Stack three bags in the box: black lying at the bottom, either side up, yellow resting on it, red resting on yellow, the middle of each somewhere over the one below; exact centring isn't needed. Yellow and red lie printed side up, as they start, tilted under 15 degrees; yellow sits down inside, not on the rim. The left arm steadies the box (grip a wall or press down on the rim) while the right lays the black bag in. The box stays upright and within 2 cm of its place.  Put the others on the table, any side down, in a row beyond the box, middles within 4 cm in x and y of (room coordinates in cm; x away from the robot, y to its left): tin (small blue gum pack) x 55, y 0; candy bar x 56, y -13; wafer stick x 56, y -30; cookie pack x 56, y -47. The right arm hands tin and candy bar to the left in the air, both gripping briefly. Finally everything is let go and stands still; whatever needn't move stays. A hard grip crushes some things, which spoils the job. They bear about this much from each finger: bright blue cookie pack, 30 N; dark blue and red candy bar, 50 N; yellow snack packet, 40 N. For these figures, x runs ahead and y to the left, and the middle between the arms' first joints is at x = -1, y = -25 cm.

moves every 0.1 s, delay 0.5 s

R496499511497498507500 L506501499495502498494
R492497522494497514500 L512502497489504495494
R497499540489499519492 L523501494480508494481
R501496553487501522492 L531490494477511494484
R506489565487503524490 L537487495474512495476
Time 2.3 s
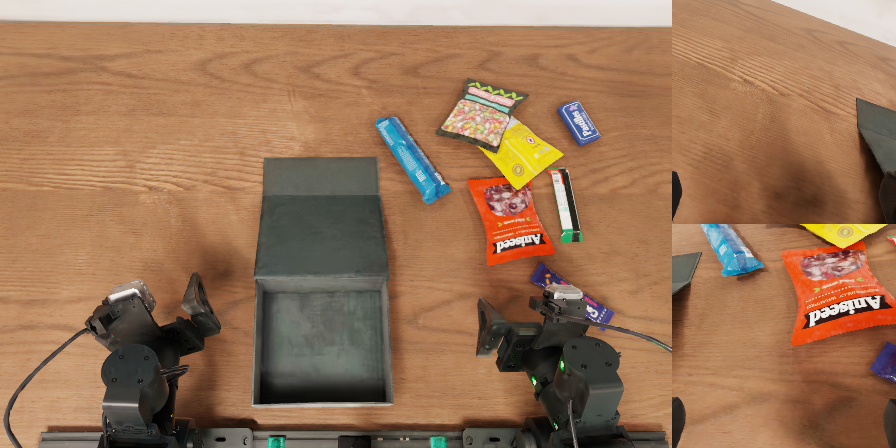C570 R568701291486551585598519505096 L445691296486538591594475524095

R507483572489504524494 L538488495472512497483
R508480576490505524491 L538490495471511500480
R509478578492506524494 L539491496471511502488
R511479579492507524492 L540494497472511504492
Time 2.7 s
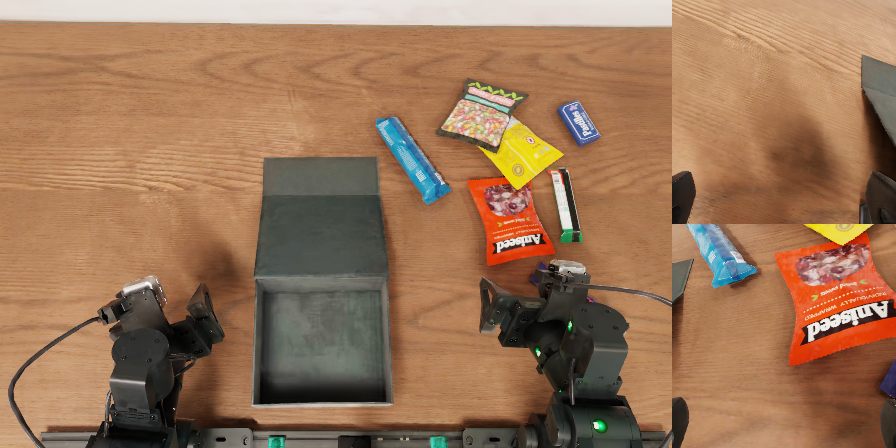C570 R570703303482559579595532497089 L452697293496561579595478522075

R512482577491508524495 L540497498474511506500
R513484577491508524495 L534499499480509505500
R515484577491509524500 L528498501485506504500
R517487576491509524500 L518495503493503502500
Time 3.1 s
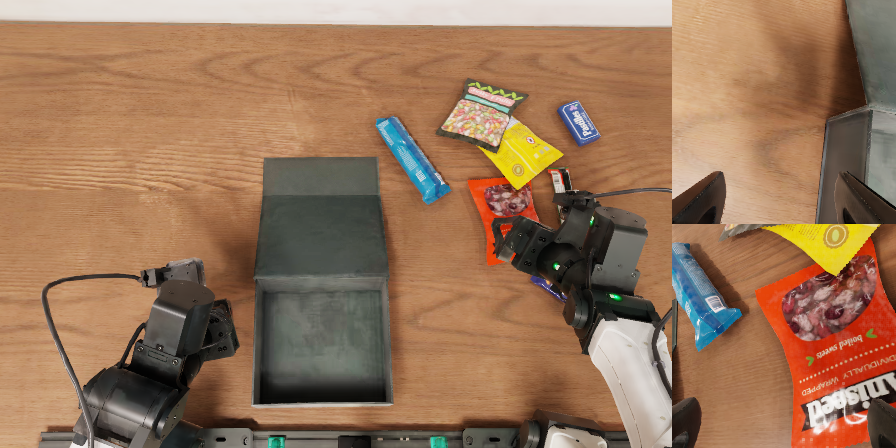C570 R573702326473568568585551483078 L463698288503588548598489514047

R519490574491509523500 L512493505
R519499567493508521500 L507491505
R519506561494508518500 L506491505502500498500
R515510546495506514500 L506491505502500498500
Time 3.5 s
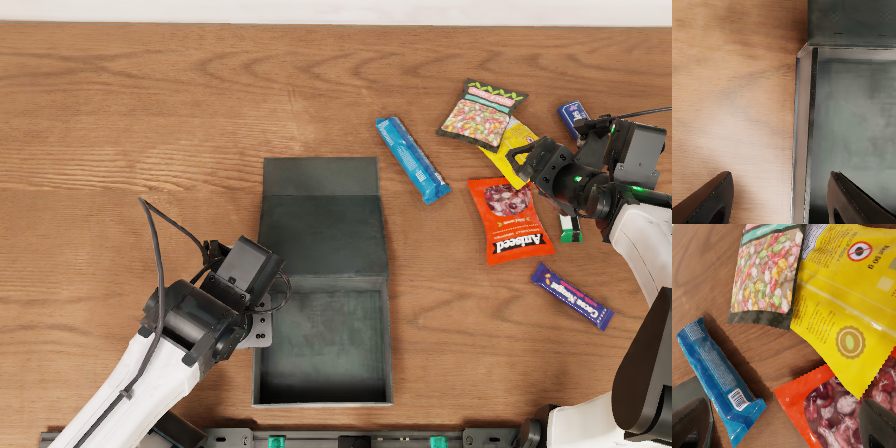C570 R578700351463570561569565468071 L473701286498598518600502503045

R512511535497504510500 L505494504
R506503521500502507500 L503497502
R503496512501501504500
R501493507502501503500
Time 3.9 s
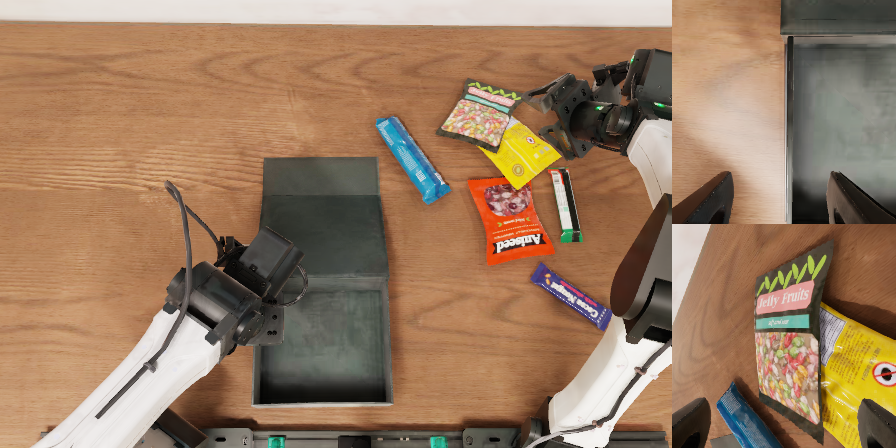C570 R586702375455569557550572452071 L475700286497599516600503502045

R501493507502500502500
R501494506
R501494506
R501496504
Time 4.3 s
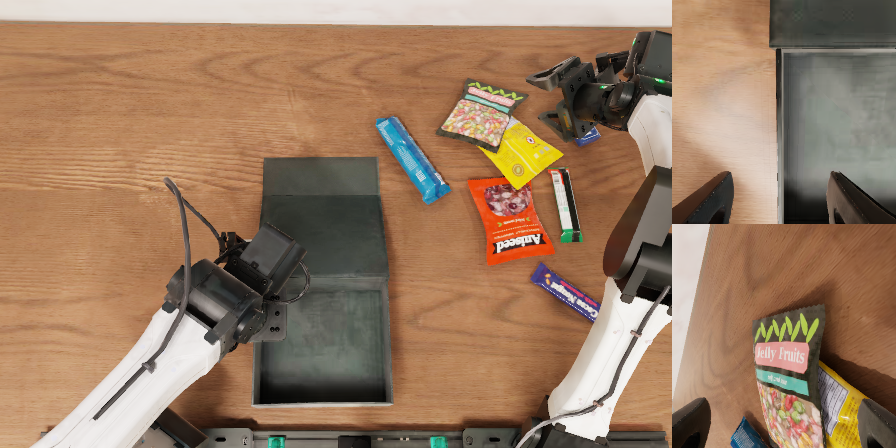C570 R588706381452568556545573449071 L476699287498599517600501502045

hold
hold
hold
hold
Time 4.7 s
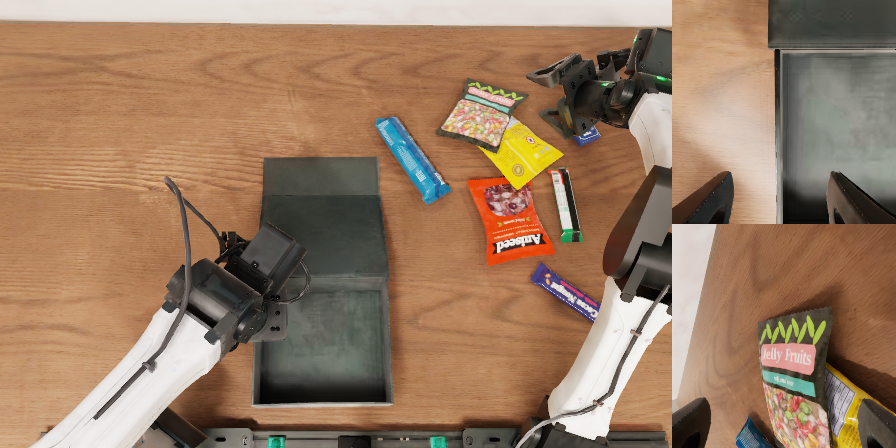C570 R588704382452567557544574450071 L476699287498599517600501502045

hold
hold
hold
hold
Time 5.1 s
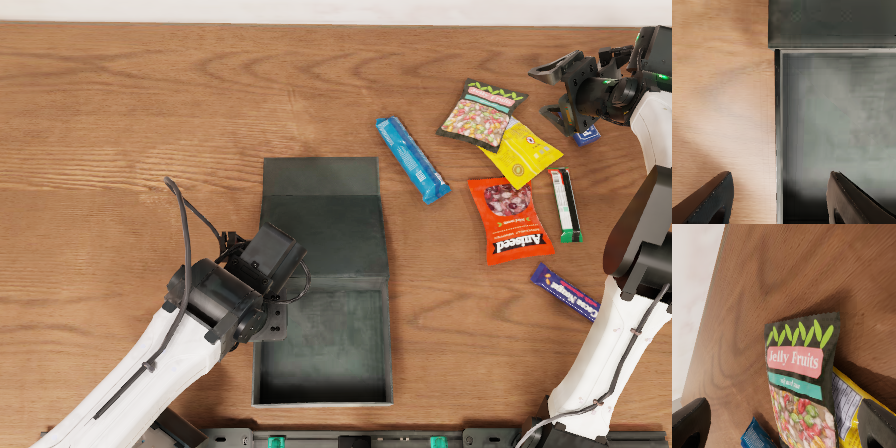C570 R588704382451566557543575450071 L476699287498599517600501502045

R499506503
R498513507500501500500
R496521511
R493526514
R493524512
R492520510
R491515508
R490512507
R491510506
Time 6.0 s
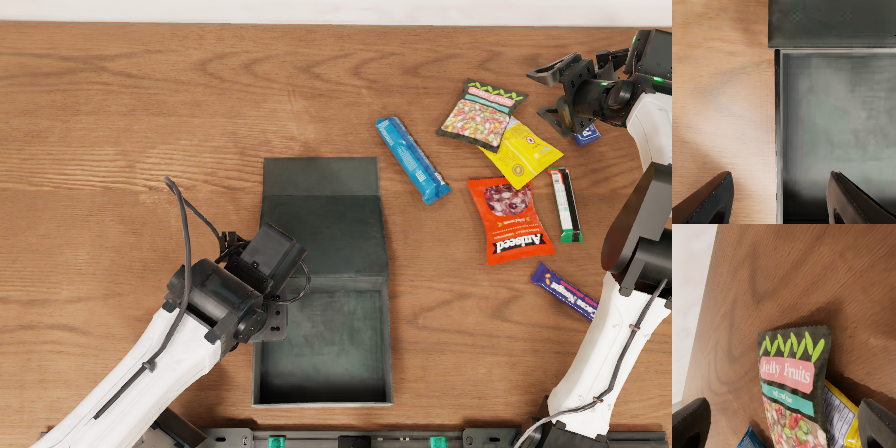C570 R589709385451566557542575449071 L476699287498599517600501502045

R492510504
R492509503
R492508502
R492508501
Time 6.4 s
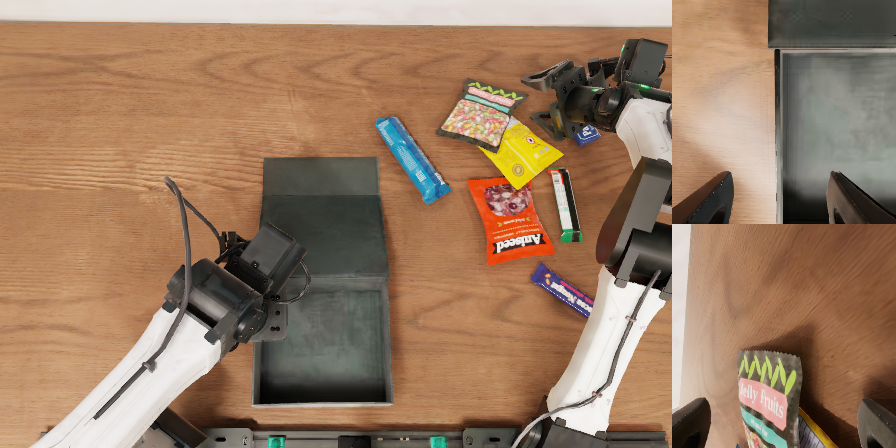C570 R588715387451566557541575449071 L476699287498599517600501502045

R492508501
R492508501
R492508501
R493508500
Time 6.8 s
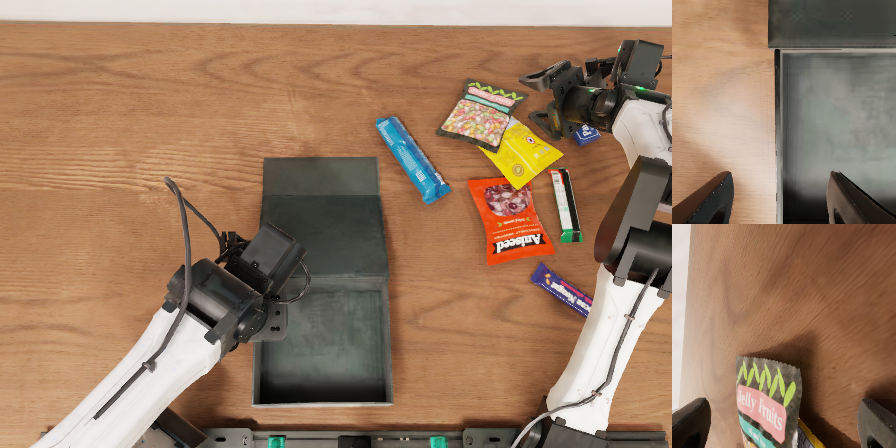C570 R588716387451565558541576449071 L476699287498599517600501502045

R495507498
R498507498
R498507497
R498507497
R498507497
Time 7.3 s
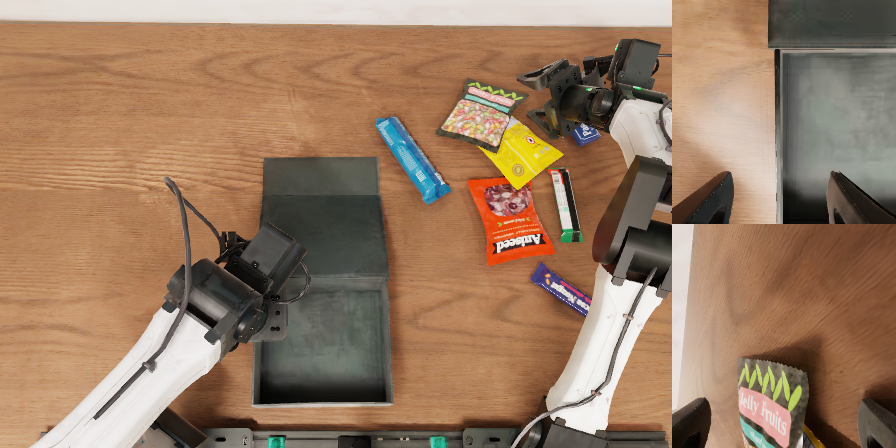C570 R587716388452565559542576450071 L476699287498599517600501502045

R498506497
R498506497
R498506497
R498506497
R498506497
R498506497
R498506497
R498506497
R496507499498499501493
R495507502498500501493
R493507505498500501490
R492506508498500500493
R490505510499500500490
R500500500500500500493
R500500500
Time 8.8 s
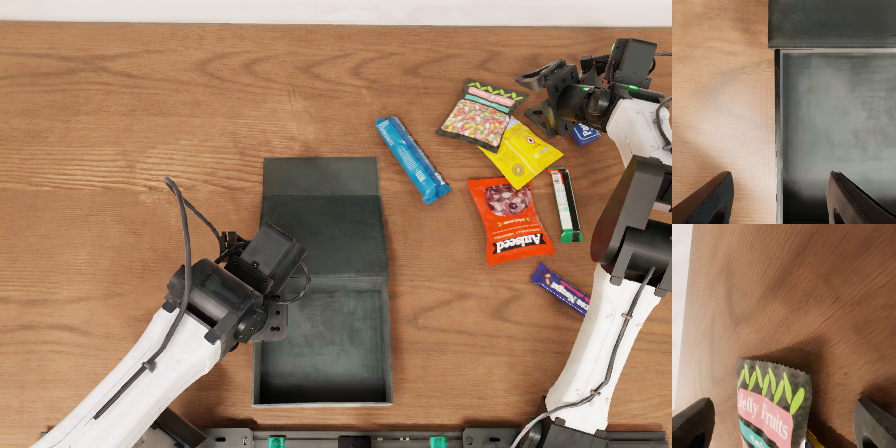C570 R586717389452566558543576450062 L476699287498599517600501502045

R503499498
R503499498
R503499498
R503499499499501501500
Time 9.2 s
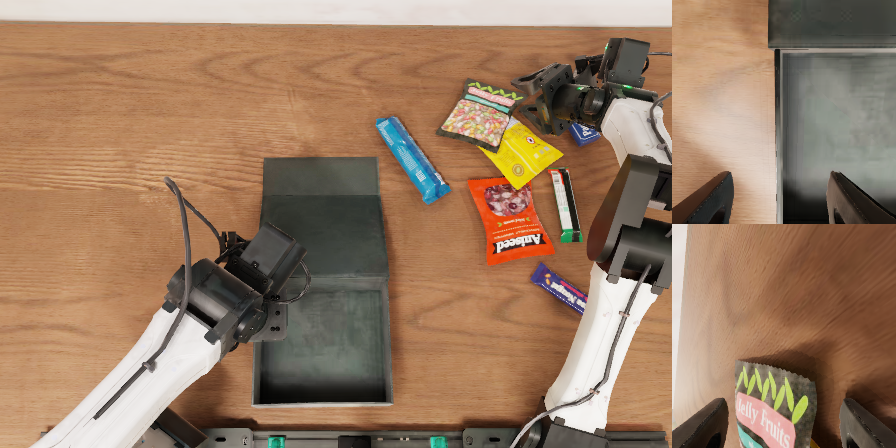C570 R584718390452566558543575450051 L476699287498599517600501502044

R503497501
R501497503
R499498506
R497497508
R495498509
R499500505500500500484
R503502501500500500484
R507502499500500500481
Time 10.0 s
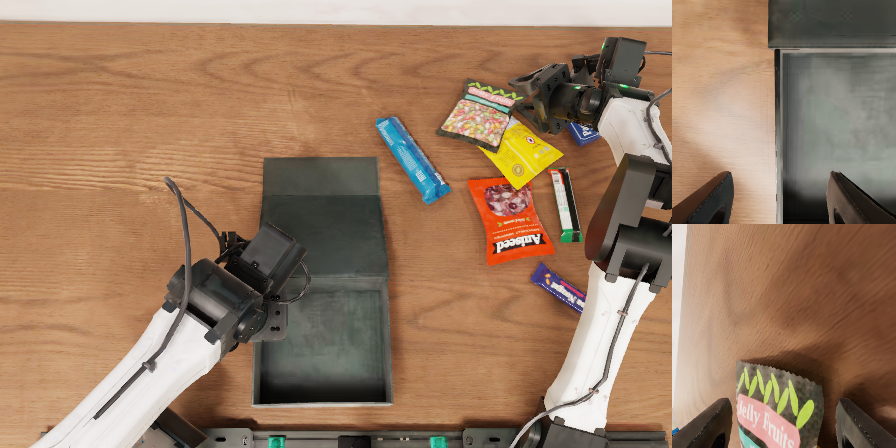C570 R584718390451566558542575450051 L476699287498599517600501502044

R509501498500500500488
R510500498501501500484
R510498498501501500489
R510497498501501500487
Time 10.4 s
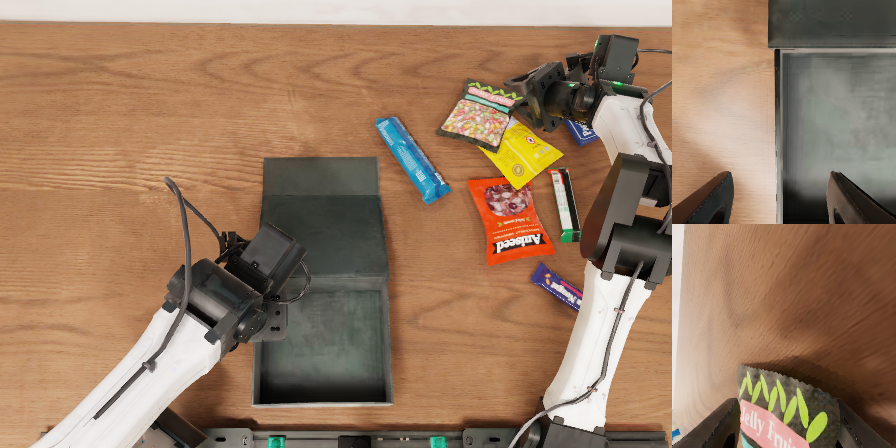C570 R582719391451566557543575449032 L476699287498599517600501502044

R510495499501501500491
R510496499501501500493
R511496499501501500494
R511496499501501499494
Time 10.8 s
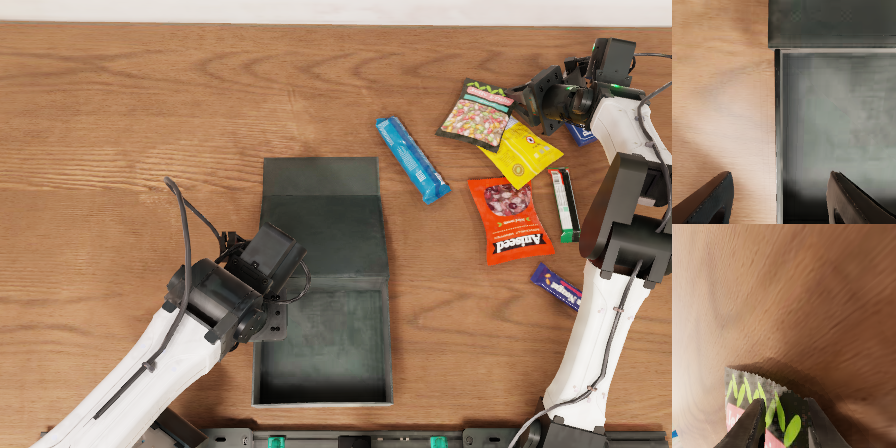C570 R582721391451567556542574448015 L476699287498599517600501502044

R509496499501500499495
R508496499
R508496499
R507496500
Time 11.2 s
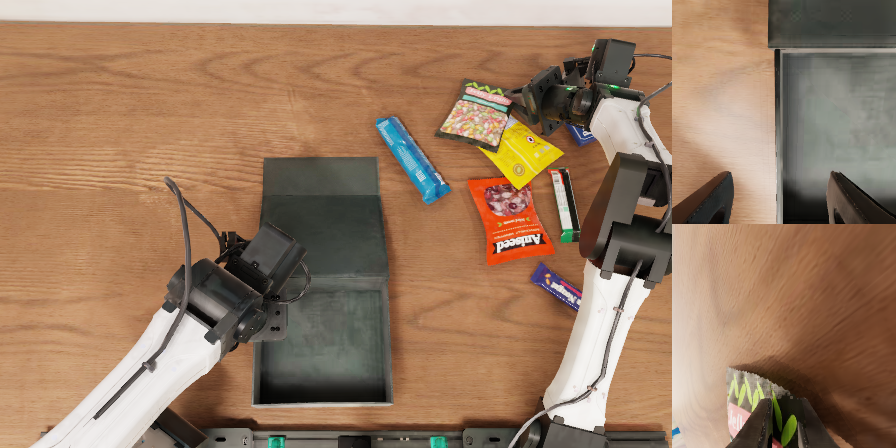C570 R582721391450566556542575449012 L476699287498599517600501502044

R506496501
R505497501
R504497501
R503497502
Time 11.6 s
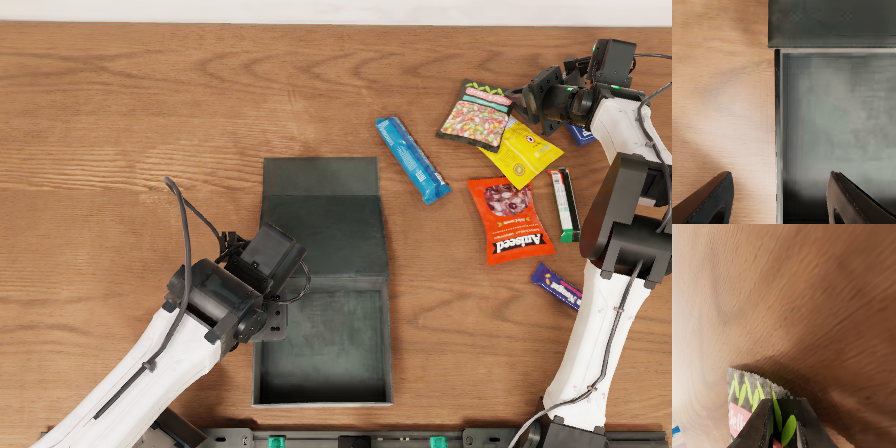C570 R582720390450566556542575450011 L476699287498599517600501502044

R503497502
R503497502
R503497502
R503497502
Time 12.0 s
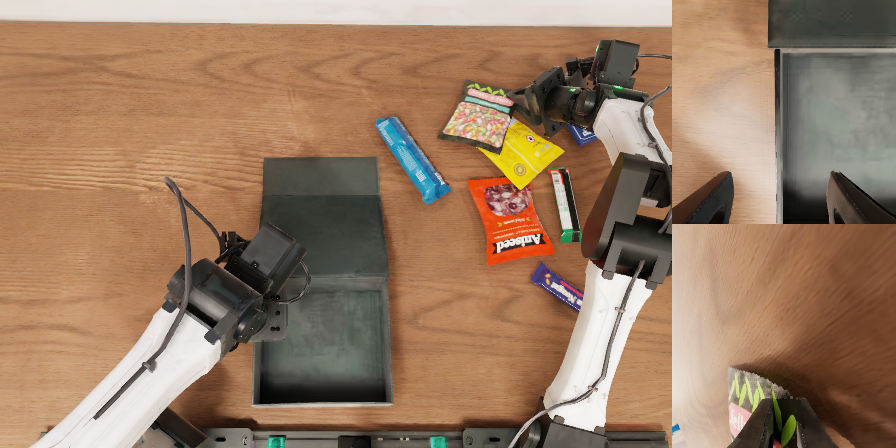C570 R583720390450566556542575450011 L476699287498599517600501502044

R502497502
R502497502
R502497502
R502497502
R502497502
R502497502
R502494502 L499506501
R501491503501501499490 L499513502500501500500
R500485504503501499490 L497523503
R498479505504501499490 L494532501
R497468506505500499490 L492533497497500502492
R495458506507500500490 L492528497497500502492
R493443506509499500490 L493522497497499502491
R491429506512498500491 L493519497497499502495
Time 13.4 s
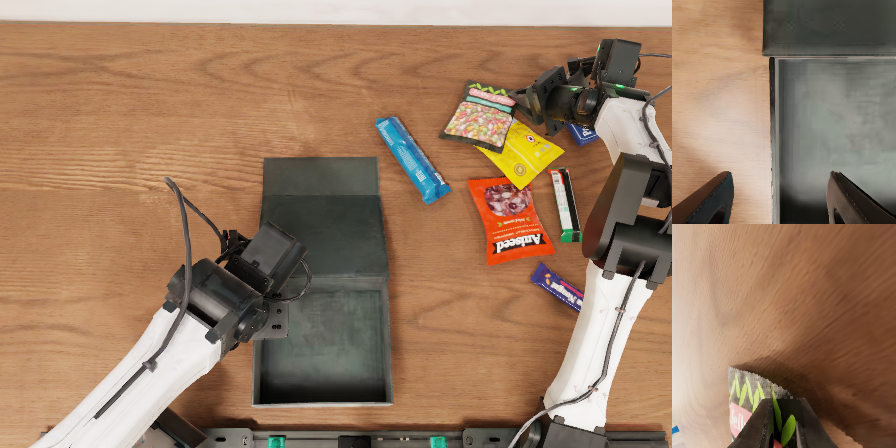C570 R583720390450566556543575449011 L477700289500598519600500502044

R486423501511498501500 L493515496497499501492
R480420498511497502504 L493512495498500501494
R464428484506495504500 L493510495498500501492
R451441471500494506500 L494509495498500501494
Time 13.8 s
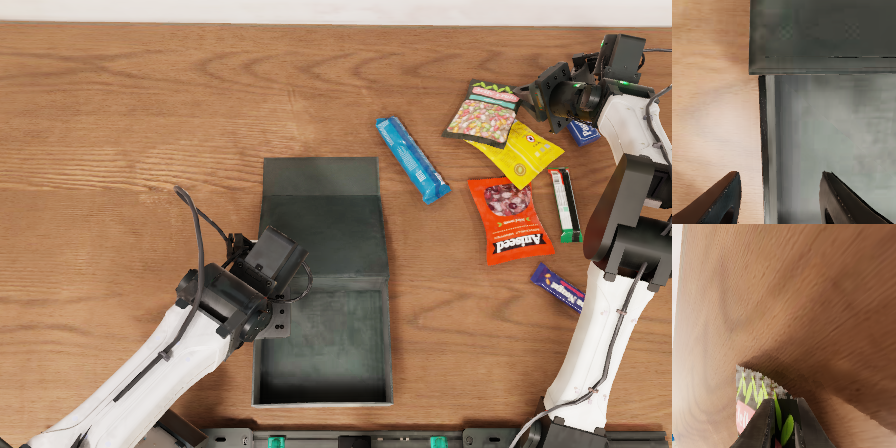C570 R585715391455567559545574449008 L477707290499598518600500501035

R439458457494493507500 L494508496498500501491
R428467452491492507500 L494508496498500501493
R426471448490493506500 L495507496498500501490
R500500500500500500500 L500500500500500500493
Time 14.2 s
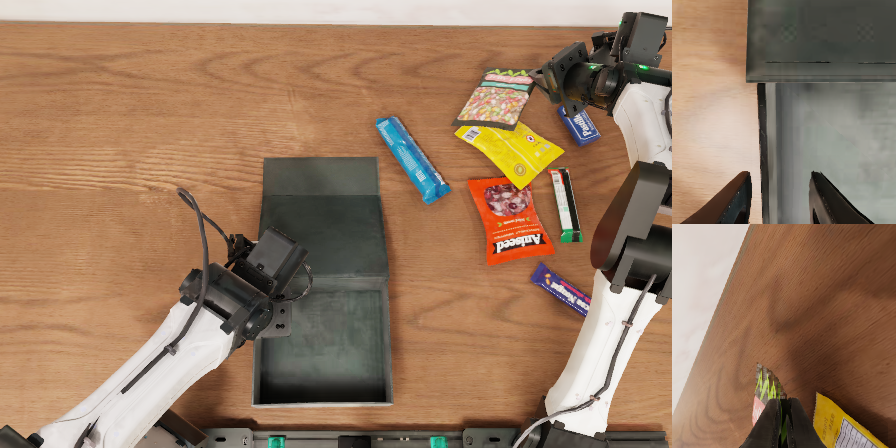C570 R587700390462568563548573451006 L477709290499598518600501502025

R500500500500500500500 L500500500
R503505503
R485501495499496504500
R476498498501494506500
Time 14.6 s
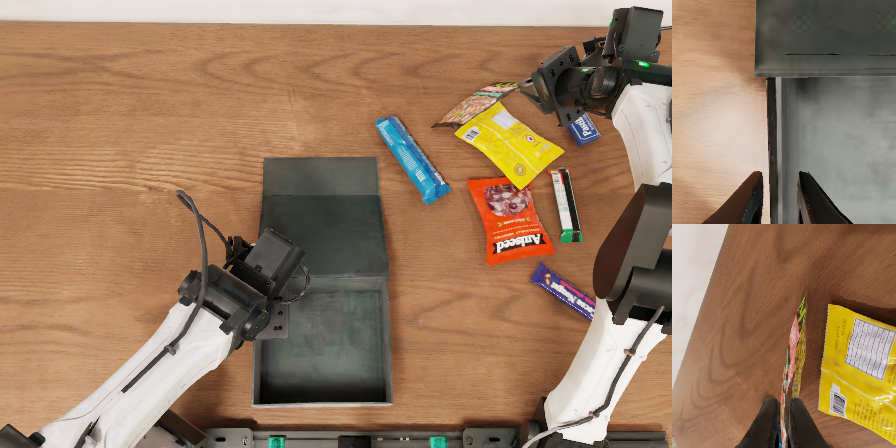C570 R572692373461576551550564442007 L476711289498599516600502502011

R475498498501494507500
R475498498501494507500
R475497498501493507500
R477495499502494507500
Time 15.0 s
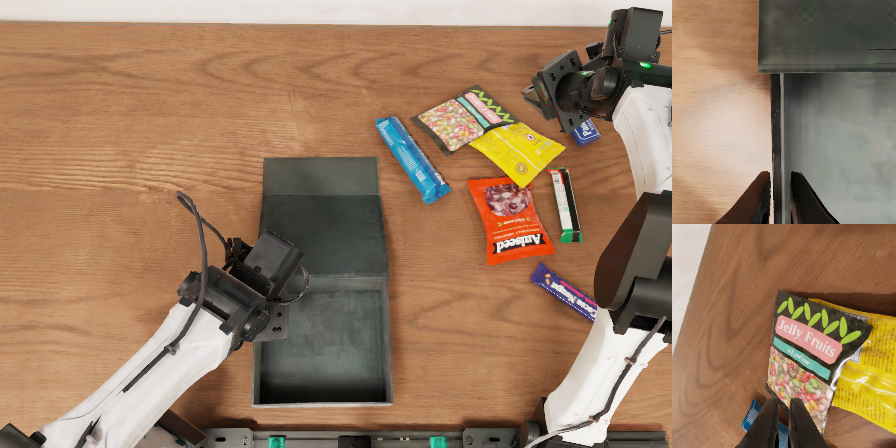C570 R579694374469579553550561439007 L476711289498599516600501502009

R482494500502495506500
R489494500502497505500
R494493501501498503500
R497495500
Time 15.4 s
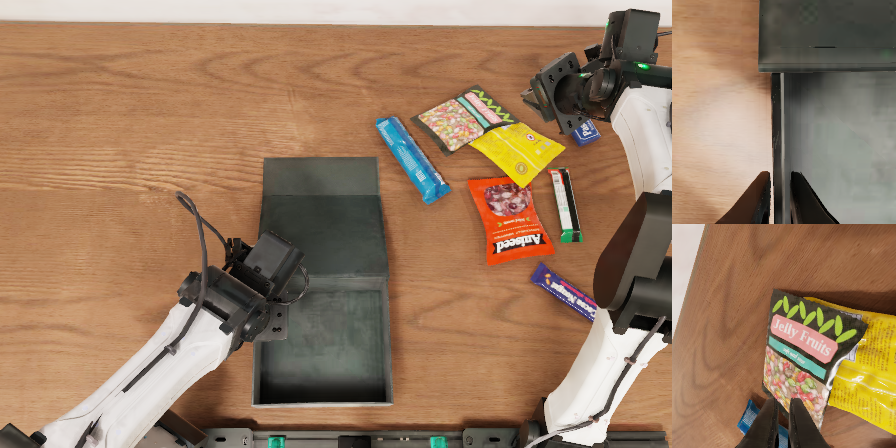C570 R578695374468579552550561439007 L476711289498599516600501502009

R499495501
R500496501
R501496501
R501496501
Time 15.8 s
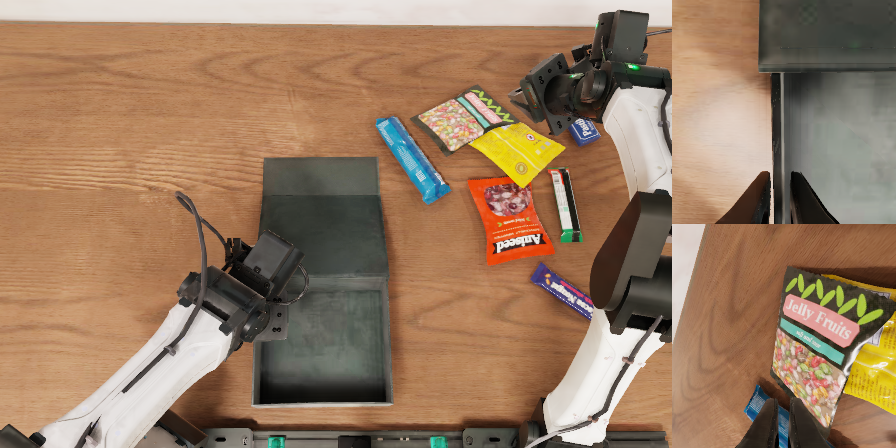C570 R573694374462577551550564441007 L476711289499599517600501502009

R501496502
R501496503
R501496502
R501497502
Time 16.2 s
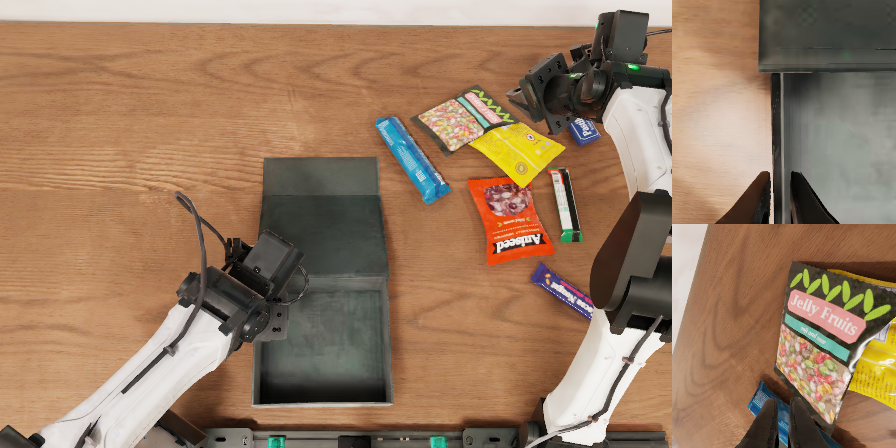C570 R573694373461577551549564441007 L476711289499599517600501502009

hold
hold
hold
hold
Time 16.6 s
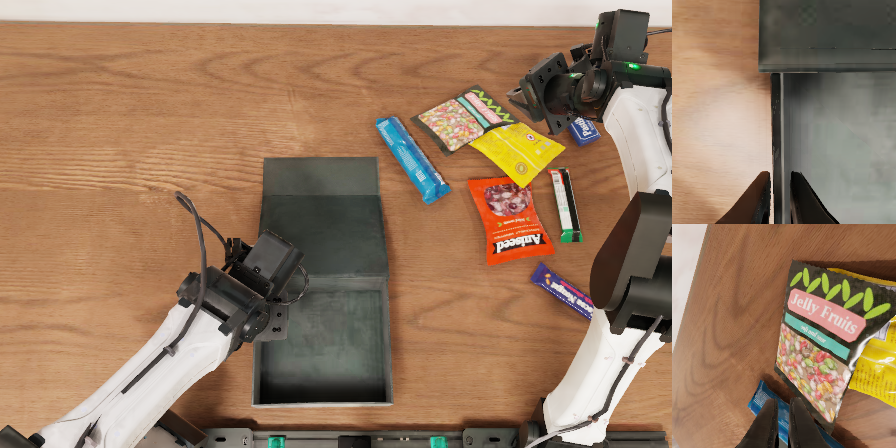C570 R573693374461577551550564442007 L476711289499599517600501502009

hold
R496505493501509503511
R491509487502518505511
R477516469505522509531 L500500500499500500491
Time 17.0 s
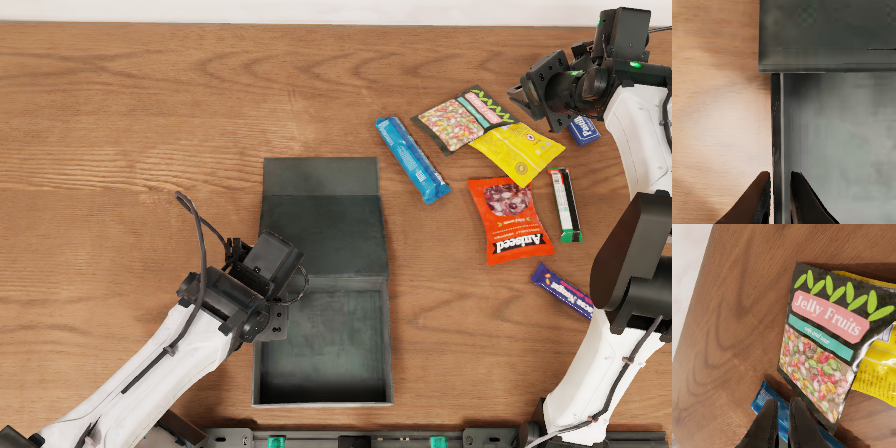C570 R573693374461576551550565442007 L476711289499599517600501502009

R467520459508523512526 L500500500499500500491
R464525451509519513518
R467530450508516514506
R477531457504512512500
R484530464501509509500
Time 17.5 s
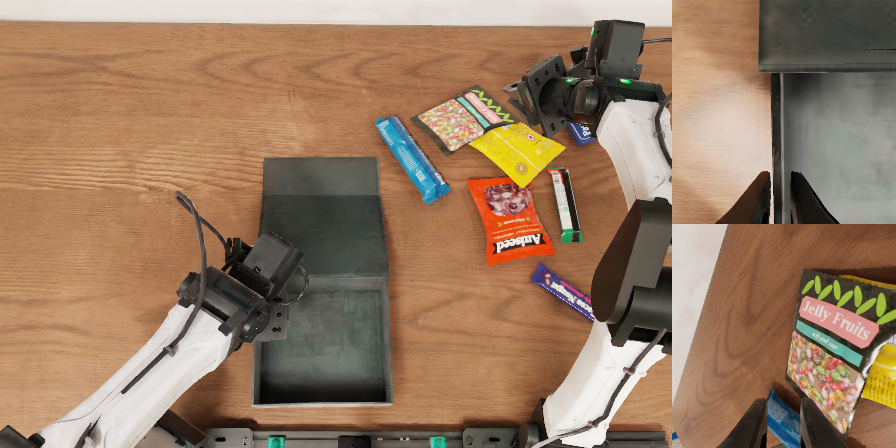C570 R570693373465569563542572445030 L476711289498599517600501502003

R494520477499506505500
R500513486498505503500
R504506492498504501500
R504505494499503501500
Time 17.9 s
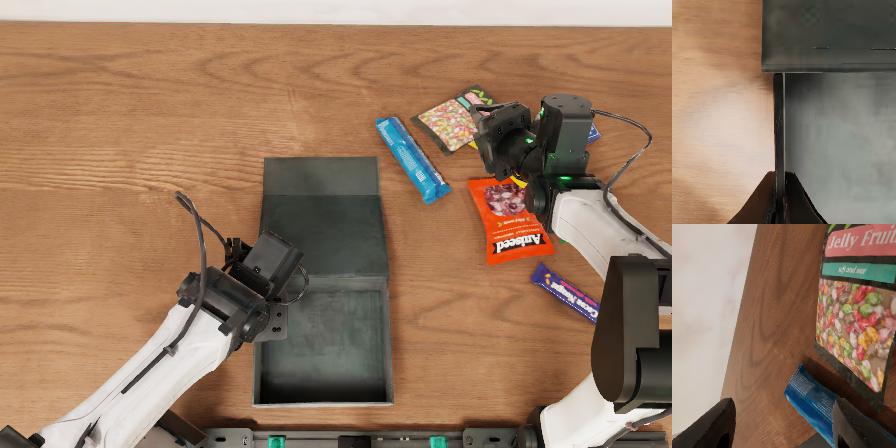C570 R555697360465551579526586456047 L476711289498599517600501502003

R503506493
R503508493
R502506494
R502502497
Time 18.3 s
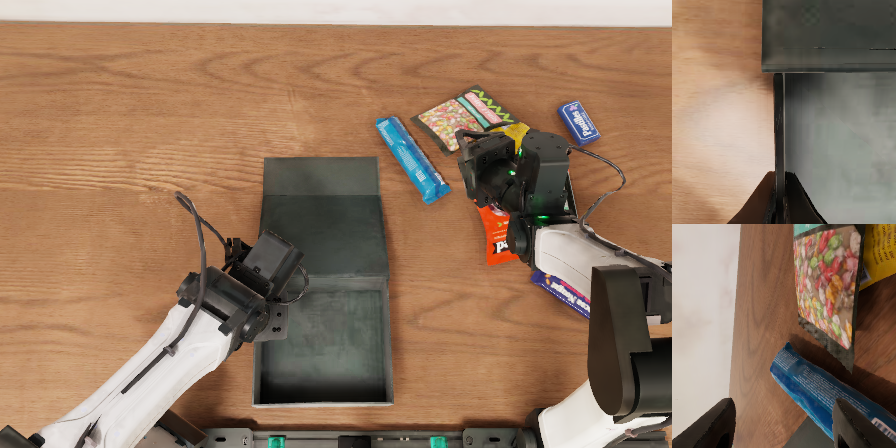C570 R553701356466549580521587456047 L476711289499599517600501502003

hold
hold
hold
hold
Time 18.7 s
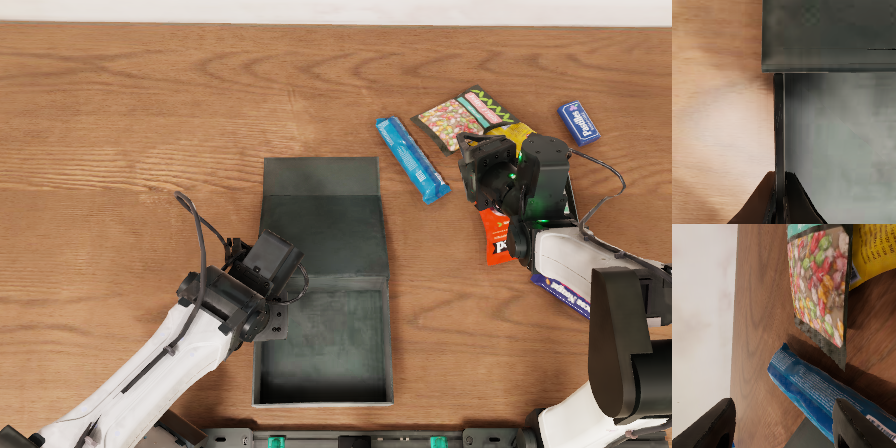C570 R553702355467550580520587454047 L476711289499599517600501502003

hold
R504505505500501498500
R507510509500502496500
R510517515499503495500
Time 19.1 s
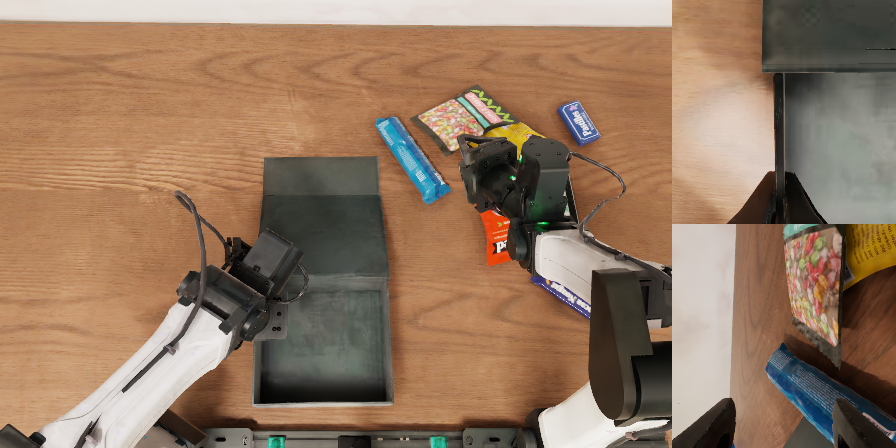C570 R554702354467550580519587454047 L476711289499599516600501502003

R512526520498503495500
R510527522498502496500
R507522521499502496500
R505517518500501497500
R503515516
R501516515
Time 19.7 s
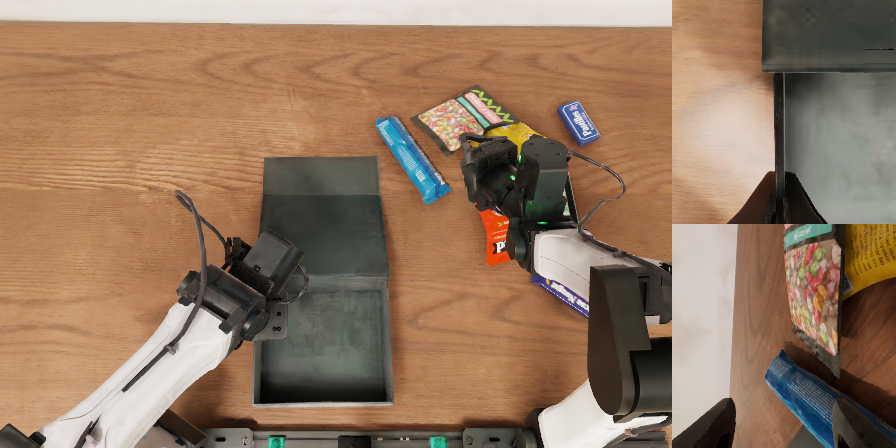C570 R555706357470551581520586453047 L476711289499599516600501502003

R500516514
R499514516
R498512516
R496509517
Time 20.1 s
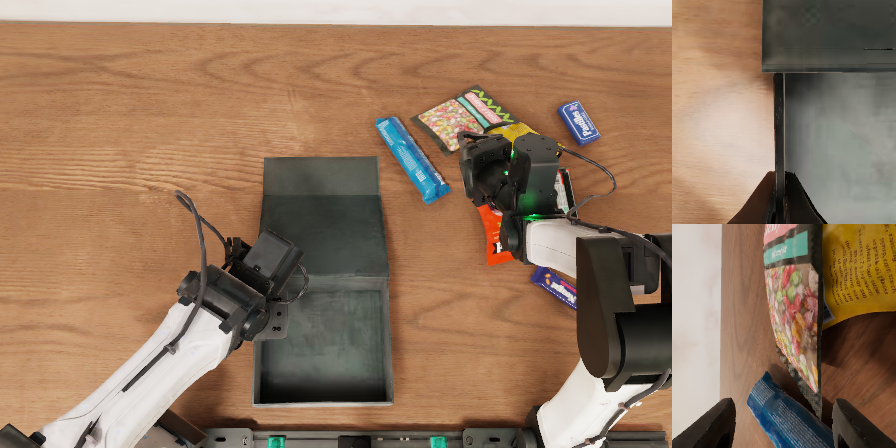C570 R556710360472551581521586453047 L476711289499599516600501502003

R493508517
R492509517
R492511516
R493512514
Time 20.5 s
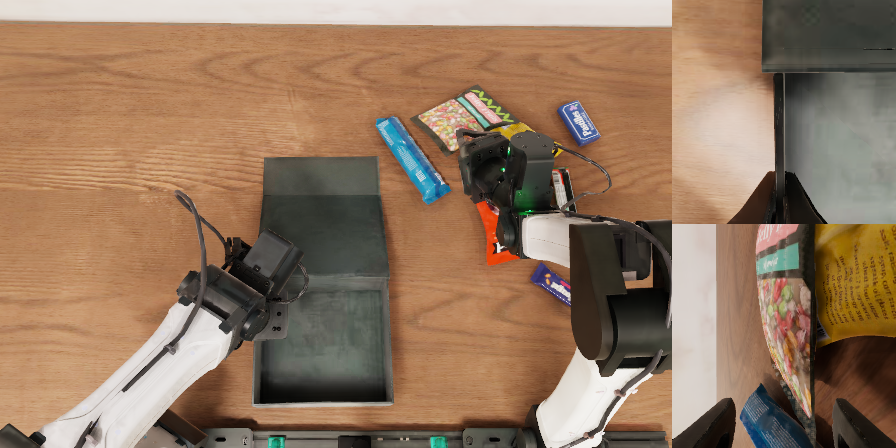C570 R556712363473551582521586453047 L476711289499599516600501502003

R493511513
R496513508497499499487
R499516504497499499487
R500518502498500499482
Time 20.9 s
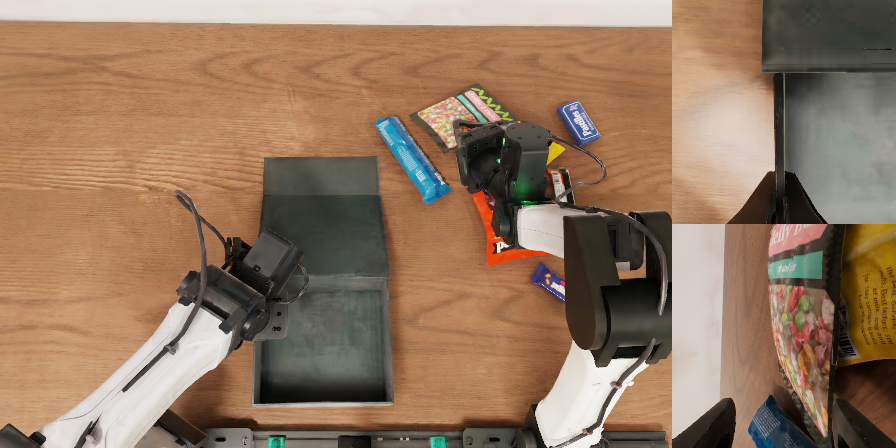C570 R554711367473550582521587455047 L476711289498599516600501502003

R501519501498500500488
R501519499498500499484
R501519497496500499489
R501520496496500499487
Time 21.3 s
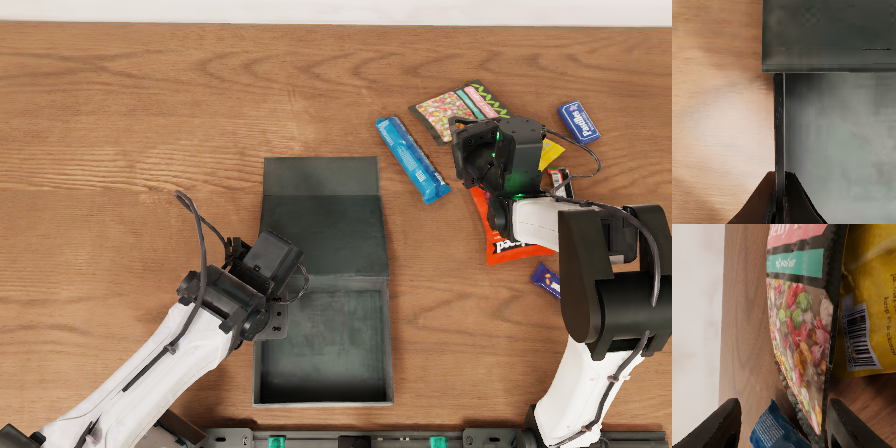C570 R553712369473550582522586454035 L476711289498599516600501502003

R501519497496499499491
R501519497496499499500
R501519498496499499500
R501519497496499499505
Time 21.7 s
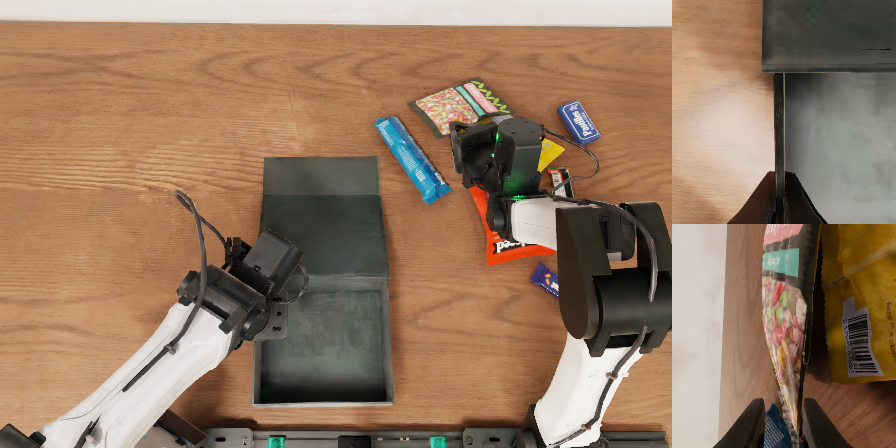C570 R553712370473549583522587456014 L476711289498599516600501502003

R501515498497499500505
R501508499
R500502500
hold
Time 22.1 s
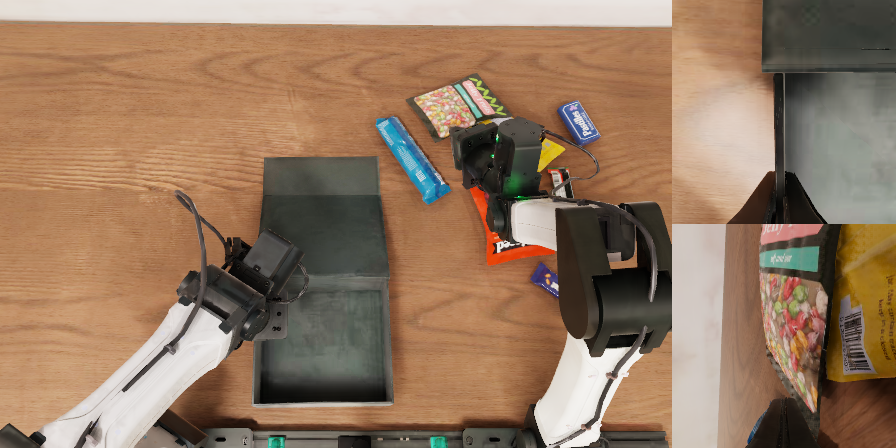C570 R553713369473550583522587455001 L476711289498599516600501502003

hold
hold
R498500500499499499510
R497500499499498499510
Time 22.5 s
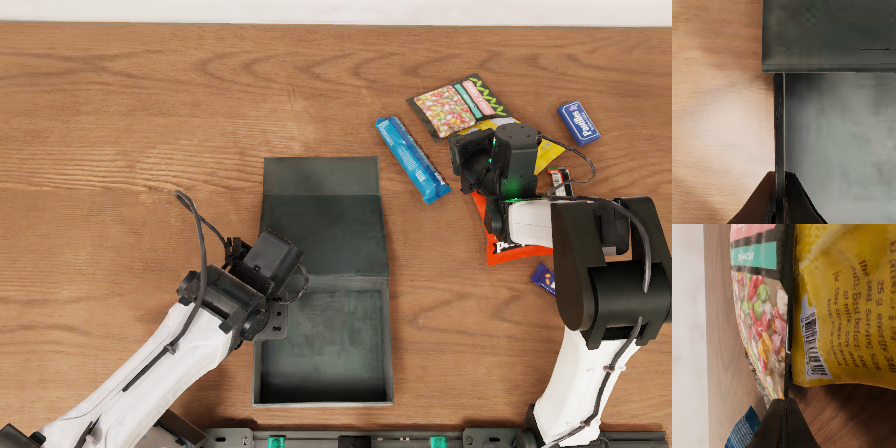C570 R553717369473552581522585453001 L476711289498599516600501502003

R497501499498498499521
R497500500498499499516
R496500504499499499516
R496499508500500500508
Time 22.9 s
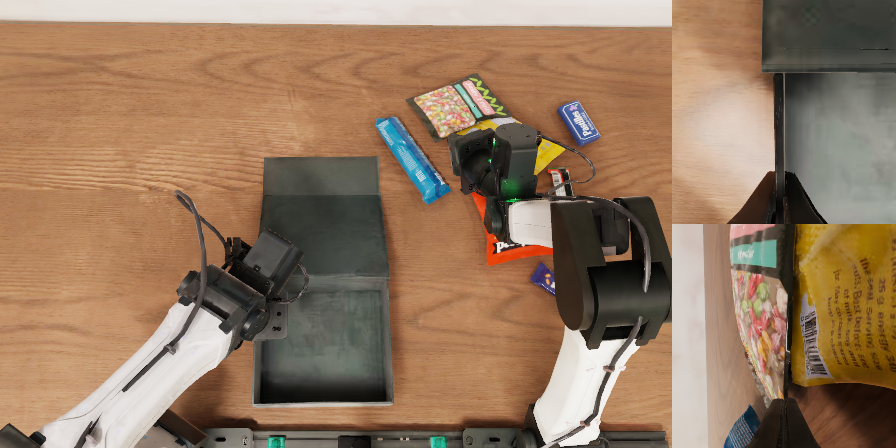C570 R553717368473552581523585453008 L476711289498599516600501502003

R494499512500500500506
R493499512
R491499513
R490499512
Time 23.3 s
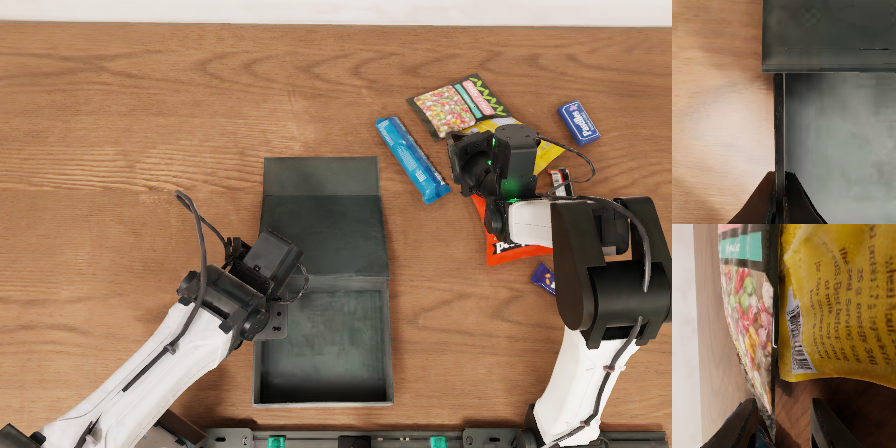C570 R553719367472554579524584451030 L476711289498599516600501502003

R489499513
R490499512
R491499512
R492499511
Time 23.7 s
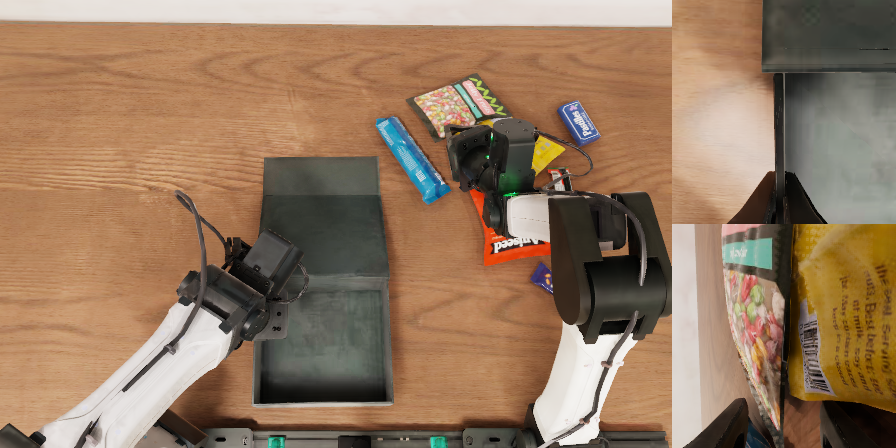C570 R552719371472554579525584452035 L476711289498599516600501502003

R494499508
R496499505
R497499504
R497499504
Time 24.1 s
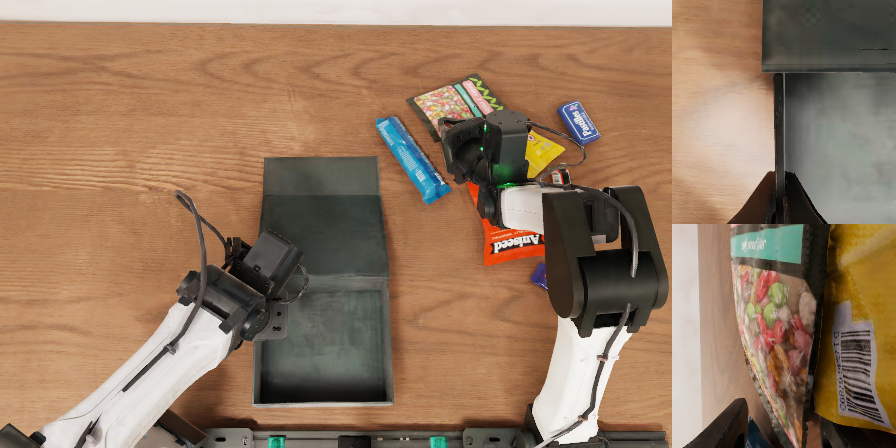C570 R550719374471554579525584452035 L476711289498599516600501502003

R497499504
R498499503
R498499502
hold
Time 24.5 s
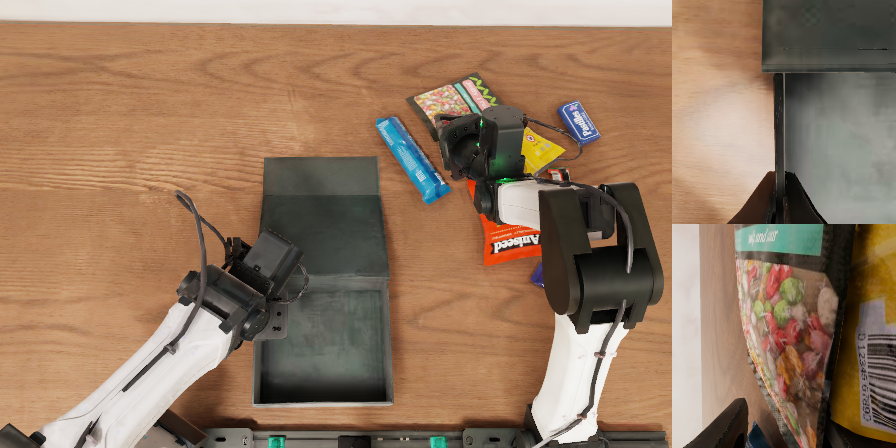C570 R549719375470554579526584452035 L476711289498599516600501502003

hold
hold
hold
hold
R500501500501499500494
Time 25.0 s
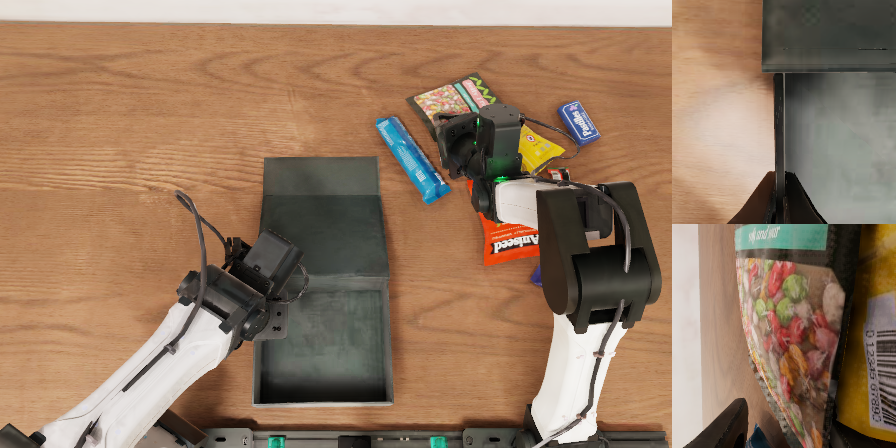C570 R548719376472554579525584451035 L476711289498599516600501502003

R501502499501499500494
R501503498500499500489
R502502497501499500492
R502502497501499500487
R502501496501499500490
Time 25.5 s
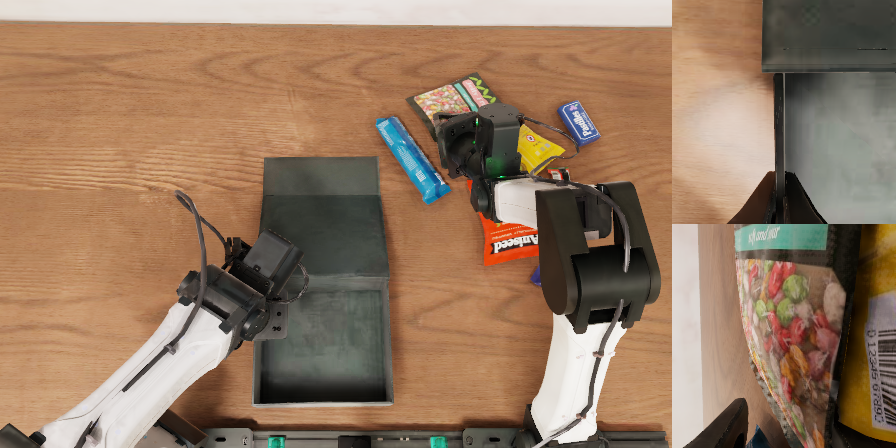C570 R548719376472555579524584451034 L476711289498599516600501502003

R502502495500499500487
R503503495500499500490
R503503494500499500493
R503504494499499499495
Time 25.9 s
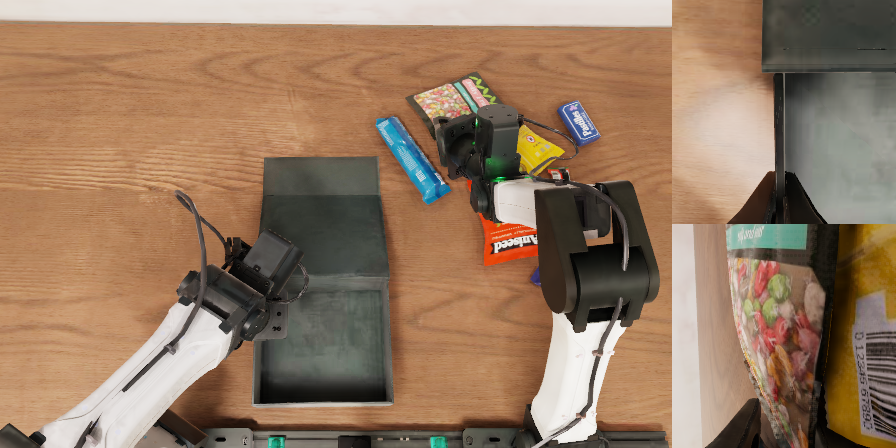C570 R548719376472554579524584451019 L476711289498599516600501502003

R503506493
R502505493
R501505494
R501505494
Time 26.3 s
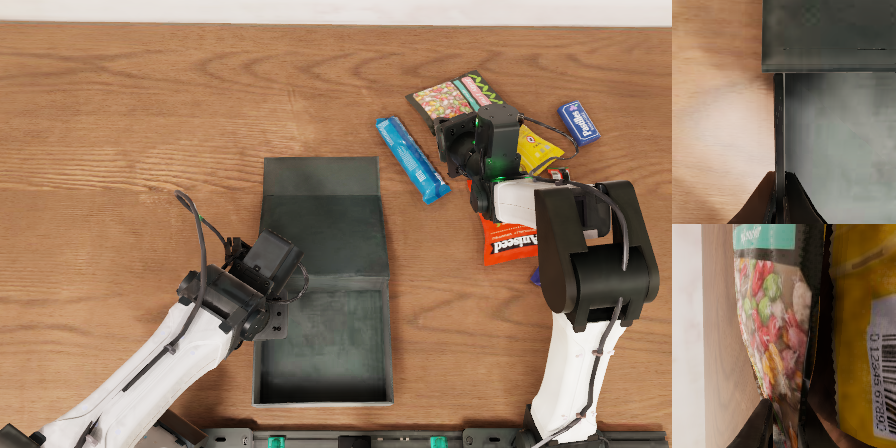C570 R548718376472553580524585452011 L476711289498599516600501502003

R501504495
R501504496
R501504497
R500503498
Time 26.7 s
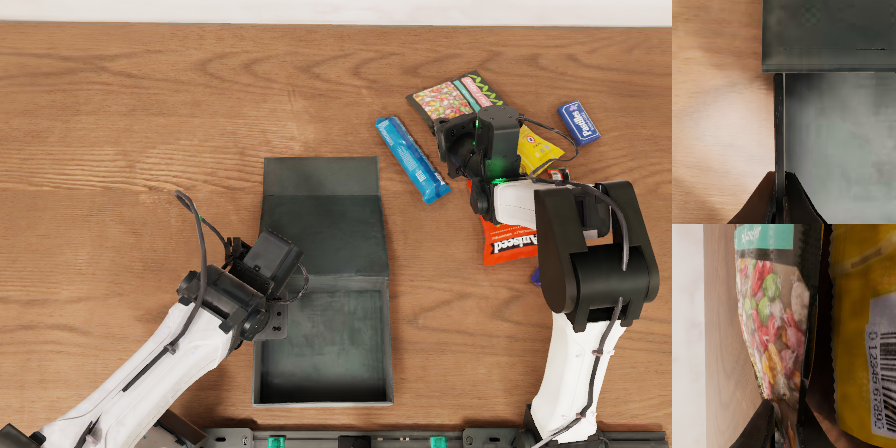C570 R548719376472553580524585453010 L476711289498599516600501502003

R500503498
R501503498
R501502499
R501502499
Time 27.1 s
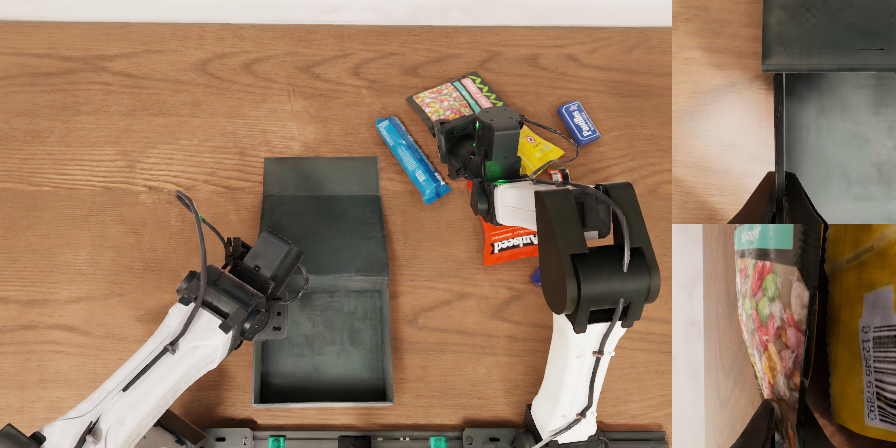C570 R548719375472553580525585453010 L476711289498599516600501502003

R500502499
R500502499
R500502499
R500502499
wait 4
R500498501
R500495502501500501491
R499487504
R498481507503500501492
R498468508506500501492
R497456511509500501492
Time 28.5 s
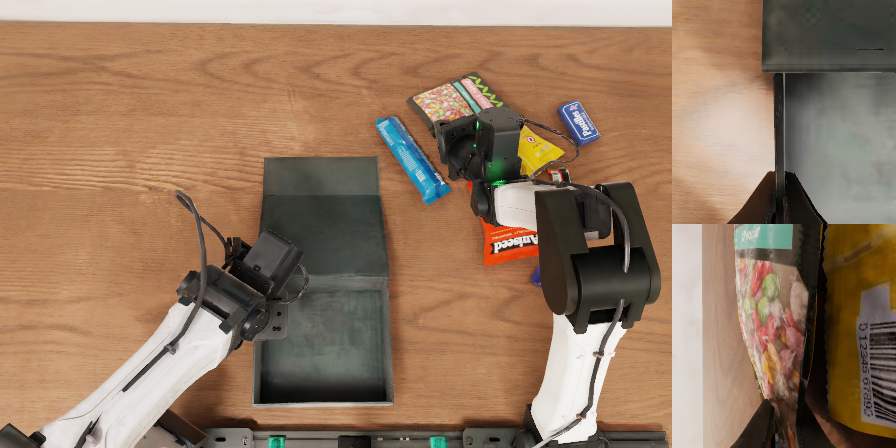C570 R548719375471553580525585453010 L476711289498599516600501502003

R494437511513498502492
R491421511517496503492
R484411503517492504493
R477406495516489504504
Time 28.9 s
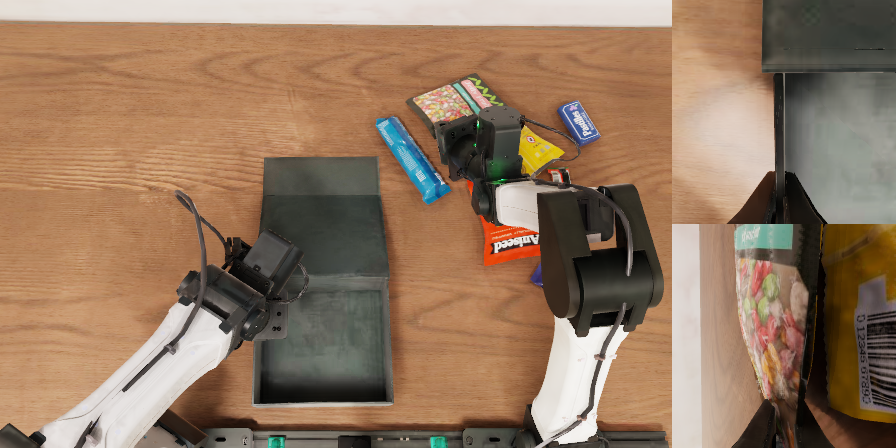C570 R548718374471555578526583451009 L476711289498599516600501502003

R470414479511484504500
R464424466507481504500
R457433455504478504500
R455437452503477504500
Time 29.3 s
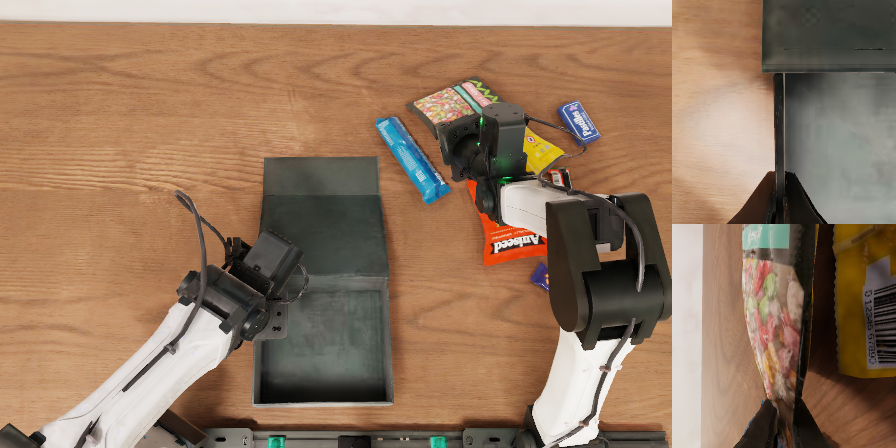C570 R548711371470556577527583451007 L476711289498599516600501502003

R456438450503477504500
R458439451503477504500
R460441450502477505500
R461443450502478505500
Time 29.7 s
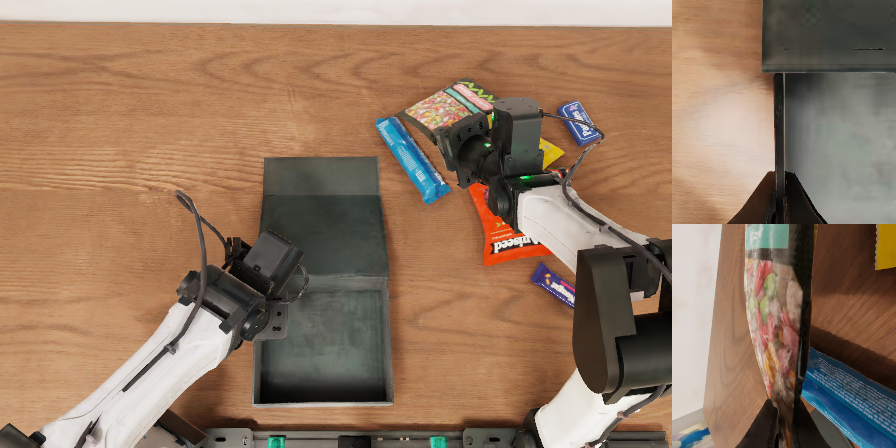C570 R541700356458562566534578448007 L476711289498599516600501502003

R461442451503479506500
R462440453503479506500
R463439453503480507500
R463438455503481508500
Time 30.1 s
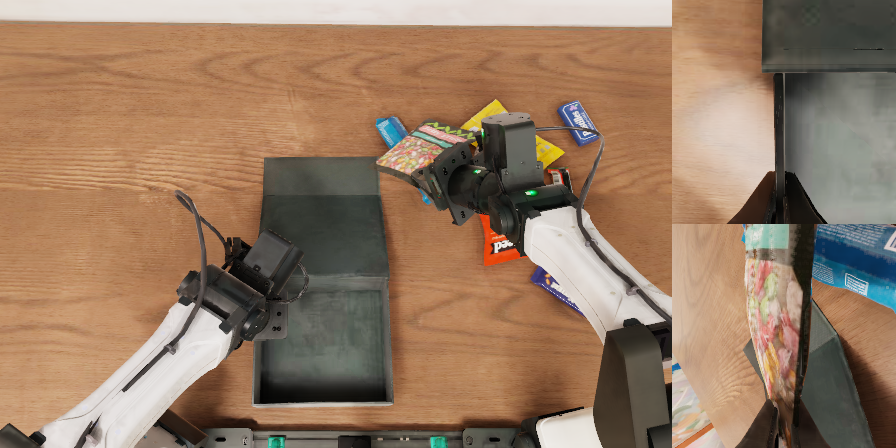C570 R532694332446572543547569444007 L476711289498599516600501502003

R464439453502482508500
R465442452501482508500
R467445450500483509500
R469448449499484509500
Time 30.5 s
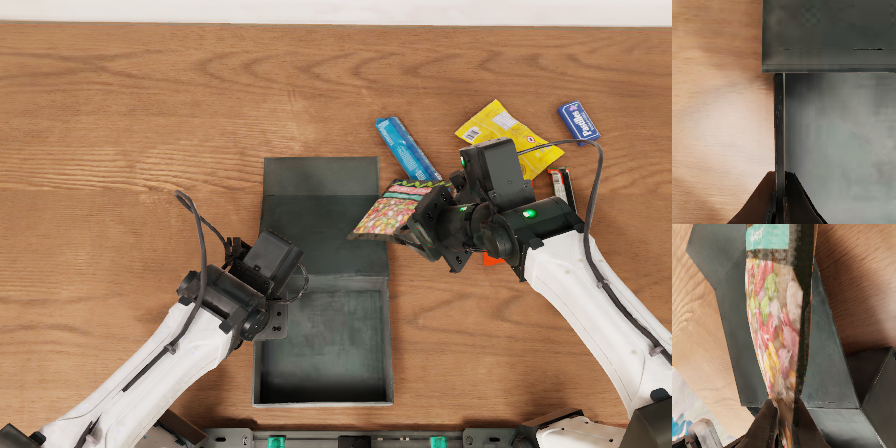C570 R524689308441579517560557443007 L476711289498599516600501502003

R471453450499485509500
R473460449497486508500
R476468459496489507500
R479471469497492508500
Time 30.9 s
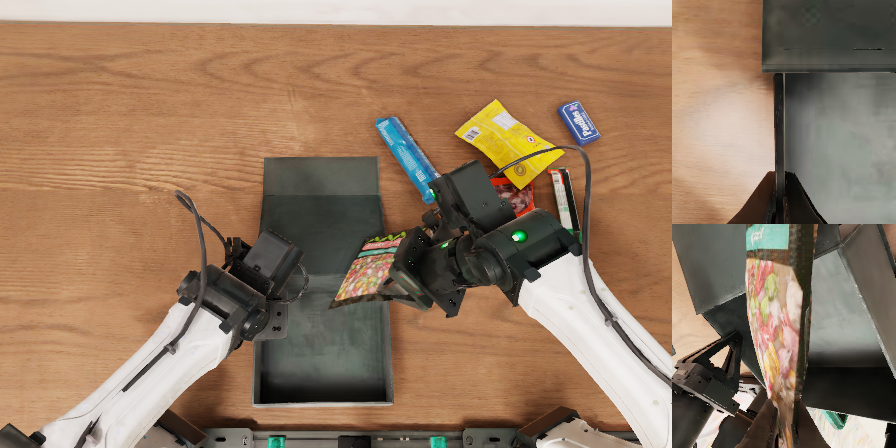C570 R518681286442581493572547450007 L476711289498599516600501502003

R481471489502497510500
R484472498504500510500
R485472504505501510500
R486472505505501510500
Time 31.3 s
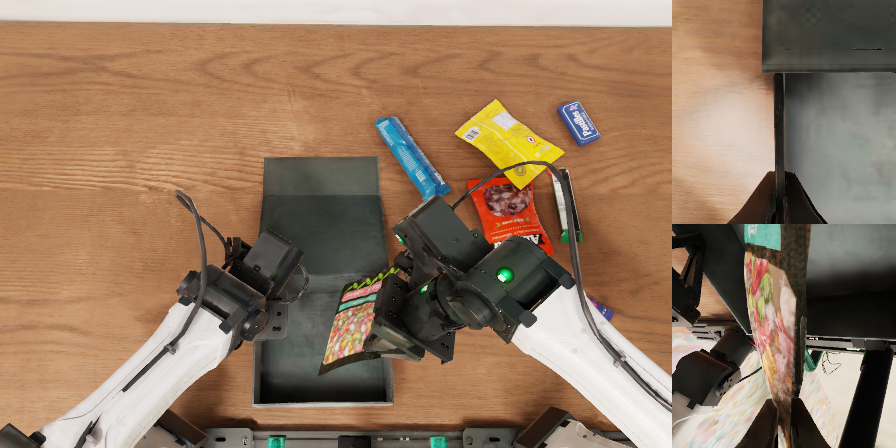C570 R514677266448581474583540461007 L476711289498599516600501502003

R486472505505501510500
R485472505506501511500
R487475505505501510500
R491482503503501507500
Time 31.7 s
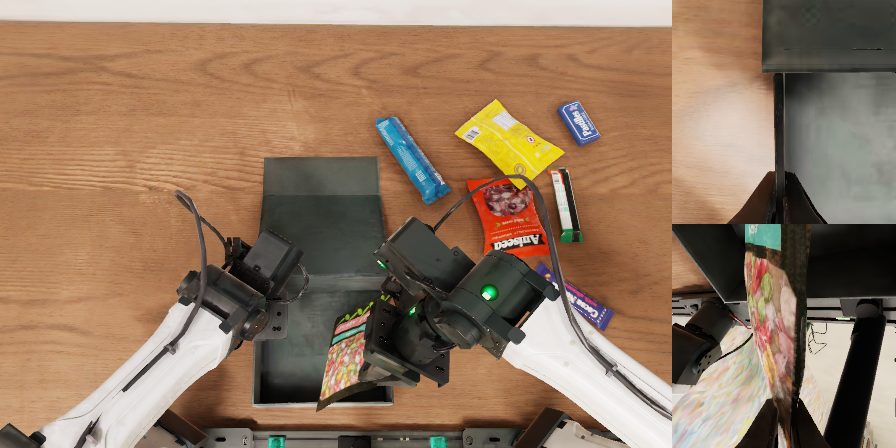C570 R513676262449581470584539463007 L476711289498599516600501502003

R495491502502501503500
R497497501
R499499501
hold
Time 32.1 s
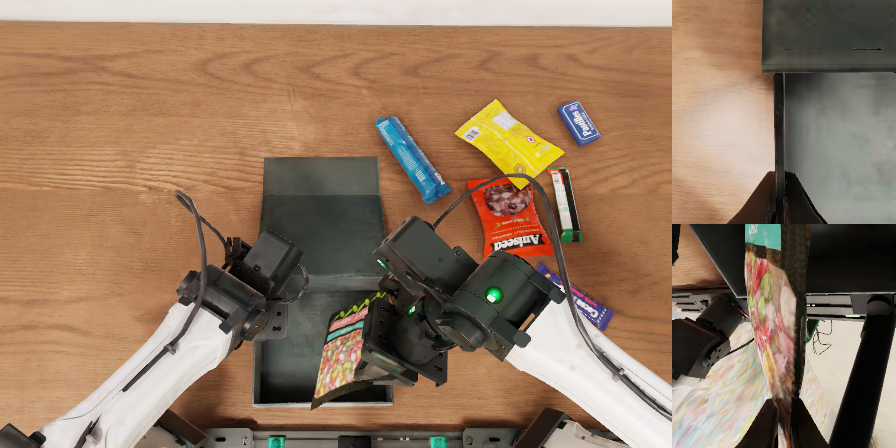C570 R511672263444578472581545464007 L476711289498599516600501502003

hold
hold
hold
hold
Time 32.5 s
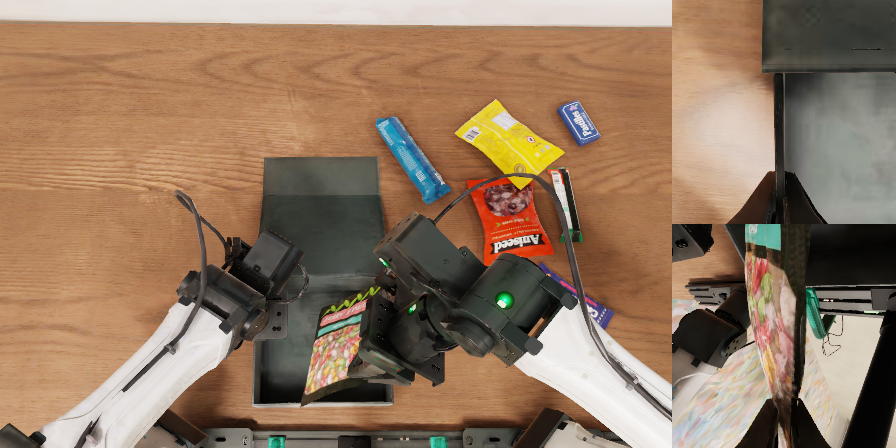C570 R509670263442577473580547463007 L476711289498599516600501502003

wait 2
R500505506500508497500
R500508510499516493500
R499511508499518493500
R498514505499517493500
R499520501498513494500
R502525499497509494500
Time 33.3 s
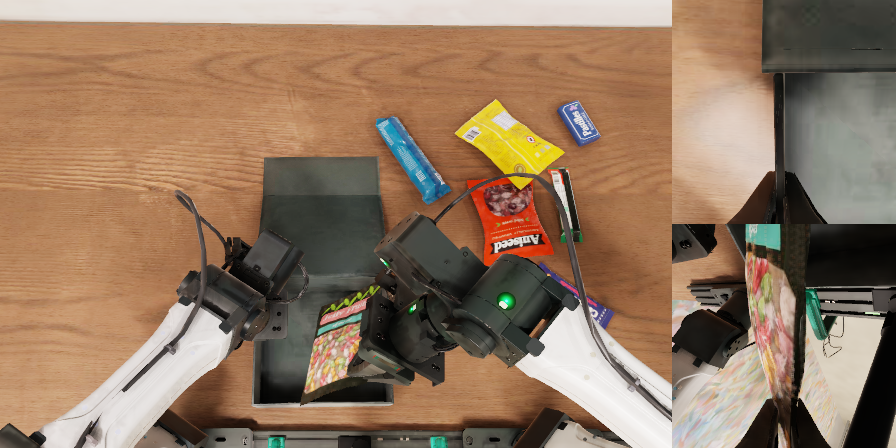C570 R509669264441577476579549463007 L476711289498599516600501502003

R504529499496506494500
R505530499497504494500
R506530498497502495500
R506531497497501495500
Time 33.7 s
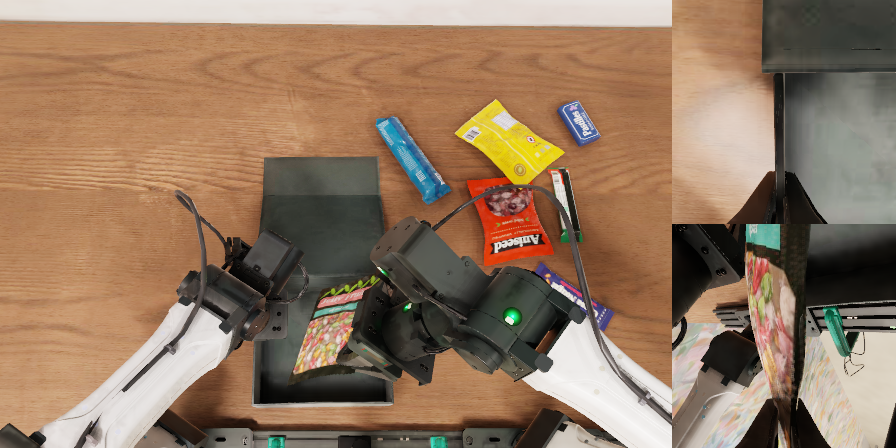C570 R505668267438578487573550454007 L476711289498599516600501502003

R506531498497501496500
R505531498498500496500
R506532499497500495500
R506532501497500495500
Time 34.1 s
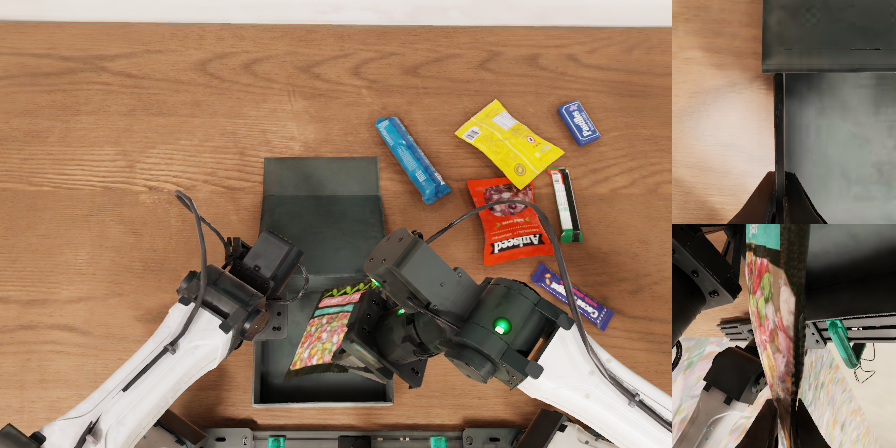C570 R505674267439578490572549450007 L476711289498599516600501502003

R506534503497501495500
R506537505497501494500
R508539503499500492500
R510540502502499492500
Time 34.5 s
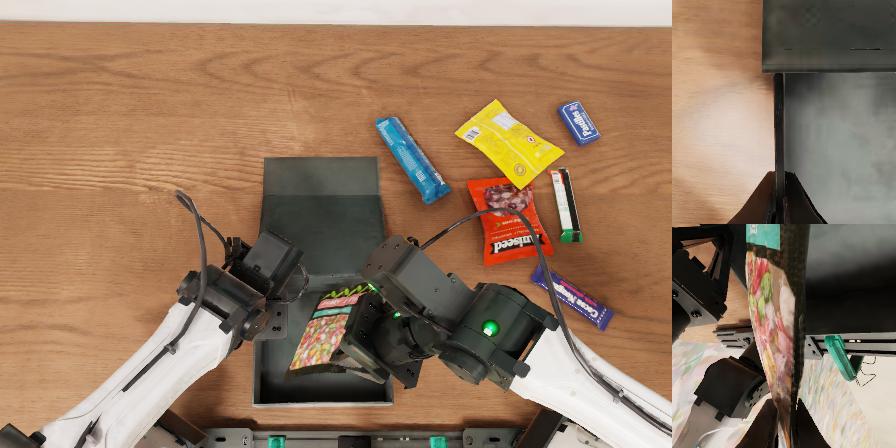C570 R504679268438578490571550451007 L476711289498599516600501502003

R511540498507495492500
R512540494510492492500
R512542491513488492500
R514542491516487492500
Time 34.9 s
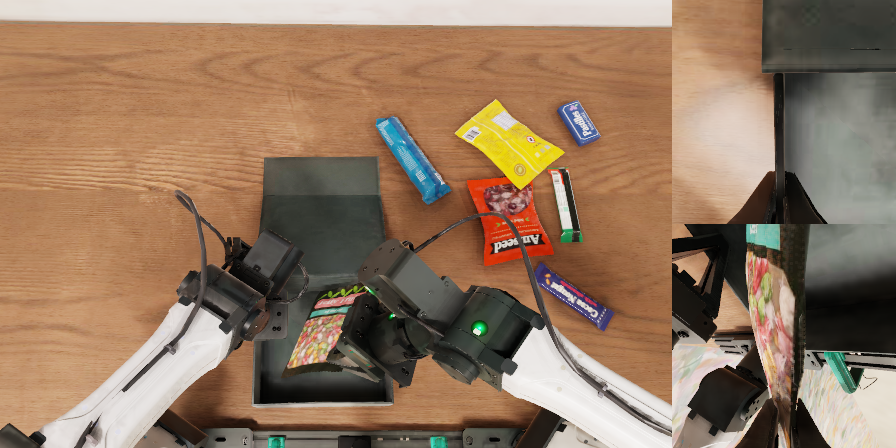C570 R503684269438578491571551451007 L476711289498599516600501502003

R515542491517487492500
R515540490516487493500
R514537492512490494500
R514535493509492494500
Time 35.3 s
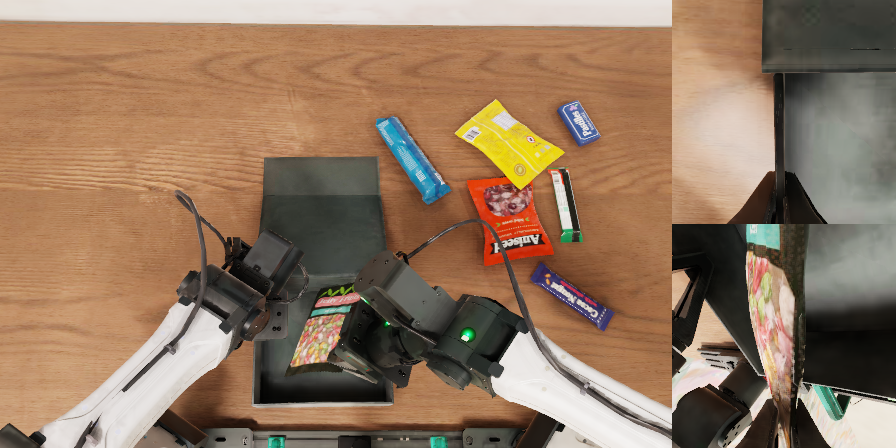C570 R503692268440580495575553460007 L476711289498599516600501502003

R513530495505495494500
R512527496503497494500
R511523497501498494514
R510521496500499494509
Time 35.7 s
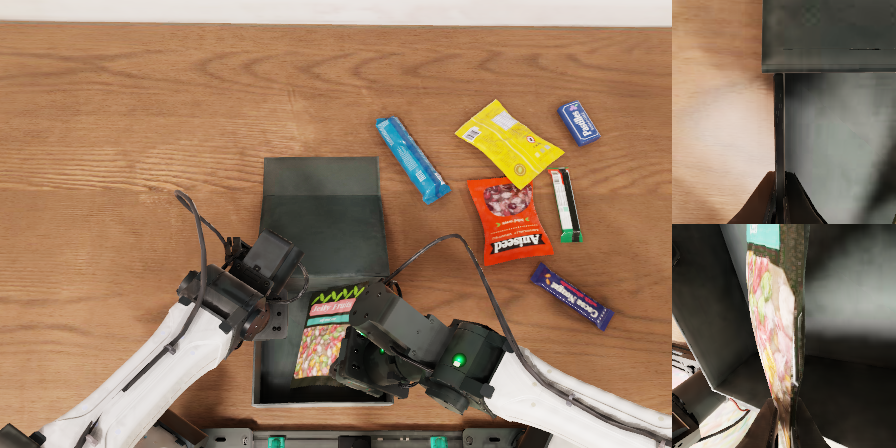C570 R504701266441581500579557479007 L476711289498599516600501502003

R508520496499499493521
R507519496499498493515
R509515496499498493513
R510509497499498494505
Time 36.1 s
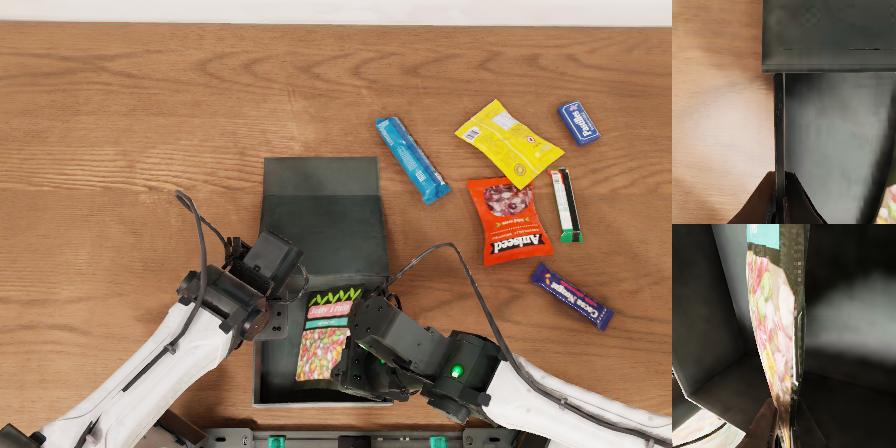C570 R504704265440580503579559485014 L476711289498599516600501502003

R513502498499499495500
R513494499500499496500
R511490502
R508490503
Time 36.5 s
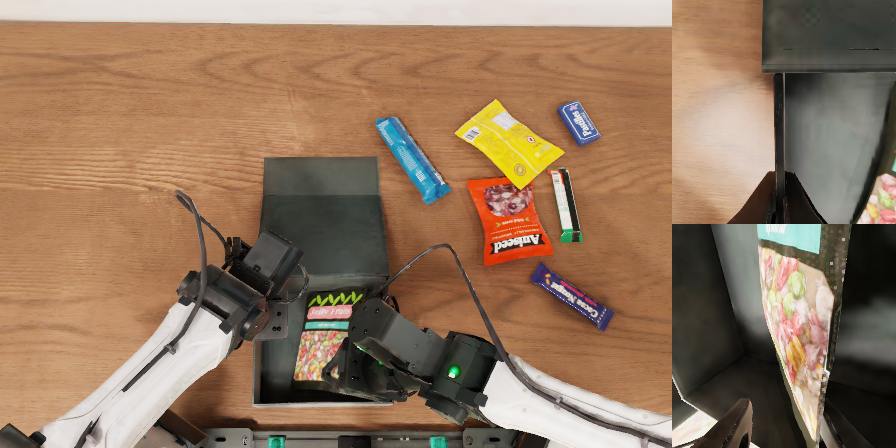C570 R504705265441581502580558485034 L476711289498599516600501502003

R508498503
R507503503
R507505503
R507505502500501497500
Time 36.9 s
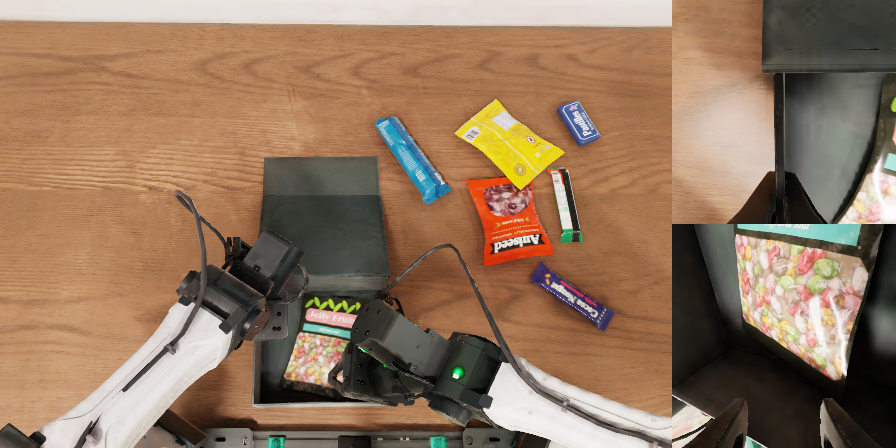C570 R507703264444583501582556486036 L476711289498599516600501502003

R507505502
R506505502500501497500
R505505502
R504504501
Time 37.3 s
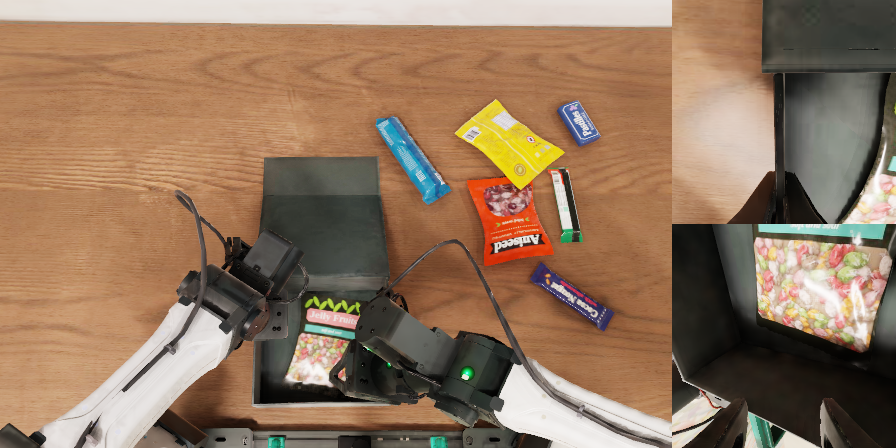C570 R507701264443582501582556487036 L476711289498599516600501502003

R503504500
R502504500
R502503500
R502503500
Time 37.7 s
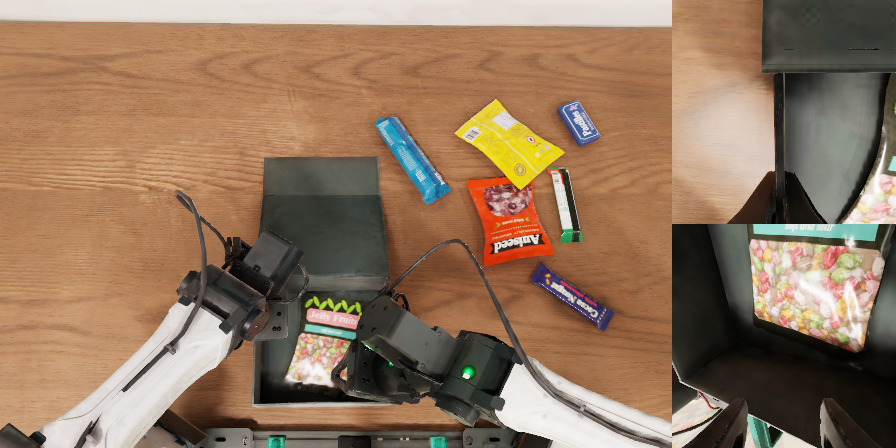C570 R508702264444583501582555486036 L476711289498599516600501502003

R502503500
R502503499
R501503499
R501503499
R501503499
R501503499
R501503499
R504495498500499500500 L500500500500500500514
R507487498500497500500 L500500500500500500514
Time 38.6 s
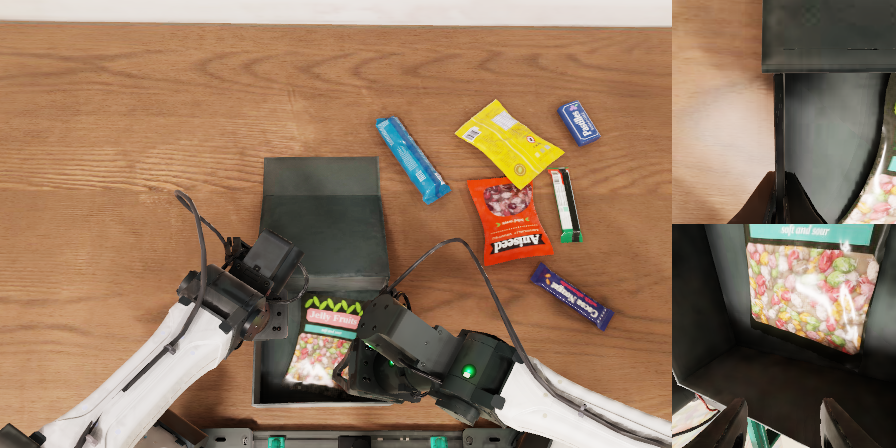C570 R508702265445583502582555486036 L476711289498599516600501502003

R511471502504494501500 L500500500500500500524
R510453508509491504500 L500500500500500500515
R516447520517488506500 L500493499500499500508
R526453528521486505500 L501485497500498499500
R541468536523487502505 L508471501501496497500
R549477541524487499505 L516459506502494494500
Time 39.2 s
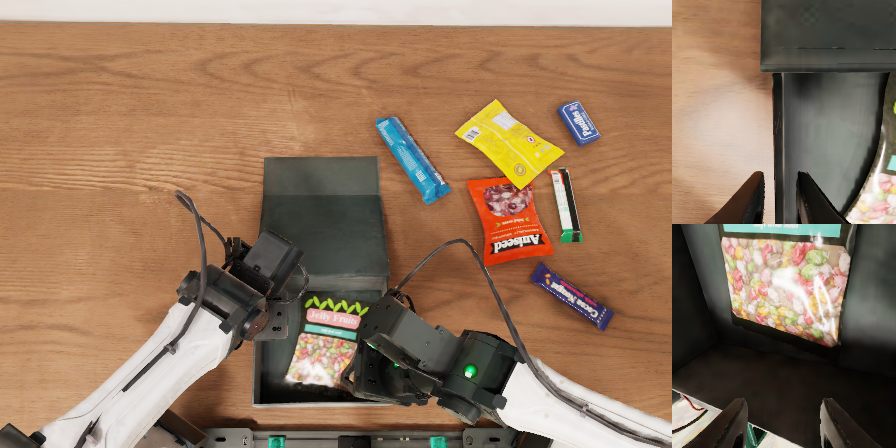C570 R514703263451587499587548485036 L476711289499599516600501502022

R555481543524487496506 L533456520504492489506
R558482543524487494500 L544459530504490486506
R560482542523487492500 L555474538502489485505
R562483541522487490500 L560486542500489484500
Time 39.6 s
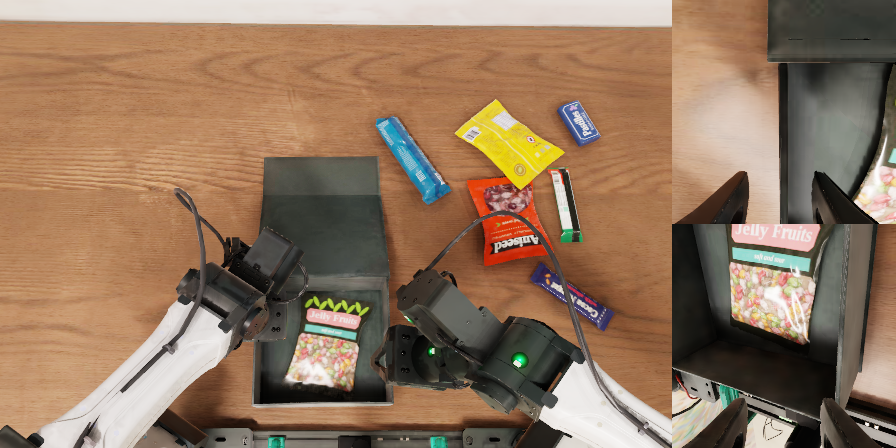C570 R526692271452588509588548496038 L475708288498599514600502503030

R564485539519487488505 L565496545500489483500
R566487537516488487505 L567500546500489482500
R567487534513488486505 L568504545499490481505
R569487533512489485500 L568507544497490481505
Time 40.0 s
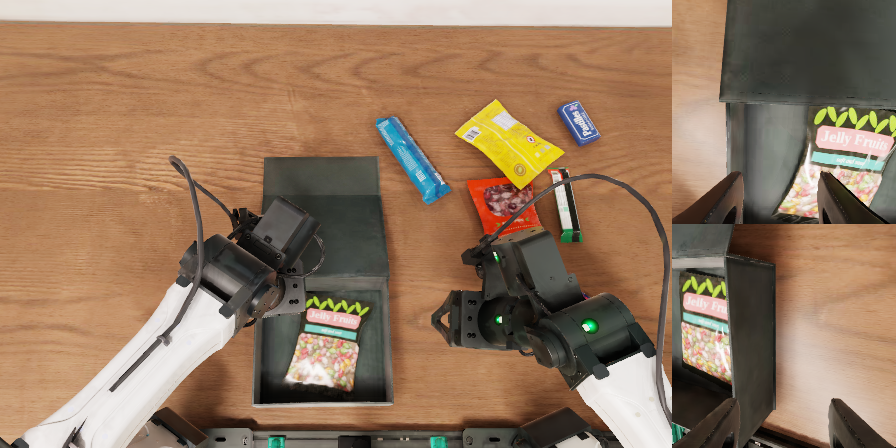C570 R552690287463589526592538503043 L490693300510597521599487512037

R570487531510490485500 L568508543496491481505
R573487530509492484500 L569508543496492481500
R571487529508494485500 L570508543495493480500
R568487526507495486500 L570508542495493480500
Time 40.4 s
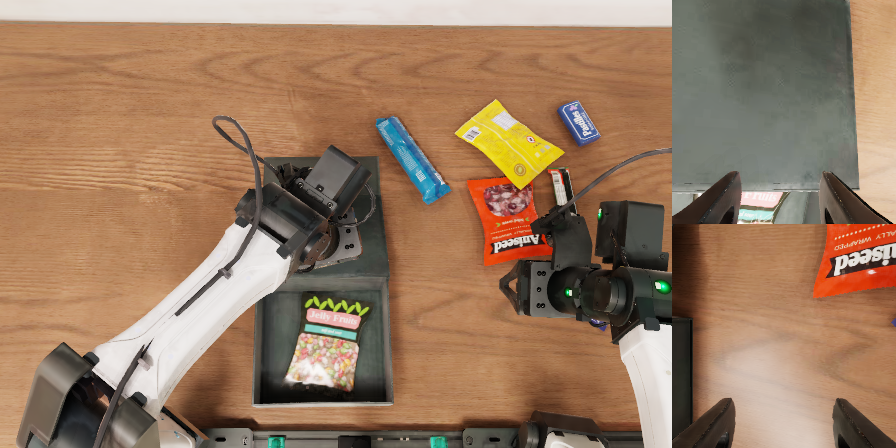C570 R573690297474590534596526507049 L509693316524594526594471519039

R554488521506496489500 L569511541494494481500
R542489518505498492500 L569514540494495481500
R524490513504498494500 L564520537495497483500
R513490510504498496500 L559525533495498485500
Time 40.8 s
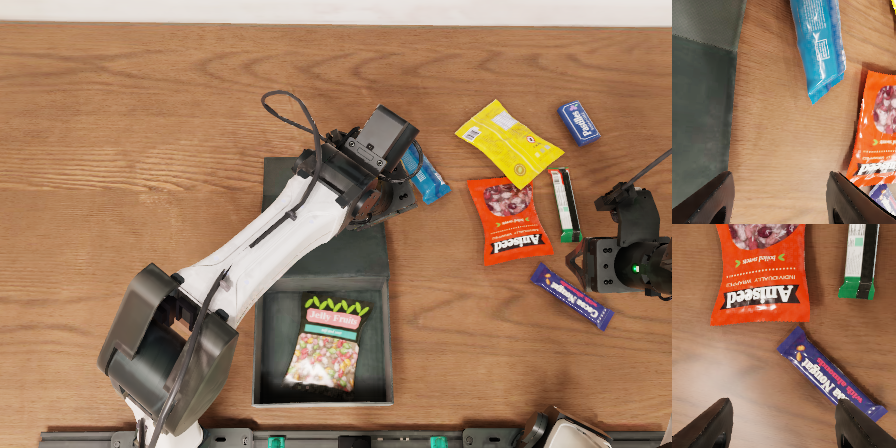C570 R600688306486591538599511510050 L534696336542586529582450528044

R506491508504498497500 L546525524496499489500
R506490509504499498500 L536521517497500491500
R505491508504499498500 L523512507498500494500
R505491508504500499500 L514504502499501496500
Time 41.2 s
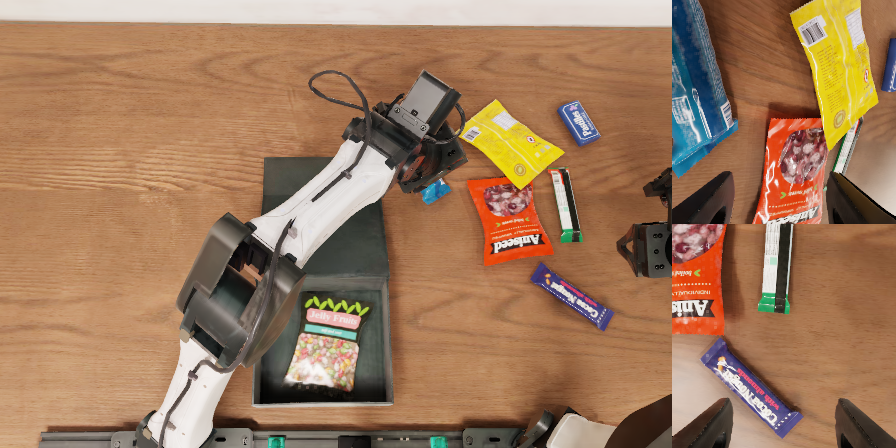C570 R612688309492592539599504511050 L555701352557577530570436533044

R504493506503500499500 L509501498
R502495505 L508502497
R500498503 L507505496
R499499502 L507506496
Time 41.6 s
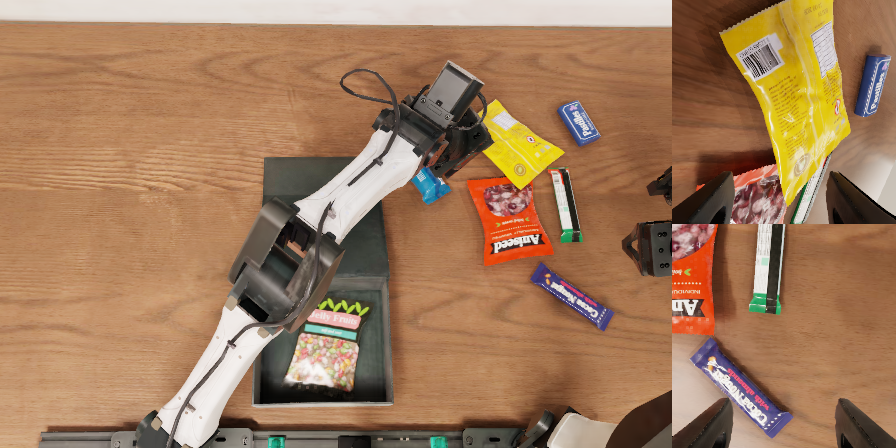C570 R612687310493591540599503512050 L564707359562573529564432535044

L506506497
L504504498
L501502499
hold
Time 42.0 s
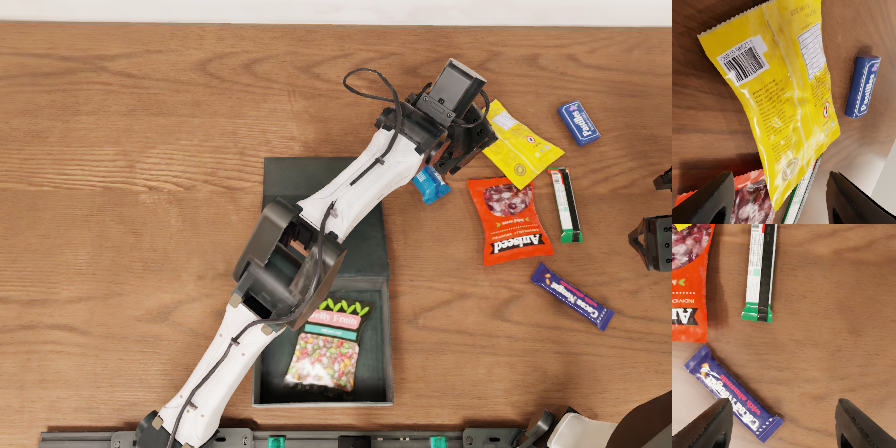C570 R614686311494591542599501512050 L566706359563572529563431535044

hold
hold
hold
L503505502
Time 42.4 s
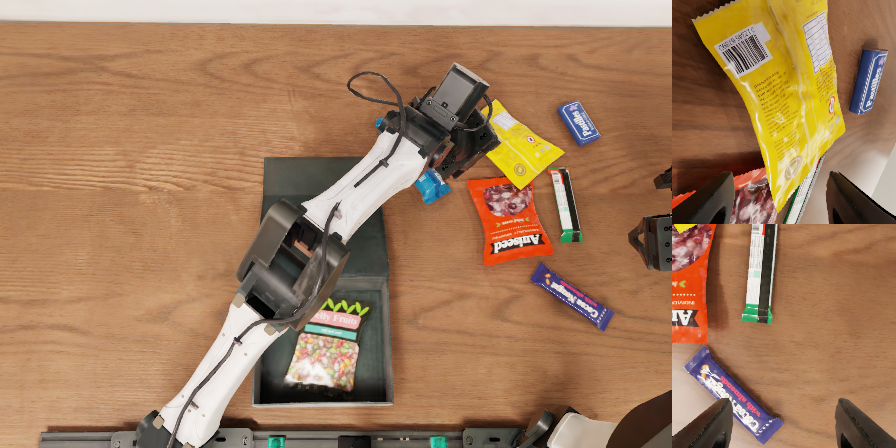C570 R614686311494591542599501512050 L567708358564572528563431535044

L507511504
L511518505
L513525505
L510525503
L506520501
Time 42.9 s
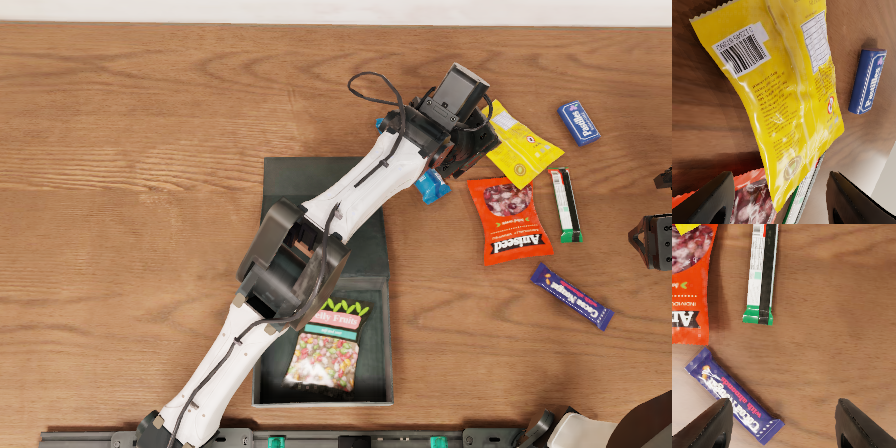C570 R614686311494590542599501512050 L567708359564572528563430535044

L503515501
L503510503
L502509503
L502510502
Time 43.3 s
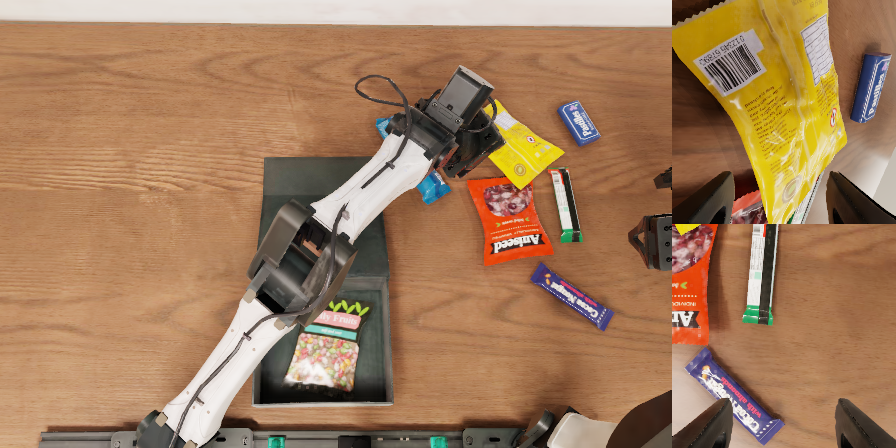C570 R614686311494590542599501512050 L571714360564571528563430534044

L501508501
L500505501
L500503501
L500503501
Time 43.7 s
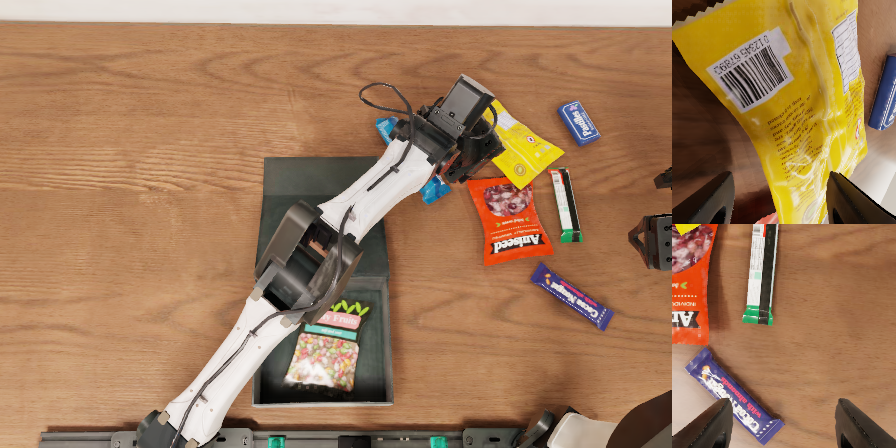C570 R614686311494590542599501512050 L572718361564571527563430534044

L500503501
L500503501
L500503501
hold
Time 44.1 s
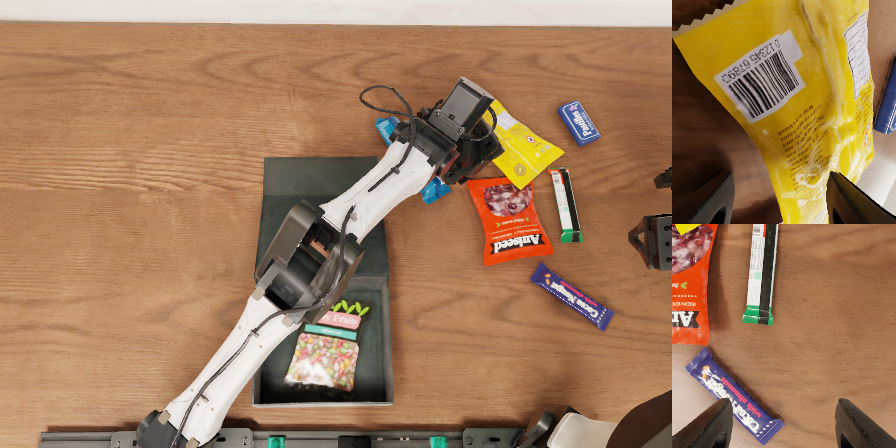C570 R614686311494590542599501512050 L572719361564572527563430535044

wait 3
L502499501501500498500
L505498501501500496500
L506499501501500495500
L506503499501500495500
L506508498501500495500
L505511497500501495500
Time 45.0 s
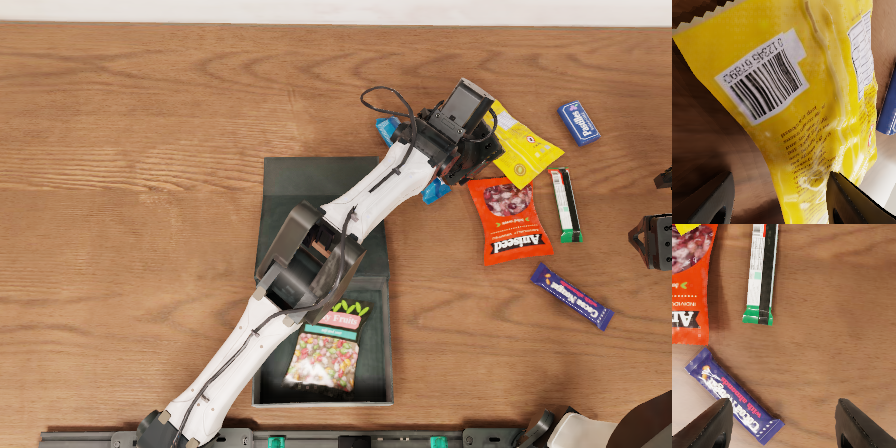C570 R614686311494590542599501512050 L573719361565571528562429534044

L506509497499501496500
L506509497498502497500
L507511497498502498500
L508507498499502497500
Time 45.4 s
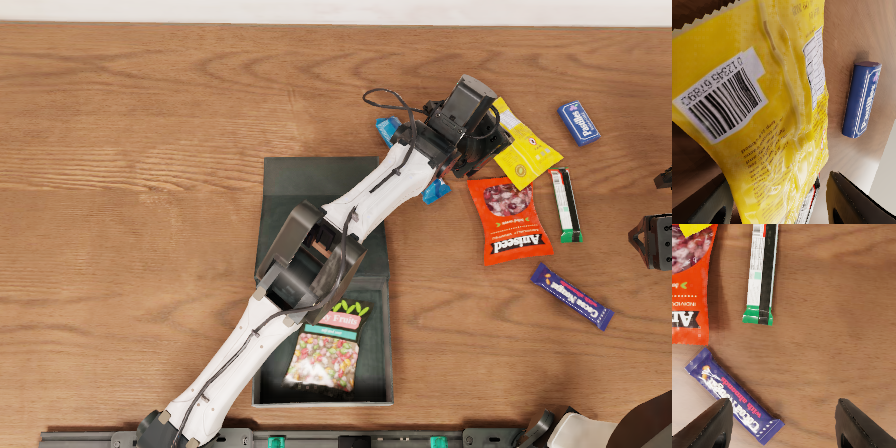C570 R614686311494590542599501512050 L576716365570563534556422529044

L507500499500502497500
L504498498
L503498497
L502498497
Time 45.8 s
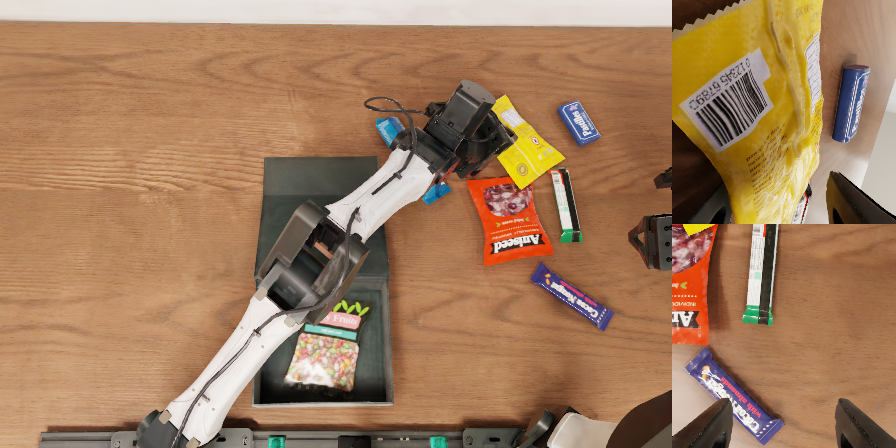C570 R614686311494590542599501512050 L578718365572560535553420529044

L502498497
L502498497
L502498497
L501499498
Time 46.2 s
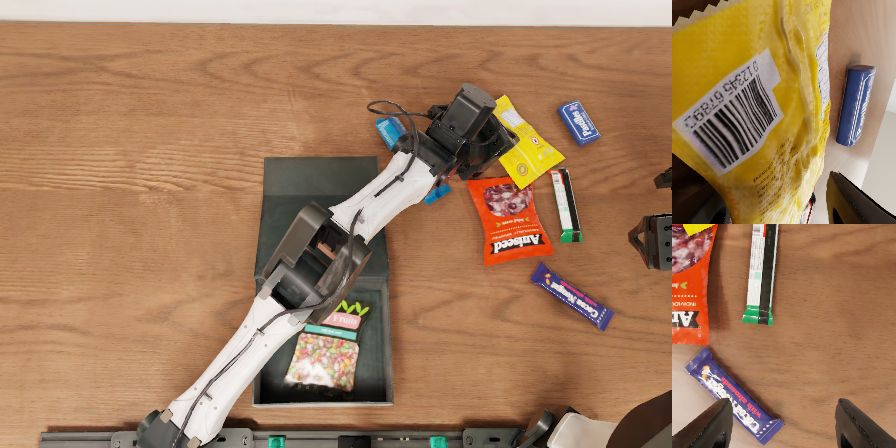C570 R614686311494590542599501512050 L579719366573558536551419528044

hold
hold
hold
hold
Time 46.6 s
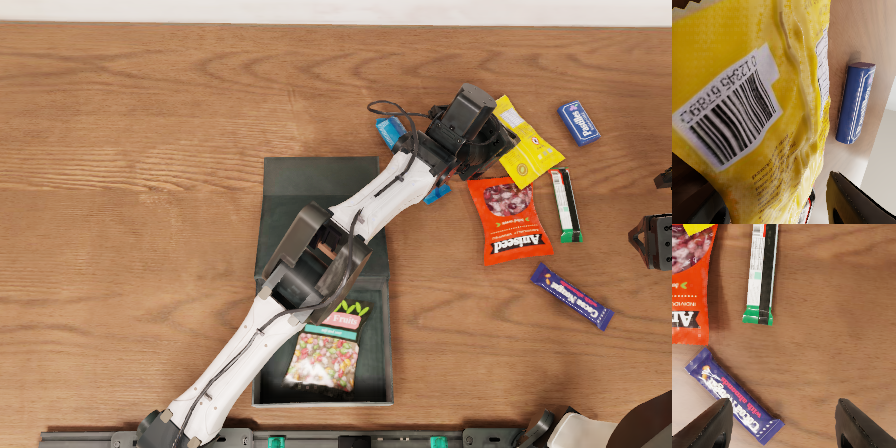C570 R614686311494590542599501512050 L580719365574558535551419528044

L498503499500500500494
L496505498500500500494
L494510496499500501487
L492511495498500502487
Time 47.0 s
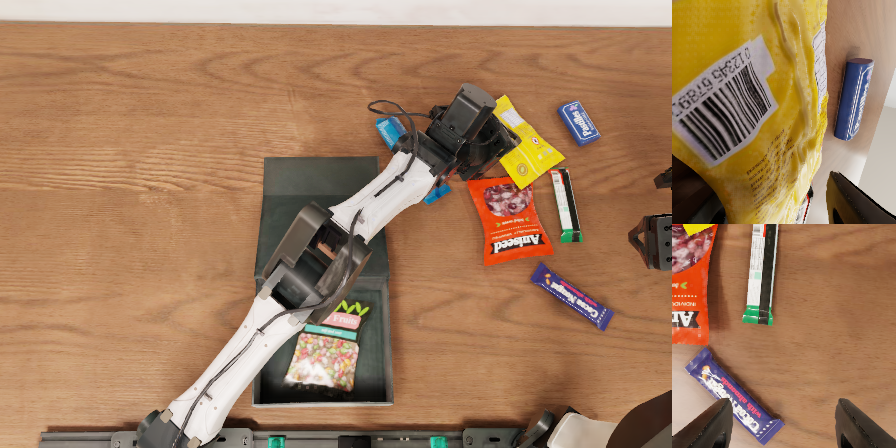C570 R614686311494590542599501512050 L580718365574558534551418528044

L492504497498500502487
L492502496498499502487
L491502496498499502487
L492502497498499503488
L492502497498499503489
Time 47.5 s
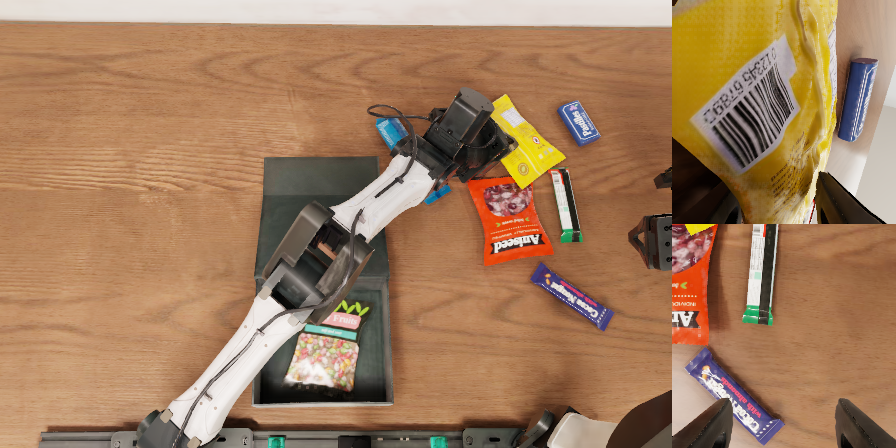C570 R614686311494590542599501512050 L580720365575556534550417526028

L492501498498499503494
L492501498498499503494
L493501499498499502494
L495501500499499502504
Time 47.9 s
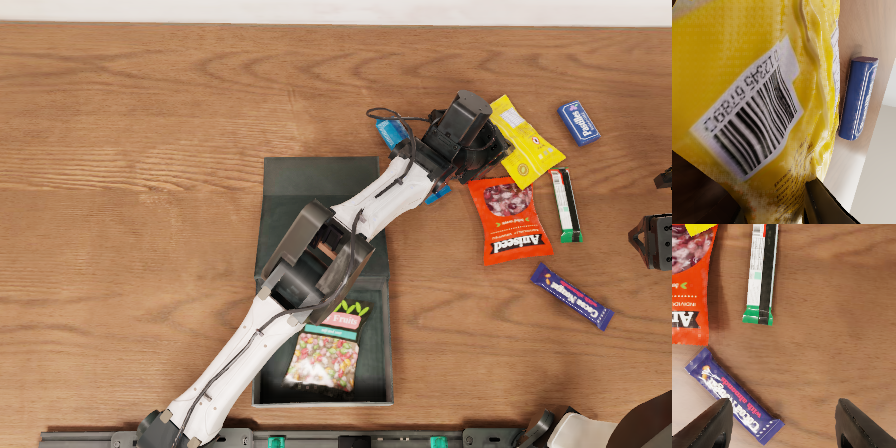C570 R614686311494590542599501512050 L580720365576555535549417526019

L496501501
L497500502
L497500502
hold
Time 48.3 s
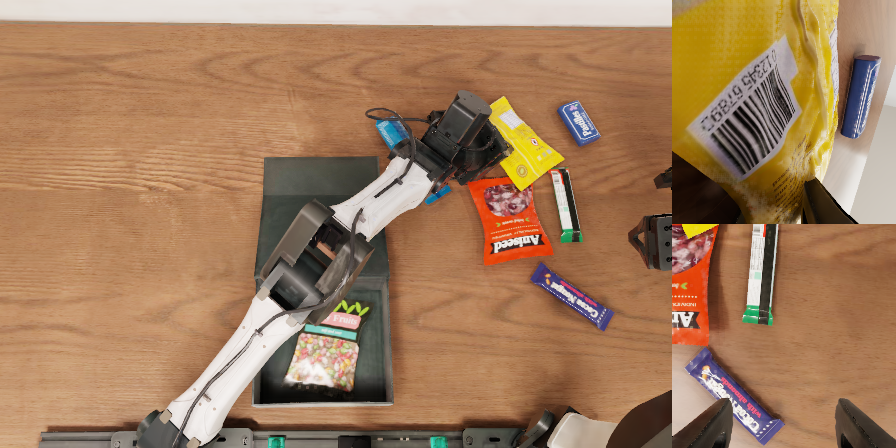C570 R614686311494590542599501512050 L579720364575556534550418527019

hold
hold
hold
L501497500
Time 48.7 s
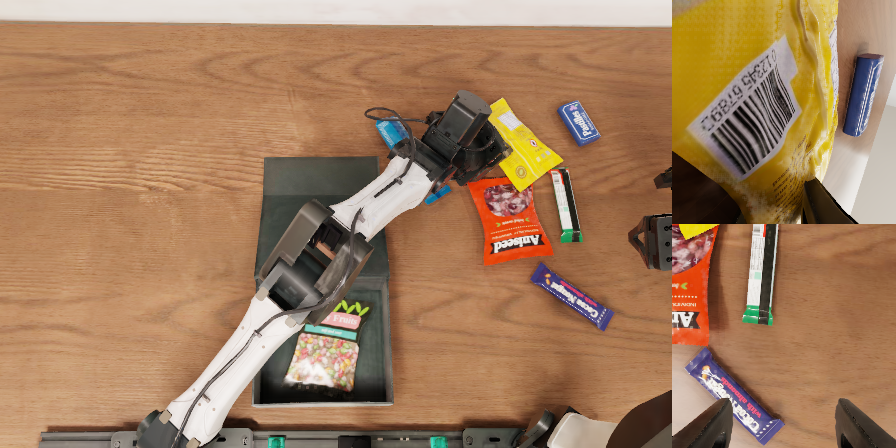C570 R614686311494590542599501512050 L579720364575557534550418527019

L502494501501500499500
L503487502
L504482504502500498500
L505472505504500497500
L507463507506500495500
L507448508508501494500
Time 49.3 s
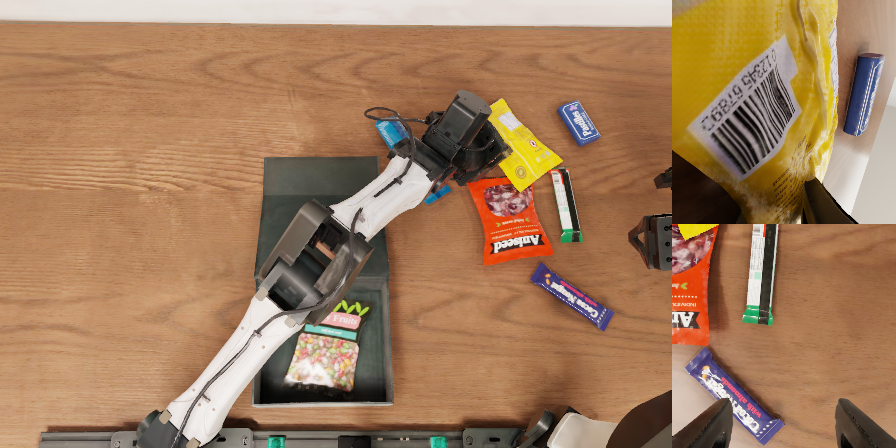C570 R614686311494590542599501512050 L579720363575558533551418528019

L508433509511501493500
L503418506516503494500
L499406504521505495500
L484409490521508500500
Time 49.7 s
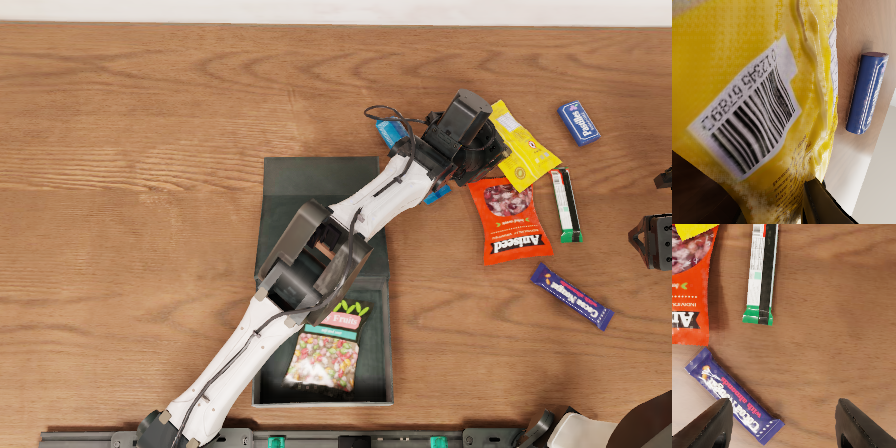C570 R614686311494590542599501512050 L578720363574559532552420529019

L472424478519510506500
L461444468516512510500
L457457465515513513500
L453463464514513513500
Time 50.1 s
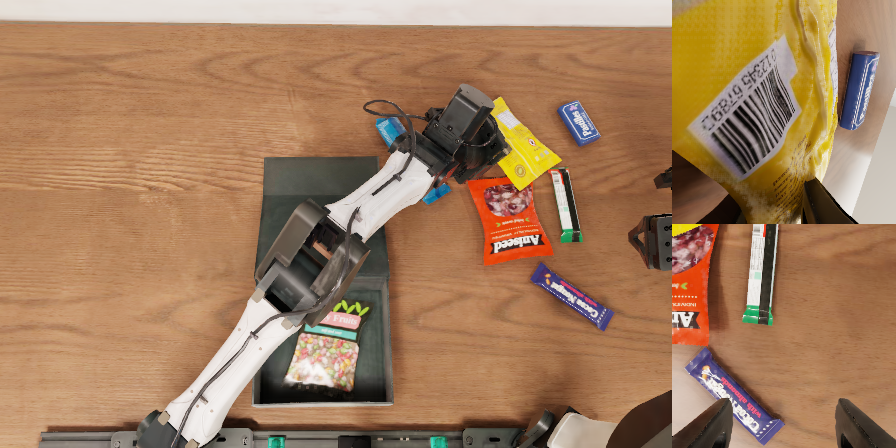C570 R614686311494590542599501512050 L576708362573559534554419523019

L453463467515514512500
L454461467515515511500
L455460466514515510500
L456462465513516510500
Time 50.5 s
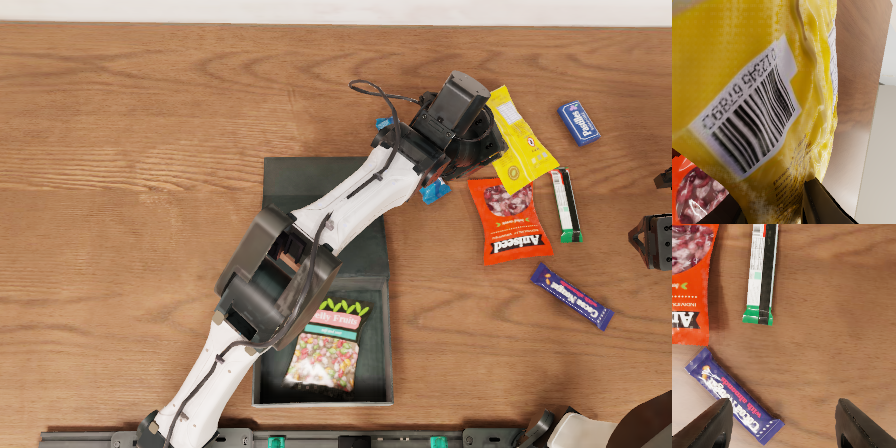C570 R614686311494590542599501512050 L565697349569565531566425511019

L456465465512517509500
L457467466512518508500
L457470465511518508500
L458471464510519507500
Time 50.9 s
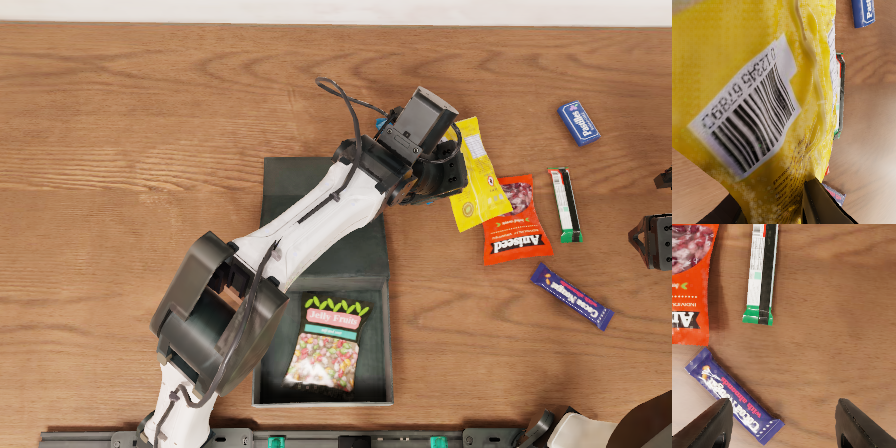C570 R614686311494590542599501512050 L546691334560576524579438498019

L459472464509519507500
L459475464509519506500
L460478463508520505500
L461486463506520504500
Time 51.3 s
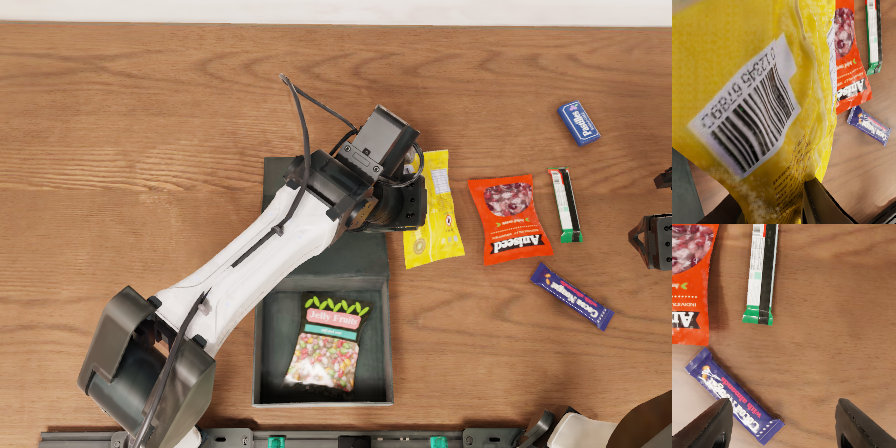C570 R614686311494590542599501512050 L526684315551585516586452481019

L462492464505519504500
L466500467504517503500
L469504469502515501500
L477503477502511500500
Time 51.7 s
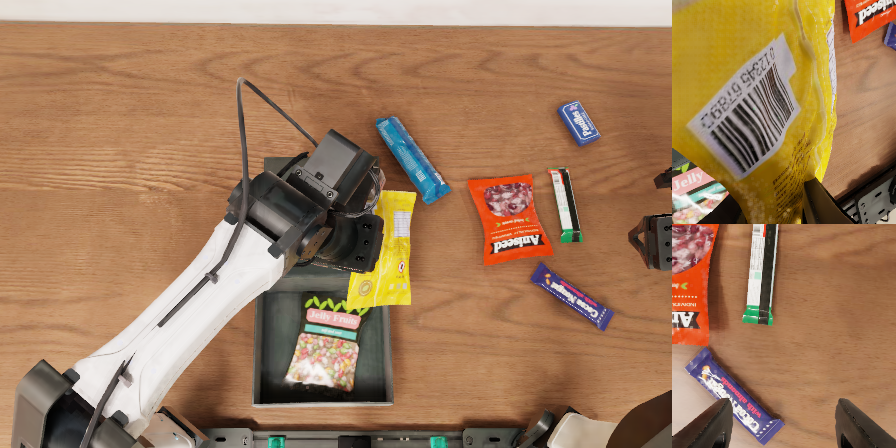C570 R614686311494590542599501512050 L511679301543590508586461468019

L485502483501508499500
L496498494502505497500
L502496501502503496500
L506494505502502496500
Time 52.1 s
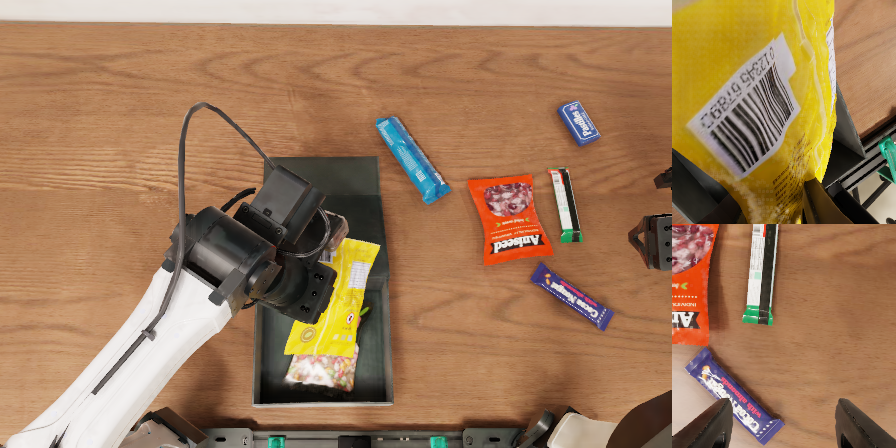C570 R614686311494590542599501512050 L496681286536593501583468455019

L506494505502501496500
L507494505502501496500
L507494505502501496500
L506494505502501496500
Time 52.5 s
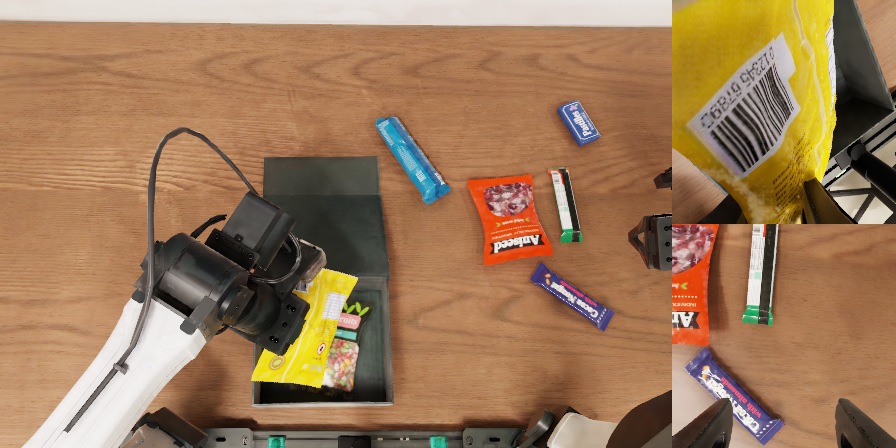C570 R614686311494590542599501512050 L491683280534594498581470451019

L505494505502500497500
L505495505502500497500
L504495504
L502496503
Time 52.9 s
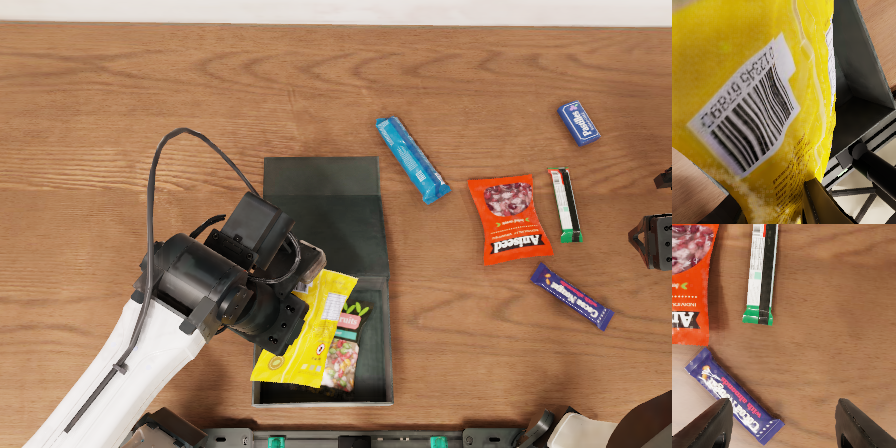C570 R614686311494590542599501512050 L491682280535594497581469450019

L501496503
L501497503
L501498502
hold
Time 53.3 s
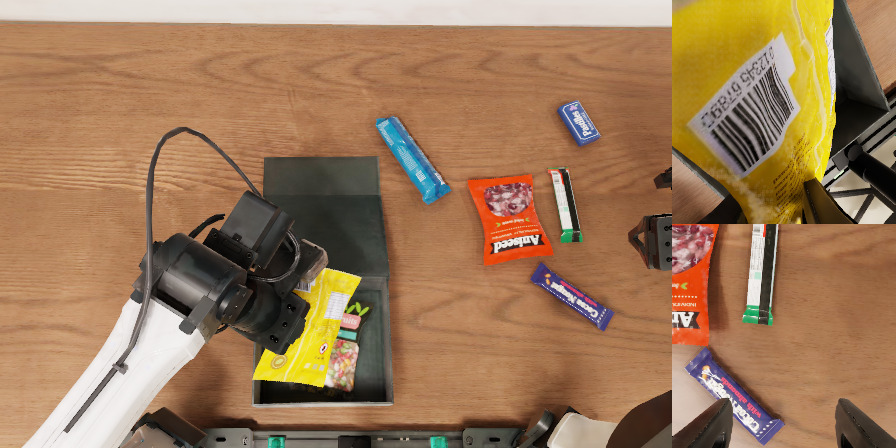C570 R614686311494590542599501512050 L492682281537593498580467450019

hold
hold
L500504501498495499500
L500507502496490498500
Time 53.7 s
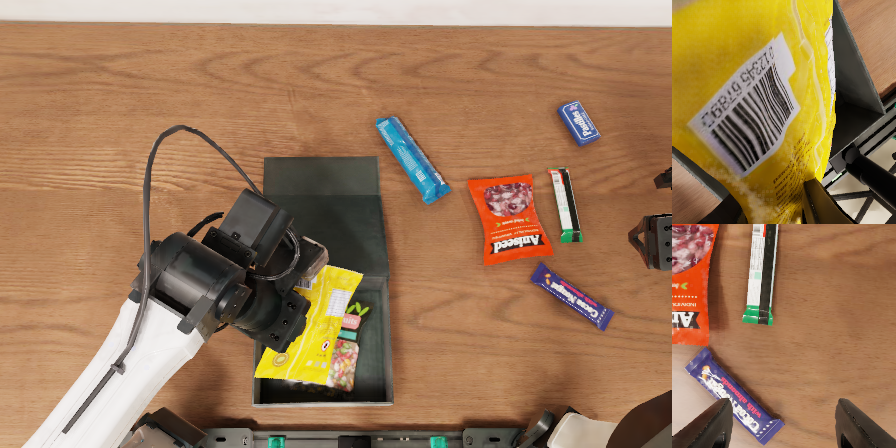C570 R614686311494590542599501512050 L492681282537593499580467450019

L499514501495489499500
L497521497494490500500
L495526492494493501500
L495527490495495501500
L495526489495496501500
L495526488495497502500
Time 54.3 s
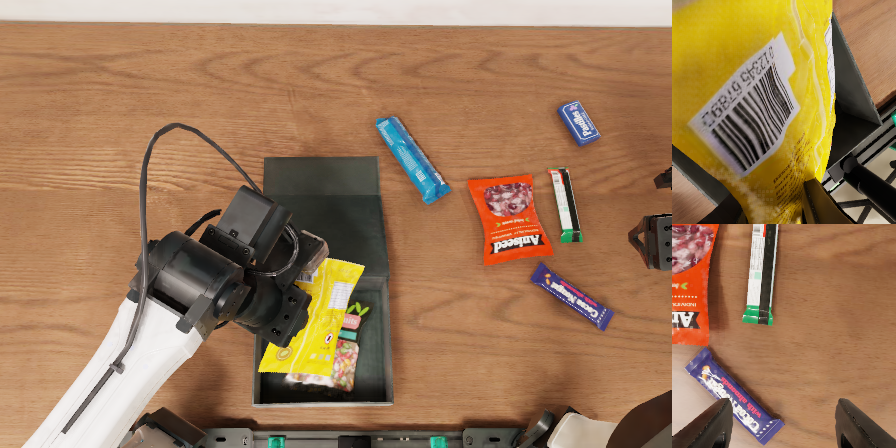C570 R614686311494590542599501512050 L493681284540592502581466453018

L495526487495497502500
L496527486496497502500
L497527485495497501500
L497527483494497501500
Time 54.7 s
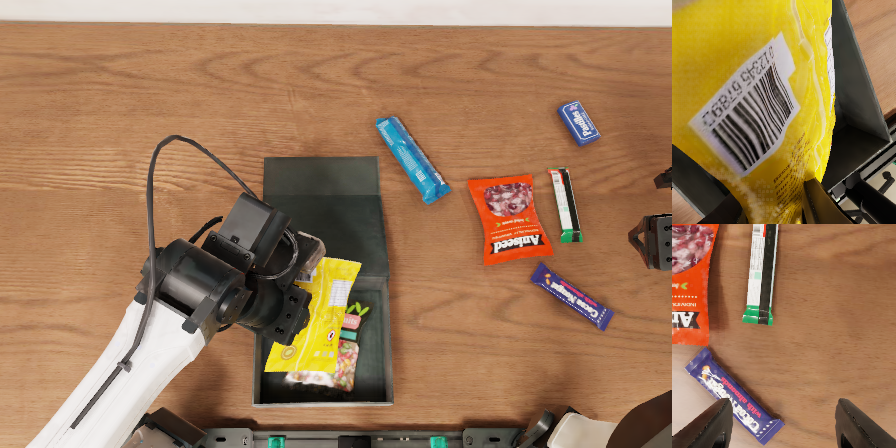C570 R614686311494590542599501512050 L493687284541591503583465456018

L499527483491496500500
L501527483488494499500
L500531485482490500500
L497537487477487502500
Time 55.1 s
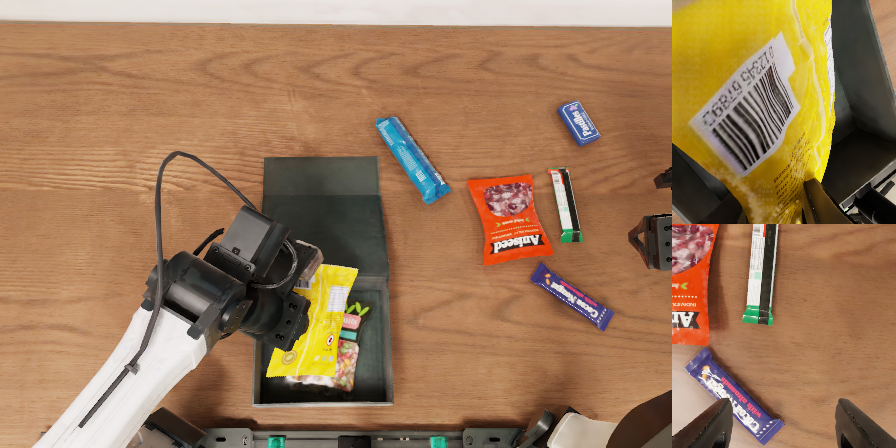C570 R614686311494590542599501512050 L493693283541591503583464458018

L495539488477487503500
L492538489481488504500
L487538489485489508500
L483535490488490510500
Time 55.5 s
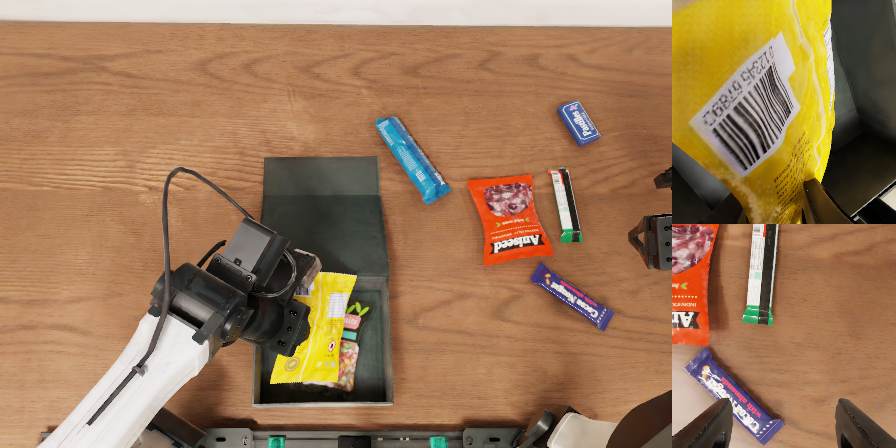C570 R614686311494590542599501512050 L494699282543590500584460464018

L483530491490491511514
L483526491492492512510
L486522491494493511509
L491516490495496507500
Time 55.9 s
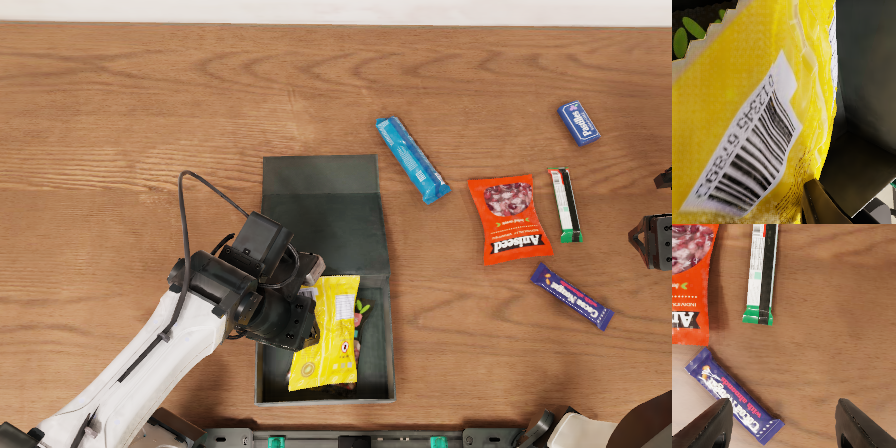C570 R614686311494590542599501512050 L497704281550586489582449474018

L491511489495498506506
L490507488495499505500
L488501490495499505500
L486495492496499505500
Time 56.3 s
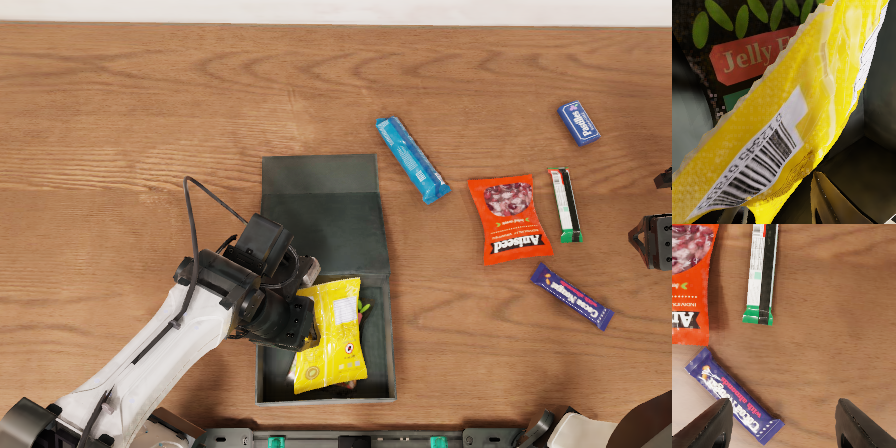C570 R614686311494590542599501512050 L495708281545588489586453480029

L488491497498499504500
L491489500
L493494499
L494499498
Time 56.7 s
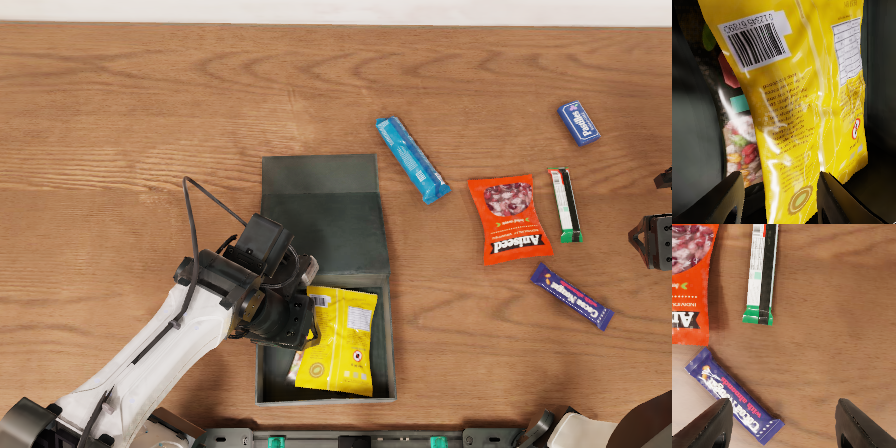C570 R614686311494590542599501512050 L494709280544589487587454482035

L494502497
L494502496
L494502496
L495502496
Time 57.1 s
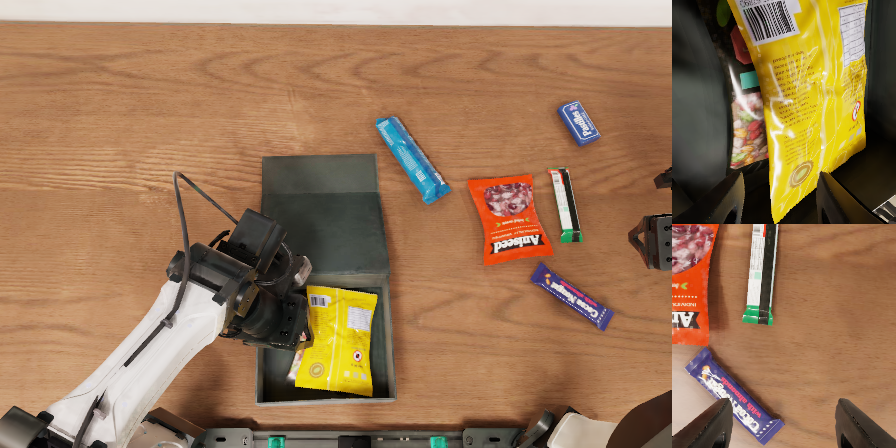C570 R614686311494590542599501512050 L492705280543589486588455484035

L496502498
L497502498
L498501498
L498501498
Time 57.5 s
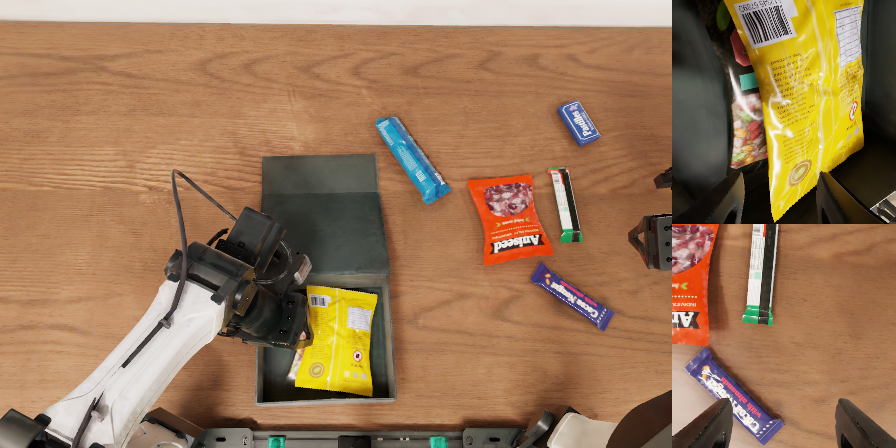C570 R614686311494590542599501512050 L492705280543589486588455484035

L499501499
hold
hold
hold
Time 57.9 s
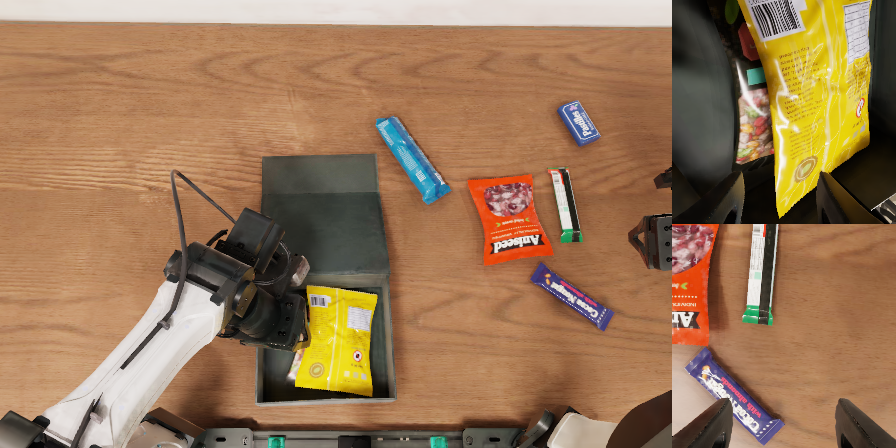C570 R614686311494590542599501512050 L491705280541590486589457484035

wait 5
L498494500
L495486500
L495472507501495501500
L497460515503491501500
L510461526507487502500
L521468534509485502500
L538480541511483501505
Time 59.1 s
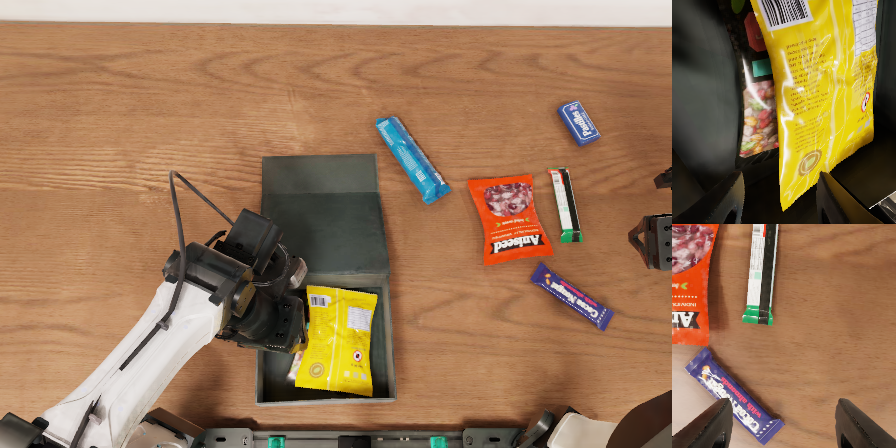C570 R614686311494590542599501512050 L489704278539590483590458486035

L552488547513483499505
L560495546511481497505
L562497544510480494500
L564498543509479491500
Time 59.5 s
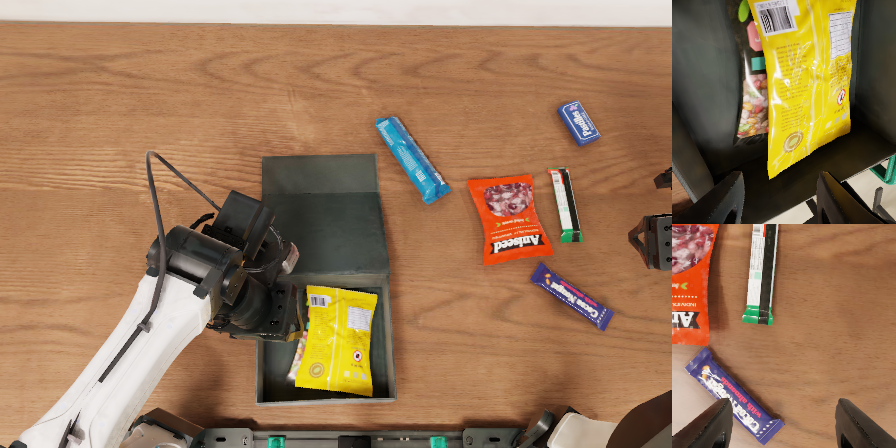C570 R614686311494590542599501512050 L490693284540591491591460491035

L564500541508479488500
L565506539506479485500
L565512536505480483500
L564519532503482481500
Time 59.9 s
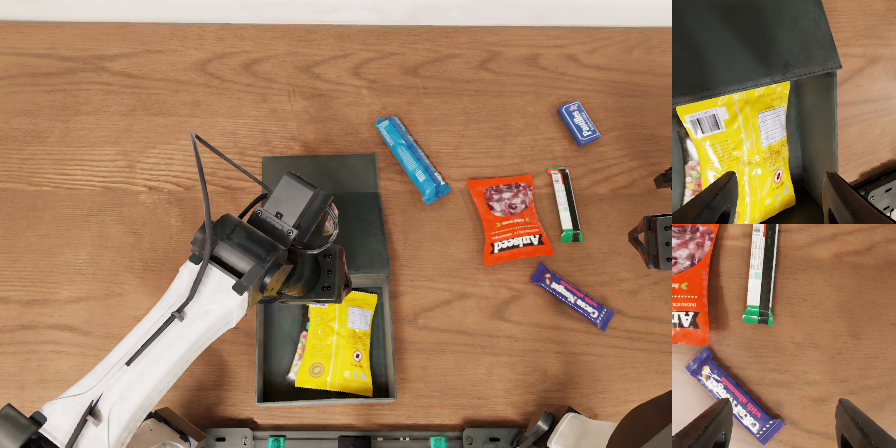C570 R614686311494590542599501512050 L510690300545588513589456494041

L562525529501484480500
L555533522499487482500
L550539517497489483500
L539535511497492487500
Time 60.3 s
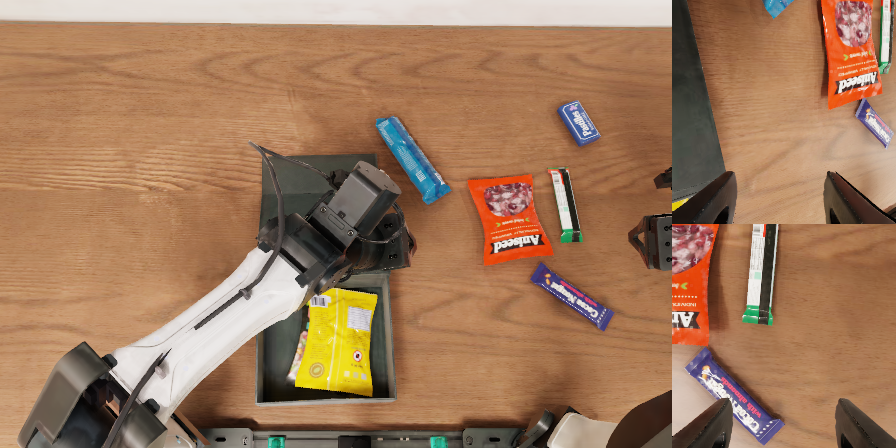C570 R614686311494590542599501512050 L533691314557576532580440501041

L531529507498495490500
L520515503498496494500
L513505501499498496500
L510498500500498497500
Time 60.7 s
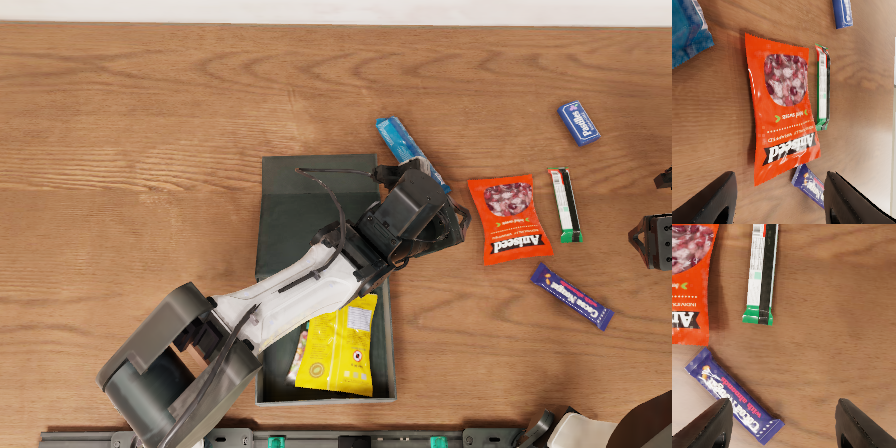C570 R614686311494590542599501512050 L553698325568558544563423504041

L510497500500499497500
L510497499
L510497499
L508499499
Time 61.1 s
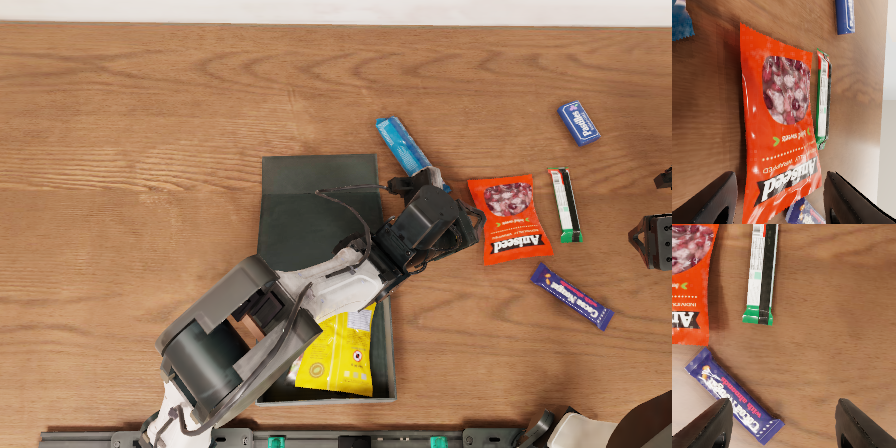C570 R614686311494590542599501512050 L558706326570555546558419509041

L504502499
L502502500
hold
hold
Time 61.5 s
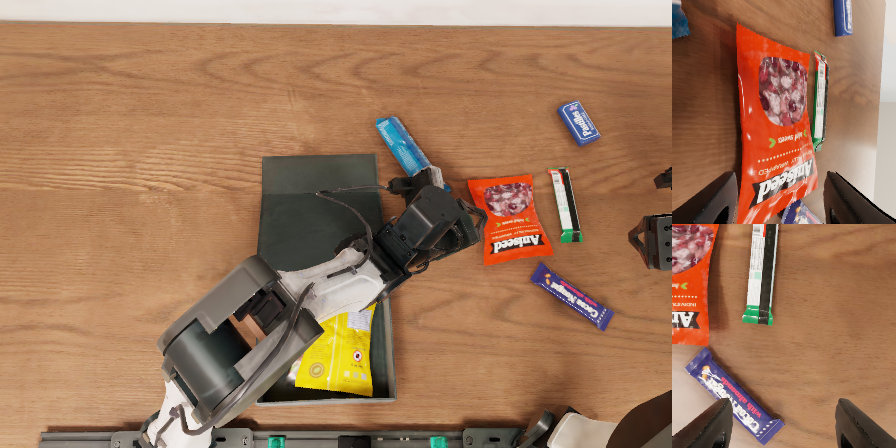C570 R614686311494590542599501512050 L560705327571553546557418509041

hold
hold
hold
L503507501
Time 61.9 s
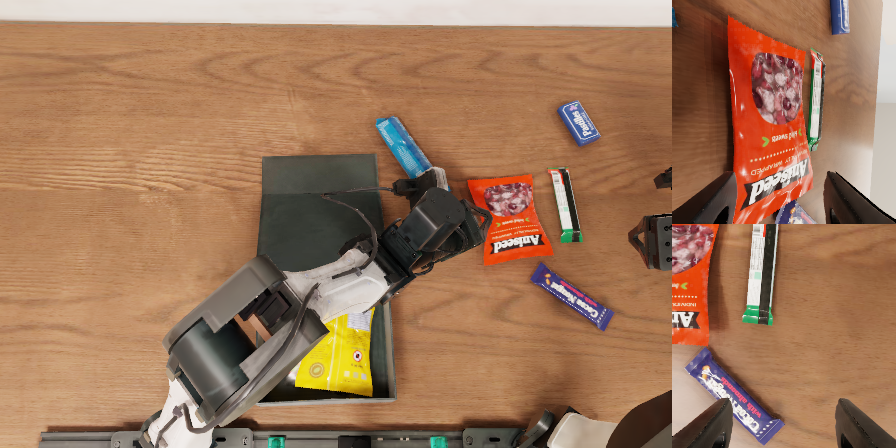C570 R614686311494590542599501512050 L560705327570554547556418509041

L507513502500499500500
L510522501
L512527499
L509524500
L505519500
L502514501
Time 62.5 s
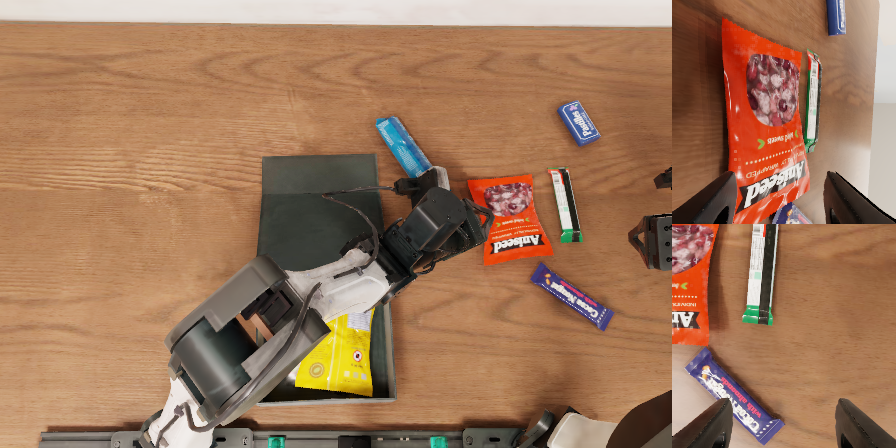C570 R614686311494590542599501512050 L562706327571552547555417509041

L502512502
L501510501
L500510500500501501500
L500506500
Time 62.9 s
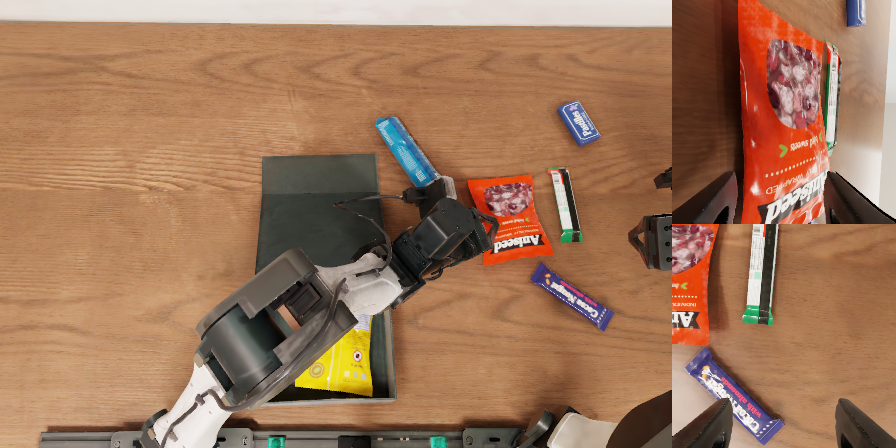C570 R614686311494590542599501512050 L565715327570554547556418509041

L500504500
L500502500
hold
hold
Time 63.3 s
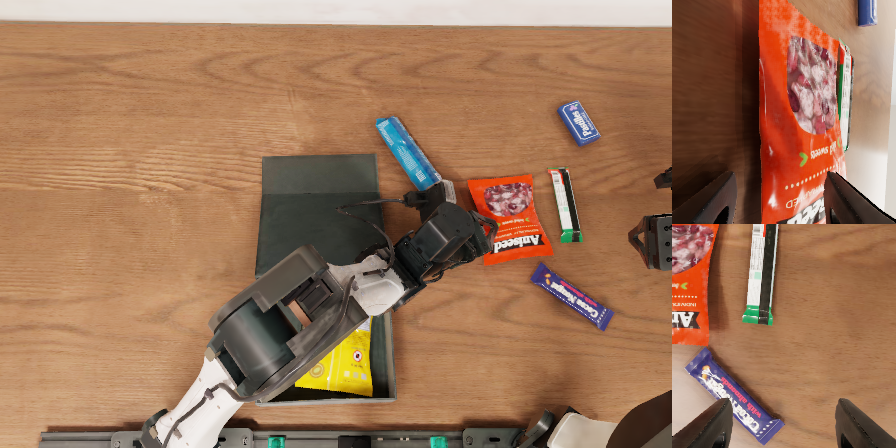C570 R614686311494590542599501512050 L566718327570553547556418509041

L502501500
L505501501500500500500
L508501501
L510502500
L511502500
L510503500
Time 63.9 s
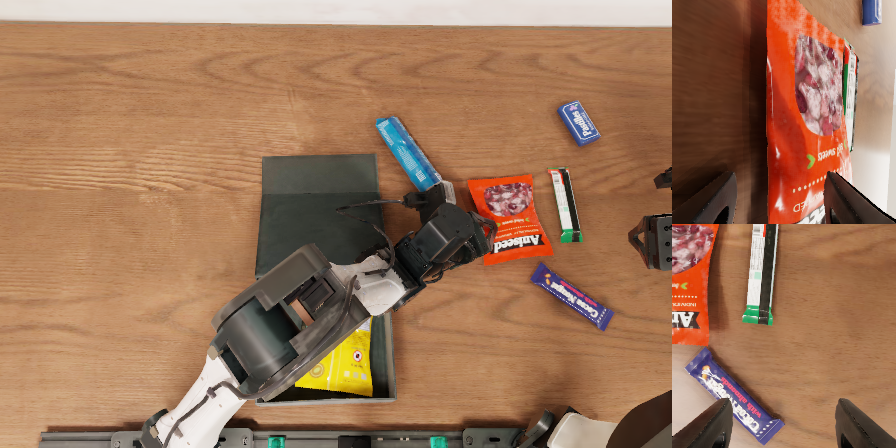C570 R614686311494590542599501512050 L566719327570553547556418510041

L510504501
L510504501
L509504501
L508503500499500501500
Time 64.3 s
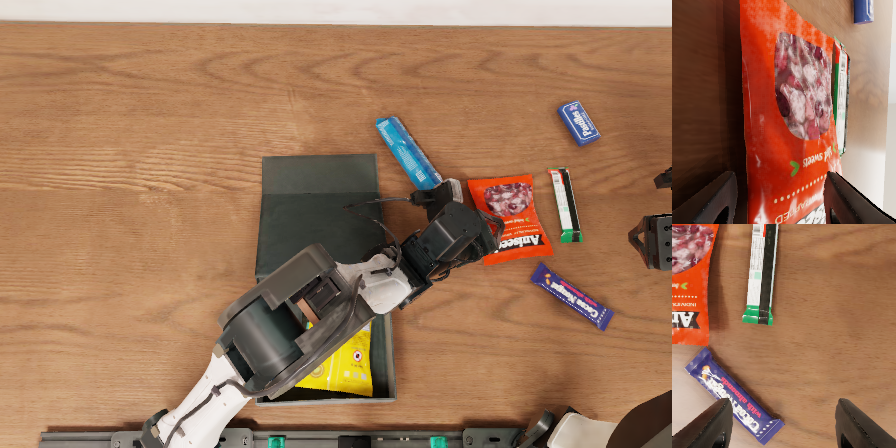C570 R614686311494590542599501512050 L570718328571552547555417508041

L501505500499500501492
L496507499499499501492
L494509499499499502484
L492511498499499502488
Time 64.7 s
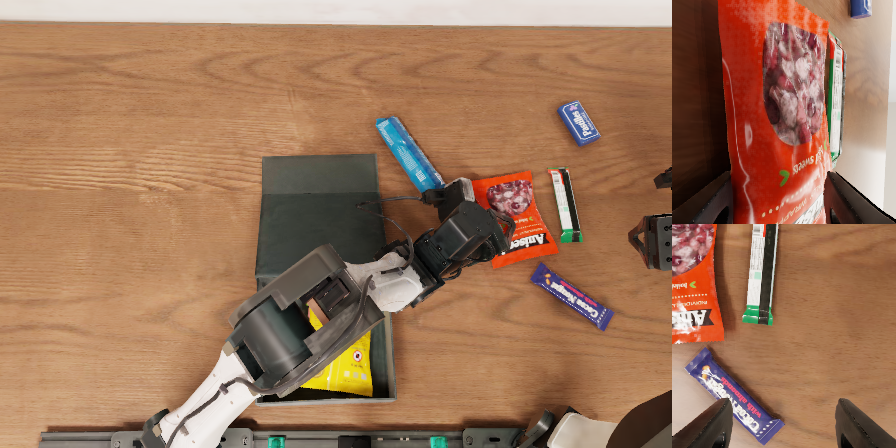C570 R614686311494590542599501512050 L574718328571552547555417508041

L491511498499499502484
L490511498498499502490
L489512497498499503488
L490512498498499502492
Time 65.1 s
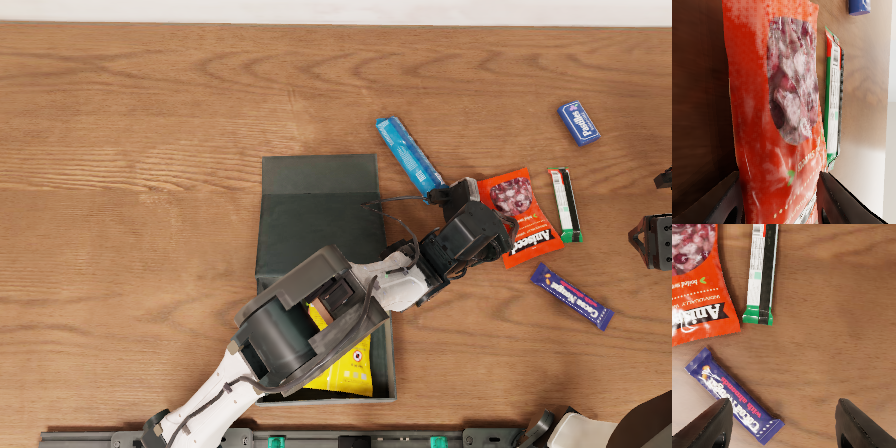C570 R614686311494590542599501512050 L575718328571552547555417508028

L490511498498499502495
L490511498498499502500
L490511498498499503500
L491510498498499503500
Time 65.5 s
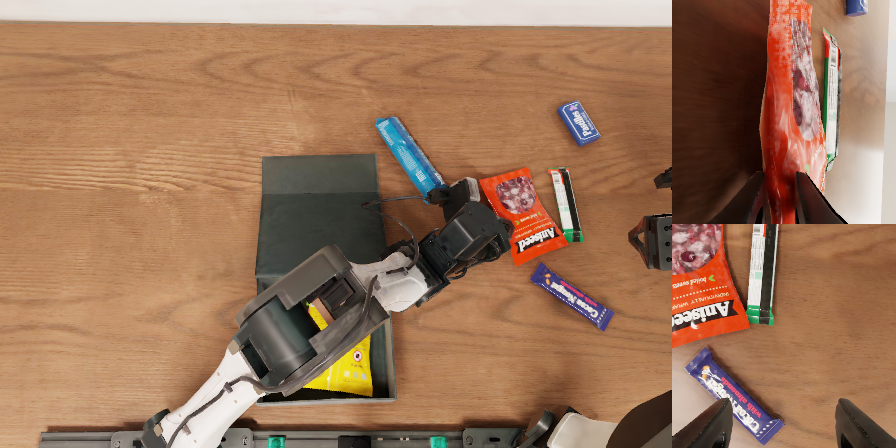C570 R614686311494590542599501512050 L576718329572551547555417507011

L492509498498499503500
L493509497498500503500
L494508497498500503500
L495508497498500502500
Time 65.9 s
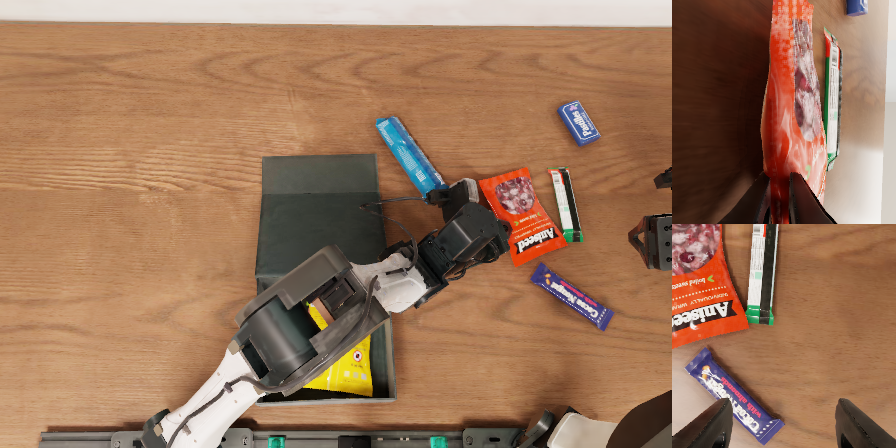C570 R614686311494590542599501512050 L575718328572551547554416507008

L496506498
L497506499
L498506499
L498505499
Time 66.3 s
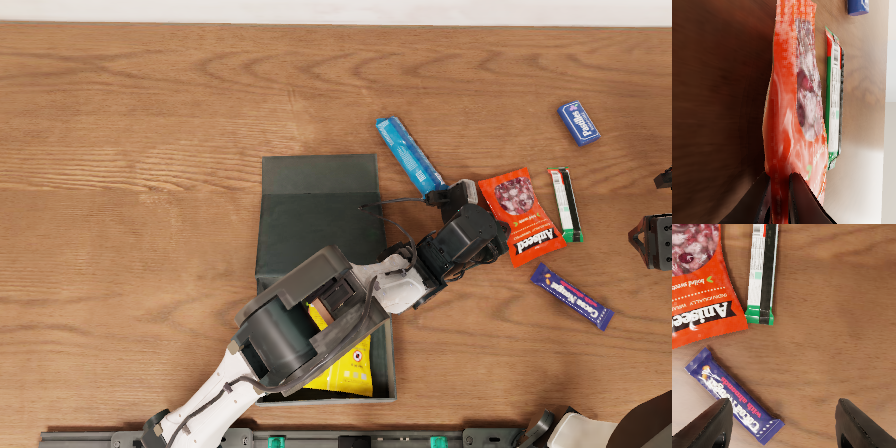C570 R614686311494590542599501512050 L575719328572551547554416507008

L498505499
L498505500
L498505500
L498504500
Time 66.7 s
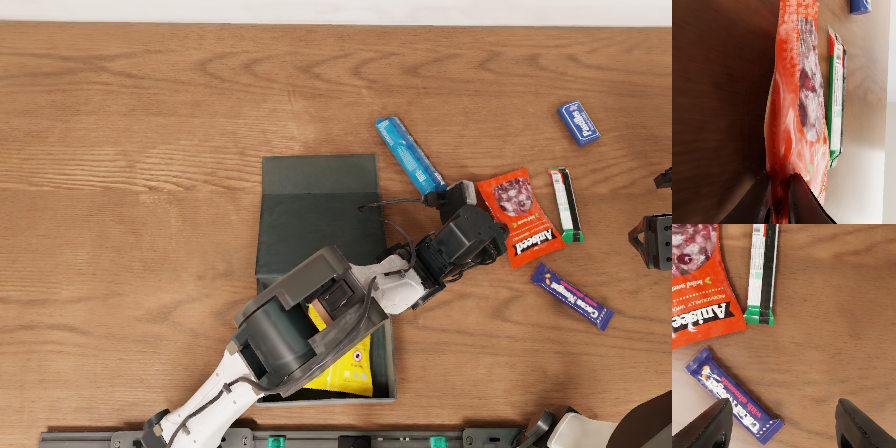C570 R614686311494590542599501512050 L574719328572551547555417507007

L498504500
L498504500
L499504500
L499504500
L499504500
L499503500
L499503500
L499503500
L499503500
L499503500
L499503500
L499503500
L499503500
L499503500
L499503500
R491511509498497505486 L499503500
R483521519495495510486 L499503500
R472537531490492516468 L499503500
R464544541487489519475 L499503500
R461546542485489519476 L499503500
R460545541485489518488 L499503500
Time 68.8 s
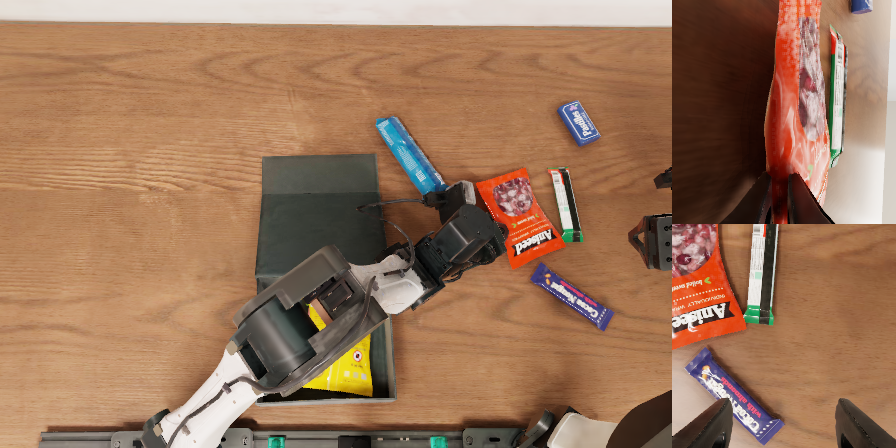C570 R613687312492591540599503513041 L574719328572551547555417507007

R465540535487492514500 L499503500
R469536530489494511500 L499502500
R475529520494496507500 L499502500
R480525513498498505500 L499503500
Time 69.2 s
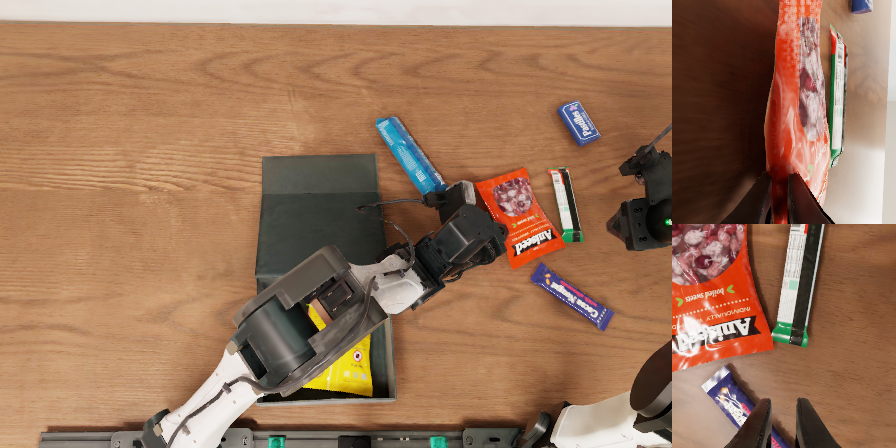C570 R603703323471593521594524523001 L574719328572551547555417507007

R485519507500499503500 L499503500
R487517503 L499502500
R487516498498500503500 L501502501500499501507
R487516496497500503500 L502502501500499501507
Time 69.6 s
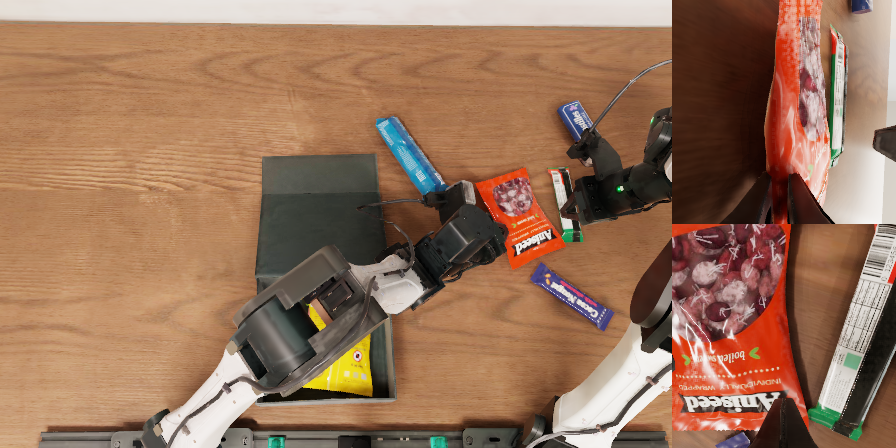C570 R595716331461592507589536526000 L574719328572551547555417507007

R489513496497500503500 L505498503501499499516
R489511495497499503500 L510490505503500497513
R490510495497499503500 L510491505503500498517
R490509495497499503500 L510493505503499499512
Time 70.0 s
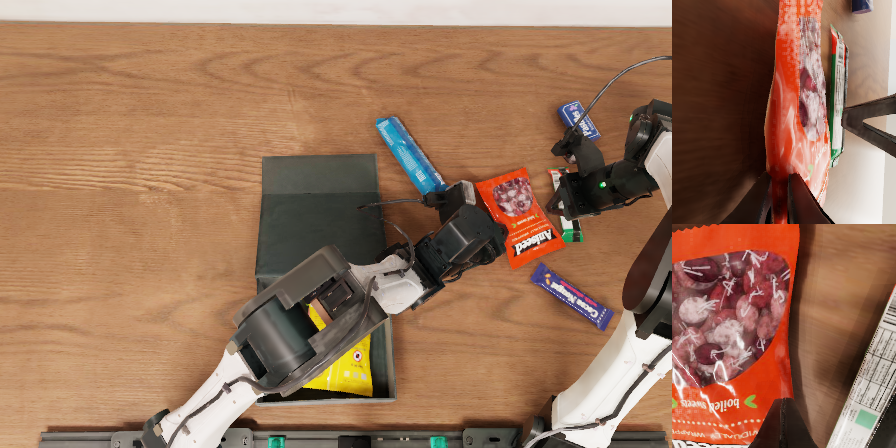C570 R593719333461592509590535527000 L574720327571553546556417508009

R490509495497499503500 L509495504503499499510
R490509495497499503500 L508497504503499500506
R492508496498500503500 L507498503
R495505497 L506499503
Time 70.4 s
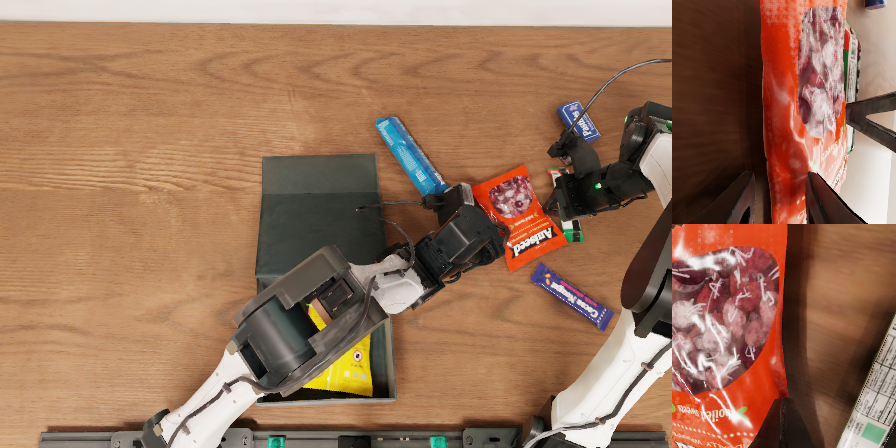C570 R593720334461592509590535527000 L574720327571553545556418509029

R497504498 L506499503
R499503498 L506499503
R500502499 L506499503
L506499503
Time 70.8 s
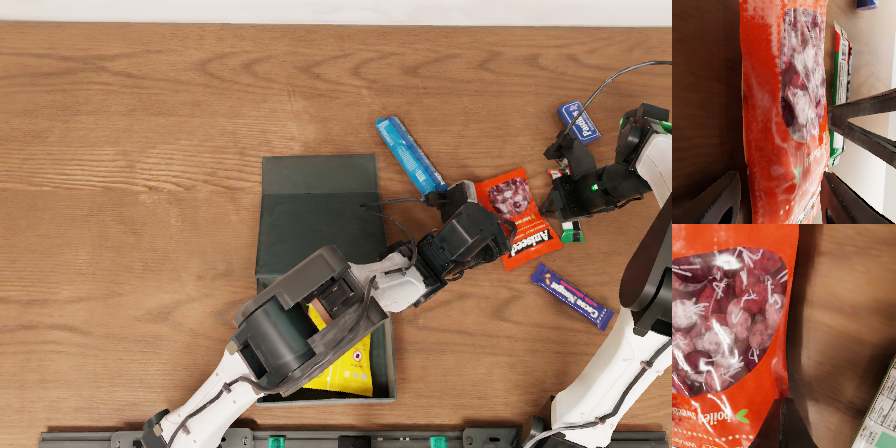C570 R591721333459591508589538527000 L575719327572553545555417509038

L506499503
L506499503
L506499503
L506499503
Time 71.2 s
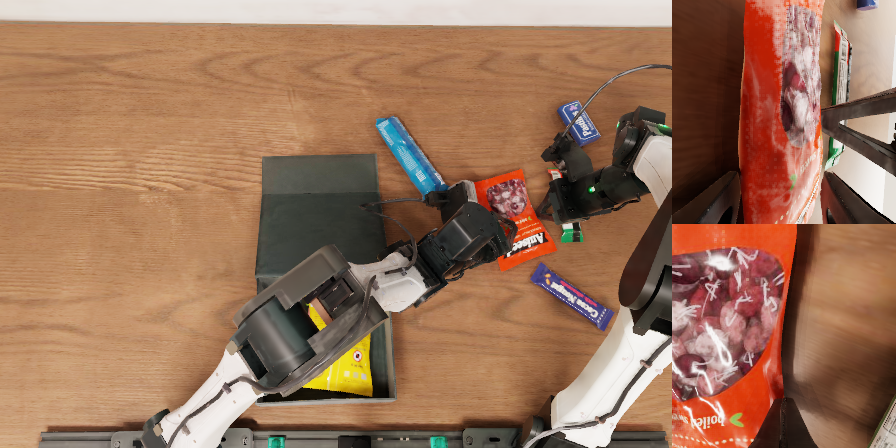C570 R590722332458591507588539526000 L575719327572553545555417509038

L506499503
L506499503
L506499503
L505498502
L504496502
L505497502
L506498502
L506498503
L506498503
L506500503503499500491
L505501503503499500491
L504501502503499499487
L504500502503500499492
L503500502503500499487
L503499502503500499490
L503499502503500499486
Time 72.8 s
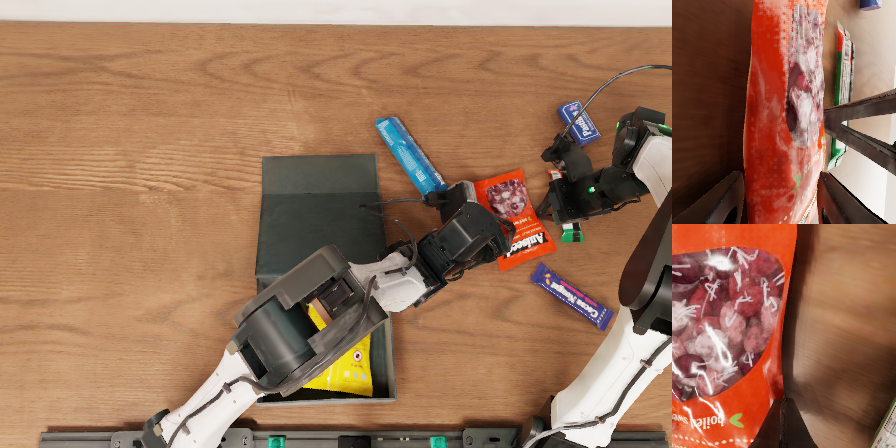C570 R590722332458591507588539526000 L574720327571554545556418510030

L503498502503500499488
L503498502503500499490
L504498502503500499490
L504497502503500498490
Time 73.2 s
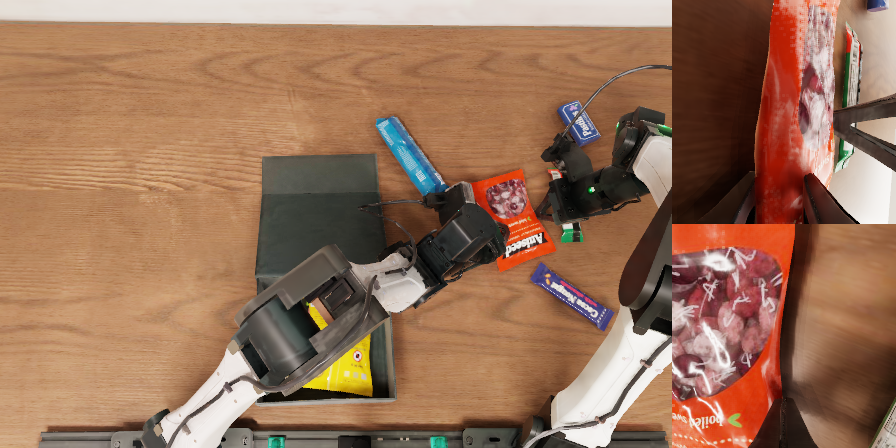C570 R590722332458591507588539526000 L574721327570555545557418510017

L503498502
L503498502
L503498502
L503498501
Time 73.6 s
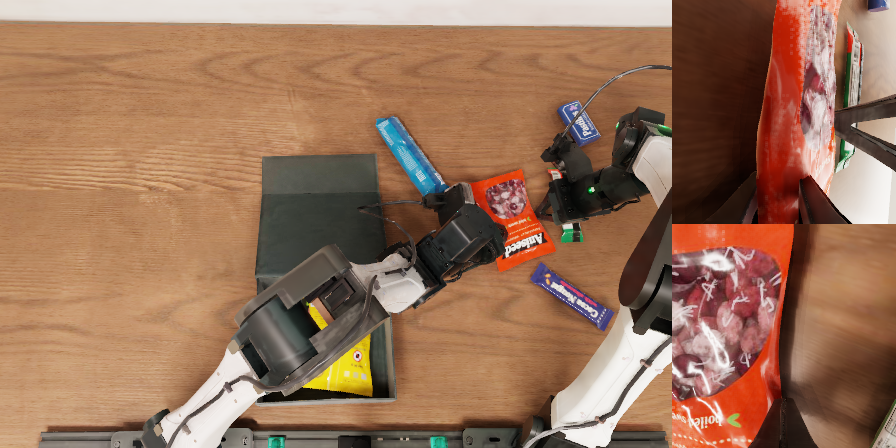C570 R590722332458591507588539526000 L574721327571554546556418510016

L503498501
L503498502
L503498502
L503498501
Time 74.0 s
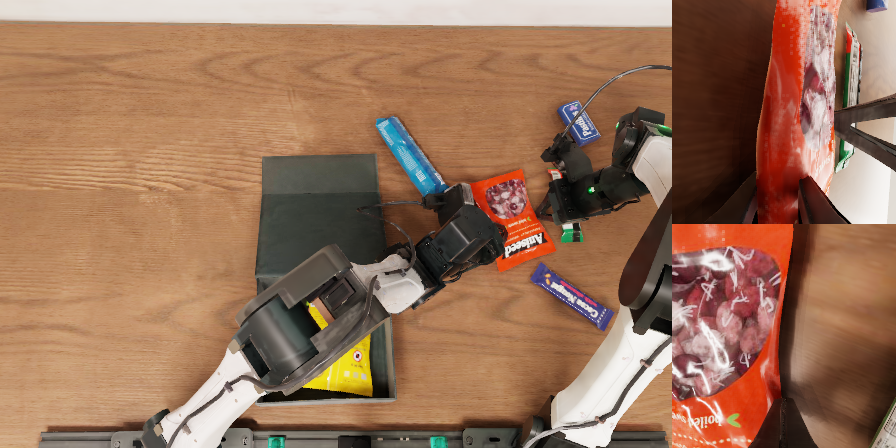C570 R590722332458591507588539526000 L574721327571554546556418510015

L503498501
L503498502
L503498501
L503498501
L503498502
R504495500500499500500 L503498501
R508490500501497500500 L503498501
R517483504501497499514 L504494502
R523477508502498499507 L504491503
R533473518505499499508 L506483504503500498490
R538470523507500499500 L508475506504500497490
R536472526507501499512 L510463506506500495490
R533473526506501499509 L511450507507501493490
R525474526505501499510 L509433505508501492490
R519475526505501498506 L506416503510502491490
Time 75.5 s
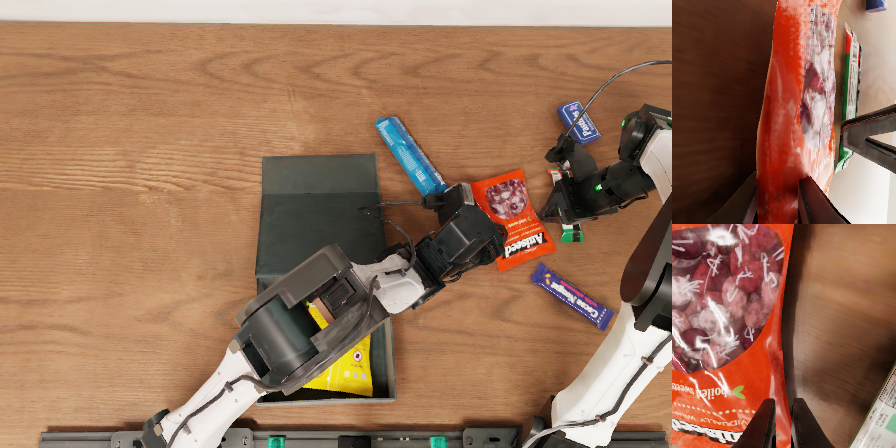C570 R596717332458591502588540526009 L574721327571553546556418510015

R510477525505501497508 L493409496509504492490
R503478524504502496506 L482404490508505493490
R487482522505501494514 L469402483507506494490
R471485522506499491511 L462404479506506494490
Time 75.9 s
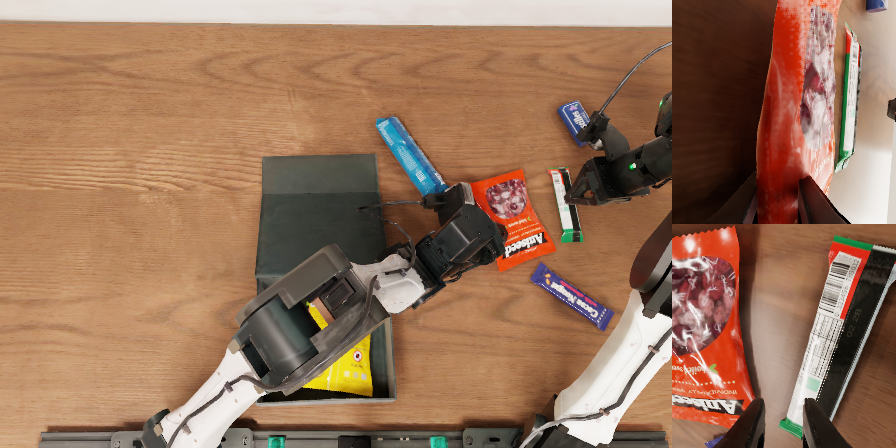C570 R603711337458591503588541524022 L573721327570555545557419511015

R455486521508497490516 L458412473503507494490
R449479517510497489511 L457420471502508494490
R448470516514498489516 L458425469501508493490
R449467516516499490511 L459428467500509493490
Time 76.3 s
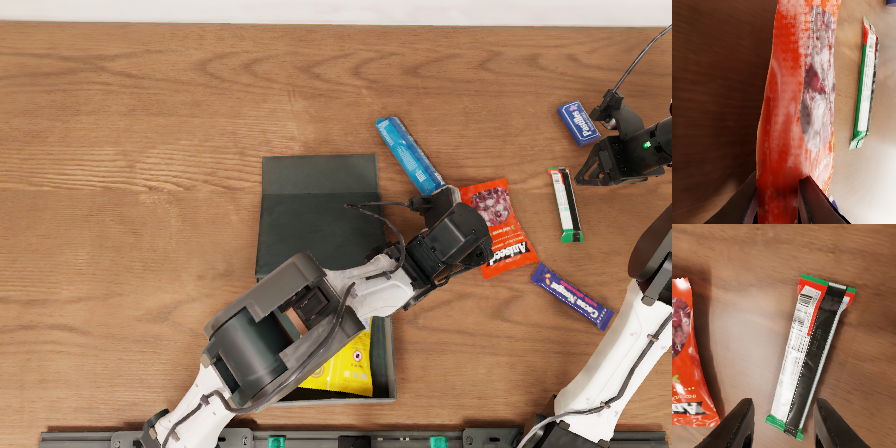C570 R605707343461592504590537524035 L562715321564565542566426514015

R449470514516499492516 L460430465500509492490
R448473513515500493511 L461432465500509490490
R448475512515500495512 L462435463500509489490
R447473512516500496507 L462438462499509488490
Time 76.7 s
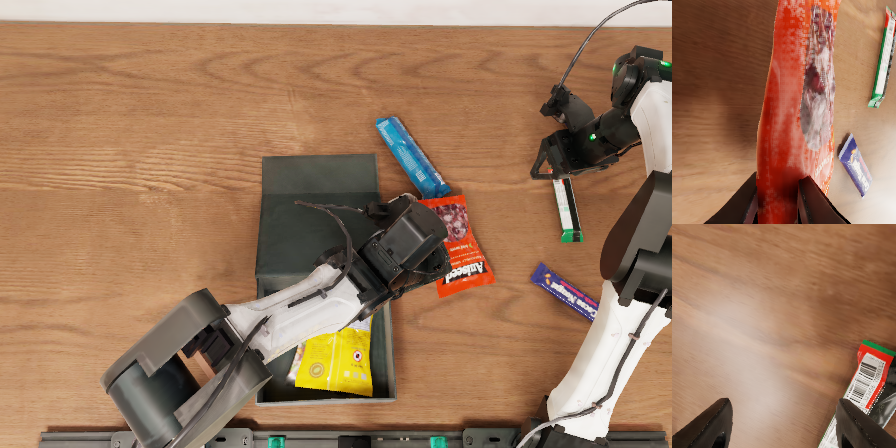C570 R587711348470595506591526533056 L540705309557576532574436519015

R448473511517500498500 L462445461499509488490
R448473511518500499500 L461453461499508489490
R452477509517500501500 L465464465500507489490
R456481508516499502500 L468474469500505489490
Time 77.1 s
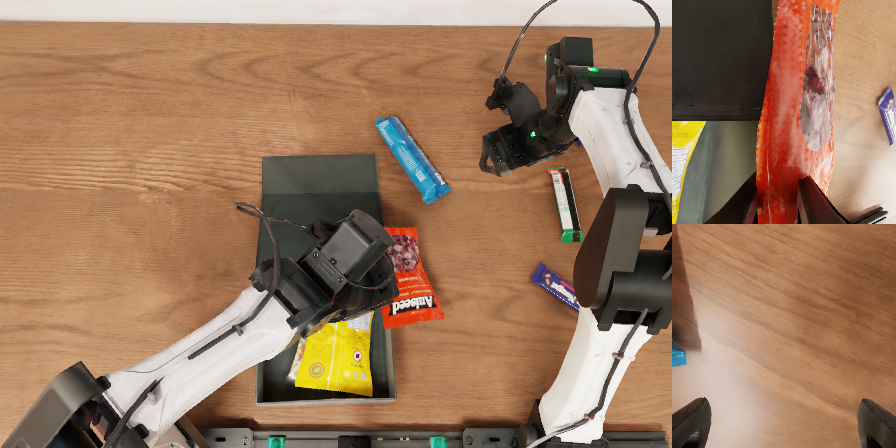C570 R569710352477596517590514541074 L520697295553583520579444525015

R466483506513500502500 L477482477502503490490
R474482505511500502500 L486484485504501489490
R486477506509501502500 L499479495508502489490
R494474507508501502500 L506477500509503489490
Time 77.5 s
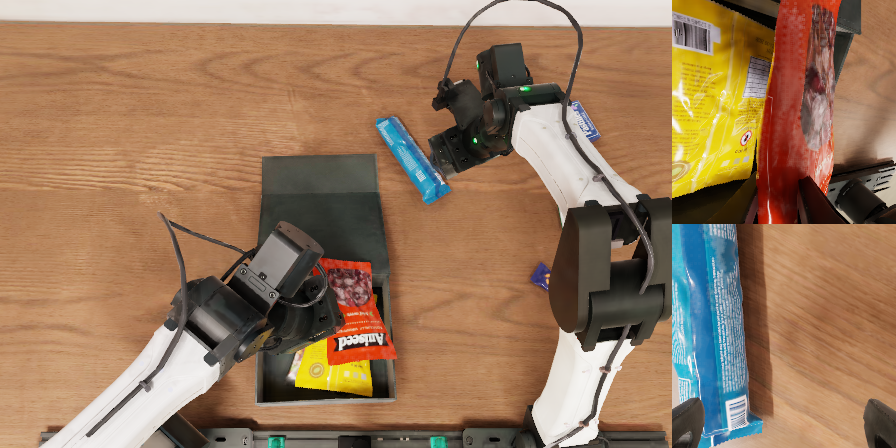C570 R548711355478592531588505548077 L499691279551586506580450532015

R498473508507501502500 L510474504510504489490
R498473508507501503500 L510475505510503490490
R498473508507501503500 L510475504510503490490
R498473508507501503500 L510475504510503490490
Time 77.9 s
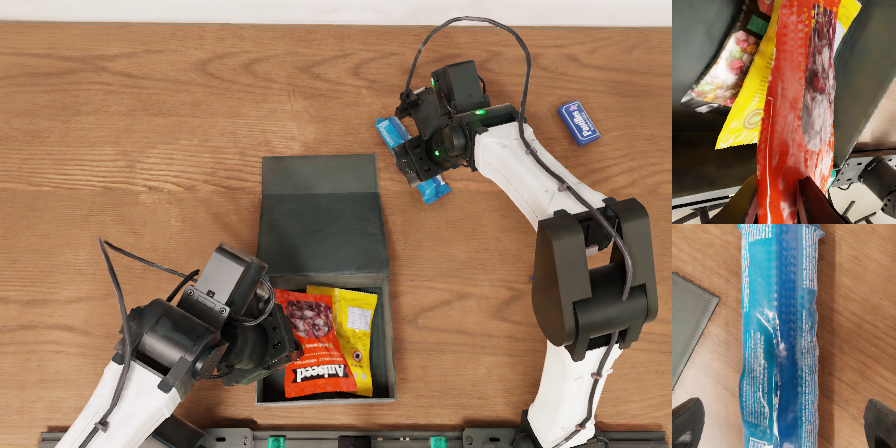C570 R540713355477591535587503550077 L491693273551586501580453537014

R498475507507501502500 L509477505509502491490
R499482505505501502500 L507482505507502494490
R500492503 L505487505505501496490
L504490505504500497490
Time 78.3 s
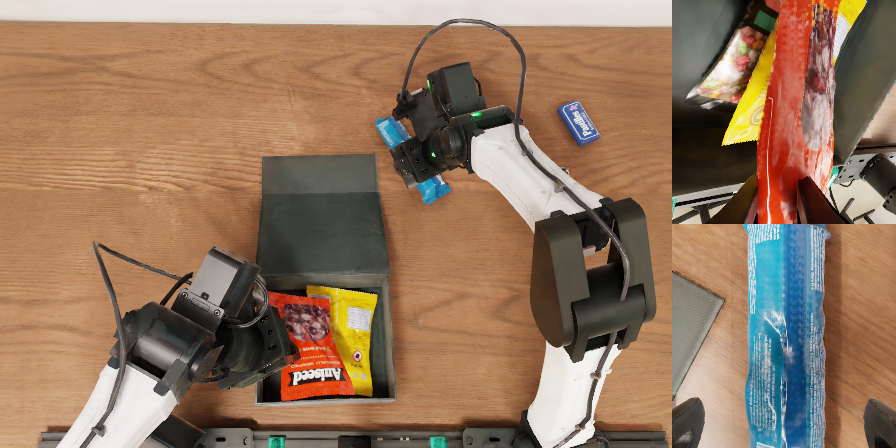C570 R540712355477590536587502550077 L491692272553585502579450536014

L502493504
L501496502
hold
hold
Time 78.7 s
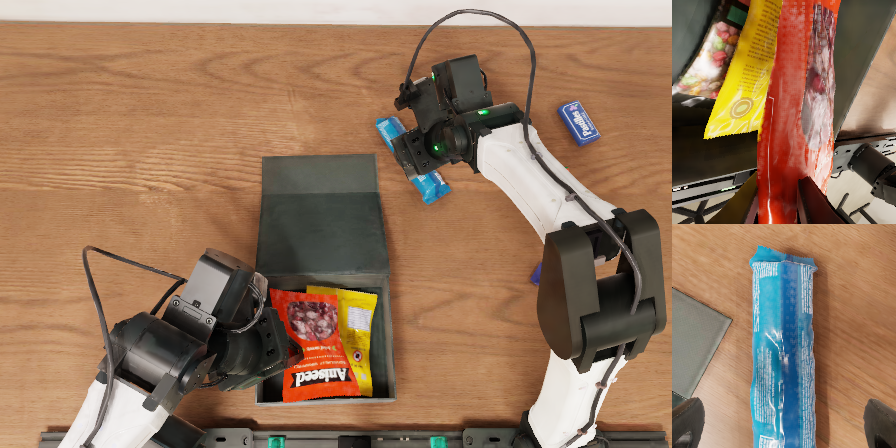C570 R539706357476588541587501549077 L493689273558581505576444531014

hold
hold
L499504500500501499490
L498507500500503498490
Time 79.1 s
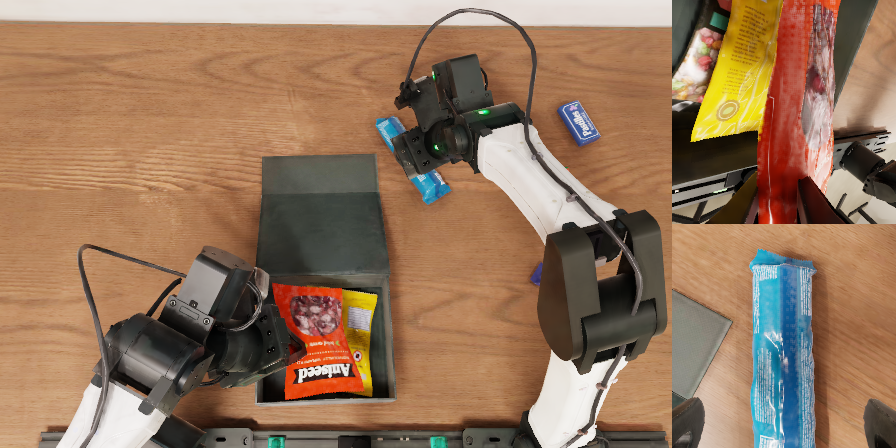C570 R539706357476588541587501549077 L493687273559581507576442530014

L497513500499503498490
L496520499498503499490
L497527496497503501490
L497530494496503502490
L496530497496502502490
L496530499495501502490
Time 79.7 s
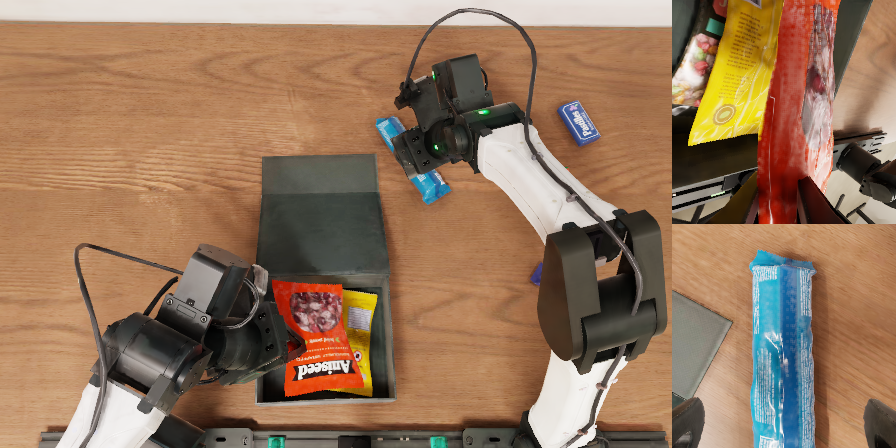C570 R539706357476588541587501549077 L493686275561579509574439529014

L494531500497502503490
L494532498499504504490
L494534495504507504490
L493538491507509505490
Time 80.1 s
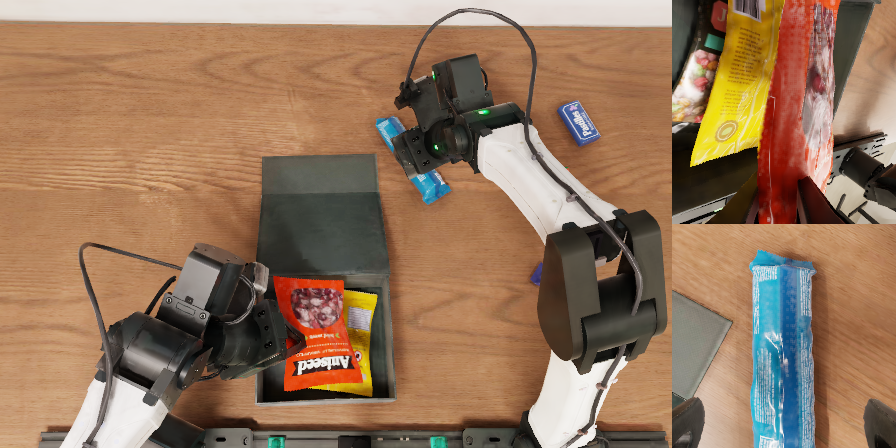C570 R539706357476588541587501549077 L493691277562578509574438526014

L492541490507508506490
L491542490505506507490
L490541490500503507490
L489540489496500508490
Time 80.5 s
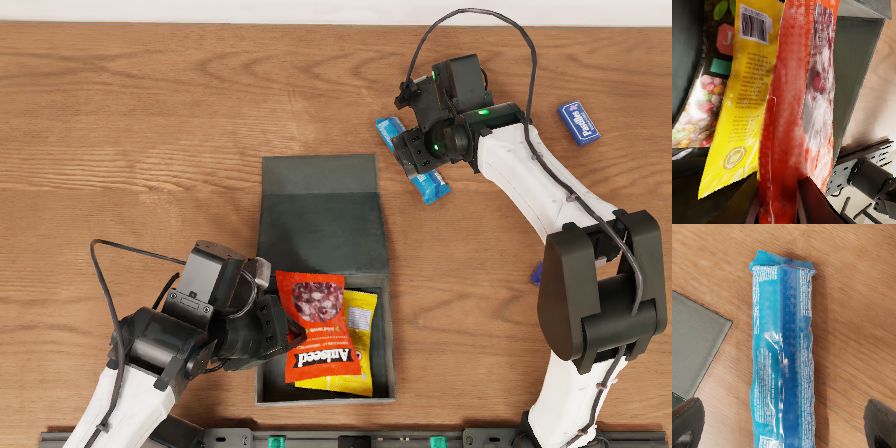C570 R539706357476588541587501549077 L494695280563577512574436521014

L489535488493498509514
L490531488492497509509
L491528488492498509515
L496519488495501506508
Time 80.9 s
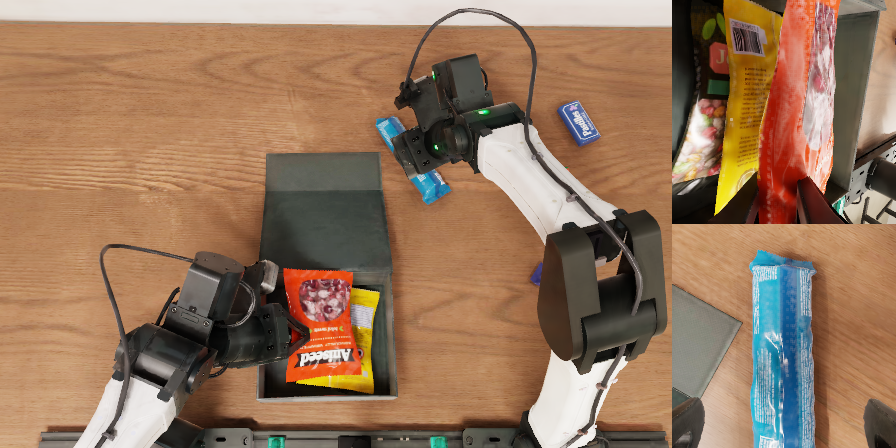C570 R539706357476588541587501549077 L495700281567572518573432504014

L496514488496502504509
L494510489496502504500
L489505489496501504500
L486498491496500504500
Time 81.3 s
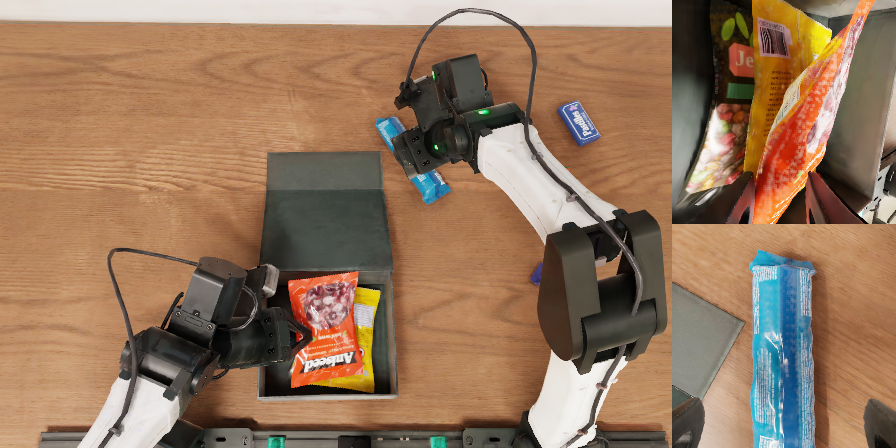C570 R539706357476588541587501549077 L494704281563575517576435506027

L488493496499499502500
L491492499500499501500
L494498497
L496501496
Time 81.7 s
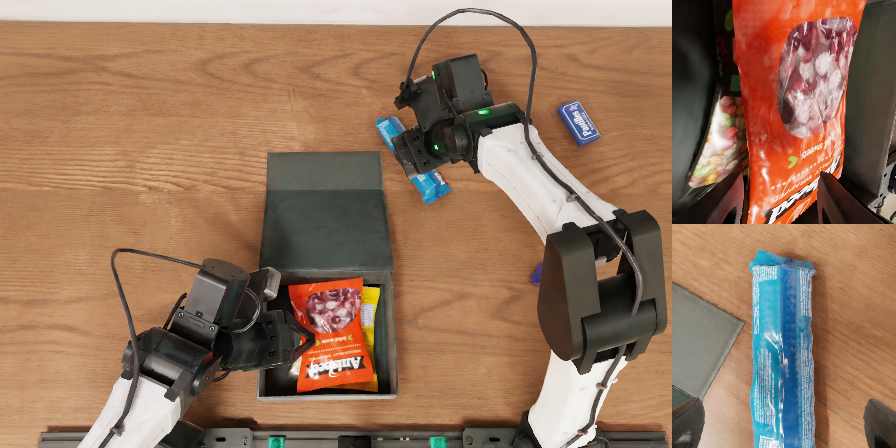C570 R539706357476588541587501549077 L493705278562577514577437507035

L497503496
L497504496
L497504496
L497504496
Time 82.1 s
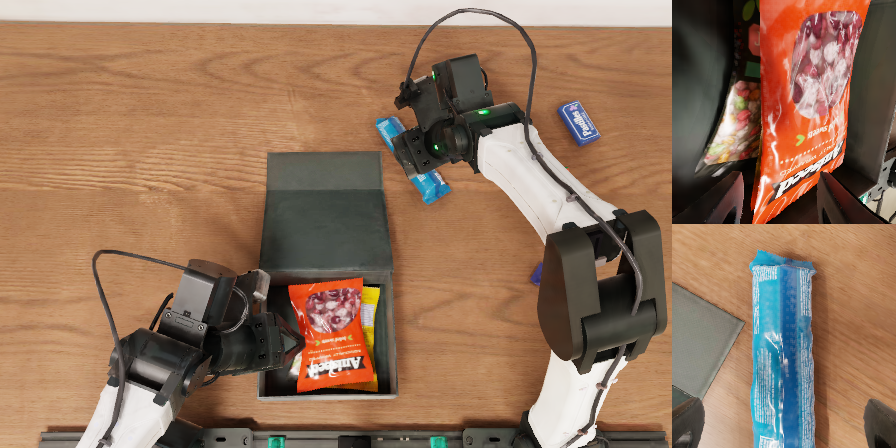C570 R539706357476588541587501549077 L490702278561578515577437508035

L498504497
L499503498
L499503498
L499503498
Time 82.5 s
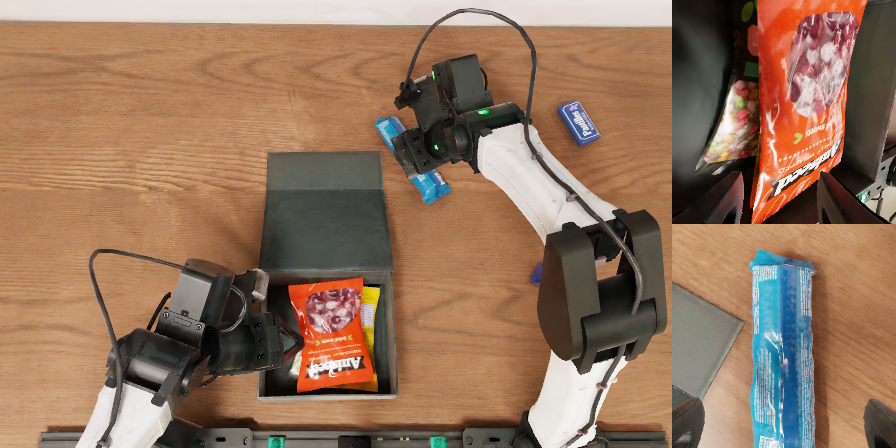C570 R539707357476588541587501549077 L490702278561578515578437508035

L499503499
L499503499
L499503499
L499502499
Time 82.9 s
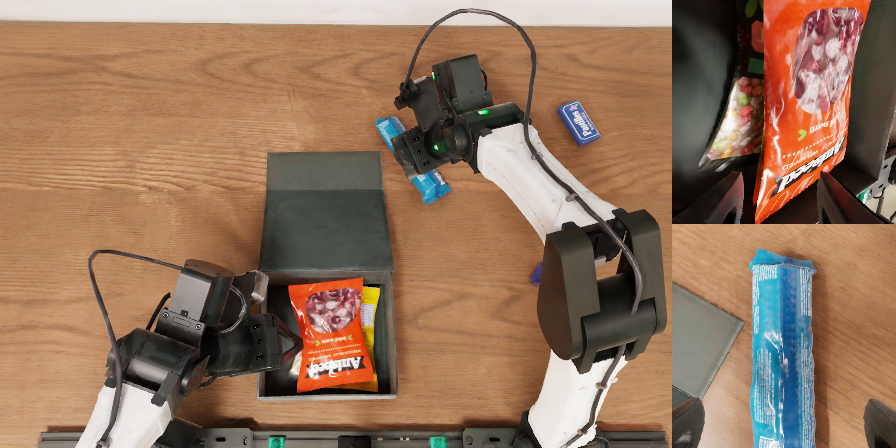C570 R539707357476588541587501549077 L489702277561578514578438508035

L499502499
L499502499
L500502499
L500502499
L494493499499500502500
L489484498500499502500
L483471507499492507500
L481461517500486512500
L501472524500490521484
L520489527498494527484
L539506526499497533480
L548512530504497536487
L557513525512499533487
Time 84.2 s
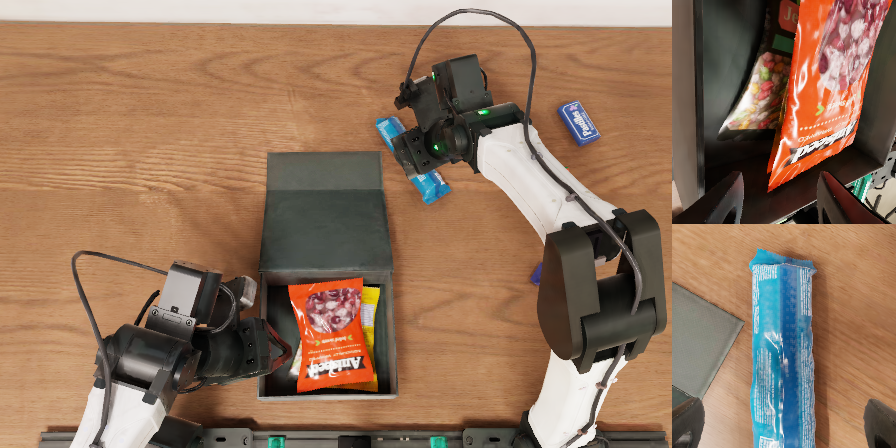C570 R539707357476588541587501549077 L484696275554583511582445517035

L562514521516502528494
L550519513515502520500
L539523510513501513500
L521525509511498506500
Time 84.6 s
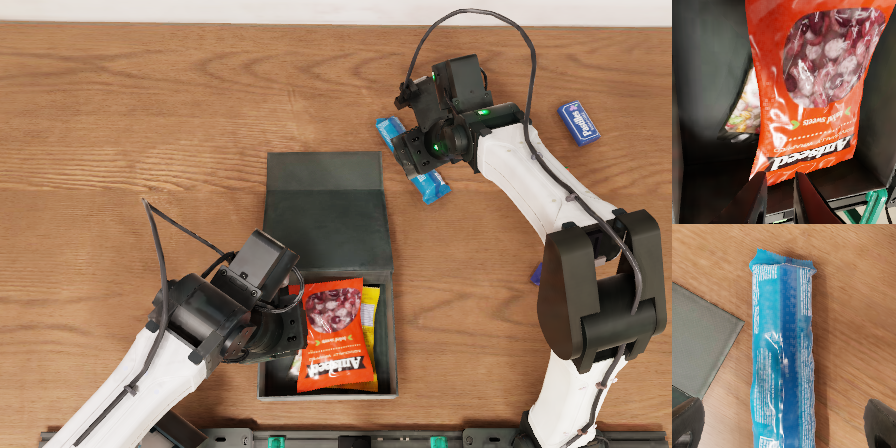C570 R539707357476588541587501549077 L496697280525597502596475511006

L513524509509497502500
L504520506506497501500
L497522501503498503500
L496519499502499503500
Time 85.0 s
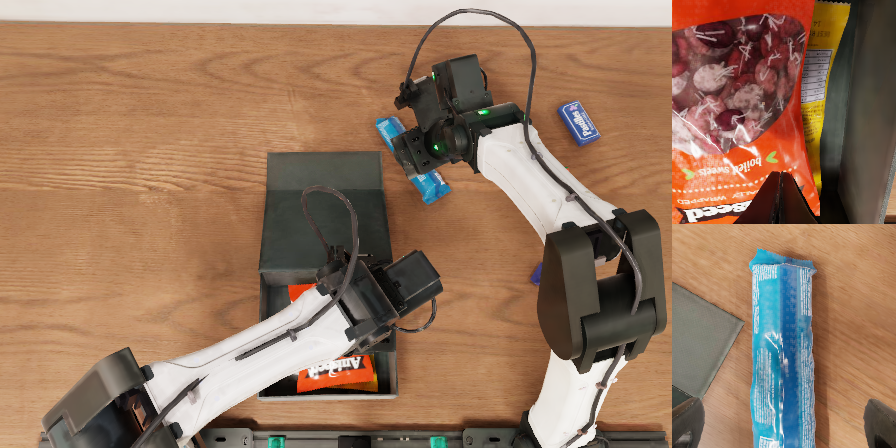C570 R539707357476588541587501549077 L513706282499600509600501501000

L496516499502499502500
L492510499
L488506499502499502500
L486502500
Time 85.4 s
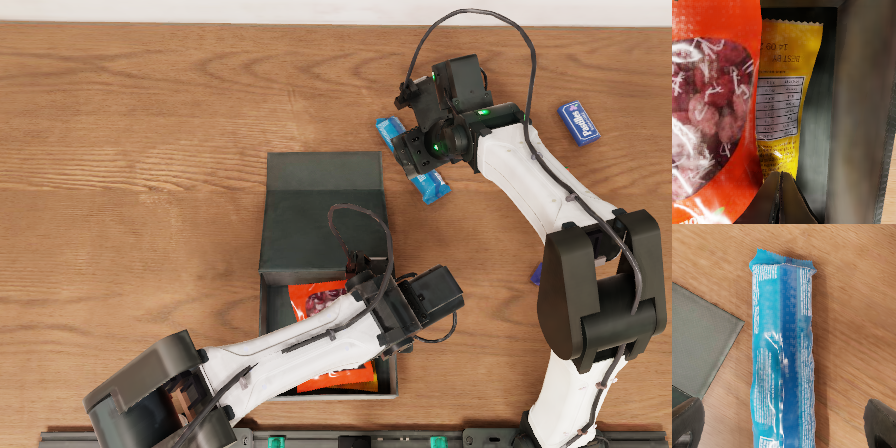C570 R539707357476588541587501549077 L516712284499599515600501502000

L485497501
L484496501
L484496502503498501500
L490494502502499501500
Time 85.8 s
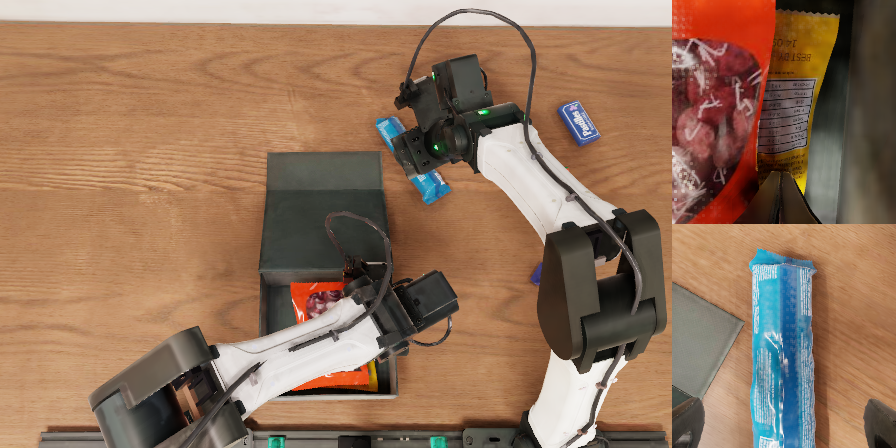C570 R539707357476588541587501549077 L515716283498599514600502502000

L495492503
L498480503
L501467503
L506459506504499498500
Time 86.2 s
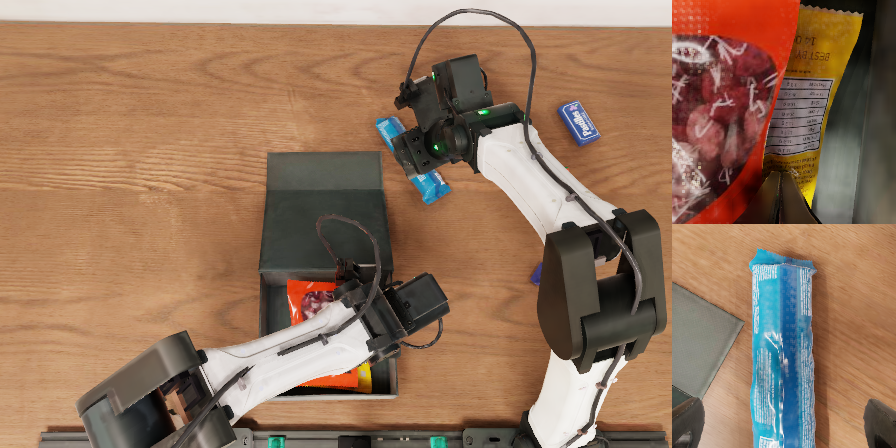C570 R539707357476588541587501549077 L513715283499599515600501502000

L511455509506499495500
L510466508506499495500
L507478507505499496500
L505487506505499497500
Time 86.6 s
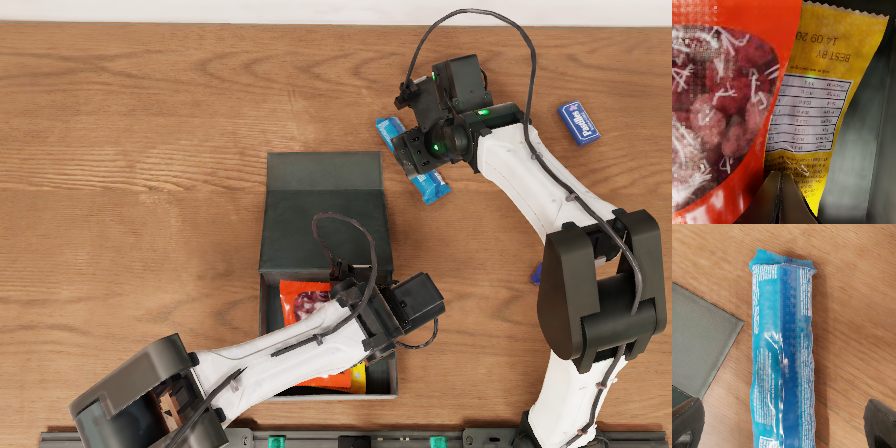C570 R539707357476588541587501549077 L509712281493599512600506502000

L505489505504499498500
L505489505504499497500
L505489506505499497500
L504491505504499498500
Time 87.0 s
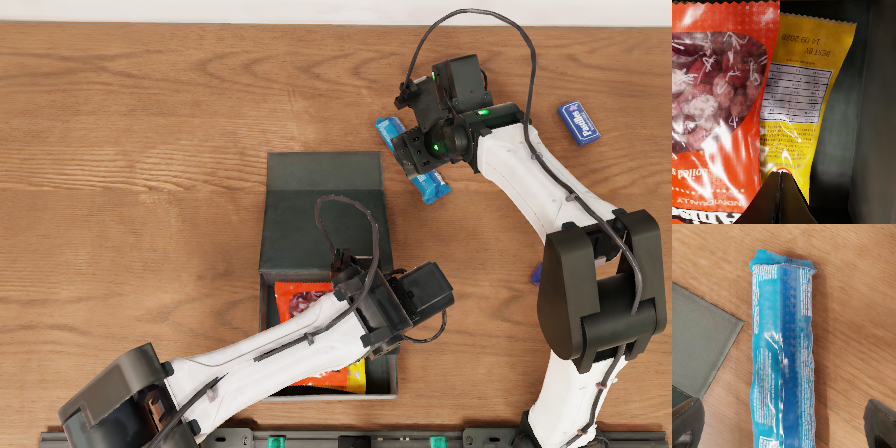C570 R539707357476588541587501549077 L511704283496599513600504502000

L503493504503499498500
L502496502
hold
hold
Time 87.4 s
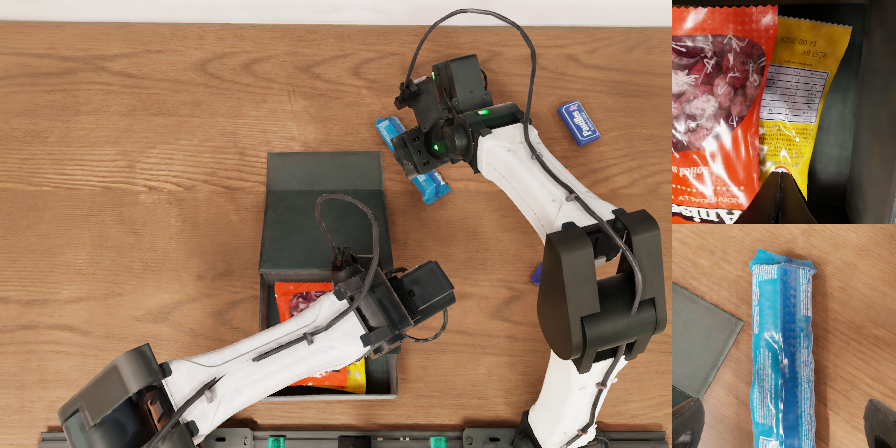C570 R539707357476588541587501549077 L511703283496599514600504502000

hold
hold
R499508502 L501497500494516499514
R498515504500501499500 L502494500488531497507
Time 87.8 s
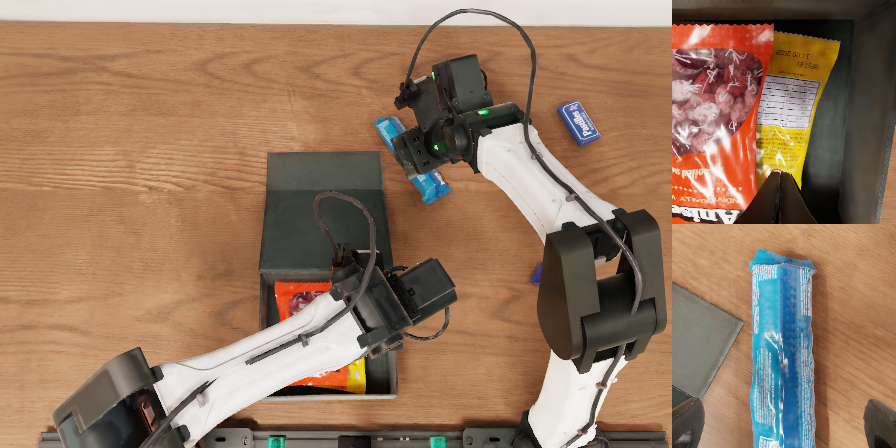C570 R539707357476588541587501549077 L512701284497599517600502503000

R498526505 L499488510484540493512
R498533504 L496484519482543491507
R498533500 L494482526483544487518
R498530496497501500500 L495485528484546483513
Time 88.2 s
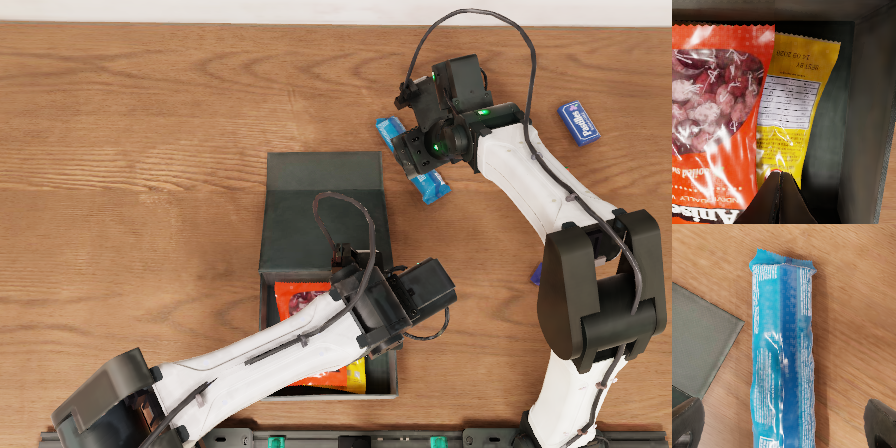C570 R539707358475587542587501549077 L512700284499599515600502498006

R498522495 L494490529487546479518
R498516495 L495492530490545475512
R498511495498501500495 L495492531494543472517
R498507495498501500495 L495493533498541469512
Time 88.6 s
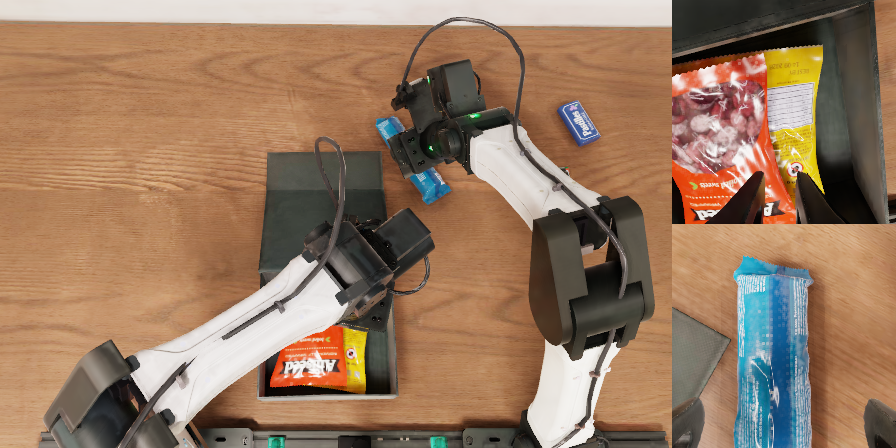C570 R539715361476587543587500549077 L509693292507600502595494470021

R498505495499501500492 L495493534503538466517
R498504495499500500492 L494493535506536464512
R498504495499500500492 L493492535511533463513
R497503496499500500492 L493492536515530462508
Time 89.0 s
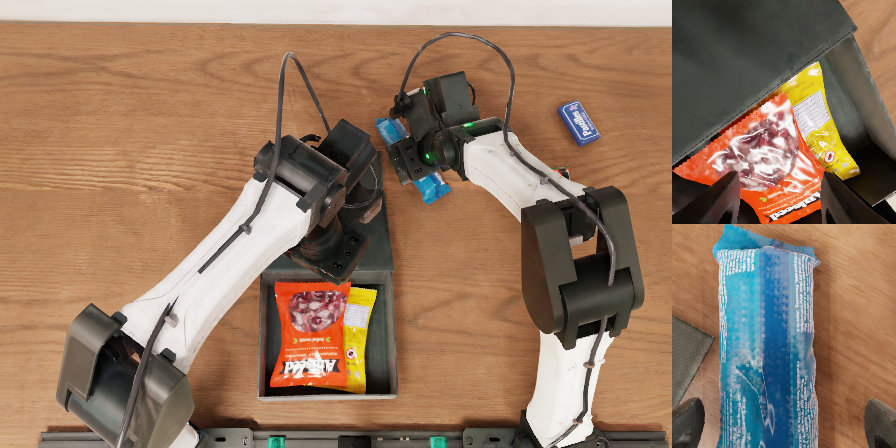C570 R539720360476588542588501548075 L502688306526595485573471438047

R497502497499500500492 L492492536519527462506
R498501498499500500492 L491491537522524463500
R499501498500500500492 L490491537525520464500
R500501499500500500492 L488491537528517465500
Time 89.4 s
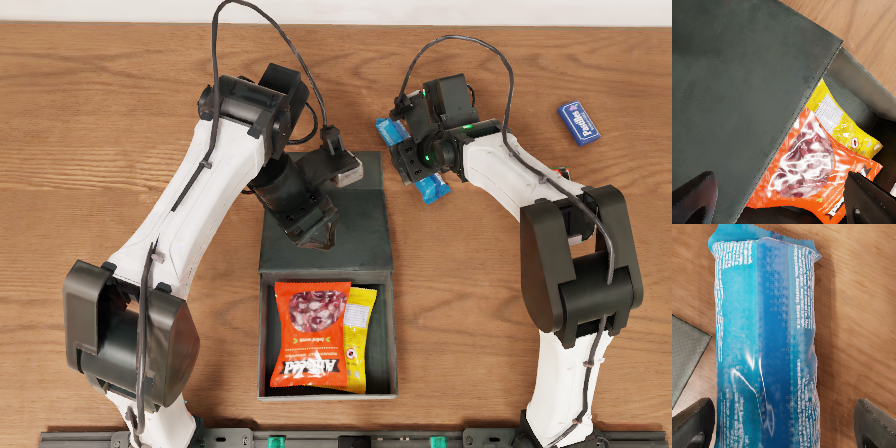C570 R539721360476588542588501548065 L498685317545587480545459421064

R500500499500500500492 L486492535528513469500
R499498501500500500492 L485494534527510472500
R499498501500500500492 L487498528521506478500
R500498501500500500492 L489501524516503482500
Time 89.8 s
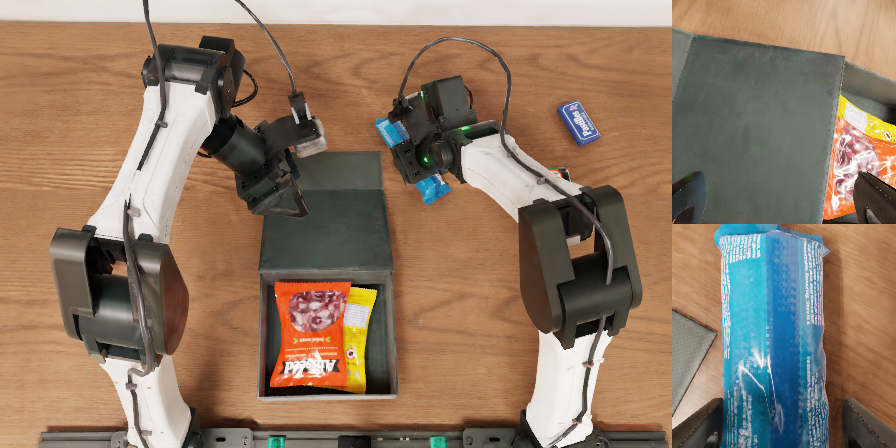C570 R538721359476588541588501548053 L492682330566574485515467407070

R501498502500500500492 L495502516510502487500
R501498502500500500492 L499502511506502490500
R500498502500500500492 L502503508503501492500
R500498502500500500492 L502505507502500492500
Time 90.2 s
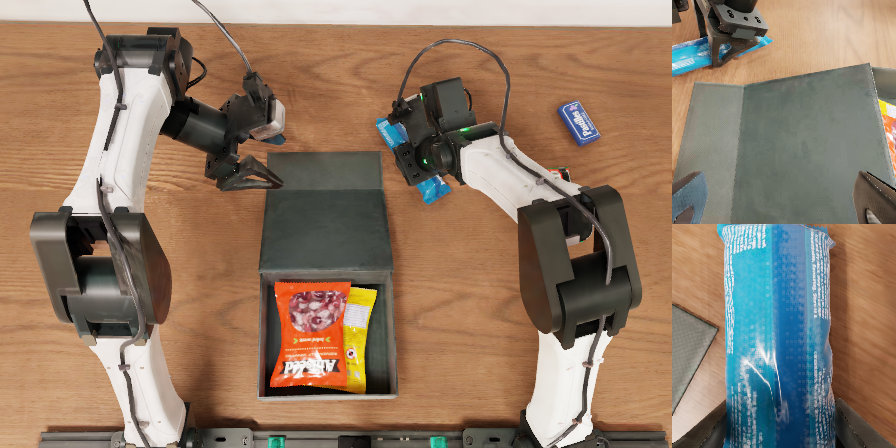C570 R538722359476588541588501548042 L485679339580560495501490400070

R500498502501500500495 L501506506500500493500
R500498502501500500495 L501506505499500493500
R500498502501500500506 L500506504499500495500
R500498502 L500502503500500496500
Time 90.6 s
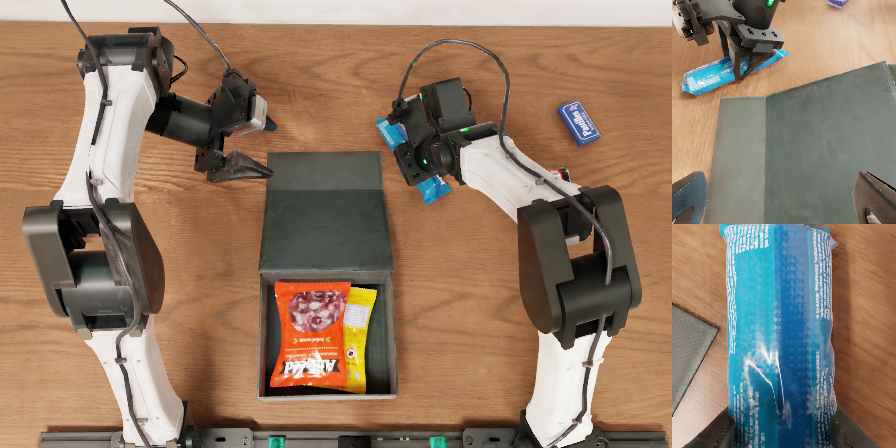C570 R538722359476588541588501548035 L483678342583556498499499400070

R500498502 L500498501
R500498502
R500498502
R500498502
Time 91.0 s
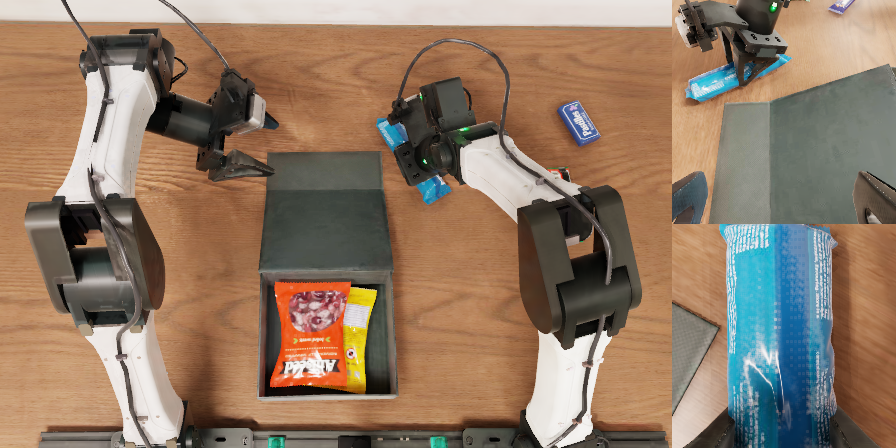C570 R538722359476588541588501548035 L484680343585552498498498400070

R500498502
R500493502
R500487502502500501500
R500475503504501502500
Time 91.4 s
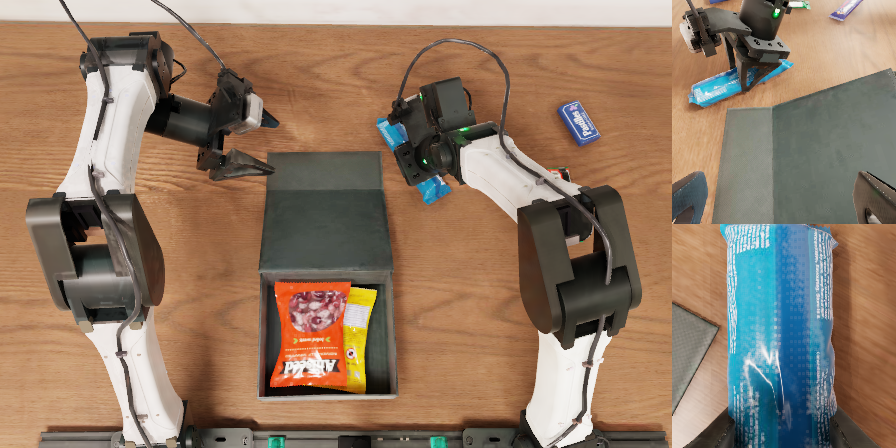C570 R538722359477588541588501548035 L484680344587550498498500400070

R501463504506503502500
R510454513508508502500
R517445523509513503500
R532453540508520503500
R548465552505526502500
R557484557502528501500
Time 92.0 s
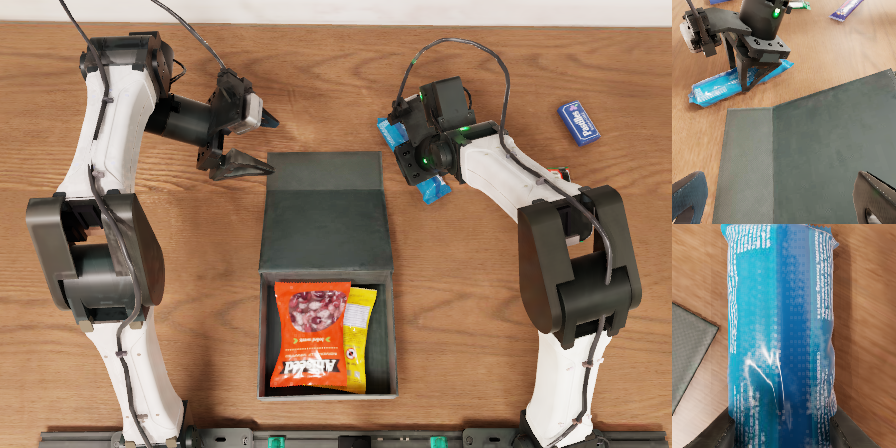C570 R538722358477589540588501548035 L484680344587550498498500400070

R559509552497528500500
R548528536494522500500
R538530529496517500500
R523525518498511500500
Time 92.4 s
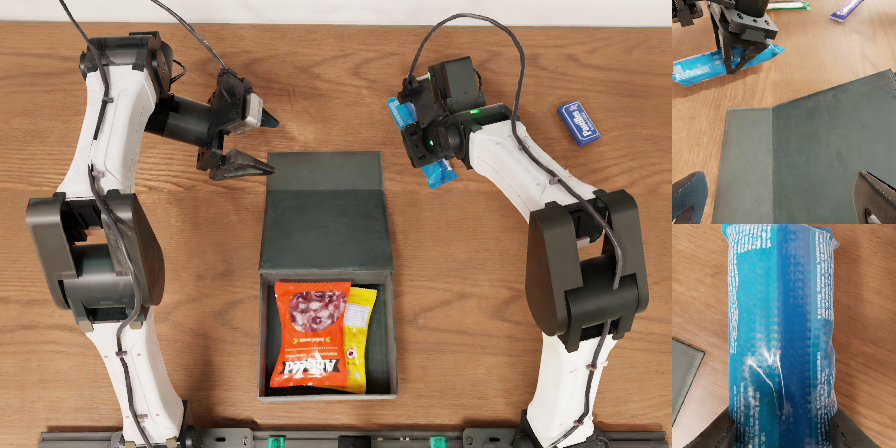C570 R544709369482586548594501534035 L484680344587550498498500400070

R514521511500507500500
R508514505500504500500
R505510504501503500500
R505505502
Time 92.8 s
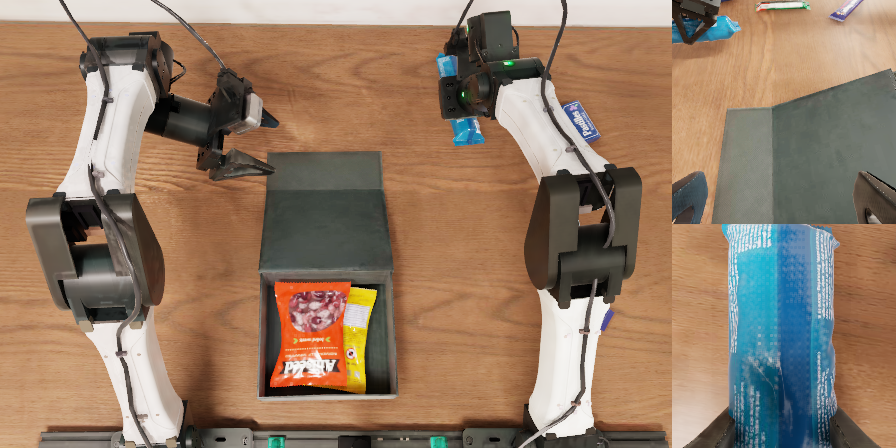C570 R560715383495588547599501510035 L484680344587550498498500400070

R505503502
R505503500
R505503500
R505503500
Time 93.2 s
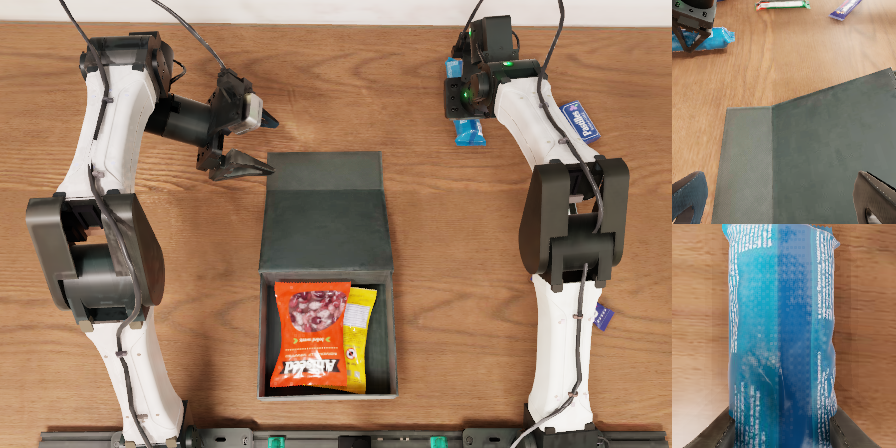C570 R562721385497589546600501506035 L484680344587550498498500400070

R505503500500502500524
R505504499500501500524
R504504498499501500514
R504505496
R502505496
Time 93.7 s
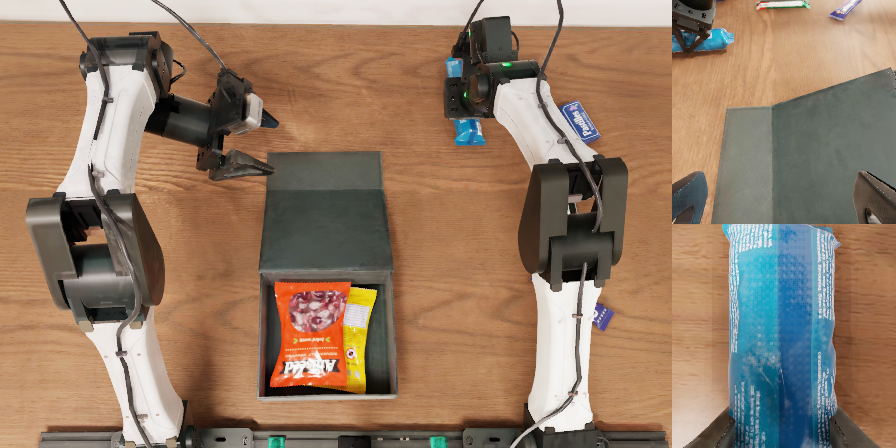C570 R562721386497588547600501505035 L484680344587550498498500400070

R501505496
R500505496498500500514
R500505496498500500514
R500505496499500500507
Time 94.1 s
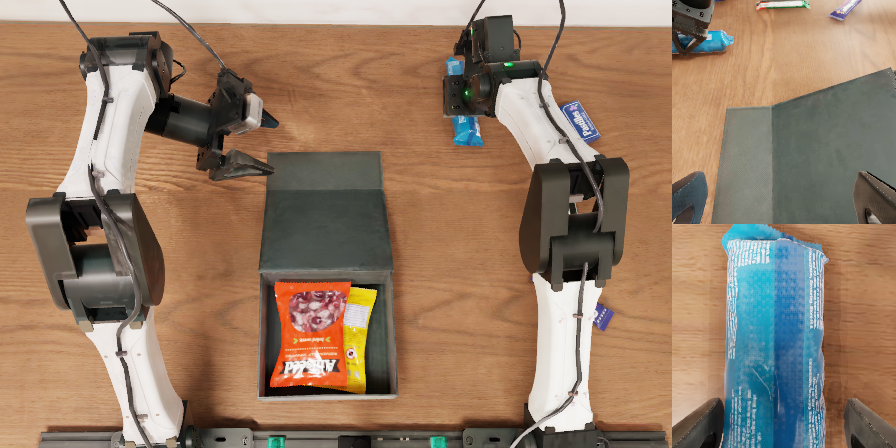C570 R563721387497587549600501504058 L484680344587550498498500400070

R500503497
hold
R499496503
R499496503
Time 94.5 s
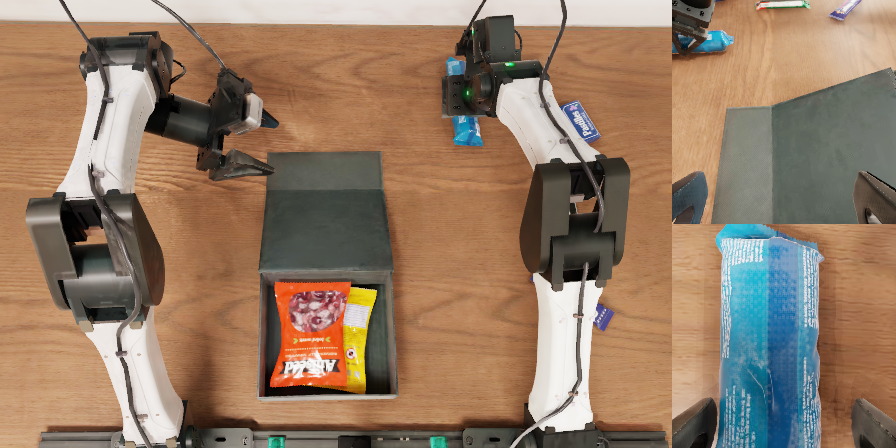C570 R563721387498588548600501504072 L484680344587550498498500400070

R499496503
R499496503
R499497502
R499497502
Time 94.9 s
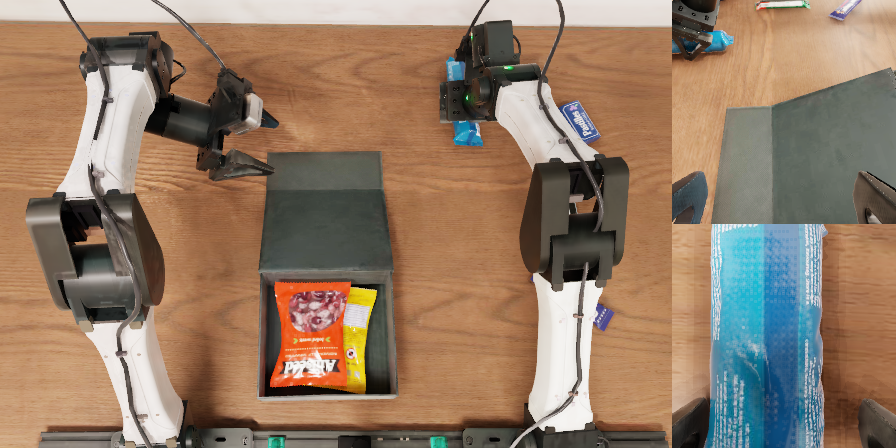C570 R563723385498589546600500504072 L484680344587550498498500400070

R499497501
R500497501
R500497501
R499498501
R500498501
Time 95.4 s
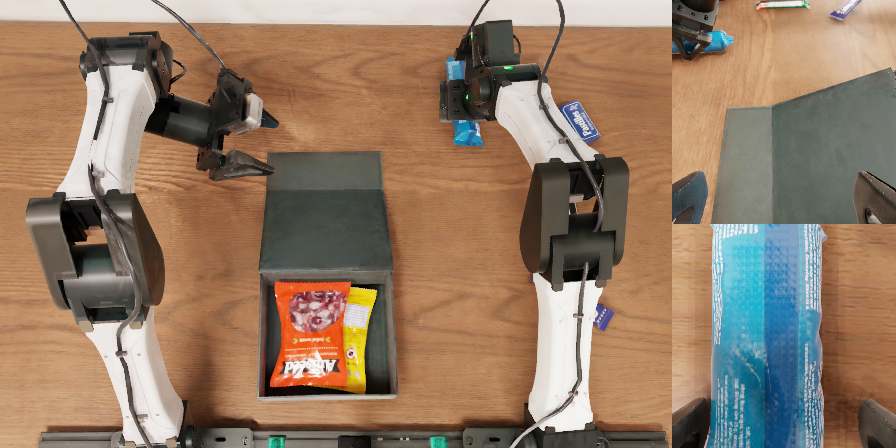C570 R563723386498588547600501504072 L484680344587550498498500400070

R500498501
R500498501
R500498501
R500498501
R500498501
R499491501
R499483502502500500500
R499468502505498501500
R498453502507497501500
R506442492509496502500
R514439481509495502500
R530454464507495501500
R540471452505495501500
R544491441503494501494
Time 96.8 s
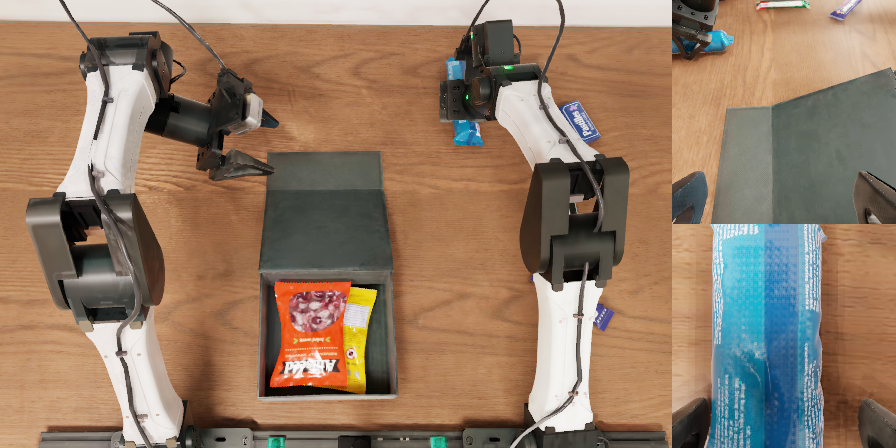C570 R563720386498588548600501504072 L484680344587550498498500400070

R543501437503493501494
R540506435503493500495
R537507435504493500500
R534506438504494500500
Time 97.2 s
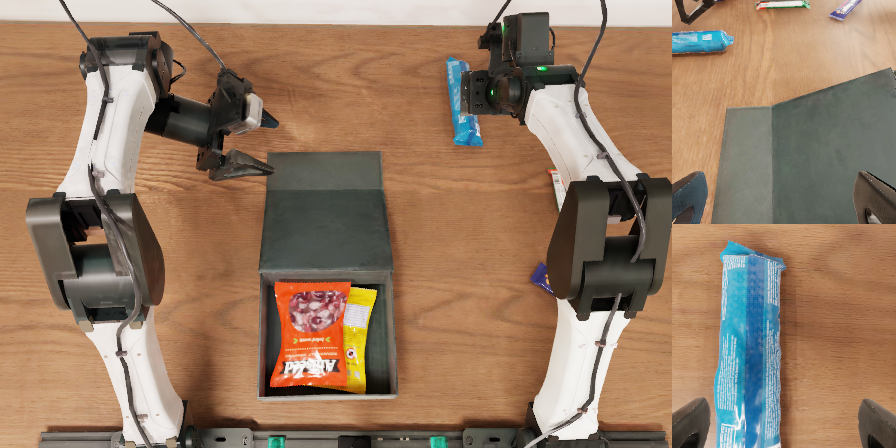C570 R573705377497583556600501505072 L484680344587550498498500400070

R532507441504496500500
R523505453503497500500
R516504464502497500500
R505500480502496501500
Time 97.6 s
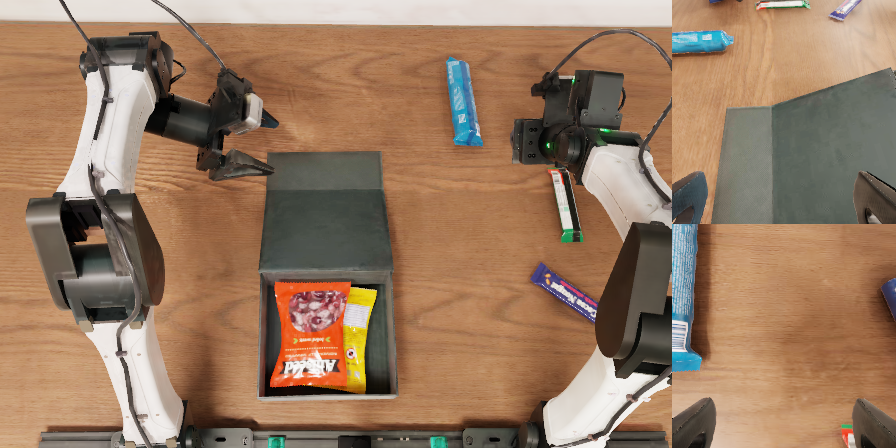C570 R590708356497581559600501504066 L484680344587550498498500400070

R498498491502496501500
R494497497502495501500
R494496498502496501500
R494497497502496501500
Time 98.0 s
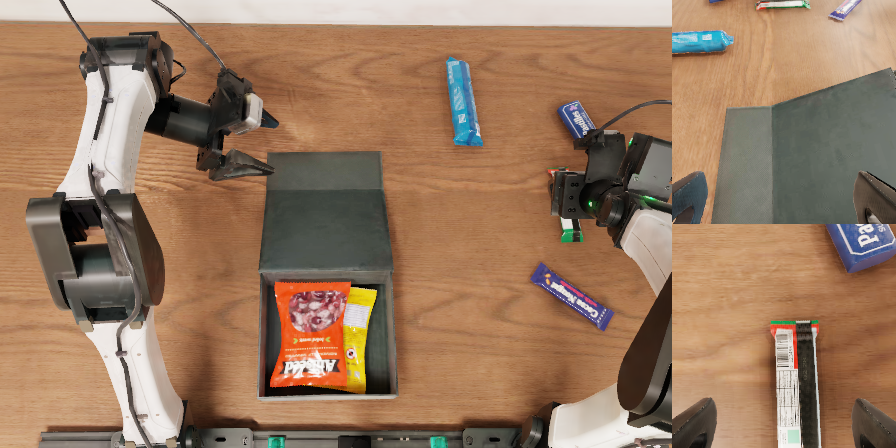C570 R603711338499580560600500501066 L484680344587550498498500400070

R495497497502497501500
R496497498
R498498499
hold
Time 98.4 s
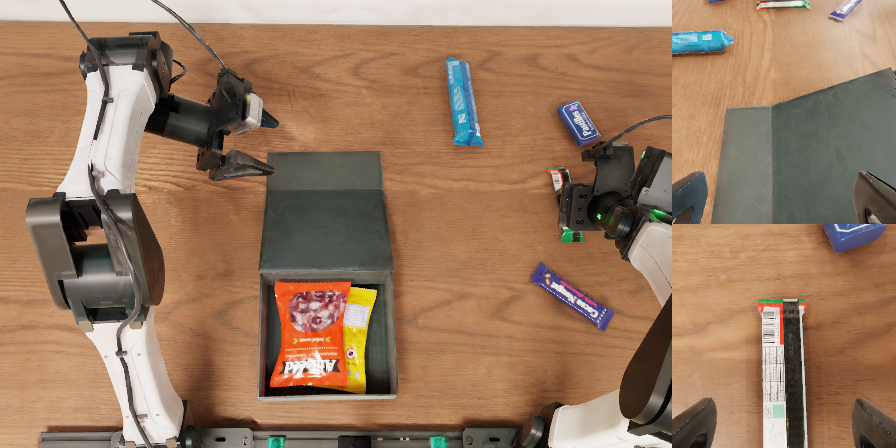C570 R603712337498579561600501502066 L484680344587550498498500400070

hold
hold
hold
hold
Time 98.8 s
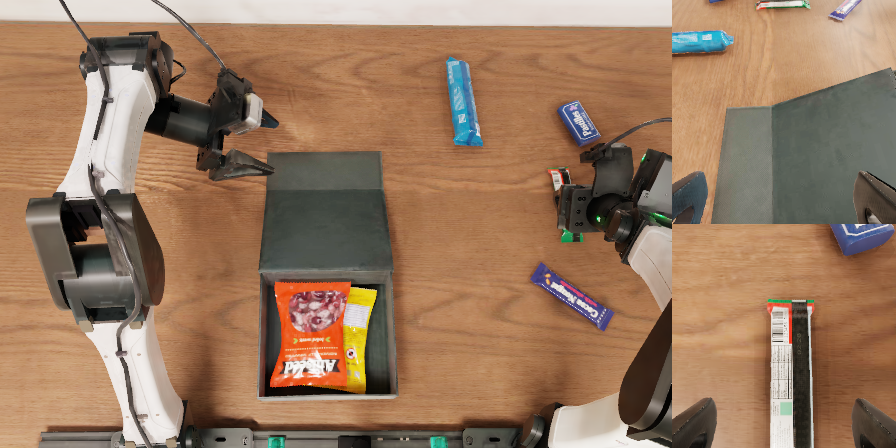C570 R602711337496578562600501505066 L484680344587550498498500400070

R501508503
R502515506
R503527508
R502541506495500501500
R500544501493500502500
R499540498494500502500
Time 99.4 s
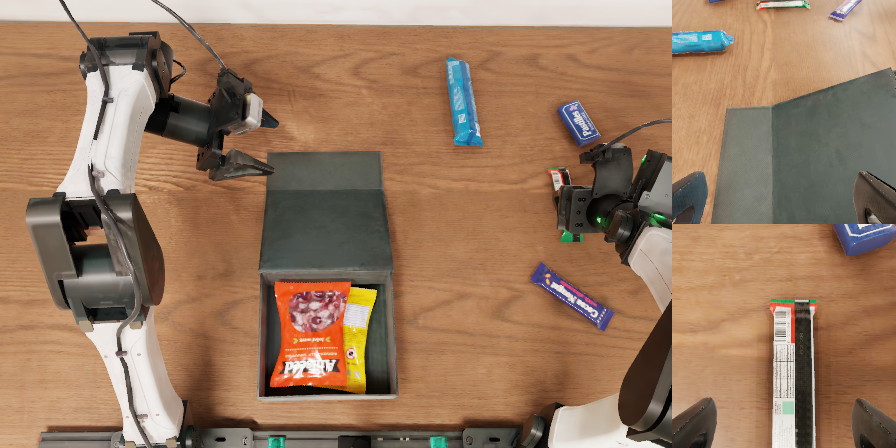C570 R602710338497577564600500505066 L484680344587550498498500400070

R498531497495500501500
R497528496495500501500
R497523496495500501495
R497520496495500501495
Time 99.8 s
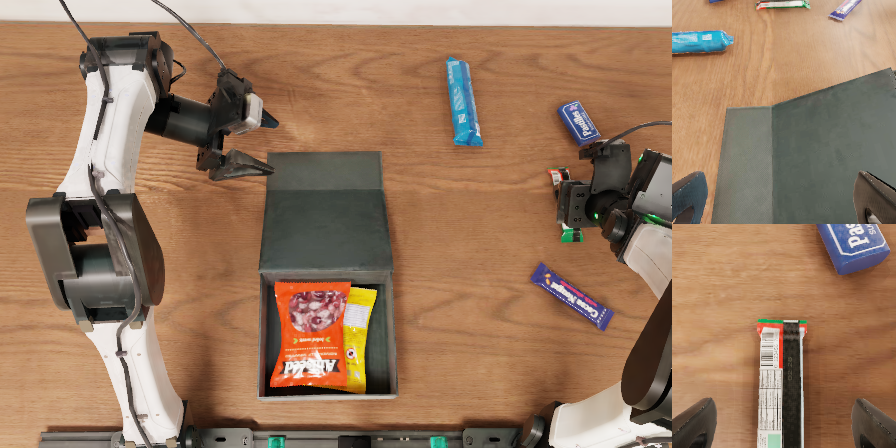C570 R604716341497576565600500505066 L484680344587550498498500400070

R497517496495500501490
R498516496496500501490
R498516496496500501490
R498513497496500501494
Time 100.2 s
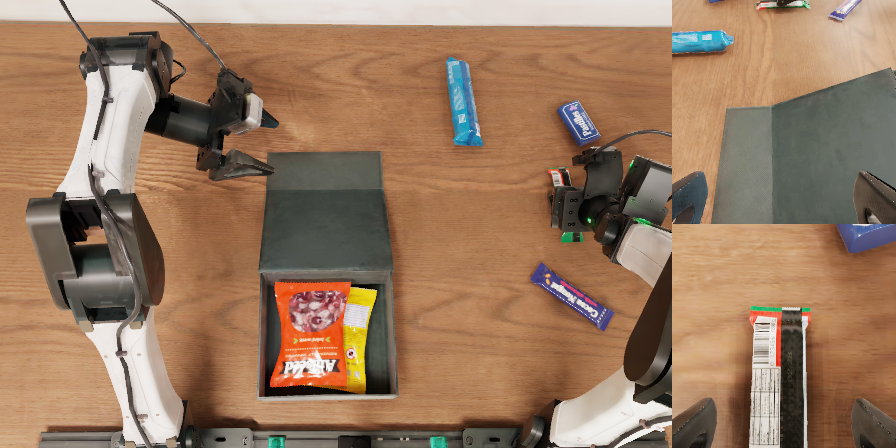C570 R604721341497576565600500505063 L484680344587550498498499400070

R499507498
R500504499
R500504499
R500504499
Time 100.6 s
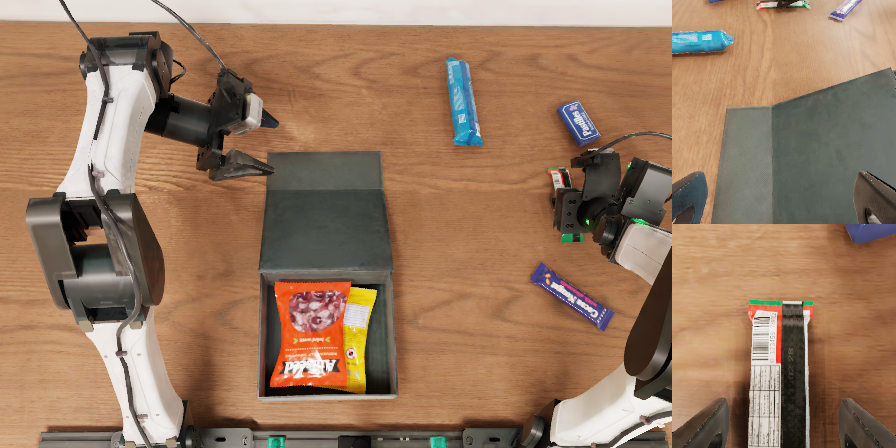C570 R604723341496577563600501505050 L484680344587550498498499400070

R500504499499500500495
R500504499499500500495
R500503499499501500490
R501503499499501499490
R501504499499501499490
R501503498498501499490
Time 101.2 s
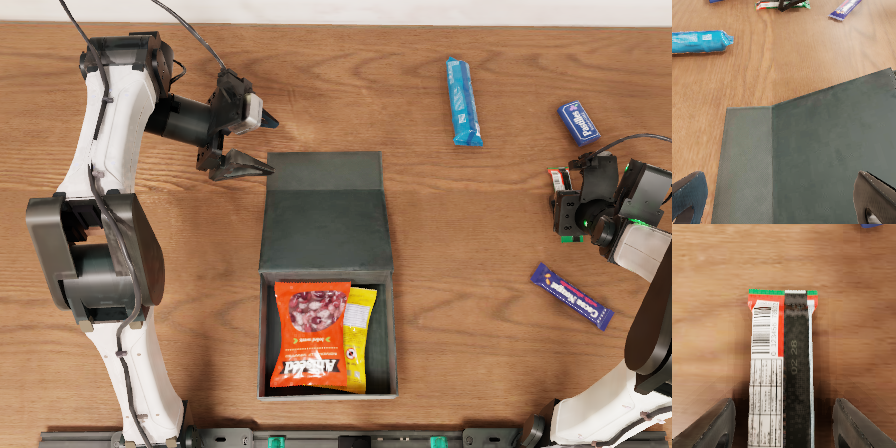C570 R603724341495578563600502505045 L484680344587550498498499400070

R501503498498501499490
R501503498498501499490
R501503498498501499495
R501503498498501499495
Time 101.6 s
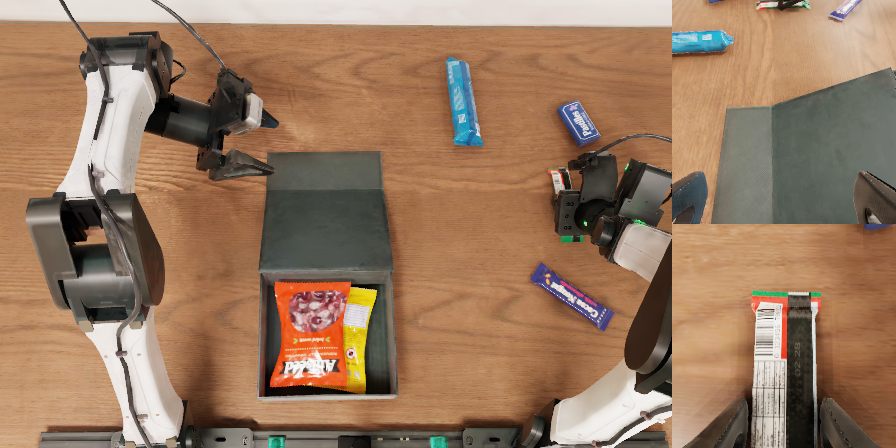C570 R603724341495577563600502506033 L484680344587550498498499400070

R501503498499501499495
R502503499499501499505
R501503498
R501503498
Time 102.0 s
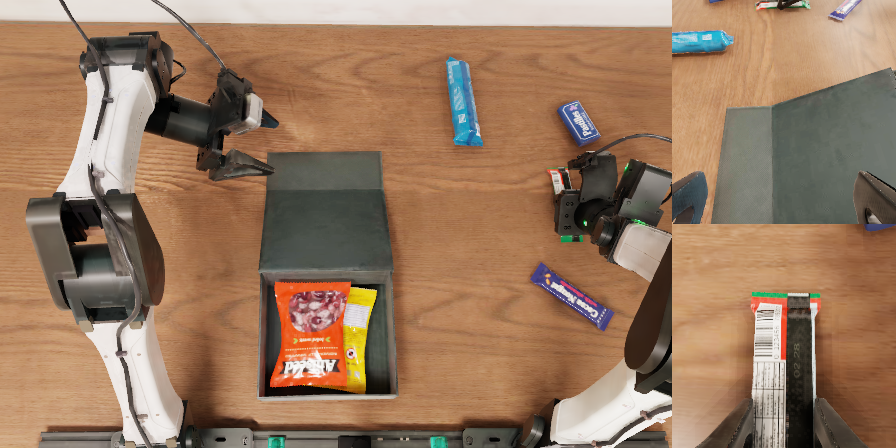C570 R603724341495577563600502506029 L484680344587550498498499400070

R501503498
R501503498
R501503498
R501503498
R501503498
R501503498
R502503498
R501503498
R501503498
R502497499500501499500
R502492499501502499500
R504479501502504498500
R505466502504507497500
R493455514506508497500
R480446528508508498500
R459442546510504499500
R449439556510503500500
R442442558509503502500
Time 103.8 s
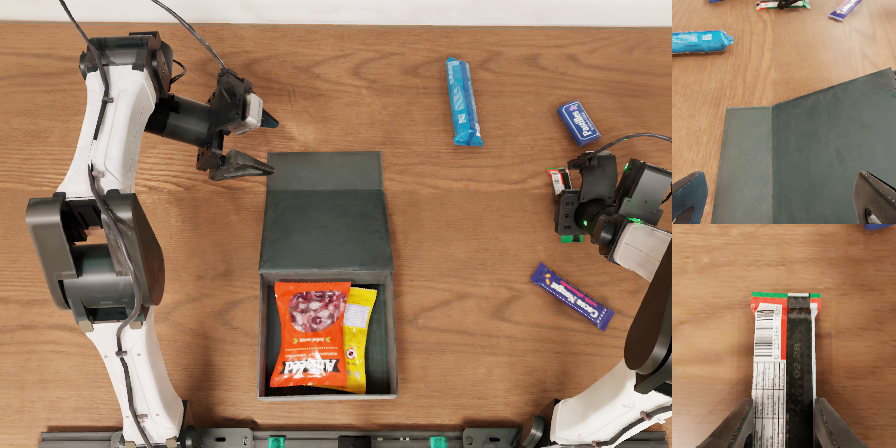C570 R603723339497579561600501504029 L484680344587550498498499400070

R439449556508504503500
R438463551506505503500
R435471548505505504500
R433477546505505504500
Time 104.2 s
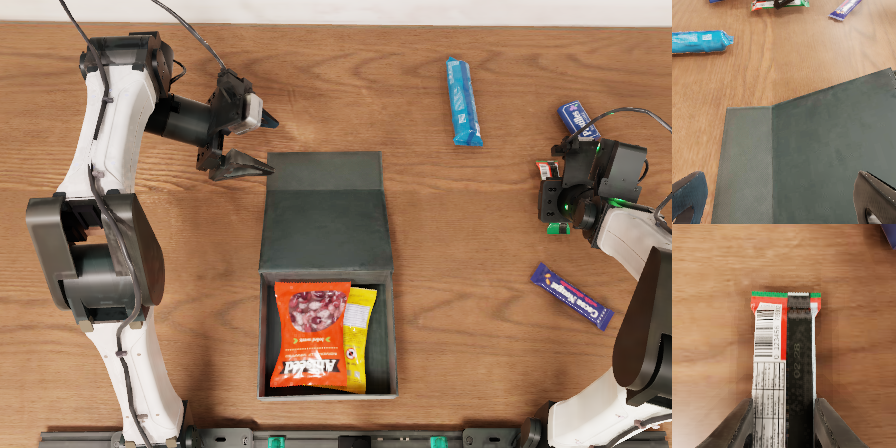C570 R591716347500582558600498502029 L484680344587550498498499400070

R432481546506505504500
R432490543506505504500
R432497541506504504500
R434502537506503504500
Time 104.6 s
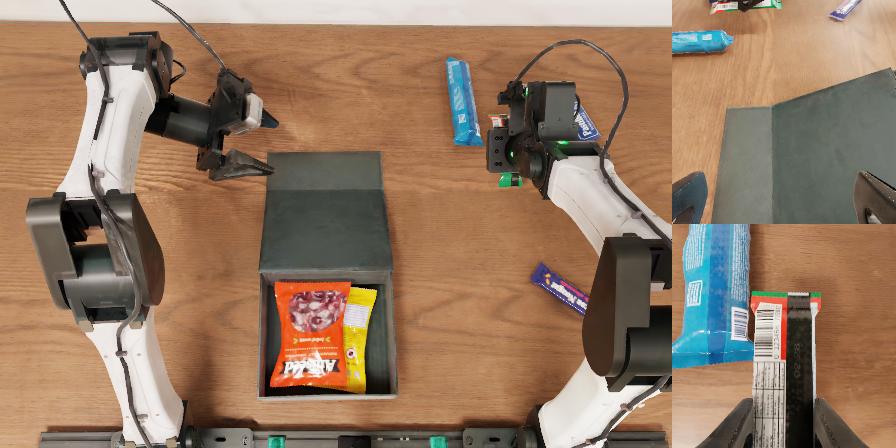C570 R569708362500582557600497504029 L484680344587550498498499400070

R434504534506502504500
R443504529506501504500
R452504525507501505500
R470503518506502505500
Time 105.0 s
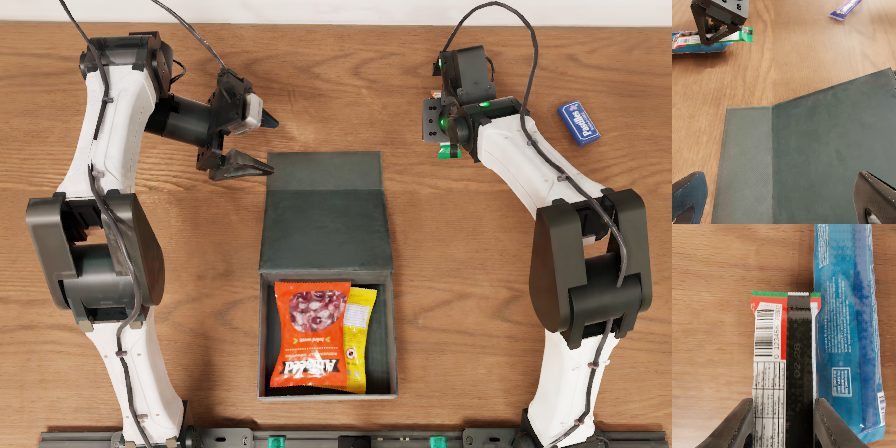C570 R546712374500582557600497504029 L484680344587550498498499400070

R483502514506502505500
R490500510505501505500
R492502507503500504500
R493501504502500504507
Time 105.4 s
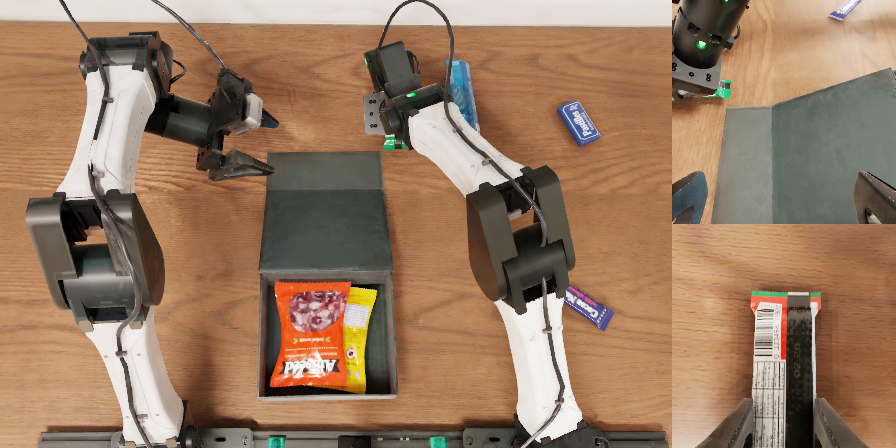C570 R526722382500582557600496506029 L484680344587550498498499400070

R493501503501500504500
R493501502501500504500
R493501502501500504500
R493501502501500504500
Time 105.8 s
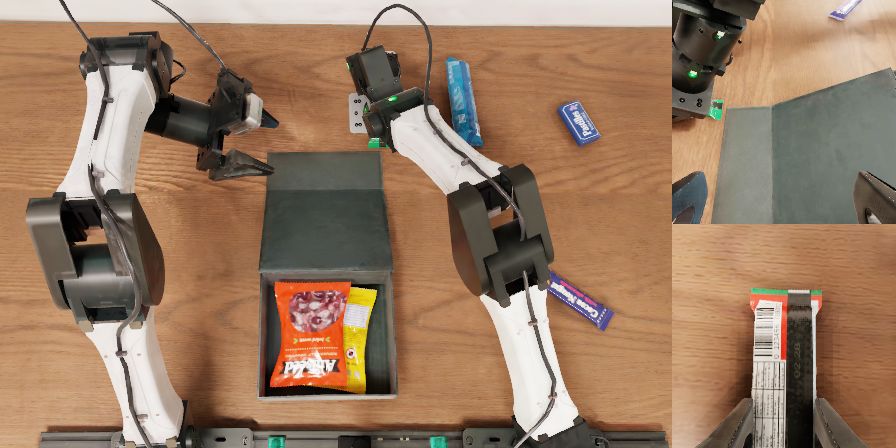C570 R524723384500580560600497504029 L484680344587550498498499400070

R493501502501500503517
R494501501500500503517
R494502500500499503510
R493502500500499503500
R493502500500498503500
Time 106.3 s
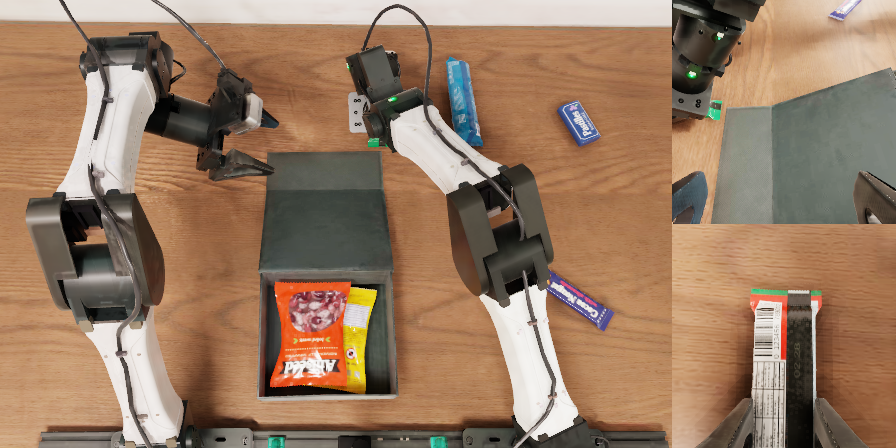C570 R524723385500579561600497503032 L484680344587550498498499400070

R493501499499498503500
R494501499499499502514
R495501499499499502514
R496501499499499501507
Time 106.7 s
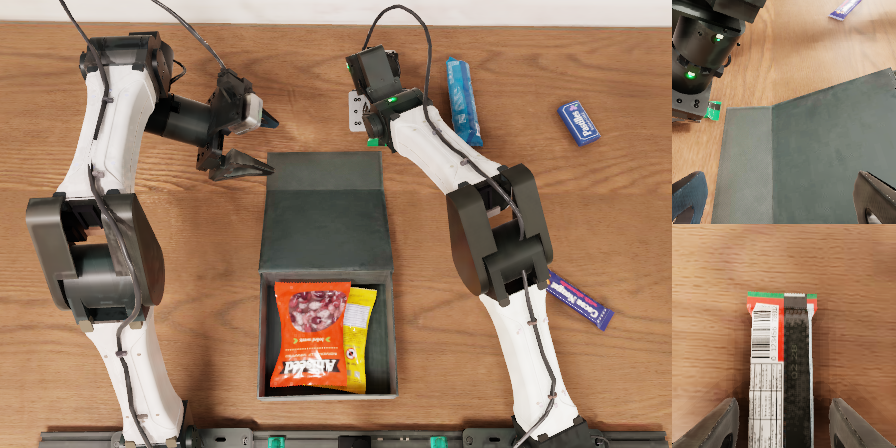C570 R524723386501579562600498502044 L484680344587550498498499400070

R497501498
R497501498
R498501498
R498501498
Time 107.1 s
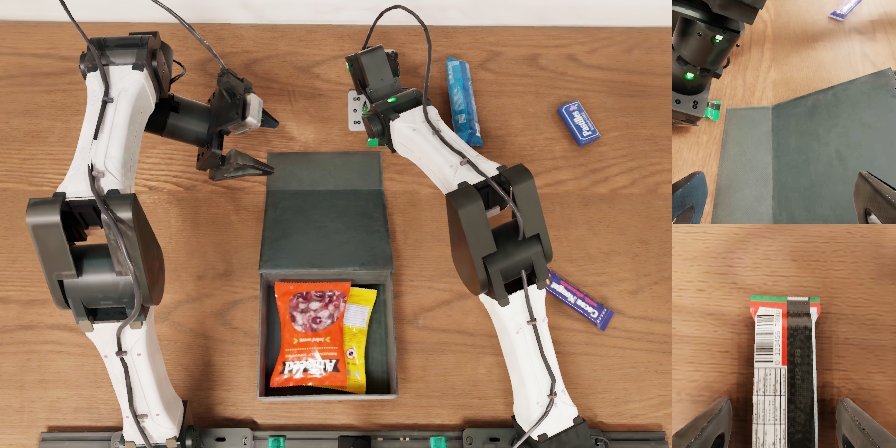C570 R523723386500579562600499502057 L484680344587550498498499400070

R498501498
R498501498
hold
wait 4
R500493500501499500500
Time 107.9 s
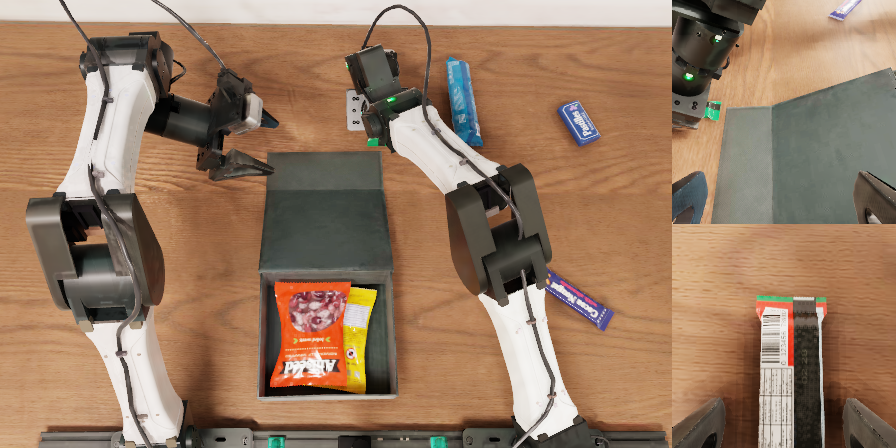C570 R522723386499579562600500503057 L484680344587550498498499400070

R499485501502499501500
R498471501503497502500
R496455501505494503500
R508443501506491505500
R521433501508489505500
R549429504510489506507
R574427509512491506507
R593434509513492505507
R595442505514492504500
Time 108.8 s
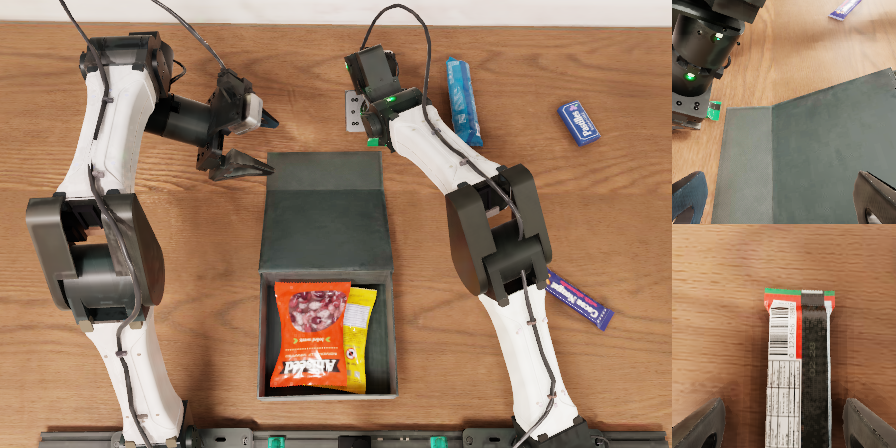C570 R521723383494581558600501508057 L484680344587550498498499400070

R589452499515489503506
R585457495516488502500
R586462492518488501506
R588465491519489500505
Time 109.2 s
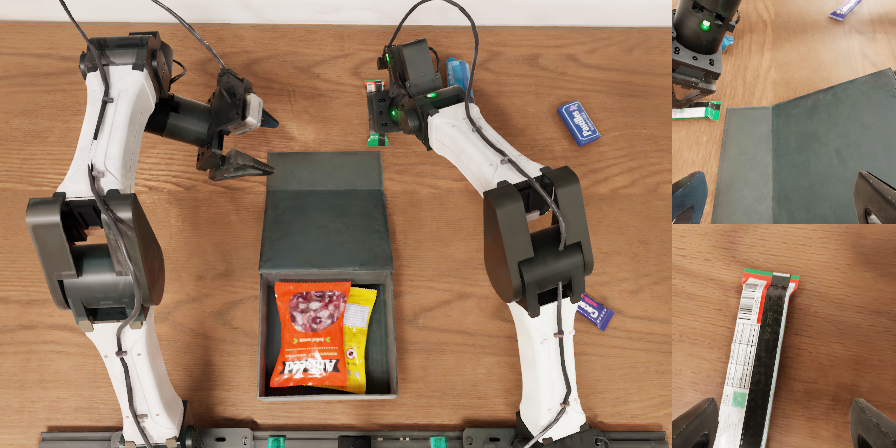C570 R538715381484580557598508517065 L484680344587550498498499400070

R588467489521490499500
R587466488522491497500
R584469486521494496500
R581472487520497495500
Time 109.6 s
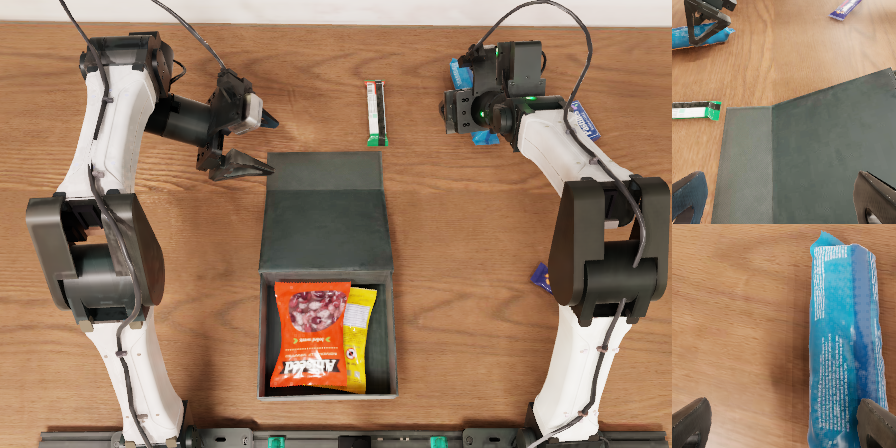C570 R566713379475576560596512525072 L484680344587550498498499400070

R566478489517499495500
R553486490513500495500
R532491493508500496500
R519492495505500497500
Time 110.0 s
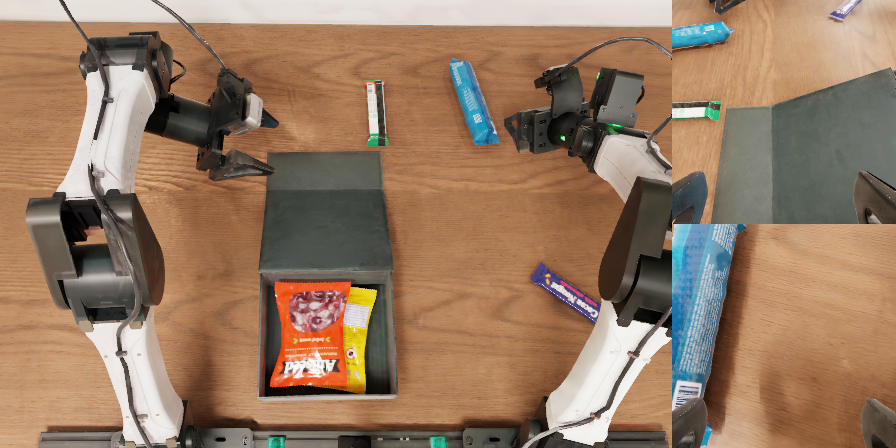C570 R595715374470567568594511531075 L484680344587550498498499400070

R514488497505501496500
R514486498505501496500
R515486498505502496500
R515486499505502497500
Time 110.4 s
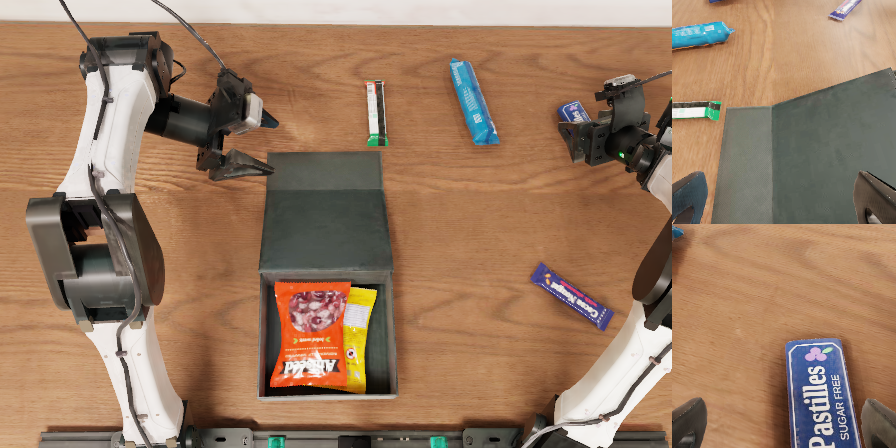C570 R611714372470559575594506533075 L484680344587550498498499400070

R514486499504503497500
R509487499503502498500
R504487501503501498500
R502486502503500498500
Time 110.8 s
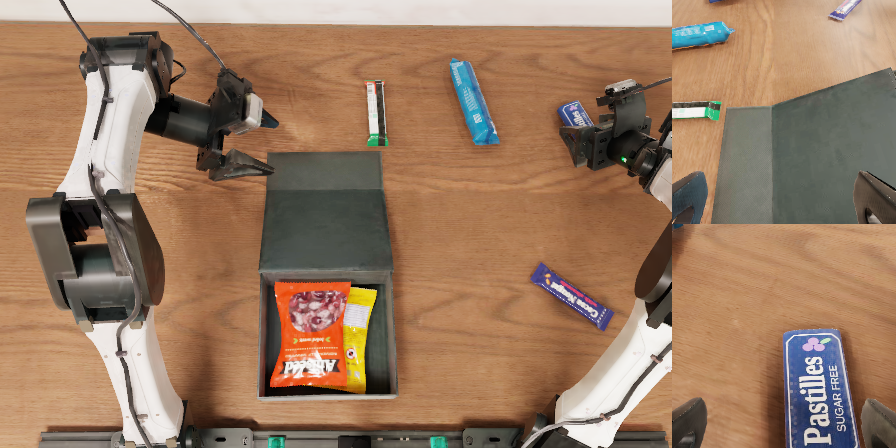C570 R612714372470559575594505534075 L484680344587550498498499400070

R502486502503500498500
R502488502
R502494501
hold
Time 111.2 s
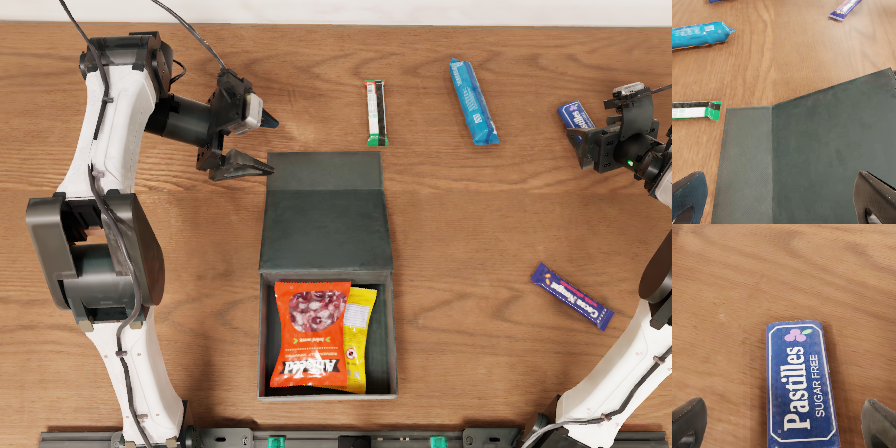C570 R614714371471558576594504533075 L484680344587550498498499400070

hold
hold
hold
R499507504500498500500
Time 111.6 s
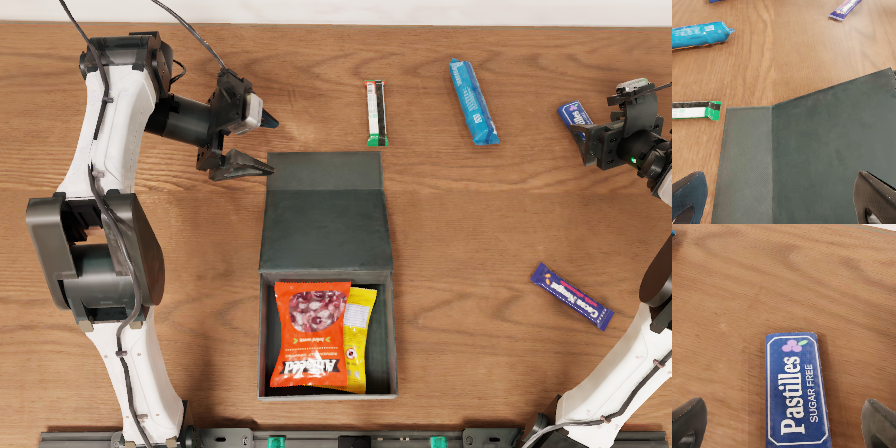C570 R614711372472557577594502533075 L484680344587550498498499400070

R498514508500496499500
R499524512500496500500
R500535516499495501500
R498542511497496502500
R496540506497497502500
R495530505498497502500
R495526504498498502500
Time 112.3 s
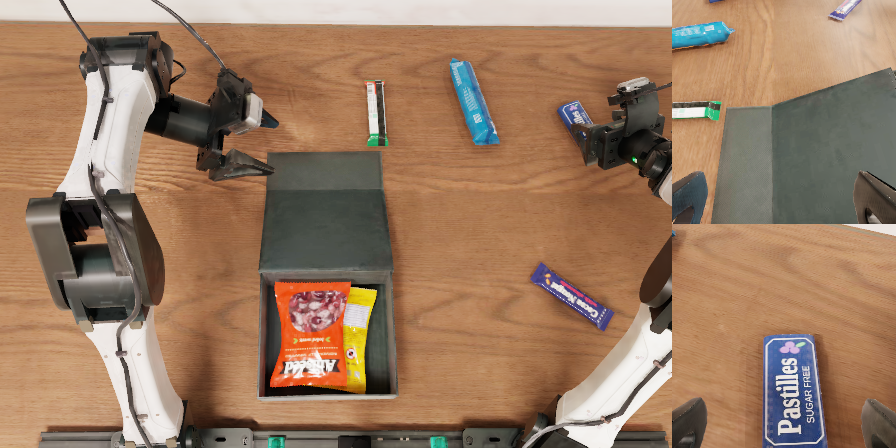C570 R615710373472555578594499534075 L484680344587550498498499400070

R495522504498498502495
R494519503498498502495
R495517503498498502490
R495517503498498502490
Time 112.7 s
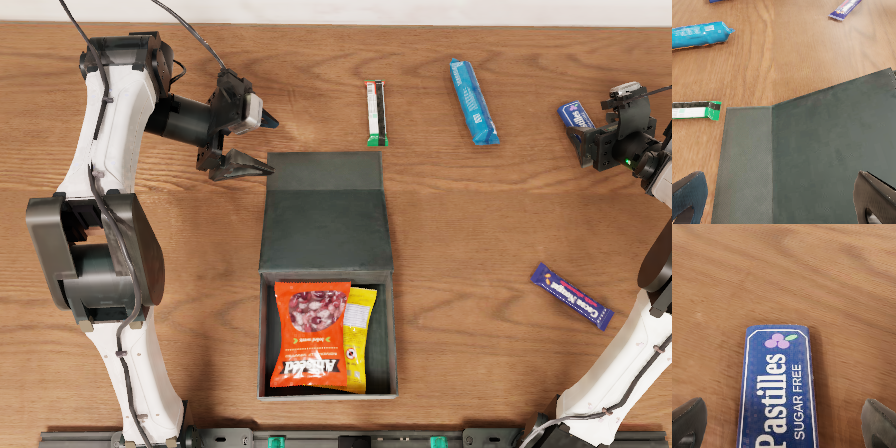C570 R616719375471556577593499536075 L484680344587550498498499400070

R495517503498498502491
R494517503498498502495
R495514501
R497506501
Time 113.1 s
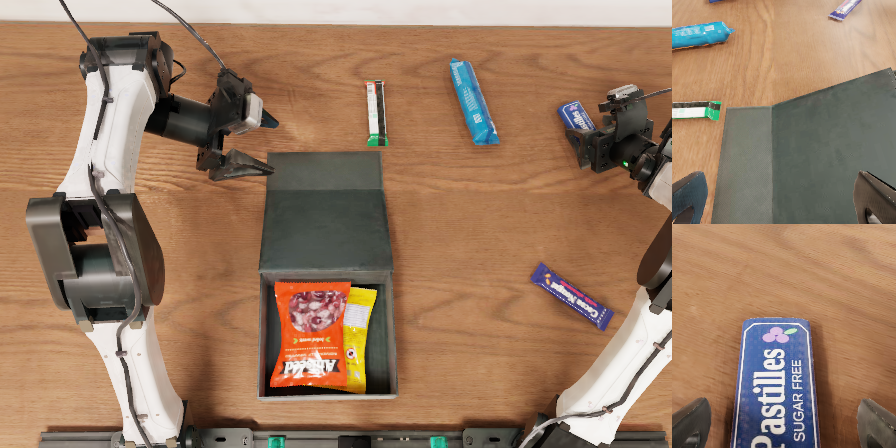C570 R616720375471556577593499536067 L484680344587550498498499400070

R498503502
R498503501
R498503500499500500495
R498503499499500500495
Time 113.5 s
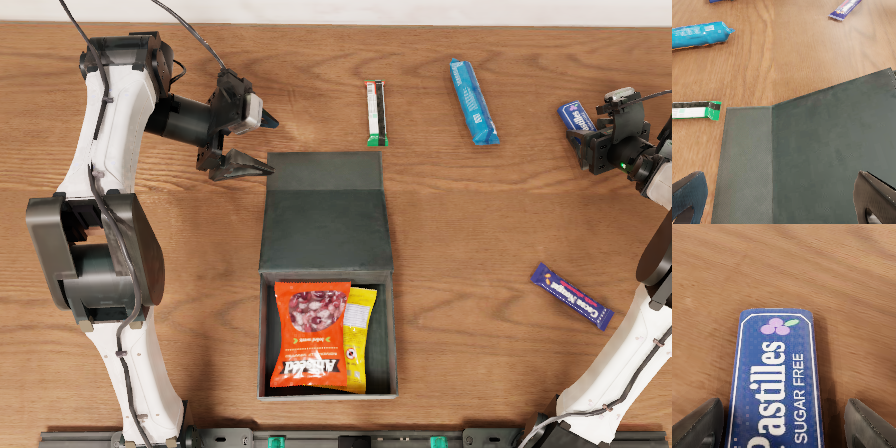C570 R616724375469557576593501537059 L484680344587550498498499400070

R498503499499500500490
R499502499499501500490
R500502499499501500490
R501502499499501500490
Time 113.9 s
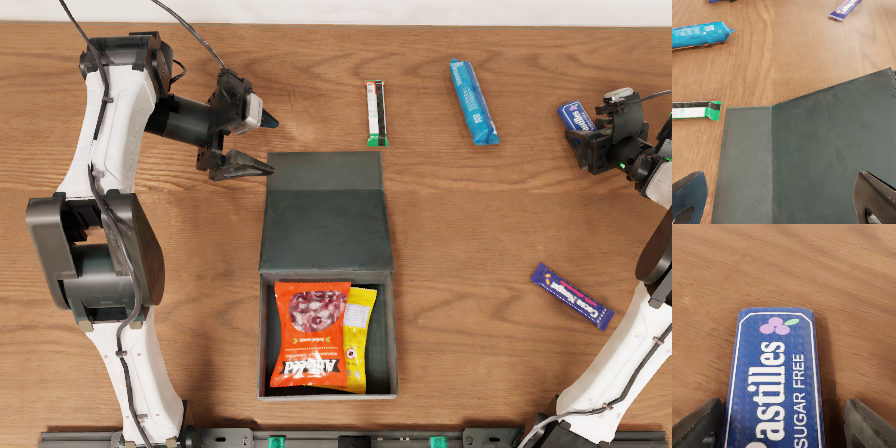C570 R616724376469556576593501537056 L484680344587550498498499400070

R502502499499501500490
R502502499499501500490
R502502499499501500495
R502502499499501500495
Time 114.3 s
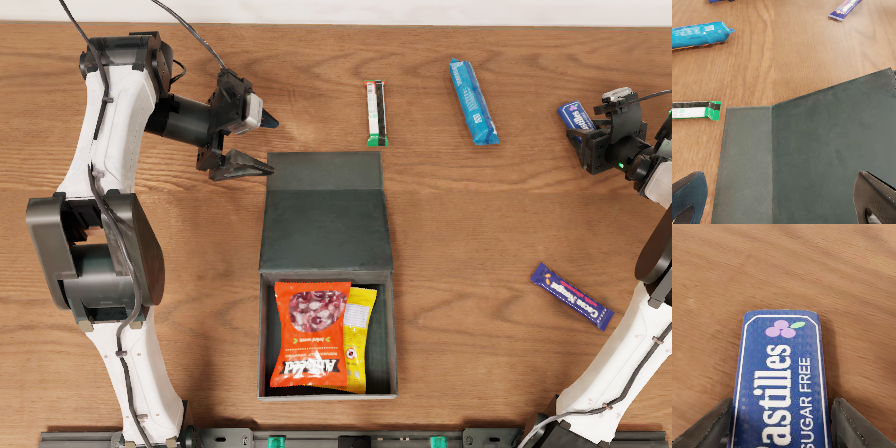C570 R615724376468556576593502538043 L484680344587550498498499400070

R502502499499501500495
R502502499499501500505
R501502499
hold
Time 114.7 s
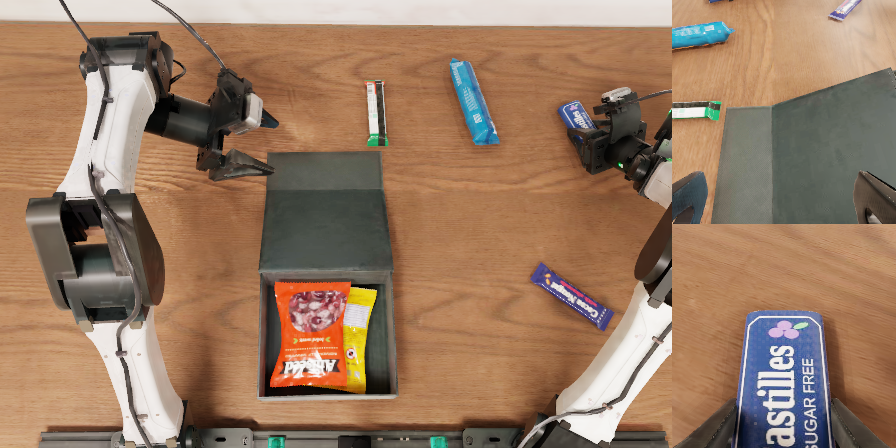C570 R615724376468556576592502538041 L484680344587550498498499400070

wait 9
R501496500501500500500
R501490501502500499500
R500478502504499498500
R498465503506498497500
R488452502508494495500
R477439501510490494500
R453434498511483494500
R431433496511477495500
R416439492510473497500
R410445488509471499500
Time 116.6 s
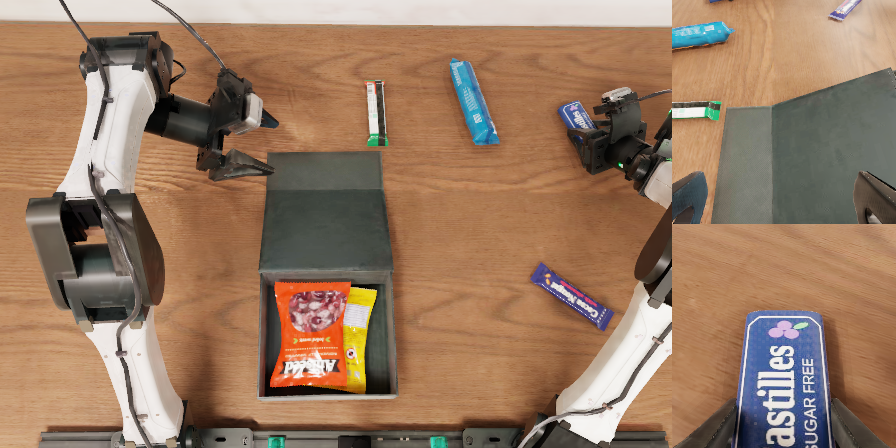C570 R615723375469558575593502537041 L484680344587550498498499400070

R410450484509470500500
R410451482509470501500
R410451479510470502500
R410451477510471503500
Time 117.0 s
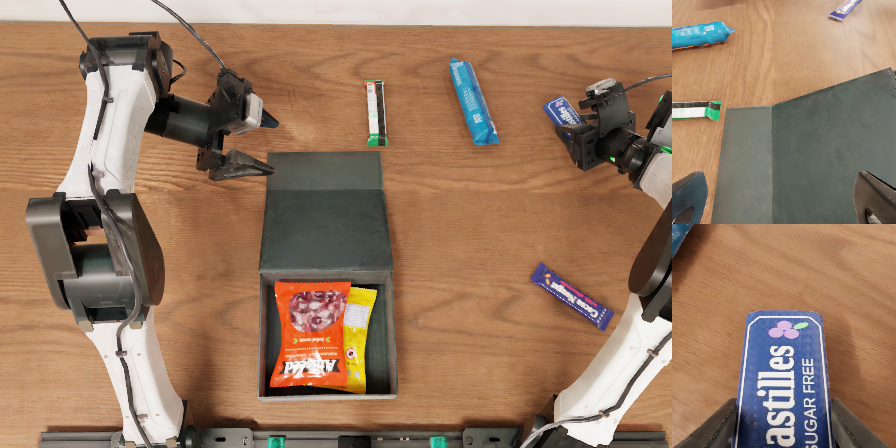C570 R599714373460560569586499551041 L484680344587550498498499400070

R411451475509471504500
R412452473509471504500
R413451473510471505500
R413447475511471506500
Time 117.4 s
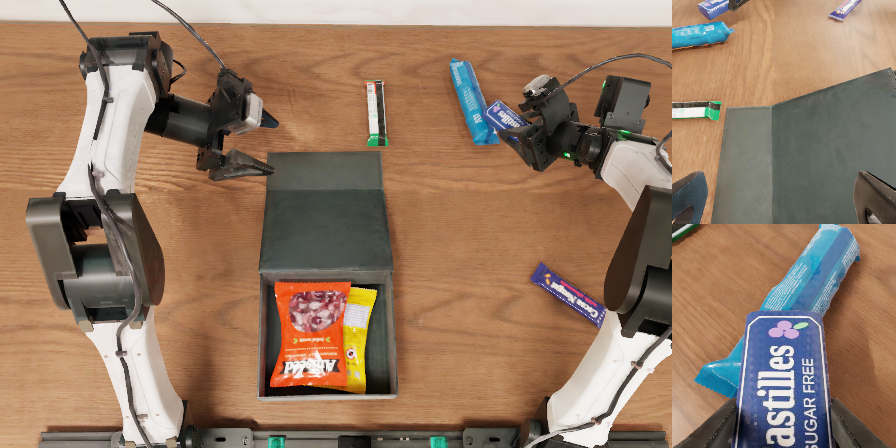C570 R569709366441562552567502574041 L484680344587550498498499400070

R414442477512471507500
R415440477512472509500
R420443476511474509500
R424449474509475510500
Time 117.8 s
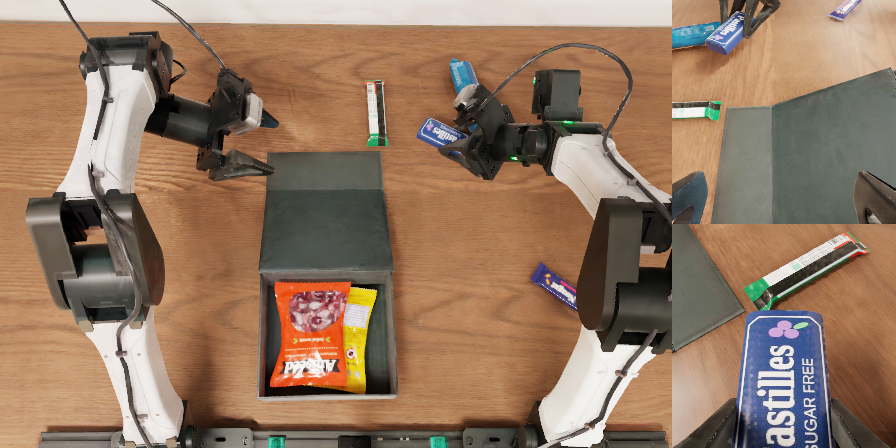C570 R545708357431564533548507588041 L484680344587550498498499400070

R439457479507479509500
R452466484505483509500
R471475491504489508500
R483479495504493508500
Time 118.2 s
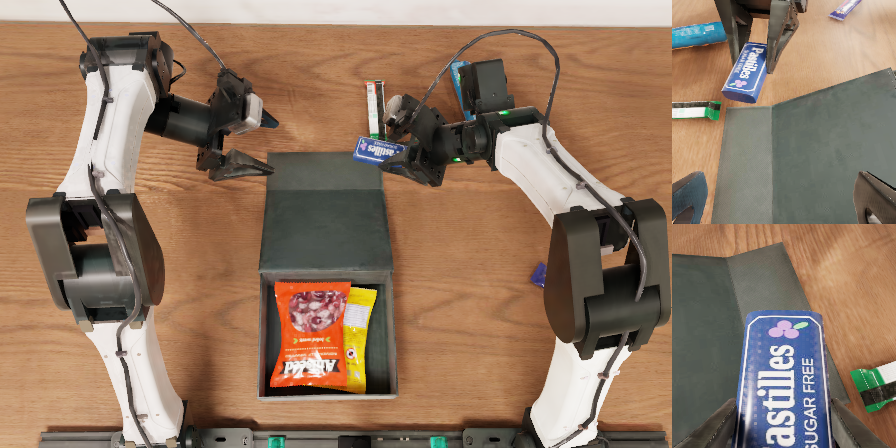C570 R519700349424563513523507597041 L484680344587550498498499400070

R489478497504495508500
R490477497504495508500
R490477497504495508500
R490477497504495508500
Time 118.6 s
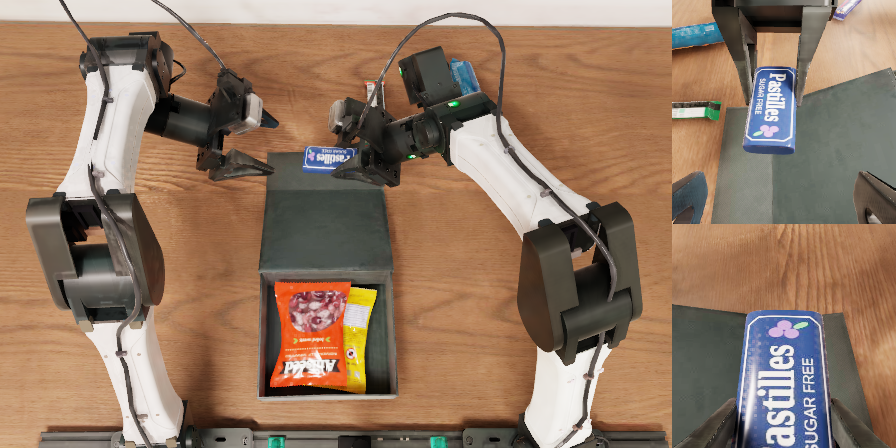C570 R504695343422562502507505600041 L484680344587550498498499400070

R491478498504495507500
R493481499504496506500
R495485499504498504500
R497491498502499502500
R499493498
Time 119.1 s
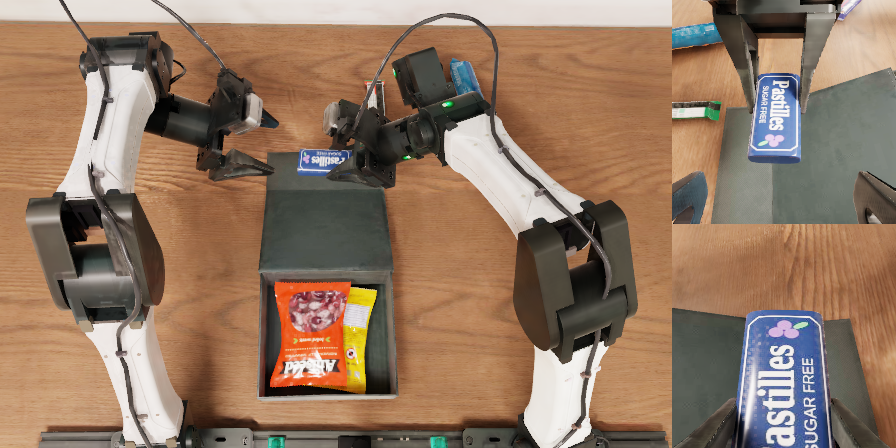C570 R503694343420561501506506600041 L484680344587550498498499400070

R501494498
R502495499
R502495499
R502497499
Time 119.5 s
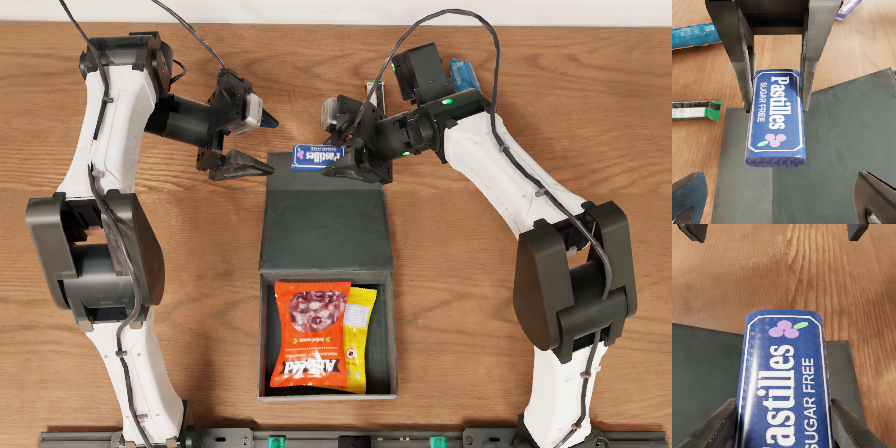C570 R501691343418557500502503600041 L484680344587550498498499400070

hold
R502503500
R501503500
R501503500
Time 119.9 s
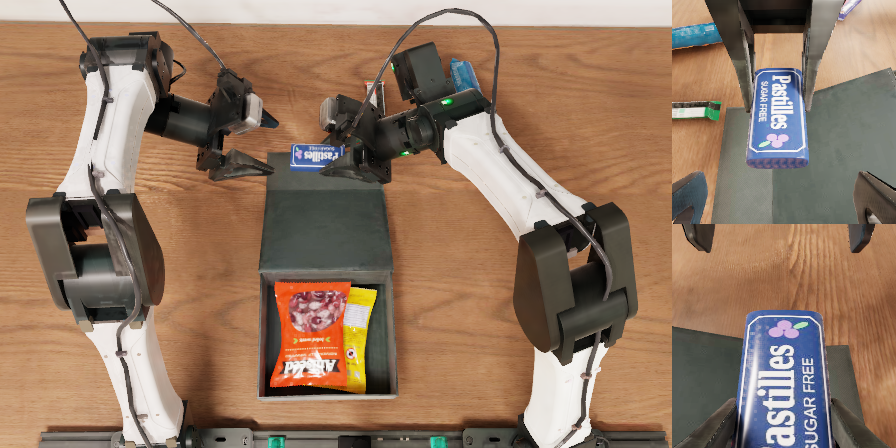C570 R501690343417556500502502600041 L484680344587550498498499400070

R501503500
R501503500
R501503500
R501503500
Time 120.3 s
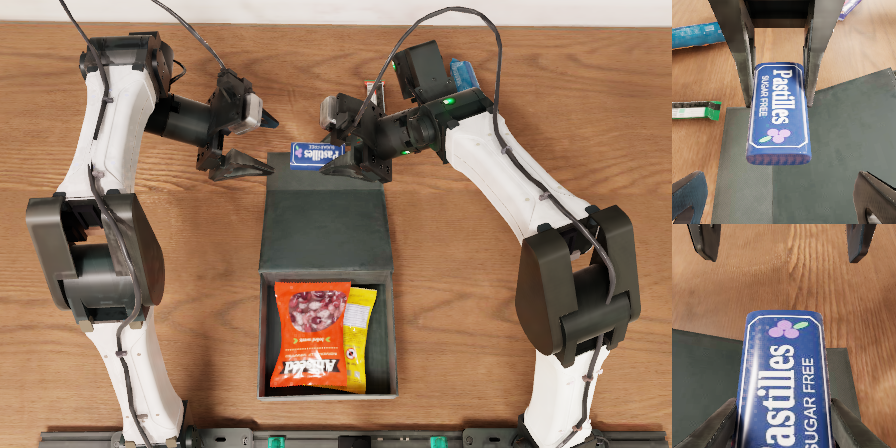C570 R501689343417556500502502600041 L484680344587550498498499400070

R501503500
R501503500 L506504500498499500500
R501502500 L511508500496498500500
R501502500 L518515499496499500500
R501502500 L524517496496500500500
R501502500 L527514493497501500500
R501502500 L525509492498501500500
L519502493
L514496494500501500500
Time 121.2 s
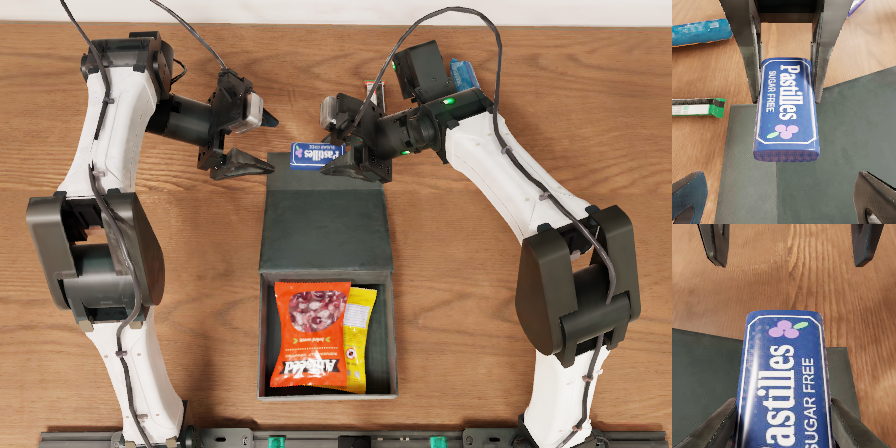C570 R501689343417556500502502600041 L484683345586550500500499400070

L510491494501501500495
L507490495502501500495
L506490495503501500490
L506490495503501500490
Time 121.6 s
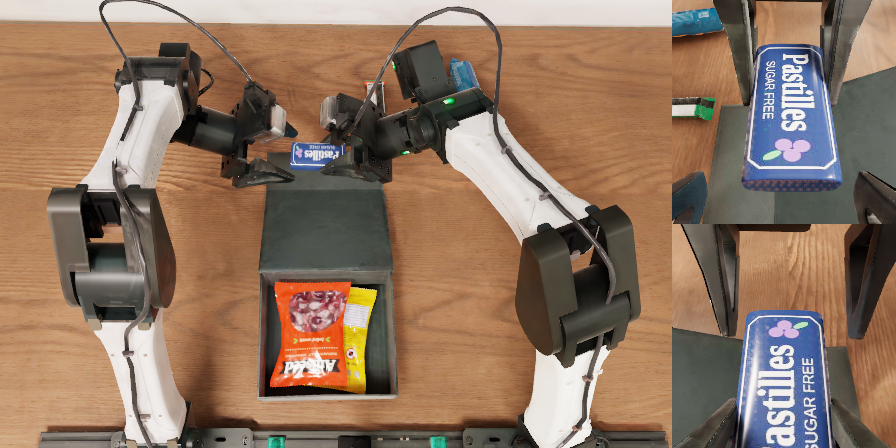C570 R501689343417556500502502600041 L492690345586551497499497400070

L506490495502501500493
L506489495
L505490496
L502494498
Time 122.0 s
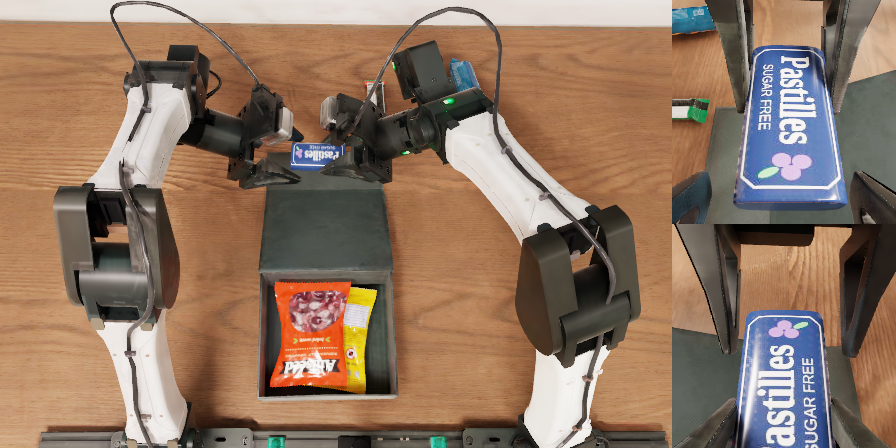C570 R501689343417556500502502600041 L492691345586551497499496400062

hold
L500502500500500500495
L500502500500500500495
L500501500500500500490
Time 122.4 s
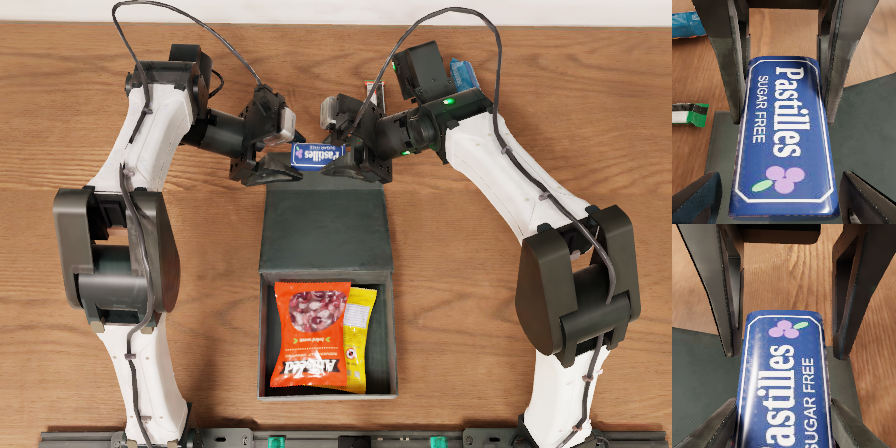C570 R501689343417556500502502600041 L494688344586551497498498400056

L500500500500500500490
L500500500500500500490
L500500500500500500490
L500500500500500500490
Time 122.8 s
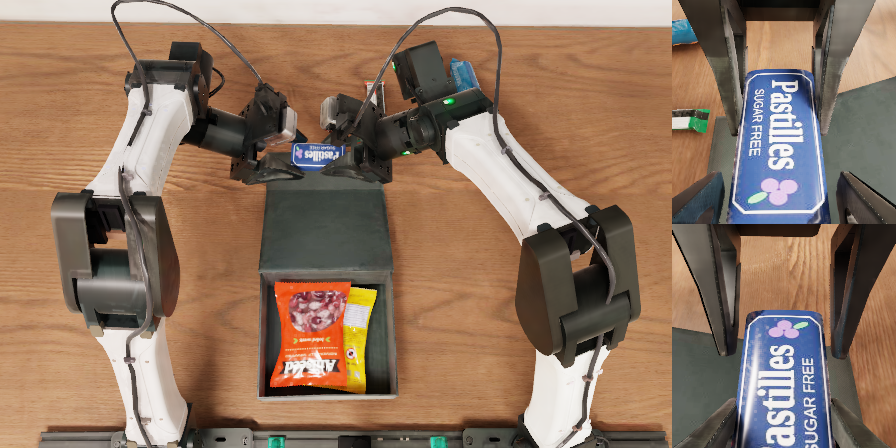C570 R501689343417556500502502600041 L494688343586551497498498400052

L500500500500500500495
L500500500500500500495
L500500500500500500495
L500500500500500500505
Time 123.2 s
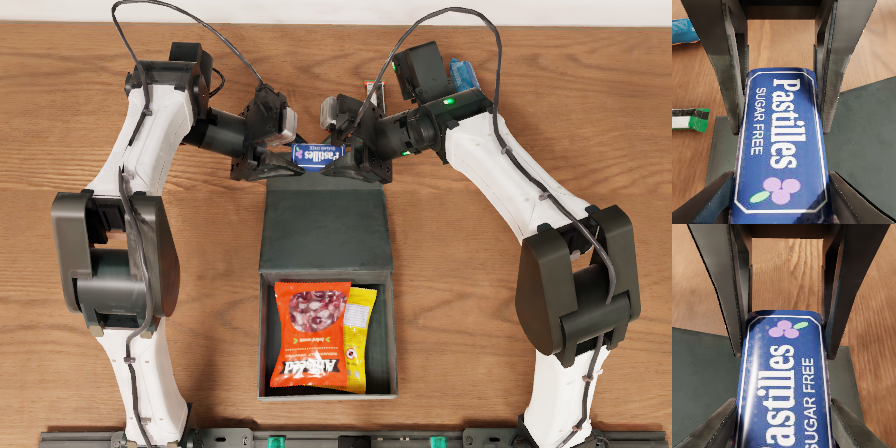C570 R501689343417556500502503600041 L494688344586551498498499400041

hold
hold
R500501501501500500514
R500501501501500500506
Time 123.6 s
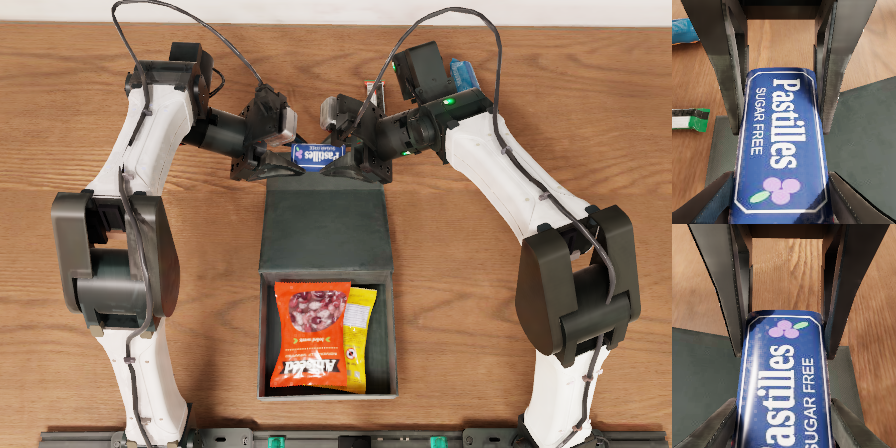C570 R501689343417556500502503600041 L494688344586551498498499400040

hold
hold
hold
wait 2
R499499499501499500517
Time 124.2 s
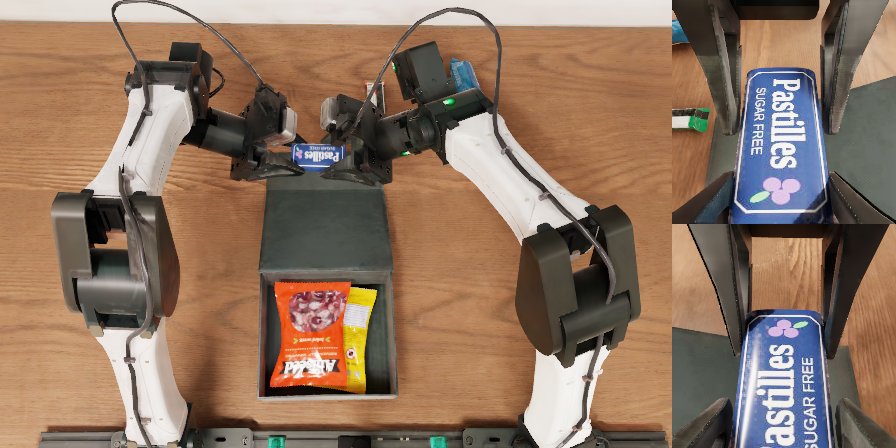C570 R501689343417556500502502600047 L494688344586551498498499400040

R499499499502498500517
R506495499502498500510 L500500500502501500500
R513491500503498500500 L499501500503502500500
R527487498502501498500 L489504500499499503500
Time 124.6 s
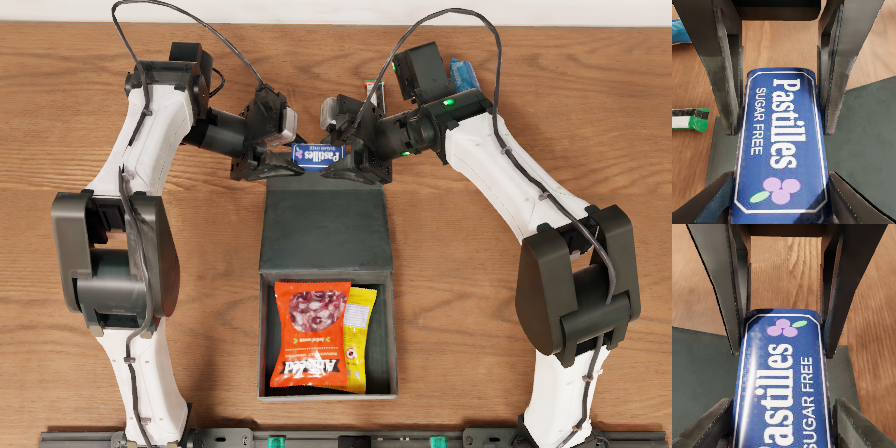C570 R501690343417556500502502600047 L494688344586551498498499400040

R541482500503504497500 L478508501495496506500
R557484495505508494500 L466514508491489512500
R565489489508510492500 L455518517489482518500
R571499481508511490500 L452520526490474522500
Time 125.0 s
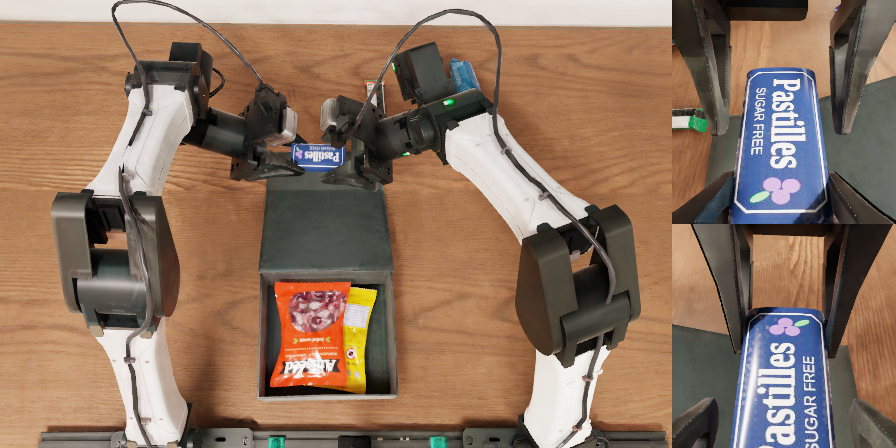C570 R502690342418557499500502600064 L494688343586551498498499400040

R573507477507512489500 L455520533492469524500
R574511476506512489500 L458518532494464522500
R573512475506511488500 L458517528494460519500
R573513472505510488500 L457516525496457515500
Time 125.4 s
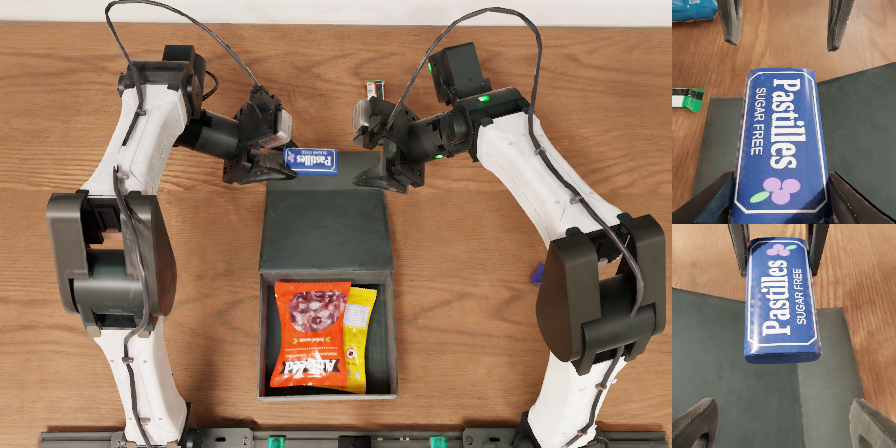C570 R519689340422562506509502600064 L487691343581558499505491401040

R572514469504509488500 L456517525497455512500
R571515465502508488500 L457516523499454508500
R569516463501507488500 L457516523501453505500
R568516461500506488500 L457515521504453501500
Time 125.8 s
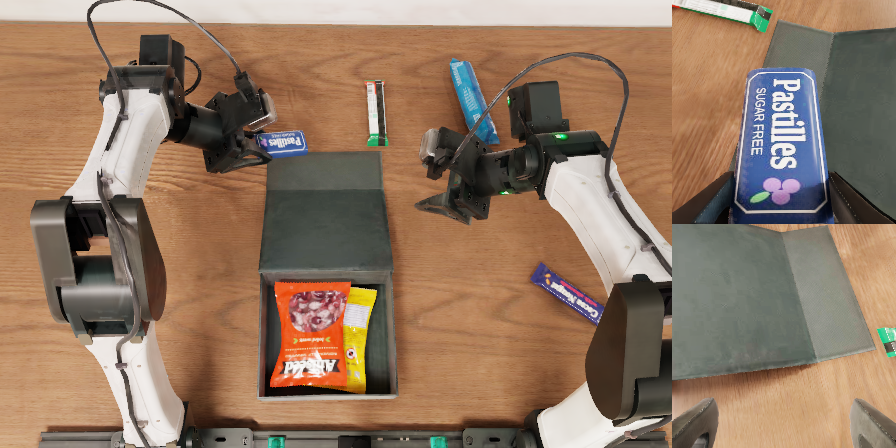C570 R547694330432571521527497596064 L475699356561575525540498409040

R567516460499506489500 L458514519506454498500
R565517458497506490500 L459514517507455495500
R564517456496506492500 L460514516509456492500
R558516457495507494500 L463516515512459490500
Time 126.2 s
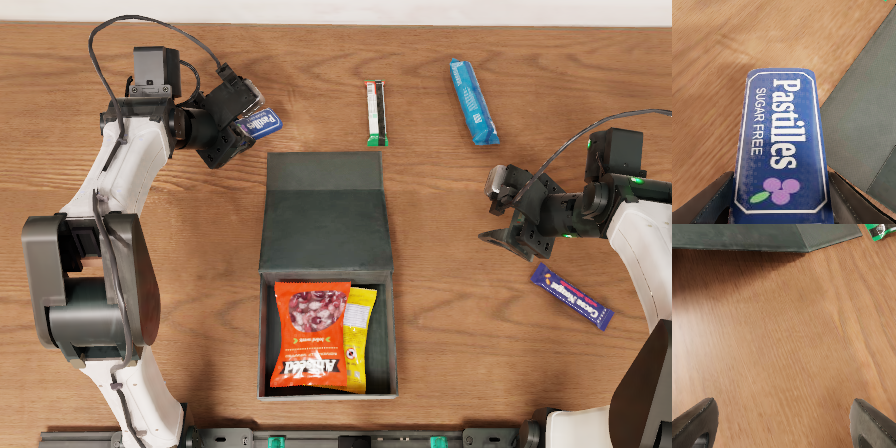C570 R569699320443577528538495592064 L466703364542577548570506429040

R553518459494508497500 L464522513513461489500
R539517467493506500500 L470534509509469490500
R528514473494505502500 L476548506505476492500
R515507486497502501500 L484552501500483495500
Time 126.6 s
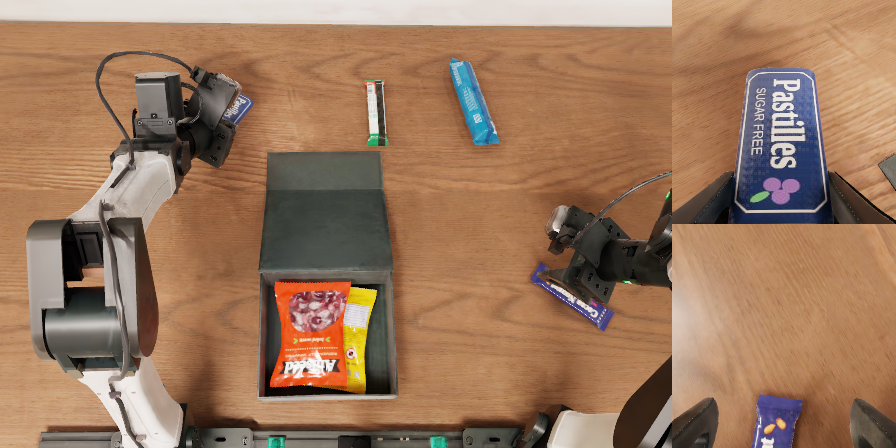C570 R595705304455583532552495585064 L455707372518565574595510469041

R508502494 L489548498497489497500
R503500499 L492536498497492499500
R503500499 L493527499498494500500
R502500499 L494520499498495501507
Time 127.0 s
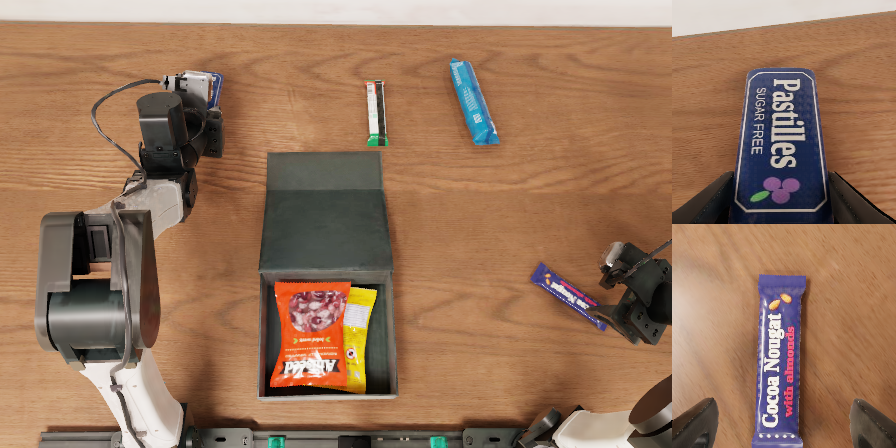C570 R607710294459585531560500580064 L449710377504549587600503494041

R502500499 L494517498497496501500
R502499500 L494516498497497502500
R503499501 L494515498497497502500
R503498502 L494515498497497502500
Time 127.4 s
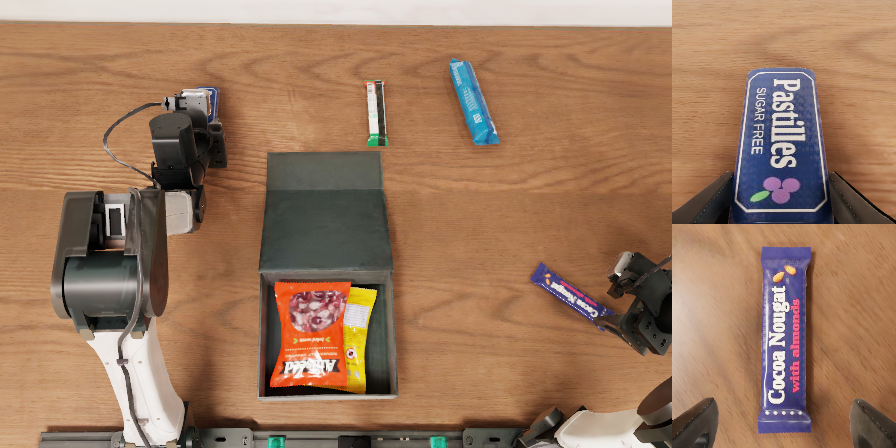C570 R608710293459586531561500579064 L447719377500549587600499501041

R502499501 L494515498497497502515
L495513499498497501515
L496508500499498501509
L498504500
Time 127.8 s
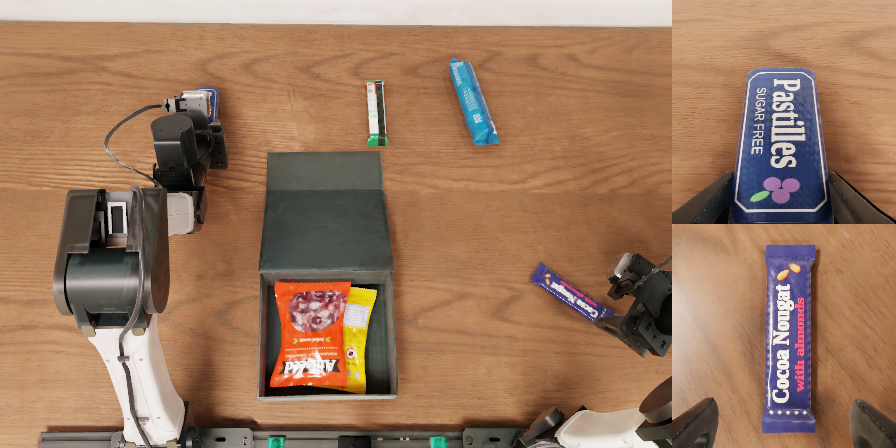C570 R608711293458586530561501580064 L447719377499549587600499501041

hold
hold
L500501500500500500514
L500501500500500500514
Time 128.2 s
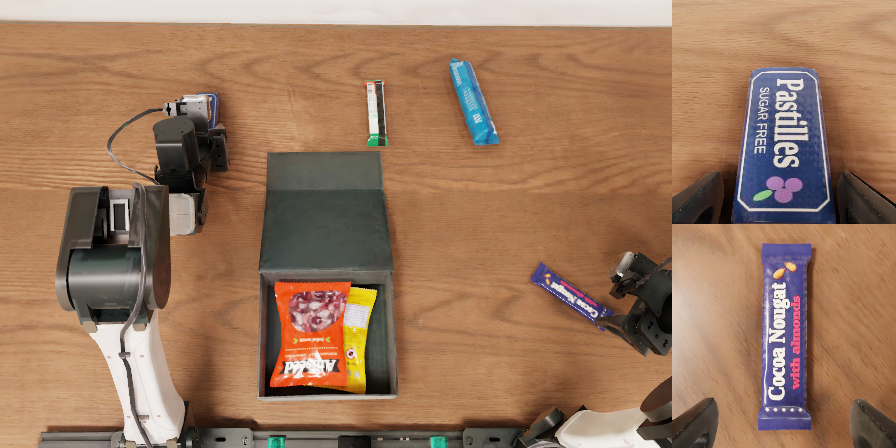C570 R609711293459586531561501580064 L446723376497551586600500503054

L500501500500500500507
hold
hold
hold
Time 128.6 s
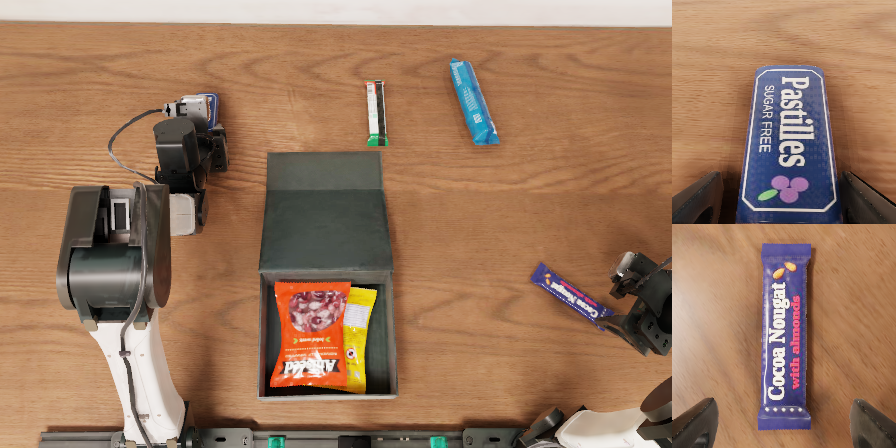C570 R609711293459586531561501580064 L446723376496551586600501504062

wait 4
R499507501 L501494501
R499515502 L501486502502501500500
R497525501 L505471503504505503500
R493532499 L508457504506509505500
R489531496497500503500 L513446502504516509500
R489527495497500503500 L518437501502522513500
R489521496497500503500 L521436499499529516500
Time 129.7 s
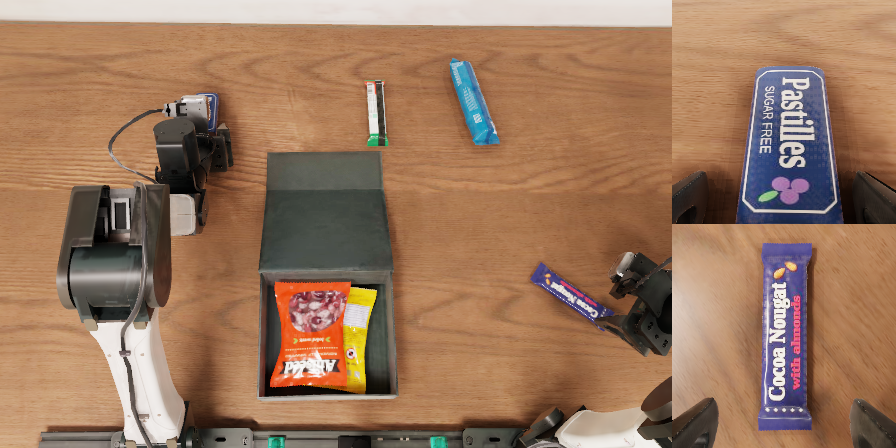C570 R610712294460586532561499580064 L446723376496551586600501504068

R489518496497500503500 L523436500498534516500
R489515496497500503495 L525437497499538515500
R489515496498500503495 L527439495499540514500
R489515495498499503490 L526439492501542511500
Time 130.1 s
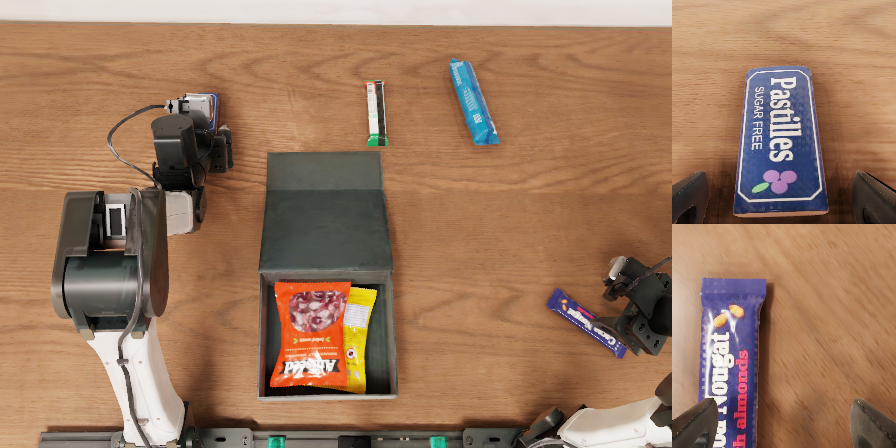C570 R611720294460586532561499580064 L448719373501557582600506494068

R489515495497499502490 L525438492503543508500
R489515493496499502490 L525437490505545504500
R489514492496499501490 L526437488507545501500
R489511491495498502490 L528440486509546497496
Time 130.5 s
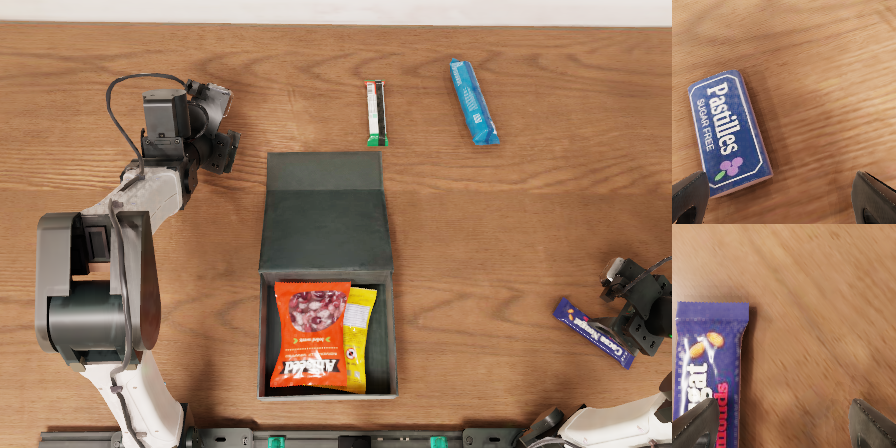C570 R611721295460585533562499579059 L457711367521575563588513455068

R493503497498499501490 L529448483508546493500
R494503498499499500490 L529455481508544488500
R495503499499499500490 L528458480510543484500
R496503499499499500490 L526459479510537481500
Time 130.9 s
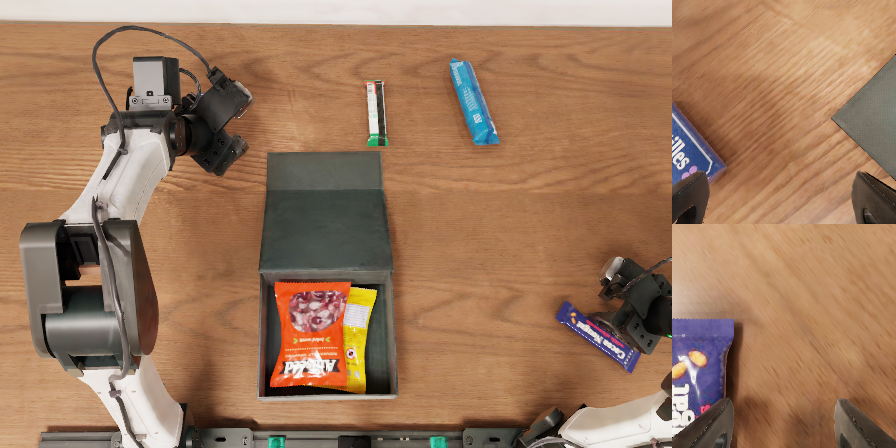C570 R610724294459585532562500579045 L464701361538581544566509426068

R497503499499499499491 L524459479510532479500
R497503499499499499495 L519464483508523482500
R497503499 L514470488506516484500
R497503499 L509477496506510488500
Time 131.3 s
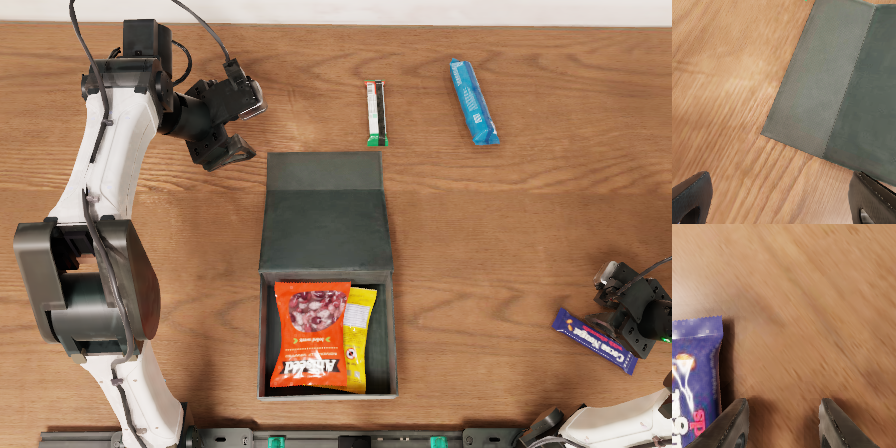C570 R609724293458585531562502579031 L473690352559579518530499405065

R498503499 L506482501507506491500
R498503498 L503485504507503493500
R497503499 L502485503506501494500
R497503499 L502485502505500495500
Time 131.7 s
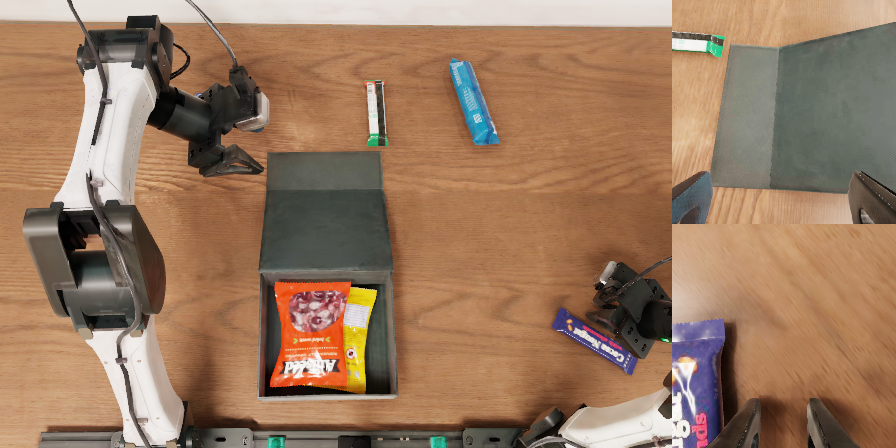C570 R609724293458585531562502579023 L479683343572569498504493400065

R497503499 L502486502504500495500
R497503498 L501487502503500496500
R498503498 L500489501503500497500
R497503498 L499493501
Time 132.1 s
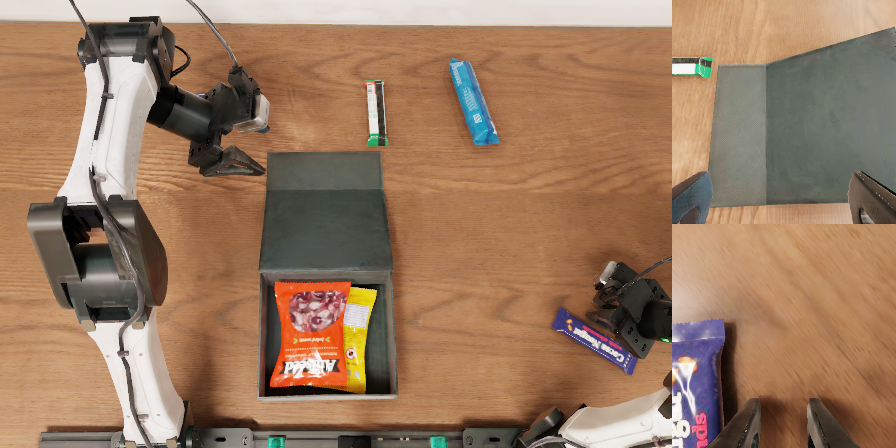C570 R609724293458585531562502579023 L480682343575566496499496400065

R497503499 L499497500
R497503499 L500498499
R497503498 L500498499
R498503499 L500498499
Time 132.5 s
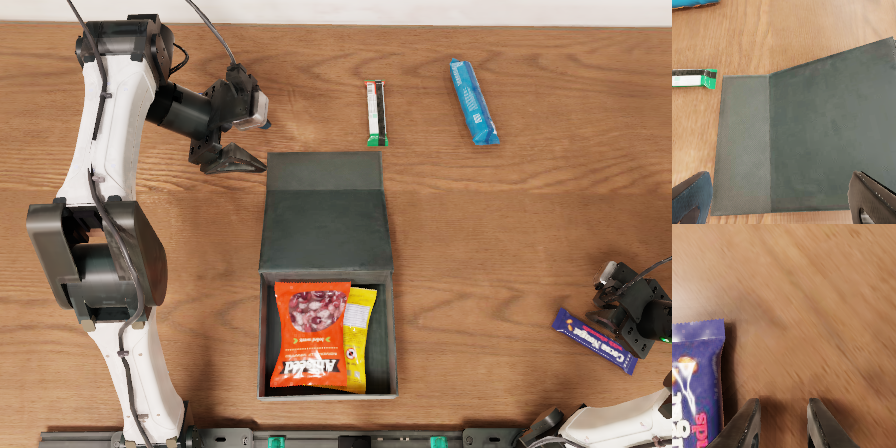C570 R609724293458585531562502579023 L481679344577563498498498400065

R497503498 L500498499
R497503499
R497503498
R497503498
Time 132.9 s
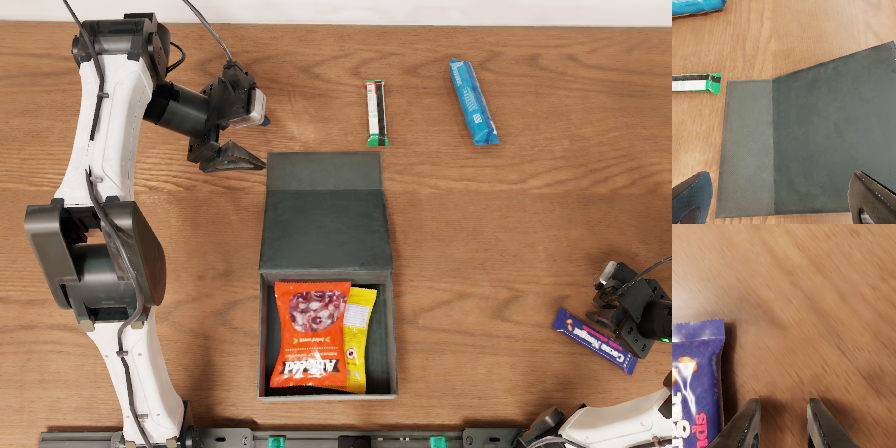C570 R609724293458585531562502579023 L481679344578563498498499400065

R497503499
R497503498
R497503498
R497503499
R498497498500497497500
R498491498502495495500
R502481490503496492514
R507471484504497490514
R512470477502501492522
R518475471500505494515
R519482469498507496520
R521483471498508496513
R521483479499507496513
R520483485500506496507
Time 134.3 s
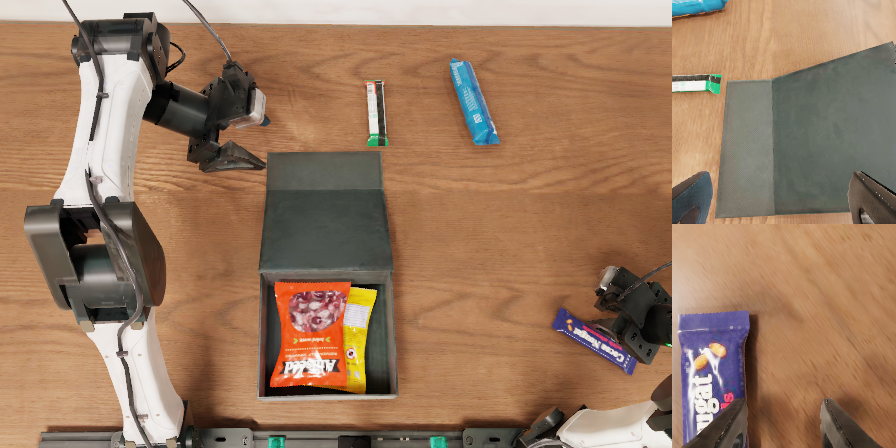C570 R610718289462587531560498580044 L481678344578563498498499400065

R515485494501503495500
R511488499502502495500
R508489501502501495500
R508489502503501496500
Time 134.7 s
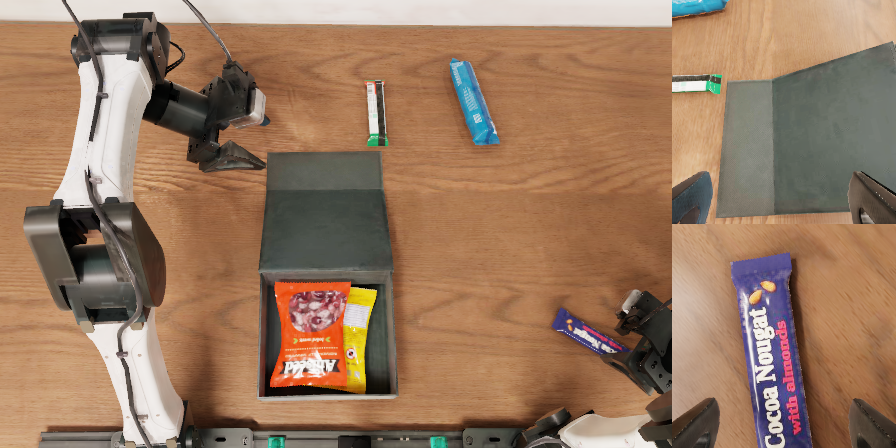C570 R613716277462588529568505573066 L481678344578563498498499400065

R508489502503501496500
R508489502503501496500
R506490503503500496500
R504494502502500497500
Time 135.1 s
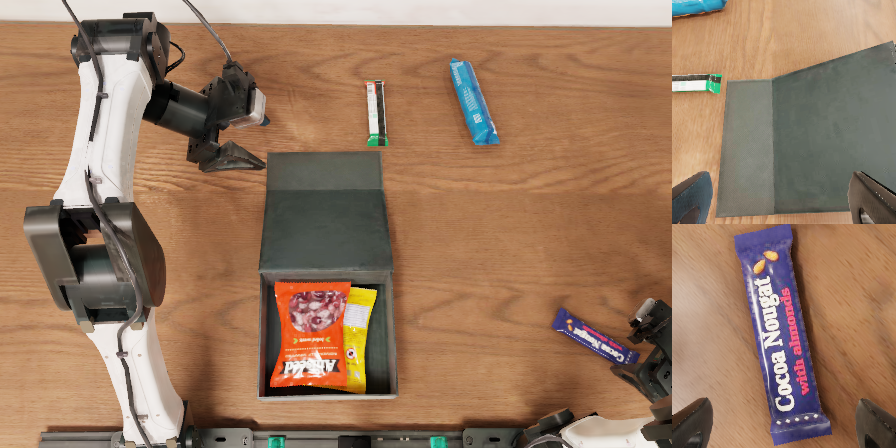C570 R615715275463589529570506571069 L480678344578563498498499400065

R501497502
hold
hold
hold
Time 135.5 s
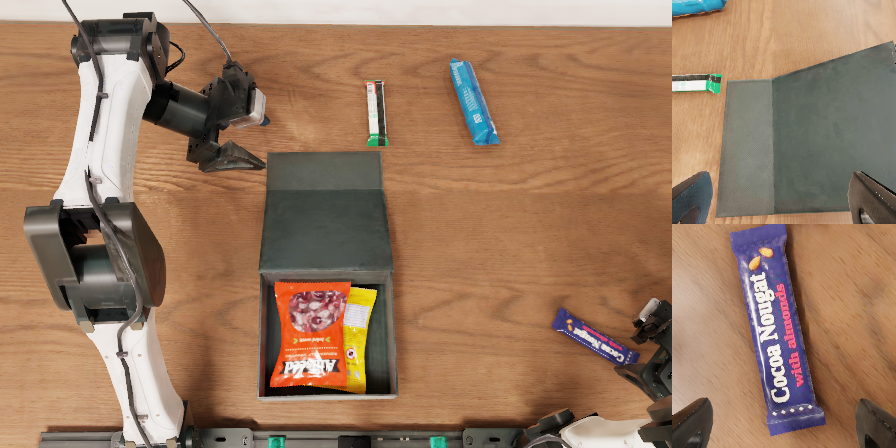C570 R616713275466589530570503571069 L480678344578563498498499400065

R499506502
R498513503
R496521502
R490529500499500504500
R486530498498500506500
R486529497498500507500
R486524497498500506500
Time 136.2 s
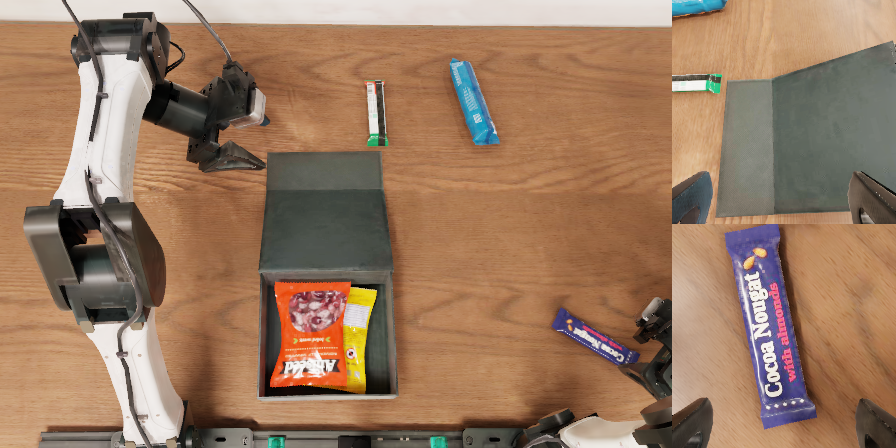C570 R618712276469590531570499571069 L480678344578563498498499400065

R487522497498500506500
R487517497498500506495
R487514497498500506495
R487511498498500505490
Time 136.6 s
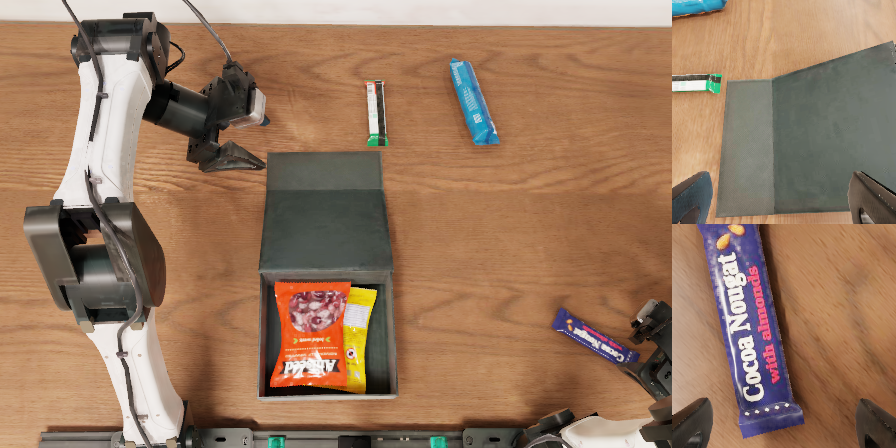C570 R619718277471590533570497571069 L480678344578563498498499400065

R488511498498500505490
R488511497498500505491
R488511497498500505495
R490509498498500504500
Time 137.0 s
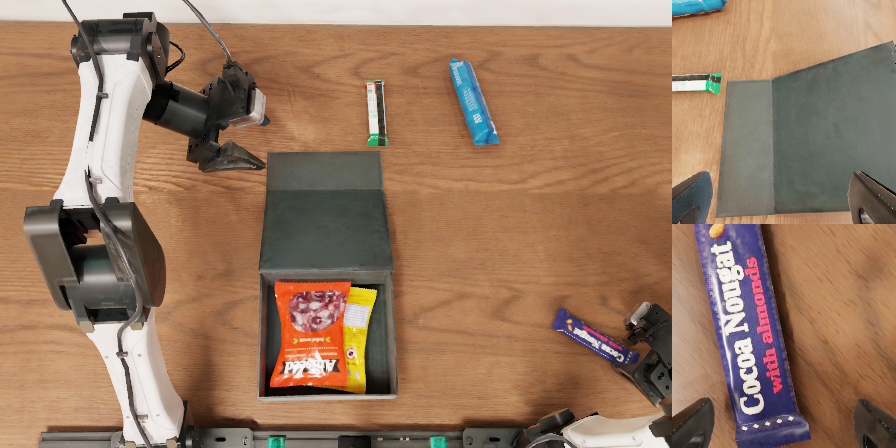C570 R619721277470590533570497571065 L480678344578563498498499400065

R494505500
R497502500
hold
R499501500499500500495
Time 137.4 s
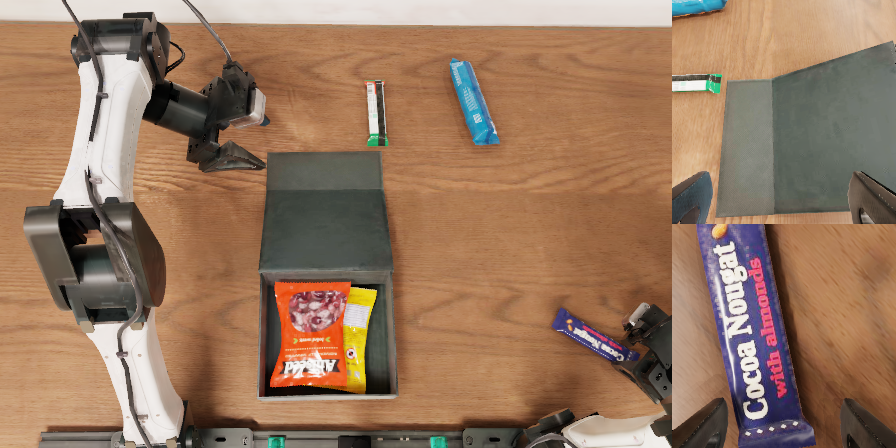C570 R617723276468589532570500571053 L480678344578563498498499400065

R499501500500500500495
R500500500500500500490
R500500499500500500490
R500500499500500500490
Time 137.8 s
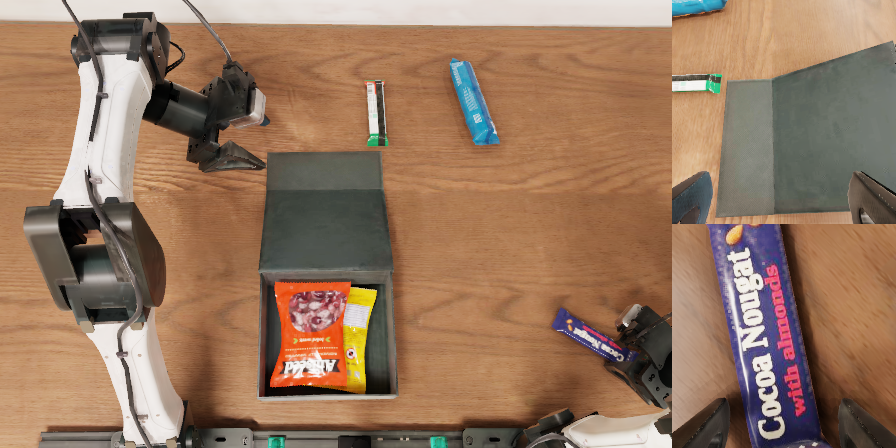C570 R616724276467589531570501571053 L480678344578563498498499400065

R500500499500500500490
R500500499500500500490
R501500499499500500490
R501500499499500500490
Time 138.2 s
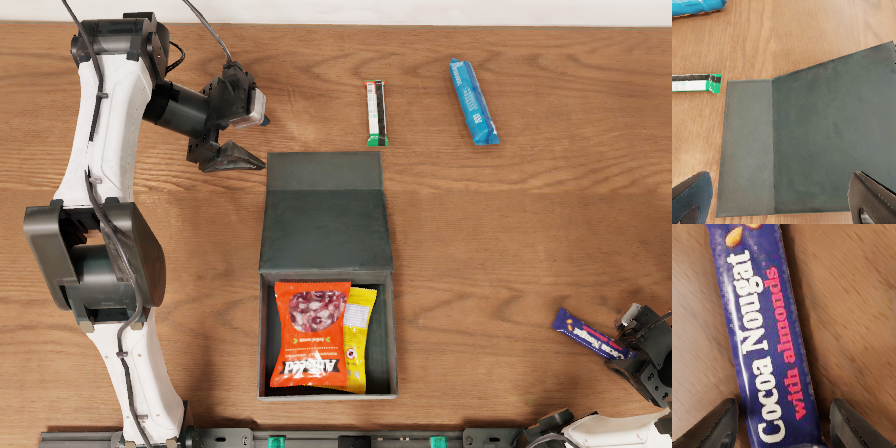C570 R615724276467589531570501571040 L480678344578563498498499400065

R501500499499500500495
R502501499499500499495
R502501499499500499495
R501500499499500500505
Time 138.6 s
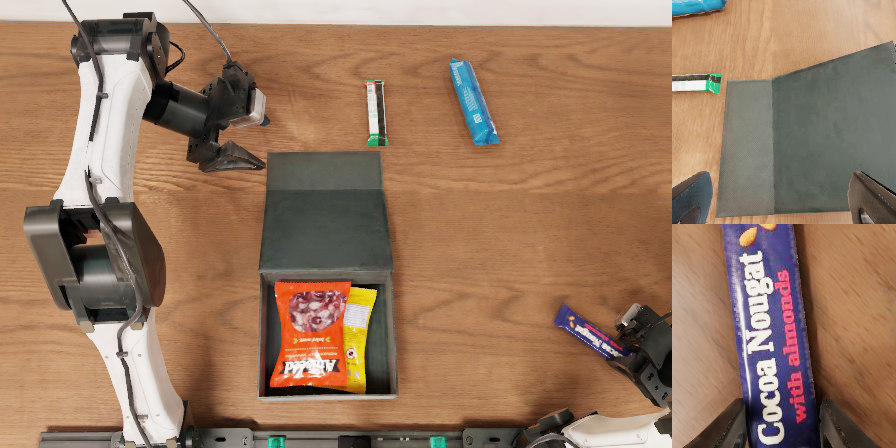C570 R615724276466589532570501571035 L480678344578563498498499400065

hold
R502501499
R502501499
R502500499
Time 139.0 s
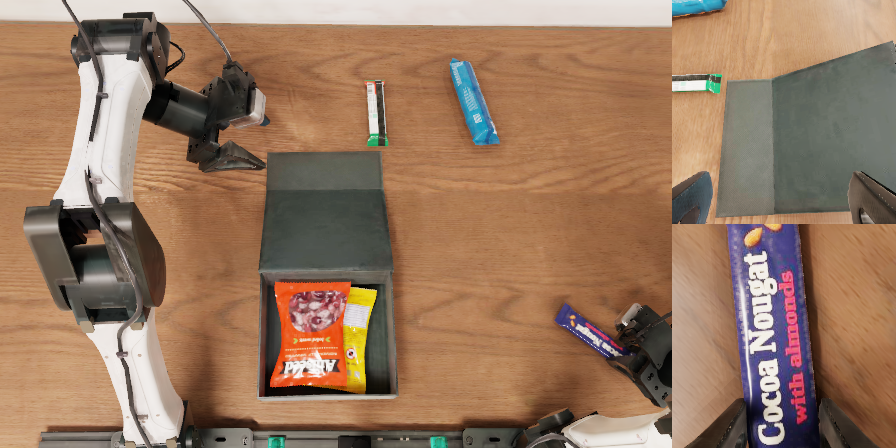C570 R615724276466589532570502571035 L480678344578563498498499400065

hold
R502500500
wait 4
R501495500501500498500 L500499500501500497500
R501490500501501497500 L501497501502501494500
R499478502502503495500 L500498501502501492500
R497467504502505493500 L498500501502501490500
R485461515503504492500 L496503501502500489500
R474461526503502494500 L496507500501500488500
R458468538502497498500 L496510499498500488500
R448474544500495501500 L495511500498500489500
R442477548500493502500 L496514501497500490500
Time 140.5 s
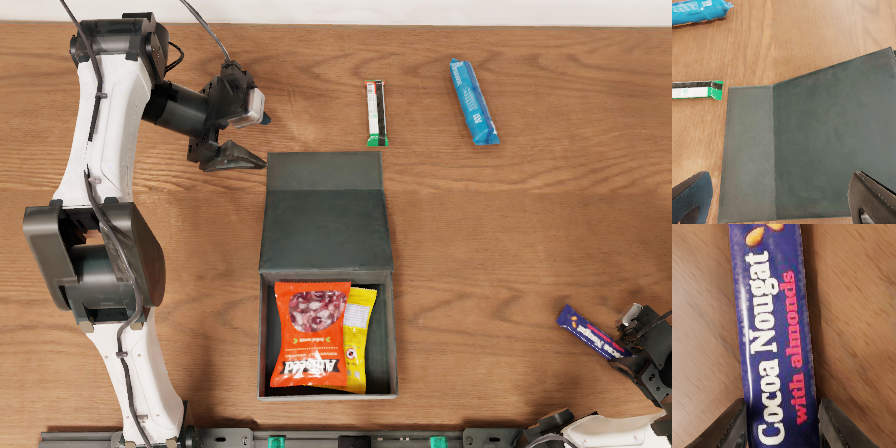C570 R615720275470590530572501569034 L481676344580559499498501400065

R442476550501493502500 L496518501495500492500
R442474551502493501500 L497520501494500494500
R441474551502493502500 L498518502495500496500
R439476550502493503500 L498516502496500496500
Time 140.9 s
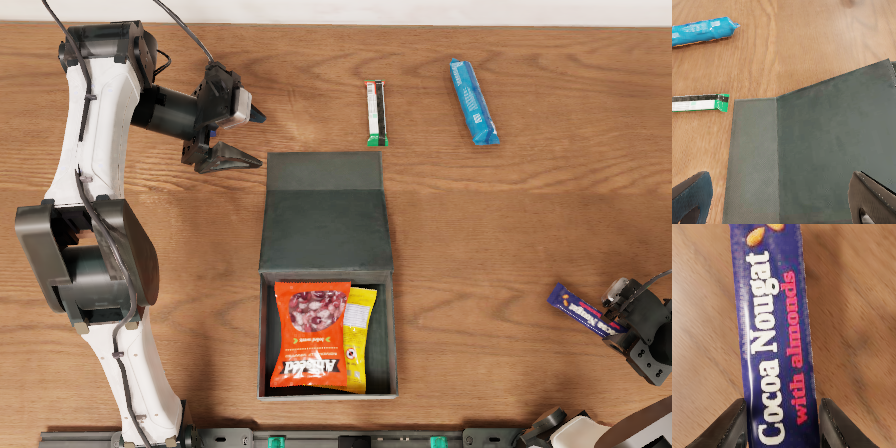C570 R605711286474592528565496576034 L479675344585552500499503400065

R438479547501493504500 L499515502496500497500
R435479544501492504500 L498516502496500497500
R433478543502491504500 L498516502496499497500
R431478541502491505500 L498513502497499498500
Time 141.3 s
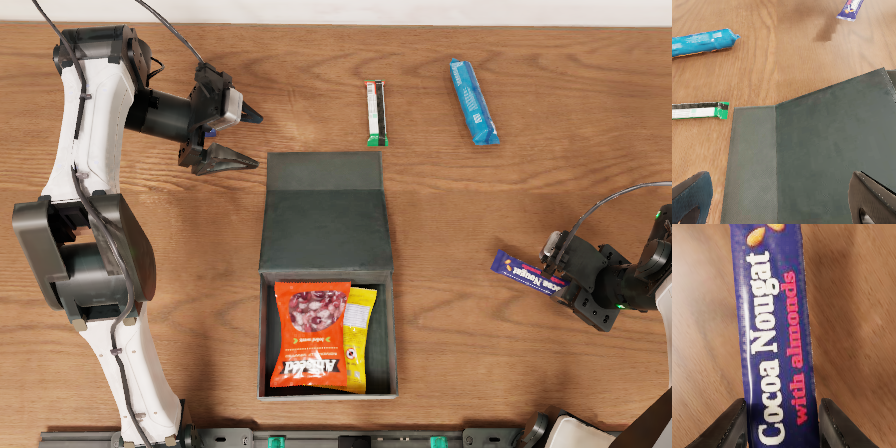C570 R585705302470593521552497586034 L479676343588548500498502400065

R430478538501491505500 L499508501
R429479533500491506500 L500504501
R427478530499490506500 L500502500
R426478526499489506500 L500502500
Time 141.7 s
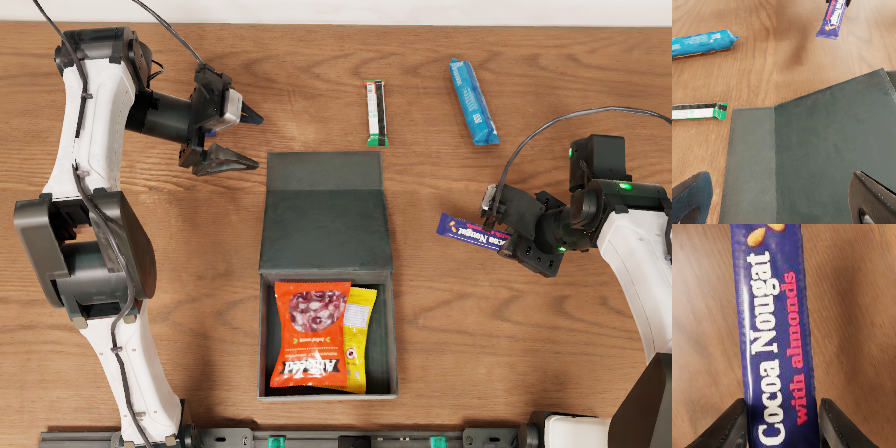C570 R565700318467593516539498592034 L478677344588547499498501400065

R425478525499489506500
R429479521499489507500
R432480518499490507500
R445482512499492507500
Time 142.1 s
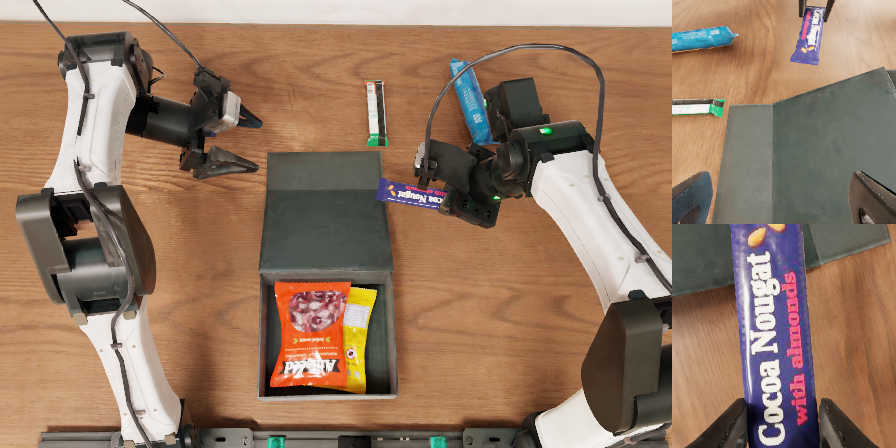C570 R542695332463592512527498596034 L478679344589546499499499400065

R455483507499493507500
R472486501499495506500
R483488498499497506500
R489490494498498505500
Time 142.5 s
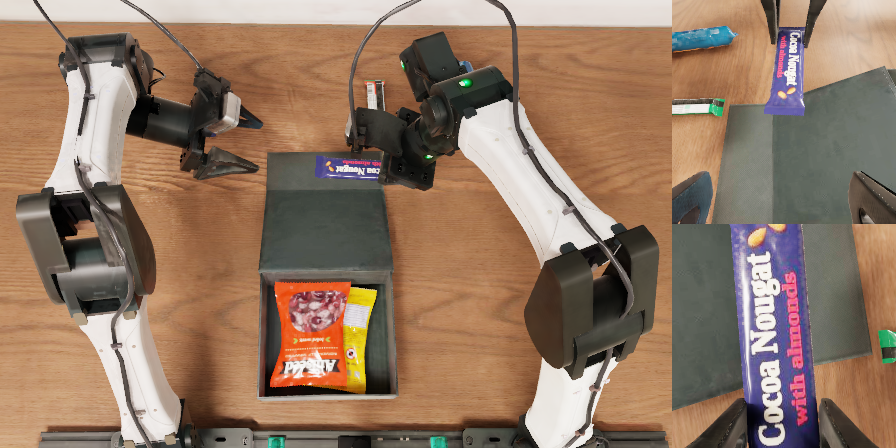C570 R520691341461592507516500599034 L478679344589546499499499400065

R490491493498498505500
R490492494498498505500
R490492494498498505500
R491493494499498504500
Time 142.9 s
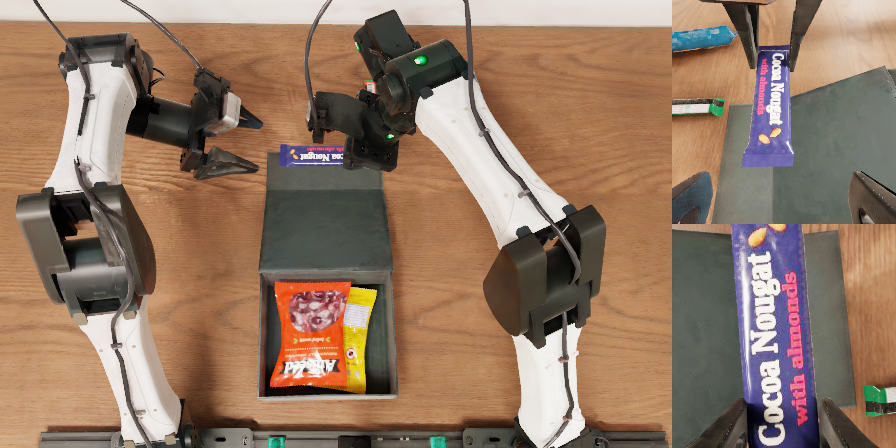C570 R511690345459591505511500599034 L478679344589546499499499400065

R493495496499498503500
R497497497
R499498499
hold
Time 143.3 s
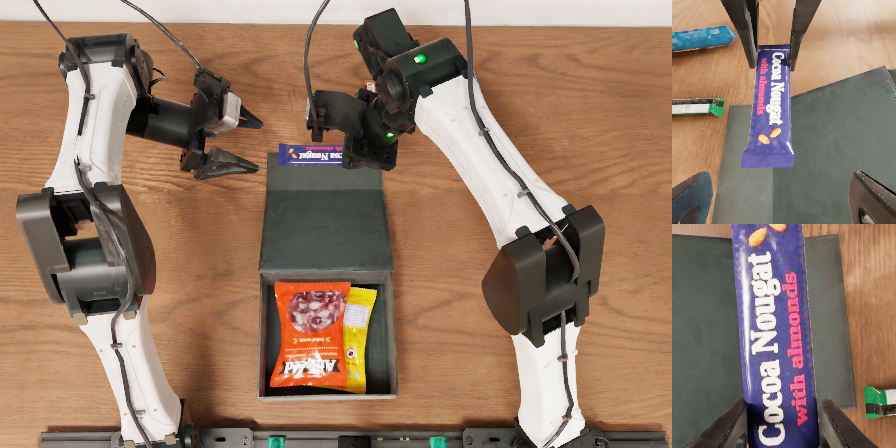C570 R510689344458591504511501599034 L478679344589546499499499400065

hold
hold
L505504500497498500500
L511507501494496499500
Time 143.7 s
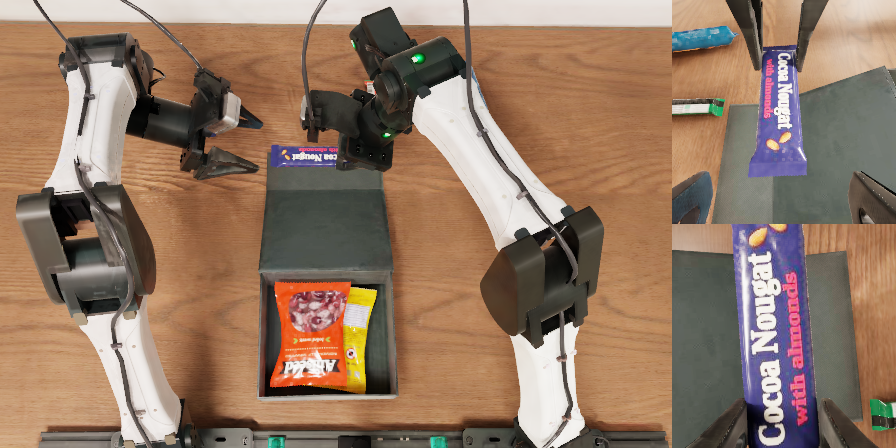C570 R508688343455589502509502600034 L478679344589546499499499400065

L519511499494496499500
L525509498497497499500
L528502494499500500500
L527492493501501499500
L521486495
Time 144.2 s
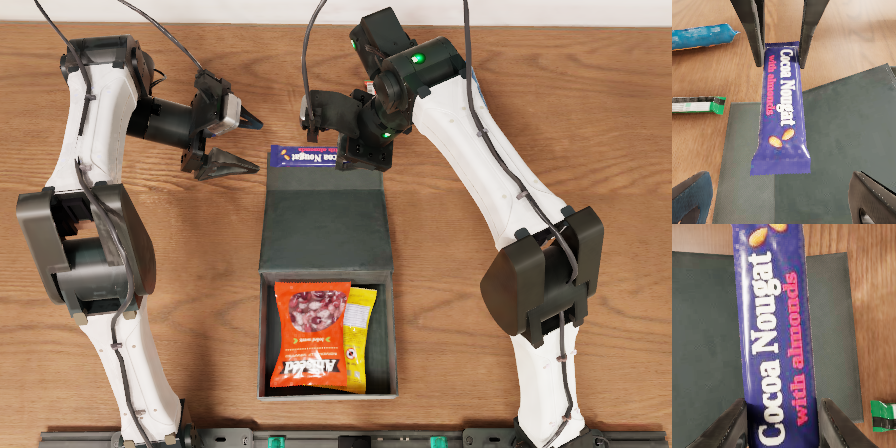C570 R508688343455589502509502600034 L478683345589546500501498400065

L517485496503501499500
L513484497503501499495
L510483497503501499495
L508482497503501499490
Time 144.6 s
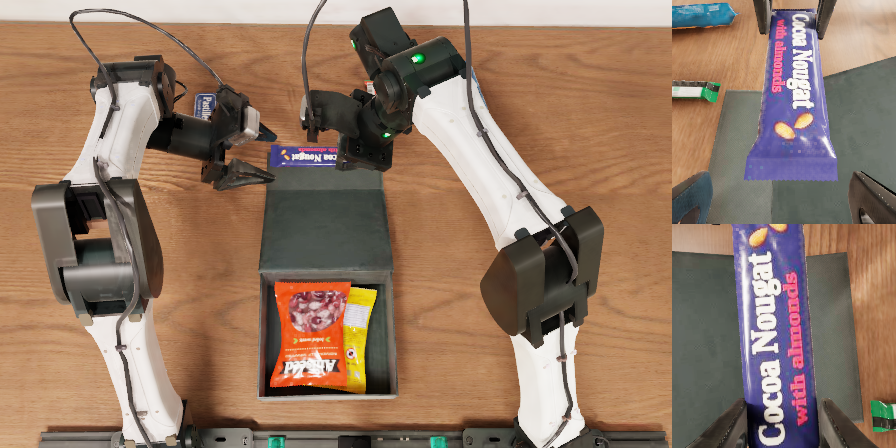C570 R508688343455589502509502600034 L484691345588547500502496400065

L507482497503501499490
L507481497504501499491
L507481497504501499495
L506484498503501499500
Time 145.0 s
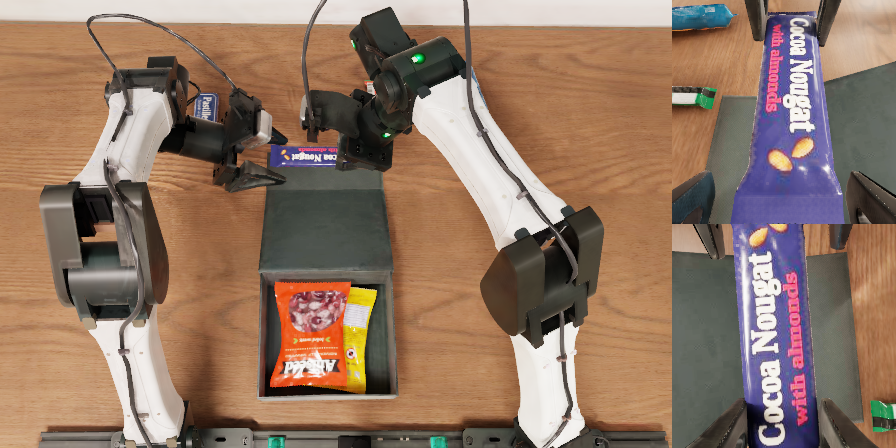C570 R508688343455589502509502600034 L487692345588547500502495400061

L504491499
L502498500
hold
L500500501500500500495
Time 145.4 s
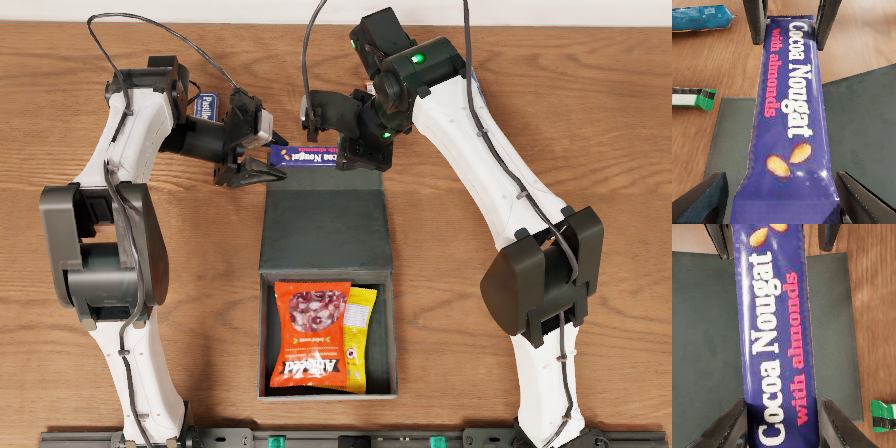C570 R508688343455589502509502600034 L487690344589546501502497400048

L500500501500500500495
L500500501501500500490
L500500501501500500490
L500500500500500500490
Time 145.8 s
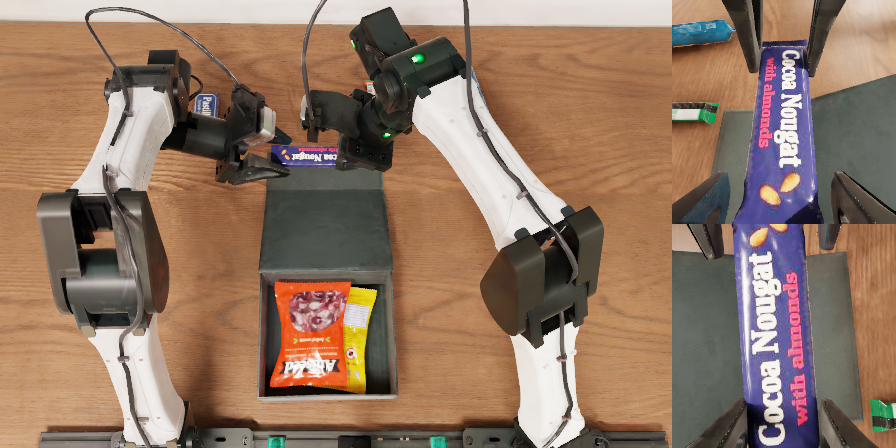C570 R509688343455590502510502600034 L488688344589546501502498400048

L500500500500500500490
L500500500500500500495
L500500500500500500495
L500500500500500500495
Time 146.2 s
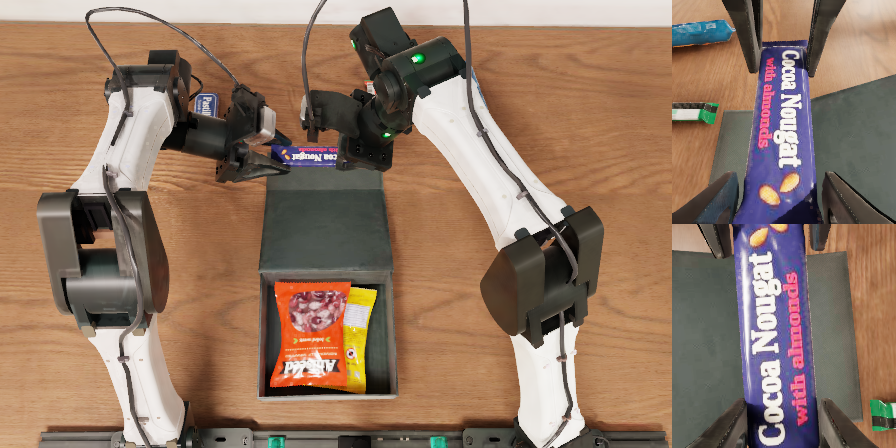C570 R509688343456590502509502600034 L488688344589546501502499400037

L500500500500500500505
hold
hold
L500500500500500500514
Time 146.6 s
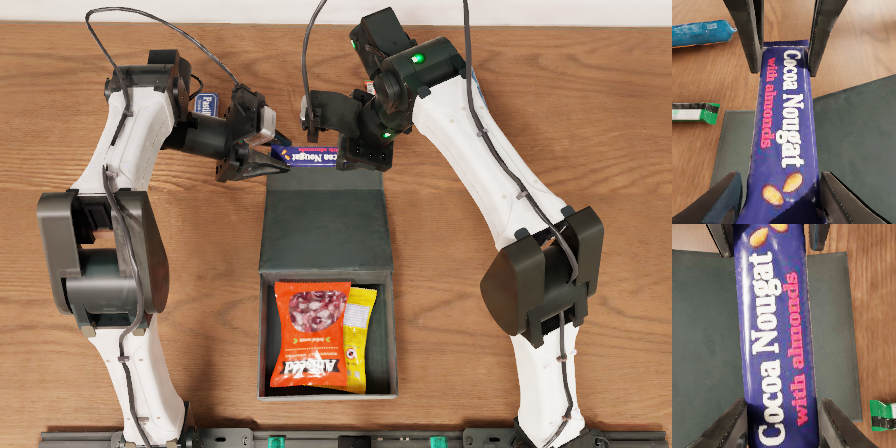C570 R509688343456590502509502600034 L488688344589546501502499400036

L500500500499499500508
L501499500499499500505
R500498501 L503497499
R500498501 L504496498
R500498501 L505495498501501500500
R500498501 L503496498
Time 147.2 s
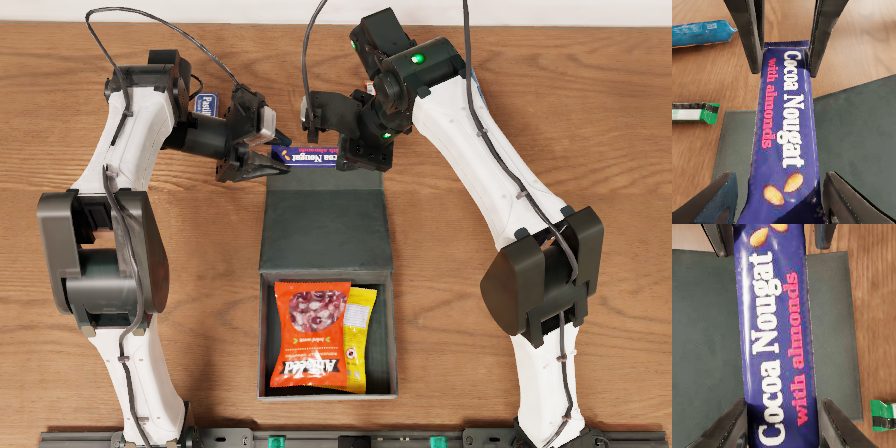C570 R509688343456590502509503600034 L488688344589546501502499400047

R500498501 L502498499
R500498501
R500498501
R500498501
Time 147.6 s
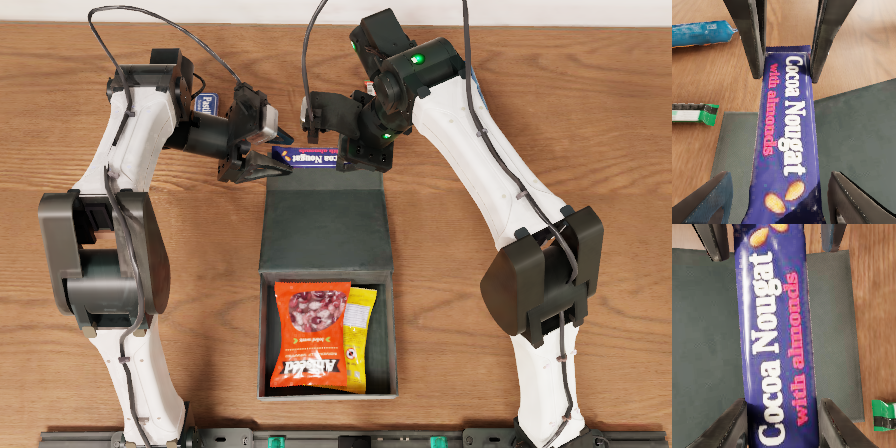C570 R509688343456590502509503600034 L490687344589546501502498400045

R500498501 L500499500501500500495
R499498501 L500499500501500500495
R499498501 L500499500501500500490
R499498501 L500499500500500500490
L500500500500500500490
L500501499500500500490
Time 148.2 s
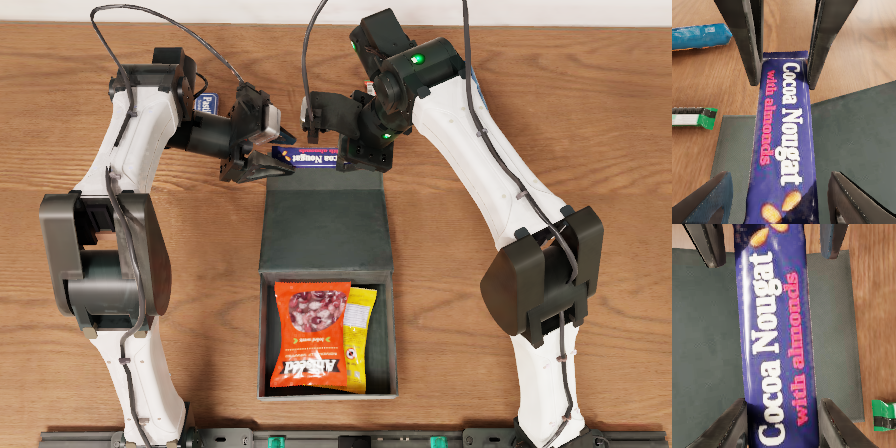C570 R509688343456590502509503600034 L490687344589546500502498400044

L499501499500500500495
L499502499500500501495
L499502499499500501495
L499503499499500501505
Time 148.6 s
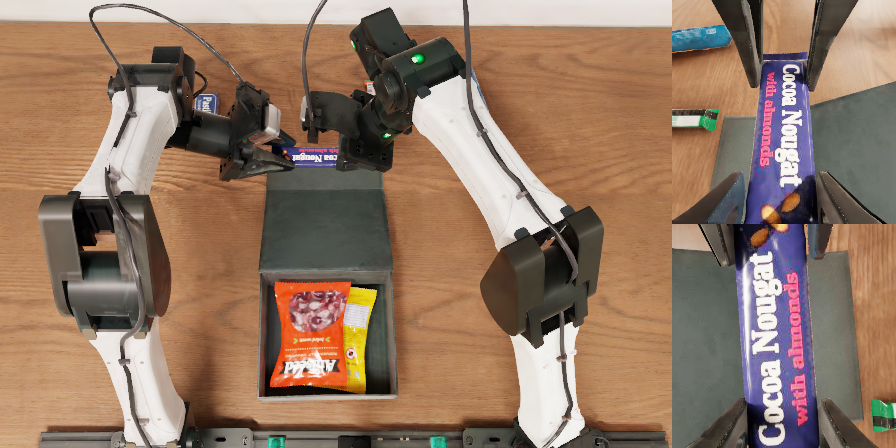C570 R509688343456590502509502600034 L490686344589546501502499400033

L499503499
L499503500
L499502499
L500503500
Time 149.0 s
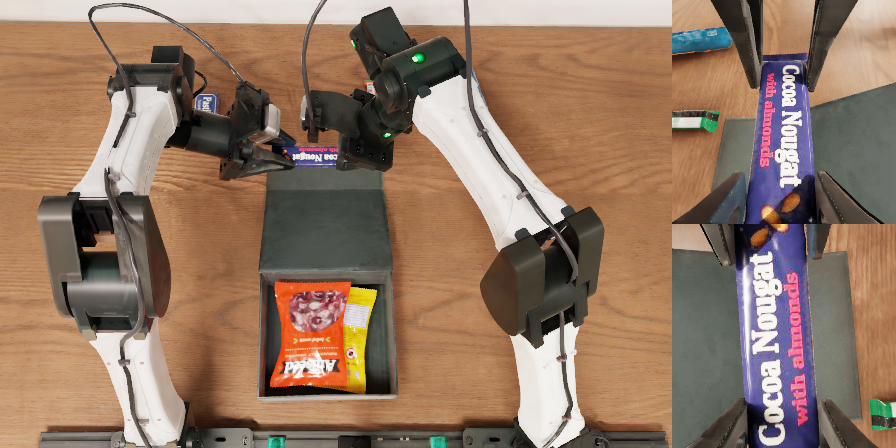C570 R509687343456590502509502600034 L490686344589545501502499400032

L499502500
L499502500
L500502500
L500502500
L499502500
L500502500
L500502500
R500501500500500500514 L500502500
R500501500500500500506 L500502500
R500502499 L500501500500500500505
R501503499
R501503499 L501498500500500498506
R500500500500500500500 L500500500500500500500
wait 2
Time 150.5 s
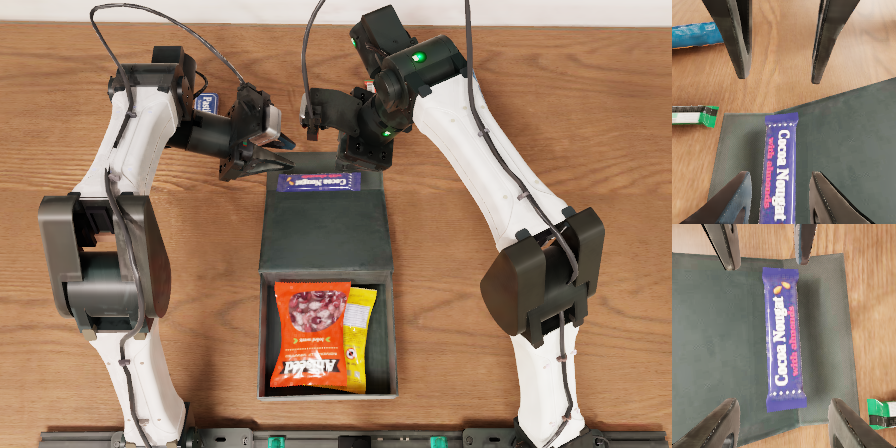C570 R508687343455589503510502599040 L490687344588548501501499400026

hold
R500505500500498502505 L493499499500500503514
R500511501499497504505 L486498499500501506510
R499523499498495509508 L479493501500501512516
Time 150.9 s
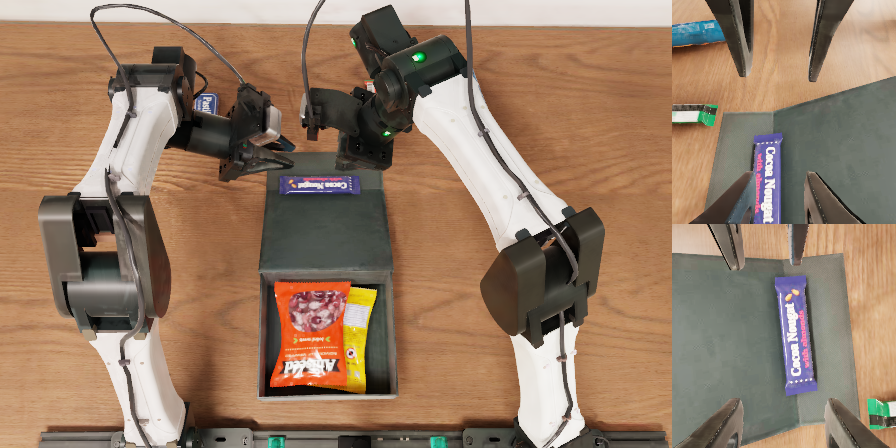C570 R508687343455589503510502599040 L490687344588548501501499400023

R501532497496493513506 L475487507503501517511
R503535496496492519500 L475485511505501521517
R500530497498491524500 L478485511505501522511
R500531496498491525500 L485485510505502519511
R500532496498491525500 L490488509504501515507
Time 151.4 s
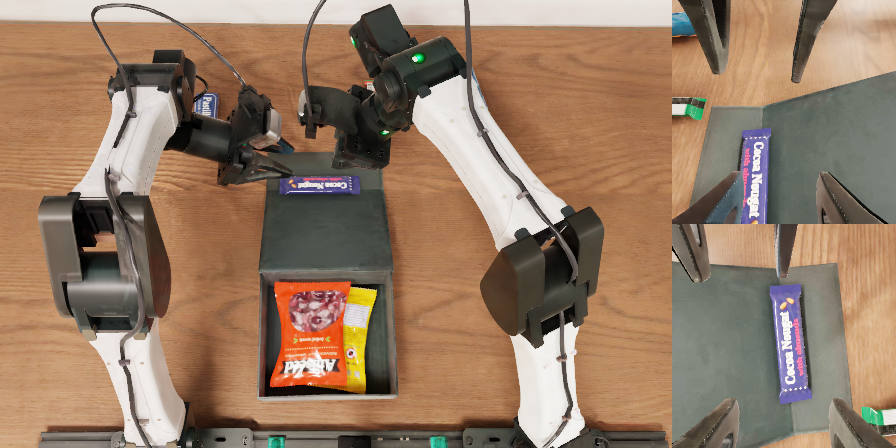C570 R506689345451587504508500600047 L489686341586552497500493400039

R502533497498493519500 L494497507502501509500
R504538495496495514500 L497504505499500505500
R503528492496496508500 L497506505498500503500
R502517490496497504500 L498506505
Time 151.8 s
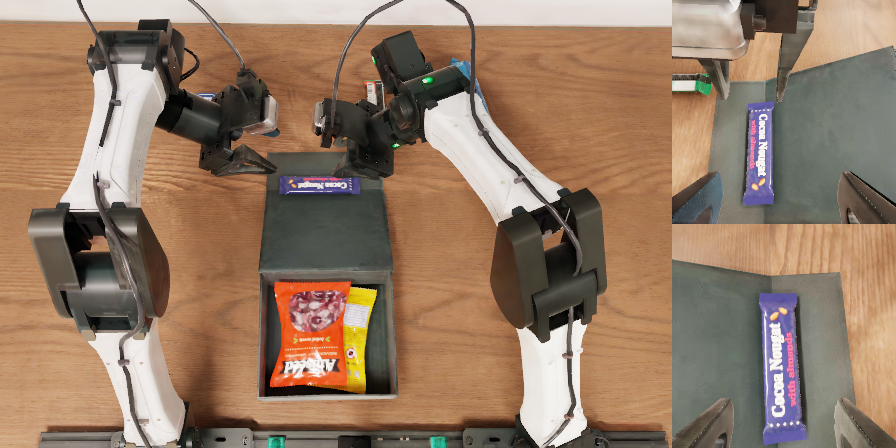C570 R506702349433575502503501600049 L483678343574567499500498400058

R502508491497498502500 L499505505
R503507493498498501500 L499505505
R503508493 L499504504
R503508494 L500502502
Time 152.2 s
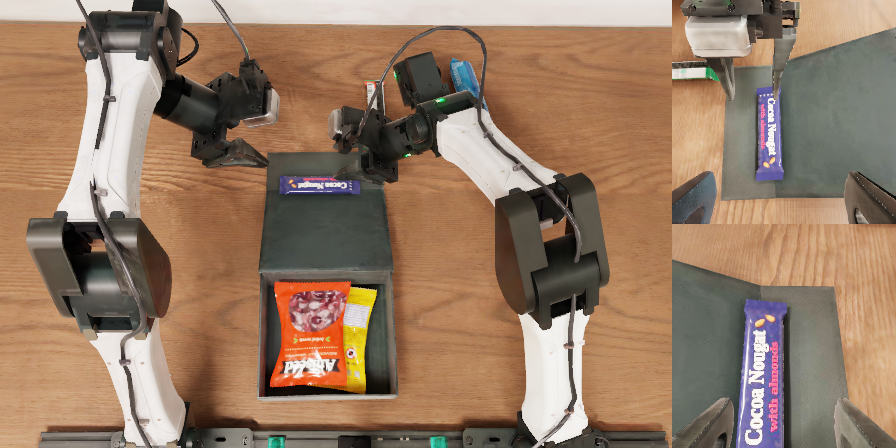C570 R506711351422562500499500600049 L481676343569572499499500400061

R504508494
R503506496
R502505498
R501503499
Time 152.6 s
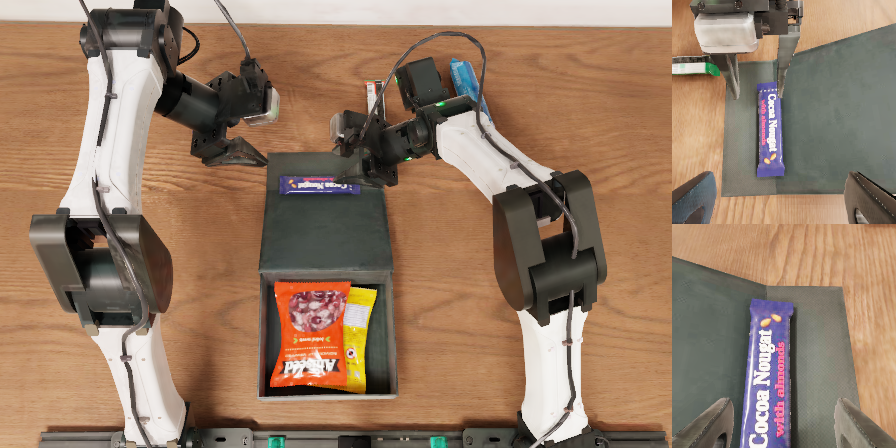C570 R506711350420561498498500600049 L481677344568573499499499400061

R500502499
hold
hold
hold
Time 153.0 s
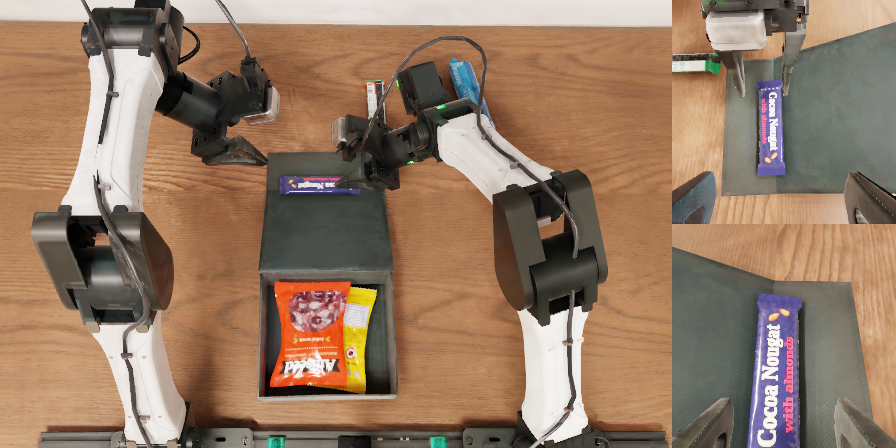C570 R507712349420560497497501600049 L481677344568573499499499400061

R498509499
R496517500498501500500
R496521500
R495520499
R496514499
R496510500
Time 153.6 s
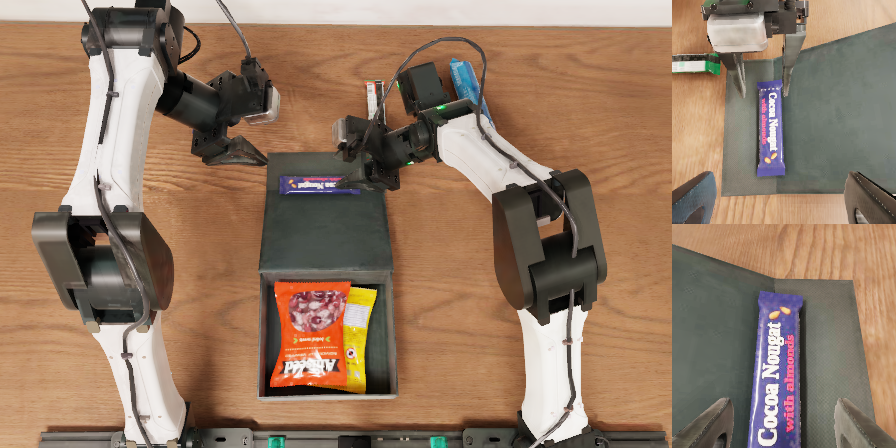C570 R507713349420561496497501600049 L481677344568573499499499400061

R497506502
R497504503
R497506505
R496507507
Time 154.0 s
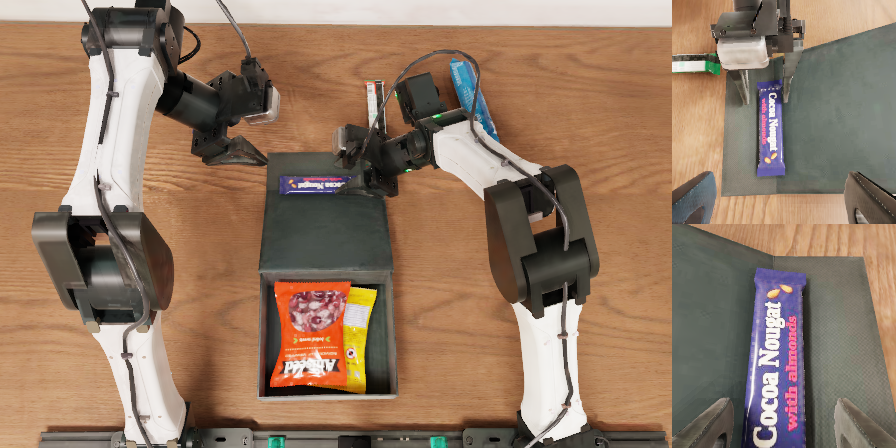C570 R507720349421561496497503600049 L481677344568573499499499400061

R496508510
R498508511
R498509511501501498496
R499509510501501497500
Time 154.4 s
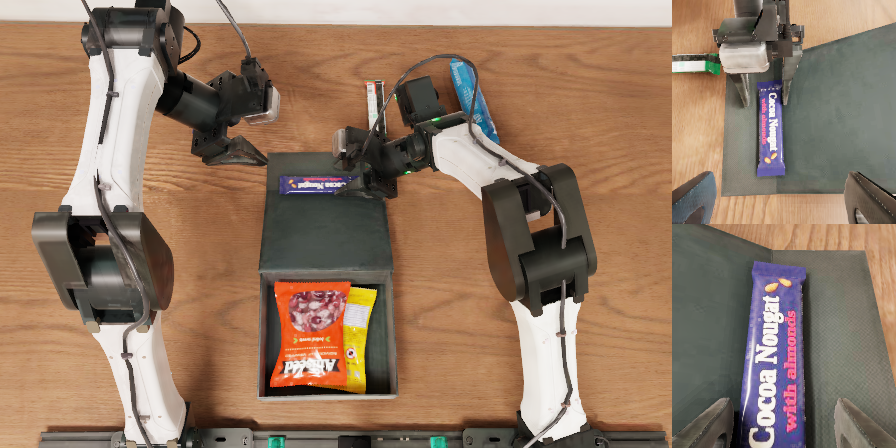C570 R507721349420560496497503600049 L481677344568573499499499400061

R499510508501501497500
R500510507501501496500
R500509506501501496500
R501509505501501496500
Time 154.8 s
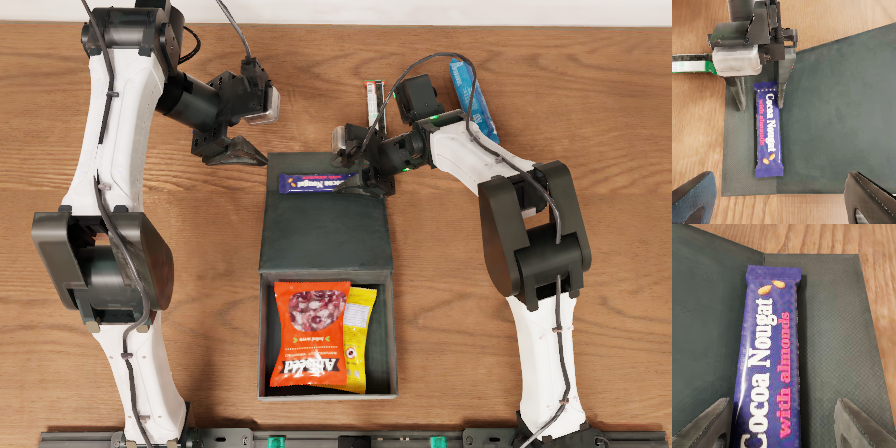C570 R506722351419558496496503600049 L481677344568573499499499400061

R501509505501501496500
R501509505501501496500
R501508505501501496500
R501508504501501496500
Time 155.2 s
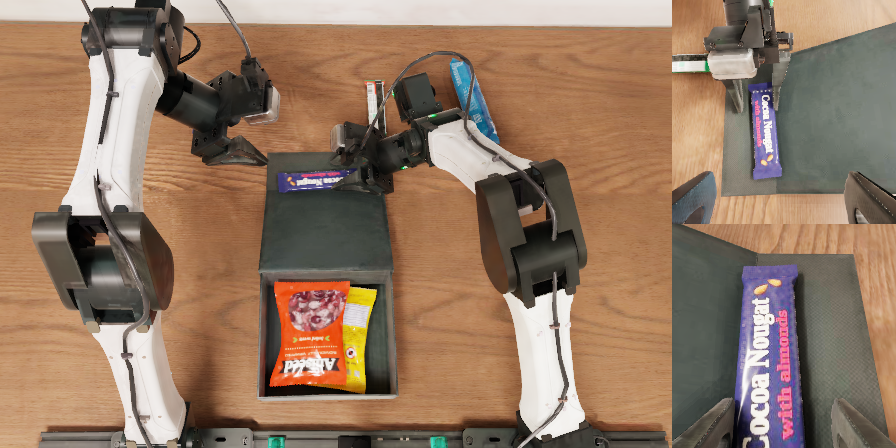C570 R505722352418557495496502600046 L481677344568573499499499400061

R502507502500501496500
R502506502500501497500
R502506502500502497500
R502506502500502497500
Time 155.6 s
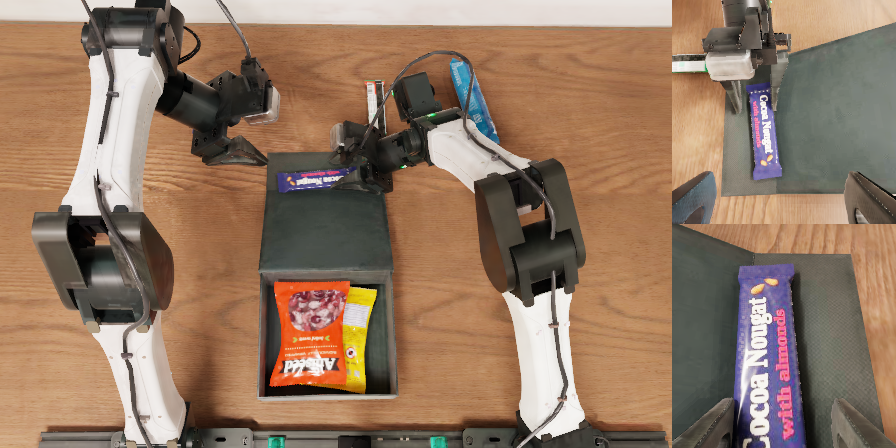C570 R505723353418557496496502600046 L481677344568573499499499400061

R503506501500502497500
R503506501500502497500
R503506501499502497500
R503506501499502497500
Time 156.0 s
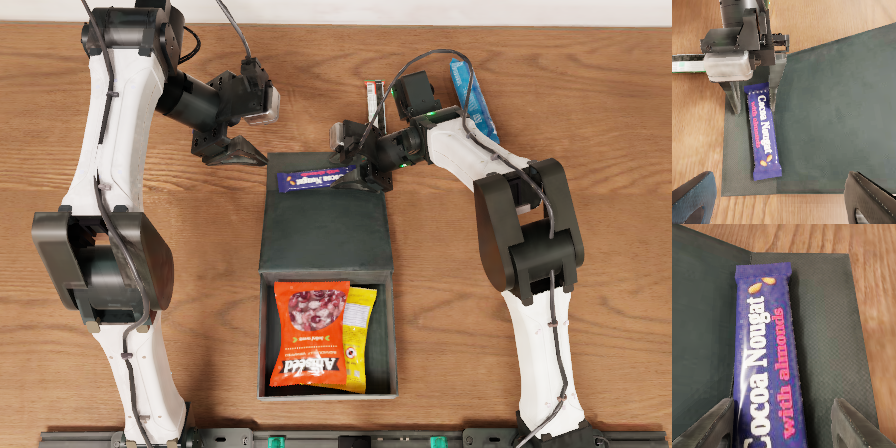C570 R505723353418558495496502600046 L481677344568573499499499400061

R503506501500502497500
R503506501500502497500
R503504500502496498500
R503503499504490498500
R502503500503489499495
R501503499501490500495
R500503498500493501490
R500503498500496502490
R500503496499497502490
R500503496499498502490
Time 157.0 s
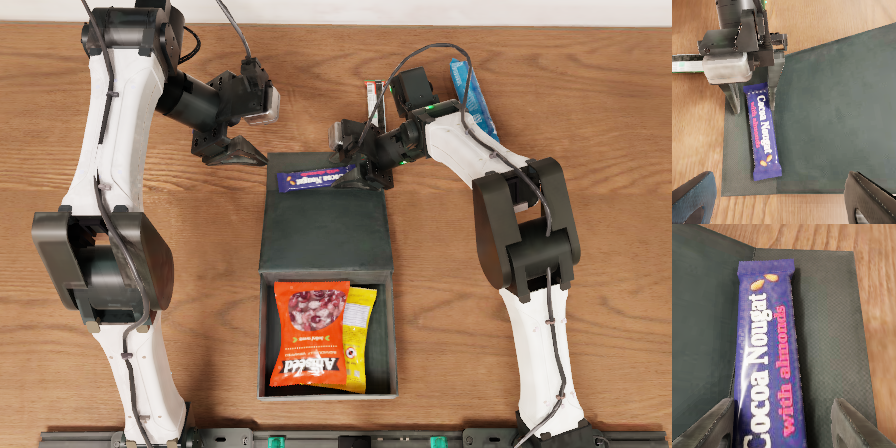C570 R505723353421560491490501599044 L481677344568573499499499400061

R500503496499499502495
R500503496499499502495
R500503495498499502495
R500503495498499502505
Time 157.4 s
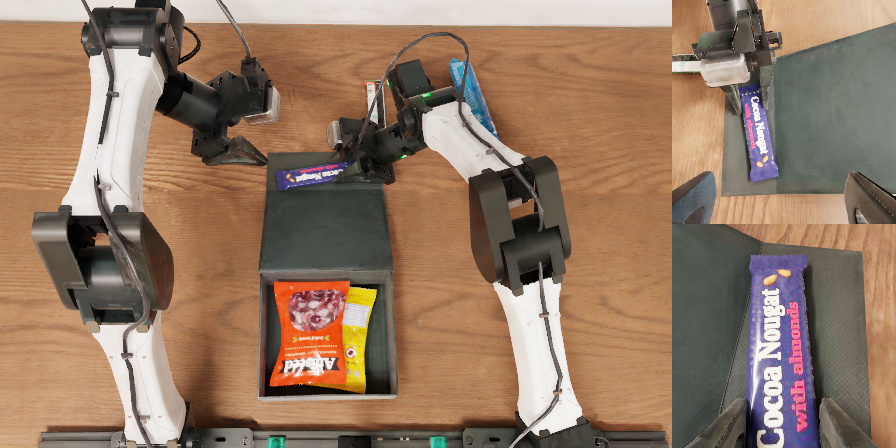C570 R505723354422561488485501599035 L481677344568573499499499400061

R500503496
R500503496
R500503496
R500503497
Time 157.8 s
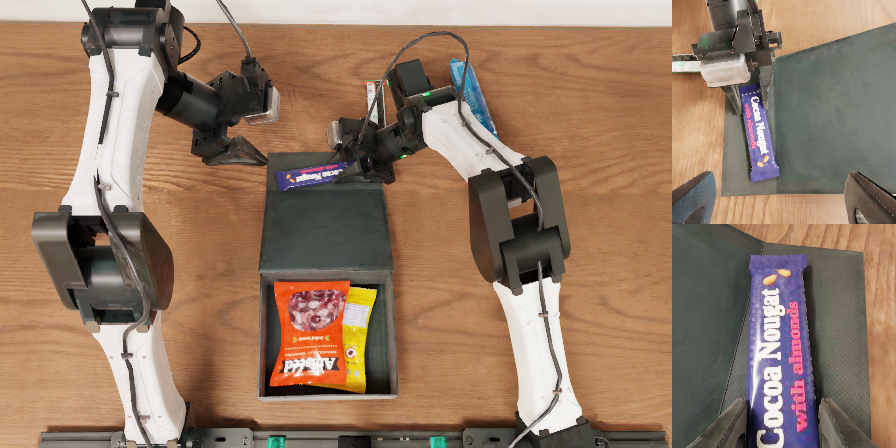C570 R505723354422561487485501599034 L481677344568573499499499400061

R500503498
R500503498
R500503498
R500503498
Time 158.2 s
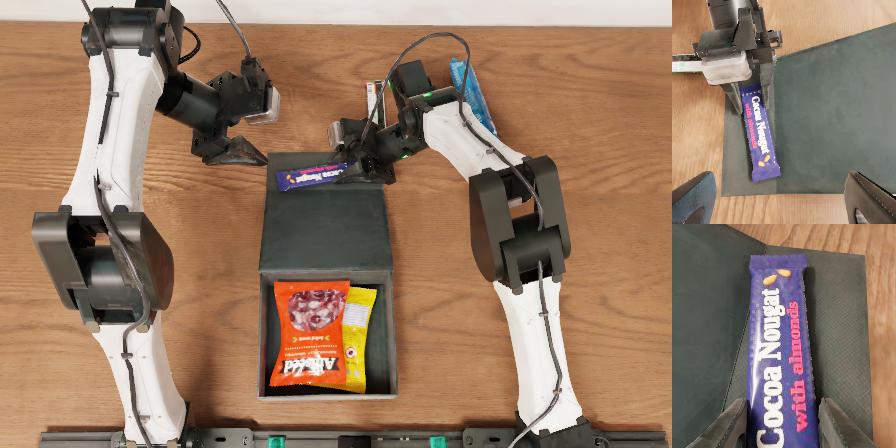C570 R505723354420559487484501599034 L481677344568573499499499400061

R500503499
R501503499
R501503499
R501503499
R501503499
R501503499
R500498499
R500494500501500499500
R500486501
R500477502502501500500
R500463503503504500500
R500450504503506500500
R499437500502510500500
R497424498503513501500
R494413494505514503500
R489403492507514506500
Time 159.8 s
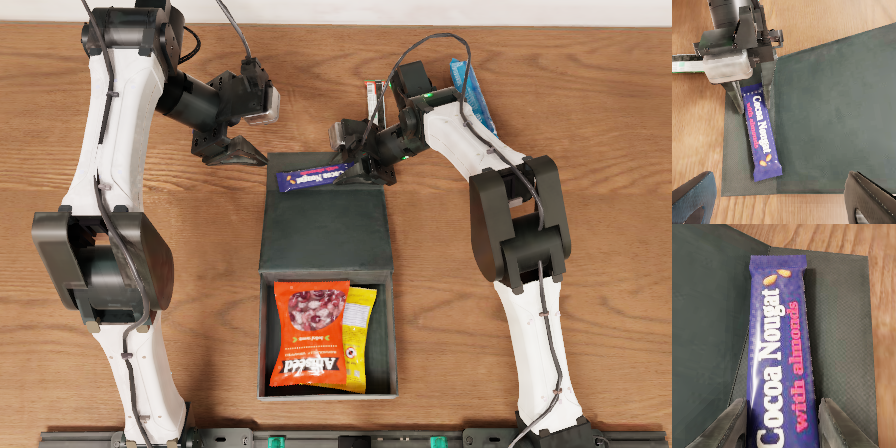C570 R506723352420559486484502599034 L481677344568573499499499400061

R485399489509510508500
R483402487509508510500
R484413493510504510500
R486423497509502510500
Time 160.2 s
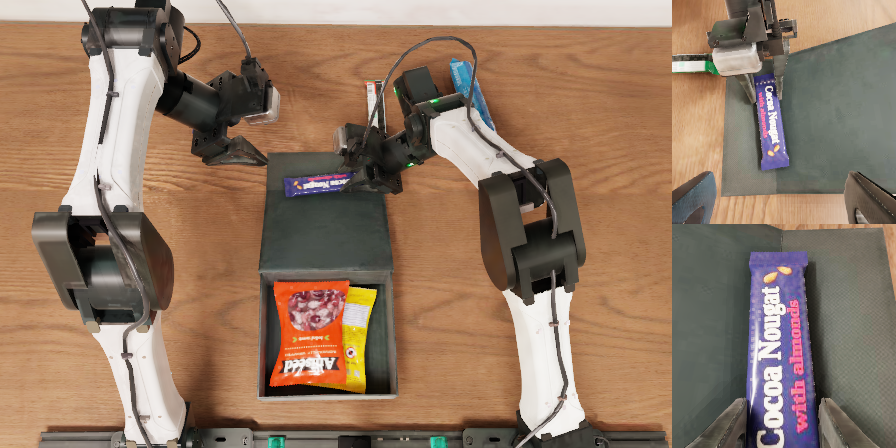C570 R510719348425566490497511599034 L481677344568573499499499400061

R487434500509500510500
R488440500509499509500
R487441500509499510500
R487440500510498510500
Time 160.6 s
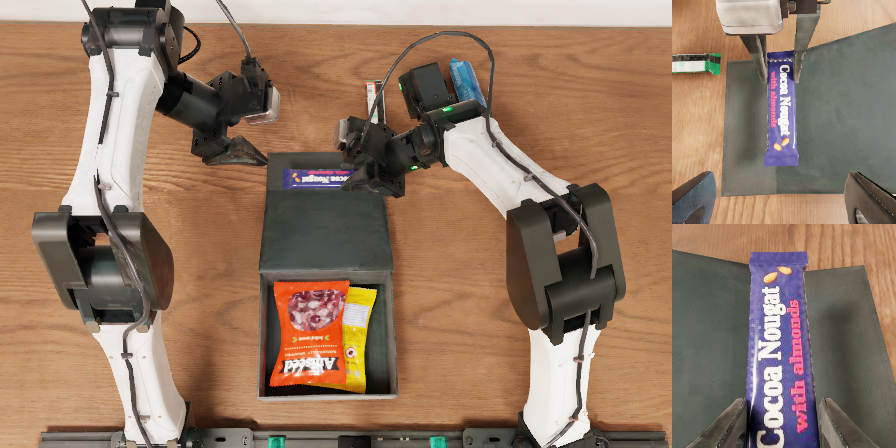C570 R509704343425566500507509599034 L481677344568573499499499400061

R487440500510498510500
R487440501511498510500
R488444501510497510500
R490454502508498508500
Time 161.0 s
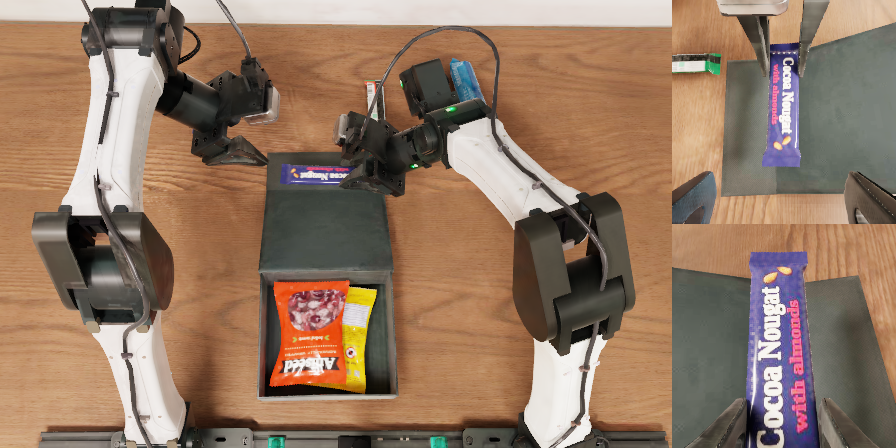C570 R509703342425567500509510599034 L481677344568573499499499400061

R493467503506498506500
R496480502504499503500
R499491501
R500498500
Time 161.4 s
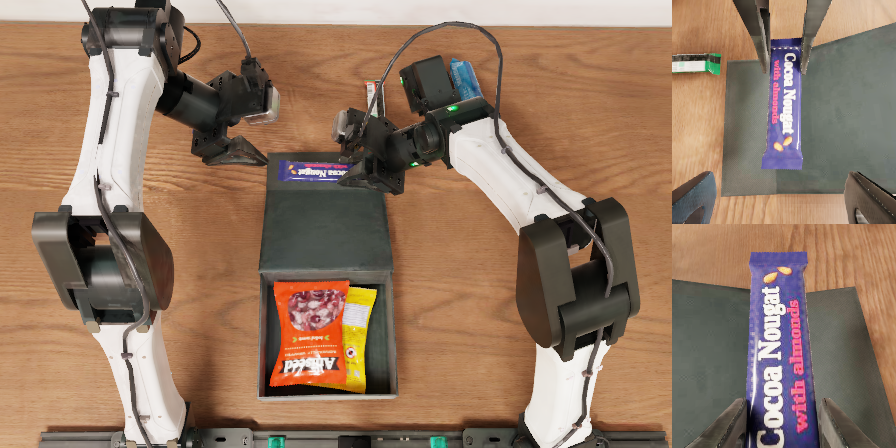C570 R507697342423564502509507599034 L481677344568573499499499400061

hold
hold
L505506500499498500500
L510511500498497500500
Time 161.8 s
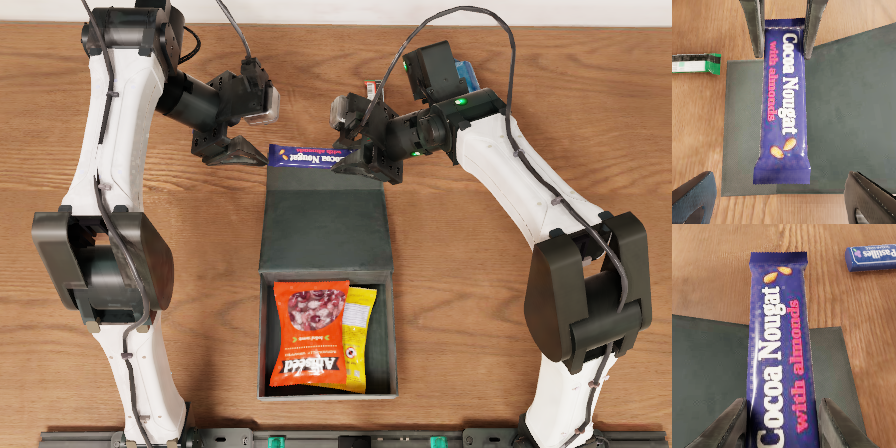C570 R506689343420560504507503600034 L481677344568573499499499400061

L517519497498498500500
L521521494
L519516493
L516508493501499500500
L510501495
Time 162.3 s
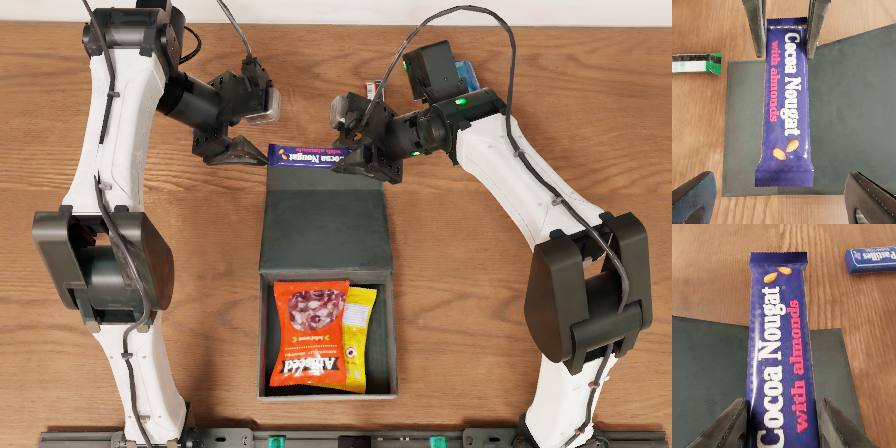C570 R505689343420560504507503600034 L482680345568573499500499400061

L507498495503500500500
L503495496503500500495
L501492497503500500495
L500491497503499500490
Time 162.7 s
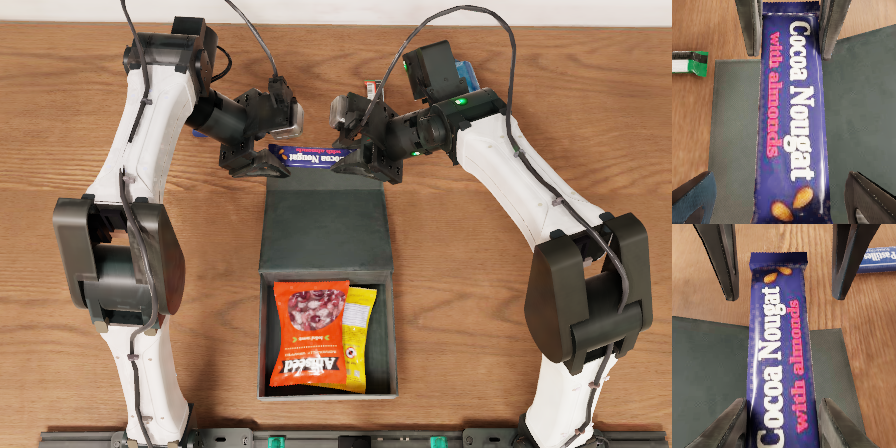C570 R505688343420560504507503600034 L489690345568573497499496400061

L500490497503499500490
L499490497503499500492
L500490497
L500492499
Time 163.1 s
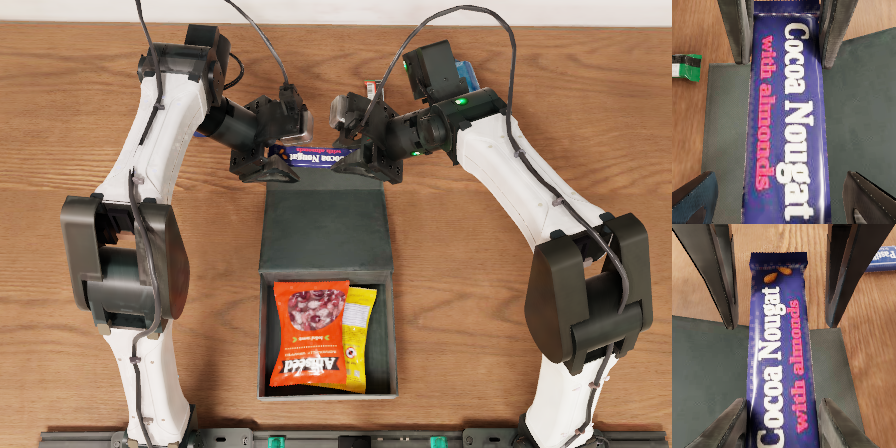C570 R506689343420560504507502600034 L491691344568573496499496400057

L500496499
hold
L499502499499500501495
L499501500500500501495
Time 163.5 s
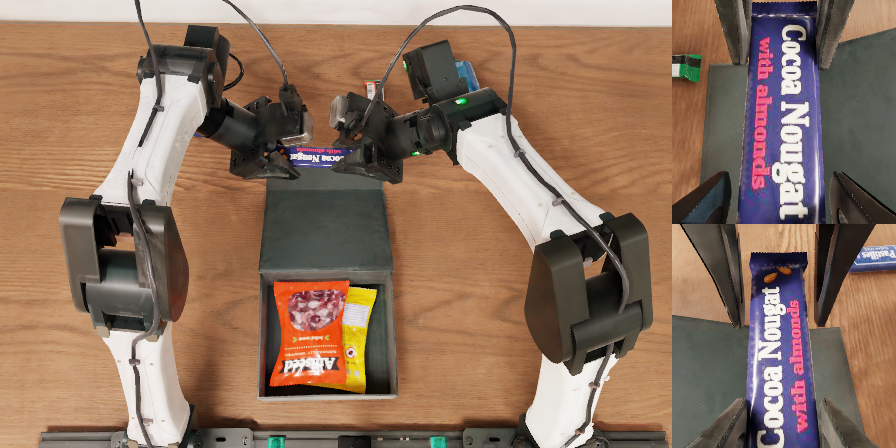C570 R506689343420560504507502600034 L491690344568573498499498400046

L500501501500500501490
L500501501500500500490
L499501500500500500490
R501500502 L499500500500500500490
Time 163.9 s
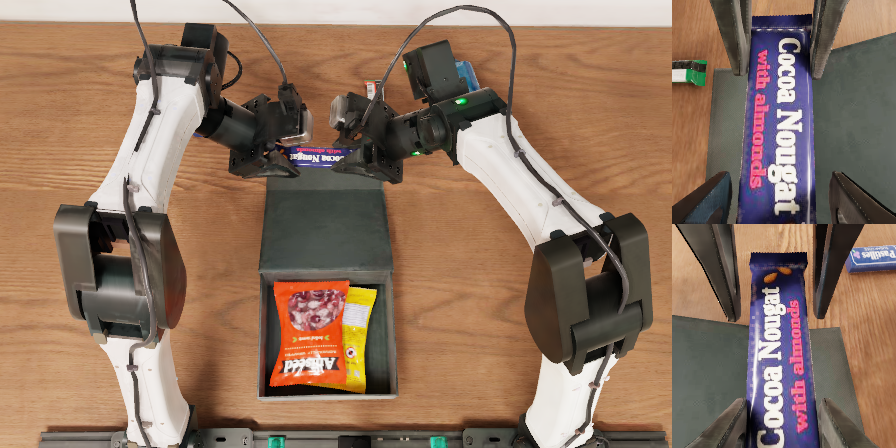C570 R506689343420560504507502600034 L491689343568573499500499400044

L500500500500500500495
L500500500500500500495
L500500500500500500495
L500500500500500500505
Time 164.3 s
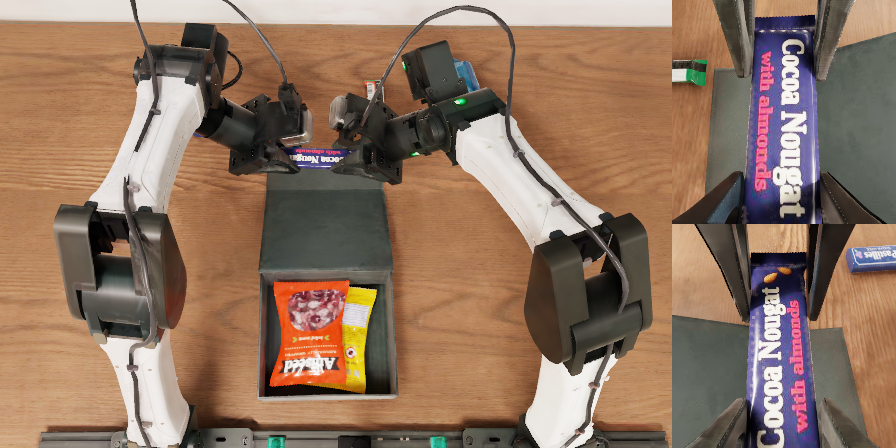C570 R505689342420560504507503600034 L491689344568573499500499400033

hold
hold
hold
R501500501500500501514
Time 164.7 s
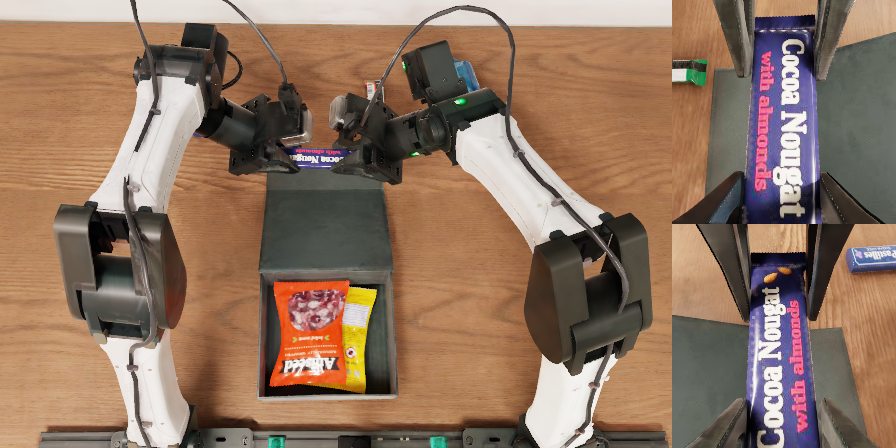C570 R505689342420560504507503600034 L491689344568573499500499400033

R500500501500500500506
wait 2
R501503499
R501504498
R501503498
R500503498500499500517
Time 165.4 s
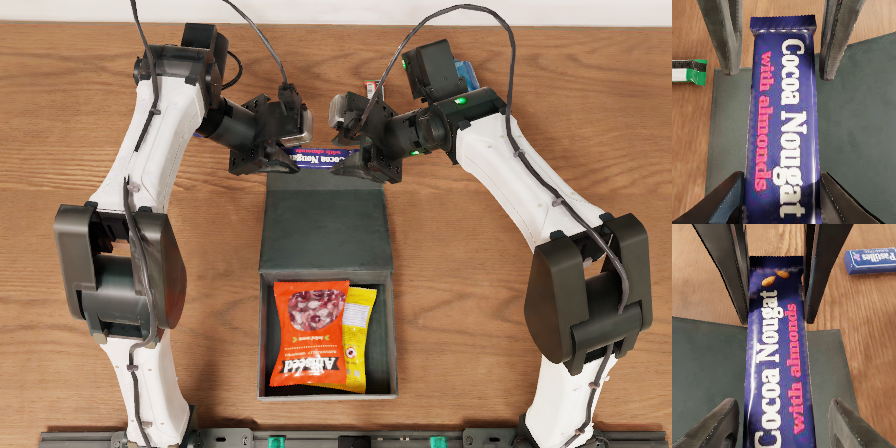C570 R505688343420560504507501600041 L491689344568573499500499400033

R500503498501498501517
R507499498500499500510 L500500500501501500500
R513495498500500499500 L499501500502502500500
R529490498497507496500 L489503501499498503500
R541484500496513494500 L479505502495495505500
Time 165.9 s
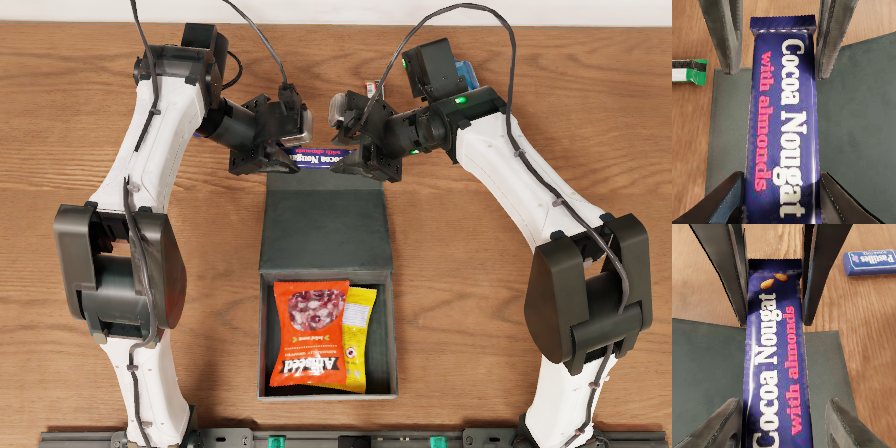C570 R505688343420560504507501600048 L491689344568573499500499400033

R554482494496522490500 L471510508492486510500
R560489487495528487500 L465514516490478514500
R565497478492533484500 L470518526491470517500
R567502476491537484500 L477520533493465519500
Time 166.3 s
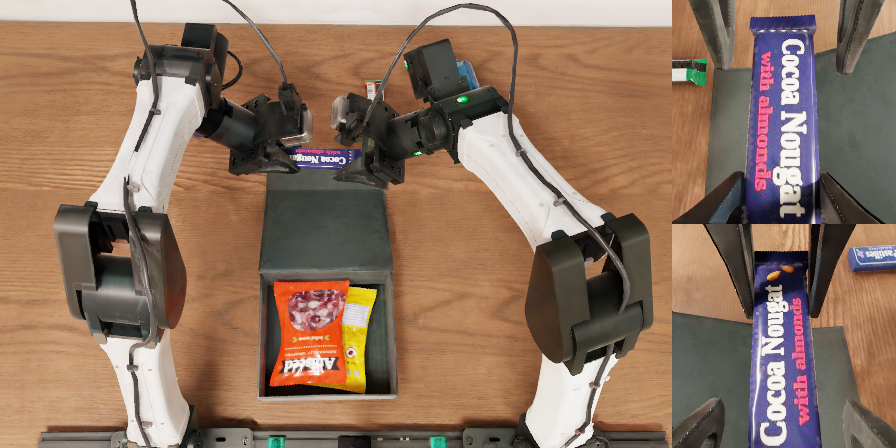C570 R508688342421561503507504600058 L491689344568573499500499400033

R565504474491536484500 L483522533494461518500
R562504473491535485500 L486524530494459517500
R550505477492528488500 L490525525495458513500
R540506482493522491500 L490524524497456511500
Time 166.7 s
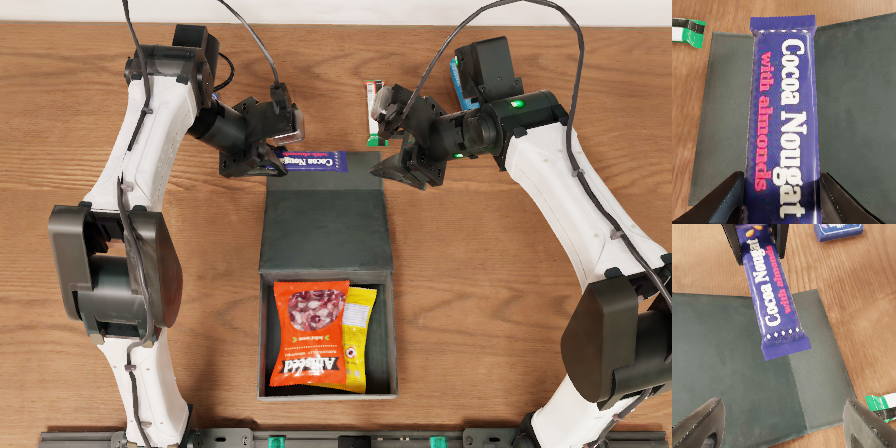C570 R525679338429568520530502595058 L484692345559581503515493401033

R526510489494514494500 L487522523500455508500
R516513493495509496500 L486519524502455506500
R510514496495506497500 L486516523505455503500
R508513496495505498500 L487513523507455501500
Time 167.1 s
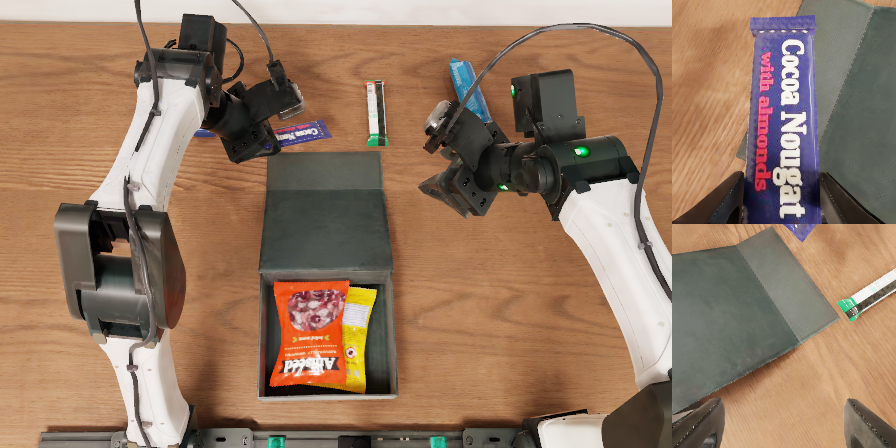C570 R543675329448577537558501581058 L481698357541588522549499413033

R507512496496504498500 L487514520509456498500
R507511496496504498500 L487514521510456496500
R506509497497503498500 L488517519511459494500
R504505499 L489520519512462493500
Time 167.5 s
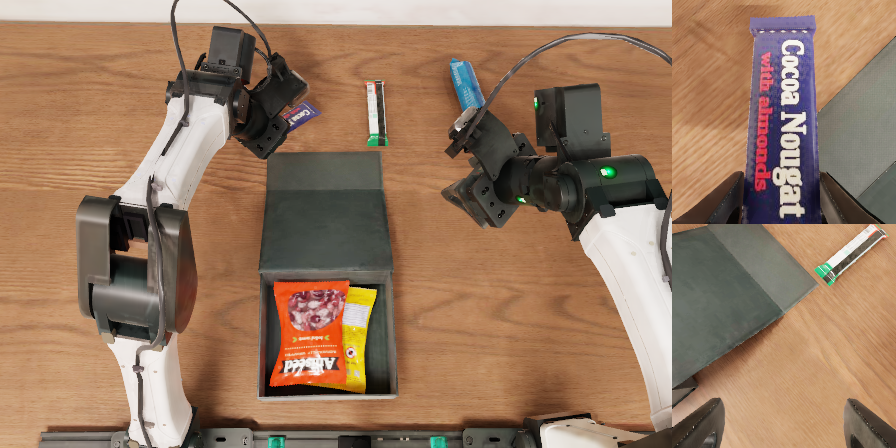C570 R547675327454579540565500576058 L480706366524589539580505440033

R502503499 L491530513509470494500
L492540509505477496500
L492548503500484499500
L491549498497489501500
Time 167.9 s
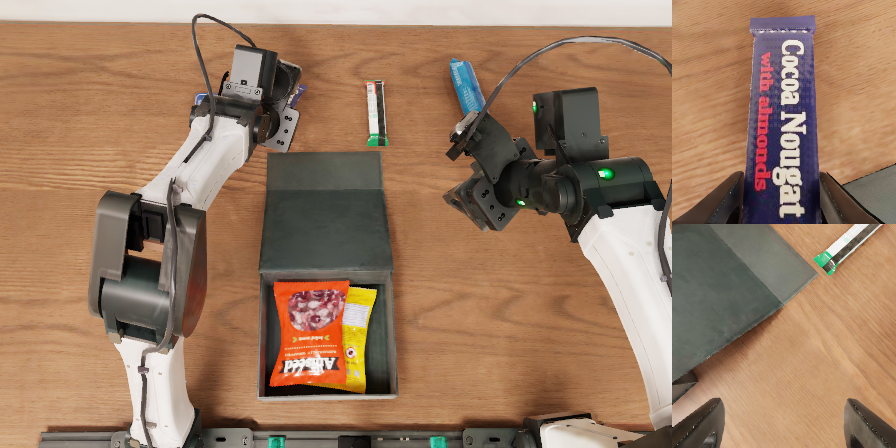C570 R548677326456581539568501574058 L480709374510581558597506475033

L491539497497492502500
L492530498498495502500
L493523498498496503507
L493520498498496503500
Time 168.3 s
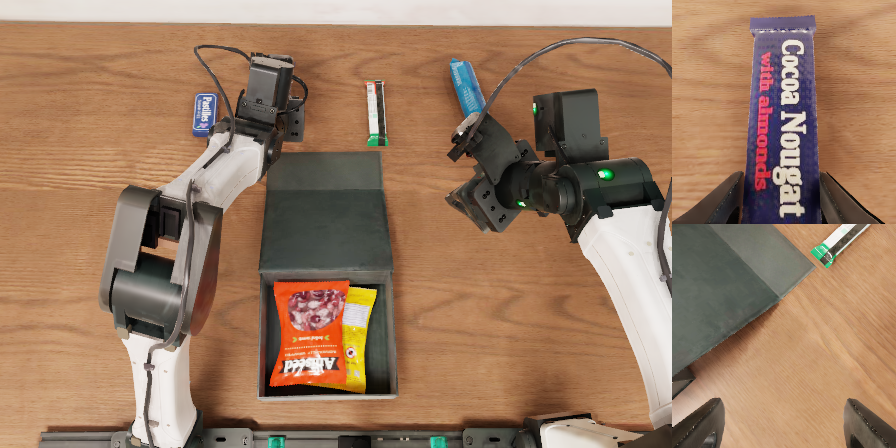C570 R549677326457582539568501573058 L480714379502573569600499498033

L493520498497496503500
L494520498497497503500
L494519498497497503500
L494518498497497503516
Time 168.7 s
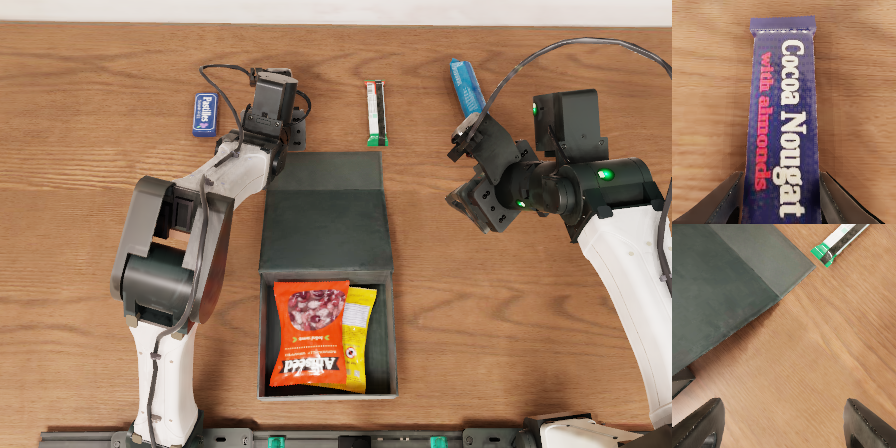C570 R549677326457582539568501573058 L480719379501573569600498501033

L495514499498497503516
L497507500500498502509
L498504500
L498504500
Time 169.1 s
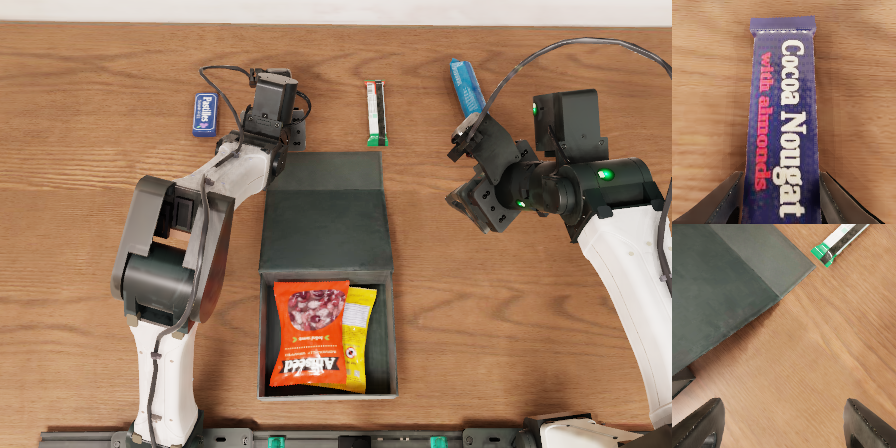C570 R549677326457582539568501573058 L479720379500573568600499502033

L499504499
L499503498499500500514
L499503498499500500514
L499503498499500500507
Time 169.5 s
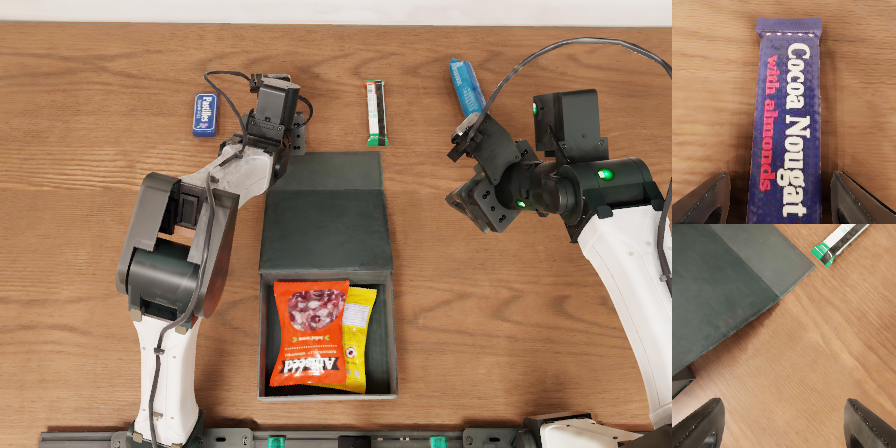C570 R549677326457582539568501573058 L478723379496573568600501504048

L499503498
L499503498
L499503498
L499503498
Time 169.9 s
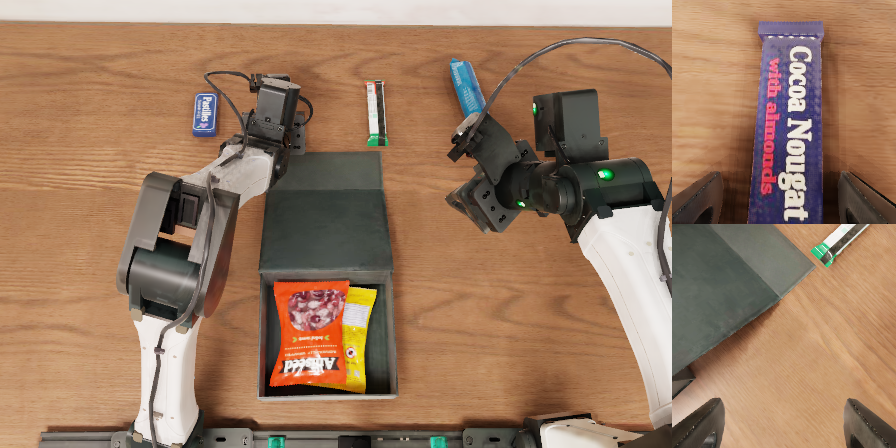C570 R549677326457582539568501573058 L478723379496573568600501504061

L499503498
L499503499
L499503499
L499503499
L500503499
L500503499
L500503499
L500502499
L500502499
L500502499
L500502499
L500502499
L500496499
L501489500501500499500
L501475502504500499500
L501462502506500498500
L499450494507500498500
L498438489510500497500
L495433478511500497500
L494429470513500496500
L494432464513500496500
L495437462512500497500
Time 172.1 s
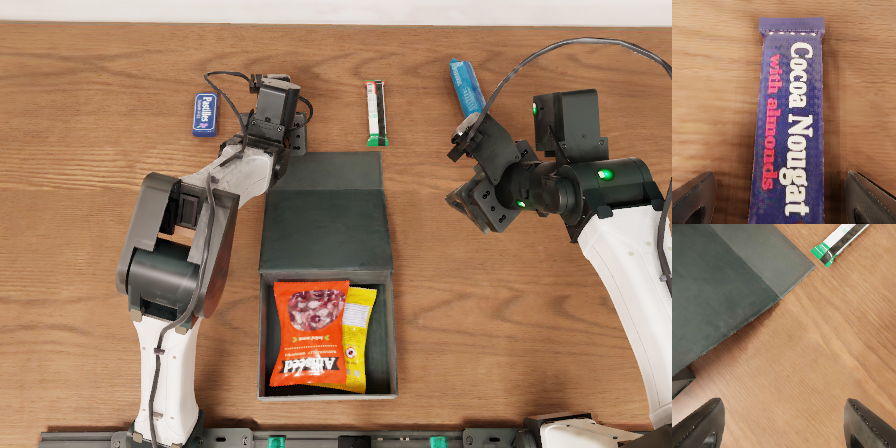C570 R549677326457582539568501573058 L478723376496575566600502504061

L498444470512501497500
L500450478511501497500
L502458491510501498500
L504464500509501498500
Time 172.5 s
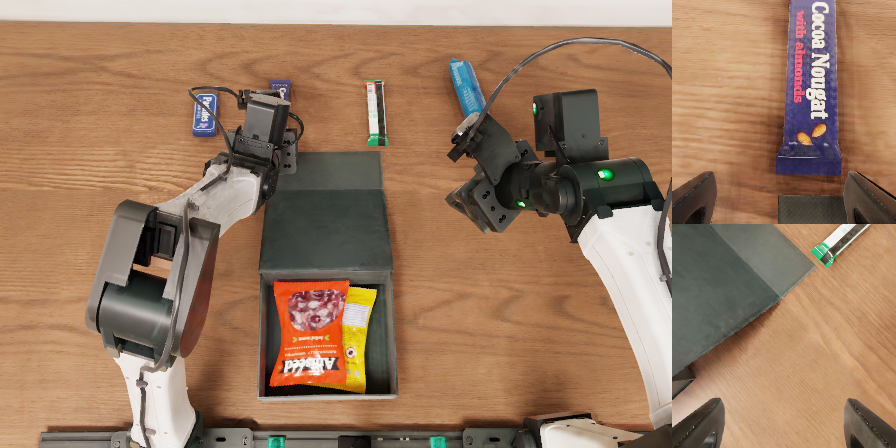C570 R549677326457582539568501573058 L474715362496575566600501505061

L505467505509501498500
L505468505509501498500
L505467505509501498500
L505466506509501498500
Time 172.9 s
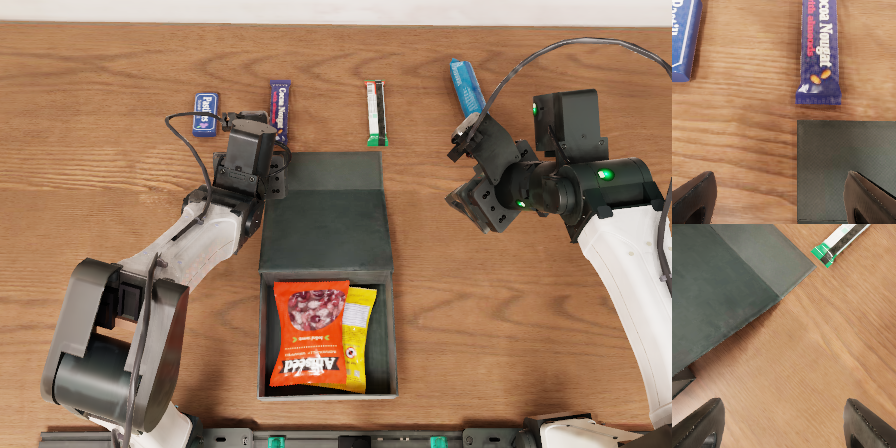C570 R549677326457582539568501573058 L472708352497573568600500505061

L504469506509500498500
L503479505506500499500
L501488505504500500500
L500493504
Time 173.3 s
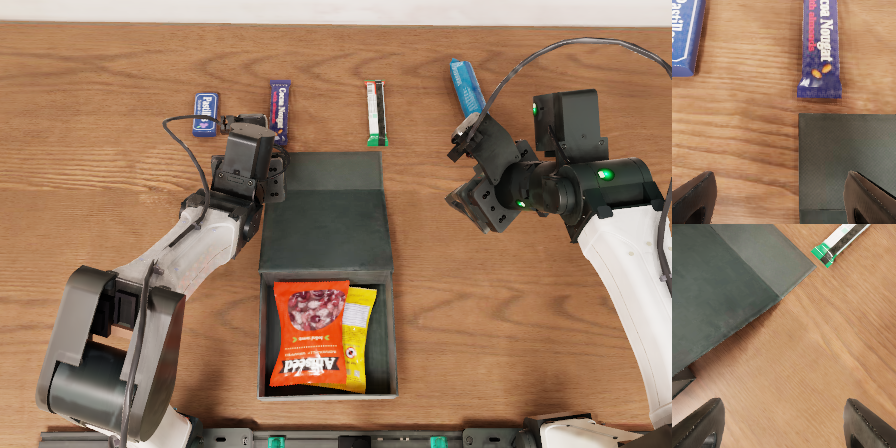C570 R549677326457582539568501573058 L472707351497573568600500505061

L500494504
L500495504
L500495503
L501496503
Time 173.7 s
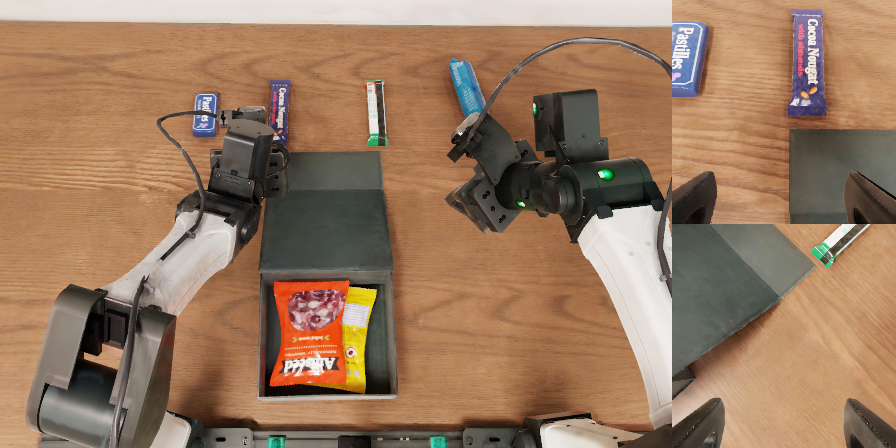C570 R549677326457582539568501573058 L473702352498569572600498504061

L501496502
L501497502
L501497502
L501497502
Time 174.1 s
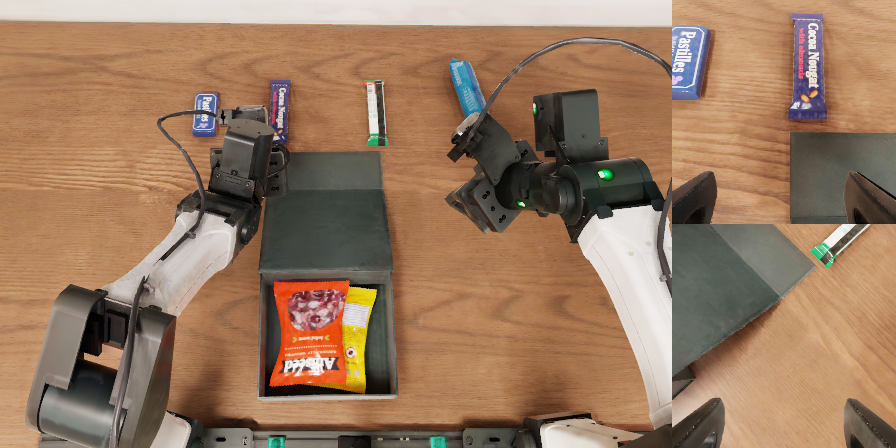C570 R549677326457582539568501573058 L473701352498569573600499504061

L500498501
hold
hold
hold
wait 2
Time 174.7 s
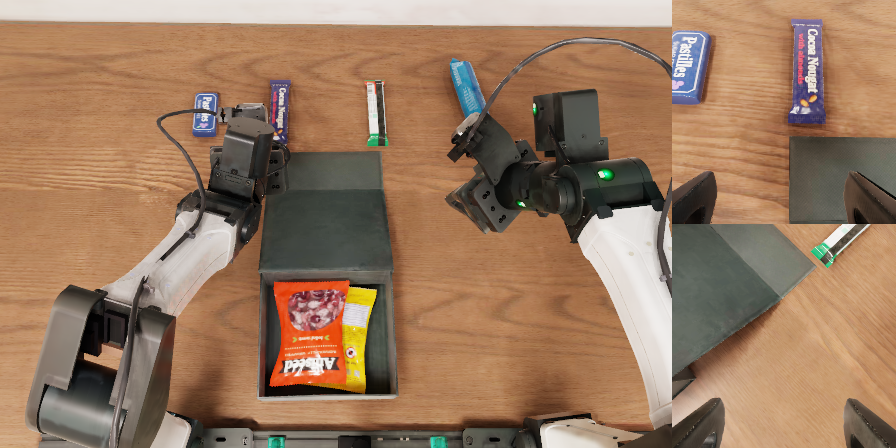C570 R549677326457582539568501573058 L473700353498568573600498504061

hold
hold
hold
hold
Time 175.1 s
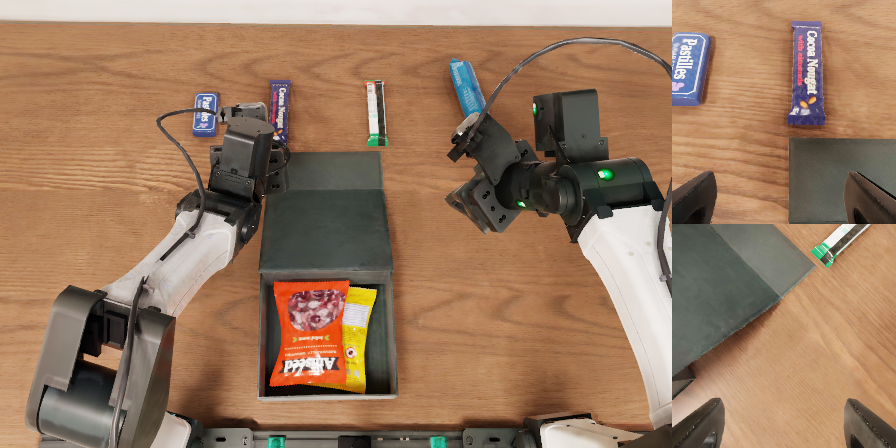C570 R549677326457582539568501573058 L473700353498568573600498504061

hold
hold
hold
hold
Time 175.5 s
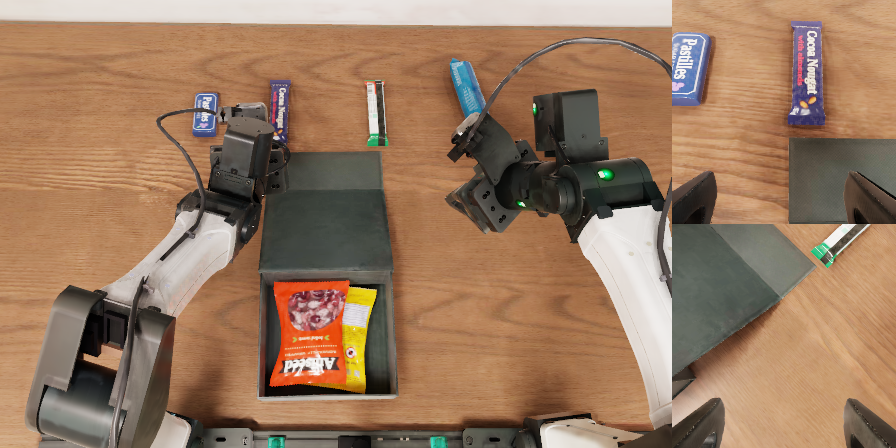C570 R549677326457582539568501573058 L473700353498568573600498504061

hold
hold
hold
hold
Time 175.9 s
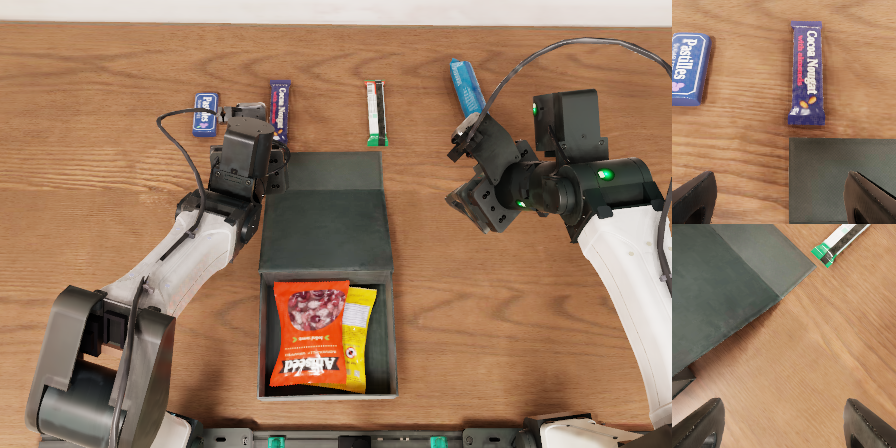C570 R549677326457582539568501573058 L473700353498568574600499504061

done
